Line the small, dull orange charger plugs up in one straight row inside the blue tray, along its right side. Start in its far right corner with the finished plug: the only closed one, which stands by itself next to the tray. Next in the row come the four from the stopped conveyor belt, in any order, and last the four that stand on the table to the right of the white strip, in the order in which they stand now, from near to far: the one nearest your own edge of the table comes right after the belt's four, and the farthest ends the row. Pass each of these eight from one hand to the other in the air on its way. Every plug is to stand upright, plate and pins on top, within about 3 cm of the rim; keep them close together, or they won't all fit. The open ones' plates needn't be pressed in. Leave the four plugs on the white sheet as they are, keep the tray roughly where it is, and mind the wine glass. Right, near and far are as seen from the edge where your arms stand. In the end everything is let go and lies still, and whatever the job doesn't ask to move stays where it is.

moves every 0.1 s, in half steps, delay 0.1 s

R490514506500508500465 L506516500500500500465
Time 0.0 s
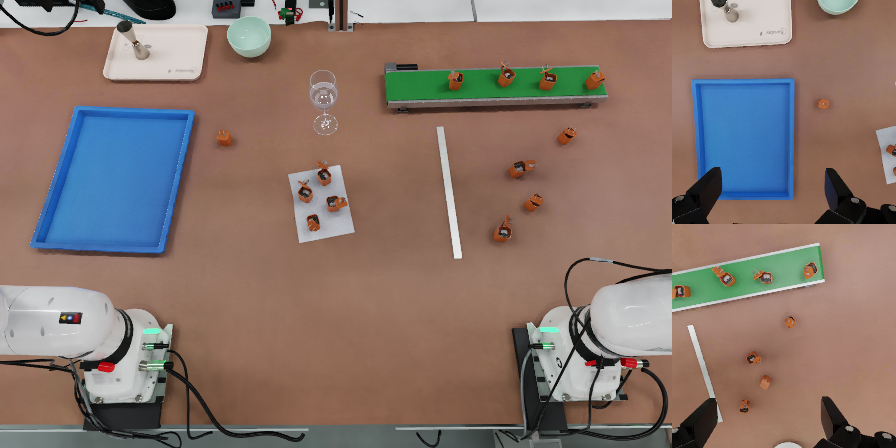C569 R641640414500600492599499486089e630595305 L373640404499600506600501495089e365591283

R481528511500514500465 L513532502500502500465
R461554525500530500466 L524562506500504500467
R440578535498540501482 L535588510500506500484
R419604547498554501500 L547620512499506498500
R406622553498564504500 L557640512499508498500
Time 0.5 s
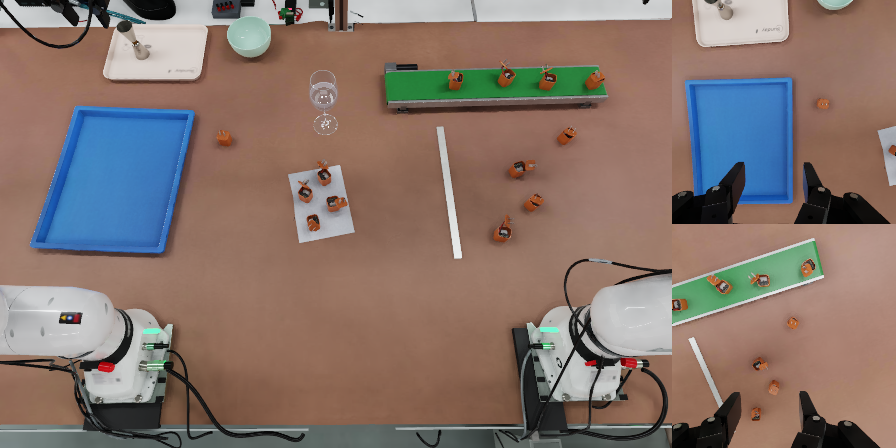C569 R636650418499600492595498469054e629596307 L376651406499600505600501492054e366591284

R399632557498570504500 L564654514499508498500
R397634558500572506500 L567660511499508498500
R397632558500574506500 L567660511499506498500
R399630557501574504500 L567658511499506498500
R399630557501574504500 L566656513499506498500
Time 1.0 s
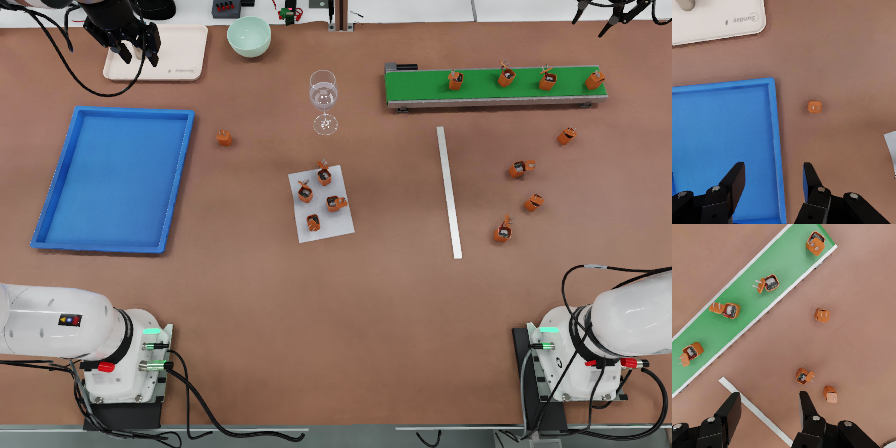C569 R617676429495600493572498430054e625600315 L388681409500600503599501486054e367593291

R399628557500576506500 L564654514497506500500
R397628558500576506500 L560652515
R399628560500576506500 L555650516498504501500
R398628562500574506500 L548646517500506503500
R398628562500574506500 L543642516501506504500
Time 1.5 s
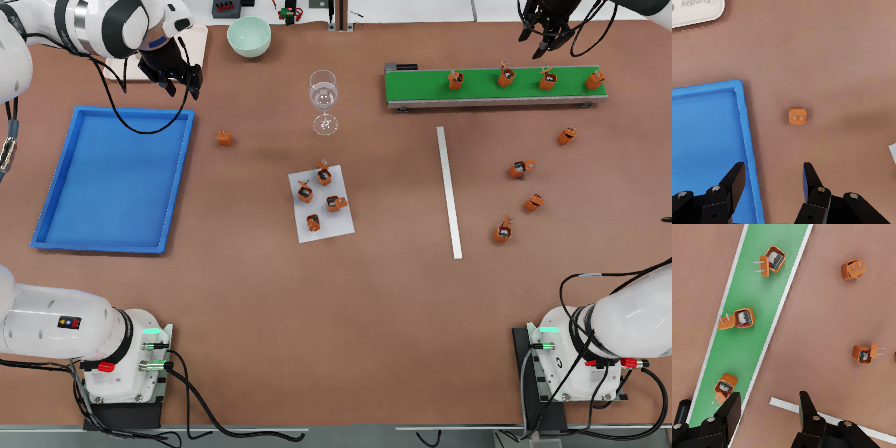C569 R599702440491600496532499405054e620607325 L399710410502600500598498481054e370597303

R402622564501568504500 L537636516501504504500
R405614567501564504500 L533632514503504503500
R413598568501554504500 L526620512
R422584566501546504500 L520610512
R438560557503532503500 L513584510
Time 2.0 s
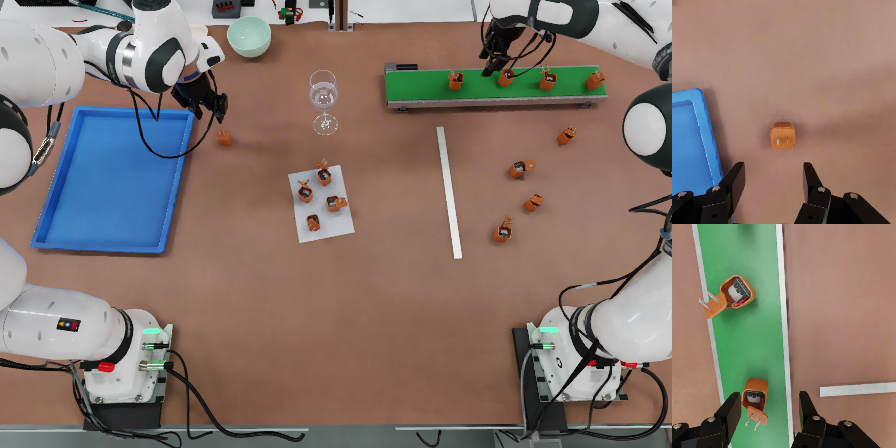C569 R582725448489599499494499400054e613617336 L405735412502600499598498478054e372604317

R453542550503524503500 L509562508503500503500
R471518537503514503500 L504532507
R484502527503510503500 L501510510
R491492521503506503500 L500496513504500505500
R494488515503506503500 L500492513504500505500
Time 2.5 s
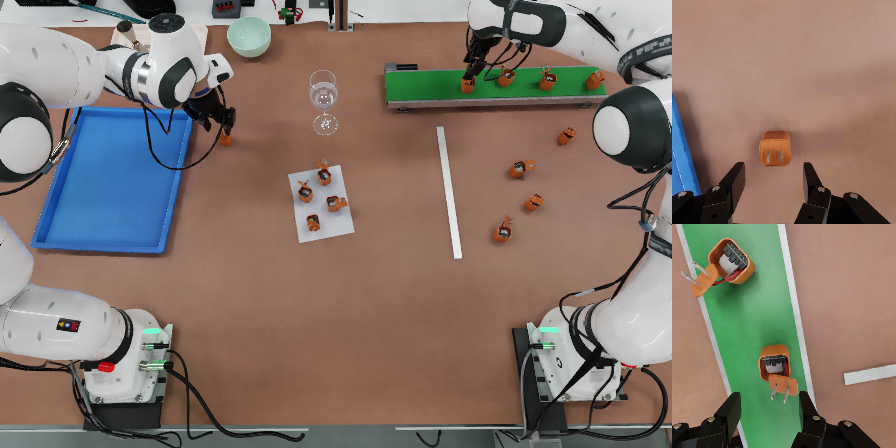C569 R577731452489599501486499401054e609624341 L406744411502600498597498478054e373608322

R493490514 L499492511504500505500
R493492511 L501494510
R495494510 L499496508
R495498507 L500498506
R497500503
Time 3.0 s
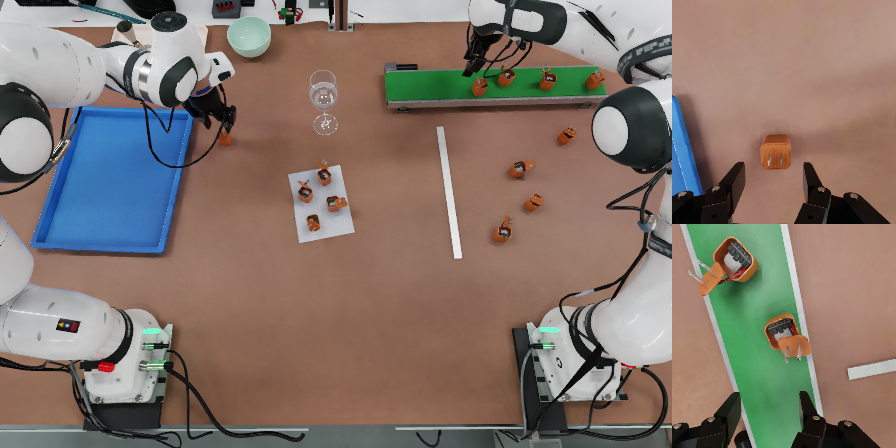C569 R576729454488599502484500401054e609624341 L407743413500600499597500478054e374608322

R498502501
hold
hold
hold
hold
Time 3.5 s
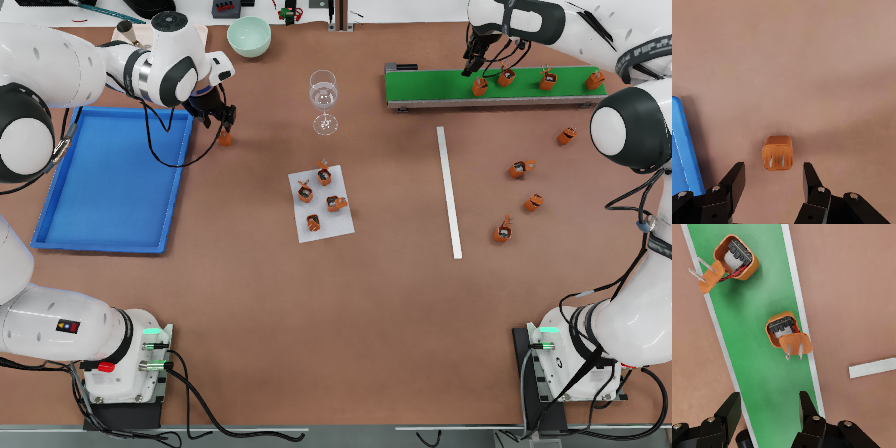C569 R576730454488599502483500401054e609624341 L406743413500600500598500478054e374608322

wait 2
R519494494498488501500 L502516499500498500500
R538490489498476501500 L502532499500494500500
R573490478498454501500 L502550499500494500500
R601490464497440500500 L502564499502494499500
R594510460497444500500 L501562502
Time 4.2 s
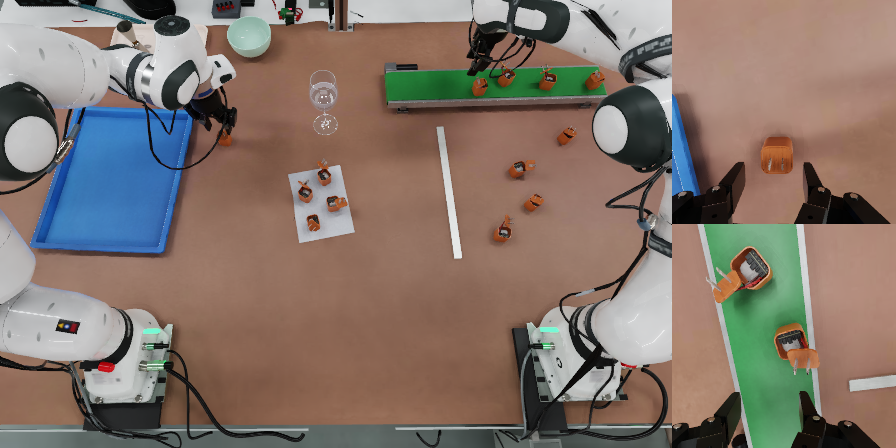C569 R583730455489599501500501400054e611624341 L406748413500600499598500480054e374609324

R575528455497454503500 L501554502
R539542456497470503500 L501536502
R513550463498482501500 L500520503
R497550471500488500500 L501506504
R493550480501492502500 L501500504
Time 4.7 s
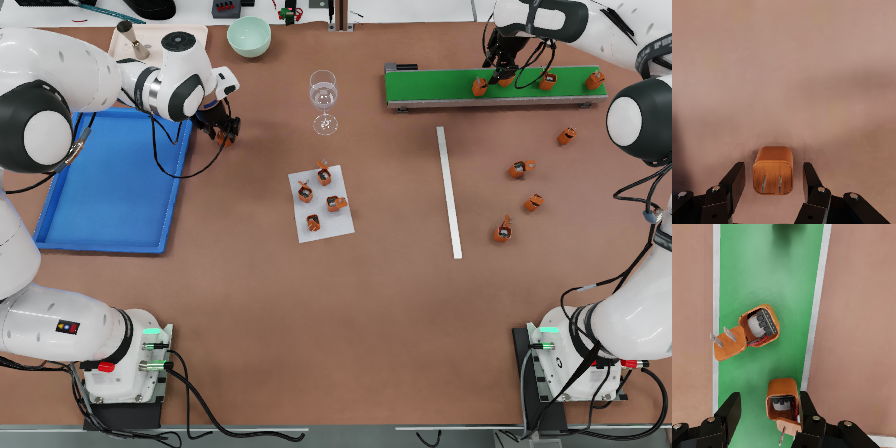C569 R593738451489599498516500401054e615624342 L406756412500600499598500481054e375613328

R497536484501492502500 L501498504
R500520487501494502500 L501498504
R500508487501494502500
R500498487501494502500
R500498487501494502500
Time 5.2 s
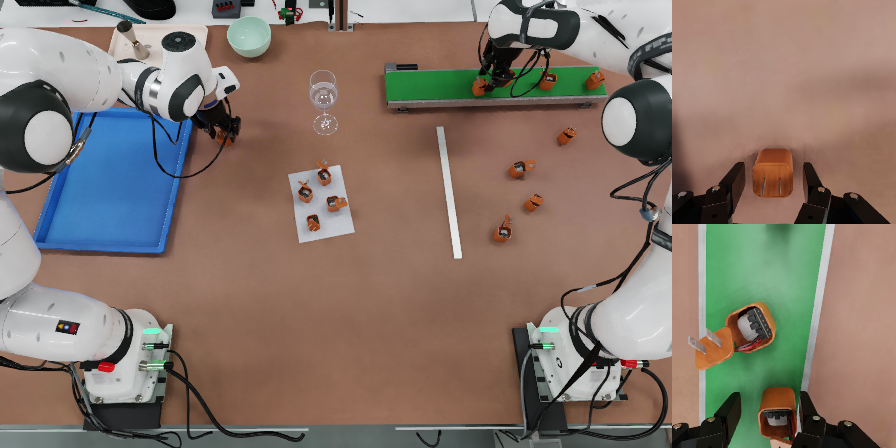C569 R592742451489599498517500401054e615626343 L407755413500600500598500481054e375613328

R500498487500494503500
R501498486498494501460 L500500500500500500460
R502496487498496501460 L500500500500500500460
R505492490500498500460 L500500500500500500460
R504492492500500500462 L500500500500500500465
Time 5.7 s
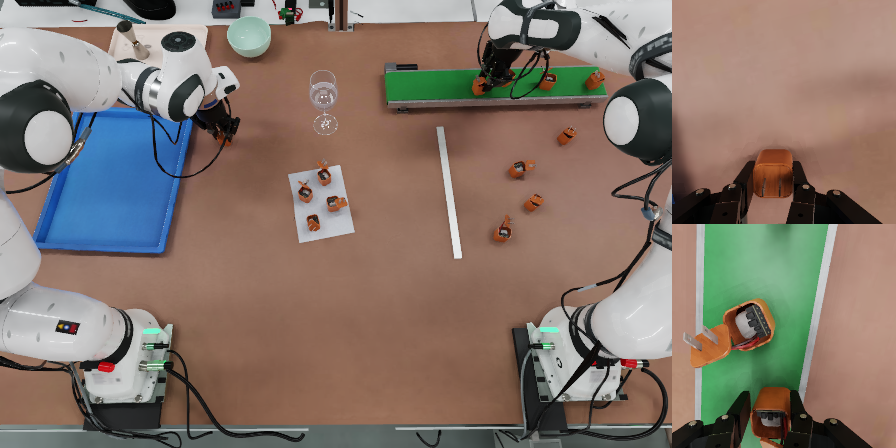C569 R592743450487599497519500402034e615625343 L407755413500600500598500481035e375613328

R503492495502500499467 L499500498500500500466
R502494496500500497467 L499500498500500500466
R502496499500500497467
hold
hold
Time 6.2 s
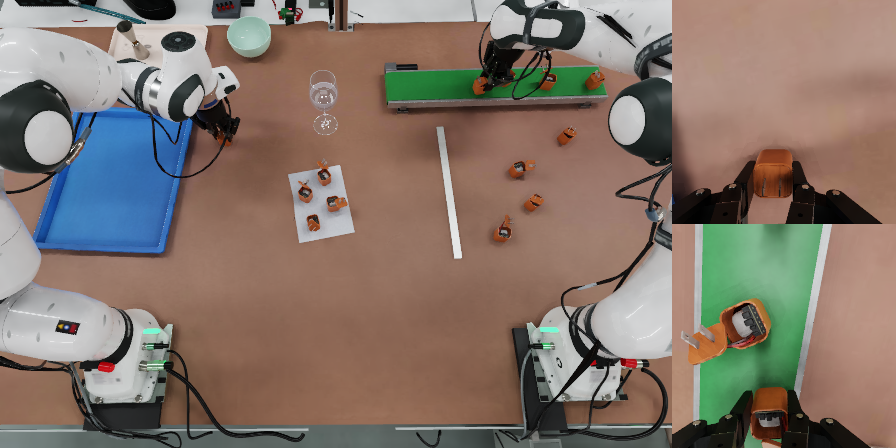C569 R592742449487599498519500402034e616624342 L407755413500600500598500481034e375613328

hold
hold
R496484498 L499488498
R492466494 L499476498
R477428482 L499454498
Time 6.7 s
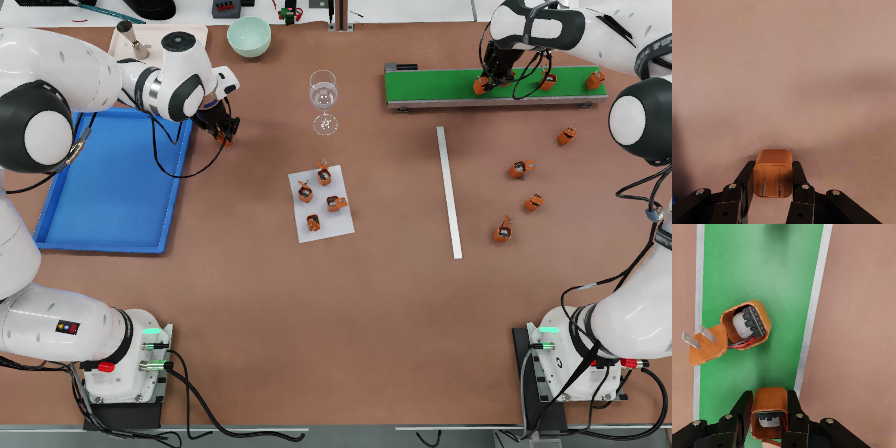C569 R592741449488599498520501402034e616622341 L407755413500600500598500481034e375612327

R467398470 L499430498
R434390441 L486404499498492501490
R411394416 L475386498496486501490
R383430389 L441392505494468500490
R368464376 L415406511496454498490
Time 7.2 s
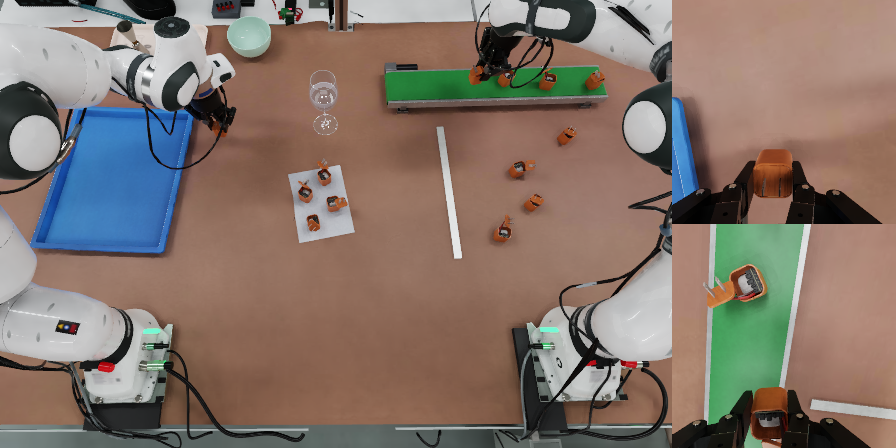C569 R582725443488599499520501402034e614615334 L405744415499600502599502485034e374609324

R363490369 L391436516496440495490
R363500375 L379460518495432494490
R365502381 L382484519494430492490
R368498384 L392496521494432492490
R368496387 L415520520495442491490
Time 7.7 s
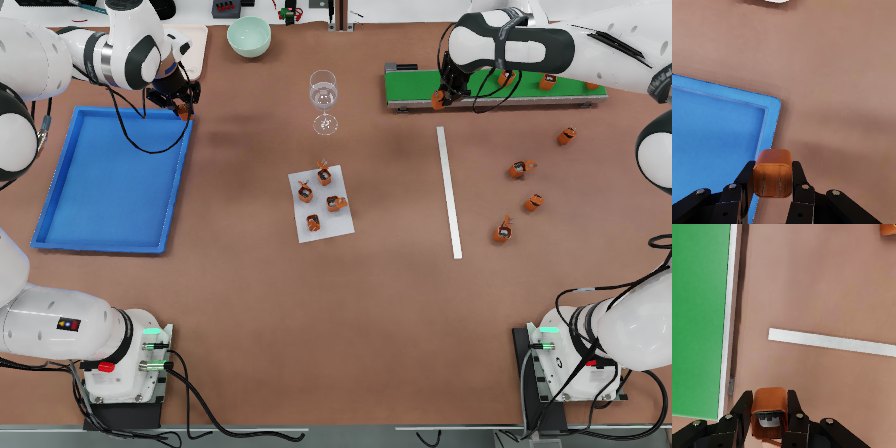C569 R554723420488599497520499402034e608607322 L382735421497600503597503523034e369605320

R367494390503504500490 L432542521495452491490
R366492391 L461562519495468491490
R367492392 L483572520496480493490
R367492395 L500564518496488493490
R367494398501506502490 L509550516498494491490
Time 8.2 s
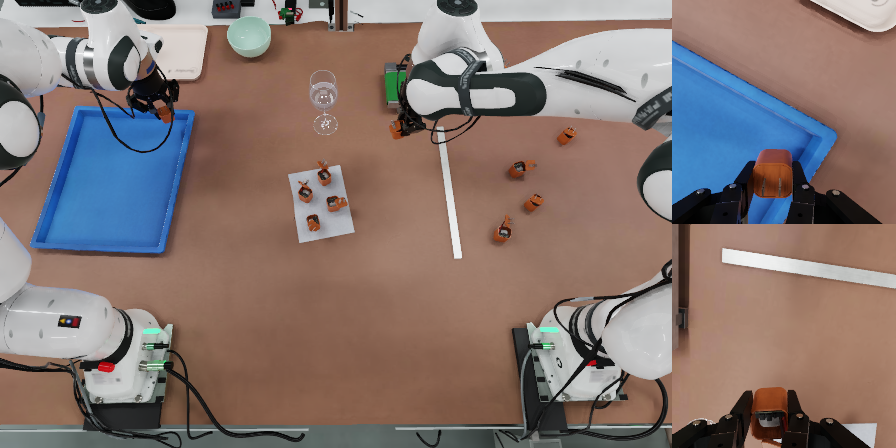C569 R524722395489599497520499402034e601604313 L368744423497600500589503546034e367609324

R380494411 L512528514499496493490
R392496421 L510512512499496493490
R419496448 L509502508499496493490
R437498469 L509498508499496493490
R461498494 L510498505499496493490
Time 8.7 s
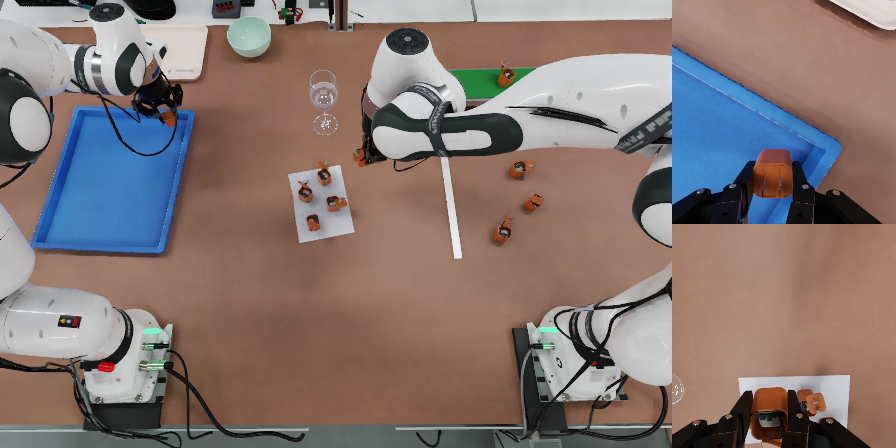C569 R505722377488599497519500402033e596604309 L368747424497600500589503546035e367611328

R477498509 L510500505499498493490
R483500517 L508500504499498493490
R484500519 L506502500
R484500519 L503502500
R484500519
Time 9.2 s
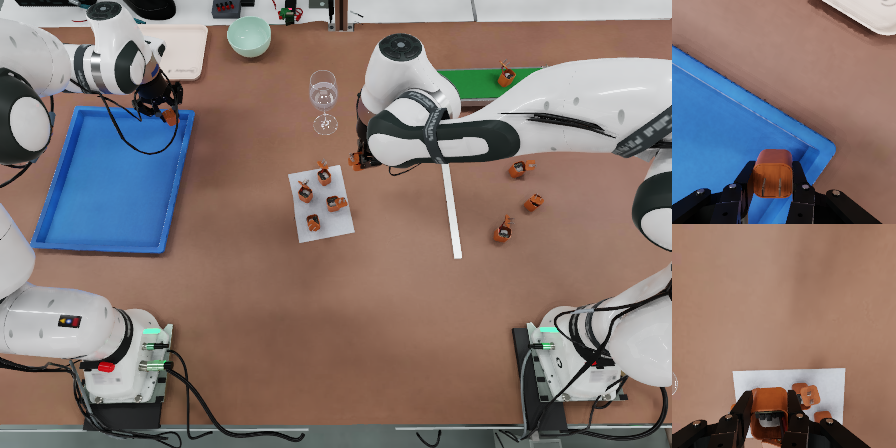C569 R504721376488599498519500402033e596604309 L369747425500600500587500549035e367612328

R486502517
R490506513
R495508510
R497506505
hold
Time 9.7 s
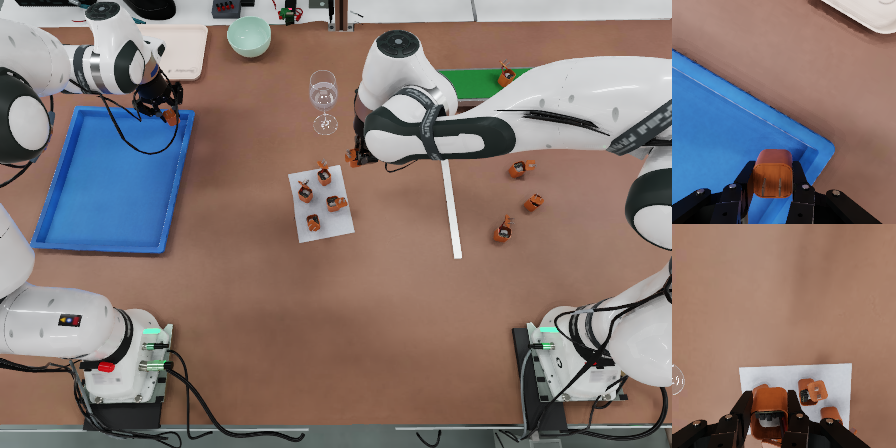C569 R502722379488599498517500402033e595605310 L370747425500600500588500548035e366612328

hold
R503496495
R503496495
R505496493
R503496495
R503496495
R505496496
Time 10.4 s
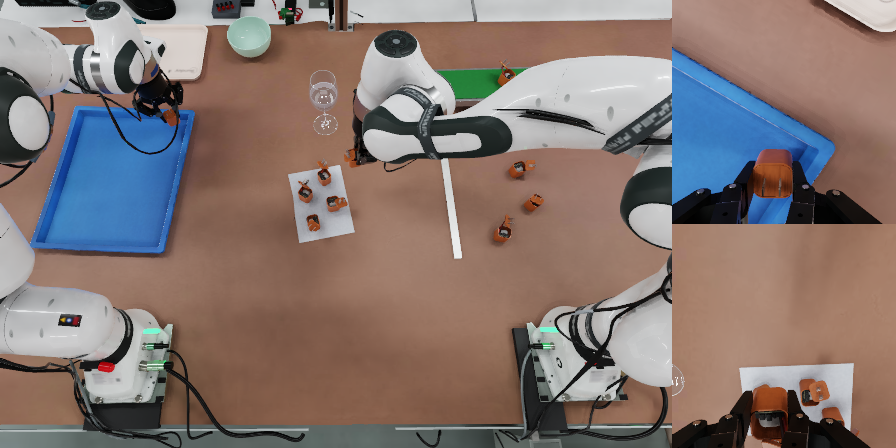C569 R502722379488599498517500402033e594606310 L370747425500600500588500548035e366612328

R503496497
R504496499
R504496499
R504496499
R503496497
R503498497
R503500497
hold
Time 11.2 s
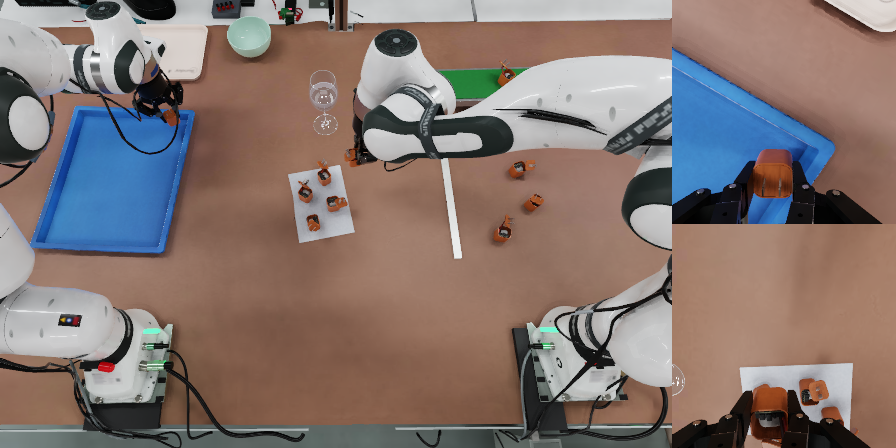C569 R502721379488599498517500402033e594606310 L370747425500600500588500548035e366612328

R503502497
R503502497
R503502497 L501510502
L504522505
L505532506
L508538509
L510538512
L511536517
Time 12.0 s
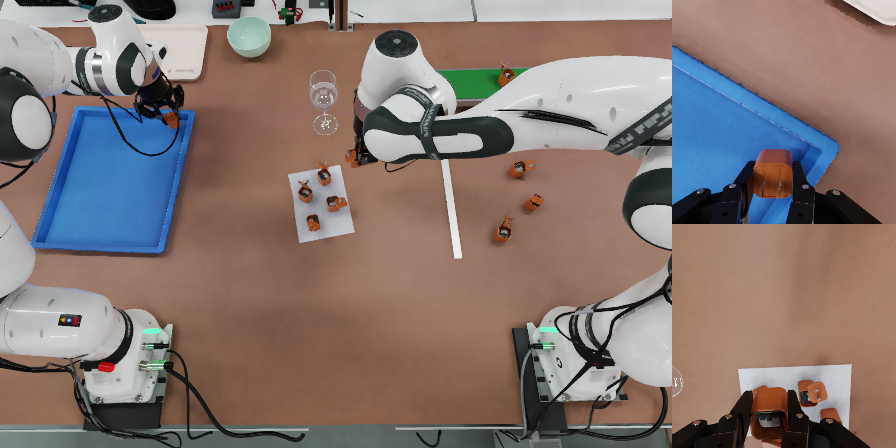C569 R503722378488599498517500402033e594605310 L370750424500600498588501547035e366613329

L511530519
L510524518
L509520516
L510516515
L509514514
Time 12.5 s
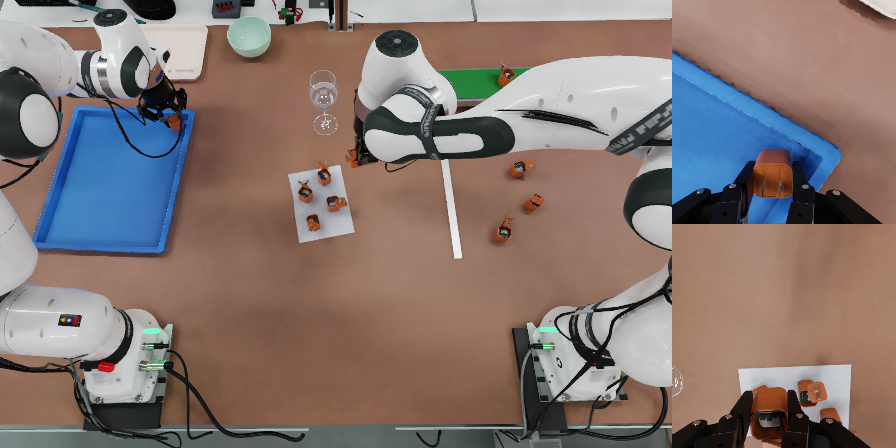C569 R503722378488599498517500402033e594605310 L370753424500600498588501547035e366615331

L509512514
L509510514
L509510514
L509510514506500500514
L508510509503500500507
L505508506501500502507
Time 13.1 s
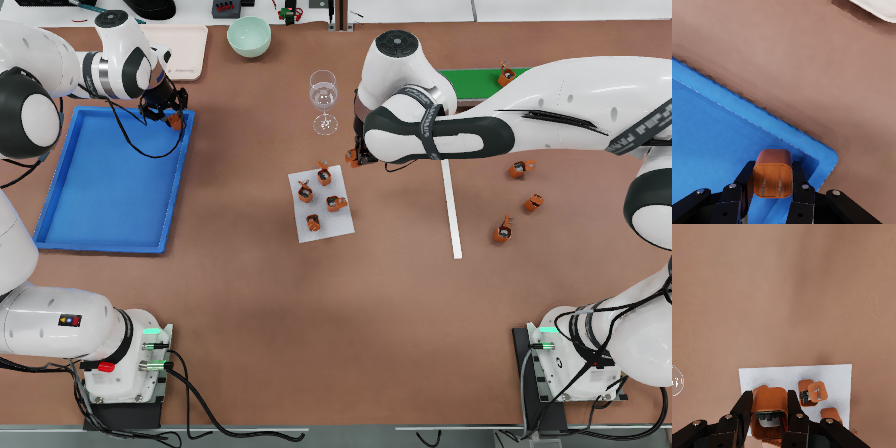C569 R503722379488599498517500402033e594605310 L371754425500600499588500547040e367615332

L503504503
hold
hold
hold
hold
hold
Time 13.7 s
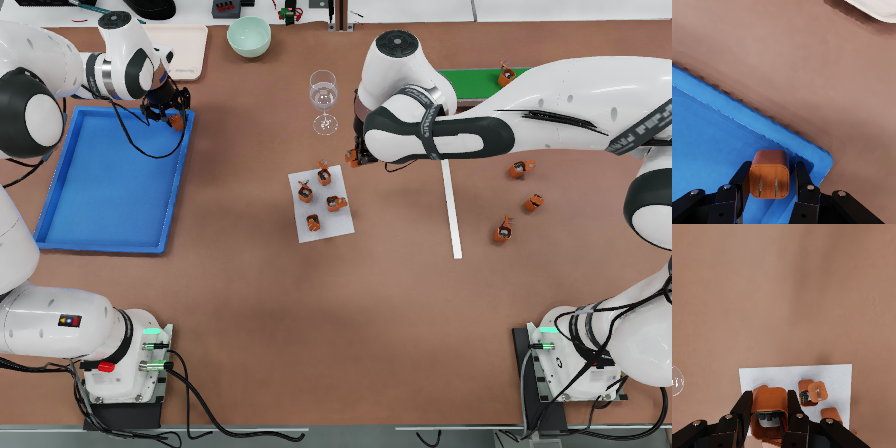C569 R503722379488599498517500402033e594605310 L371755426500600500588500547041e367616332

hold
hold
hold
L497482500
L497464500
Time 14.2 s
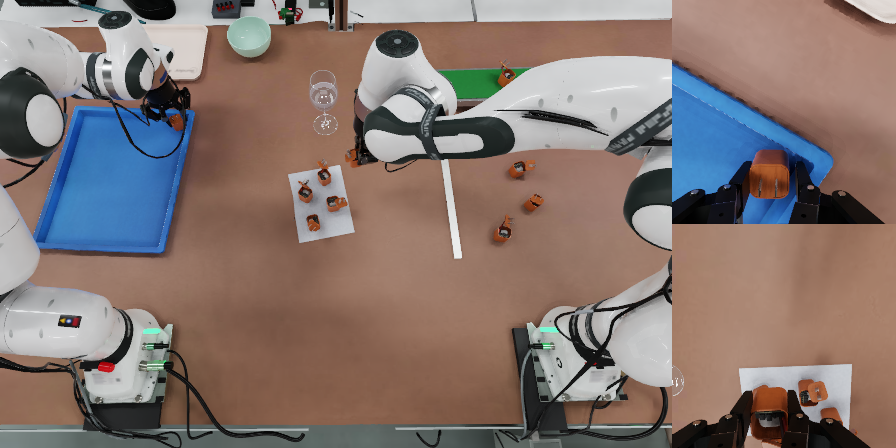C569 R503722379488599498517500402033e594605310 L371755426500600500588500547041e367615332

L497430500500500500521
L498400494500500500521
L522376476493492498519
L545364460488484495506
L592390435478472487500
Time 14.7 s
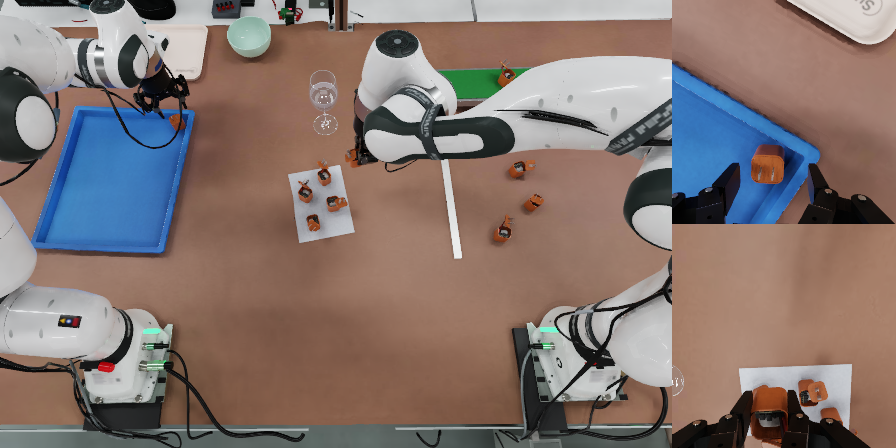C569 R503722379488599498517500402033e594605310 L373741427500600499586500550062e368612328

L632422420472460479500
L657452409468454475500
L665470407467450473500
L664474409469450469500
L662470410470448468500
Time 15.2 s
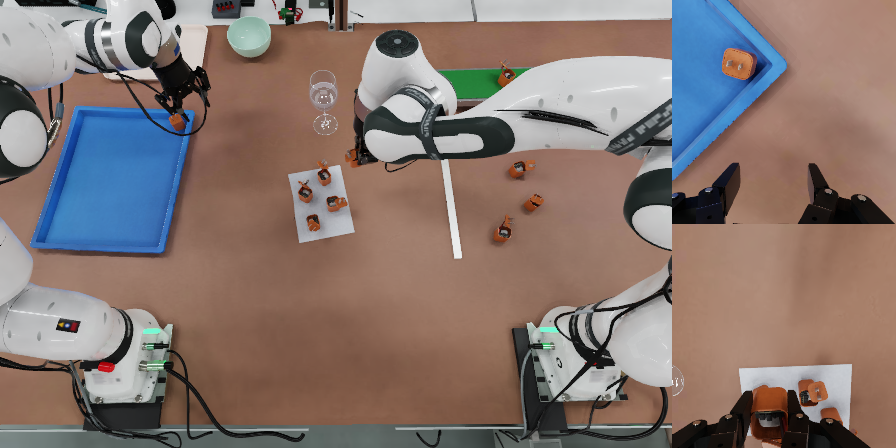C569 R503722379488599498517500402033e594605310 L401732414518597485568499573062e371607322

L658468408473448465500
L653464402473448465500
L652462398477450464500
L650462399482448463500
L650464402487448463500
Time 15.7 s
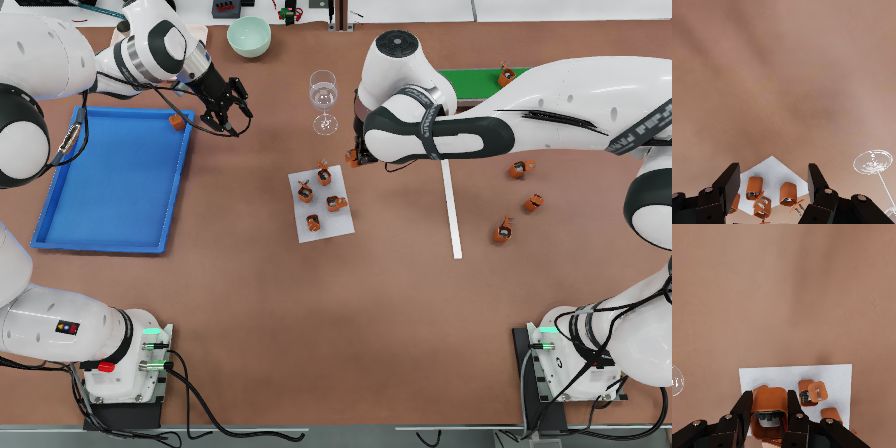C569 R503722379488599498517500402033e594605310 L434728401547586480540500592062e375605318

L648466399489446465500
L645468399492446465500
L642468401494446465500
L639468404498450467500
L634472408503452469500
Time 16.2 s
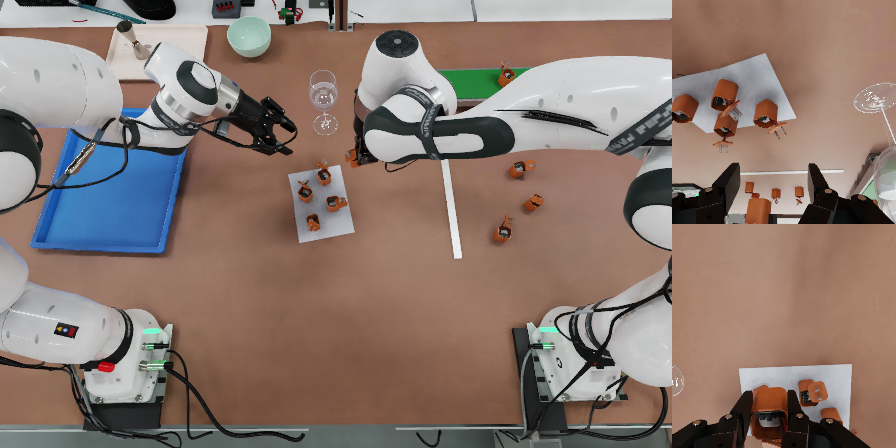C569 R503722379488599498517500402033e594605310 L467723387573569496504502600062e379602311

L623482425505462475500
L614492443507470481500
L598504470505482488500
L590516495506488492500
L574522516505494496500
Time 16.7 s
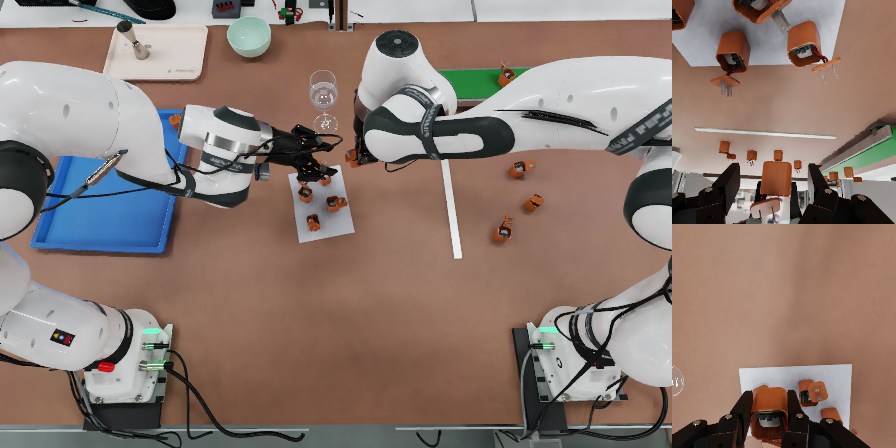C569 R503722379488599498517500402033e594605310 L488722375580559512484502599062e385601308

L563526525506498498500
L541520523
L524510519
L512502511
L505494506
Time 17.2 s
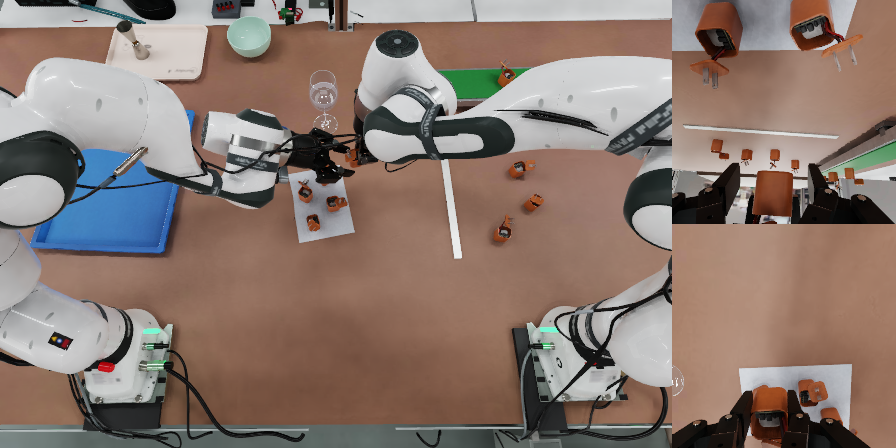C569 R503722379488599498517500402033e594605310 L497726377581558513483502598062e390606314

L504492505
L503492503
L503492503
L503494500
L500496500
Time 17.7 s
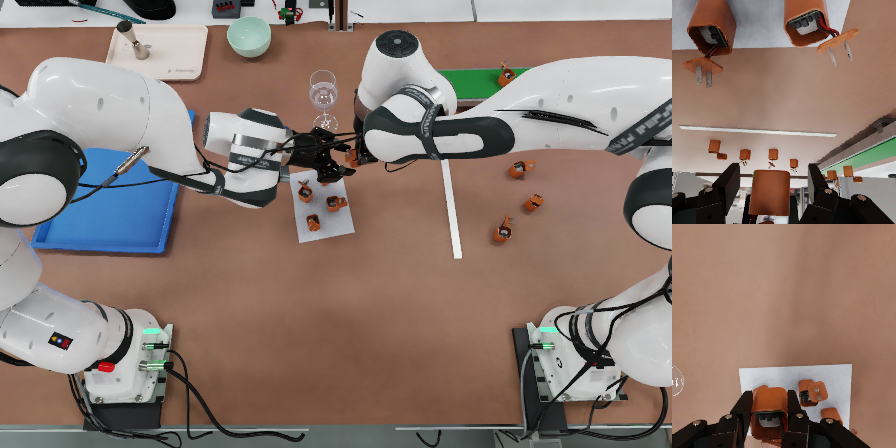C569 R503722379488599498517500402033e594605310 L498725378581558514483500599062e390606314

hold
L496498501
L496498501
L496498501
hold
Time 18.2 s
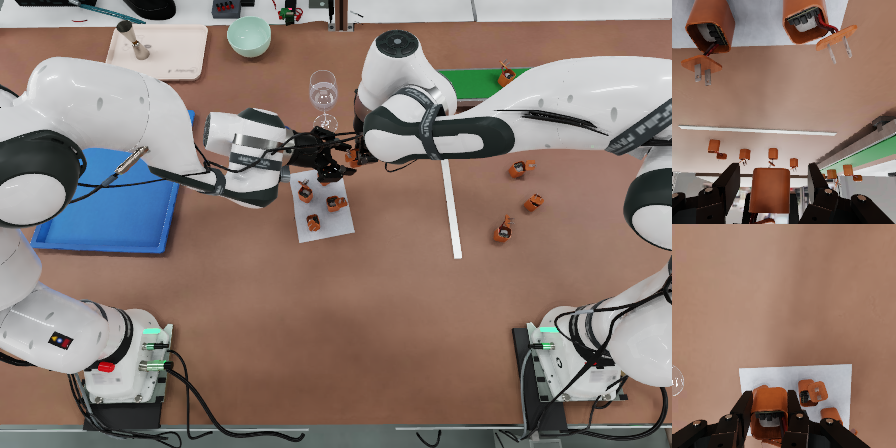C569 R503722379488599498517500402033e594605310 L498725378581557514483500598062e390606314

hold
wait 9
L496492495503500500500
L495486494507500502500
L495484494507500502500
L495486494
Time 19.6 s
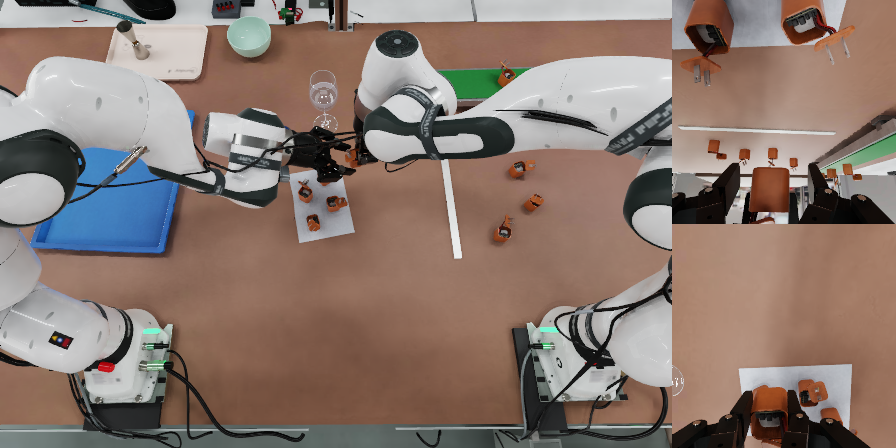C569 R503722379488599498517500402033e594605310 L498725378581557515483498599062e390606314

L495488494
L496492495
L497494497501498502460
L497496497501498502460
L497496497501498502460
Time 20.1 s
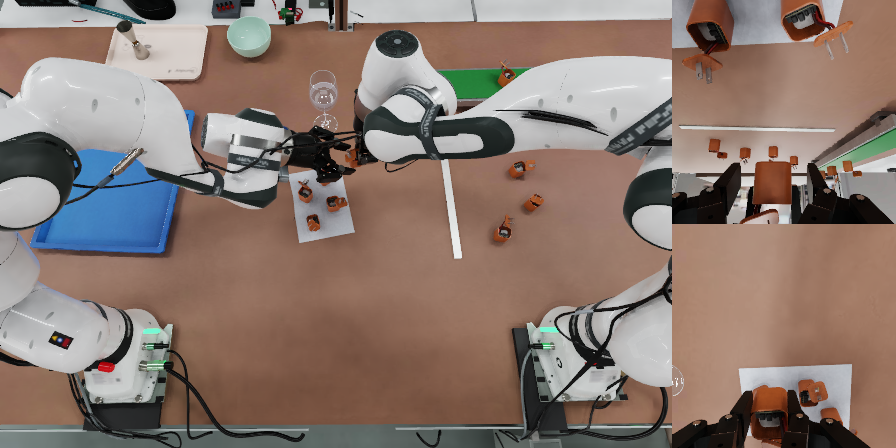C569 R503722379488599498517500402033e594605310 L497724377581557516483497598044e389605313

L499498498501500502460
L500498500500500500467
L502498499500500500467
L502498499500500500467
hold
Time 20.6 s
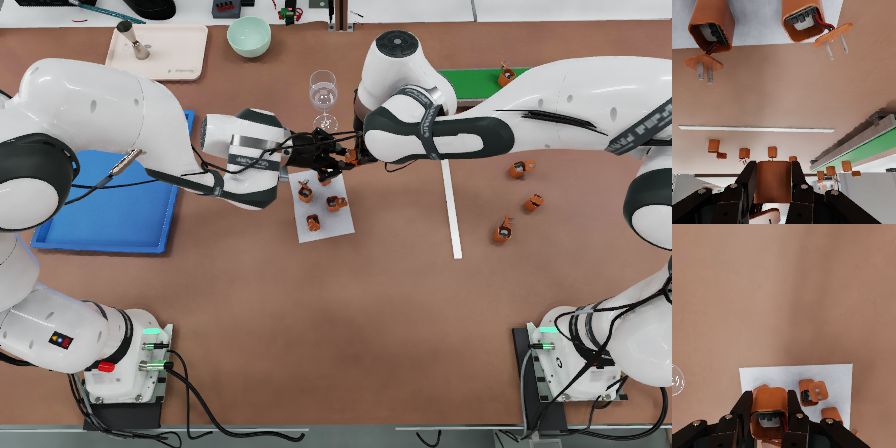C569 R502722379488599498518500402033e594605310 L497723377580557516482497598033e389605312

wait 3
R500500500499500498521
R500500500499500498521
R500500500499500498521
R500500500499500498515
L497502503
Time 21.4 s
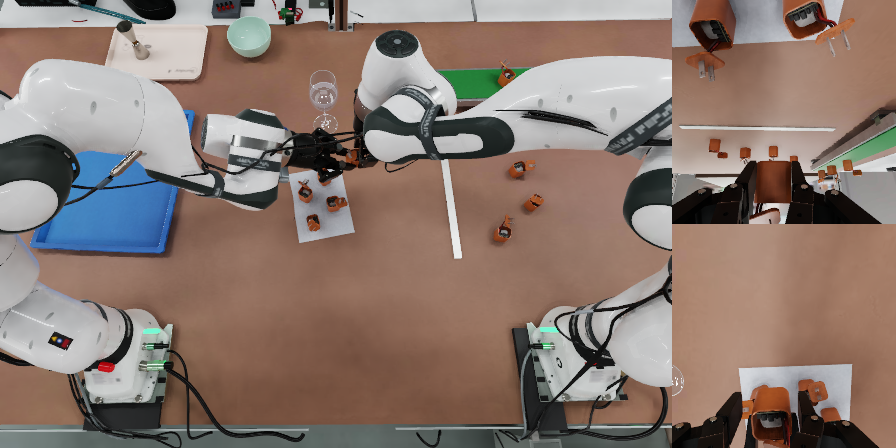C569 R502722379488599498518500402054e594605310 L498723376580557516483496598033e389605312

L494504505
L494504505
L498504504
hold
hold
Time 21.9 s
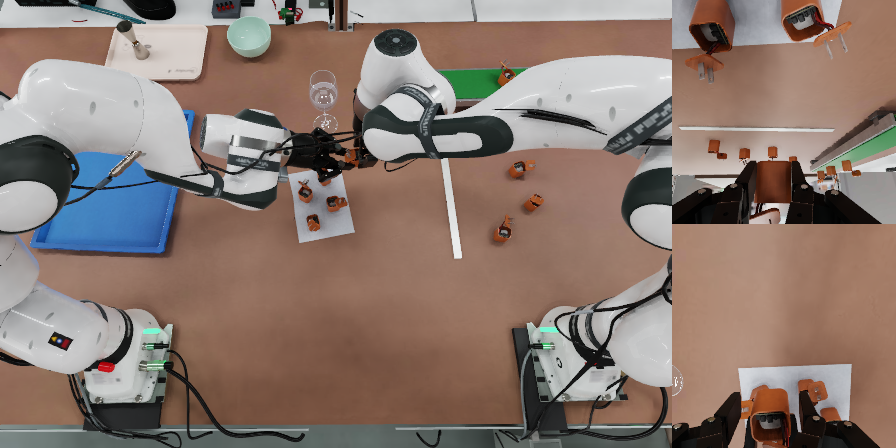C569 R502722379488599497518500402054e595605310 L497723377580558516482496598033e388604311

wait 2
R515492503 L485502497
R529484504 L468502496
R561470514500502500500 L431502493
R588456520501504502500 L400498493
R620458540501516502500 L364494500502498499490
R645464553501526502500 L339494508503496497490
R658478566501536502500 L325498519504496499490
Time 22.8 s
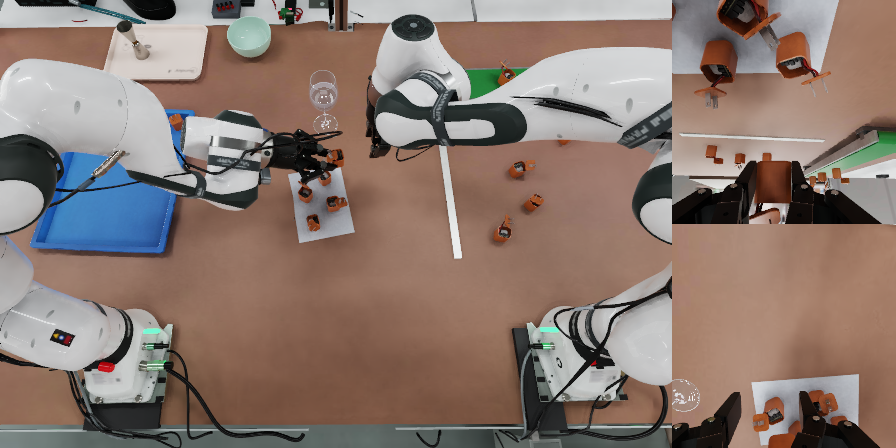C569 R514718387489599499510500400054e599604310 L480726379579558519478499597033e384601309

R659490573501542502500 L323500526504496499490
R653498575501546502500 L326504532503494500490
R646502576501550502500 L331506536502494499490
R640502578503552503500 L337508536502494499490
R637502581503552503500 L338508538502494499490
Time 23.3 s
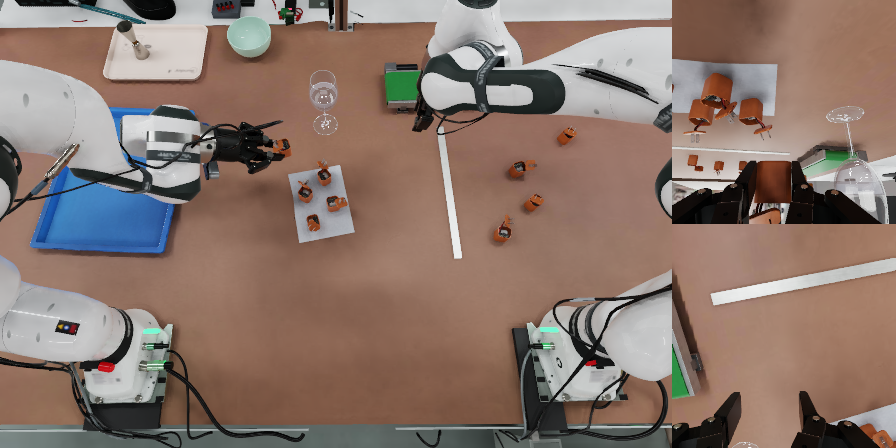C569 R543718405490600501481499402054e606601311 L446728388577558526469499595033e374597305

R635502582504552505500 L338508538502494499490
R635504585504552505500 L339508539502494499490
R632508590503552503500 L339508539502494499490
R630512595503552503500 L342510539502494499490
R625514601503550503500 L342512539500494497490
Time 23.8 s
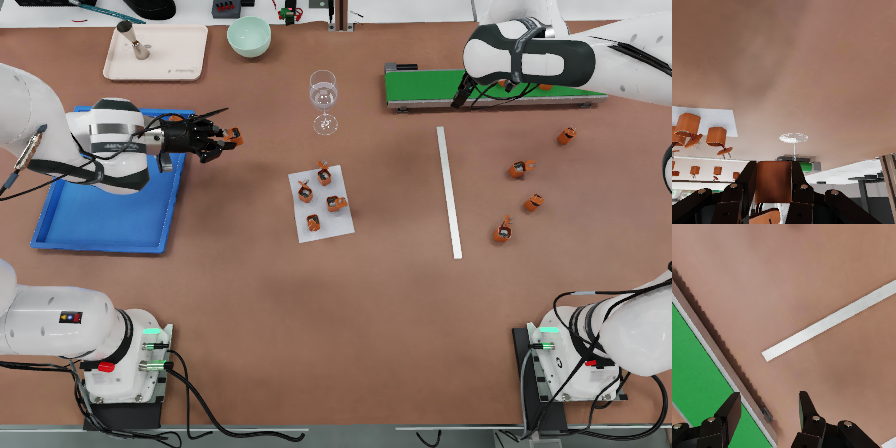C569 R567718420491599505453500412054e611602315 L417730396575558532461499592033e366597306

R624514607503550503500 L342518542499494498490
R620518608503548503500 L344526548499494498490
R619522606501548502500 L345534555496494498490
R612530602501542502500 L359554559496496498490
R607536595500538500500 L370572560496498498490
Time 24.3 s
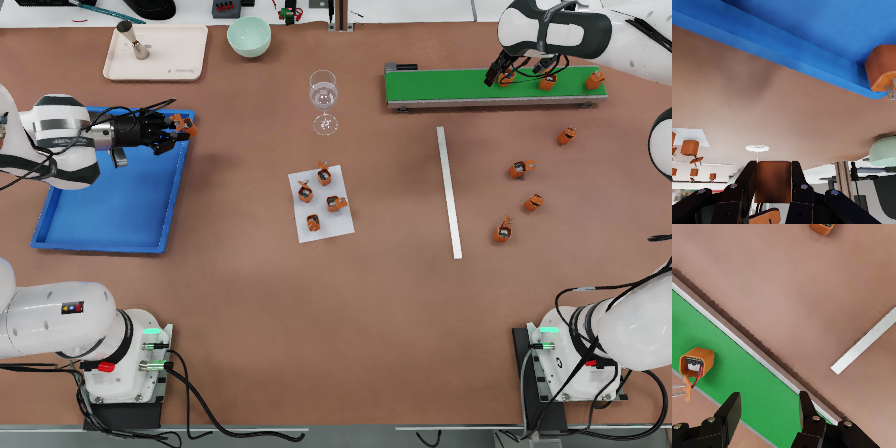C569 R594721440492599509427500432054e614607325 L383731404572557540452499588033e357600310

R592542584500530500500 L401592553
R582546578500524500500 L424606546
R559540560501518502500 L452600536500508500490
R543532548500512503500 L468586527500508500490
R523518530501508502500 L481558518501508502490
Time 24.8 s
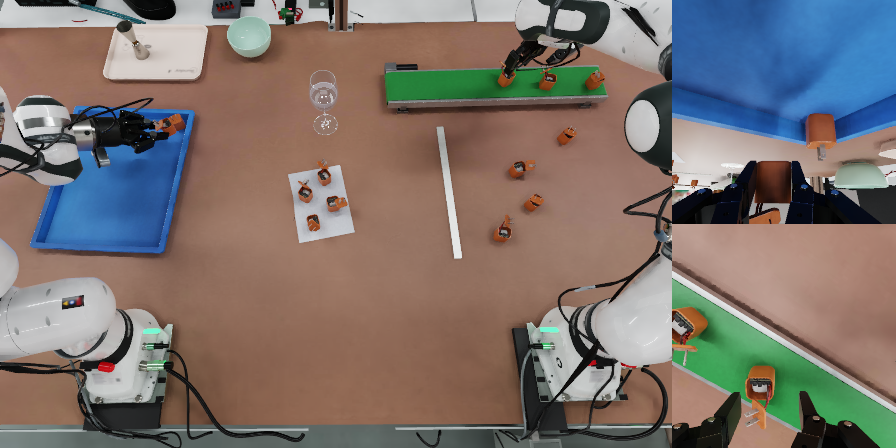C569 R610729452494599510418500443054e615615334 L369745411571558541449501586033e351608321

R510504518 L490534513503508500490
R502496509 L495516510504508502490
R501494504 L495510507506508500490
R501494502 L495510504504508502490
R501494502 L497510503503508500490
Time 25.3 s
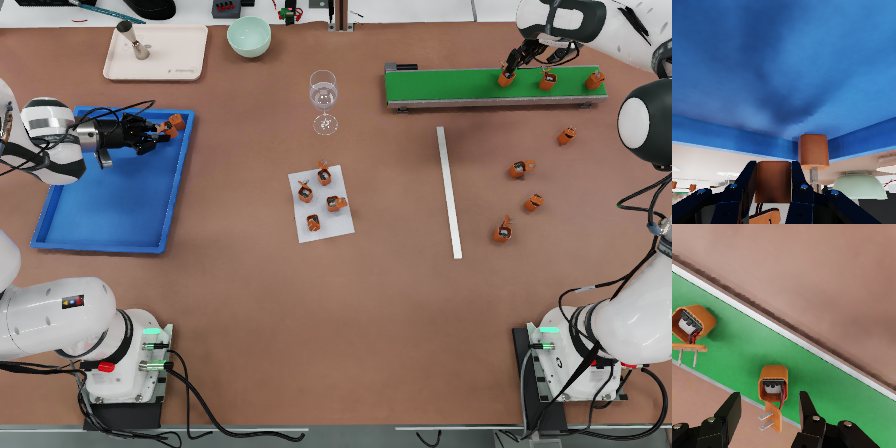C569 R611730454494599510417500444054e615618337 L368748412571558540450501587033e349611326

R501496502 L496510501503508500490
R503496500 L496512501
L497510500
L497506500
hold
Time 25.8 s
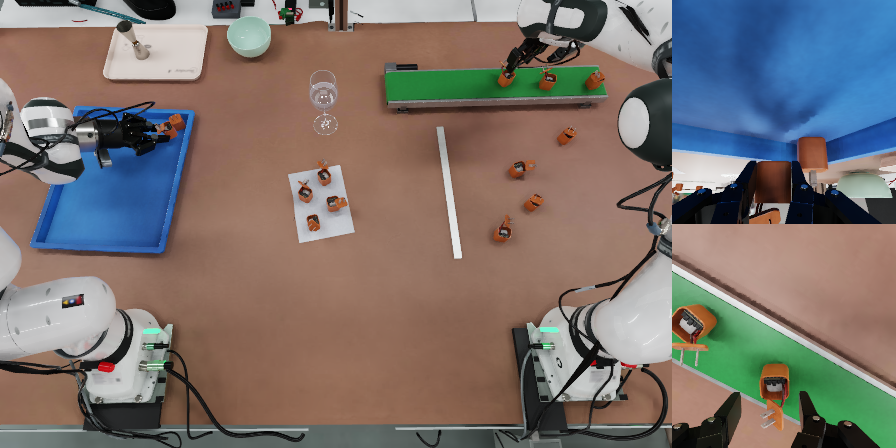C569 R611730455493599510416500445054e615618337 L367750413572557539453500588033e348613327

hold
L502496499
L502496499
L503496497
L503496497
L503496497
L502496499
L502496499
L502496499
L502496499
L502496499
L502496499
L502496499
L503496497
L503498497
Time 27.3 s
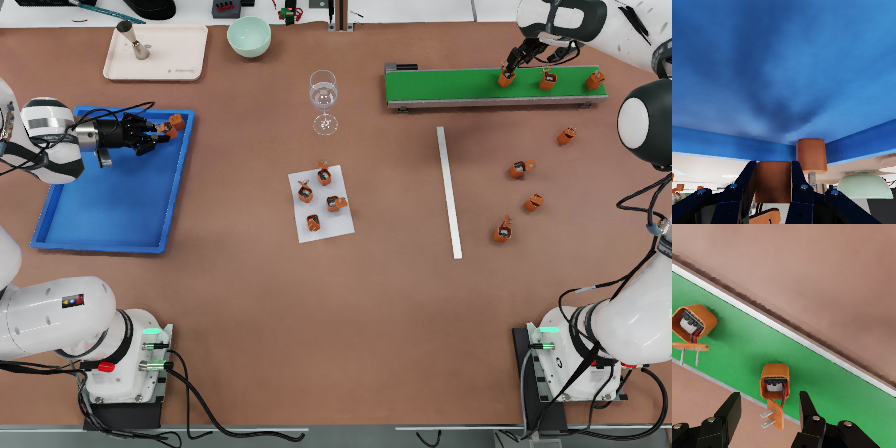C569 R611730455494599510416500445054e615618337 L367750413572557539453500588033e348613327

L502498496
L502500496
L502500496
R500516494 L504512499
R502532493 L505522506
R502550493 L508532512
R502562499 L507540518
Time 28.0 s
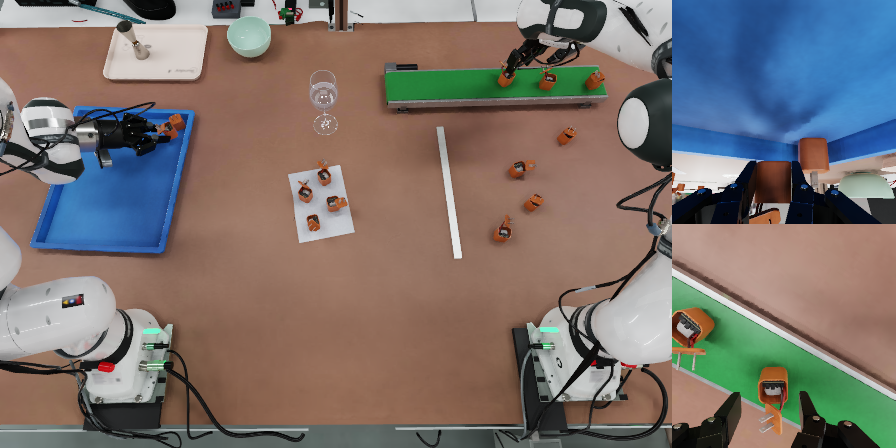C569 R611732453493599509416499446054e615618337 L368750412573557538453500588033e348613327

R501564504 L504544520
R498564510 L501546526
R498552513 L498542528
R497540515503494500500 L495540531
R497526515503494500500 L495536531
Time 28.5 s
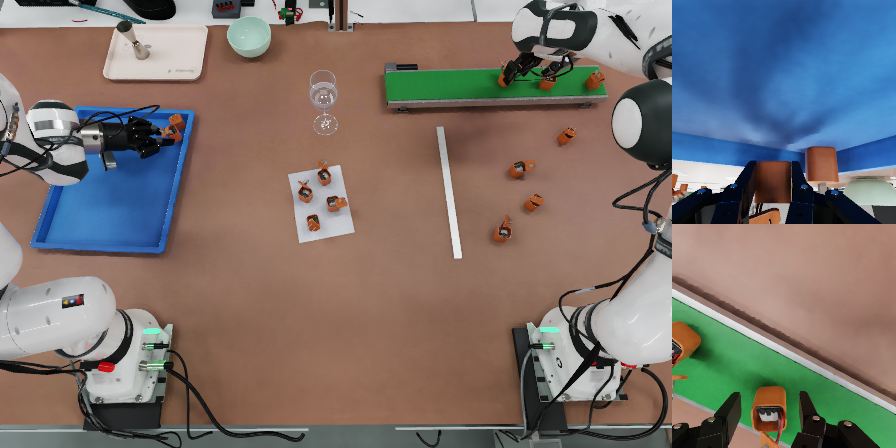C569 R612740452494599509415500447054e614619338 L370753412574557537454502589033e348615329

R496518517503494500500 L493534529504496502490
R496514517503494500500 L493530529504496502490
R496514517503494500500 L492528528504496502490
R496514517503494500500 L492526528504496502490
R497514518 L492524528504496502490
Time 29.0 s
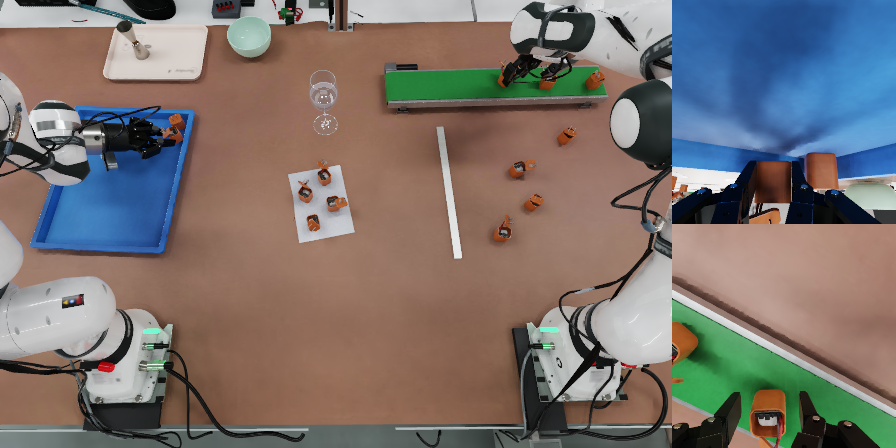C569 R611740452494599509416500445054e614620339 L370754412574557537454502589033e348616330

R500512516501498502460 L494524524504496502514
R502508514501500502460 L496520517503498503513
R503504510501500502460 L499512508501498502513
R502500506501500502462 L500502503501500502507
R501498502500500500467 L500496500
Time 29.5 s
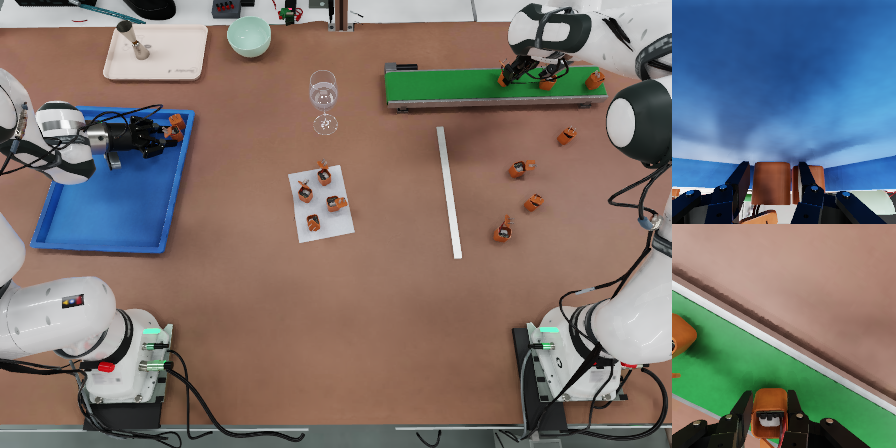C569 R611742454493599510417500445033e614622340 L369758416573557539453500588046e347619333

R500498500500500500467 L499494498
R499498498500500500467 L499494496
L499494496
L499494496
L500494494
L500494494
R495482494 L484486487
R489466491500496500490 L469480479
R479432481500492500490 L443464464498500501517
R469402469499490498490 L425450448499500498517
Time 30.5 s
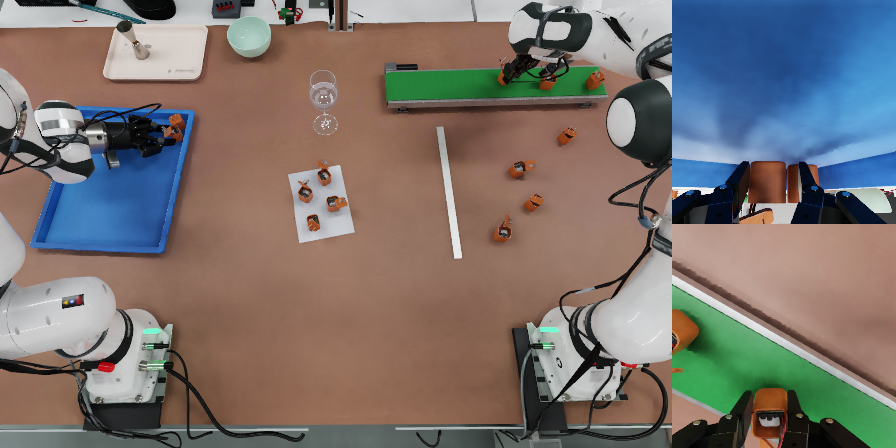C569 R611740455493599511417500444033e614620339 L366757416571558540452499588047e347617331

R441386443497480500490 L438402445497502497515
R419380419497474497490 L460360447498504494500
R395412392496464495490 L527350446496506495500
R380448371496460495490 L589358441495510497500
R374478360496456493490 L646398428495514497500
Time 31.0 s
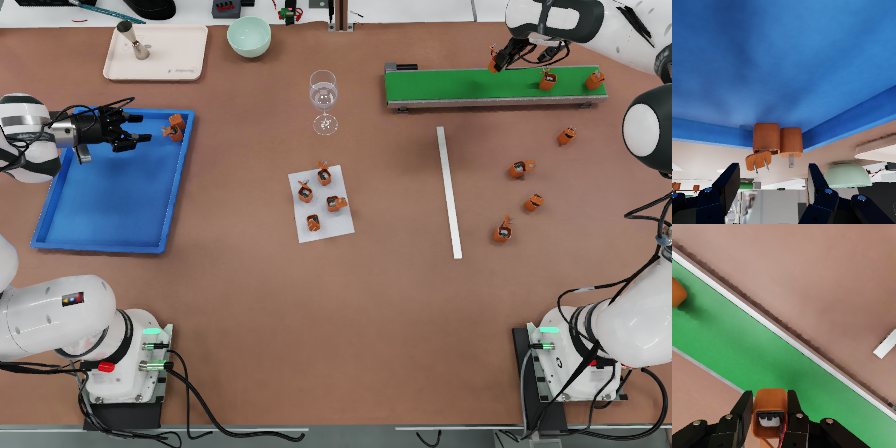C569 R596724449489599511426499433033e613613332 L358740412571557541452497588063e348609322

R376494359496454493490 L678438420492516499500
R379496366499454493490 L687468420490514501500
R380494371502454493490 L683480429493512501500
R381492375503454495490 L679480433493510501500
R383490377503454495490 L673478438496510501500
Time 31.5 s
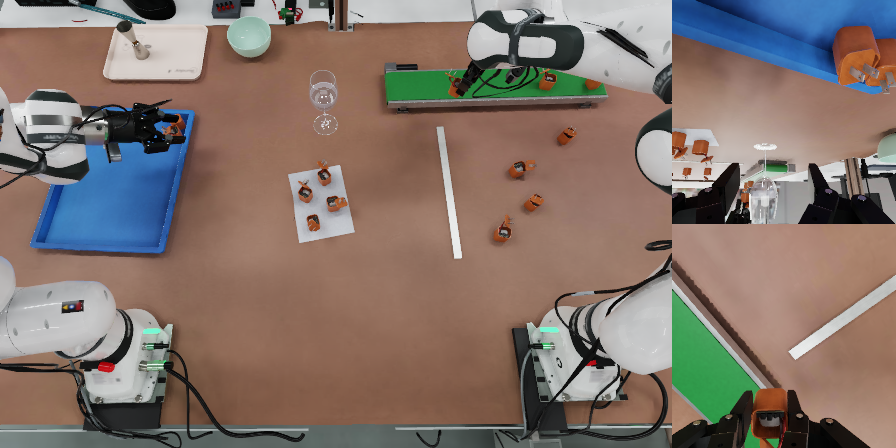C569 R564723427487599505450498414033e608606321 L395729400576557532462498593063e360598307

R384490378503454495490 L670474440496510501500
R385490380503454495490 L668472442496510501500
R386490381503454495490 L669470443496510501500
R386492384503454495490 L671470445496508501500
R386492387505454493490 L672470446496508501500
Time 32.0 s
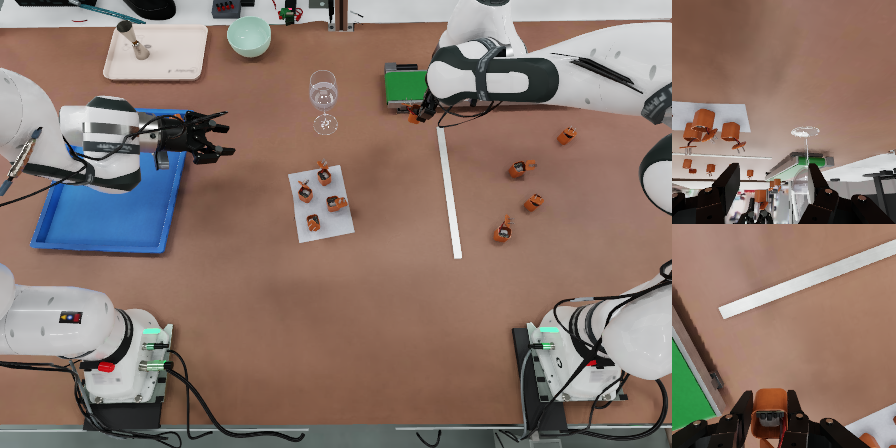C569 R537723406486599501477497403033e603604314 L428726391577558525470498595063e369596301

R387492388505454493490 L672470446496510501500
R387492391505454493490 L671470452496510498500
R388492398505456496490 L674468461496510498500
R401492414505460496490 L676470466496508498500
R412496430503464495490 L680476471496508498500
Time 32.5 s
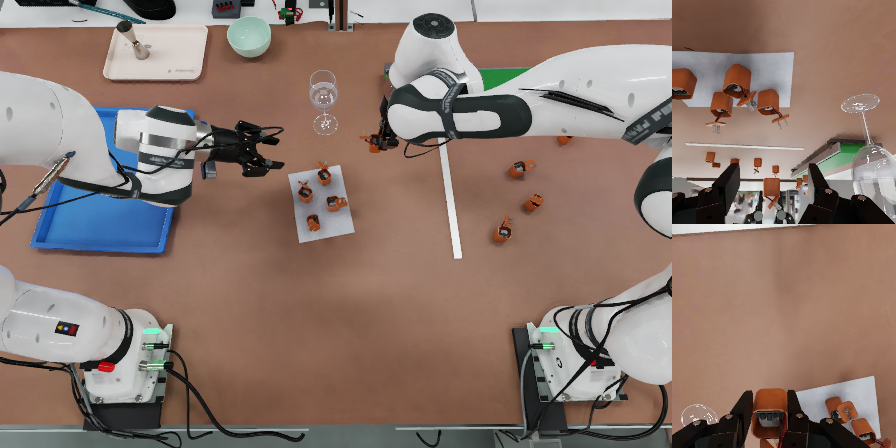C569 R511722385485599498504498400033e598604310 L460720378579559519478498598063e377596298

R437500454505472493490 L675492483496506498500
R457506471504480492490 L666510495495506497500
R480508488504486492490 L645528514495502497500
R496508498502492493490 L627540526493500498500
R505506503502494493490 L602542534495498497500
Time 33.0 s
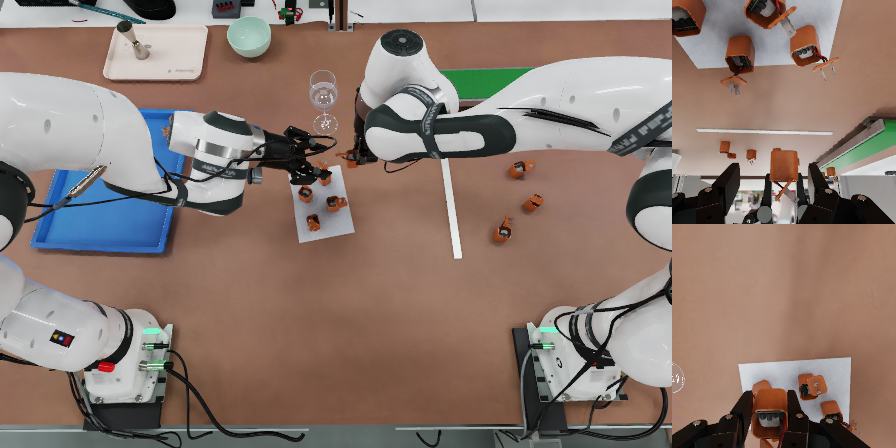C569 R501721378485599497516500401033e595605309 L487719373579560514483498599063e384599302

R510504502502496493490 L584538534
R510504502502496493490 L557528530
R510504502502498493490 L538516526
R510502502502498493490 L524508522
R505502503 L518502519
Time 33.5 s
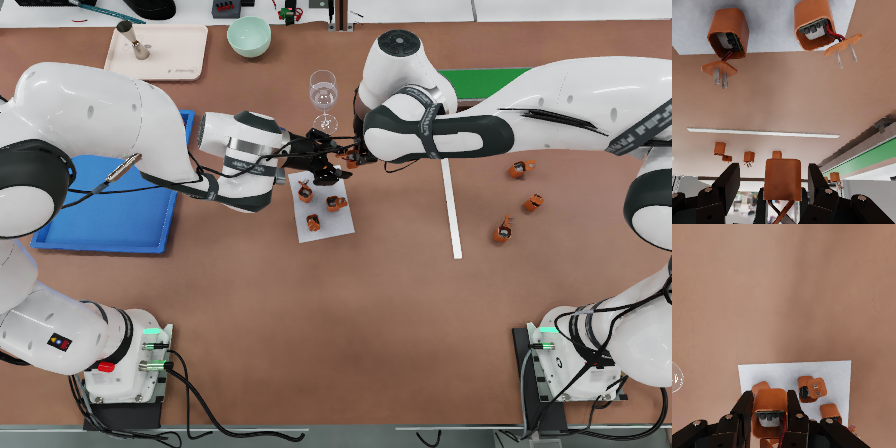C569 R502721378487599497518500402033e594605310 L496724375579560514483500599063e389604310

L516500516
L514502514
L513504512
L511506509
L507506505
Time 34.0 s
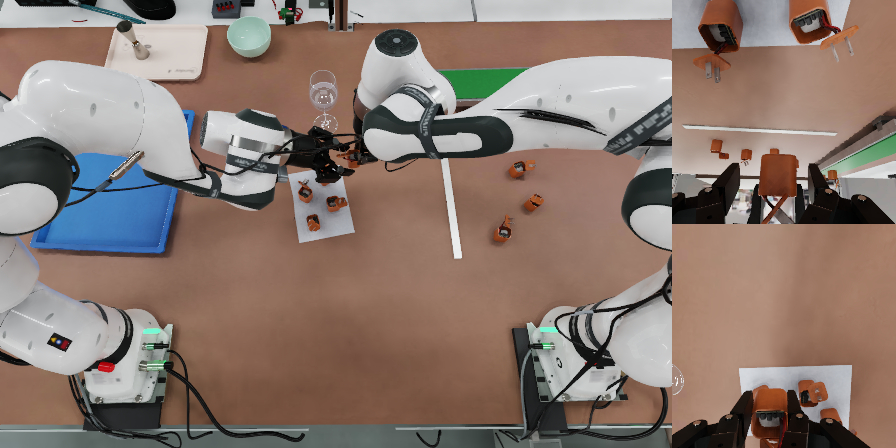C569 R502722379488599498518500402033e594606310 L497723377580559514482500598063e390605311

L504502502
hold
L499496498
L497496497
L496496498
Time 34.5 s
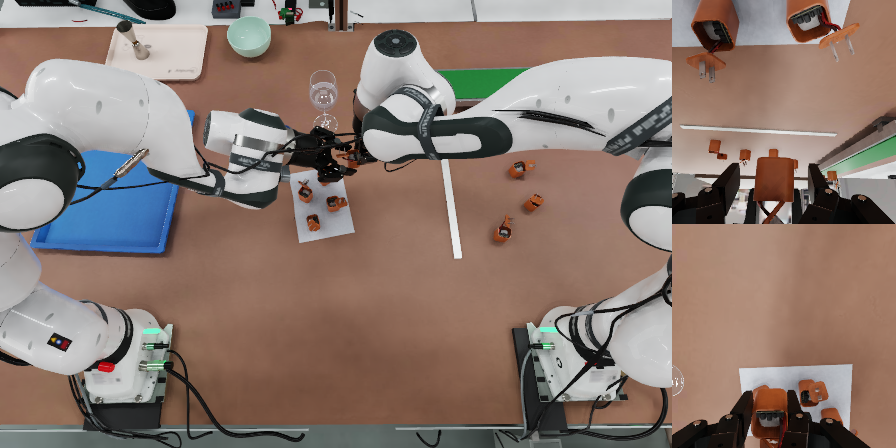C569 R502722379488599498518500402033e594606310 L498724377580559514482500598063e390606313

L496496498
L496496498
L496496498
L496496498
L496496498
L496496498
L496496498
L496496498
L496496498
L496498498
L497500497
L496502495
L496502495
L497500497
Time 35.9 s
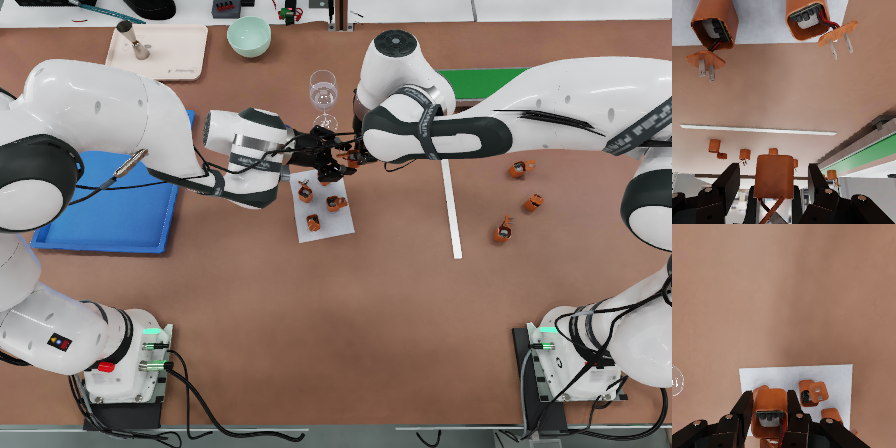C569 R502722379488599498518500402033e594606310 L498724377580559514482500598063e390605312

hold
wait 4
L498502501503500500500
L496504501507500502500
L496504501507500502500
L497504500507500502500
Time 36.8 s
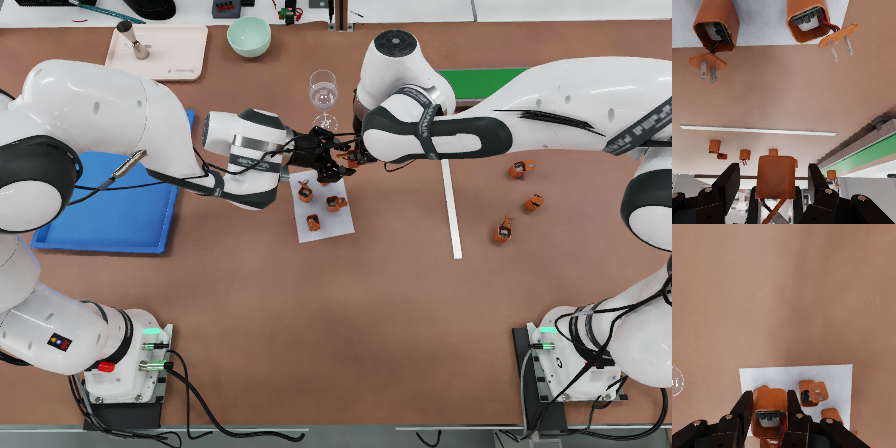C569 R502722379488599498518500402033e594606310 L497724377580559515482499598063e390605312

L500502500504500502460
L500502500504502502460
L500502500504502502460
L500502500503502500460
L502502499501502502467
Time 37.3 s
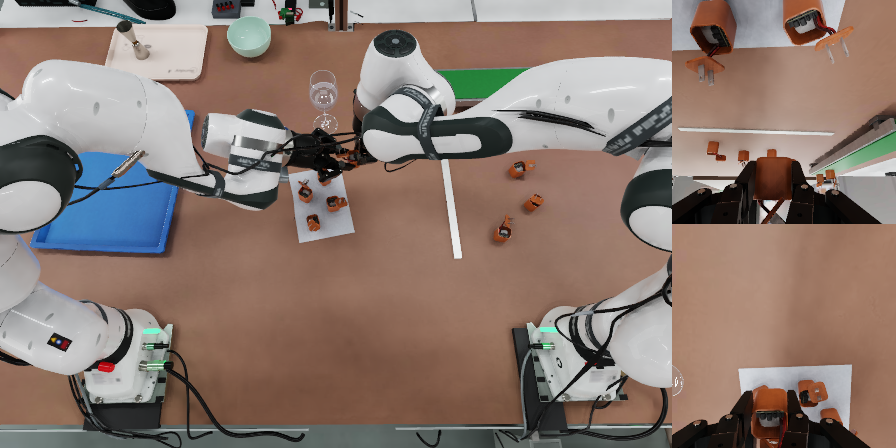C569 R502722379489599498518500402033e594606310 L497724377579559516482498598034e390605312

L502502499501502502467
L502502499501502502467
hold
hold
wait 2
R500500500500500500522
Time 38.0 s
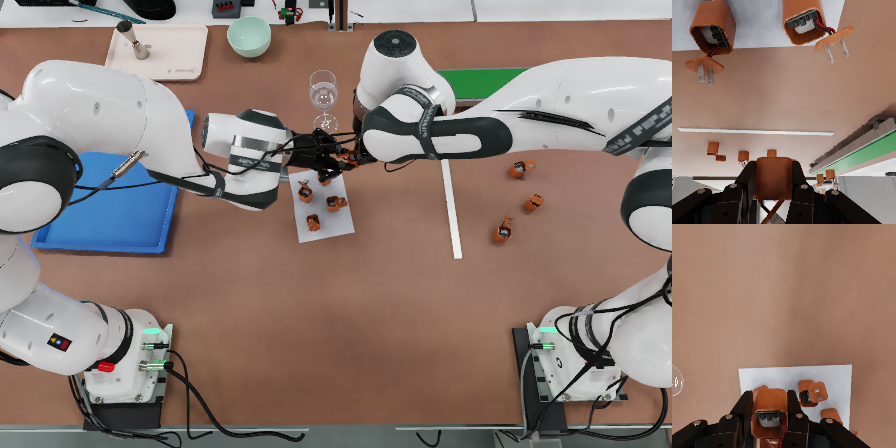C569 R502722379489599498518500402033e594606310 L497724377579559516482497598033e390605312

R500500500500500500522
R500500500500500500522
R500500500500500500515
hold
L498500507
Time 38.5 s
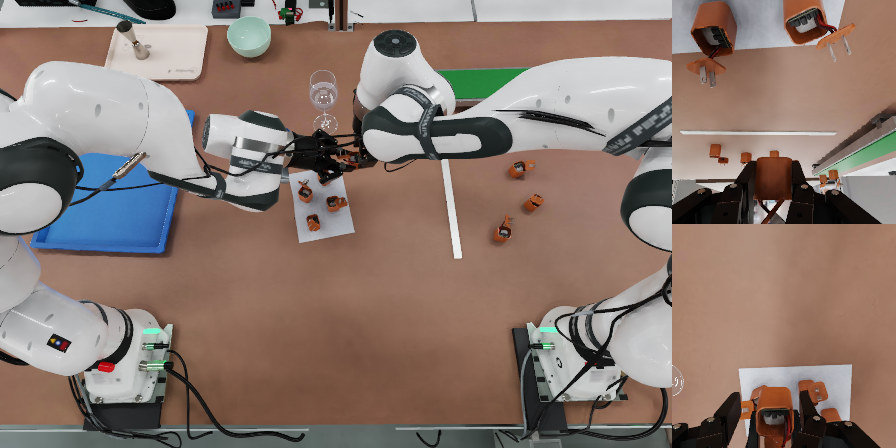C569 R502722379489599498518500402055e594606310 L497724376579559516484496599034e390605312

L498500507
L500500506
hold
hold
hold
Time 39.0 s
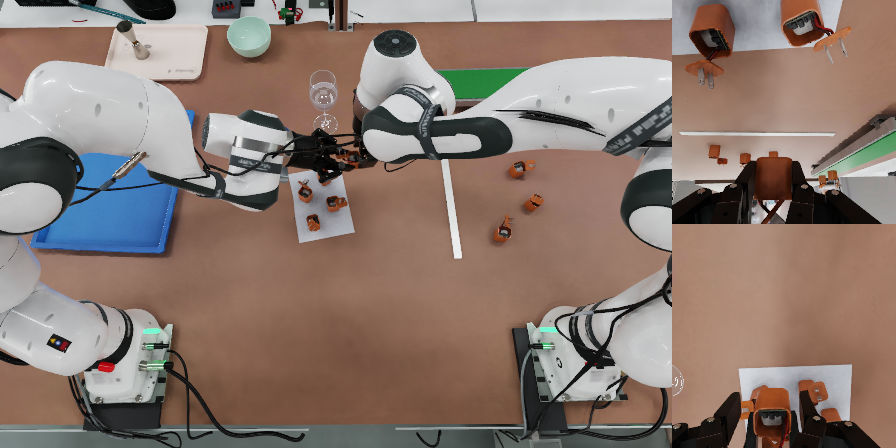C569 R502722379489599498518500402055e594606310 L497724377579559516483496598034e390605312

hold
R517490501 L487498500
R532482504 L472498498
R567468514 L441498492
R599460518498502501500 L415498486
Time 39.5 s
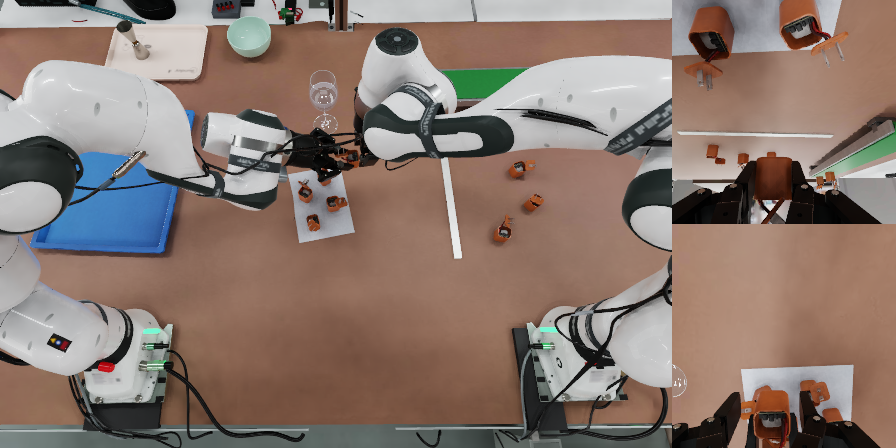C569 R504720381488599499517501401055e596604309 L495725378579560516482497598034e389604311

R635468535498504501500 L379496484500498497490
R658480547498508501500 L353494488503496497490
R667494555497512503500 L337494496503494497490
R665504559495514504500 L332494506504494499490
R658508563495514504500 L332494512503492497490
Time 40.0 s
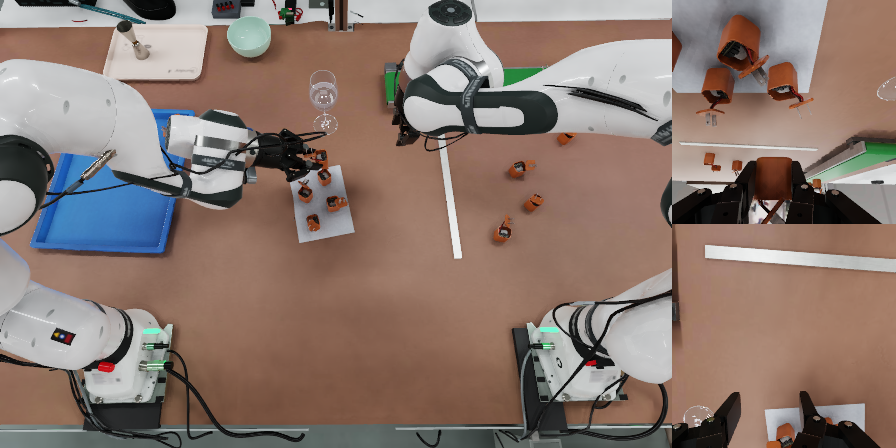C569 R532716394490600500511501401055e605600307 L470728380578560519477499597033e382600307

R652510565497514505500 L337496515503492497490
R648510566497514505500 L341498517503490497490
R645510566498514507500 L344498517505490496490
R645508569498514507500 L345498518505490496490
R643508570498512507500 L346498520505490496490
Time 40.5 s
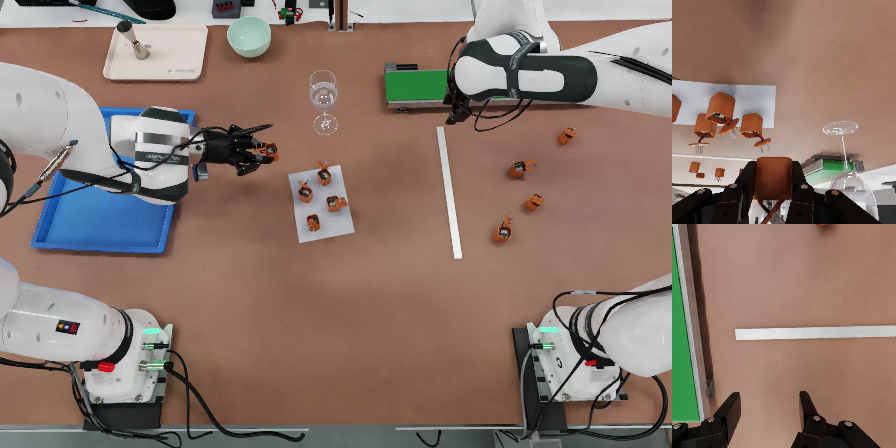C569 R563717410491600501502501400055e612599310 L440730386576560524469500595033e373597304

R642510571498512507500 L346498523505490496490
R640512576498514507500 L348498524506490498490
R638516582497514505500 L348498524506490498490
R636518589497514505500 L349498526506490498490
R634522596497512505500 L350498524506490498490
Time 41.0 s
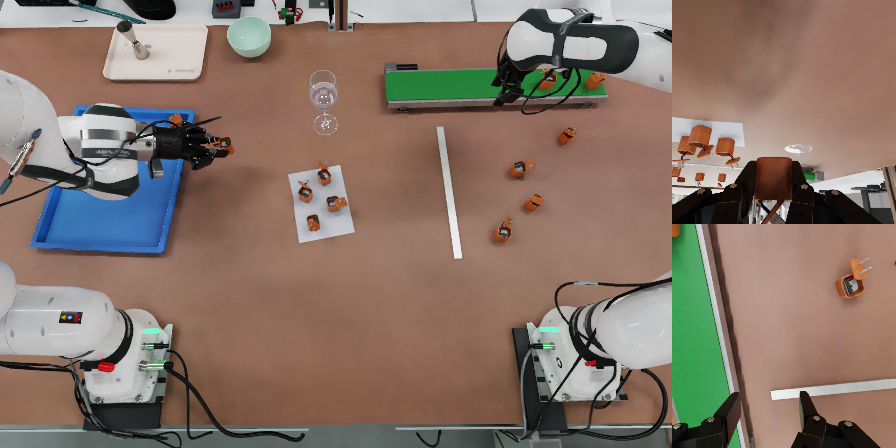C569 R591717422490599502493502400055e618600313 L412732391574561530462501592033e366597304

R633524602497512505500 L350502527505490496490
R631530602497512505500 L356510531505490496490
R628534601497512505500 L361520537505490496490
R621542599497510505500 L376542542505492496490
R614550597497508505500 L390562546503496497490
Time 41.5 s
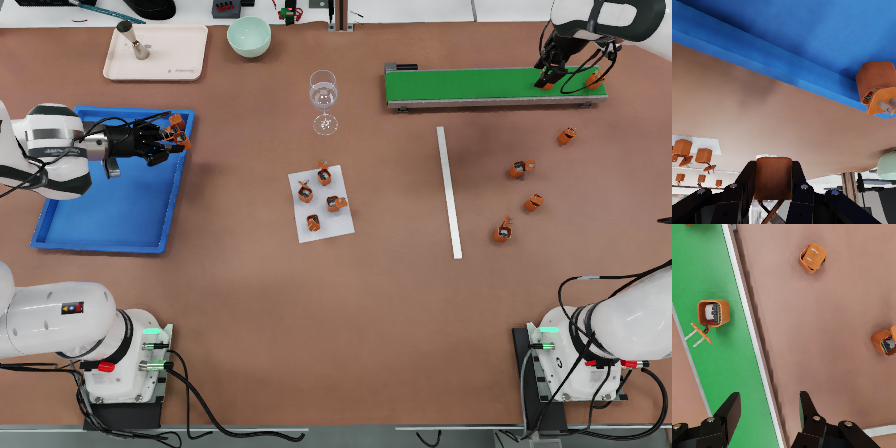C569 R623719438490599503483501401055e623607325 L381734396571560537453502588033e357598307

R599556589498506504500 L414580544
R588560583500504506500 L436590541
R562554568500502506500 L459580535507504499490
R542546556500502506500 L473568530507504499490
R518532540 L487540524507504499490
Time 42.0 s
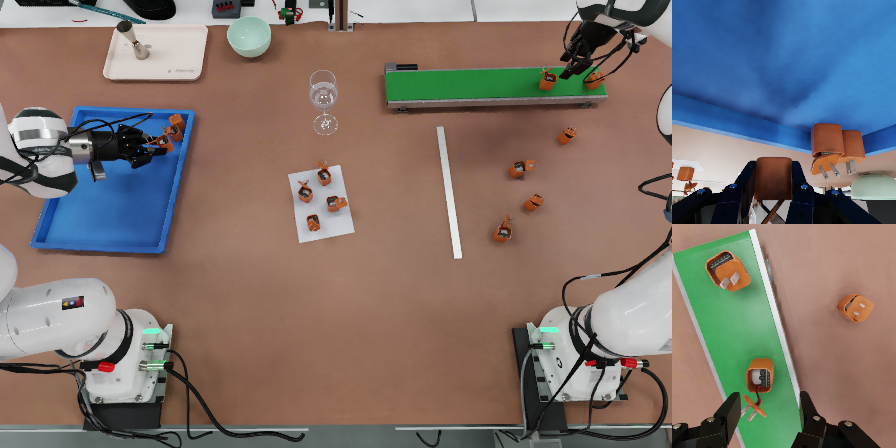C569 R641727450491600503479501402055e627615336 L369747399571561537452503588033e351605318

R500520528 L491518521509502498490
R490512519500498506500 L494504518510502499490
R488510513500498506500 L494498515510500499490
R488510510500498506500 L494496515510500499490
R488512510500498506500 L496498514510500499490
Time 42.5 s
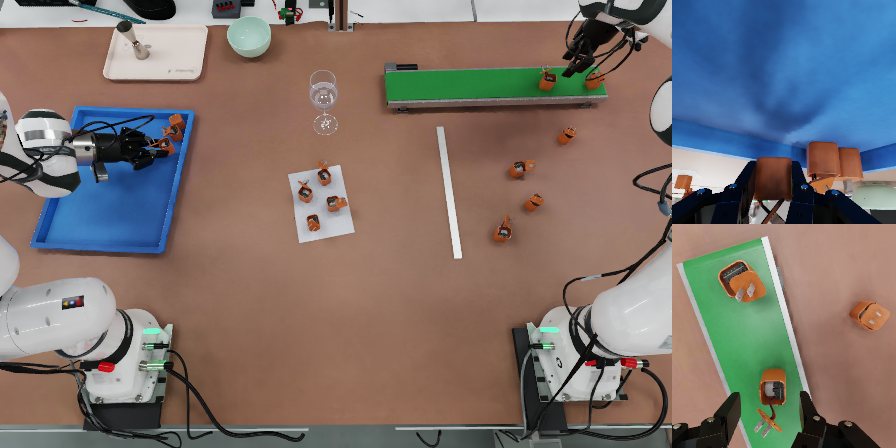C569 R642728452490599503479501402055e628619339 L368750401571561536453503588033e350608322

R491512511 L496498514509500498490
R495510510 L496500511506498498490
R500508506 L499502508
R503502503 L500504506
L501504502
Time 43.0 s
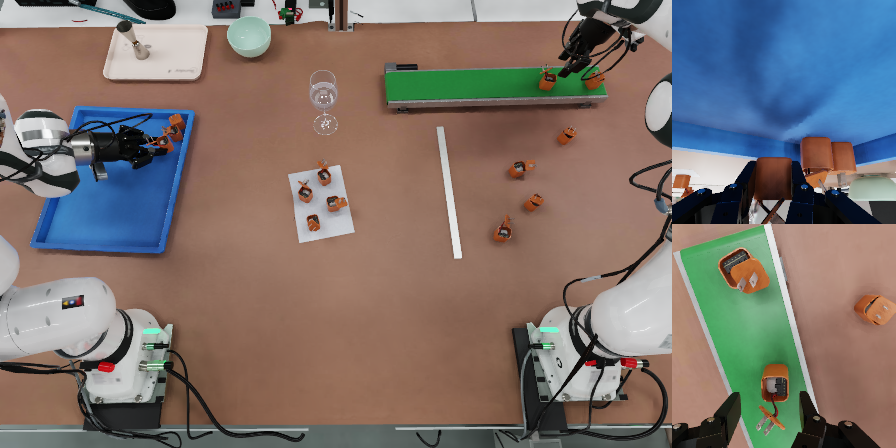C569 R641730453488599502479500402055e628620341 L367749402571559538453500588033e350608322

R500496497
R499496498
R497498497
R497498497
R497498497
R497498497
R499498496
R499498496
R499498496
R500498497
R500498497
R500498497
R499498496
R499498496
R500514494 L504508505
R502530493500498500500 L505520509
R502548493 L508528512
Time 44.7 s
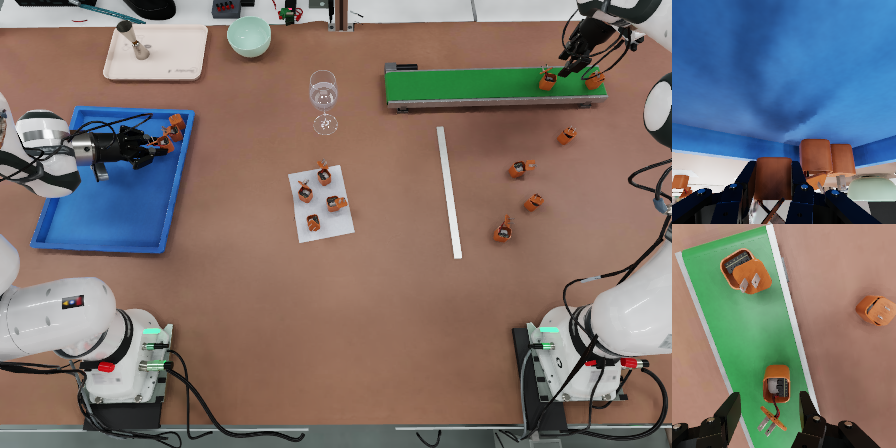C569 R641731453488599502479499402055e628621341 L367750402571558539452500588033e349609323

R503562497 L509536516
R503566503 L507538518
R502564509 L507538518
R500552513 L504532515
R499538514 L502528512
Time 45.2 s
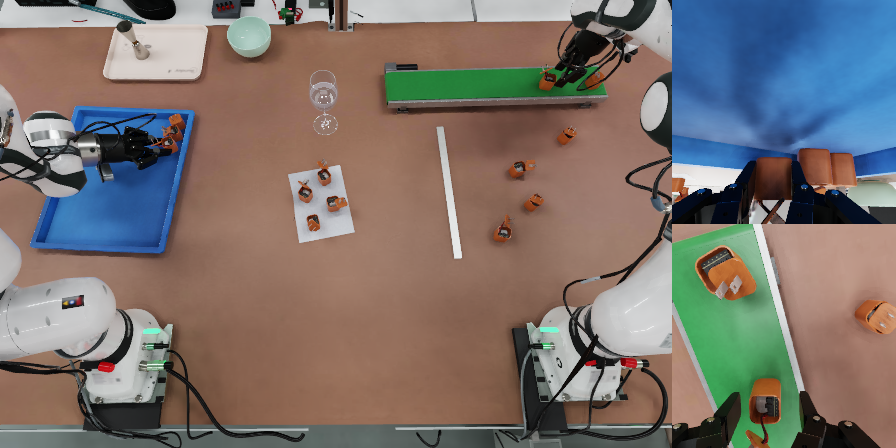C569 R642739451488599501480498402055e628622342 L369754404572558539452501588033e349612326

R499524514 L501522507
R497516515 L500518506
R497514515 L501514504
R497514515 L501512504
R498514513 L501512504
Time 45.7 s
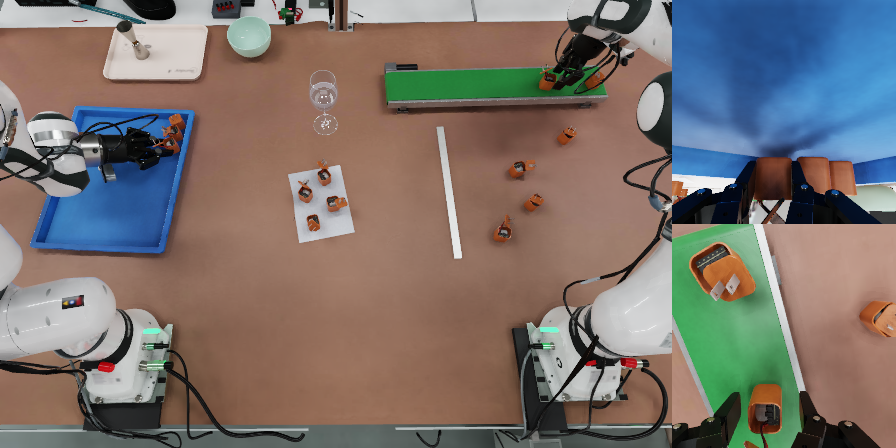C569 R642741452489599502480499402055e628624343 L369755405572558539452501588033e349613328

R499512508 L501512504
R501508507501500502460 L500512503500500503514
R502502506501500502460 L500510503500500503513
R504496505500500503460 L498508501500500503513
R503494503498500501462 L498504501500500503506
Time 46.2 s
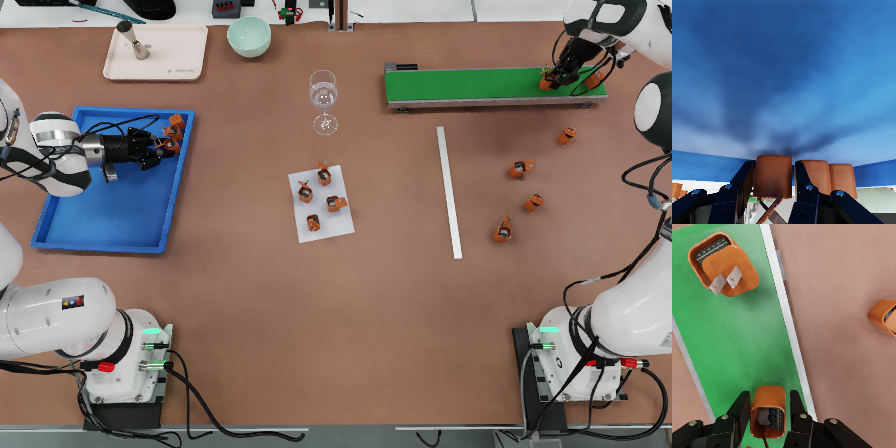C569 R641742452488599503480500402031e628624344 L369757405572558539452500588047e349614328

R501496502498500501469
R499498498498500501469
R499498498498500501469
hold
hold
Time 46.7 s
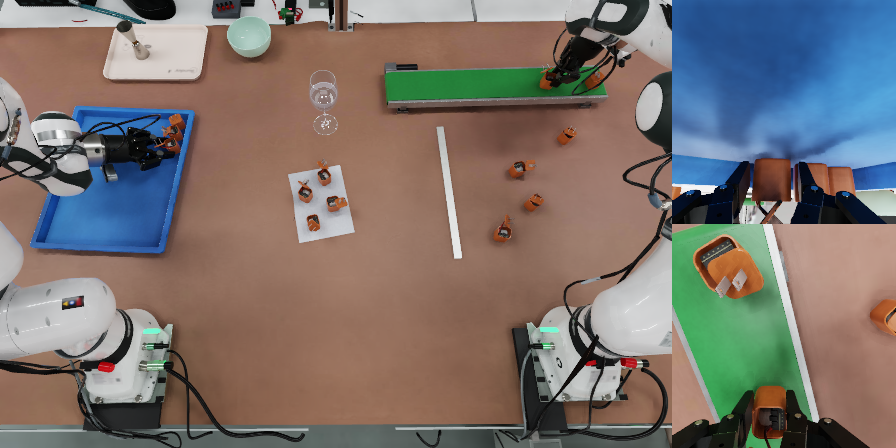C569 R642742453488599503480500402031e628625344 L369757405571559539452500588046e349614328

hold
hold
R492484496 L487492490
R485466492500498500490 L472486482
R469430482 L449472470500500500517
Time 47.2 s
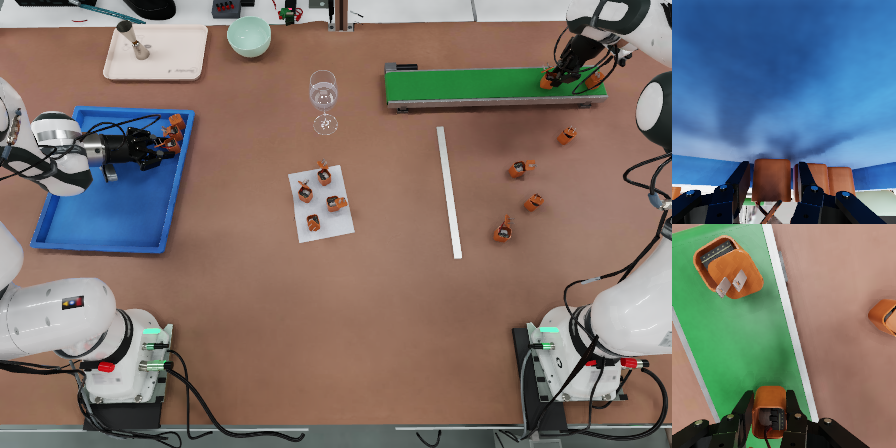C569 R641741453487599502481500402031e628623343 L368757405571559539452500588046e349614328

R454398471499496498490 L428458456500502500517
R421384447500494497490 L433414452499504498515
R394382424499492496490 L446370449499504496500
R369418398499492493490 L504346449498504494500
R354454380496492493490 L558336448498506494500
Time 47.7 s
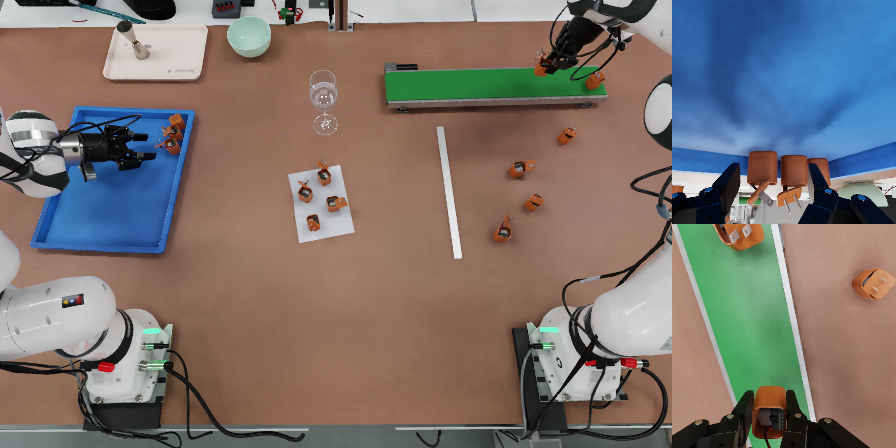C569 R626725450485599502486500401031e624616336 L356747403569560540452498588062e349609321

R346482371498490491490 L620372440496510495500
R349496374501490492490 L659410431495514497500
R353498376502490493490 L676448427492516499500
R357496377504492492490 L676468432491512502500
R360492380504492492490 L670474440494510502500
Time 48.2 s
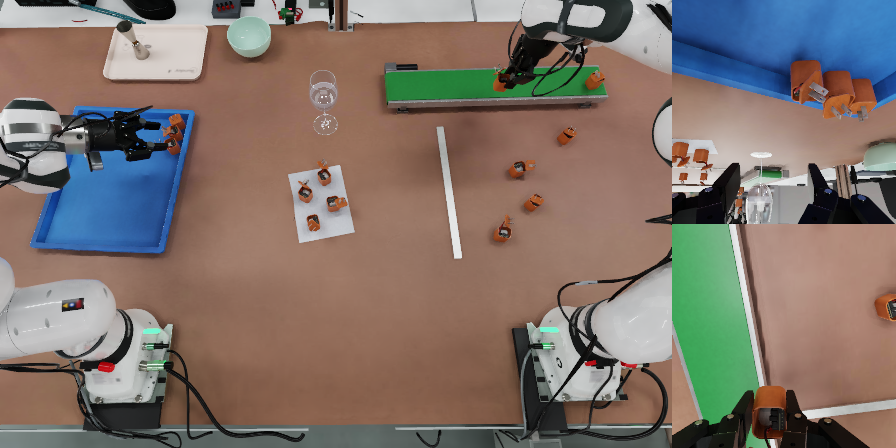C569 R593723432485599499494498400031e616607325 L383731397574558534459498591062e357598306

R361490382505490493490 L665472444494510502500
R359490383505490493490 L662468447496510501500
R362490386505490493490 L659466449496508501500
R364492389505490493490 L657466451497508503500
R364492392506490495490 L656466452497508503500
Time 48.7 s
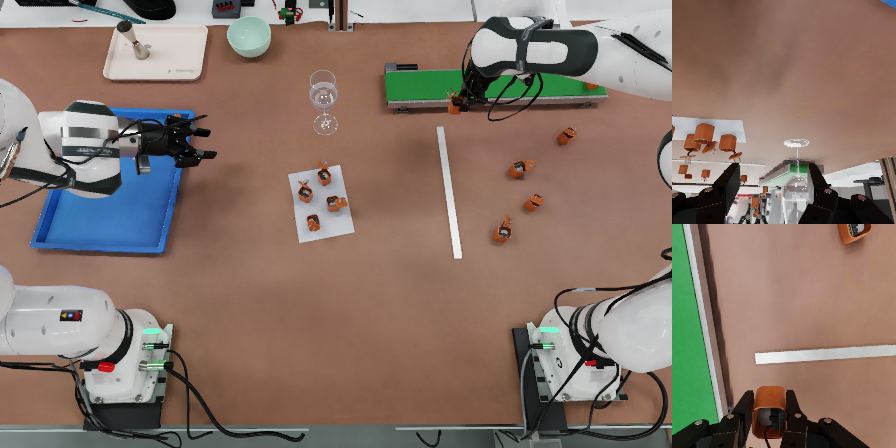C569 R562723414485599497502497400031e610603316 L416728390576560527467499594062e366595300

R364492395508490494490 L657466453497510503500
R364492398508490494490 L657466456496510501500
R364492398508490494490 L658464463497510500500
R364494401506490495490 L659464471497508500500
R363494406506490495490 L660466475498508501500
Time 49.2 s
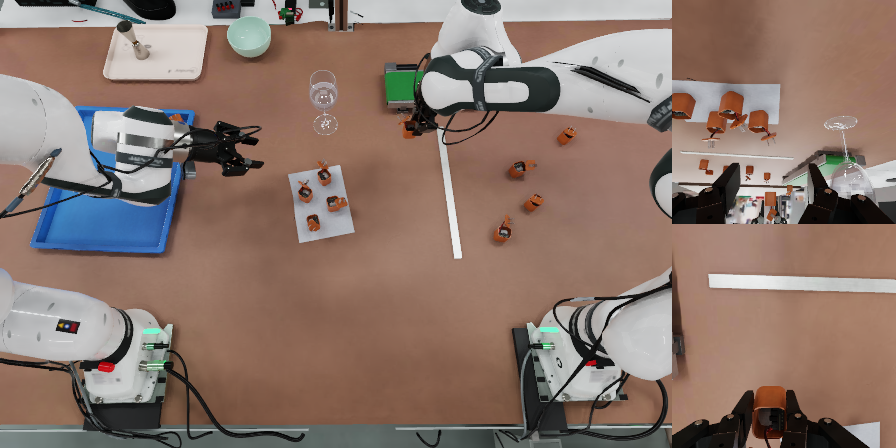C569 R532723395486599495510497401031e603602311 L447723381577561521475499597062e374595297

R360494414507490496490 L664472477498508501500
R372498430507492496490 L665480481497508500500
R383504442506492495490 L664488487496508501500
R414508463506496495490 L651504498494506500500
R438510476506498495490 L640516510494504500500
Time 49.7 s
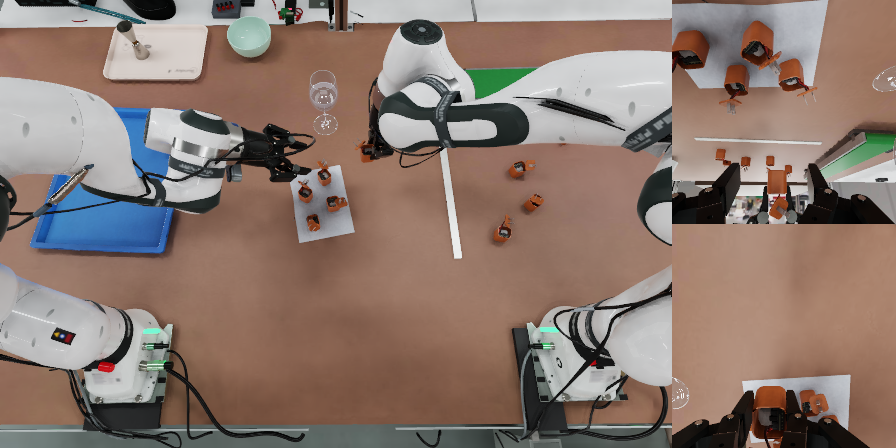C569 R506721380485599495517498402031e597604309 L477718374577562515482498598062e381597299

R469510492505500493490 L620528521
R490506501505500493490 L605536529
R503504503505500493490 L583534530
R505502503505502493490 L567530530
R507502502505502493490 L543518526
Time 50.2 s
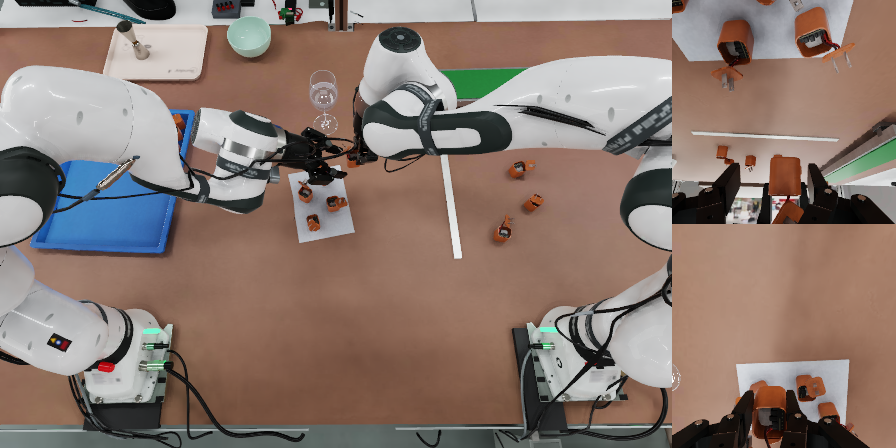C569 R502721378486599495518498402031e594606310 L494723374577562513483501599062e388602308

R507502502506502495490 L527508522
R504502499505500496490 L513500518
R503502497 L507496515
L506494513
L505494512
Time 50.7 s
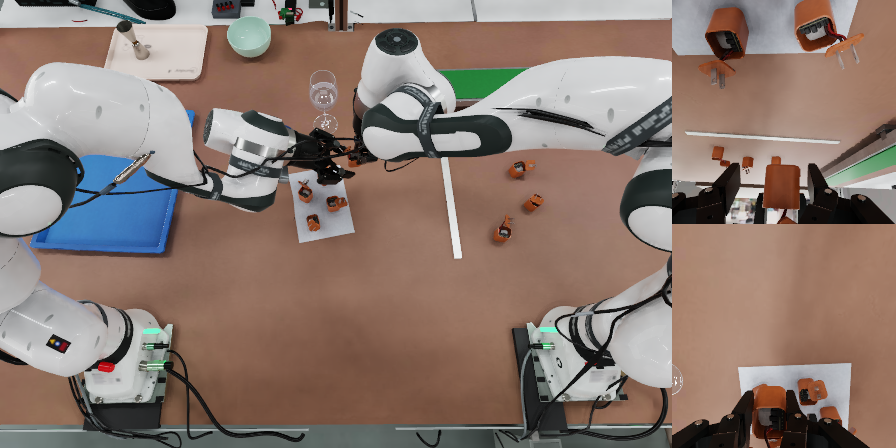C569 R502722379488599497518499402031e594606310 L497725376577562513483501598062e391605311

R503502500 L505496512
R504502502 L504498507
R503502500 L501502504
L500504503
hold
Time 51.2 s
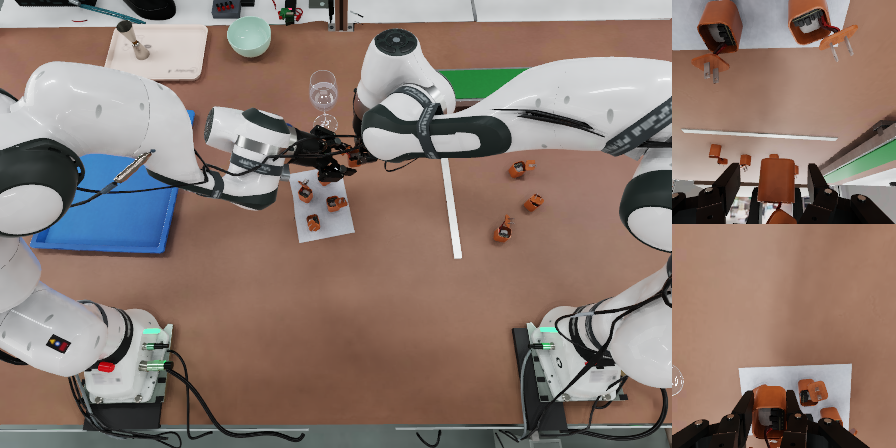C569 R502722379488599497518500402031e594606310 L498724377577562514482500598062e391605311

hold
hold
hold
hold
hold
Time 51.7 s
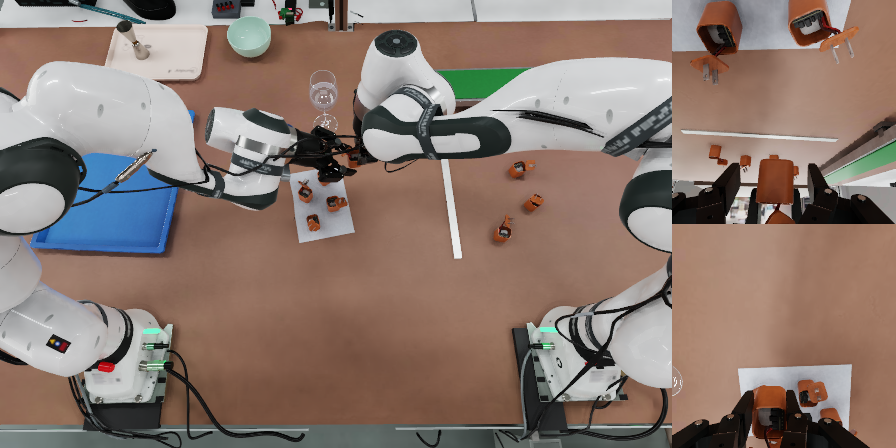C569 R502722379488599498518500402031e594606310 L498725377577562514483500598062e391605312

L498498501500500500460
L498498501500500500460
L498498501500500500460
L497498500500500500460
L500498497500500500469
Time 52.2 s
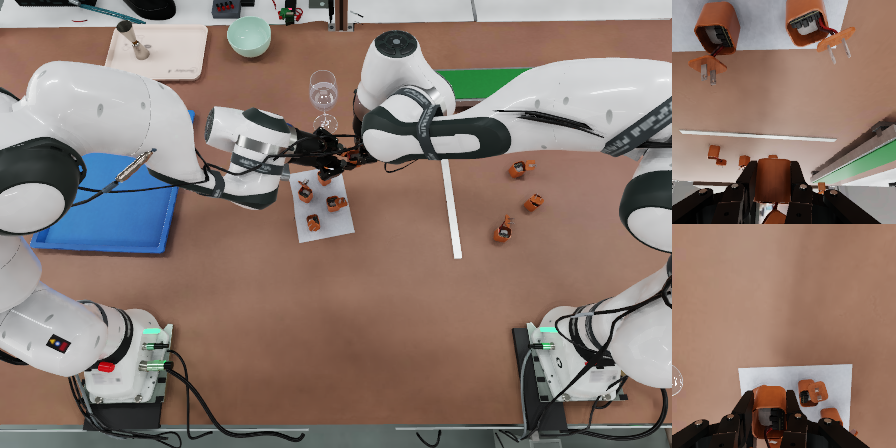C569 R502722379488599498518500402031e594606309 L498724377577562514482500598032e391605312

L500498497500500500469
L500498497500500500469
hold
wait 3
R502498499500500500524
R502498499500500500524
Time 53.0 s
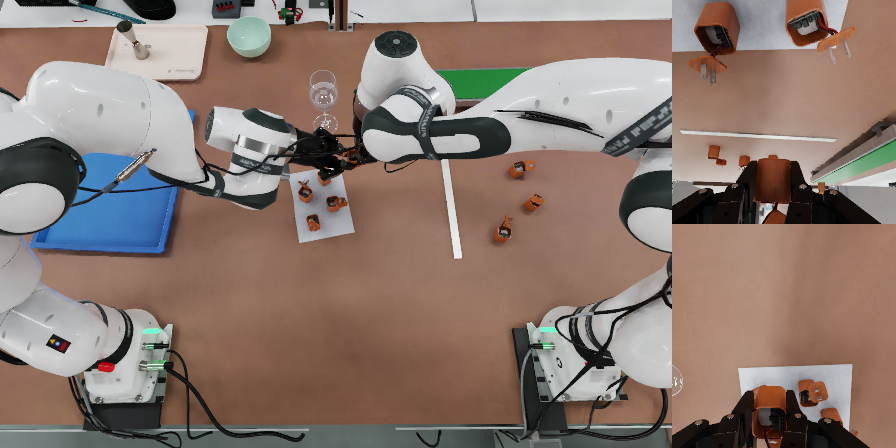C569 R502722379488599498518500402031e594606309 L498724377577562514482500598032e391605312

R502498499500500500524
R502498499500500500516
hold
hold
hold
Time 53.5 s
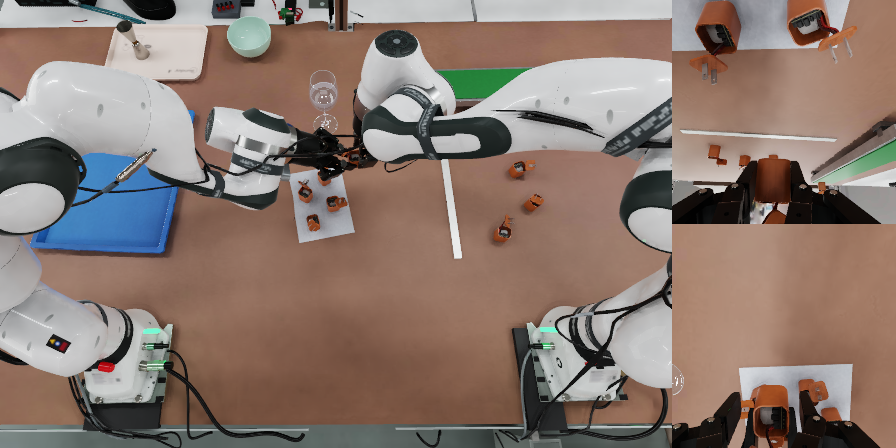C569 R503722379488599498518500402055e595605309 L498724377577562514482500598031e390605311

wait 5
R517490504 L485500497
R534482506 L471500493
R568468516 L444500490
R599458524 L419498488
R636464540 L389498489500500497490
R658476550 L368496489499498496490
R668490557496498501500 L353498493499496496490
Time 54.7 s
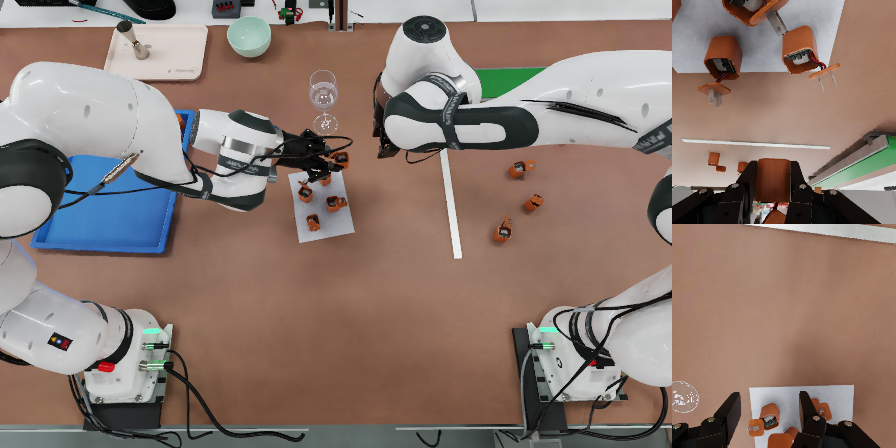C569 R520717386489599500518502402055e602601306 L485726377576563515481499598031e386602308

R668500559496496501500 L346498497499494496490
R662504562495496504500 L345498500500492494490
R658506563495496504500 L347500501500492494490
R654504564495498504500 L349500502499492496490
R653504567495498504500 L352502502499492496490
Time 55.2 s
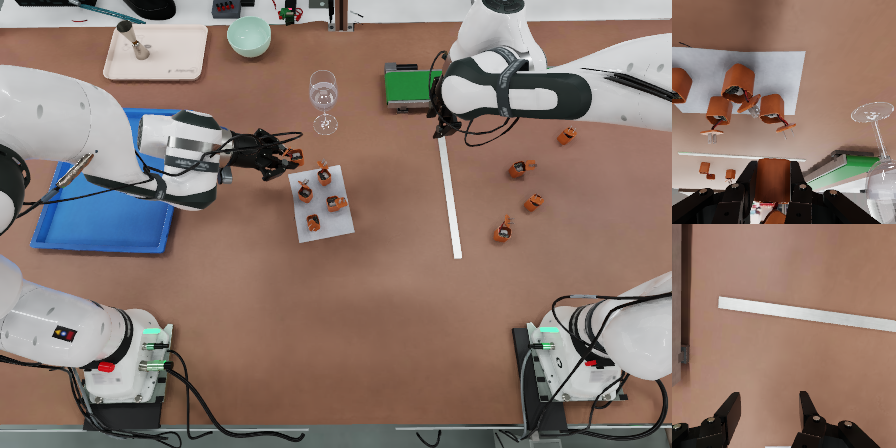C569 R554718400490600499520501402055e611598306 L456728381575563522472499596031e378597302

R651502566497496505500 L355502502499494496490
R652502568497496505500 L354502501499494496490
R650502569497496505500 L354504501499496496490
R650504572495496504500 L354504501499496496490
R647504578495496504500 L357504501499496496490
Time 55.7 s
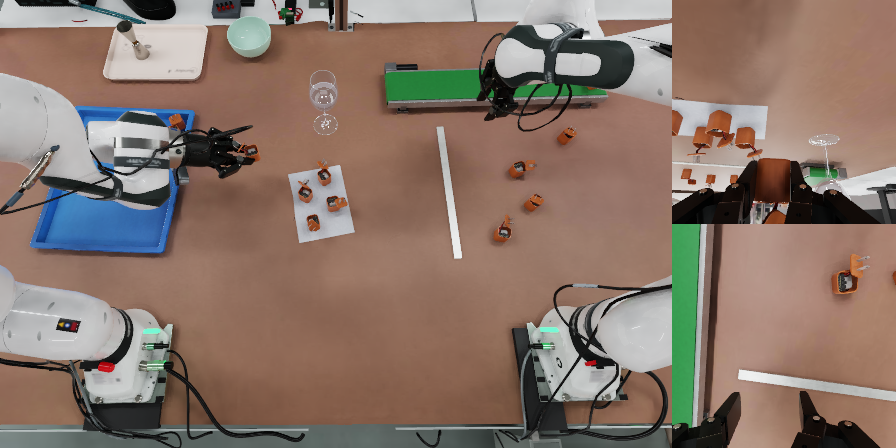C569 R586718412490599499521501402055e618598309 L428731385573563528464499593031e370595299

R645506587 L357504501499494496490
R644512596 L359504501499494496490
R645518603498496504500 L359504501497494497490
R647522606497496503500 L359504501497496497490
R649524607497496503500 L361506503499496496490
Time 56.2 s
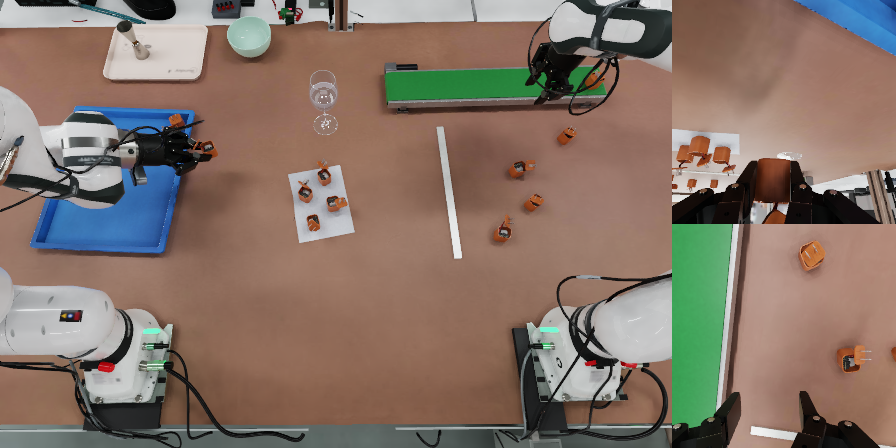C569 R617717424490599499523501403055e623601316 L399733388570563534457499590031e363595299

R649524607495496504500 L366518503499496496490
R648524610495496504500 L372530506497496497490
R646528610497496505500 L390552509
R643534610498496504500 L402572515496502495490
R635544603498496504500 L428586517496504495490
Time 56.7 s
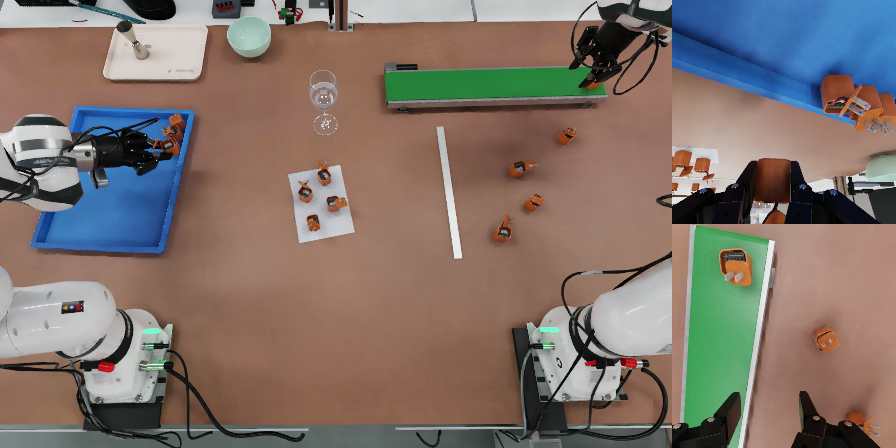C569 R648719438490599498523500403055e630609329 L375735390567562541450497587031e357597303

R629552600498496504500 L445596515495506497490
R613556593498496504500 L465586511495508497490
R603560588498494504500 L477572509496508495490
R577554576498496504500 L487546506496506495490
R556548566498496504500 L493528504498506494490
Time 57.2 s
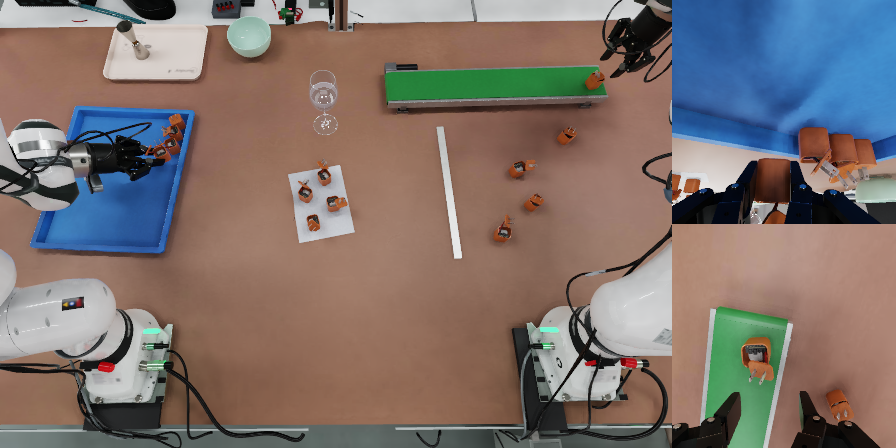C569 R671725449490599497524500403055e638622341 L368748392567563539451498587031e352602314

R527536551500496506500 L496514501499504496490
R507524539500496506500 L497508500499504496490
R495516531500496506500 L497508497499504496490
R491512523500496506500 L497508497499504496490
R491512521500498506500 L496510495499504496490
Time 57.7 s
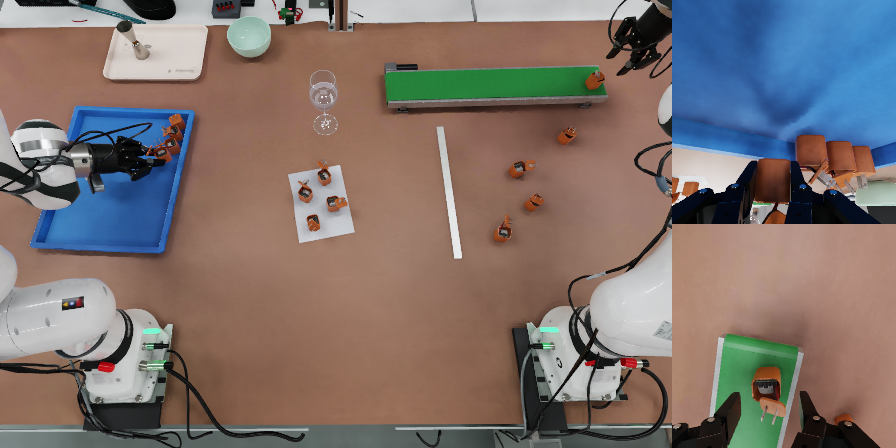C569 R676728453491599497525499403055e641630346 L368748393568562539451499587031e352604316

R491516518500498506500 L496510495
R496516519 L496510495
R500510518 L500506497
R501500517
R499492511
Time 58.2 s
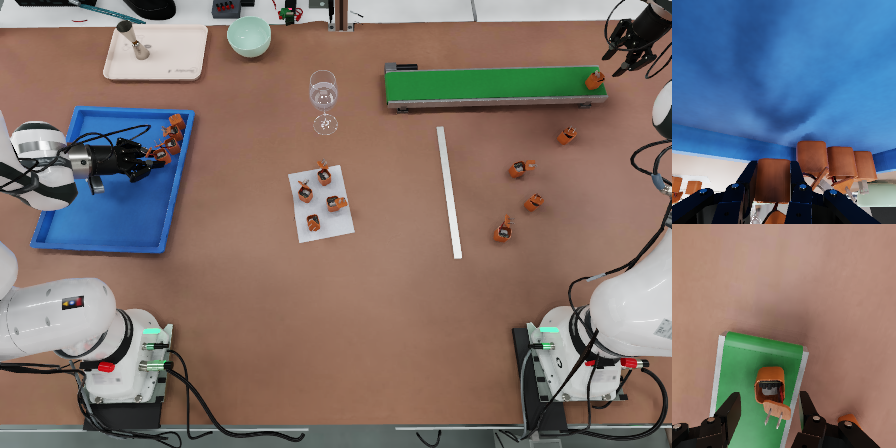C569 R675731455488599495526499403055e642633348 L367750392569561538452500588031e351605318

R498488504 L502496499
R497490500 L502496499
R497494497 L502496499
R498496494 L503496500
R498498494 L503496500
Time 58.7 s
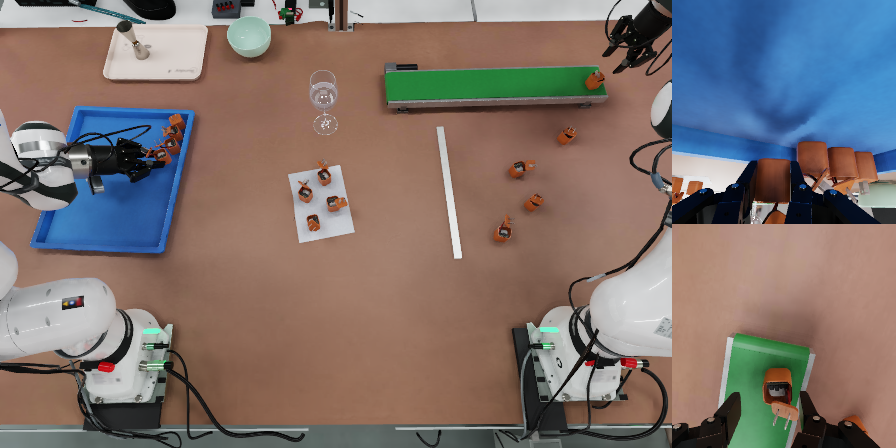C569 R675730456488599496526499403055e642634348 L367750392570561538452500588031e351605318

R498498494 L502496499
R498498494 L502496499
R498498494 L502496499
R498498494 L502496499
R498498494 L502496499
R498498494 L502496499
R498498494 L502496499
R498498494 L502496499
R499498496
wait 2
L502500496
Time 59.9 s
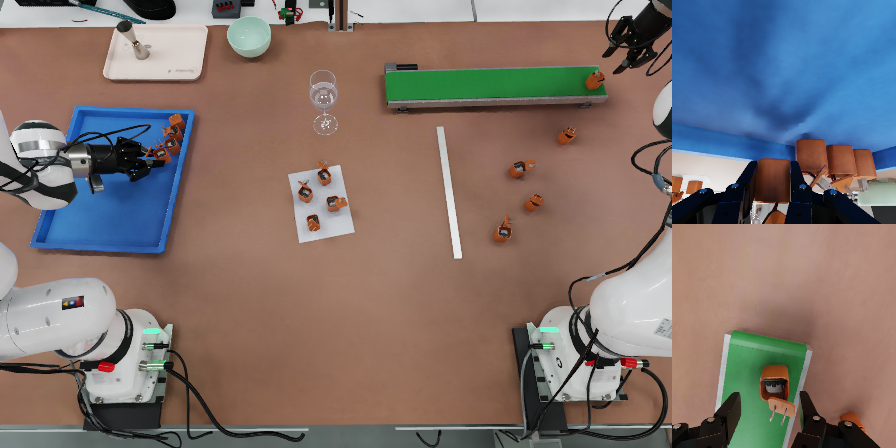C569 R675730455488599496526499403055e642633348 L367749393570561538453500588031e351605318

R503502503 L502500496
R503502503
R503502503
R503502503
R503502503
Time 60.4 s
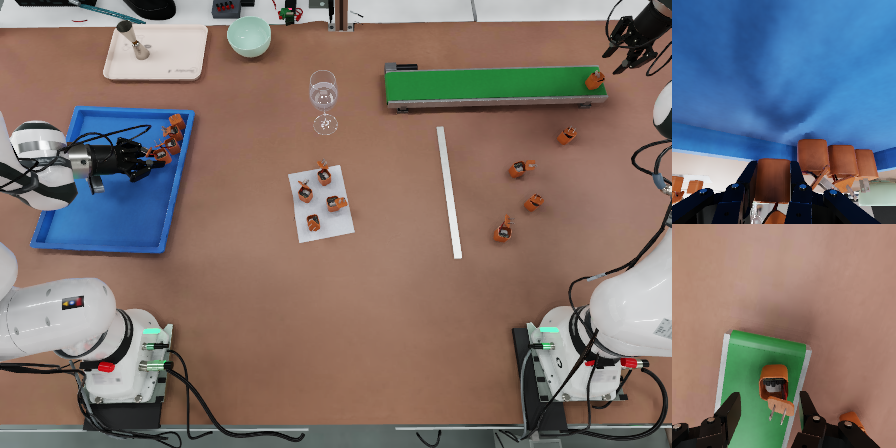C569 R675730455488599496526499403055e642633348 L367749392570561538453500588031e351605318

R503502503
R503502503
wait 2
R503518500 L501514504
R502534499502498499500 L502524509
R502552499 L504534515
R502564499 L504542517
R500562500 L504548520
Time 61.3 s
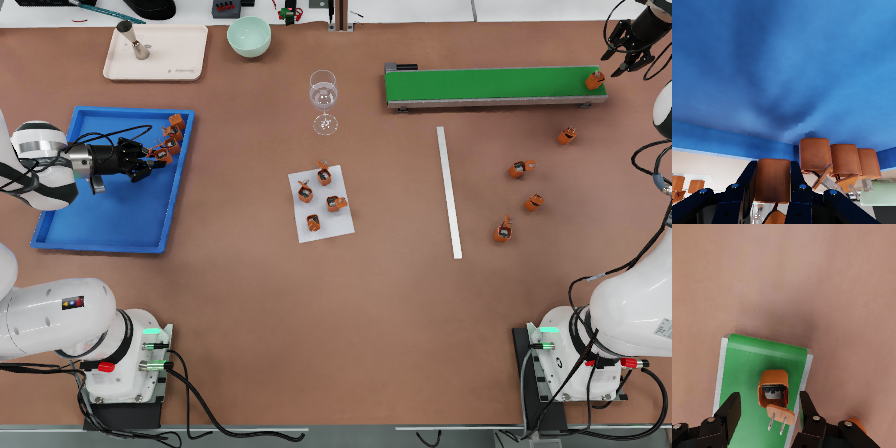C569 R675733455488599497525500403055e642633348 L368750392570561537453500588031e351605318

R500556503 L502548527
R500540506 L497544531
R501526507 L495540531
R501514507 L493536529
R501508507 L494534526
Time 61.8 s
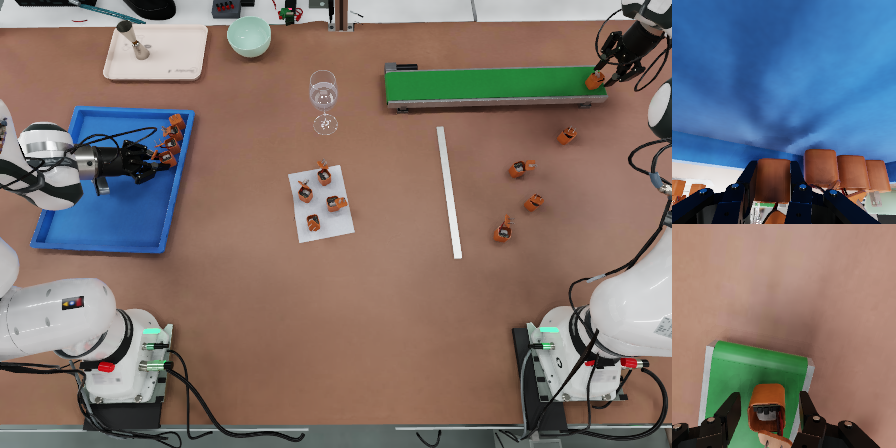C569 R675741454489599496526499403055e642636349 L369753392570562535454502589031e351607320

R501506507 L492530525
R501506507 L494528524
R501506507 L494528524
R501506507 L494526524
R501506507501498502460 L496526519504498502514
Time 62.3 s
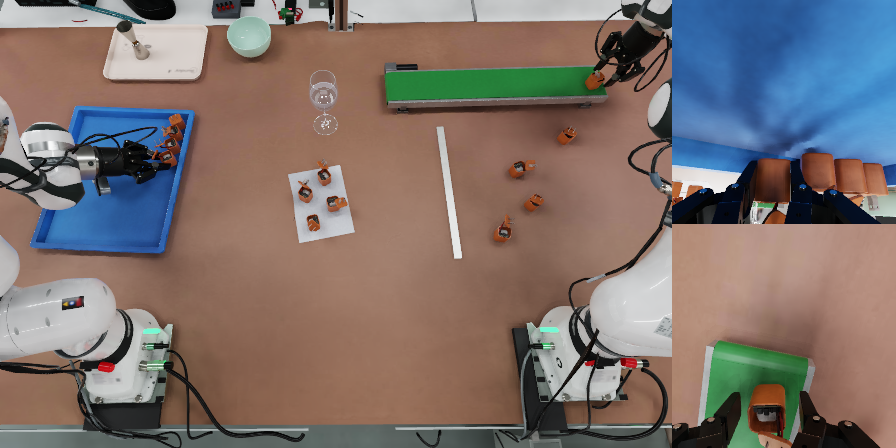C569 R675742454489599497526500404055e642636349 L369755393570561537453501588031e350608322

R501504507500498500460 L496520514501500502513
R502502506500500500460 L496512508501500502513
R502498506500500500462 L498502504500500500506
R503498503500500500467 L500496500
R503498503498500501467 L500492497
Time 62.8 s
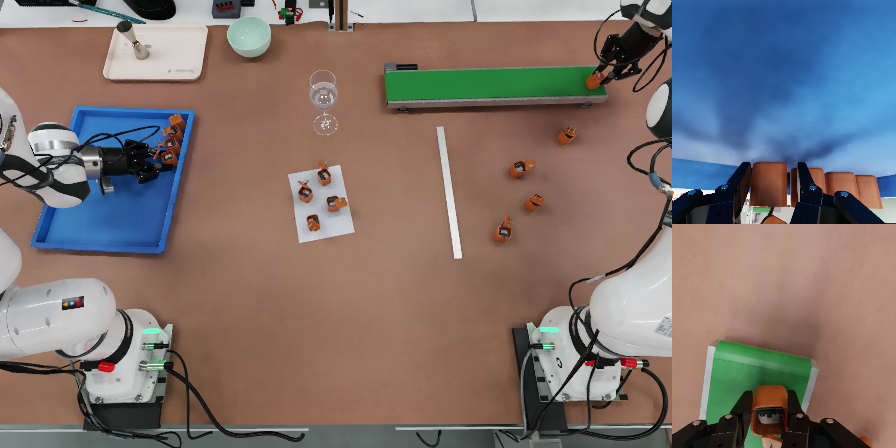C569 R675742455488599497527500404034e642637350 L368758396569562537453500588044e350611325

R503498500498500501467 L502492496
L502492496
L500492494
L500492494
R499498496 L500492494
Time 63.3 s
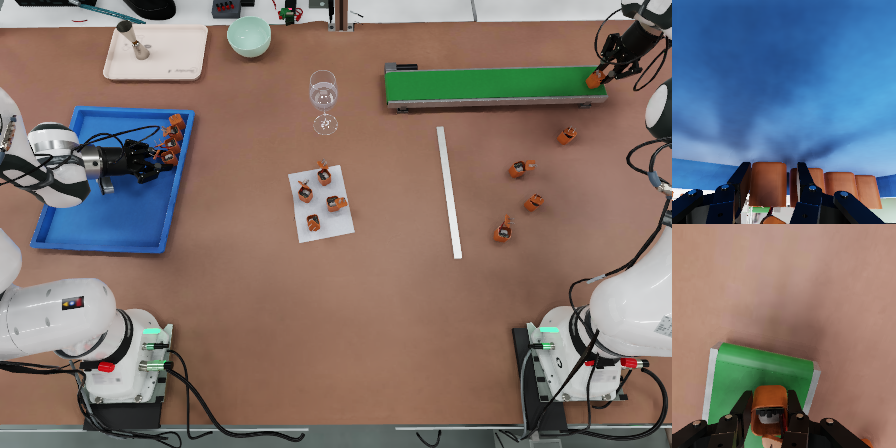C569 R675742455488599497527500404034e643637350 L368758396569562537453500588044e350611325

R488478492 L487486488
R477456488 L473480481
R451416476 L449468467500500500519
R424378462 L432458453499502498519
R376378434499504498490 L435418451499502498517
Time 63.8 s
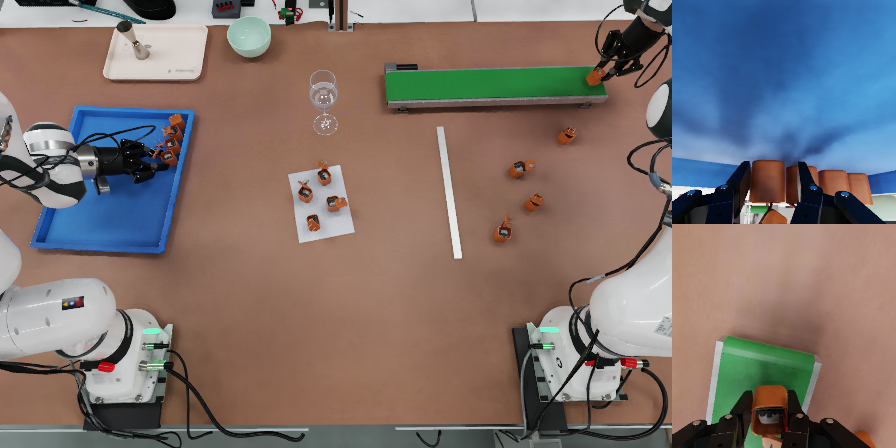C569 R673738456487599497528501404034e641635349 L365757395568562538452499588052e350609323

R342394406497506497490 L446380451
R314434379496508495490 L502356459498504494500
R304468367498506494490 L553346463498506494500
R306490360498506494490 L614380461498510494500
R309500358499506493490 L653420457499512496500
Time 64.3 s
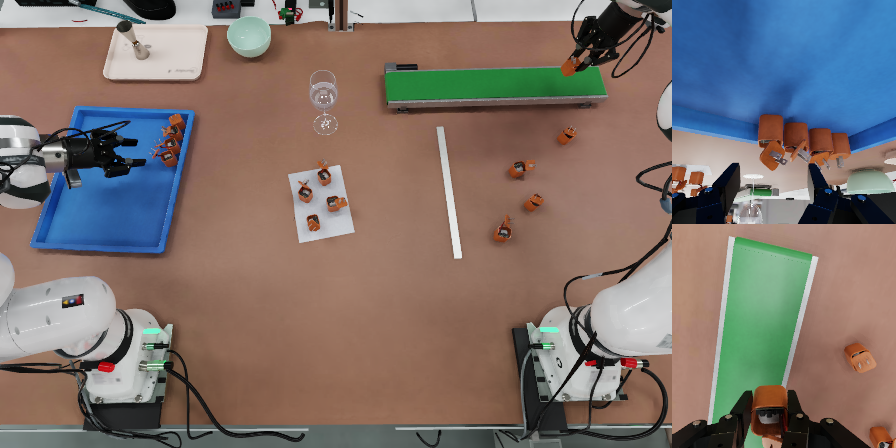C569 R638722446485599497526501403034e628616336 L362735392569561538453498588062e352599308

R312500361499506493490 L673458453496514498500
R313496365499504493490 L675478459497512500500
R314492367502504493490 L670484466497512500500
R315492371502504493490 L664482471497510500500
R319492373503504495490 L661480474497510500500
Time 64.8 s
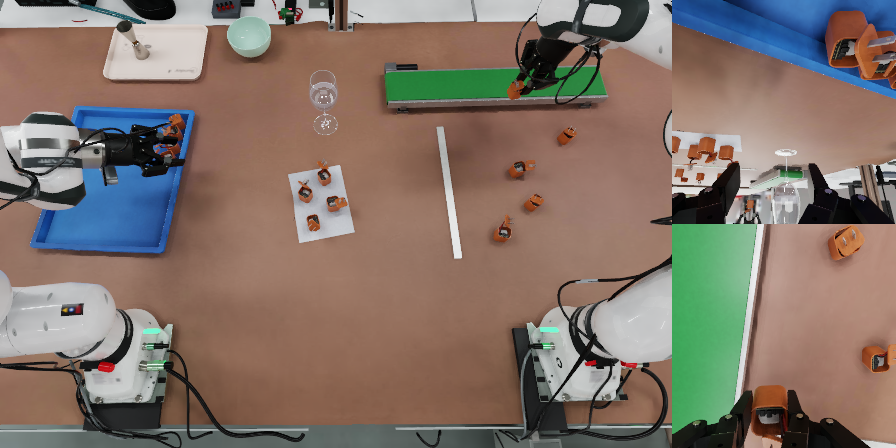C569 R600723427486599495523499403034e618605322 L396729385574560531462499593062e361594296

R320492374503504495490 L661476477497510500500
R324492379505504493490 L661476477499510498500
R324492382505504493490 L661474479499510498500
R325492383505504493490 L660474482499510498500
R325494386505504493490 L663474488499508498500
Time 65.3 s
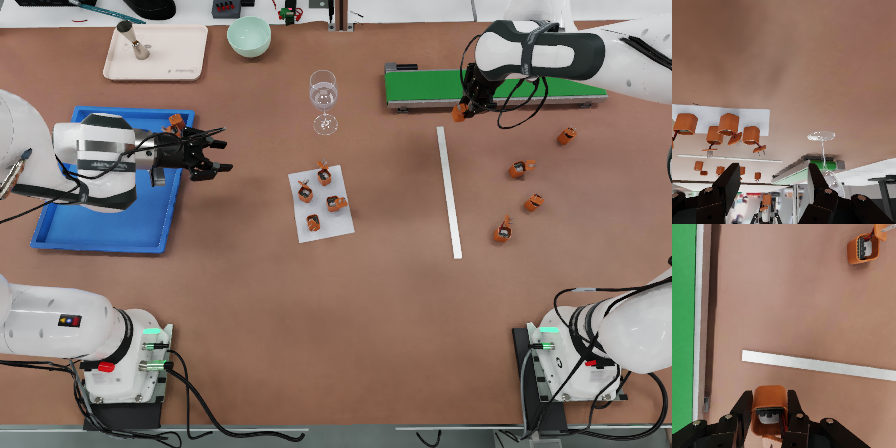C569 R562722409486599495521498402034e611601313 L427726380577559524470500595062e369593293

R328494389506504495490 L667472493499508498500
R327494392506502495490 L669476496499510498500
R327496398506502495490 L673480497499510498500
R325496405506502495490 L674488502497510497500
R334500418506504495490 L674496505497508497500
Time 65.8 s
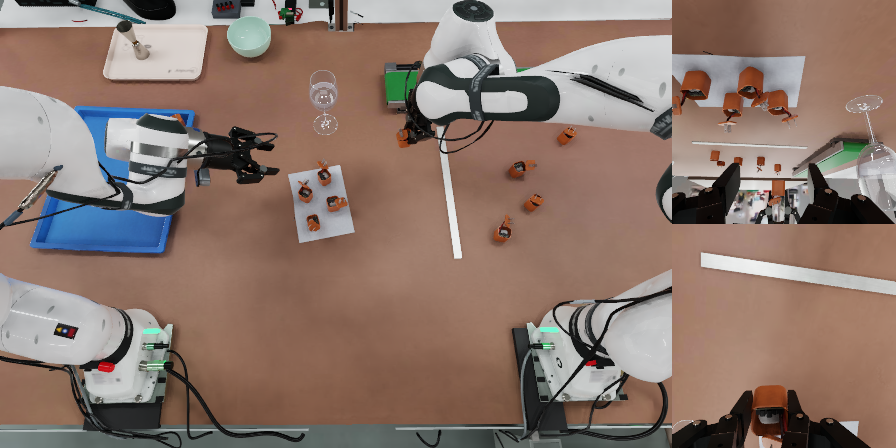C569 R527721389486599494519497402034e603602309 L458719375579558519478498597062e376594293

R343506432507504496490 L672504509495508497500
R378510451506502495490 L660516516495506497500
R409512467506502495490 L648524524495504497500
R450510484506502495490 L629534532
R481506496506502495490 L615540537
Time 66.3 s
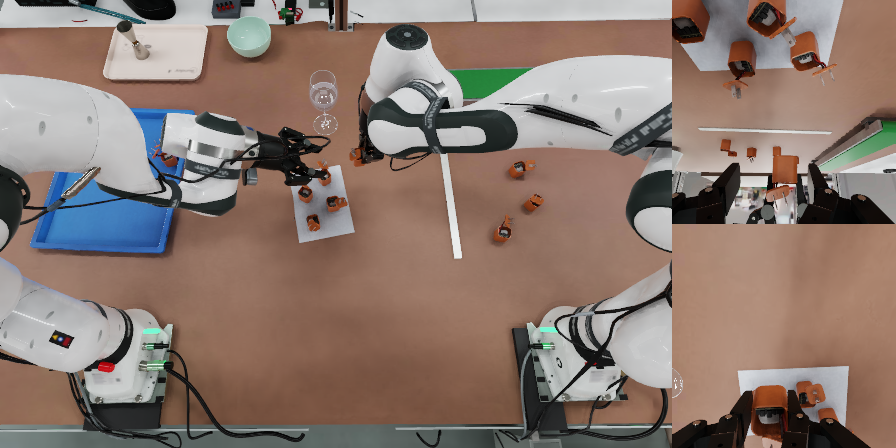C569 R504721379486599496518498402034e595605309 L482718372580558515483498599062e383597300

R497502497505500496490 L593540536
R503500497505500496490 L575536533
R505500496505500496490 L551528530
R506500495505500496490 L532520525
R505500493 L519512523
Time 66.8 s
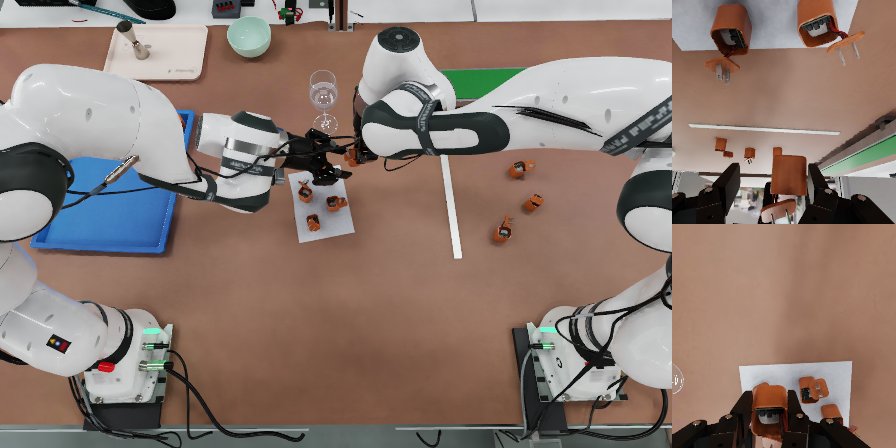C569 R502722380487599497517499402034e593606310 L496723375580558513483501599062e389603309

R502500490 L514508520
R501500492 L513506518
R502500493 L513506518
R505500496 L511508517
R506500498 L508508512
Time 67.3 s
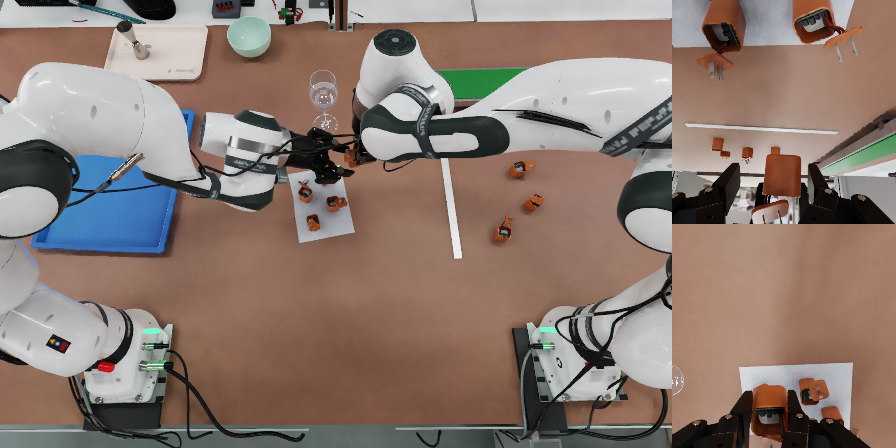C569 R502722379488599497517500402034e593606309 L497723376580558514482500598062e390604311

R506498498 L505508506
R504498499 L503504503
R503496500
R503494500 L497496500
R503494500 L496494498
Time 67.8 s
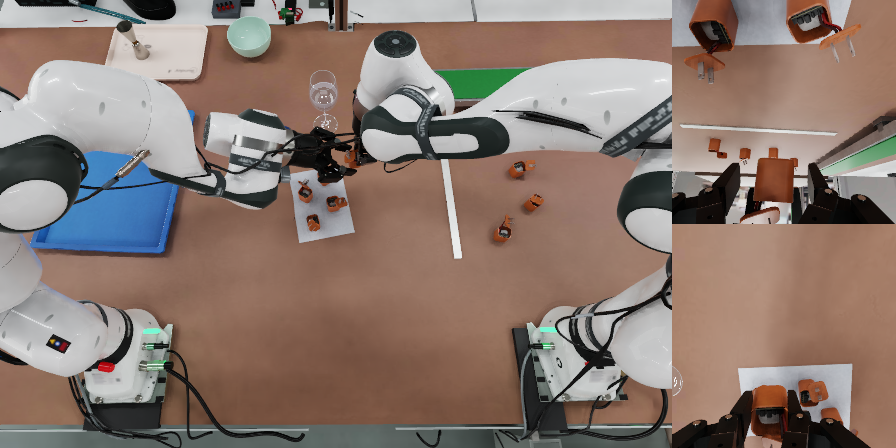C569 R502722379488599498517500402034e593606309 L498725377581557514482500598062e391606313

R503496500 L496496498
R503498500 L496496498
L496496498
L496496498
L496496498
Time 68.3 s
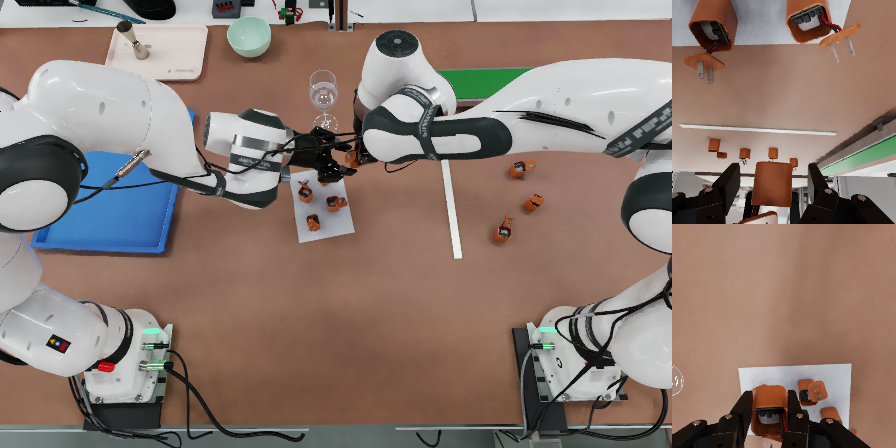C569 R502722378488599498517500402034e594605309 L498725378581557514482500598062e391606313

L496496498
L497496497500500500460
L497496497500500500460
L497496497500500500460
L497496497500500500460
L497496497500500500467
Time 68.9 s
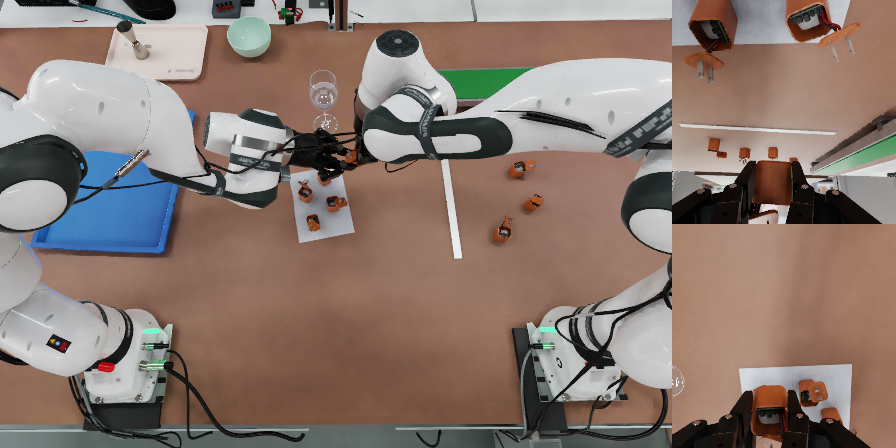C569 R503722379488599498517500402034e594605309 L498725378581557514482500598034e391606313

L497498497500500500467
L497498497500500500467
L497498497
L497498497
L497498497
L497498497
R500502500499500498521
R500502500499500498521
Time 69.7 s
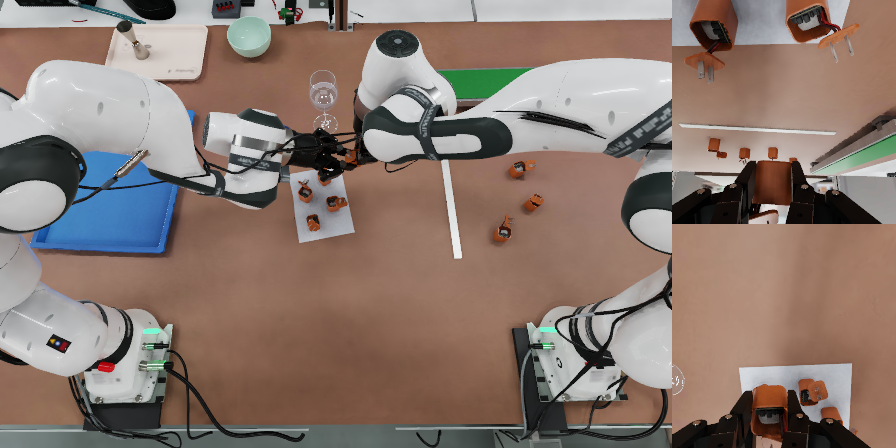C569 R502721379488599498517500402034e594605309 L498724377580558515482500598034e391605312

R500502500499500498521
R500502500499500498515
hold
L504502502
L504504502
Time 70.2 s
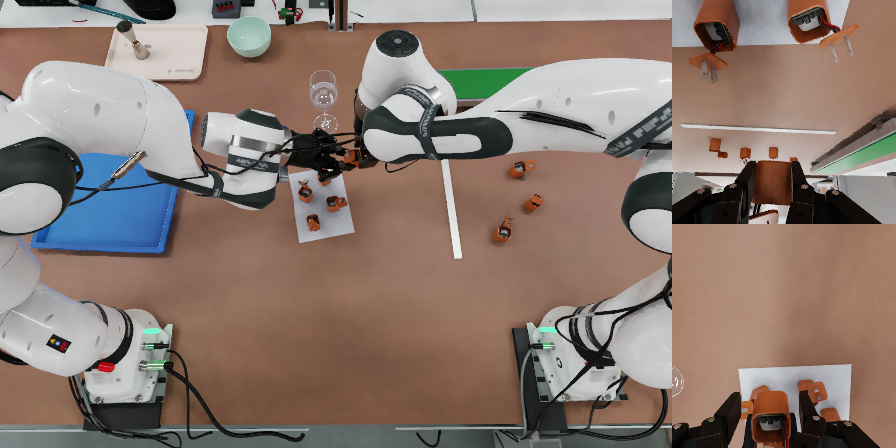C569 R503722378488599498517500402054e594605309 L497724377580558515482500598034e390605311

L504504502
L504504502
R496500501 L504504502
R496500501 L504504502
R497500503 L504504502
R508494504 L486504499
R521488506 L465504496
R546476508 L424504491
R569464507500496500500 L389502486
R603466489500482497500 L348498487503496500490
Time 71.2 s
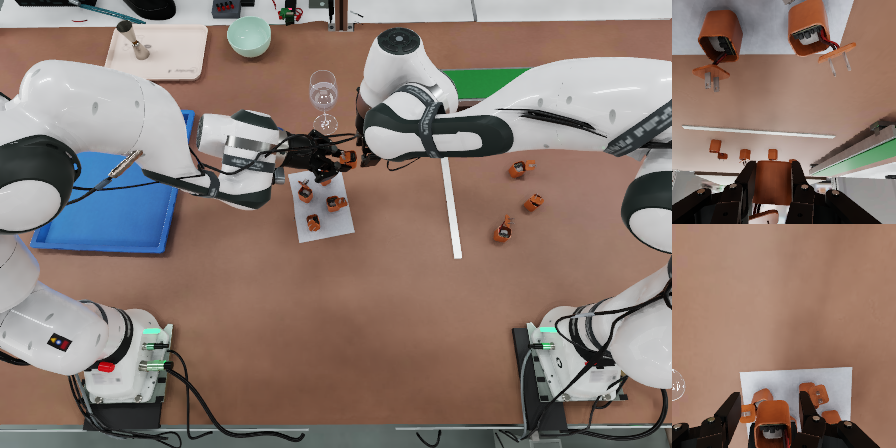C569 R505721380489599498517499401054e595605309 L493726377581557514481502598034e388604311

R631474465499470496500 L319494488504494502490
R650492439499458493500 L304494488504492502490
R658506421501450492500 L301496488506490500490
R661516411502444490500 L302498486506490500490
R659522410504442489500 L305500487504492502490
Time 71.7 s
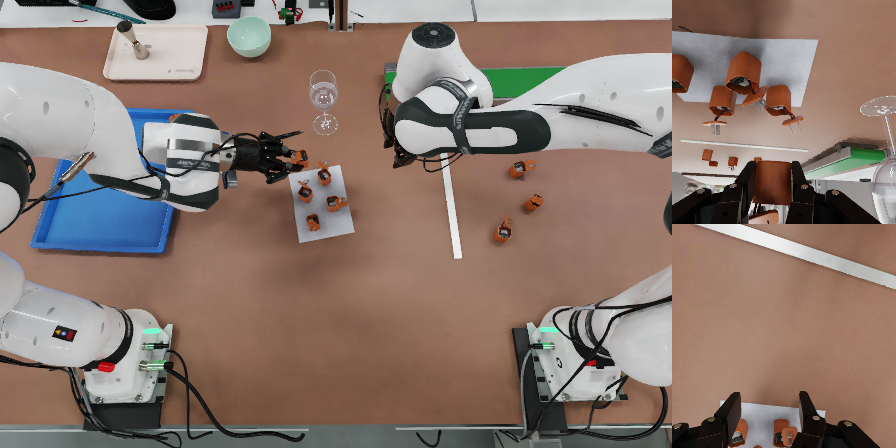C569 R524720376495600494537497407054e603599303 L461728379579557521473502596034e378598304

R658522414507442489500 L308502487504492502490
R657524417508440491500 L311500490504492502490
R657524419509440492500 L312502491504492502490
R657522419510440494500 L313502490503492500490
R657522419512440495500 L315502492503490500490
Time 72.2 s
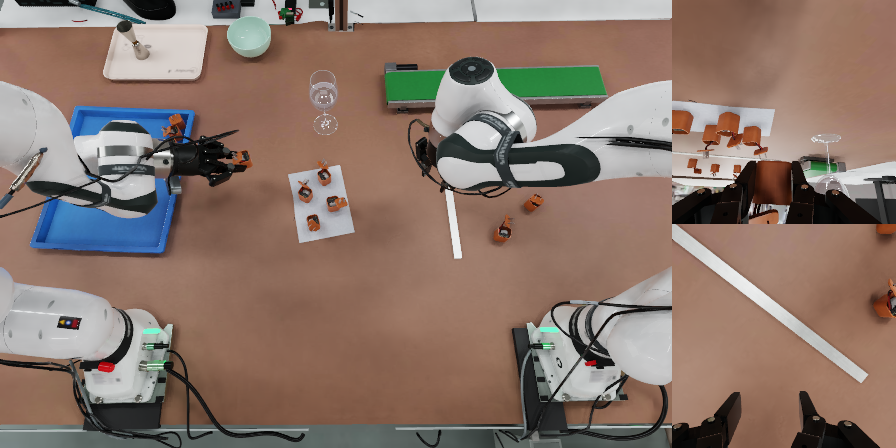C569 R552727362507600494571491430054e615593292 L421732380577557530463501593034e368595298

R656522418512440495500 L316504493501490502490
R652524419513444497500 L317506495503492503490
R646526421513446497500 L320508495503492503490
R637532426514452498500 L333524497504492502490
R628536431513456500500 L345544500501494502490
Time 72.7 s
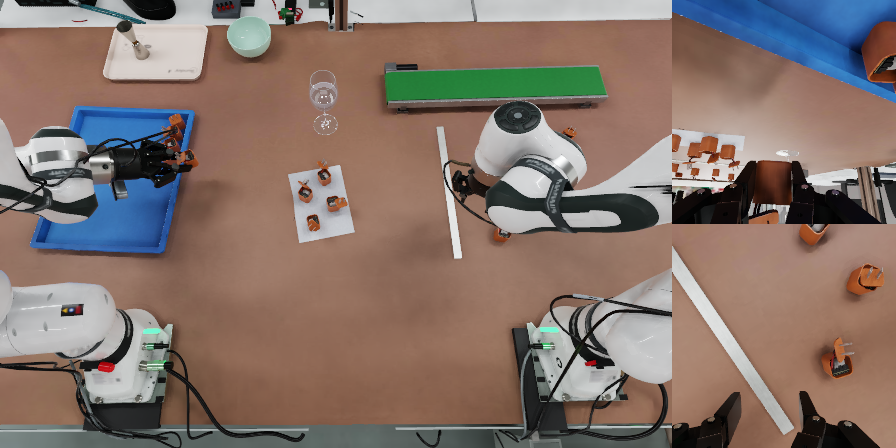C569 R577734350513599502590489458054e626591280 L386733381573557538453501588034e359595299

R610538438513466502500 L376572502
R594538447510472502500 L401596510
R570530459508480504500 L434598514497506503490
R550524466507486505500e643520533 L456592513497508503490
R519514470505494509500e631520531 L477566509498510501490
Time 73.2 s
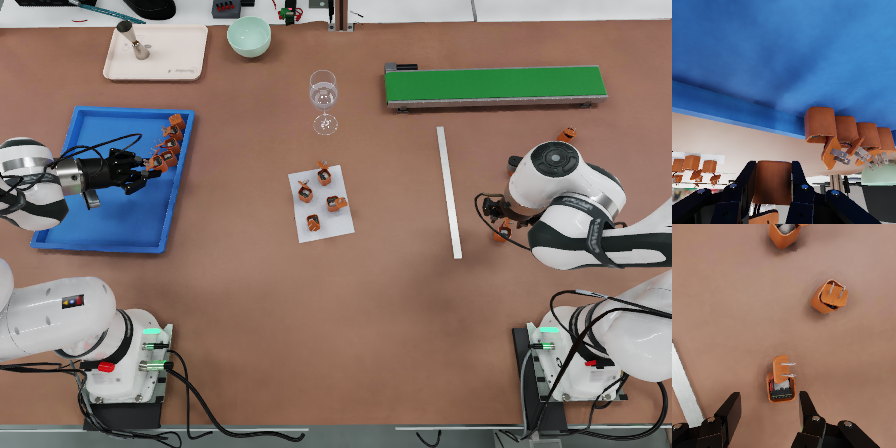C569 R595741345517598508595486473054e635591275 L368745381571557541449501586034e352599308

R497508466502496512500e609518520 L485540507500508503490
R488502461501498510500 L490518506503506503490
R483496462501498510500 L490508503503506503490
R486494468502498509500 L491504502503504503490
R488494468499498508500 L491504502
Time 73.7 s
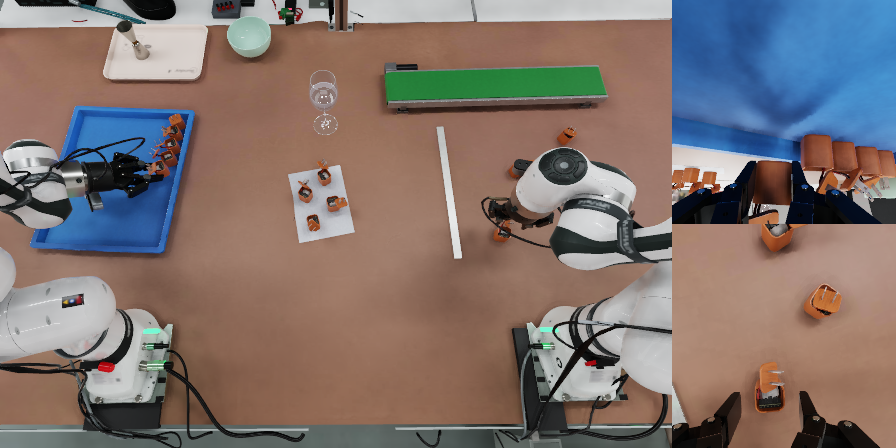C569 R596743344515598510596488473054e645593280 L368749382572557540451501587034e349603315

R488494468499498508500 L491504502
R488492473499498508500e531508474 L494504500
R489490483501500507500e525506477 L497506497
R492492491502500506500 L500506494
R499498490 L502504496
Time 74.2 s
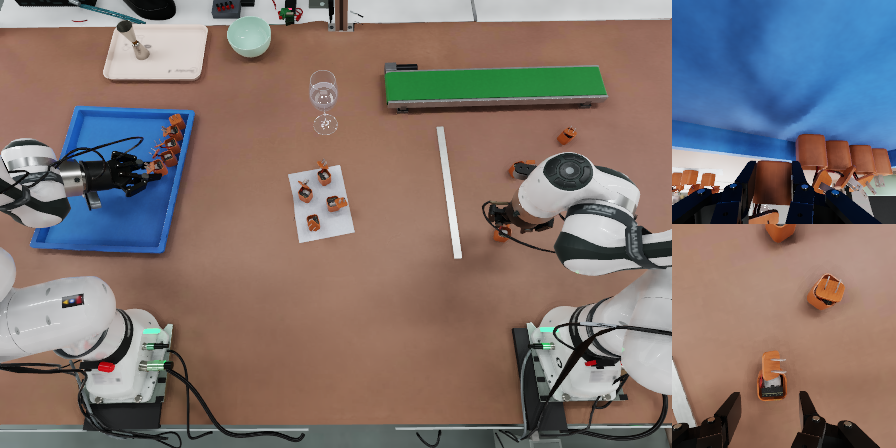C569 R594741342511599510596491474054e649594279 L366749382572557540452499588034e349603315

R505506488e498500494 L502502499
R507512484e489496499
R507514484
R508514485
R507512486
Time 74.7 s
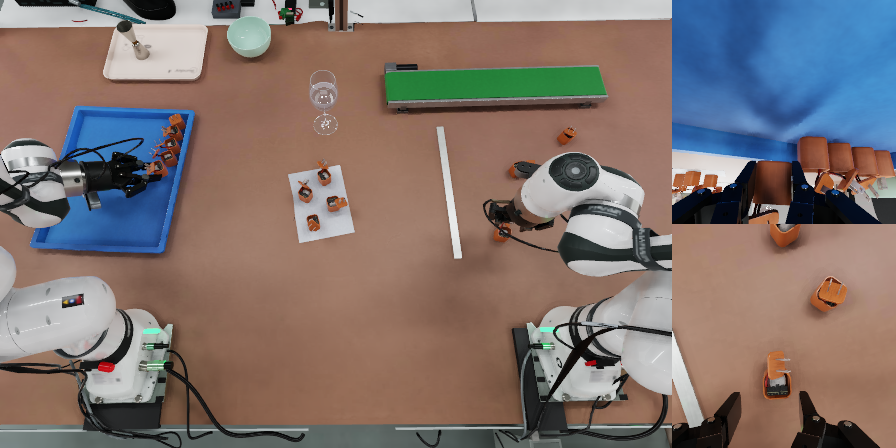C569 R594740342510599511596493474054e651594277 L366749382572557539452500588034e349604315

R507512489e481494503
R506510492e481494503
R505508493
R505508496e481494503
R504506499e481494503
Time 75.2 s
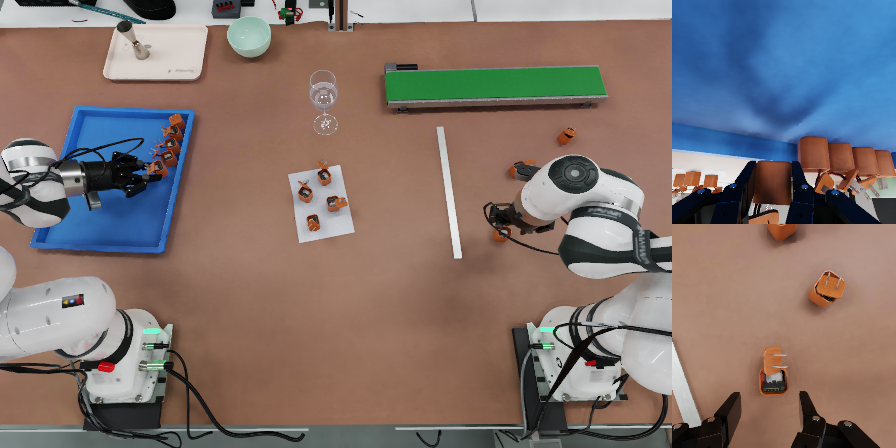C569 R595741340511599510596492474054e651594277 L367749382572557539453500588034e349604315

R501504502e481494503
R501502504e481494503
R500502506e481494503
R498500507e483496501
R495498510e484496500
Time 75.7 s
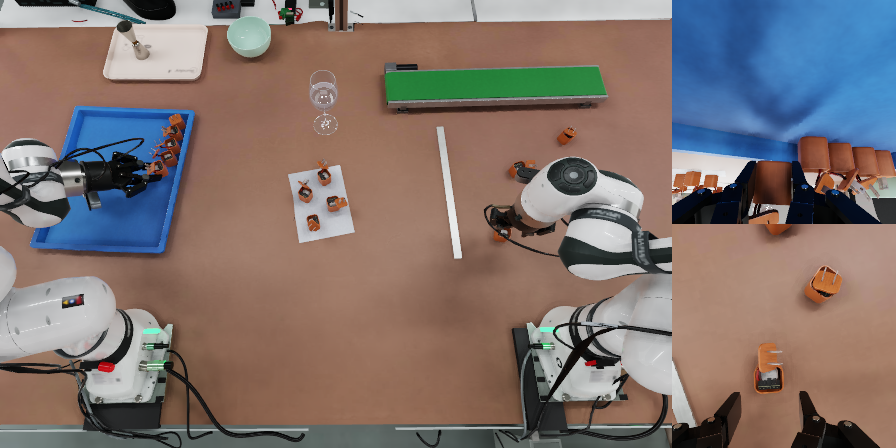C569 R596743339512599509596491474054e651594278 L367750382572557539453500588034e349604315

R492496509e487496498
R491494511
R491492511e489496496
R491492511e489498496
R492492512e490498495
R493492514e489498493
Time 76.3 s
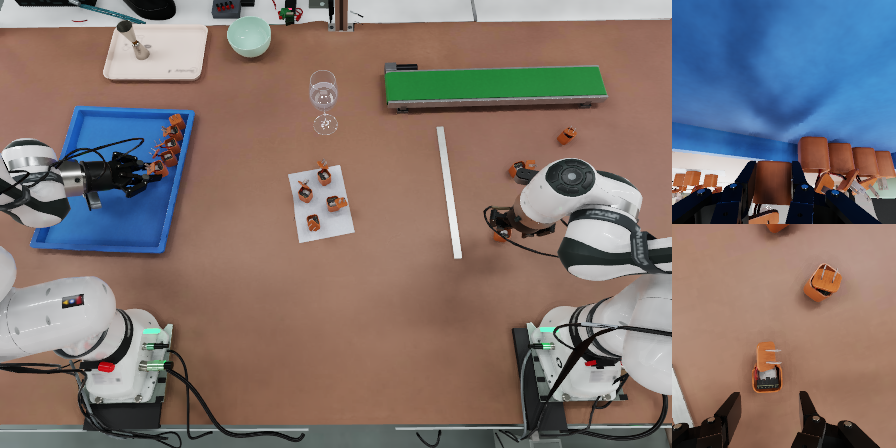C569 R596743339512599509596490474054e650594278 L367750382572557539452500588034e349604315

R496492514e489498493
R498492513
R499494511
R499494511e489498493
R499508511 L503512503
R499524508501498502500 L504522507
R501544507 L506532510
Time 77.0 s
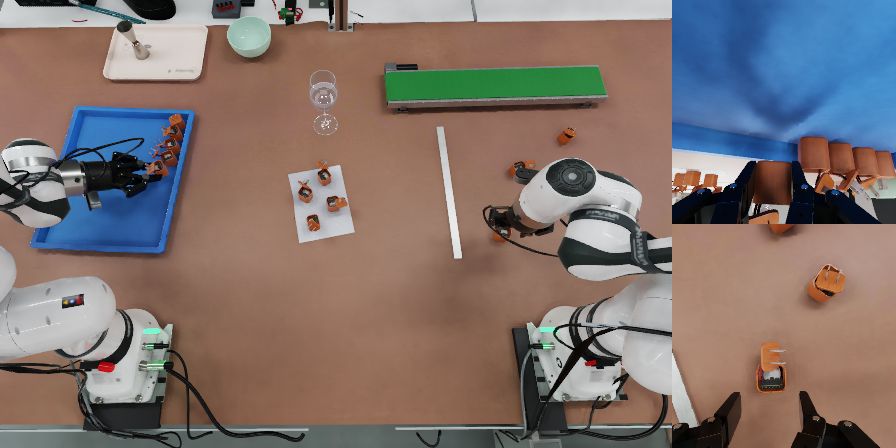C569 R594743339510599510596492474054e648594280 L367750382572557539452500588034e349604316

R507560505 L507540518
R510564502 L508542519
R513560502500498494500 L508540522
R512544508500498494500 L507534520
R510528512 L504528517
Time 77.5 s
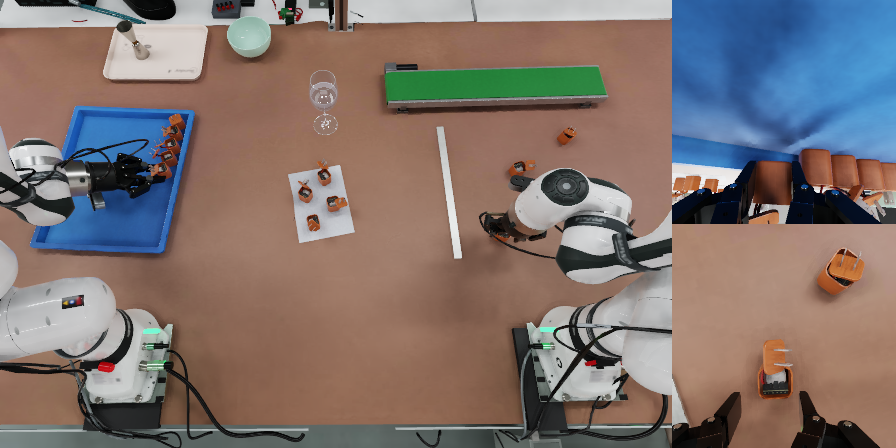C569 R594752338509599509597493475054e637592287 L368754383573558537453502588034e349606319

R508514512 L502524514
R505506512 L500520513506498500490
R502502509 L500516513506498500490
R502500509 L502514512506498500490
R502500509 L502512512506498500490
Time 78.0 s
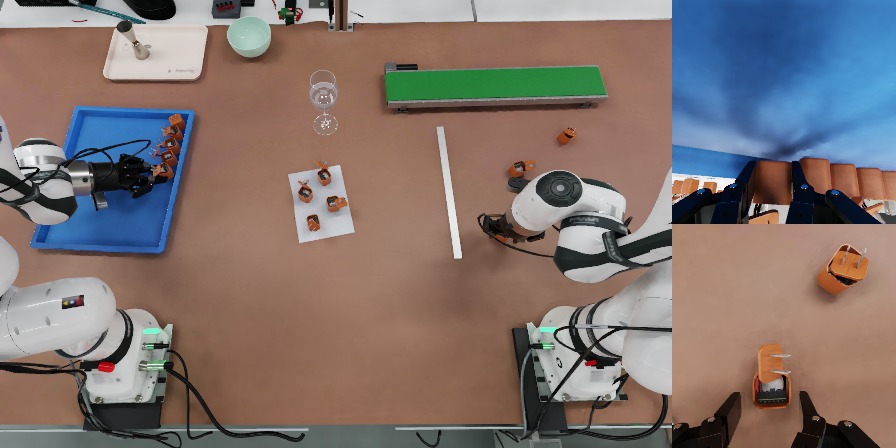C569 R595754339511599509597492475054e631592290 L368756384573558537454503589034e349608321

R502500506 L503512510506498500490
R504500505502500499460 L503512510506498500514
R503502503500500500460 L502510509506498500512
R501502502499500498460 L500508506503498500513
R501502502499500498463 L498504504501498502506
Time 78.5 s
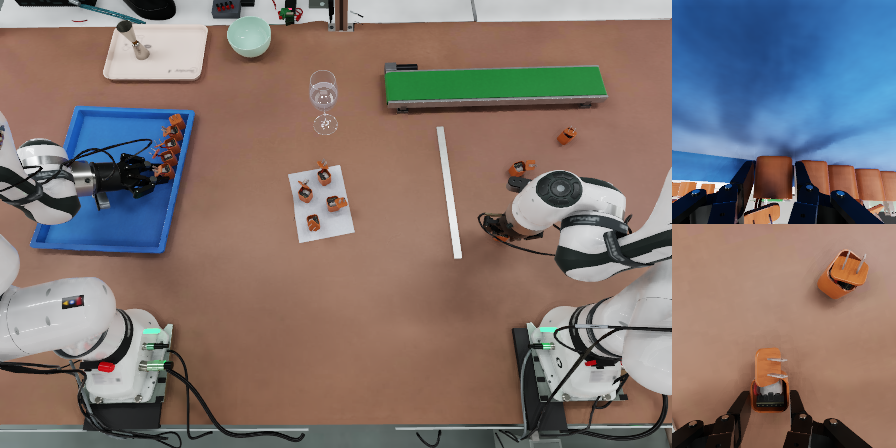C569 R595754340511599510597492475033e631592291 L368757385573557538453501588046e348609322

R500502500499500498467
R500502500499500498467
R500502500499500498467
L496500498
L496500498
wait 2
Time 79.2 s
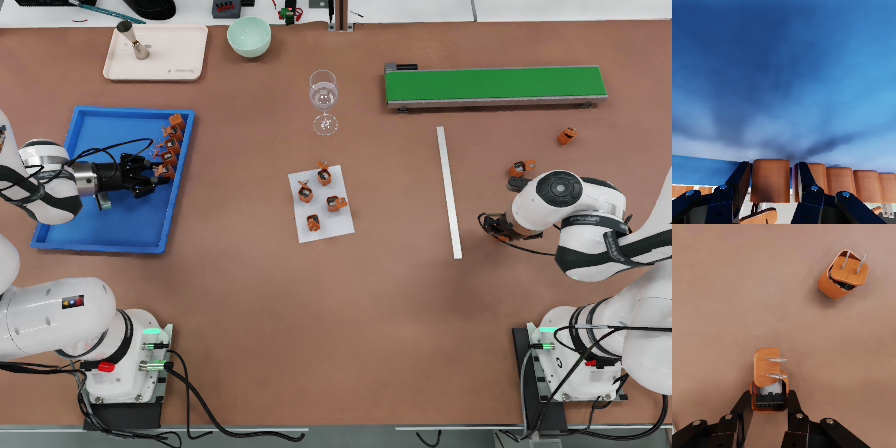C569 R595754340511599510597492475033e631592291 L368757385572557539453500588046e348609323

R497488503499498498490 L484492490
R494476502499494498490 L470484481
R488450508500490500490 L446468467500500500517
R482424510500488500490 L426452453500502500516
R459396514500478503490 L439400452502504499515
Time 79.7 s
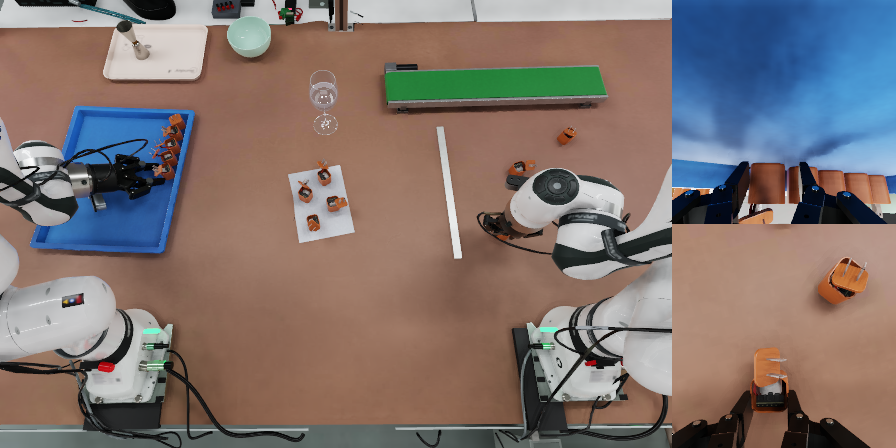C569 R596752342514598510597488479033e635592289 L361757384571559540451499587061e347607319

R440378509499468508490 L461354457
R409384514498452510490 L533338464498506494500
R389398518498438510490 L595338467496508495500
R373424526497428505490 L656378465496512495500
R367448534497422503490 L689420460494516500500
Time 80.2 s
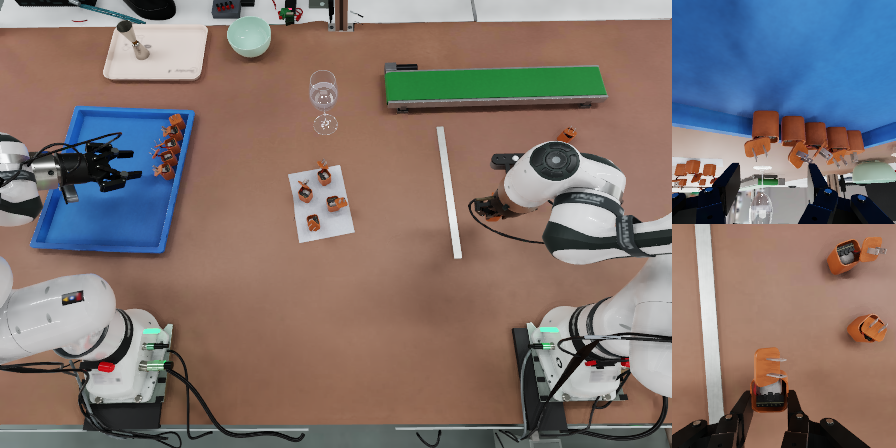C569 R580734349507599515599491508033e646593285 L363735383573556540454498589062e351598304

R366464543497420500490 L699454460493516501500
R368476551497418497490 L697470467494514502500
R366482558499418496490 L691474472494512502500
R364484562499418496490 L687474476494512502500
R363484564502418496490 L683470478496510501500
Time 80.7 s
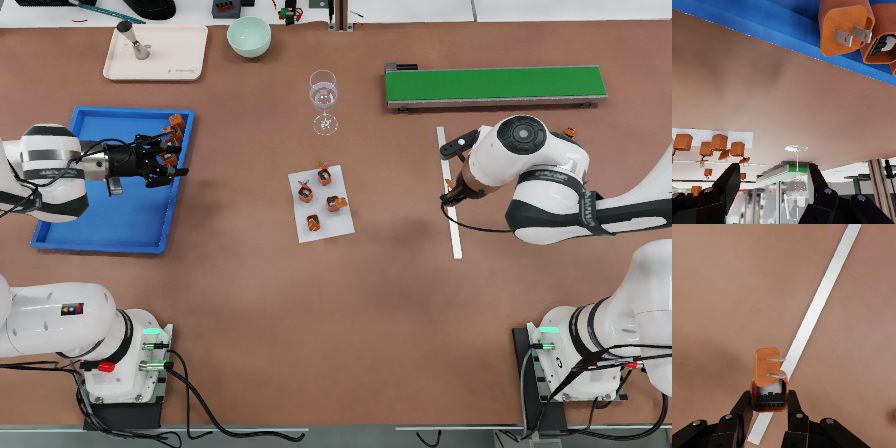C569 R556728357498599514582493557033e634593292 L400729379576557531463498593062e362593293

R363482564503416497490 L682468480496510501500
R363482564503416497490 L680466481496512501500
R364482565503416497490 L680466487496512501500
R362482567505416496490 L681464494497512500500
R362482567505416496490 L683466497497510500500
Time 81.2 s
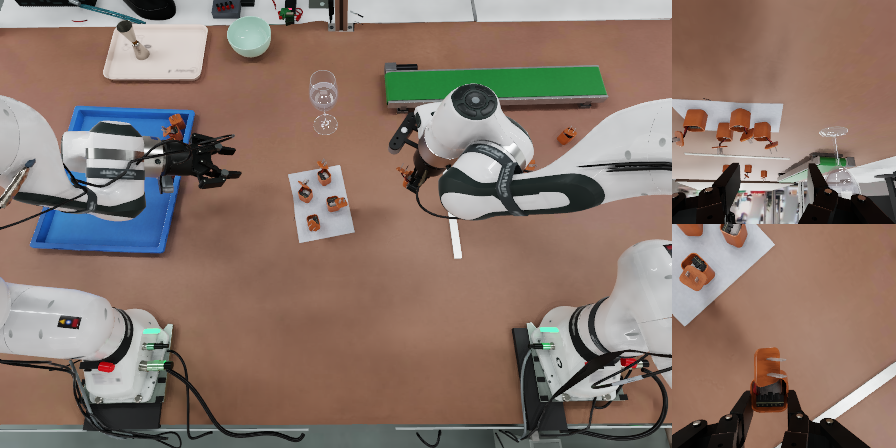C569 R530724368490599512541493591033e609595292 L434725376578558524471498596062e370593291

R369486559500420494490 L686472500496510498500
R378488554499426496490 L689482500494510500500
R397488548496436495490 L690490504494512500500
R411486541494446500490 L690494507493510501500
R432486528493460501490 L679506514493508501500
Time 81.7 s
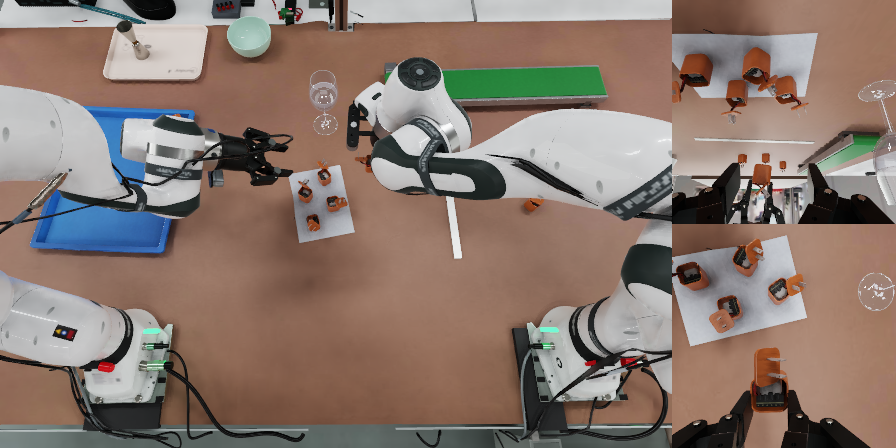C569 R509723377489599511496489599033e588603291 L467718373579559518480497598062e378595295

R447484518493470504490 L667516518494506500500
R468486509493482504490 L643528523494502500500
R480486501493490504490 L624538526493500498500
R489486496493494504490 L597538525
R492486494491496505490 L580534524
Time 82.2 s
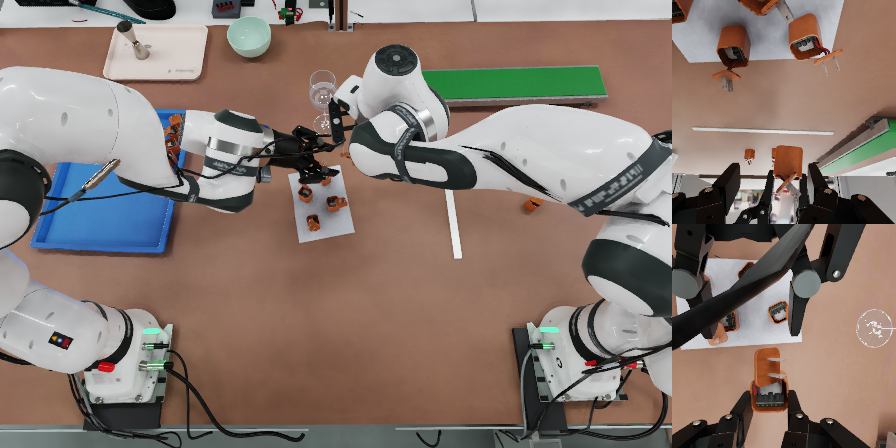C569 R503722381489599510483489598033e582607294 L491721375580559514483499599062e386601306

R495488494491498505490 L552524519
R496488493491498505490 L534514513
R499488496494500505490 L521506509
R499490496 L515502506
R499492493 L514500504
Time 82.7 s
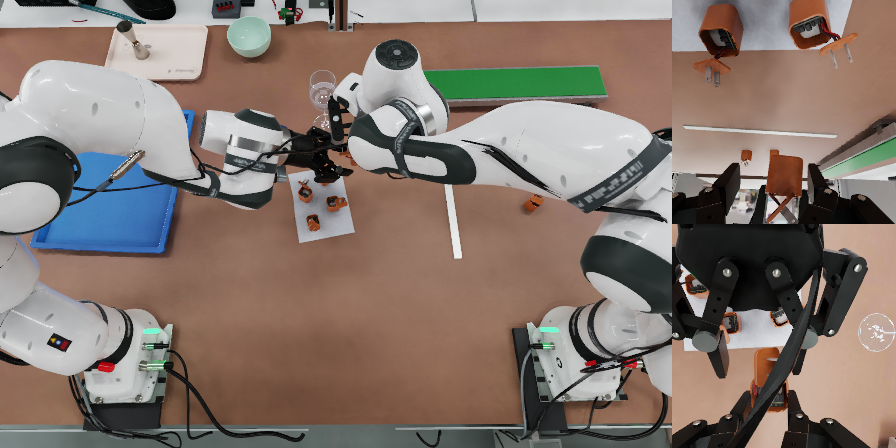C569 R502722381487599507483491598033e582607294 L496724377580559514482501598062e390605311

R499494490 L514500504
R501494492 L513502502
R502494493 L508504504
R503494495 L504504505
R505496496 L498504504
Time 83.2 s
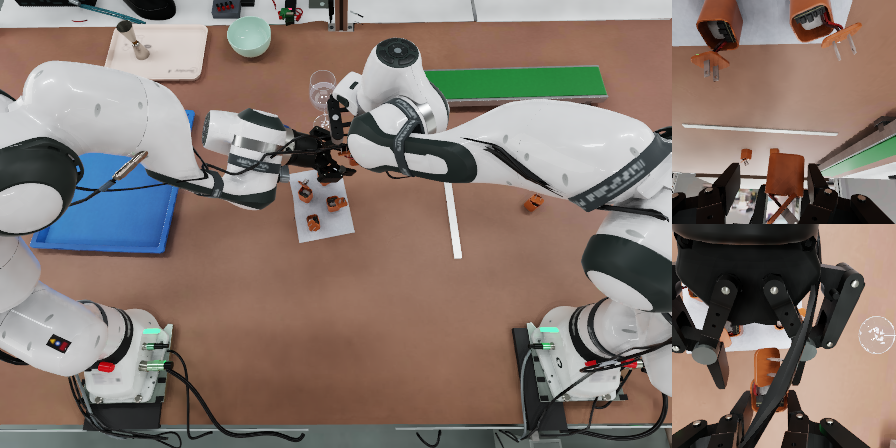C569 R501721380486599506483491598033e583607295 L498724377580559514482501598062e390605312

R505500496 L498502504
R506502498
R506504498
R506504498 L500496497
R504502499 L500498497
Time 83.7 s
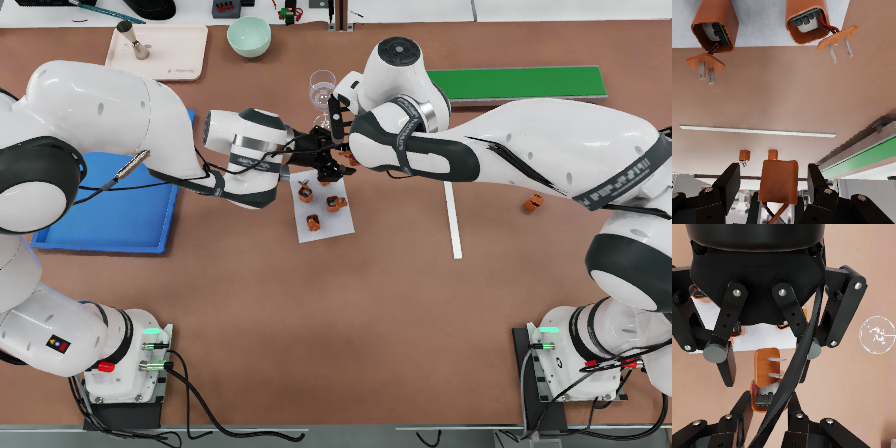C569 R502721380486599506483492598033e583606295 L498724378580559514482500598062e391606312

hold
hold
hold
hold
hold
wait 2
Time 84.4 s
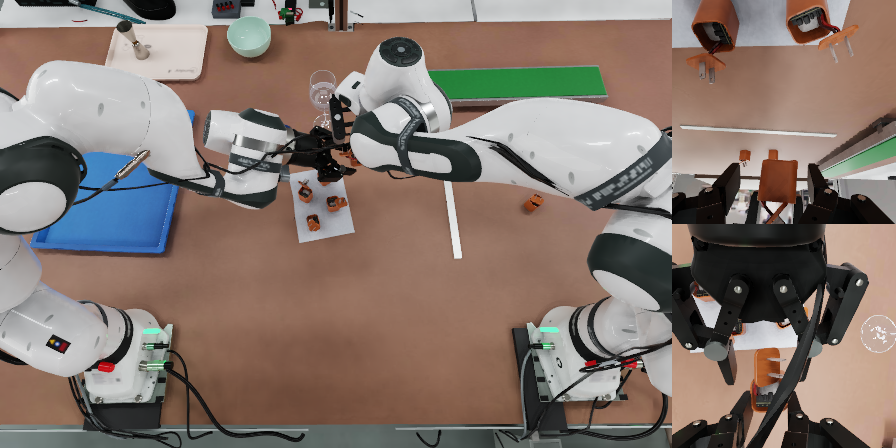C569 R502721380486599506483492598033e584606295 L498724377580559514482500598062e391606312

hold
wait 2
L499502498513500502500
L498506501525500505500
L498506501522500505500
L499506498512500505500
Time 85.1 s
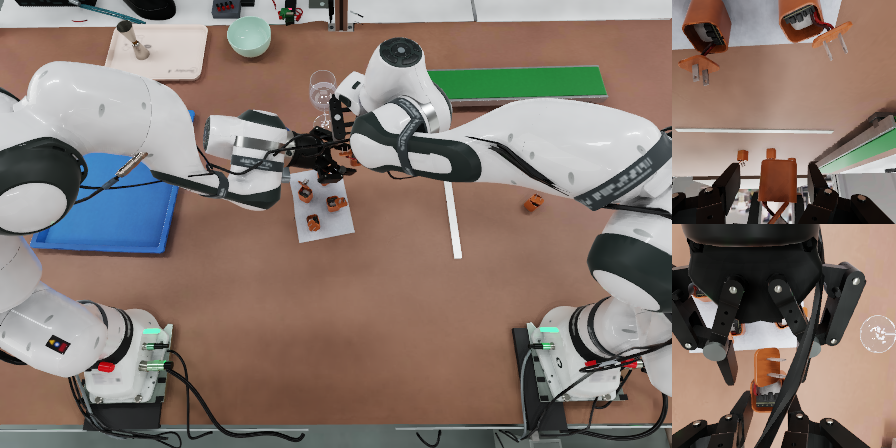C569 R502721380486599506483492598033e584606294 L498725377580558519482492598062e391606312

L497502503505500503460
L495500507503500503460
L494500508503498503460
R498498504 L497500503501500502460
R500498506 L502500496501500502467
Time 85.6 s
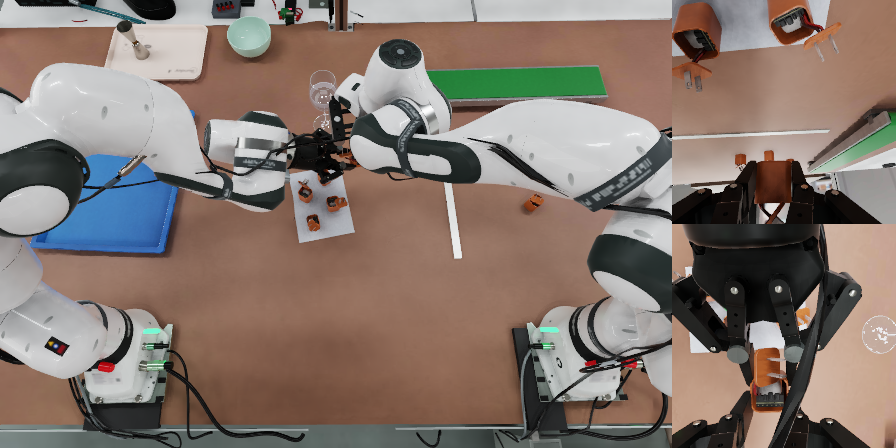C569 R502721379486599506483492598033e584606294 L497725378579558520482490598033e392606311

R500498506 L502500496501500502467
R500498506 L502500496501500502467
R500498506
R500498506
R500498506 L502500496
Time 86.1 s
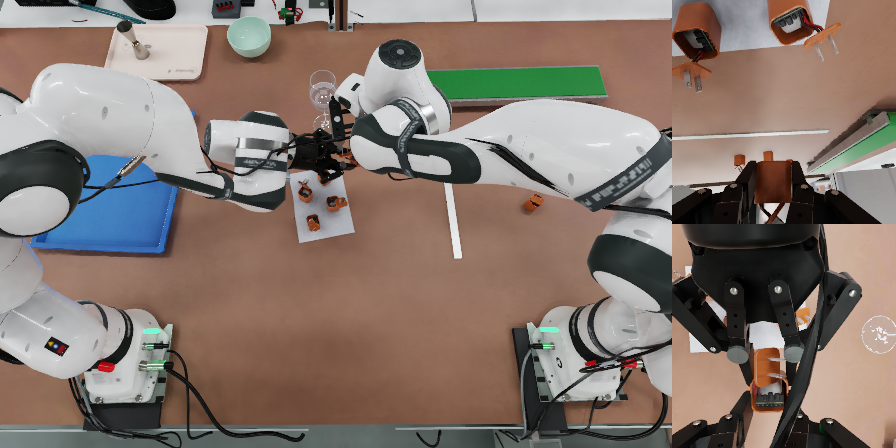C569 R502721379486599506483492598033e584606294 L498725378579558521482490598033e392606311

R500498506 L500500497
R500498506500500500521 L500500497
R500498506500500500521 L500500497
R500498506500500500521 L500500497
R500498503499500498515
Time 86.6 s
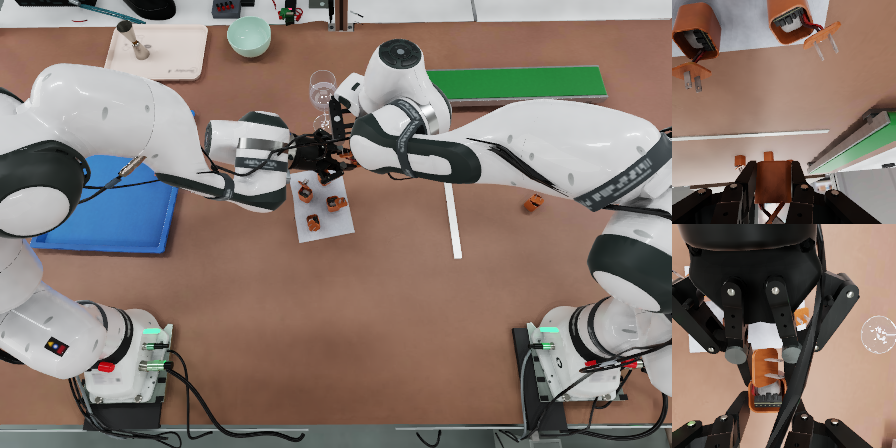C569 R502721380486599506483491598046e584606294 L498725378579558520483489598033e392606311

L495500504
R500504497 L494500505
R500504497 L494500505
R500504497 L494500505
R500504497 L494500505
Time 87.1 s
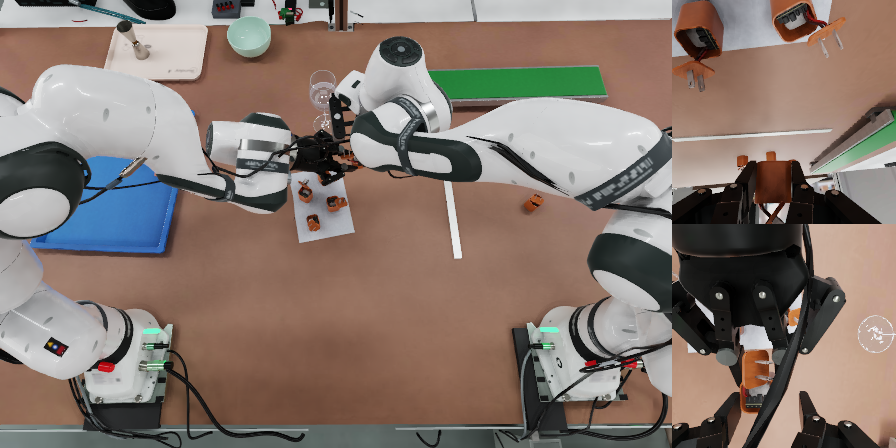C569 R502720380486599506483491598054e584606295 L498725377579558520483488598033e392606311

R500506497 L495500504
R499506498 L497500503
R499506498
R513498502 L479498497
R526488506 L461498494
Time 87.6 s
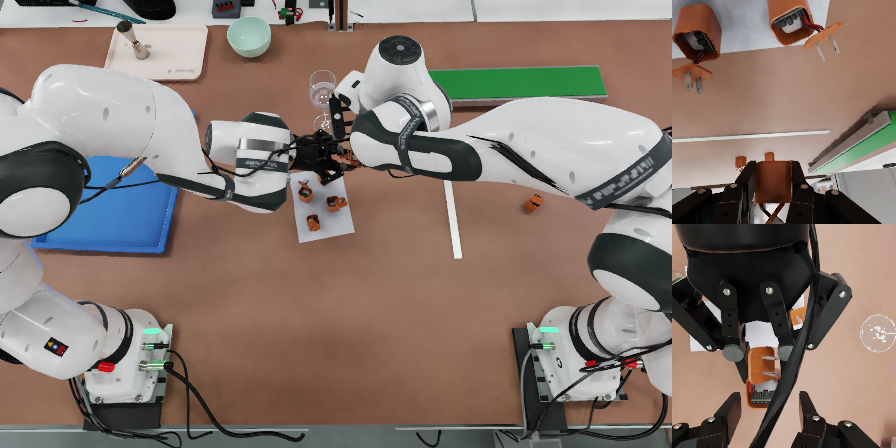C569 R503720380487599506483492598054e584606295 L497726378578559521483489598033e391605311

R559476508 L423498486
R587464507498498501500 L394492480497500497490
R627470492497492503500 L356490475499498496490
R657482475494484505500 L329490472499496496490
R675498456492478506500 L312492470500494497490
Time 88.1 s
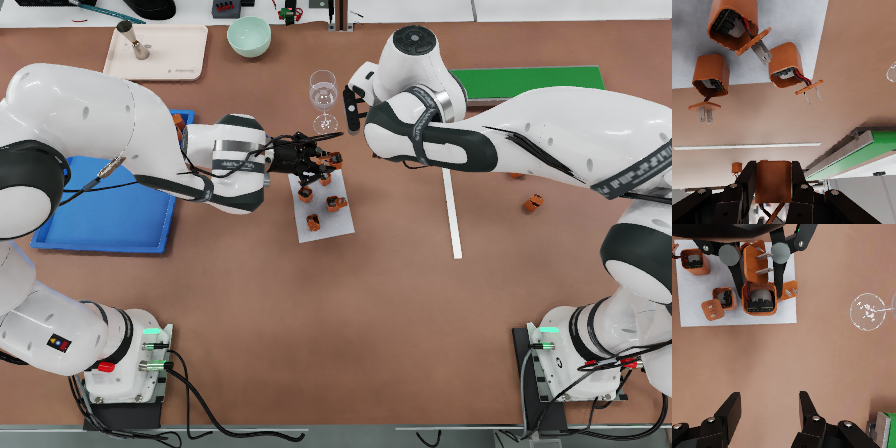C569 R514718385490599507481491598054e589603296 L482728378577559522478492597033e386602308

R680512447491474508500 L307494467500494497490
R678520441492474509500 L310496467499494498490
R672524441492472509500 L314496466500494497490
R668524442493472511500 L317496469499494496490
R664524443493472511500 L321496471499494496490
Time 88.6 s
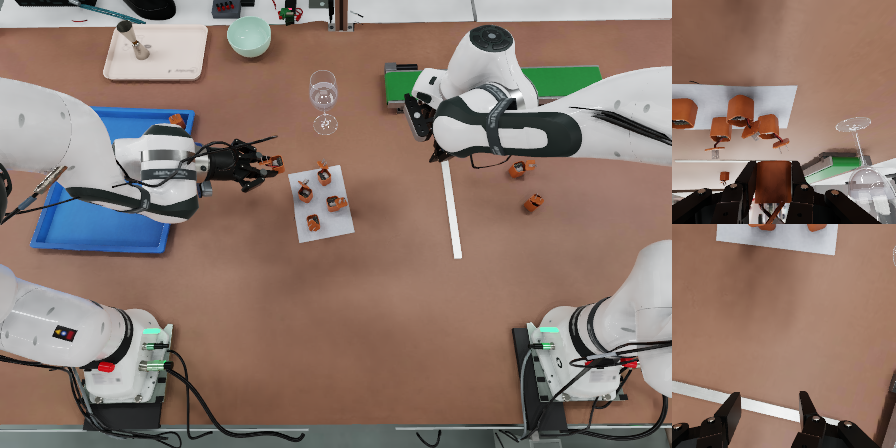C569 R551722382492600501465496594054e611595295 L441731375575560529468494595033e374595297

R661524442495472510500 L322496472499492496490
R658524442496472511500 L323496474499492496490
R654524443495474512500 L325496475498492494490
R648526443495474512500e624496461 L326496477498492494490
R644528444495474512500e611500458 L326498480498490494490
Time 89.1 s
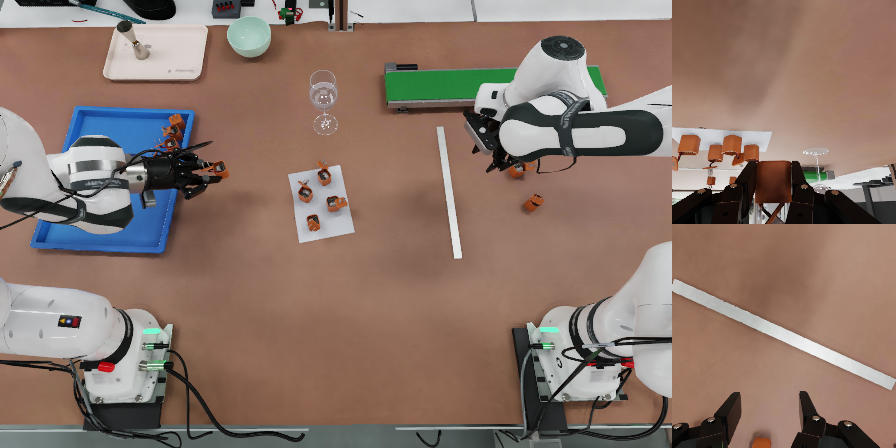C569 R585728378494600496451501587054e629593293 L406734373573560534460497591033e365593291

R638530446496474511500 L327502481498490494490
R628536450498476513500 L341518485499492496490
R619542452498478513500 L351534488497494497490
R597546457499482514500 L381564493
R580550461500486513500 L405590502497504497490
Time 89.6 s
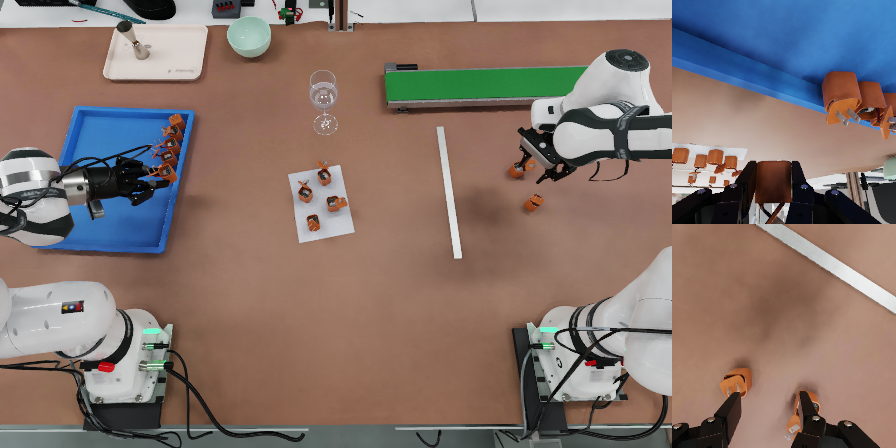C569 R614735373495599491439504579054e639593290 L374736370570558541450499586033e356594294

R551544467501490510500 L437594509499508498490
R532538473502492509500 L459592511497510500490
R510528478502494506500 L478568508497510500490
R497522484503496503500 L489542509499510498490
R490518485 L493520511502508499490
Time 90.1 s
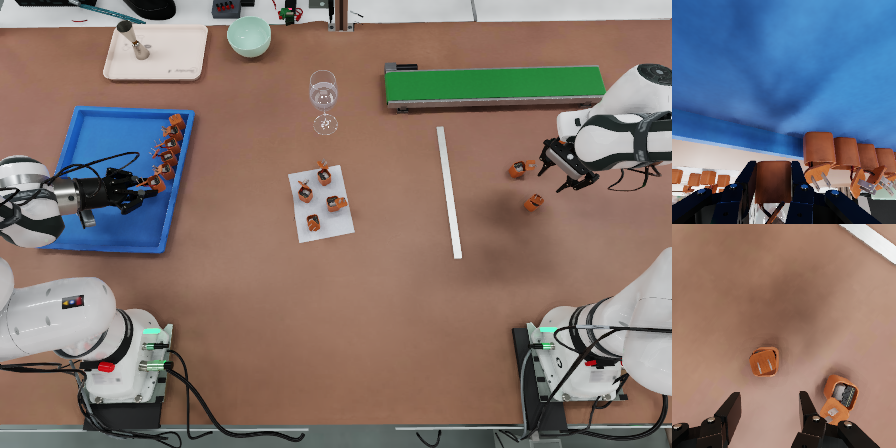C569 R623739370492599491436502577054e642593290 L367749370570559540450501587033e351599307

R488516486 L495508510503506500490
R488516486 L495504507503506500490
R488516486 L495504504503506500490
R490514488 L497504503503506500490
R491510492 L497506500
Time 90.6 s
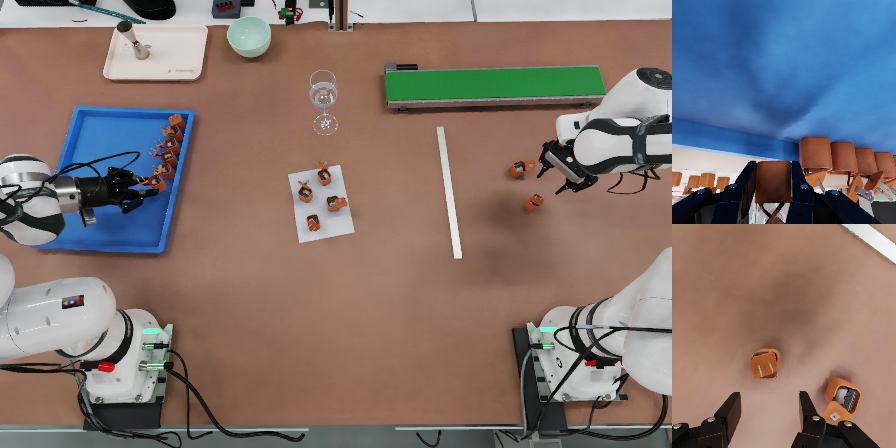C569 R623741369492599492436501577054e642593290 L366749371571559540451500587033e350600309

R495504497 L497506497
L499506496
L499502496
hold
hold
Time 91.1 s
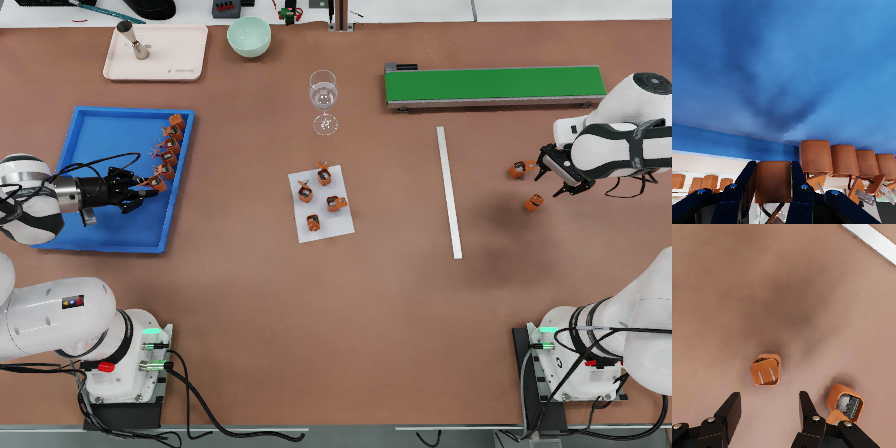C569 R622741369492599492435501576054e642593291 L366750371571559538453500588033e350601311

hold
R497498503
R497498503
R497498503
hold
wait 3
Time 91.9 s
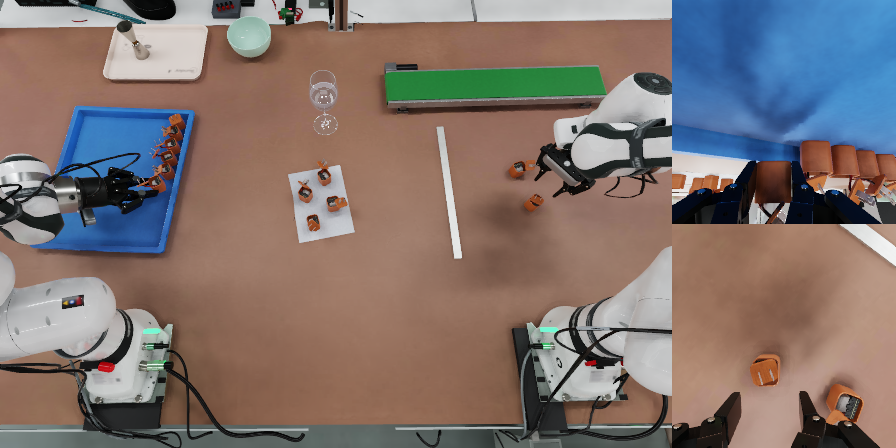C569 R622741369491599492435501576054e642593291 L366750371572559538453500588033e350601311

hold
hold
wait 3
R502516490498502501500 L502508506
R503534482 L505520509
R506554479500504500500 L506528513
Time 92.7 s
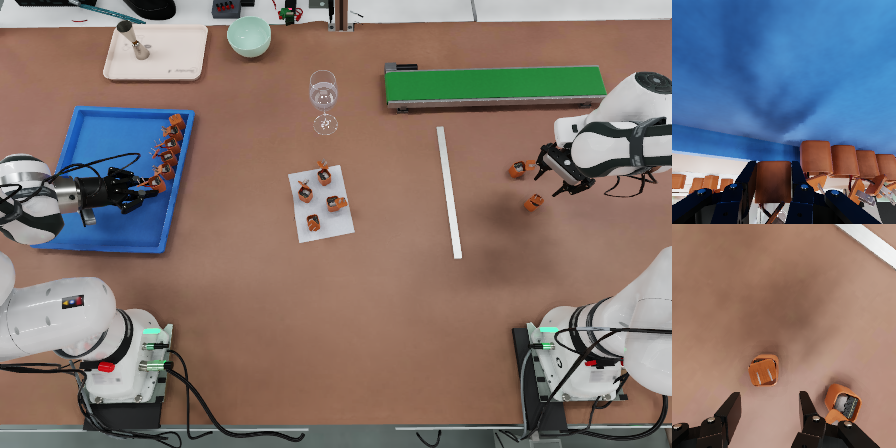C569 R621742369489599492436500577054e639593292 L366750371572559538453500588033e349601311

R508570478 L509538516
R511570483500502494500 L510542521
R519564489500498487500 L509546523
R529548497500496482500 L507544523
R530534498499496483500 L505540522
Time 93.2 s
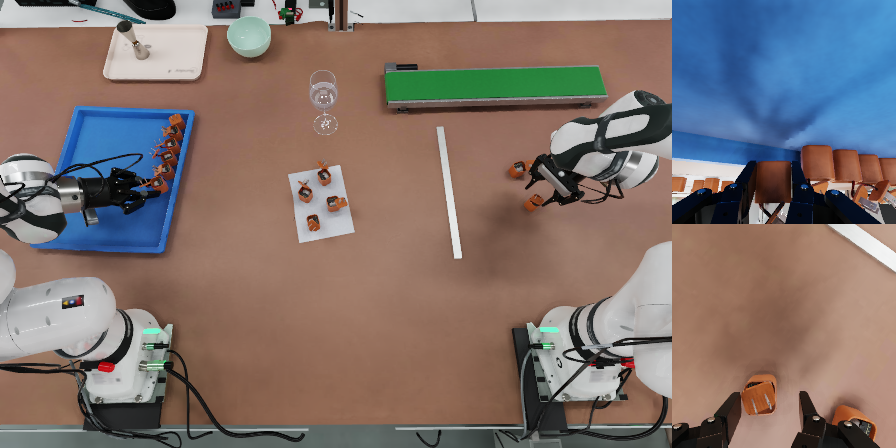C569 R620752366485599492438497578054e625594299 L367752371572559537454500589033e349603313

R521520500498498488500 L506536519
R513510500 L504532517
R509504498e514500504 L504528515
R506502498e523498502 L504524515
R507500496 L504522515
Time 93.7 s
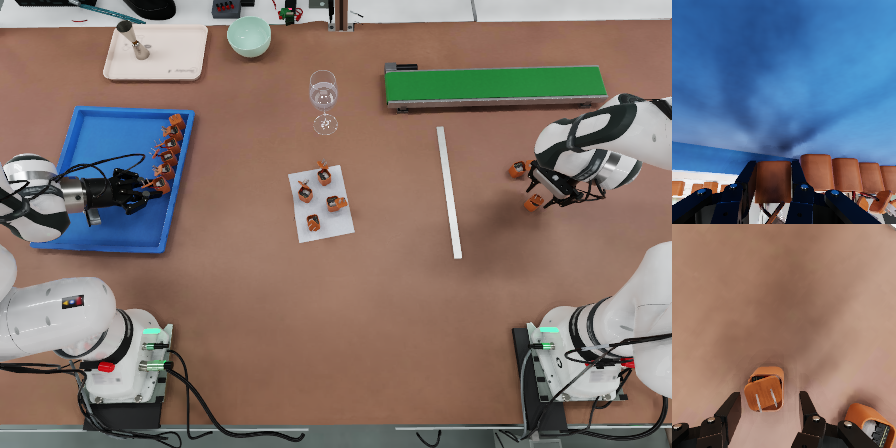C569 R622754366491599492437501577054e614596302 L367754372572559537454500589033e349604316

R506498498 L504522515
R499496498501500502460 L504522515500496500514
R492494499501500502460 L505522512500498500513
R487496498501502502460 L504518507500498500513
R489496496500502503463 L501512504500500500506
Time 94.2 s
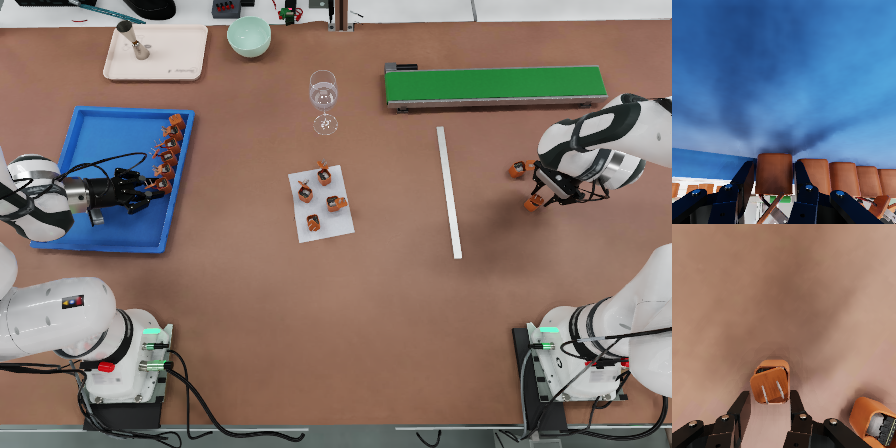C569 R623754367492599492436501577030e616596303 L367756374572558539453500588046e348606318

R492498494500502503470 L501504502
R496500493500502503470
R501502492500500500470 L500494500
R502502493 L502494499
R503502497 L502494499
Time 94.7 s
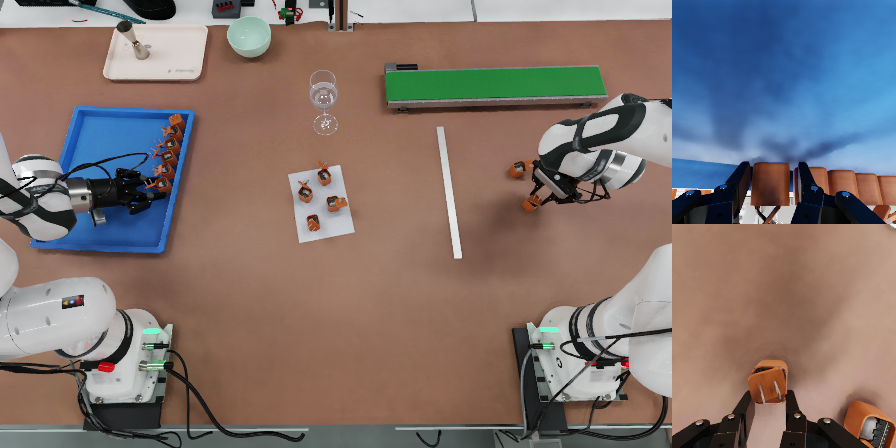C569 R622754366490599492437500578030e617595302 L367758374572558538453500588046e348607319

L500494497
L500494497
R497486503 L485488489
R491470502500502500490 L470480481
R477440504 L443464467500500500517
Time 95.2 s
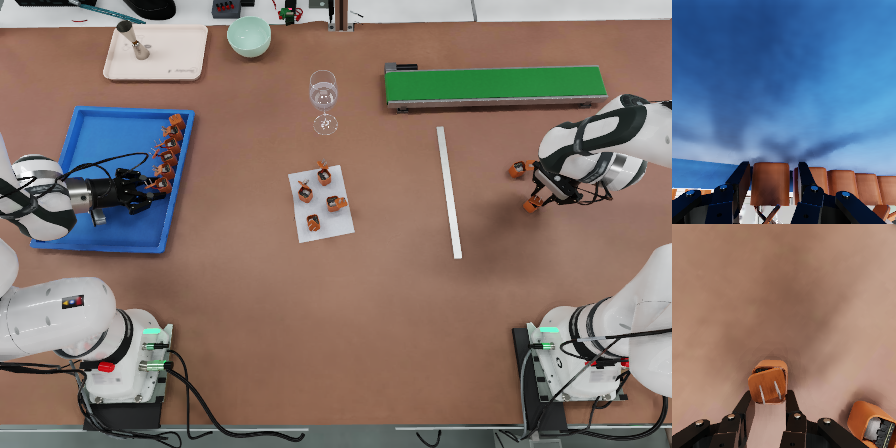C569 R624753366494599491436503577030e622595300 L366758374571558539452500588046e348606318

R454416502501506507490 L426448453500502500517
R418398499500510513490e680494406 L436400455499500498515
R396382504501514517490 L455358459
R372398509502516514490 L524344472499502498500
R362424510498518507490 L585348480498504501500
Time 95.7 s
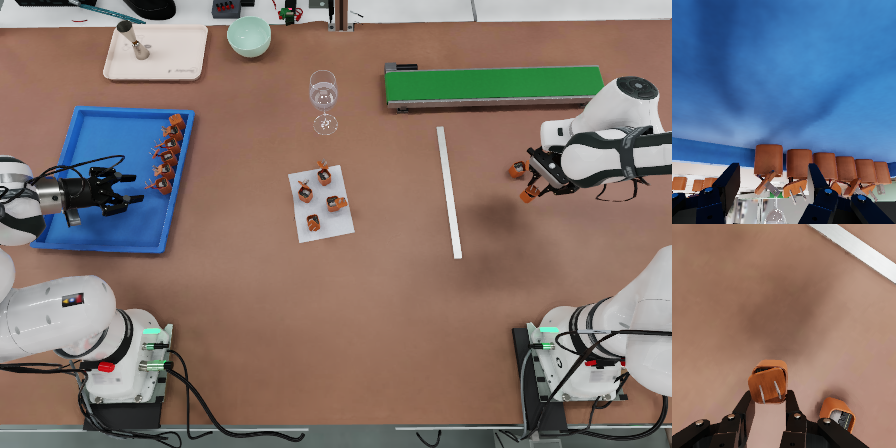C569 R610737368489599494441498581030e642593290 L356744371572558538453499588062e348601307

R354456511496518498490 L642386482497508503500
R347480511492518494490 L673430479494512505500
R340492512491518492490 L683462481494512508500
R341498519490518488490 L681480488494510508500
R343504525491520486490 L675486493494510508500
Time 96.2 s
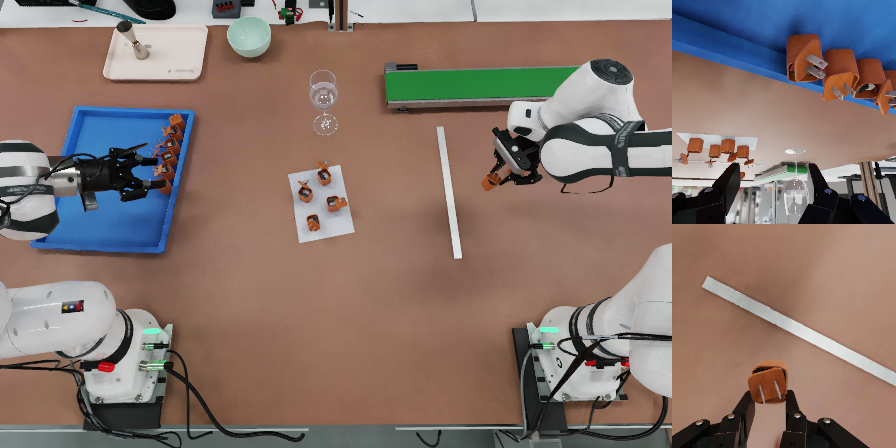C569 R581727369482598497452494587030e641593289 L387728371575557533461499592062e359592287

R343508528493520485490 L671484497494510508500
R342510527494520484490 L666482501495508510500
R339510526494518484490 L665478507496508508500
R335510525493518485490 L666474514496508508500
R331512523492518488490 L667474518498508507500
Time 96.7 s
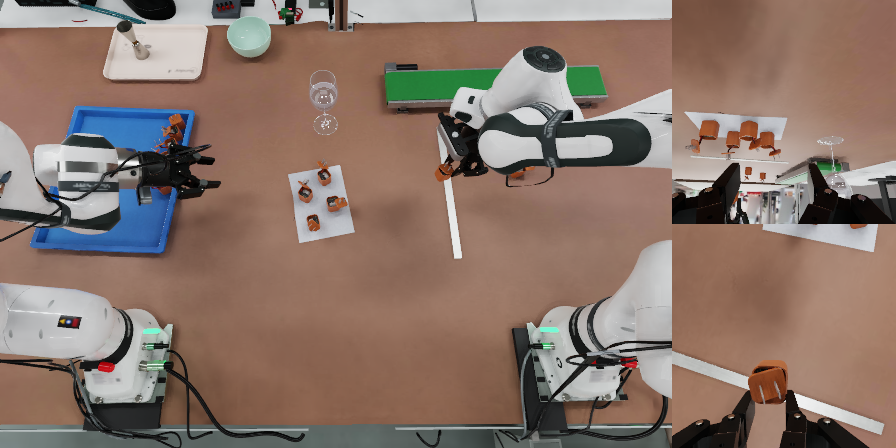C569 R552723373483599498464496593030e621593293 L422725370577559525469500595062e367591285

R328514523492518488490 L670476521498508507500
R325516522494518487490 L673482524497508505500
R325518519494518487490e346558523 L675492525495508507500
R325520517494518490490e353564525 L678498530495508507500
R343526510492516491490 L679504532495508507500
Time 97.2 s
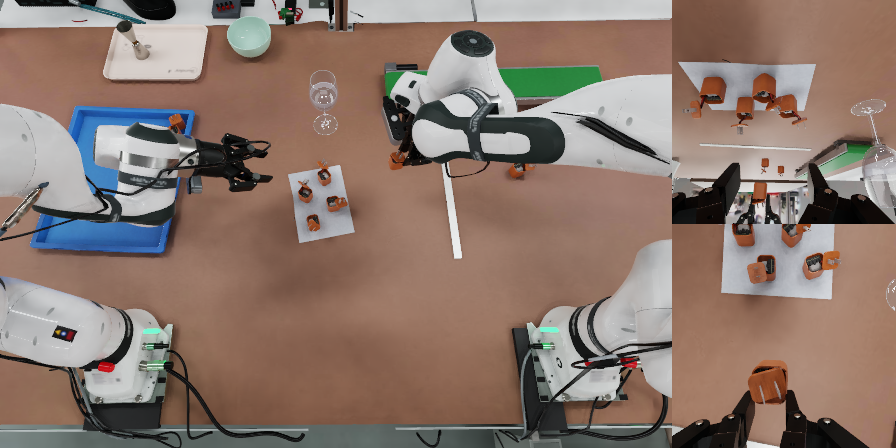C569 R523718377484599500476496597030e601598295 L455718370578560519478498597062e374593287

R364532510491512492490 L682504535494506505500
R395536505491508492490 L669516538494504505500
R416538500492506494490 L657526540494502505500
R442542494492504494490 L631540541495500504500
R460542487490502495490 L613548541495498504500
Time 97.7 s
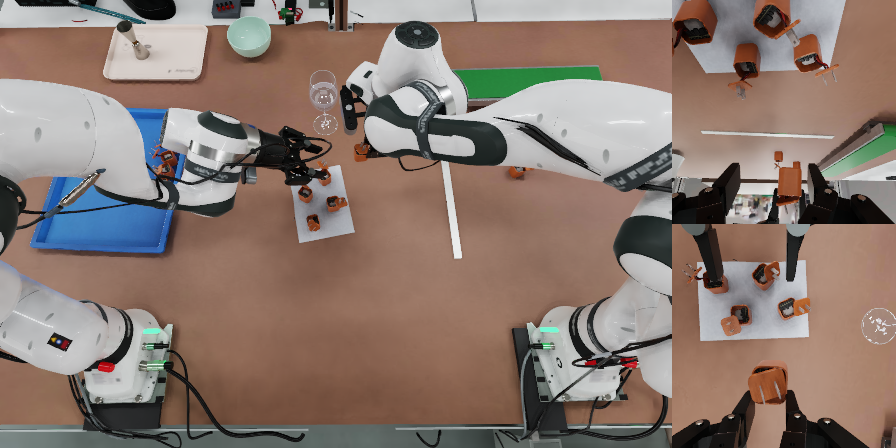C569 R506716381485599502483495598030e590603297 L485718372578561513484499599062e384598299

R472544482489500493490 L586548540495496504500
R476542481490498495490 L568544537498494504500
R478542480490498495490 L543530532500494503500
R476544478490498495490 L522518526500494503500
R480542483492496494490 L510510521
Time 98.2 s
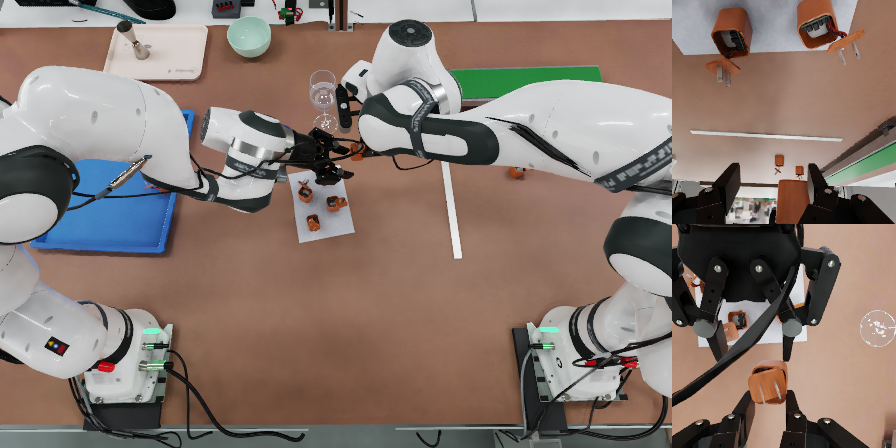C569 R504717380485599500484498599030e587605298 L497724375577562512484501599062e391604309

R485538492495496494490 L503504519
R494530500 L501504517
R503518503 L501504517
R505506503 L503504513
R507494499 L503506510
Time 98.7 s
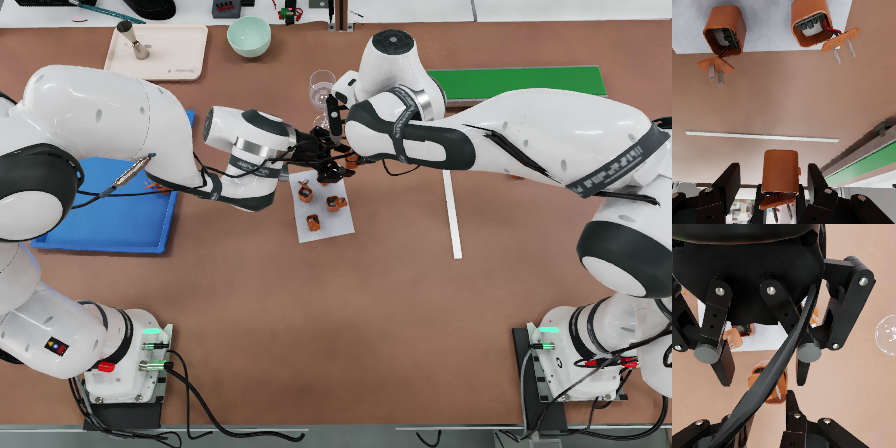C569 R502723379489599498482500598030e582608299 L497724376577563513483500599062e392605310

R506490498 L502506506
R503490495 L501504504
R505492493
R504492492
R504492492 L497496500
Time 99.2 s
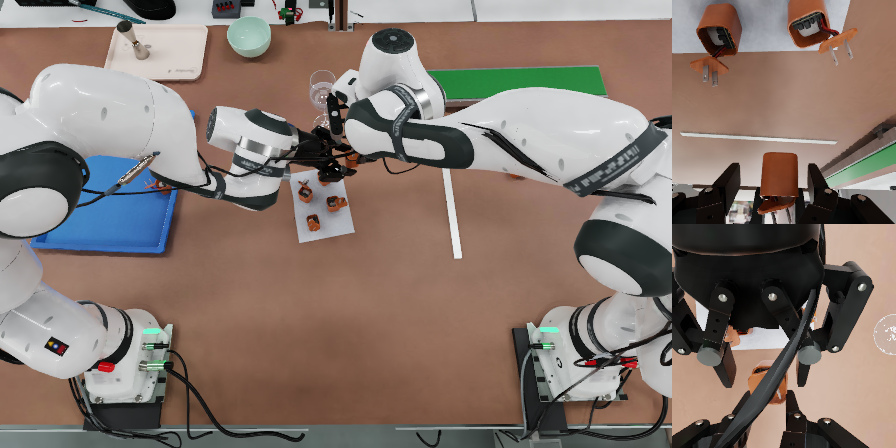C569 R502722380489599498482500598030e582608299 L498725377576563514482500598062e392605311

R505494493 L497496500
R505498493 L497496500
R506500495 L496496498
R506504495 L497498497
R505504496 L497498497
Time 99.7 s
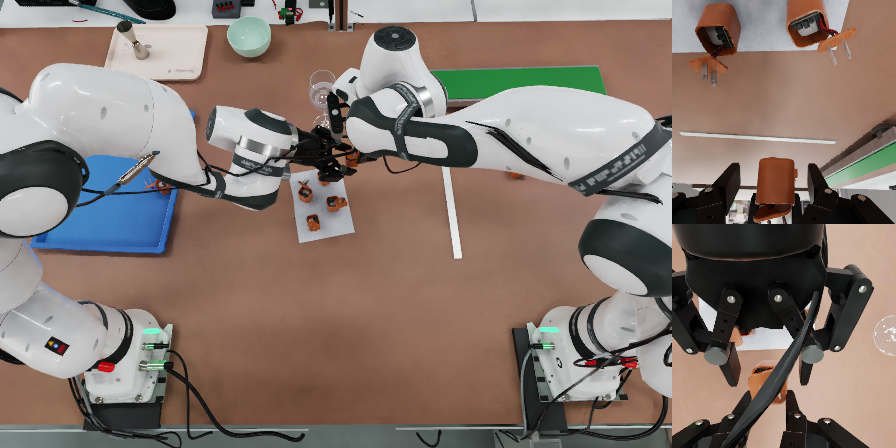C569 R502721379488599497482501598030e583608299 L498725377576563514482500598062e392605311

R503502497 L497498497
L497498497
L497498497
L497498497
L497498497
L497498497
L497498497
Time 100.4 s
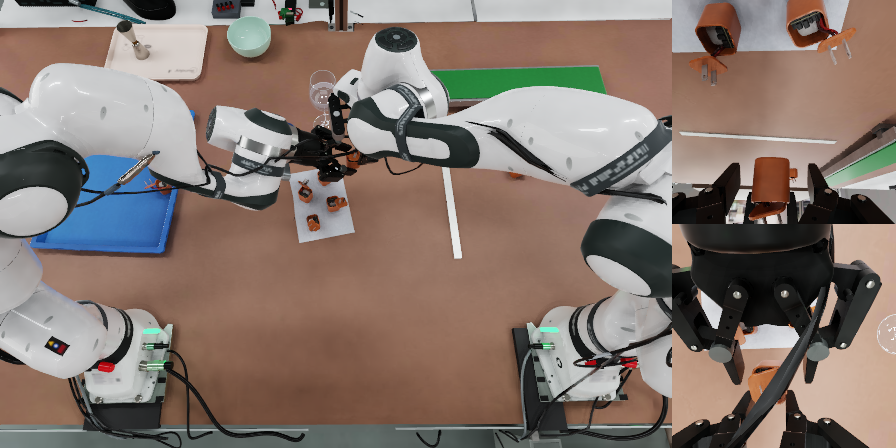C569 R503722378488599497482501598030e584607298 L498725377576563514482500598062e392605311

L497498497
L497498497
L497498497500502500460
L497498497500502500460
L497498497500502500460
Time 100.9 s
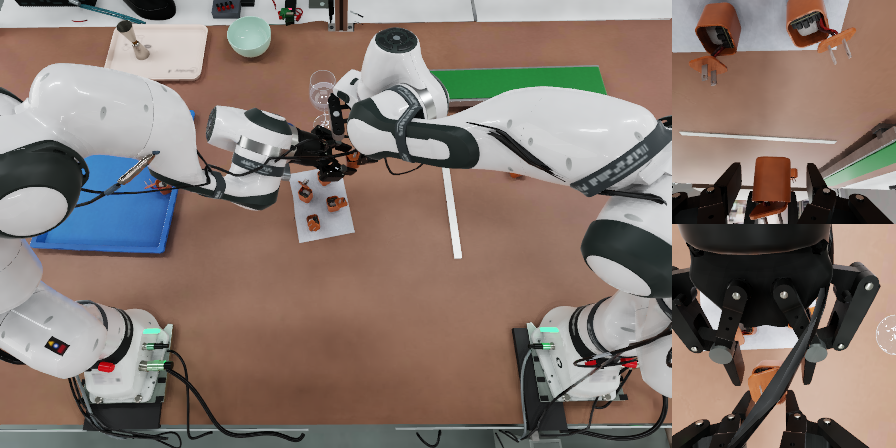C569 R502722378488599497482501598030e583607298 L498725377576563514482500598043e392605311

L497498497500502500460
L499500498500500500469
L499500498500500500469
L499500498500500500469
hold
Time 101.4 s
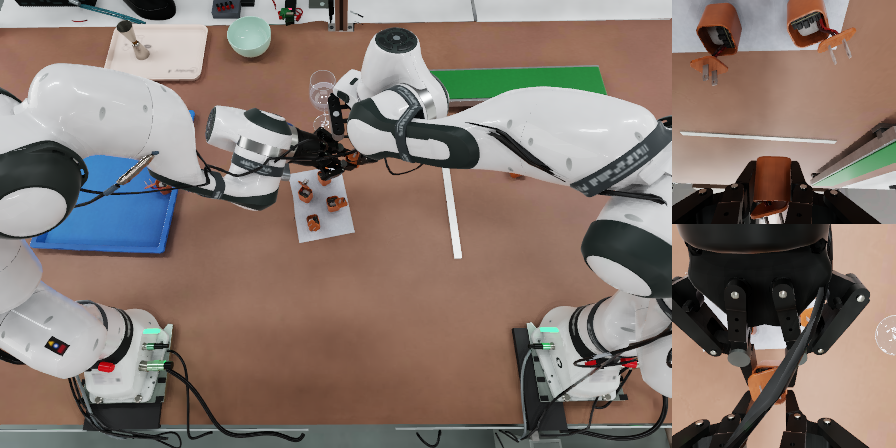C569 R502721378488599497482500598030e584607298 L498724377576563514482500598032e392605311

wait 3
R501502502500502500524
R501502502500502500524
R501502502500502500524
R501502502500500500517
L503498503
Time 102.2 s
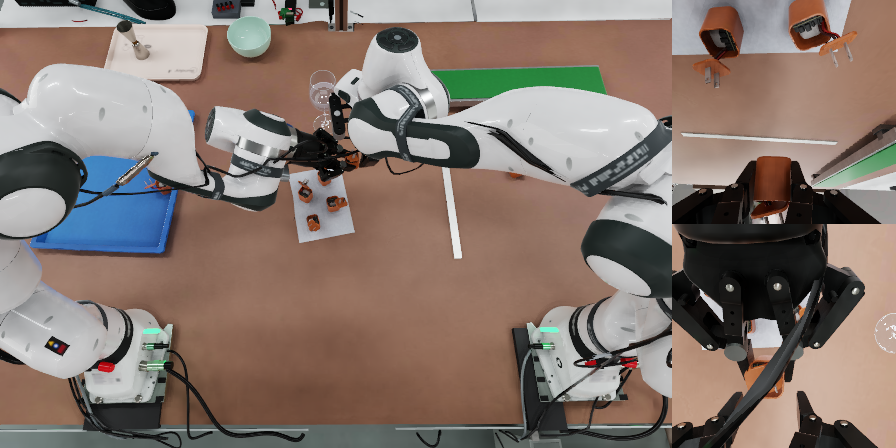C569 R503722379488599497483500598054e584607298 L497725377576563514482500598032e392605311

R495500497 L504496505
R495500497 L504498505
R495500497 L504498505
R496500498 L504498502
L503500503
L503500503
L503500503
R510492502 L484500500
R524486506 L465500496
R553474510500502500500 L423500489
R581462515500506500500 L385502479
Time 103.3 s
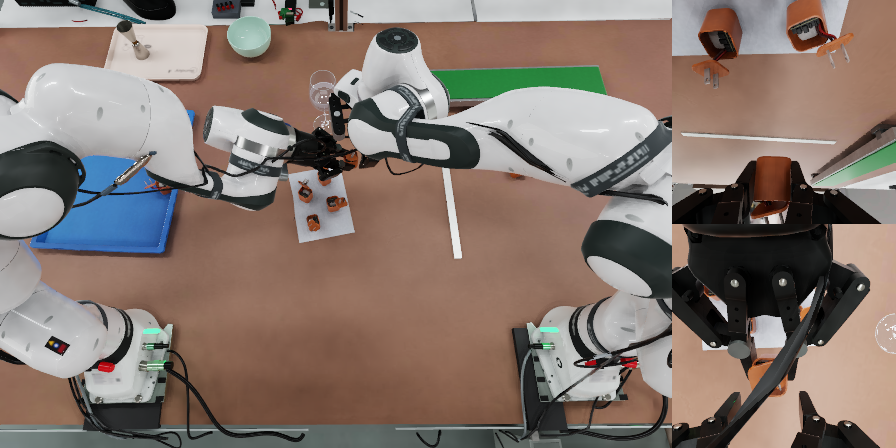C569 R504721379488599498483500598054e585606298 L495725377577563514482500598032e389604309

R619470517500520497500 L345504469500494500490
R645480516500534494500 L319504462500492500490
R661500511499550493500 L305504455500488500490
R664514505499560490500 L301504454500486500490
R664522502497566490500 L302504452500486500490
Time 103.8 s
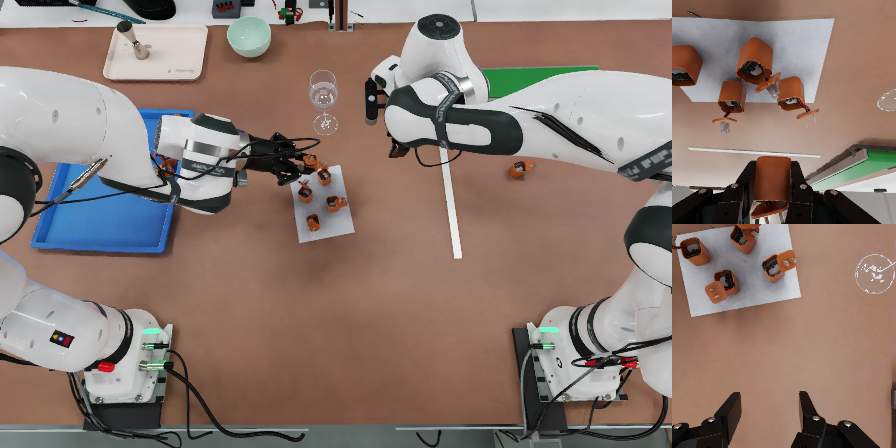C569 R528719385492600500504500600054e595601298 L464728375576563518477500597032e380597301

R659526502497568490500 L307504454500486500490
R659526505497570490500 L309506454500486500490
R655524507497570490500 L311506456500486500490
R654524509496570493500 L312508455501488502490
R652522510496568493500 L312508455501488502490
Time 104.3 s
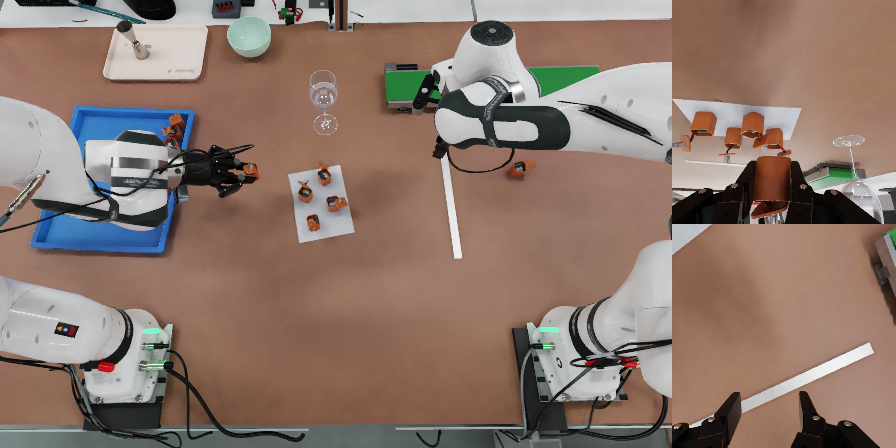C569 R555725387500600500542500591054e604597298 L432730370574563526467500594032e371593290

R655522513495568494500 L314508456500488500490
R656520514494570492500 L315508458500488500490
R653522517493568495500 L316510459500488500490
R649524518493566495500e531500524 L317512461500488500490
R640532517493558495500e516506528 L330526466500490500490
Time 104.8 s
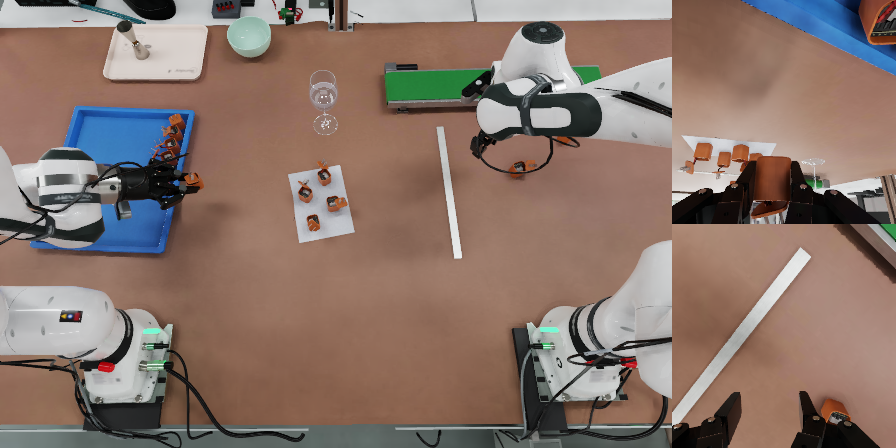C569 R587732390504600494578500562054e610596300 L393733364571562534457500590032e362591284

R632538520493554495500 L342542471498492501490
R612544518495542497500 L374568478498496501490
R592550519496536495500 L399596483496498501490
R566550520498524494500 L431602493494504502490
R551546520498514494500 L452598499491506502490
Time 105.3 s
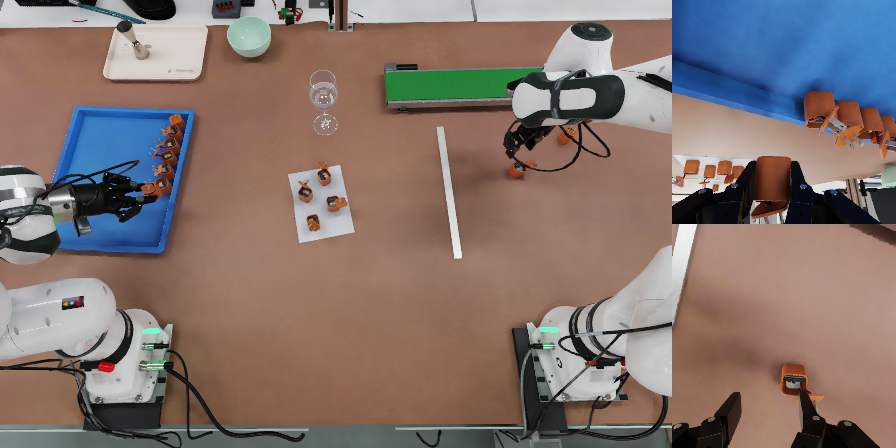C569 R608738391503599489592502539054e612597305 L370740360568561541450497587032e355593289

R531534518499508496500 L470574505491506502490
R518520519 L481550506494504502490
R508510519 L487530506
R504504520 L490518506
R504502520 L491514505
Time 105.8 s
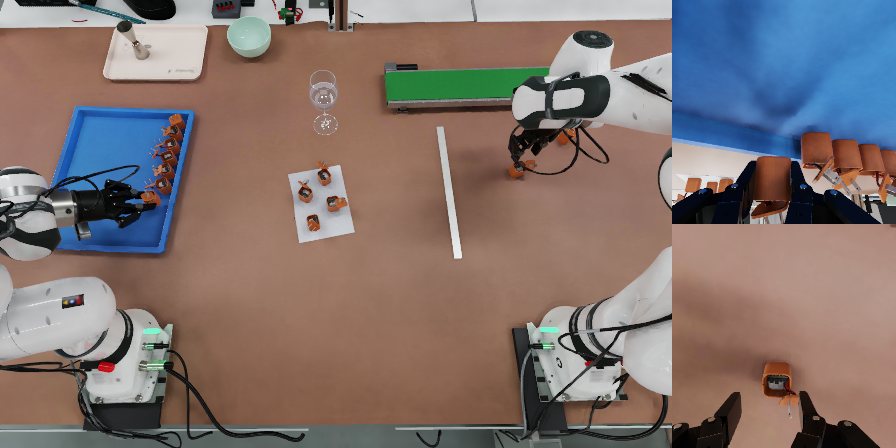C569 R611742391504599488593500537054e608599307 L367748360569562537452500588032e352596301

R504502520 L493514504
R506502519 L491514502
R506504513 L493514501
R504504507 L494512500
L497508500
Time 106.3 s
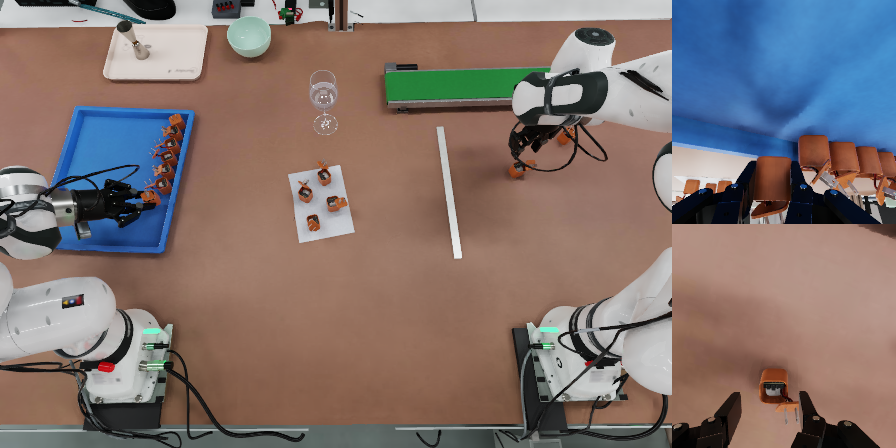C569 R612742394504599489593500536054e607600309 L366749361569563537452500588032e351597302

L497504500
hold
R499496496
R499496496
R499496496
R499496496
R499496496
R499496498
R499496498
R499496498
R499496498
R499496498
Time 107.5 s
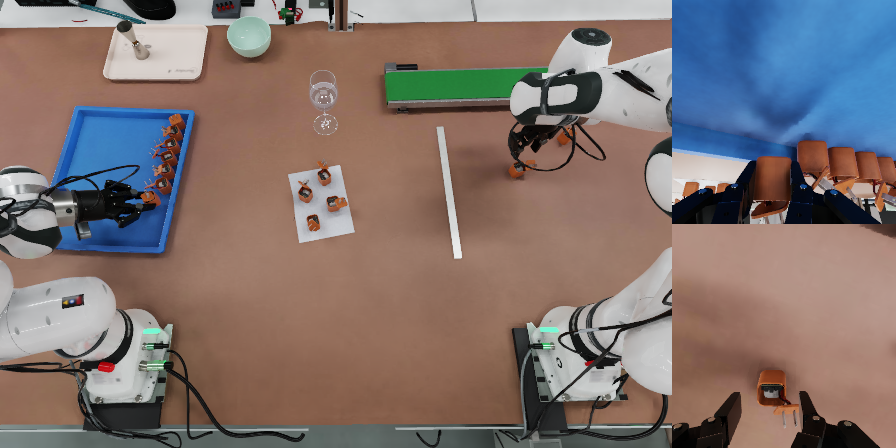C569 R612742394505599489593500536054e606600309 L366750361568563537452500588032e351598304

R499496498
R499496498 L502496499
R499496498 L502496499
R499512496 L504508505
R499530493 L506520508
R501550492 L508528512
R505570490 L510538515
R510576497 L510544512
R516578500501498492500 L509546514
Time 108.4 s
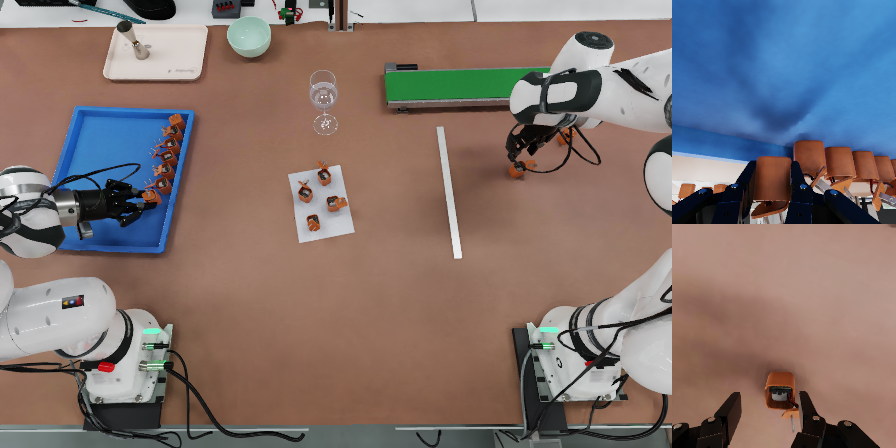C569 R610746392500599488593504535054e605601311 L366751362568563539451498587032e351598305

R515564503502498490500 L508542512
R514552504502498490500 L506538510
R512538505504500492500 L504532507
R511528507502500493500 L505528506
R511524507502500493500 L504524505
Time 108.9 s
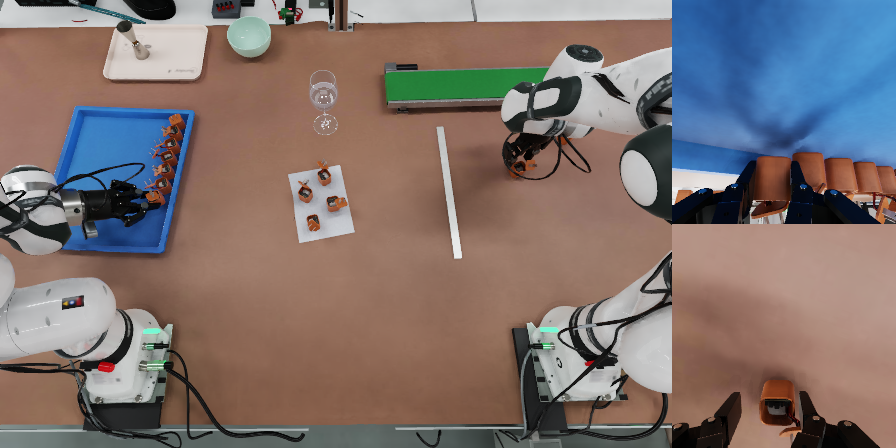C569 R610752392502599488593503535054e602604314 L367754363568563538452499588032e350600310

R511522507 L505522503
R511522507502500493500 L505520503
R511522507502500493500 L505520503
R510522505500500494460 L505518503497502497514
R508518504502500496460 L503514503499502498512
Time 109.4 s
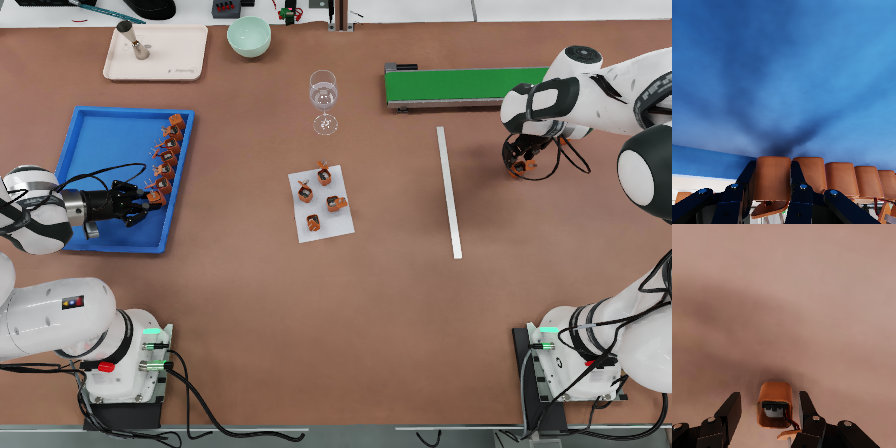C569 R611753392503599489593501536054e601605314 L367756363568563537452499588032e350601311

R504512505500500497460 L503508503499500498512
R501502504500500500463 L501500502500500497506
R500500503500500500467 L501496502
R500500503500500500468 L500492500
R500500503500500500468 L500492500
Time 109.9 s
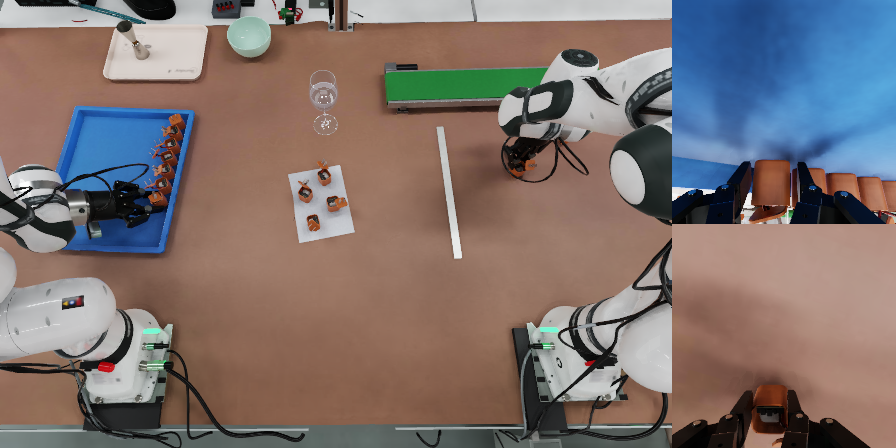C569 R612754392504599489594500535033e600606315 L367758364568563536453500588044e350603314

L499492498
L499494498
L497494497
L497494497
R495486504 L481486490
R491474502500504500490 L469478482
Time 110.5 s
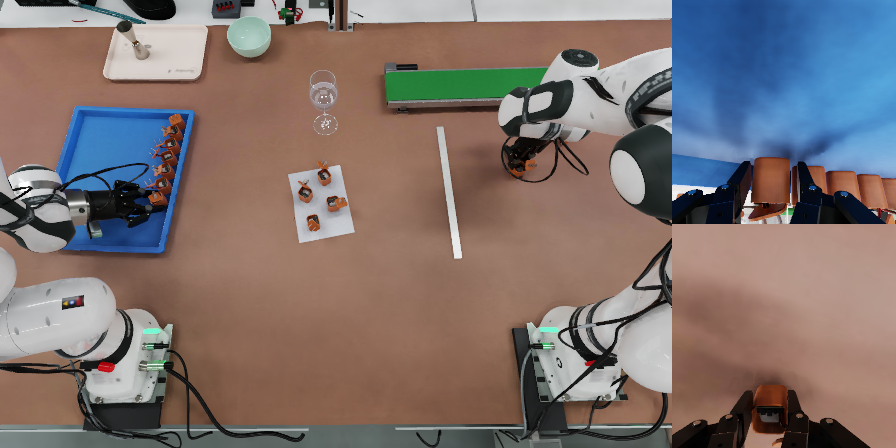C569 R612754392504599489594500535033e600605315 L367757364569563537453500588044e349603314

R483446501500508500490 L446460467500500500519
R476418497500512500490 L431442459500502500519
R451392486497522500490 L445394463500500500517
R427374475497532503490 L467354470
R392384463498546507490 L540348485500502500500
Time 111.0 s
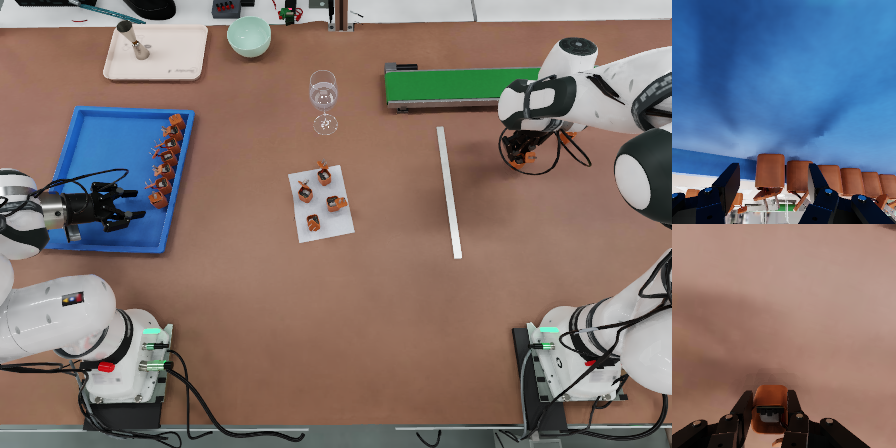C569 R607745395506599490596497526033e601603311 L355749360569563536453501589063e349599304

R370402455498556507490 L602354497501504502500
R358428450497562505490 L657394500501510502500
R355446450497566503490 L686436497498514504500
R356458454496568501490e514486470 L691466503497512505500
R356464457496570501490 L688482509495510507500
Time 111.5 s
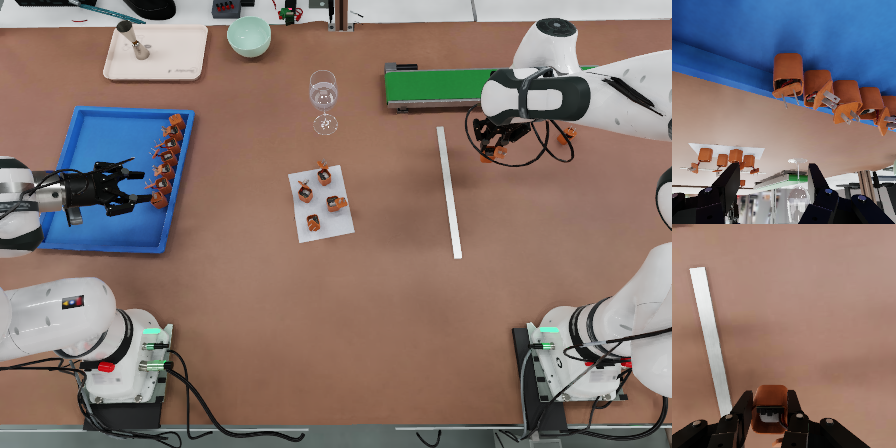C569 R581734391499600491599499487033e604598303 L379729362573559534459499591063e358591281

R353464459495572504490 L682486511495510507500
R351460461495572504490 L678484515495510507500
R351460463495572504490 L676482516497510505500
R350462465494572502490 L675478525497510505500
R352468468496572501490 L676478529498510504500
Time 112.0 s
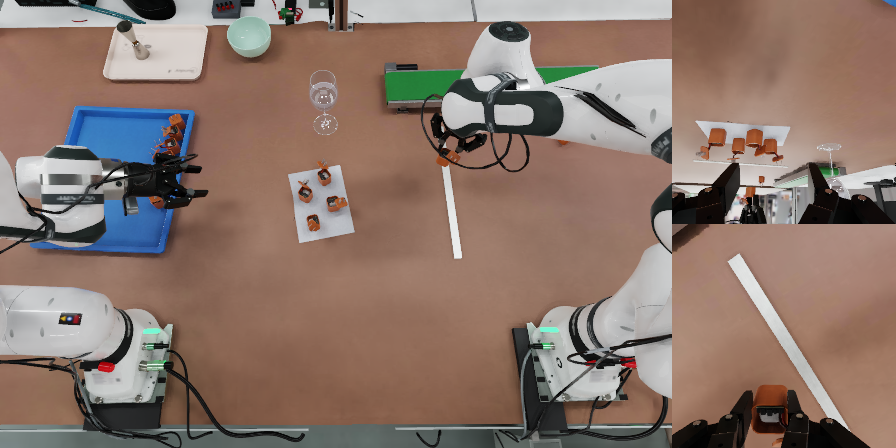C569 R552729386493599492583502445033e600599299 L414726365576560527467499594063e366591279

R355474474496572498490 L681482531497510505500
R356476475497572497490 L683490531495510504500
R356478478496572495490e443524488 L685496532495510504500
R360478480497570497490e441528489 L687500535495510504500
R364476482496568498490 L690504536494508505500
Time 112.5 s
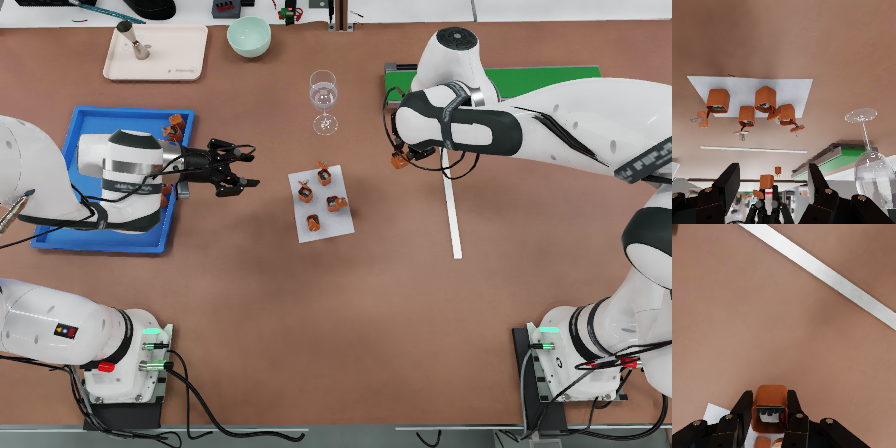C569 R523725381489599496551502414033e591602296 L447719368578559521476498597063e372592284

R383476486496560498490 L690506536493508504500
R402476489496552498490 L693506536494508502500
R427480491497540497490 L679516535494506502500
R448480494497530497490 L665526534494502502500
R471482496497520497490 L644538530495500504500
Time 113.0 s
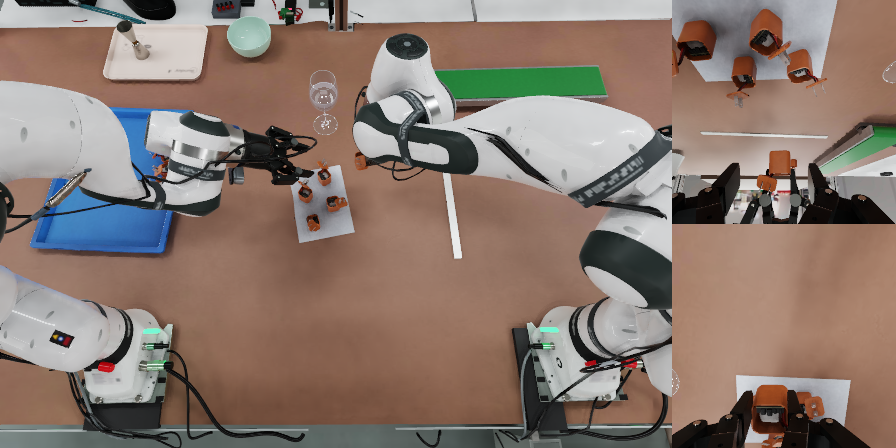C569 R504724379488599498523501403033e582607295 L478717373579559514483498599063e381596298

R487482498499512498490 L625546527495498504500
R497482497499508498490 L600544523495496504500
R503480495 L581540518497494503500
R503480495 L554530512497494503500
R503480495 L536520506
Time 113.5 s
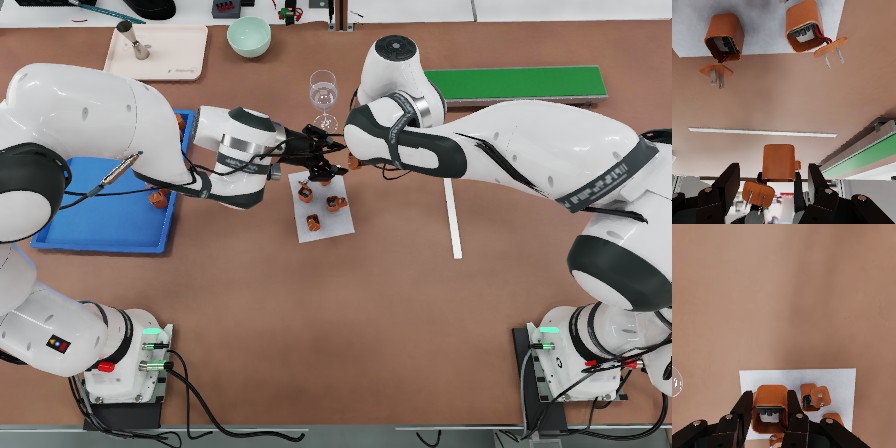C569 R502724379488599499519501402033e580609295 L495723377579560513484500599063e389603309

R503482495 L523512502
R503484495 L516506500
R505490493 L514506498
R506494495 L513506497
R505496496 L515506496
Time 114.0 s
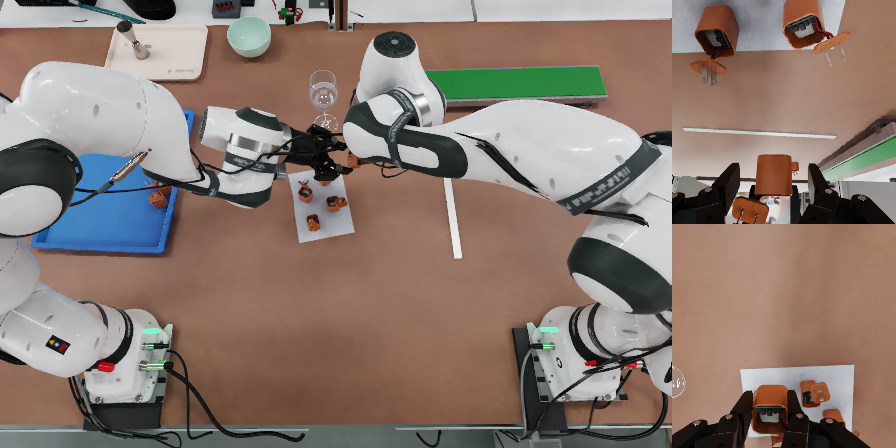C569 R502722379489599499517500401033e580609294 L496724378579560514483500599063e391605311

R506496498 L510506497
R505496496 L507504499
R505496496 L501504502
R506498498 L498502504
R506500498
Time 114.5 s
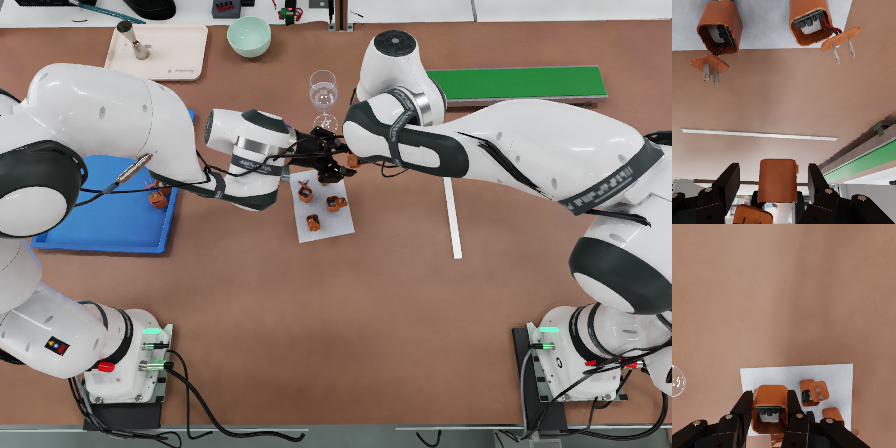C569 R502721379488599498517500401033e580608294 L498725377578561514482500598063e392605311

R506502498 L497498503
R506504498 L496498501
R504502499 L496498501
L496498501
L496498501
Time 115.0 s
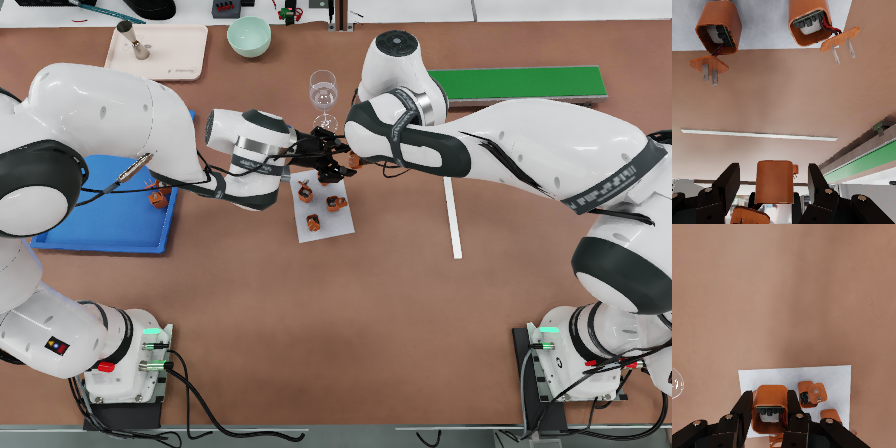C569 R503722379489599498517500401033e581608294 L498725377578561514482500598063e392605311

L496498501
hold
hold
hold
L500498497
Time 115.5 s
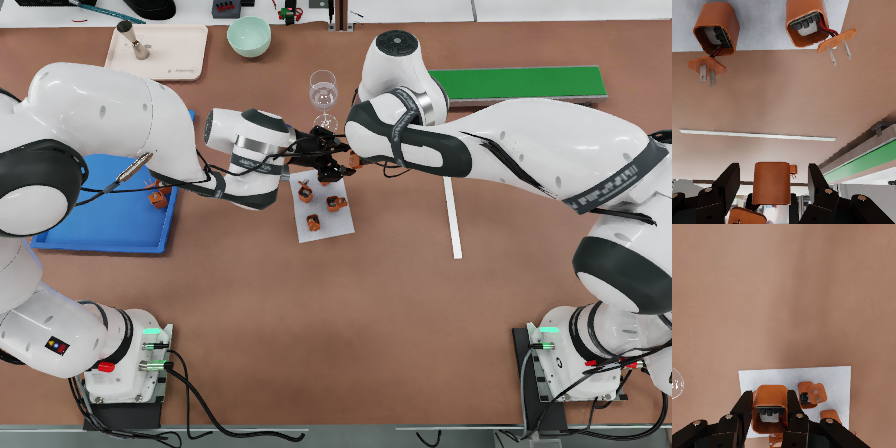C569 R503721378489599498517500401033e581608294 L497725377578561514482500598063e392605311

L500498497
L500498497
L500498497
L500498497
L500498497
L500498497500502500460
L500498497500502500460
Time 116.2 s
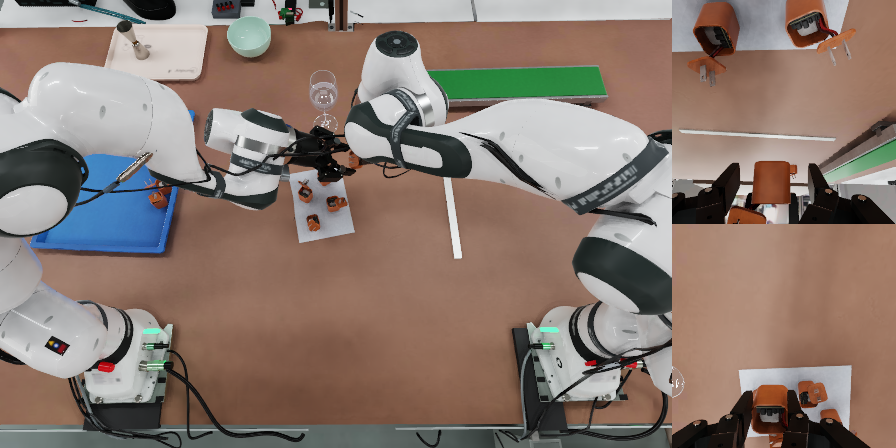C569 R503721379489599498517500402033e581608294 L497725377578561514482500598061e392605311

L500498497500502500460
L500498497500502500460
L499498498500500500467
L499498498500500500467
L499498498500500500467
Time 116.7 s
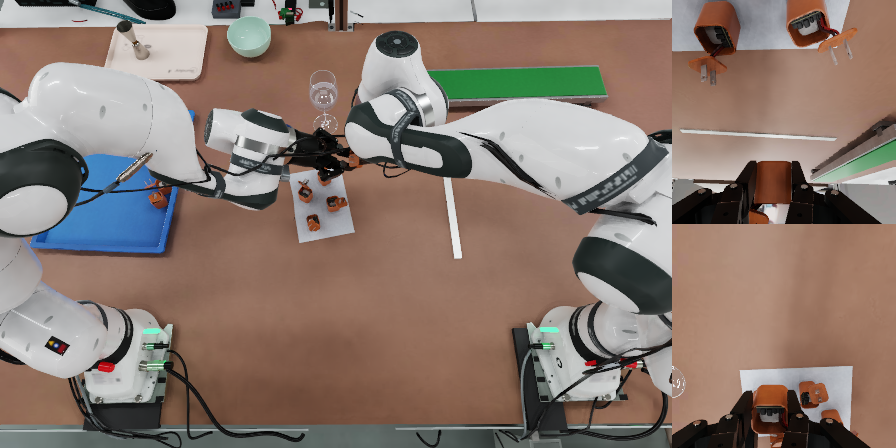C569 R503721379489599499517501402033e581608294 L498725377578561514482500598033e392605311

hold
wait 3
R499502498498500501522
R499502498498500501522
R499502498498500501522
R500500500498500501515
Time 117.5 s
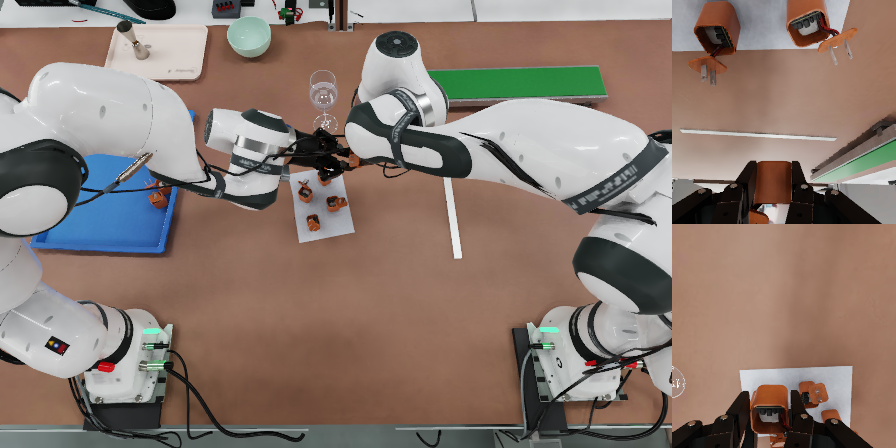C569 R503722379489599499517501402052e581608294 L498725377578561514482500598033e392605311

hold
hold
hold
hold
hold
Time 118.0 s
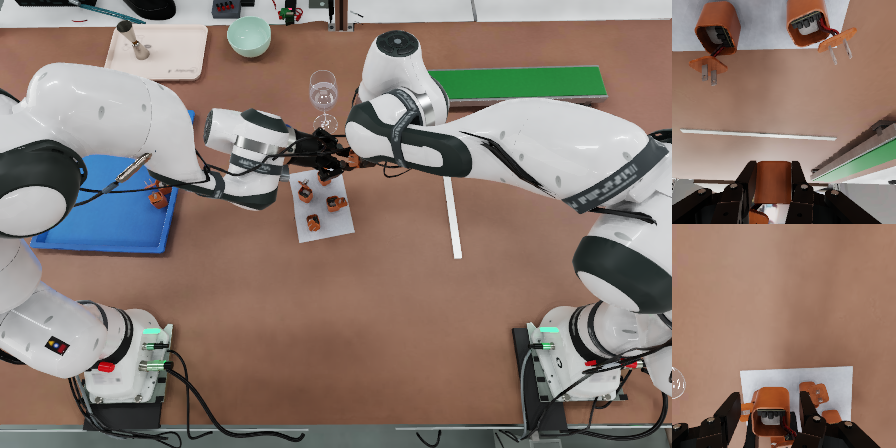C569 R503721379488599498517500401055e581608294 L497725377578561514482500598033e391605311

hold
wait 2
R515492503 L485500497
R531482505 L469500495
R566470513 L438500489
R598462519502496499500 L412498486
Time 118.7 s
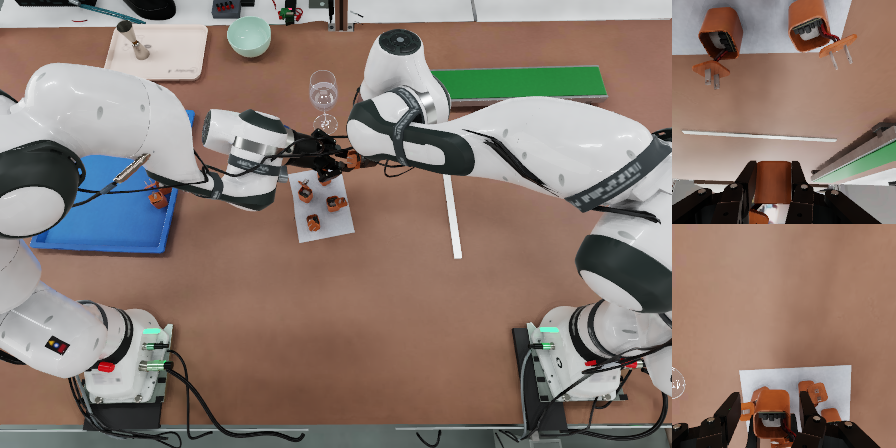C569 R505720379487599498516500401055e584606295 L495725376578561514482501598033e390604310

R641472530500490497500 L380498479502498499490
R667486534502486496500 L356498472502496499490
R681504538500484497500 L341500464502492499490
R685516540503482497500 L335500459502488499490
R682520545504482499500 L335500456503486500490
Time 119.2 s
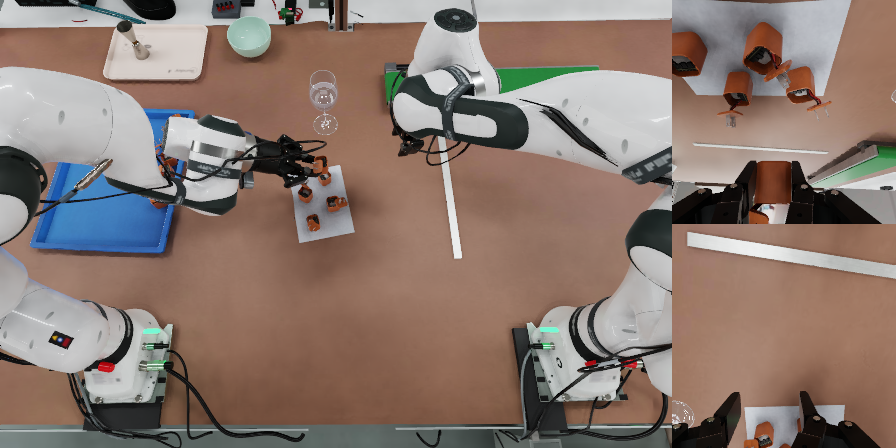C569 R533718386488599495522498402055e596600296 L470727373577562516479501598033e381598302

R678522546506480498500 L338500457504486499490
R676522547506480498500 L340498460504486499490
R675520549507480499500 L341498461503486497490
R675520551507482499500 L341498464503486497490
R676518553506482498500 L341500464504488499490
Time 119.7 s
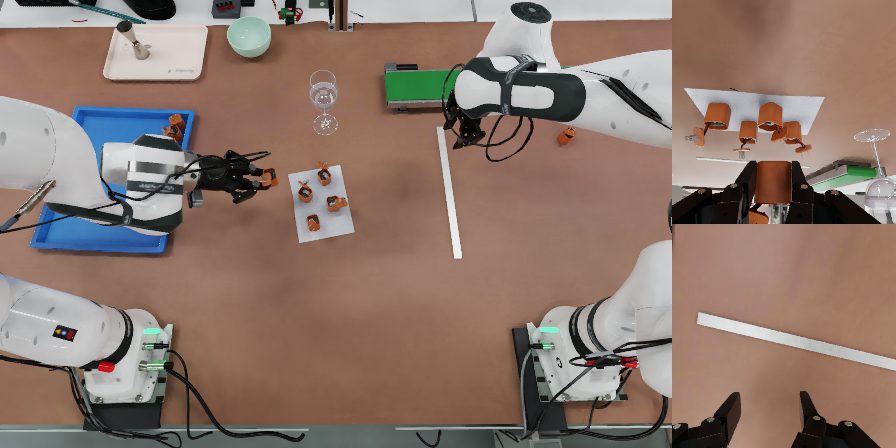C569 R563723393488599494532498405055e606597300 L442730366575562522471502596033e373593290

R674518554506482498500 L341500464504490499490
R673518556506482498500e525504529 L341500464504490499490
R673520556506482498500e515508537 L343498466504490499490
R674522557505484496500 L343498466504490499490
R674526560505484496500 L344500467506490500490
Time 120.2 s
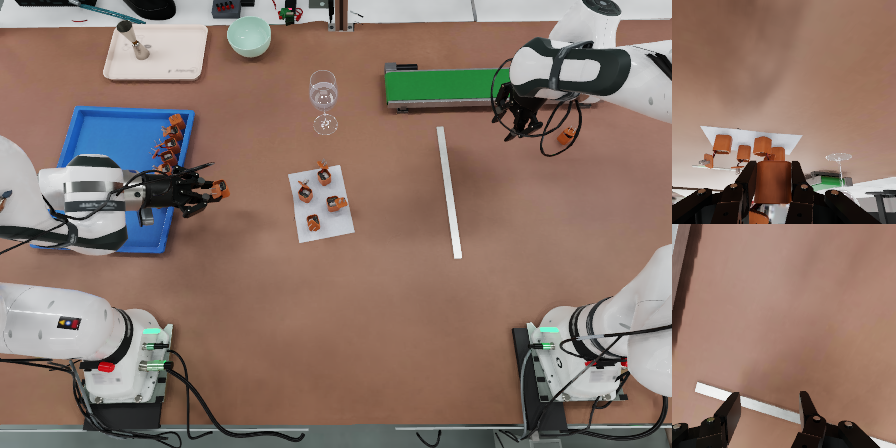C569 R599727402487599494543500410055e612597305 L409733358573562529462502592033e365591280

R672532561502484493500 L342500468506490500490
R671538565501484492500 L343506473506490500490
R667542571499484490500 L345510474506488500490
R661550573498486488500 L355530481504490502490
R656556570498486488500 L366550485504492502490
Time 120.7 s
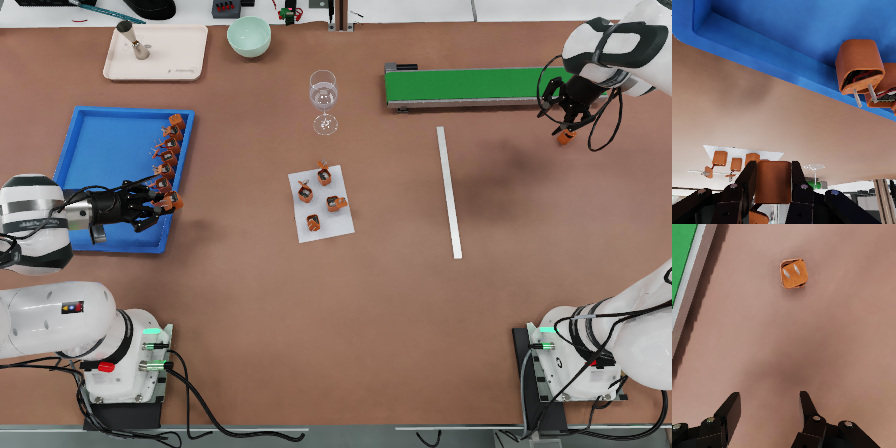C569 R626730408485599495550503413055e615600312 L383734352571561535455501589033e360591277

R641562567498488488500e487570608 L393574491
R628564562498490488500 L411594497
R599556552498492491500 L433592504495504504490
R577546545498494491500 L445586510494506502490
R548532535496496493500 L459564514495504504490
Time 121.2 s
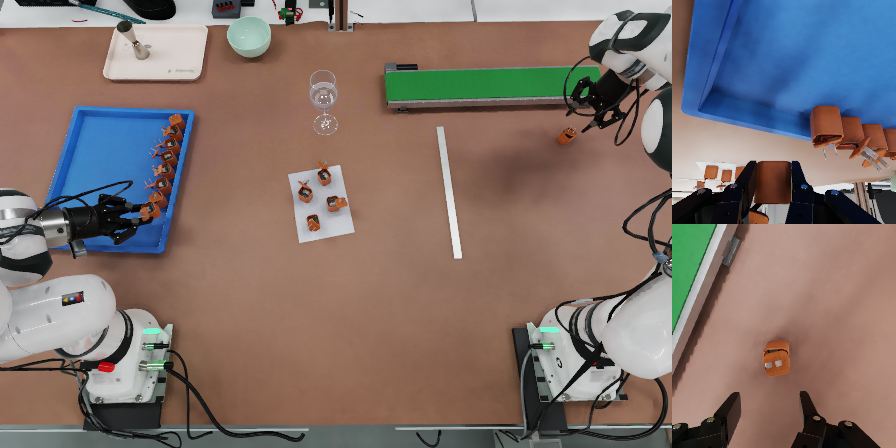C569 R649739415487599495554502416055e615608326 L369743348570560539451499587033e353593287

R527520529498496494500 L467544517
R516514525498496494500 L471528519
R514510522500498494500 L476518518
R514510520500498494500 L477516517
R516510518500498494500 L477516517
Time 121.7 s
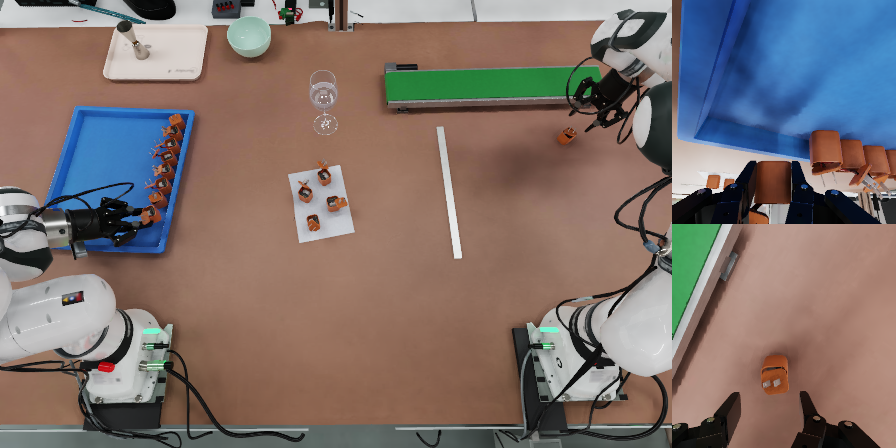C569 R652741417488599494555502417055e615611330 L367748349570560537453501588033e350595297

R517510517500498494500 L479516512
R516510513 L484516506
R512506508 L488512502
R508502504 L494508500
R503498500
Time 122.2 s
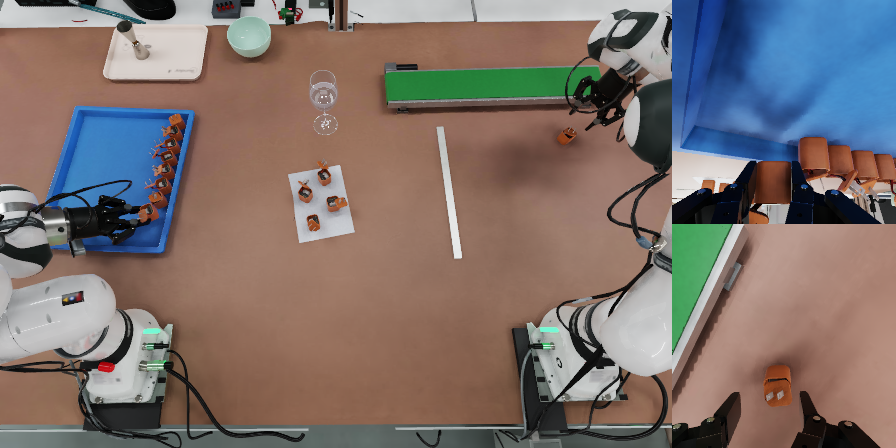C569 R654743419490599494556500417055e614613332 L364750350570561538452500588033e349596300

R499494498
R497494497 L502496499
R496494495 L503494500
R495496497 L503494500
R493496495 L503494500
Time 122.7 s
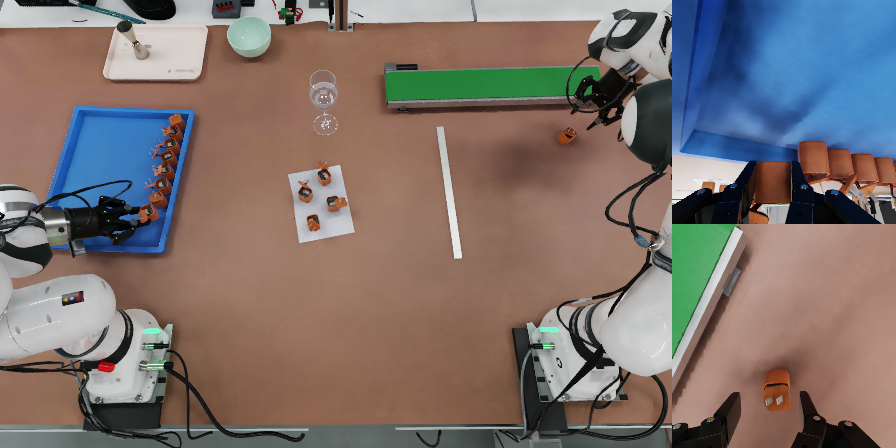C569 R655743419491599494556500417055e614613332 L364750350570561537452500588033e349597301

R493496495 L503494500
R493496495 L503494500
R495496497 L503494500
R496496495 L502494499
R496496495 L503494500
R498496494 L502494499
R498496494 L503496497
R498498494 L503498497
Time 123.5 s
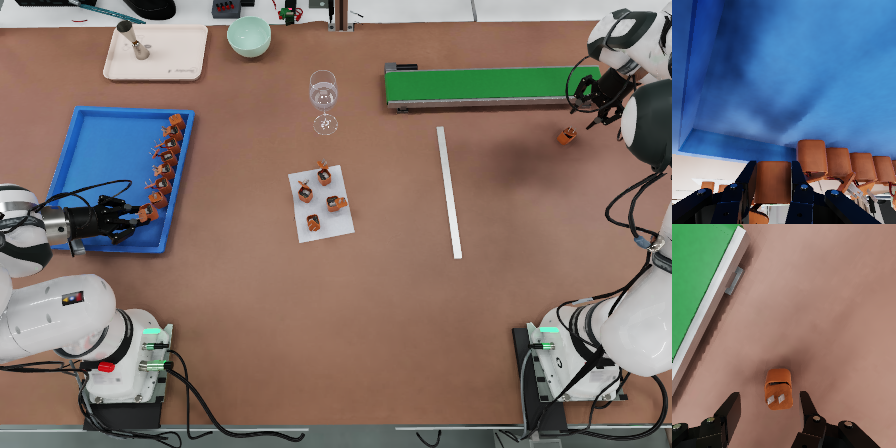C569 R654742419491599494556500417055e614613332 L364750351569561538452499588033e349597300

R498500494 L503498495
R499500496 L502500496
hold
hold
hold
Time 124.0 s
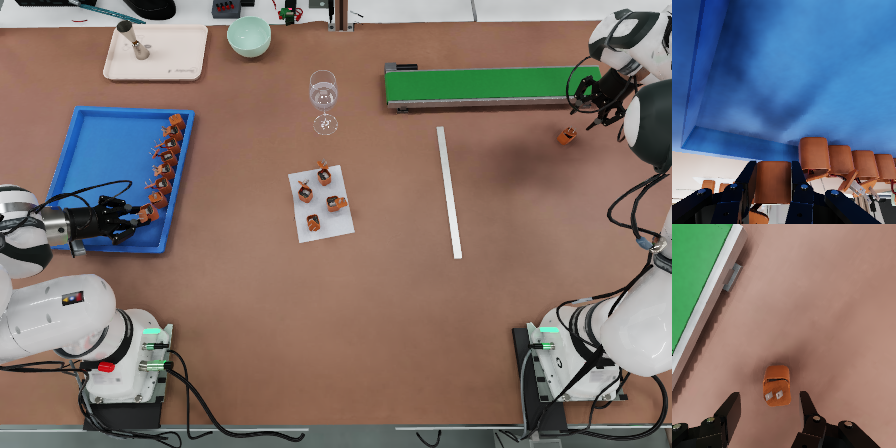C569 R654742418490599494556501417055e614613332 L364749350569561538452500588033e349596300

hold
R502518499 L501514504
R503534497499496498500 L503526510
R503554497 L506534513
R504570502 L508544512
R508574506 L508548512
R513574510 L506550513497506500490
R516560513 L502546514497506500490
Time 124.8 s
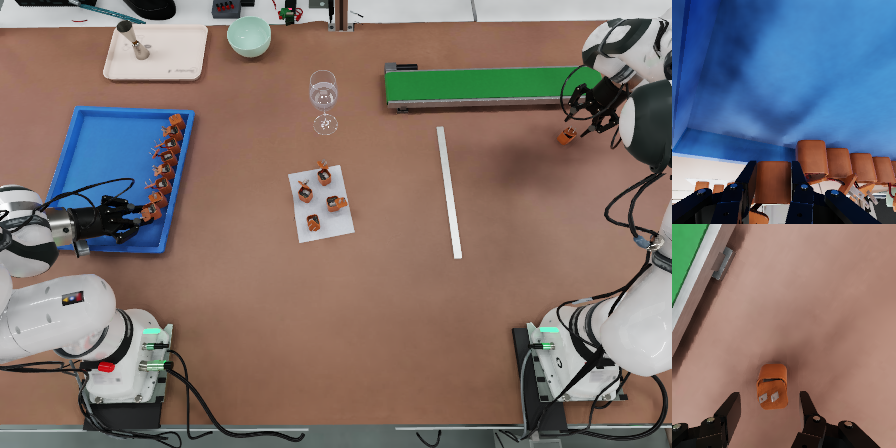C569 R652748416489599493557501418055e613614333 L366751352569561540450499587033e349597302

R517546514 L500542513497506500490
R516532516 L501538510500506500490
R513524518 L502534509
R511520519 L504530507
R511520519 L504526507
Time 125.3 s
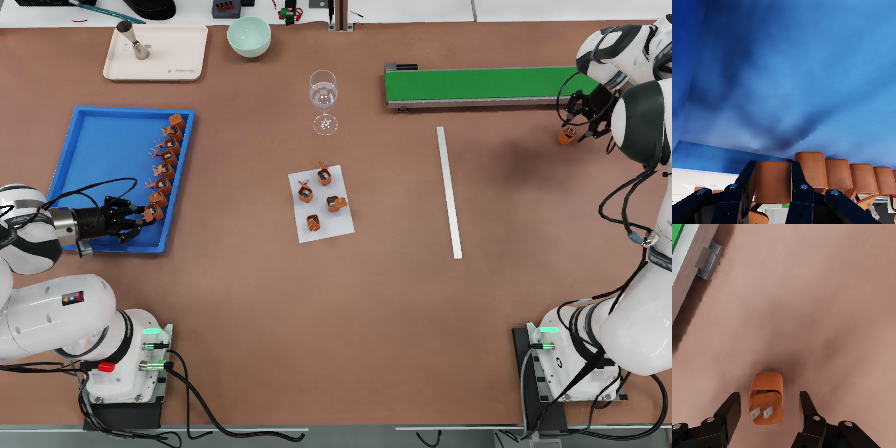C569 R653752416490599493557500418055e613616335 L365754352568561539451500587033e348599306

R511520519 L504524507
R511520517 L502522509
R510516515500498500460 L505522506499504498514
R508512509499498498460 L507518502497504497513
R502504506500500500460 L506514498497502497513
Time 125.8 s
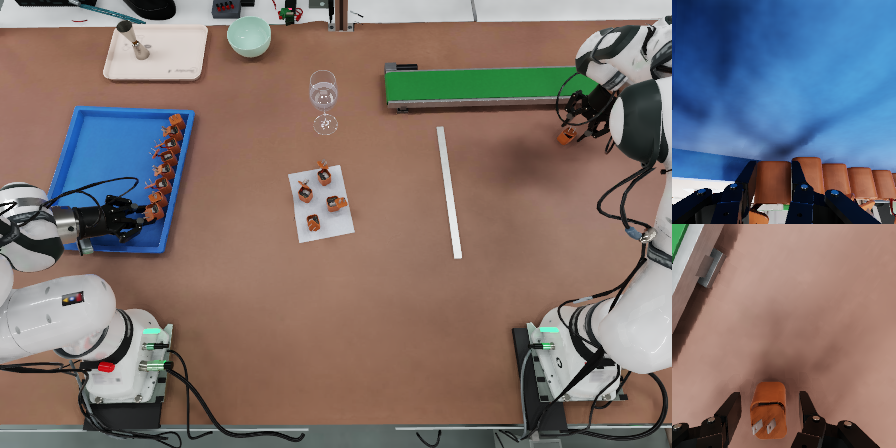C569 R654755418490599493557500418038e614618337 L365756354569562538452499588039e347601309

R498498501500500500462 L503508497499500498507
R497498500500500500470
R497498497500500500470 L499496498
R497498497500500500470 L499492498
R497498497 L500492500
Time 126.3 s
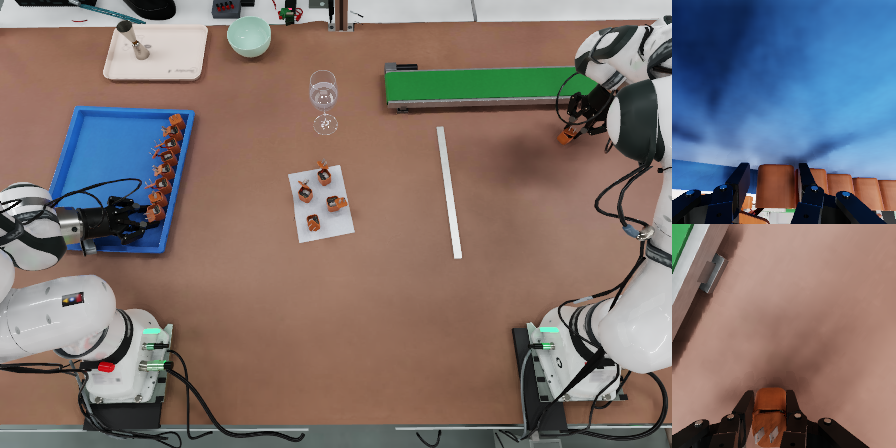C569 R654755418490599493557500418031e613618337 L366758353570561537453500588046e346602311

R497498497 L500492500
R497498497 L500492500
R497498497 L500492500
R490480495 L485484492
R482462494 L471476485
R464426488500504500490 L450460472500500500517
R448392481 L434446456499502498517
R412374464498510501490 L440404457499500498515
R384372446497512503490 L452368462
R350402428497514503490 L513354481500500497500
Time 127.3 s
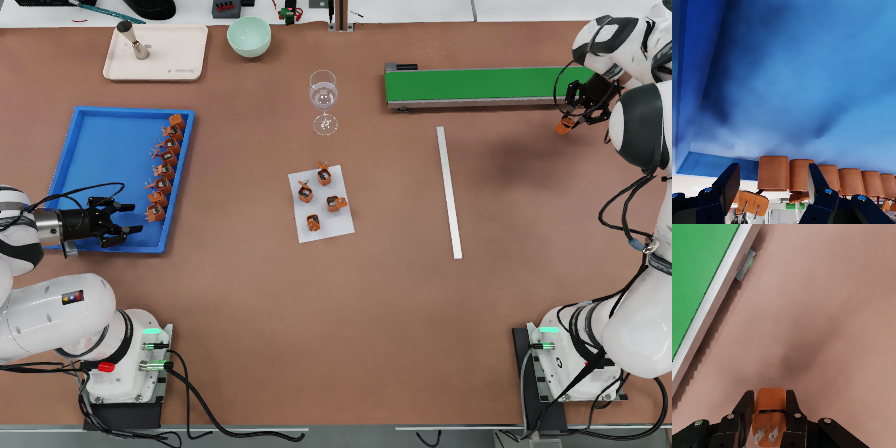C569 R645741420492600495555500417031e610612329 L355750349570562536454500589063e348598300

R331432418497516503490 L568350497502502499500
R323458411497516503490 L627388508500506500500
R327472416498516501490 L661426511498512504500
R331476421498516501490 L671462513495514507500
R336474427500516500490 L670482518494512508500
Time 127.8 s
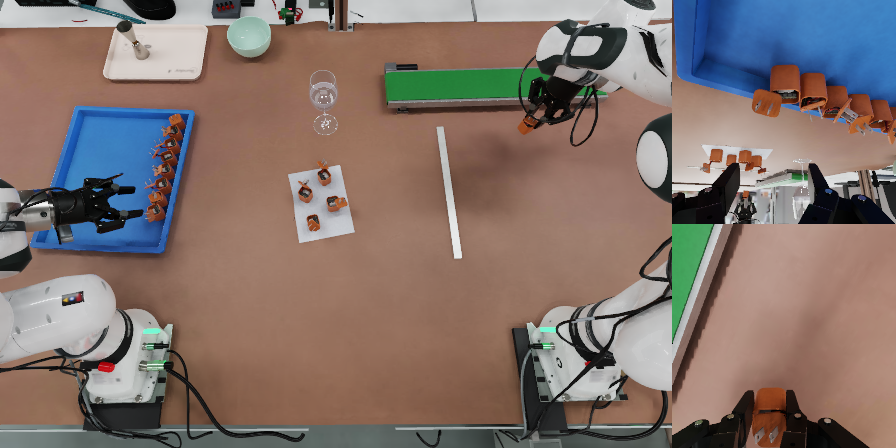C569 R610733410490599495547500412031e607602314 L375729353573558535457499590063e358591274

R338472430500516500490e529466436 L666490522494512508500
R337470431500516500490e527470446 L661490526494512508500
R334470434501516502490 L659488530495512507500
R335468435501516502490 L659484536496510508500
R335468438501516502490 L660482543498510507500
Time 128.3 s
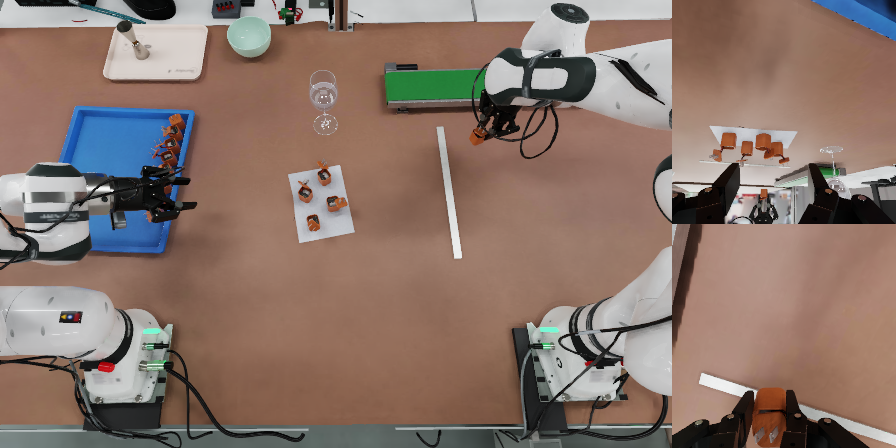C569 R576730400489599495538499408031e605599305 L408726357575560529465499594063e364590270

R336470440502516499490 L662484546495510507500
R336470445502516499490 L665490546494510505500
R335468451502516499490 L668498549492510506500
R336470458503516497490 L670504553492510506500
R337474462502516496490 L674508554492510506500
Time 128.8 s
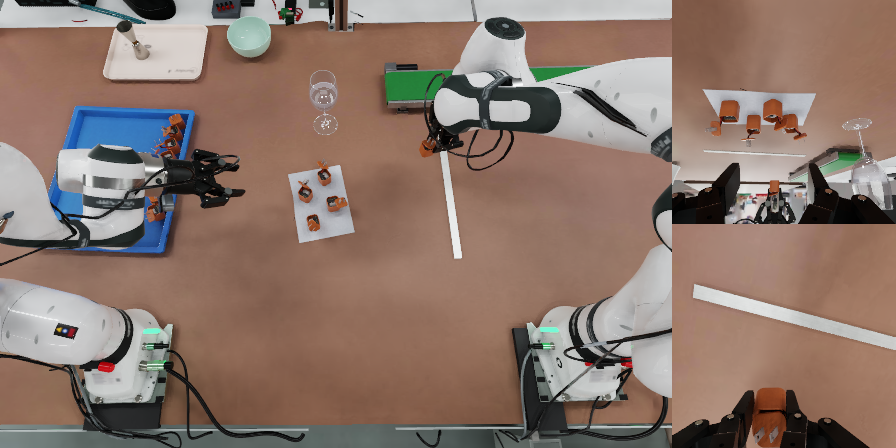C569 R542726388486599496530500404031e600599300 L438719363576560523472498596063e369591275

R337482465502516493490 L677508557494510505500
R337488468501516492490 L680508558494510505500
R352492473501514492490e429536505 L677510557493508504500
R365496480499514493490e433538507 L677512557493508504500
R403498490500512494490 L663524553494506505500
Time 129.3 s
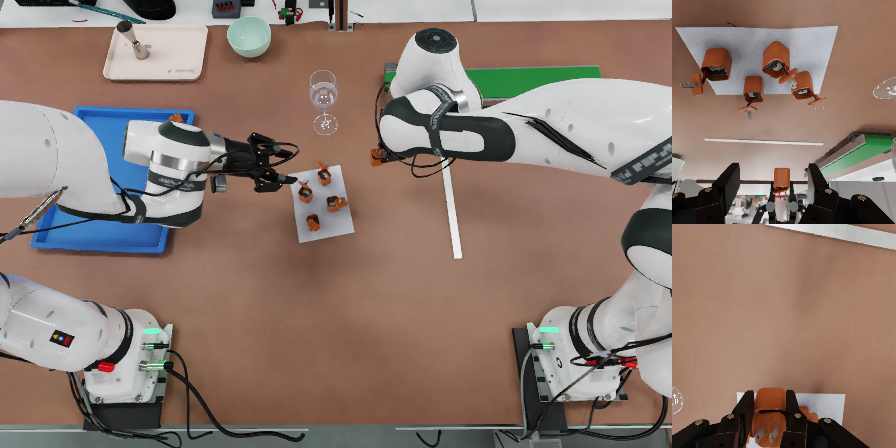C569 R511722378486599497522500402031e591603298 L469716369577561517480498598063e378594290

R433496502500510494490 L649536549495504504500
R469496510500508494490 L627548545497504505500
R489496512500506494490 L610556540495502504500
R501496510500504494490 L586554537495500504500
R504496507500504494490 L570550533
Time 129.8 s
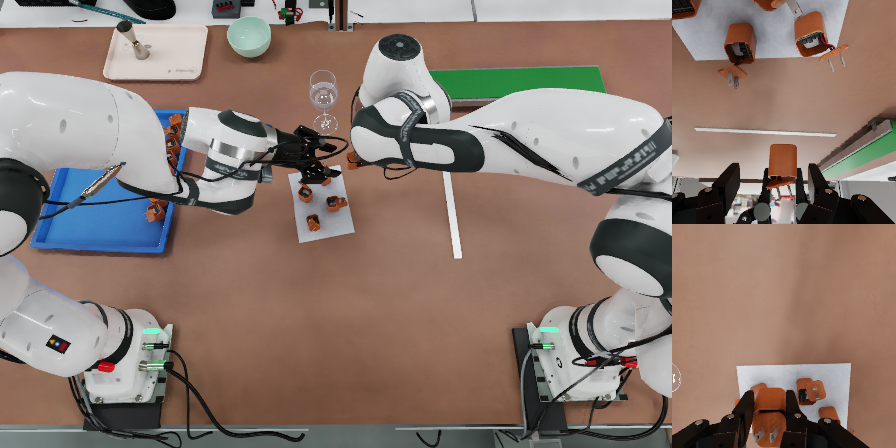C569 R502722378486599498519501402031e585606298 L492720374578561513483500599063e387600304

R505496506500502494490 L546538527
R505496506500502494490 L528526521
R506496508 L517518517
R505498509 L510514515
R502500506 L509512514
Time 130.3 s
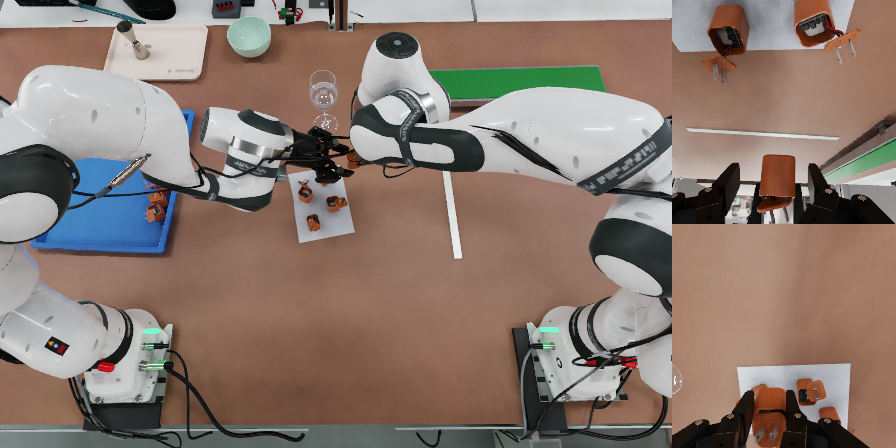C569 R502721378488599498518500402031e585606299 L496723376578561513483501599063e391604309

L508514512
L508514509
L506512508
L504510505
L503504503
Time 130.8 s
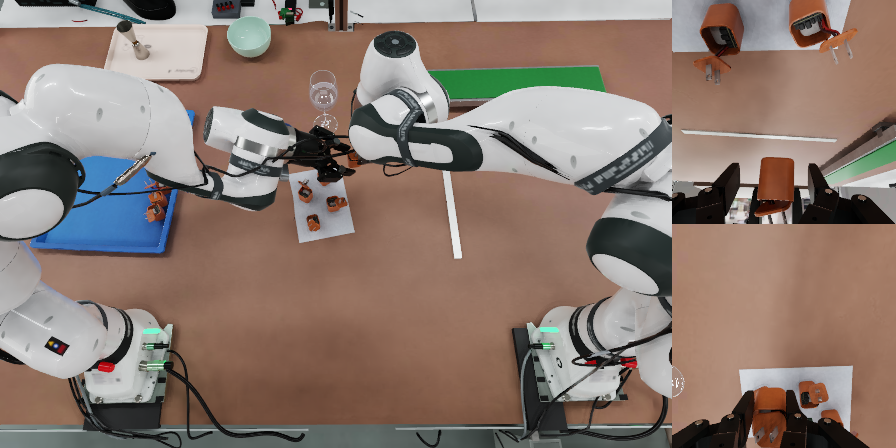C569 R503722379489599498518500402031e584607299 L497724377577562514482500598063e392605310

hold
L499496498
L497496497
L497496497
L497496497
L497496497
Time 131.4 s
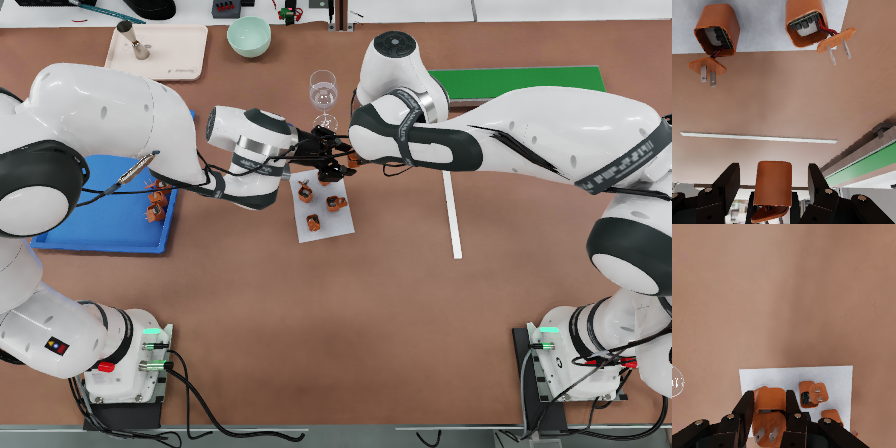C569 R502722379489599498518500402031e584607299 L498725377577563513483500599063e392606311

L496496498
L496496498
L496496498
L496496498
L496496498
L496496498
L496496498
L496498498
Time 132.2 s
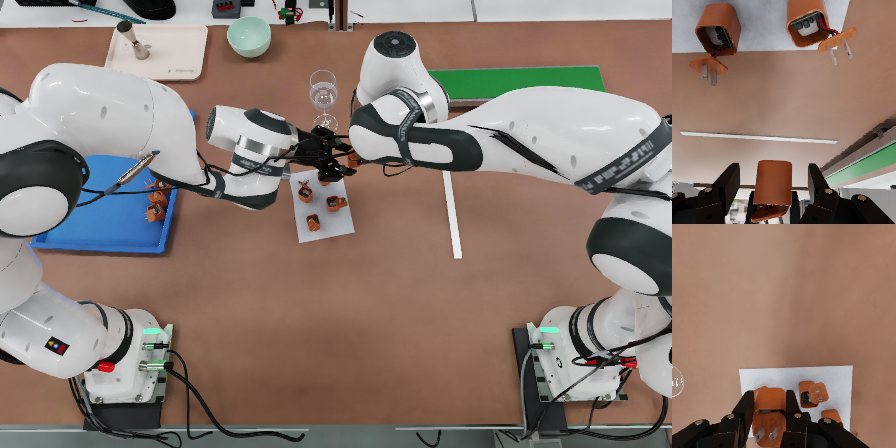C569 R502722379489599498518500402031e584607299 L498725377577563513483500598063e392605311

L495498497
L495500497
L496502495
L497502497
hold
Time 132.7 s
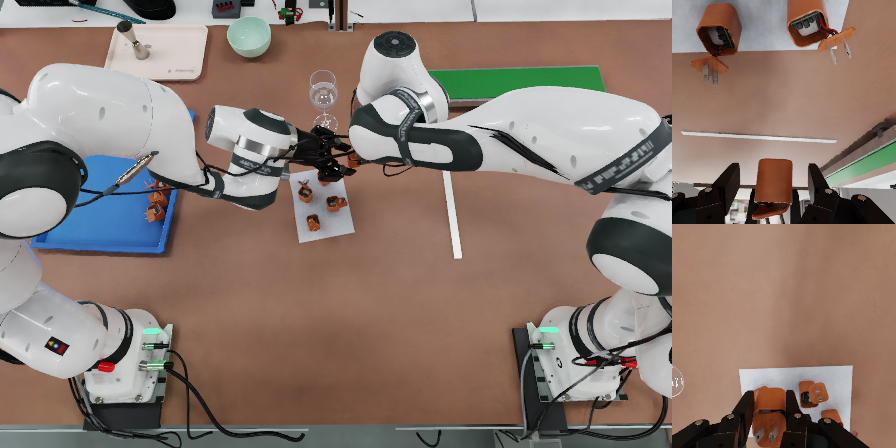C569 R502722379489599498518500402031e584607299 L498724377577563513483500598063e392605311

hold
hold
hold
L500498500500500500460
L500498500500500500460
L500498500500500500460
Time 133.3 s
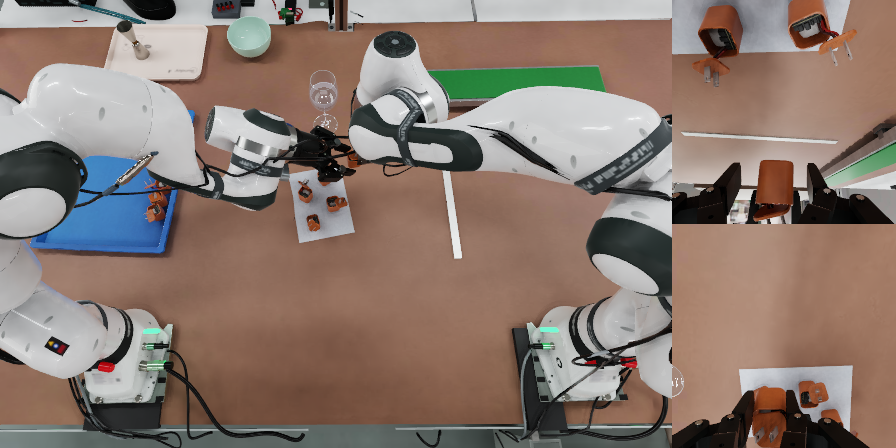C569 R502722379489599498518500402031e584607299 L497725377577563513483500598052e392605311

L500500500500500500460
L502500499500500500469
L502500499500500500469
L502500499500500500469
hold
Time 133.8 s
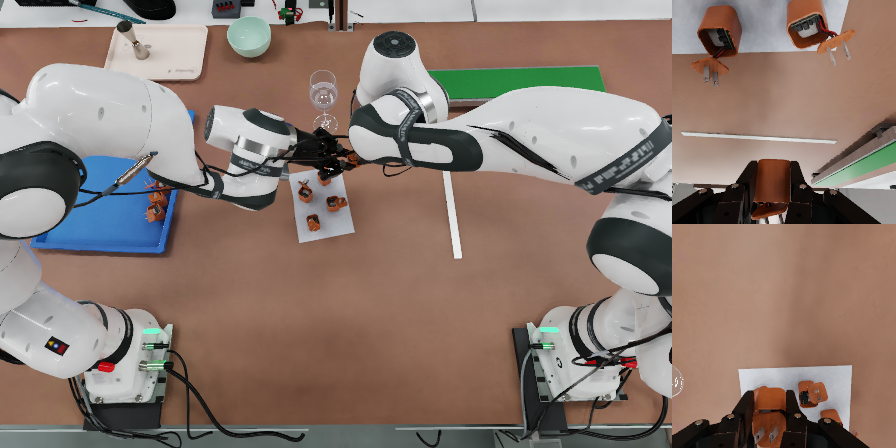C569 R502722379489599498518500402031e585607299 L497724377577563514482500598031e392605311

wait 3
R501500502500500500524
R501500502500500500524
R501500502500500500524
R502500499500500500516
hold
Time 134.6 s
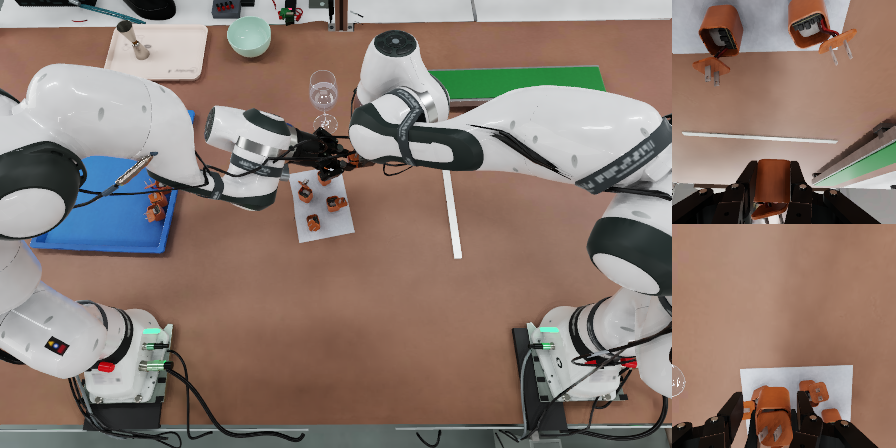C569 R502721379489599499518501402052e585607299 L497724377577563513483500598031e392605311

R502504496
R502504496
R502504496
R502504496
R502504496
R500504497
hold
R514494501 L482500500
R527486504 L463500497
R555470509 L427500488
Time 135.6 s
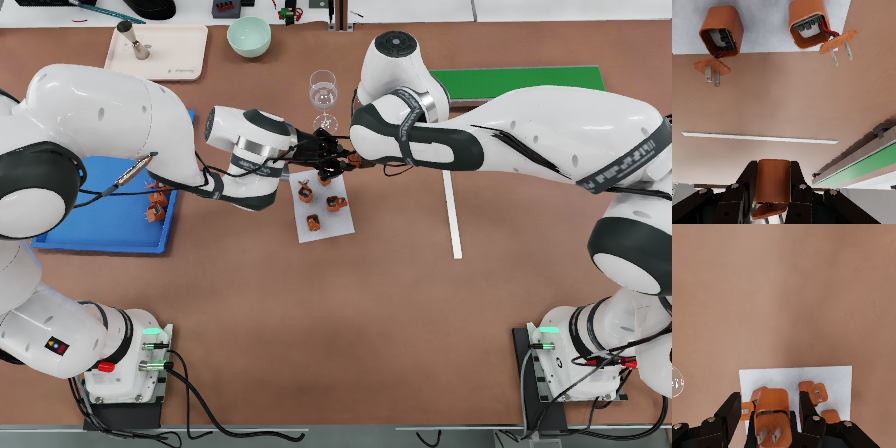C569 R503722379489599498518500402054e586605299 L496725377576563514482500598031e390604310

R581454512 L398498479
R616442510 L364496463
R639436503 L341496451
R657436493 L326496440503502495490
R666436485495500504500 L323494433503500495490
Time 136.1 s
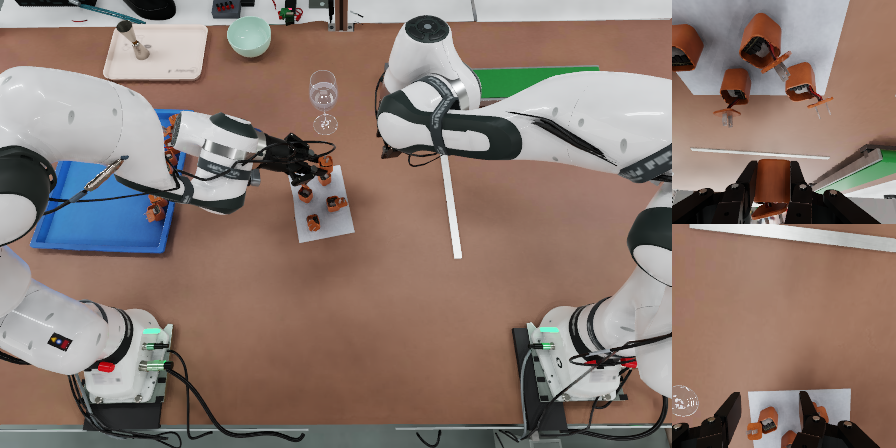C569 R522714383491600500517502401054e598600297 L473728373575565513481501598031e383599303

R663440482494500505500 L324494429505500493490
R658442479494498505500 L329492428505500493490
R638448480497498505500 L333492429505500493490
R618454481497498505500 L334494431506502495490
R586464485 L335494432506502495490
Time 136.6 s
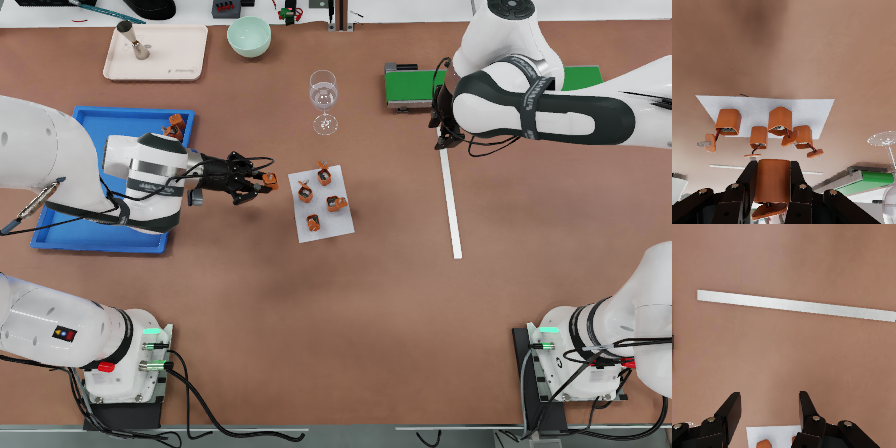C569 R550705382490600499517501401054e620593293 L440731362574565515478502598031e373593289

R563472488 L337494434506502495490
R539482493 L338492435506502495490
R521488498 L338492438508502494490
R513492500 L339492440508502494490
R508494501 L340492441508502494490
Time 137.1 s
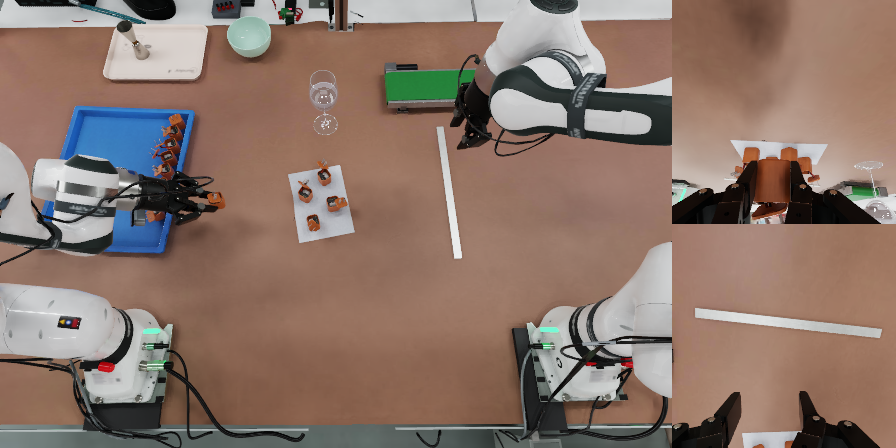C569 R557702380488599499517501401054e630592290 L407734350574566515477503597031e365591278

R508492504 L343496444508500494490
R508492504 L344498449509500492490
R508492504 L355516455510500494490
R505492503 L366534462509500495490
R504492505 L392562471505502496490
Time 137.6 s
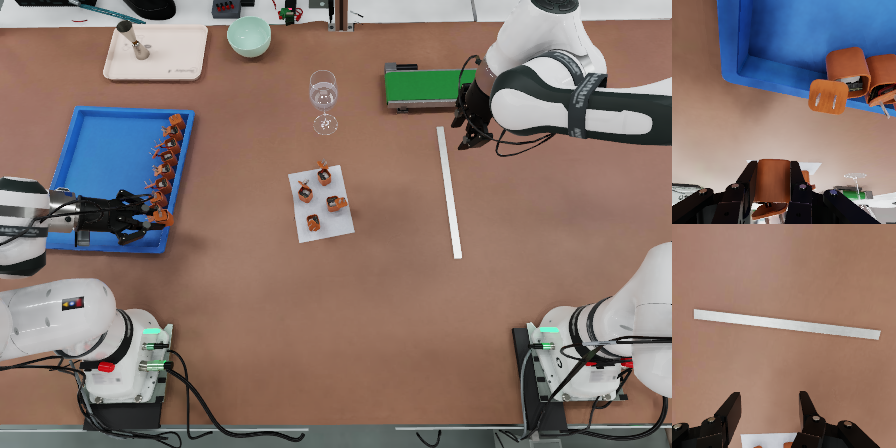C569 R557702380489599498518500402054e631592290 L377736340574565519475501597031e358591277

R501494504 L411584481502504496490
R500496503 L437584493499508496490
L453580500499510496490
L470556507500508494490
L480534514503504495490
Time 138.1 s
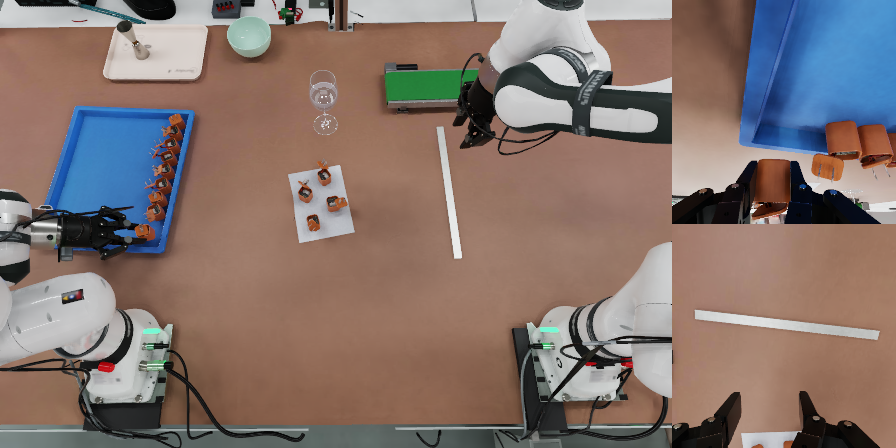C569 R558701380488599498518500402054e631592290 L366748335574565517477502597031e351593290

L487516516506500495490
L491506518507498496490
L493500519509498498490
L494500518509498498490
L493500514506500498490
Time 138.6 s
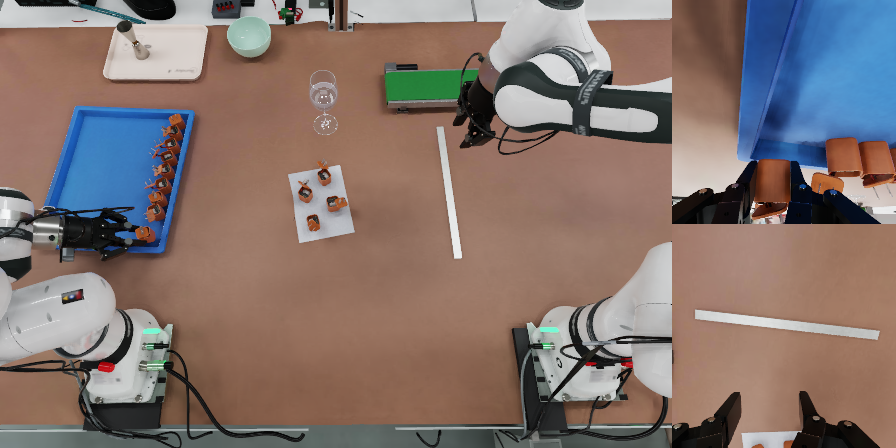C569 R558701381488599498518500402054e631592290 L365749336575564517477501597031e349595297

L494502508
L495504504
L497506500
L502504499
L502502499
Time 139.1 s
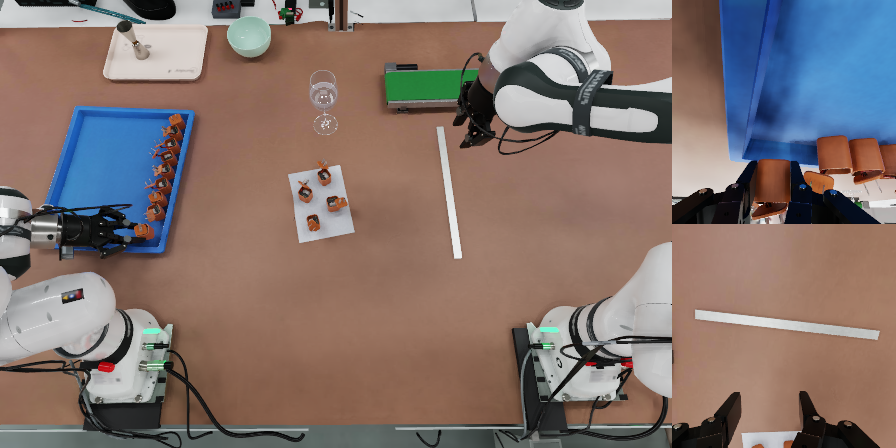C569 R558701381488599498518500402054e631592290 L364750337576563518477500597031e348596298

hold
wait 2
L504510505500504500490
L505520509500508500490
L508530512500508500490
L510538515500506500490
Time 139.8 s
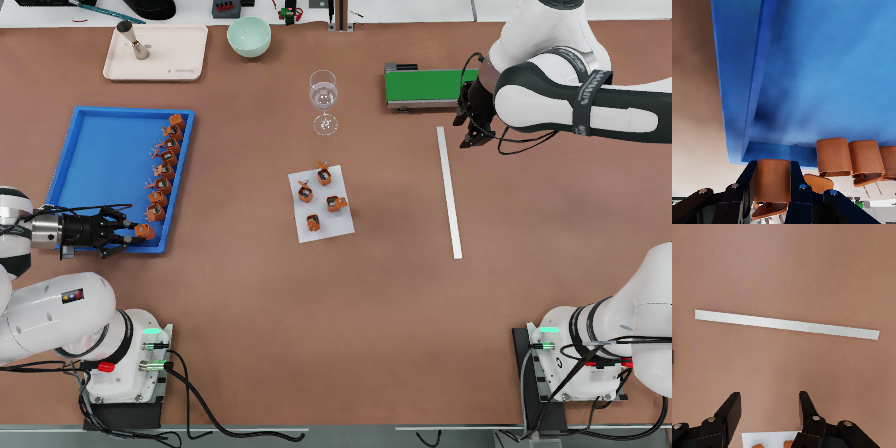C569 R558701381488599498518500402054e631592290 L364751338576563518478499598031e347597301

L512538514
L512534511
L511528507496504501490
L508520504
L507516502
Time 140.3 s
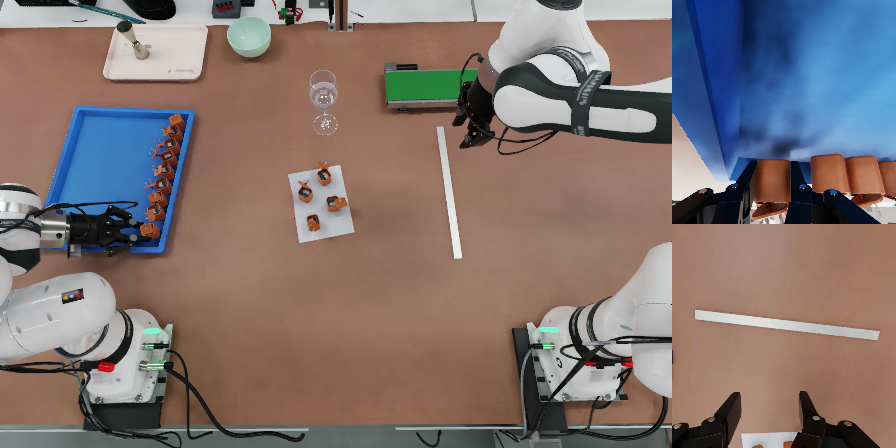C569 R558702381489599498518500402054e631592290 L365756340576562517479500598031e346600307

L506512500
L506508500
L507508499
L507506499
L507506499
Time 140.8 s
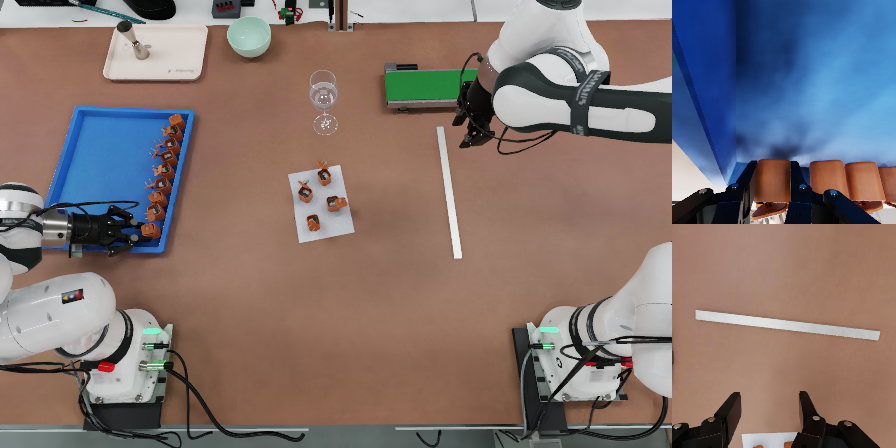C569 R558702381489599498518500402054e631592290 L365756341576562517479500598031e345601309

L507506499498504501514
L504506499500502503505
L499504498500502503506
L496504498
L496502498
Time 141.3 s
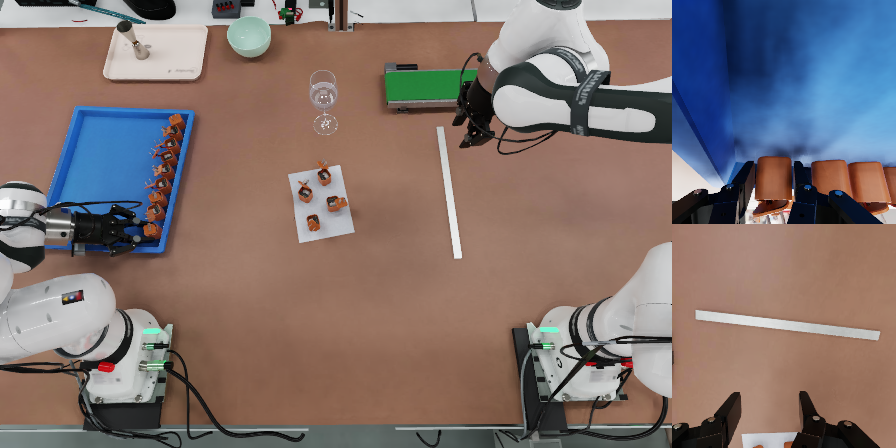C569 R558702381489599498518500402054e631592290 L367757341576563515480500598036e346601310

L496502498
hold
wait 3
L485490494
L469482492
L442466487499500498526
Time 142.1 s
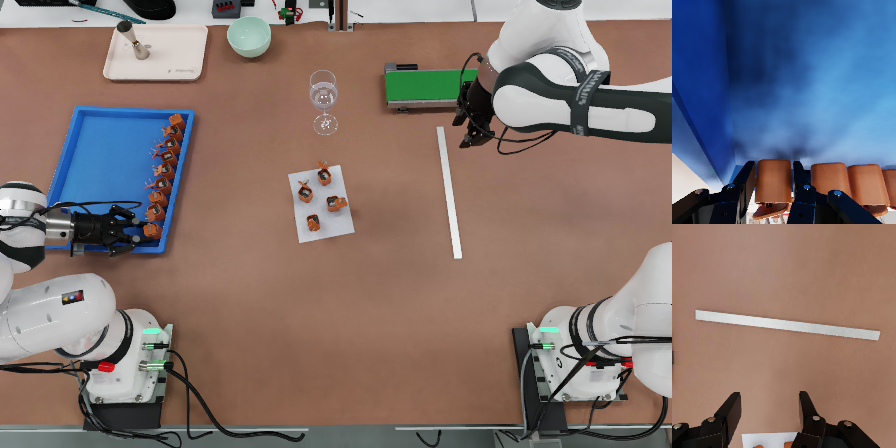C569 R558702381489599498518500402054e631592290 L365757341576563515481500598036e346601308

L421448481499500498526
L427400491500498497524
L443362491499500498510
L483344530498506507500
L515336574499514514500
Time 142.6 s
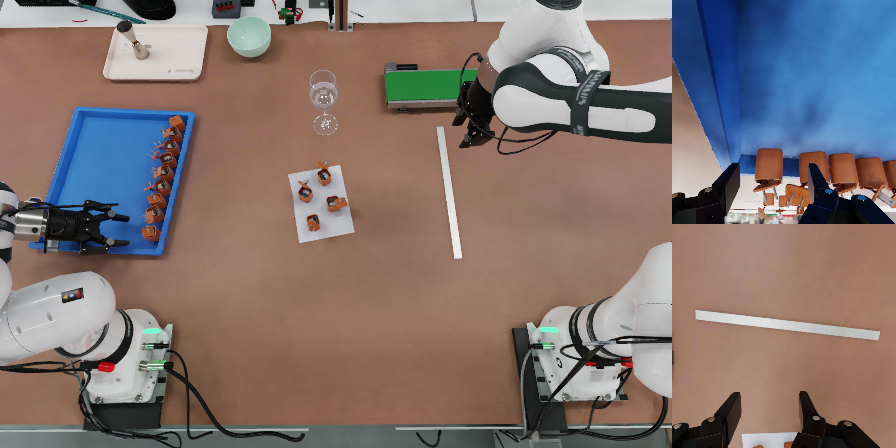C569 R558702381489599498518500402054e631592290 L353746341575565512484500599062e347597299

L542350606498522523500
L555366621496528527500
L549394611495528525500
L537416597494526524500
L517442567494518518500
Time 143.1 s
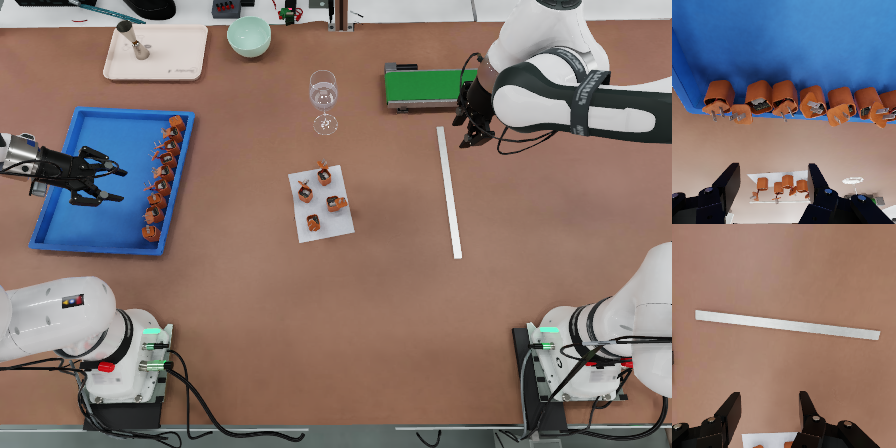C569 R558702381489599498517500402054e631592290 L362723363566575503499497600062e356591283

L505458546493512514500
L494474518494508508500
L490486501491504505500
L489492491491502502500
L490496488491500502500
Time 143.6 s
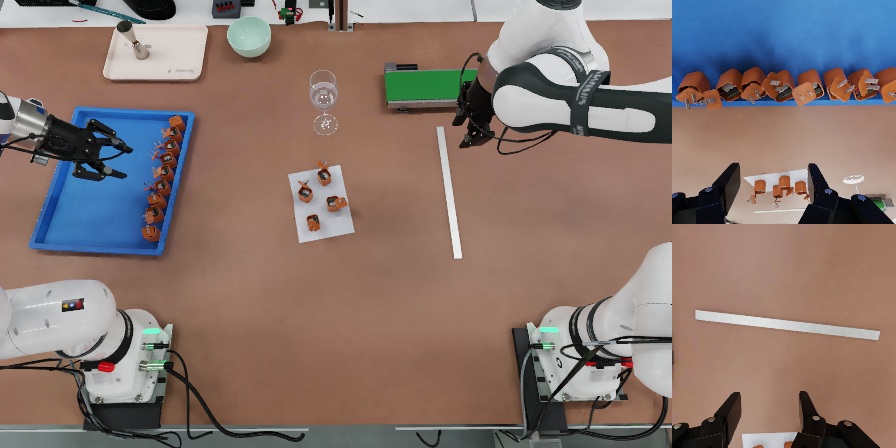C569 R558702381489599498517500402054e631592290 L364718371562578500504496600062e358591283

L490496488491500502500
L490496488491500502500
L491494492493500501500
L492494496
L493496498
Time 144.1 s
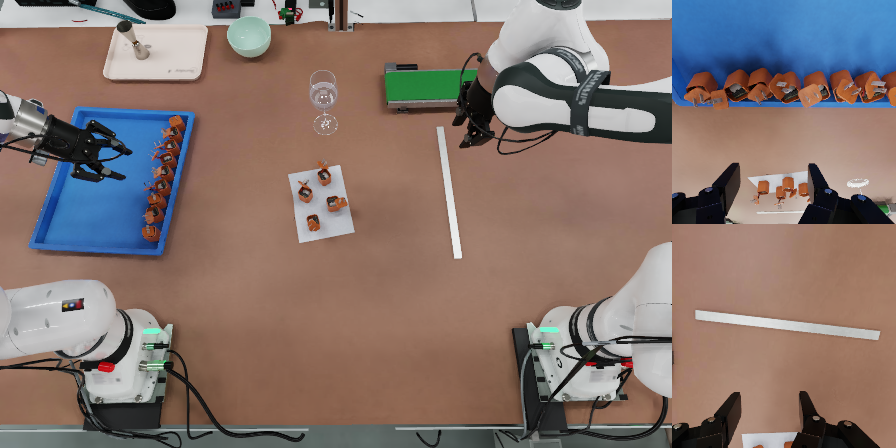C569 R558702381489599498517500402054e631592290 L363718369561579497505500600062e358591283

L493498498
L496500498
hold
hold
hold
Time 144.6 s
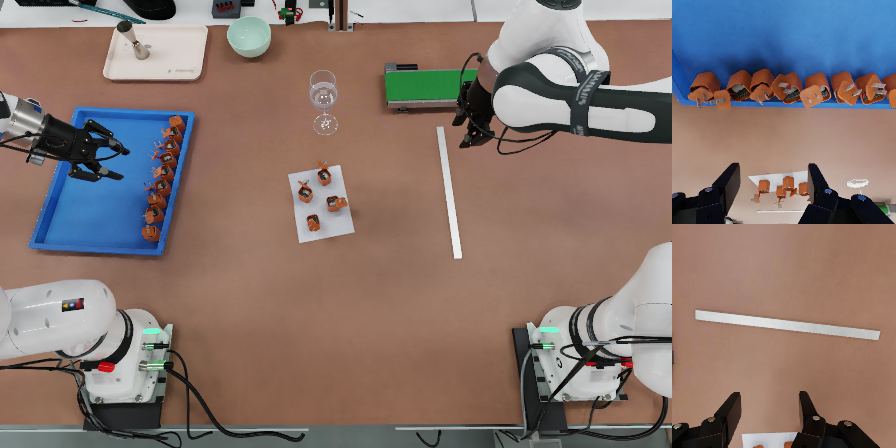C569 R558702381489599498517500402054e631592290 L362718369562579497504500600062e358591283

hold
hold
hold
hold
hold
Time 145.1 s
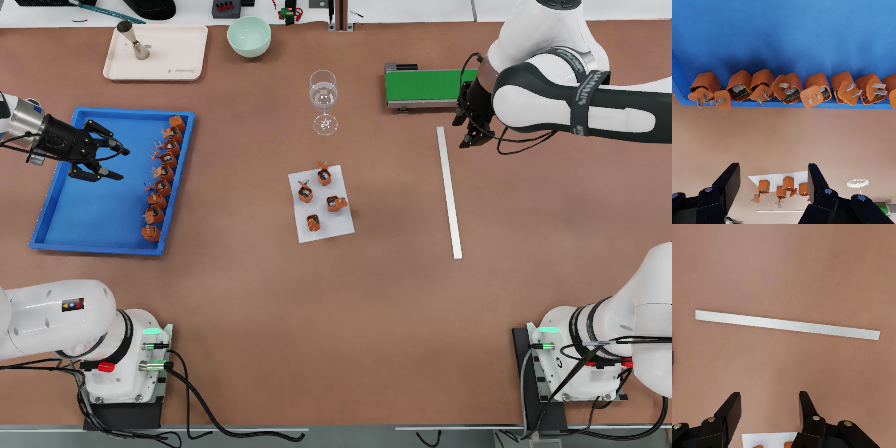C569 R558702381489599498517500402054e631592290 L362718369562579497504500600062e358591283

hold
hold
hold
hold
hold
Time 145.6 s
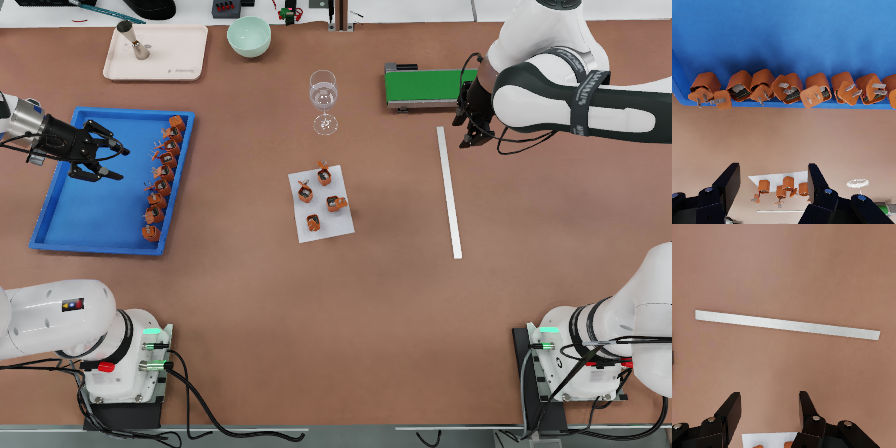C569 R558702381489599498517500402054e631592290 L362718369562579497504500600062e358591283

done
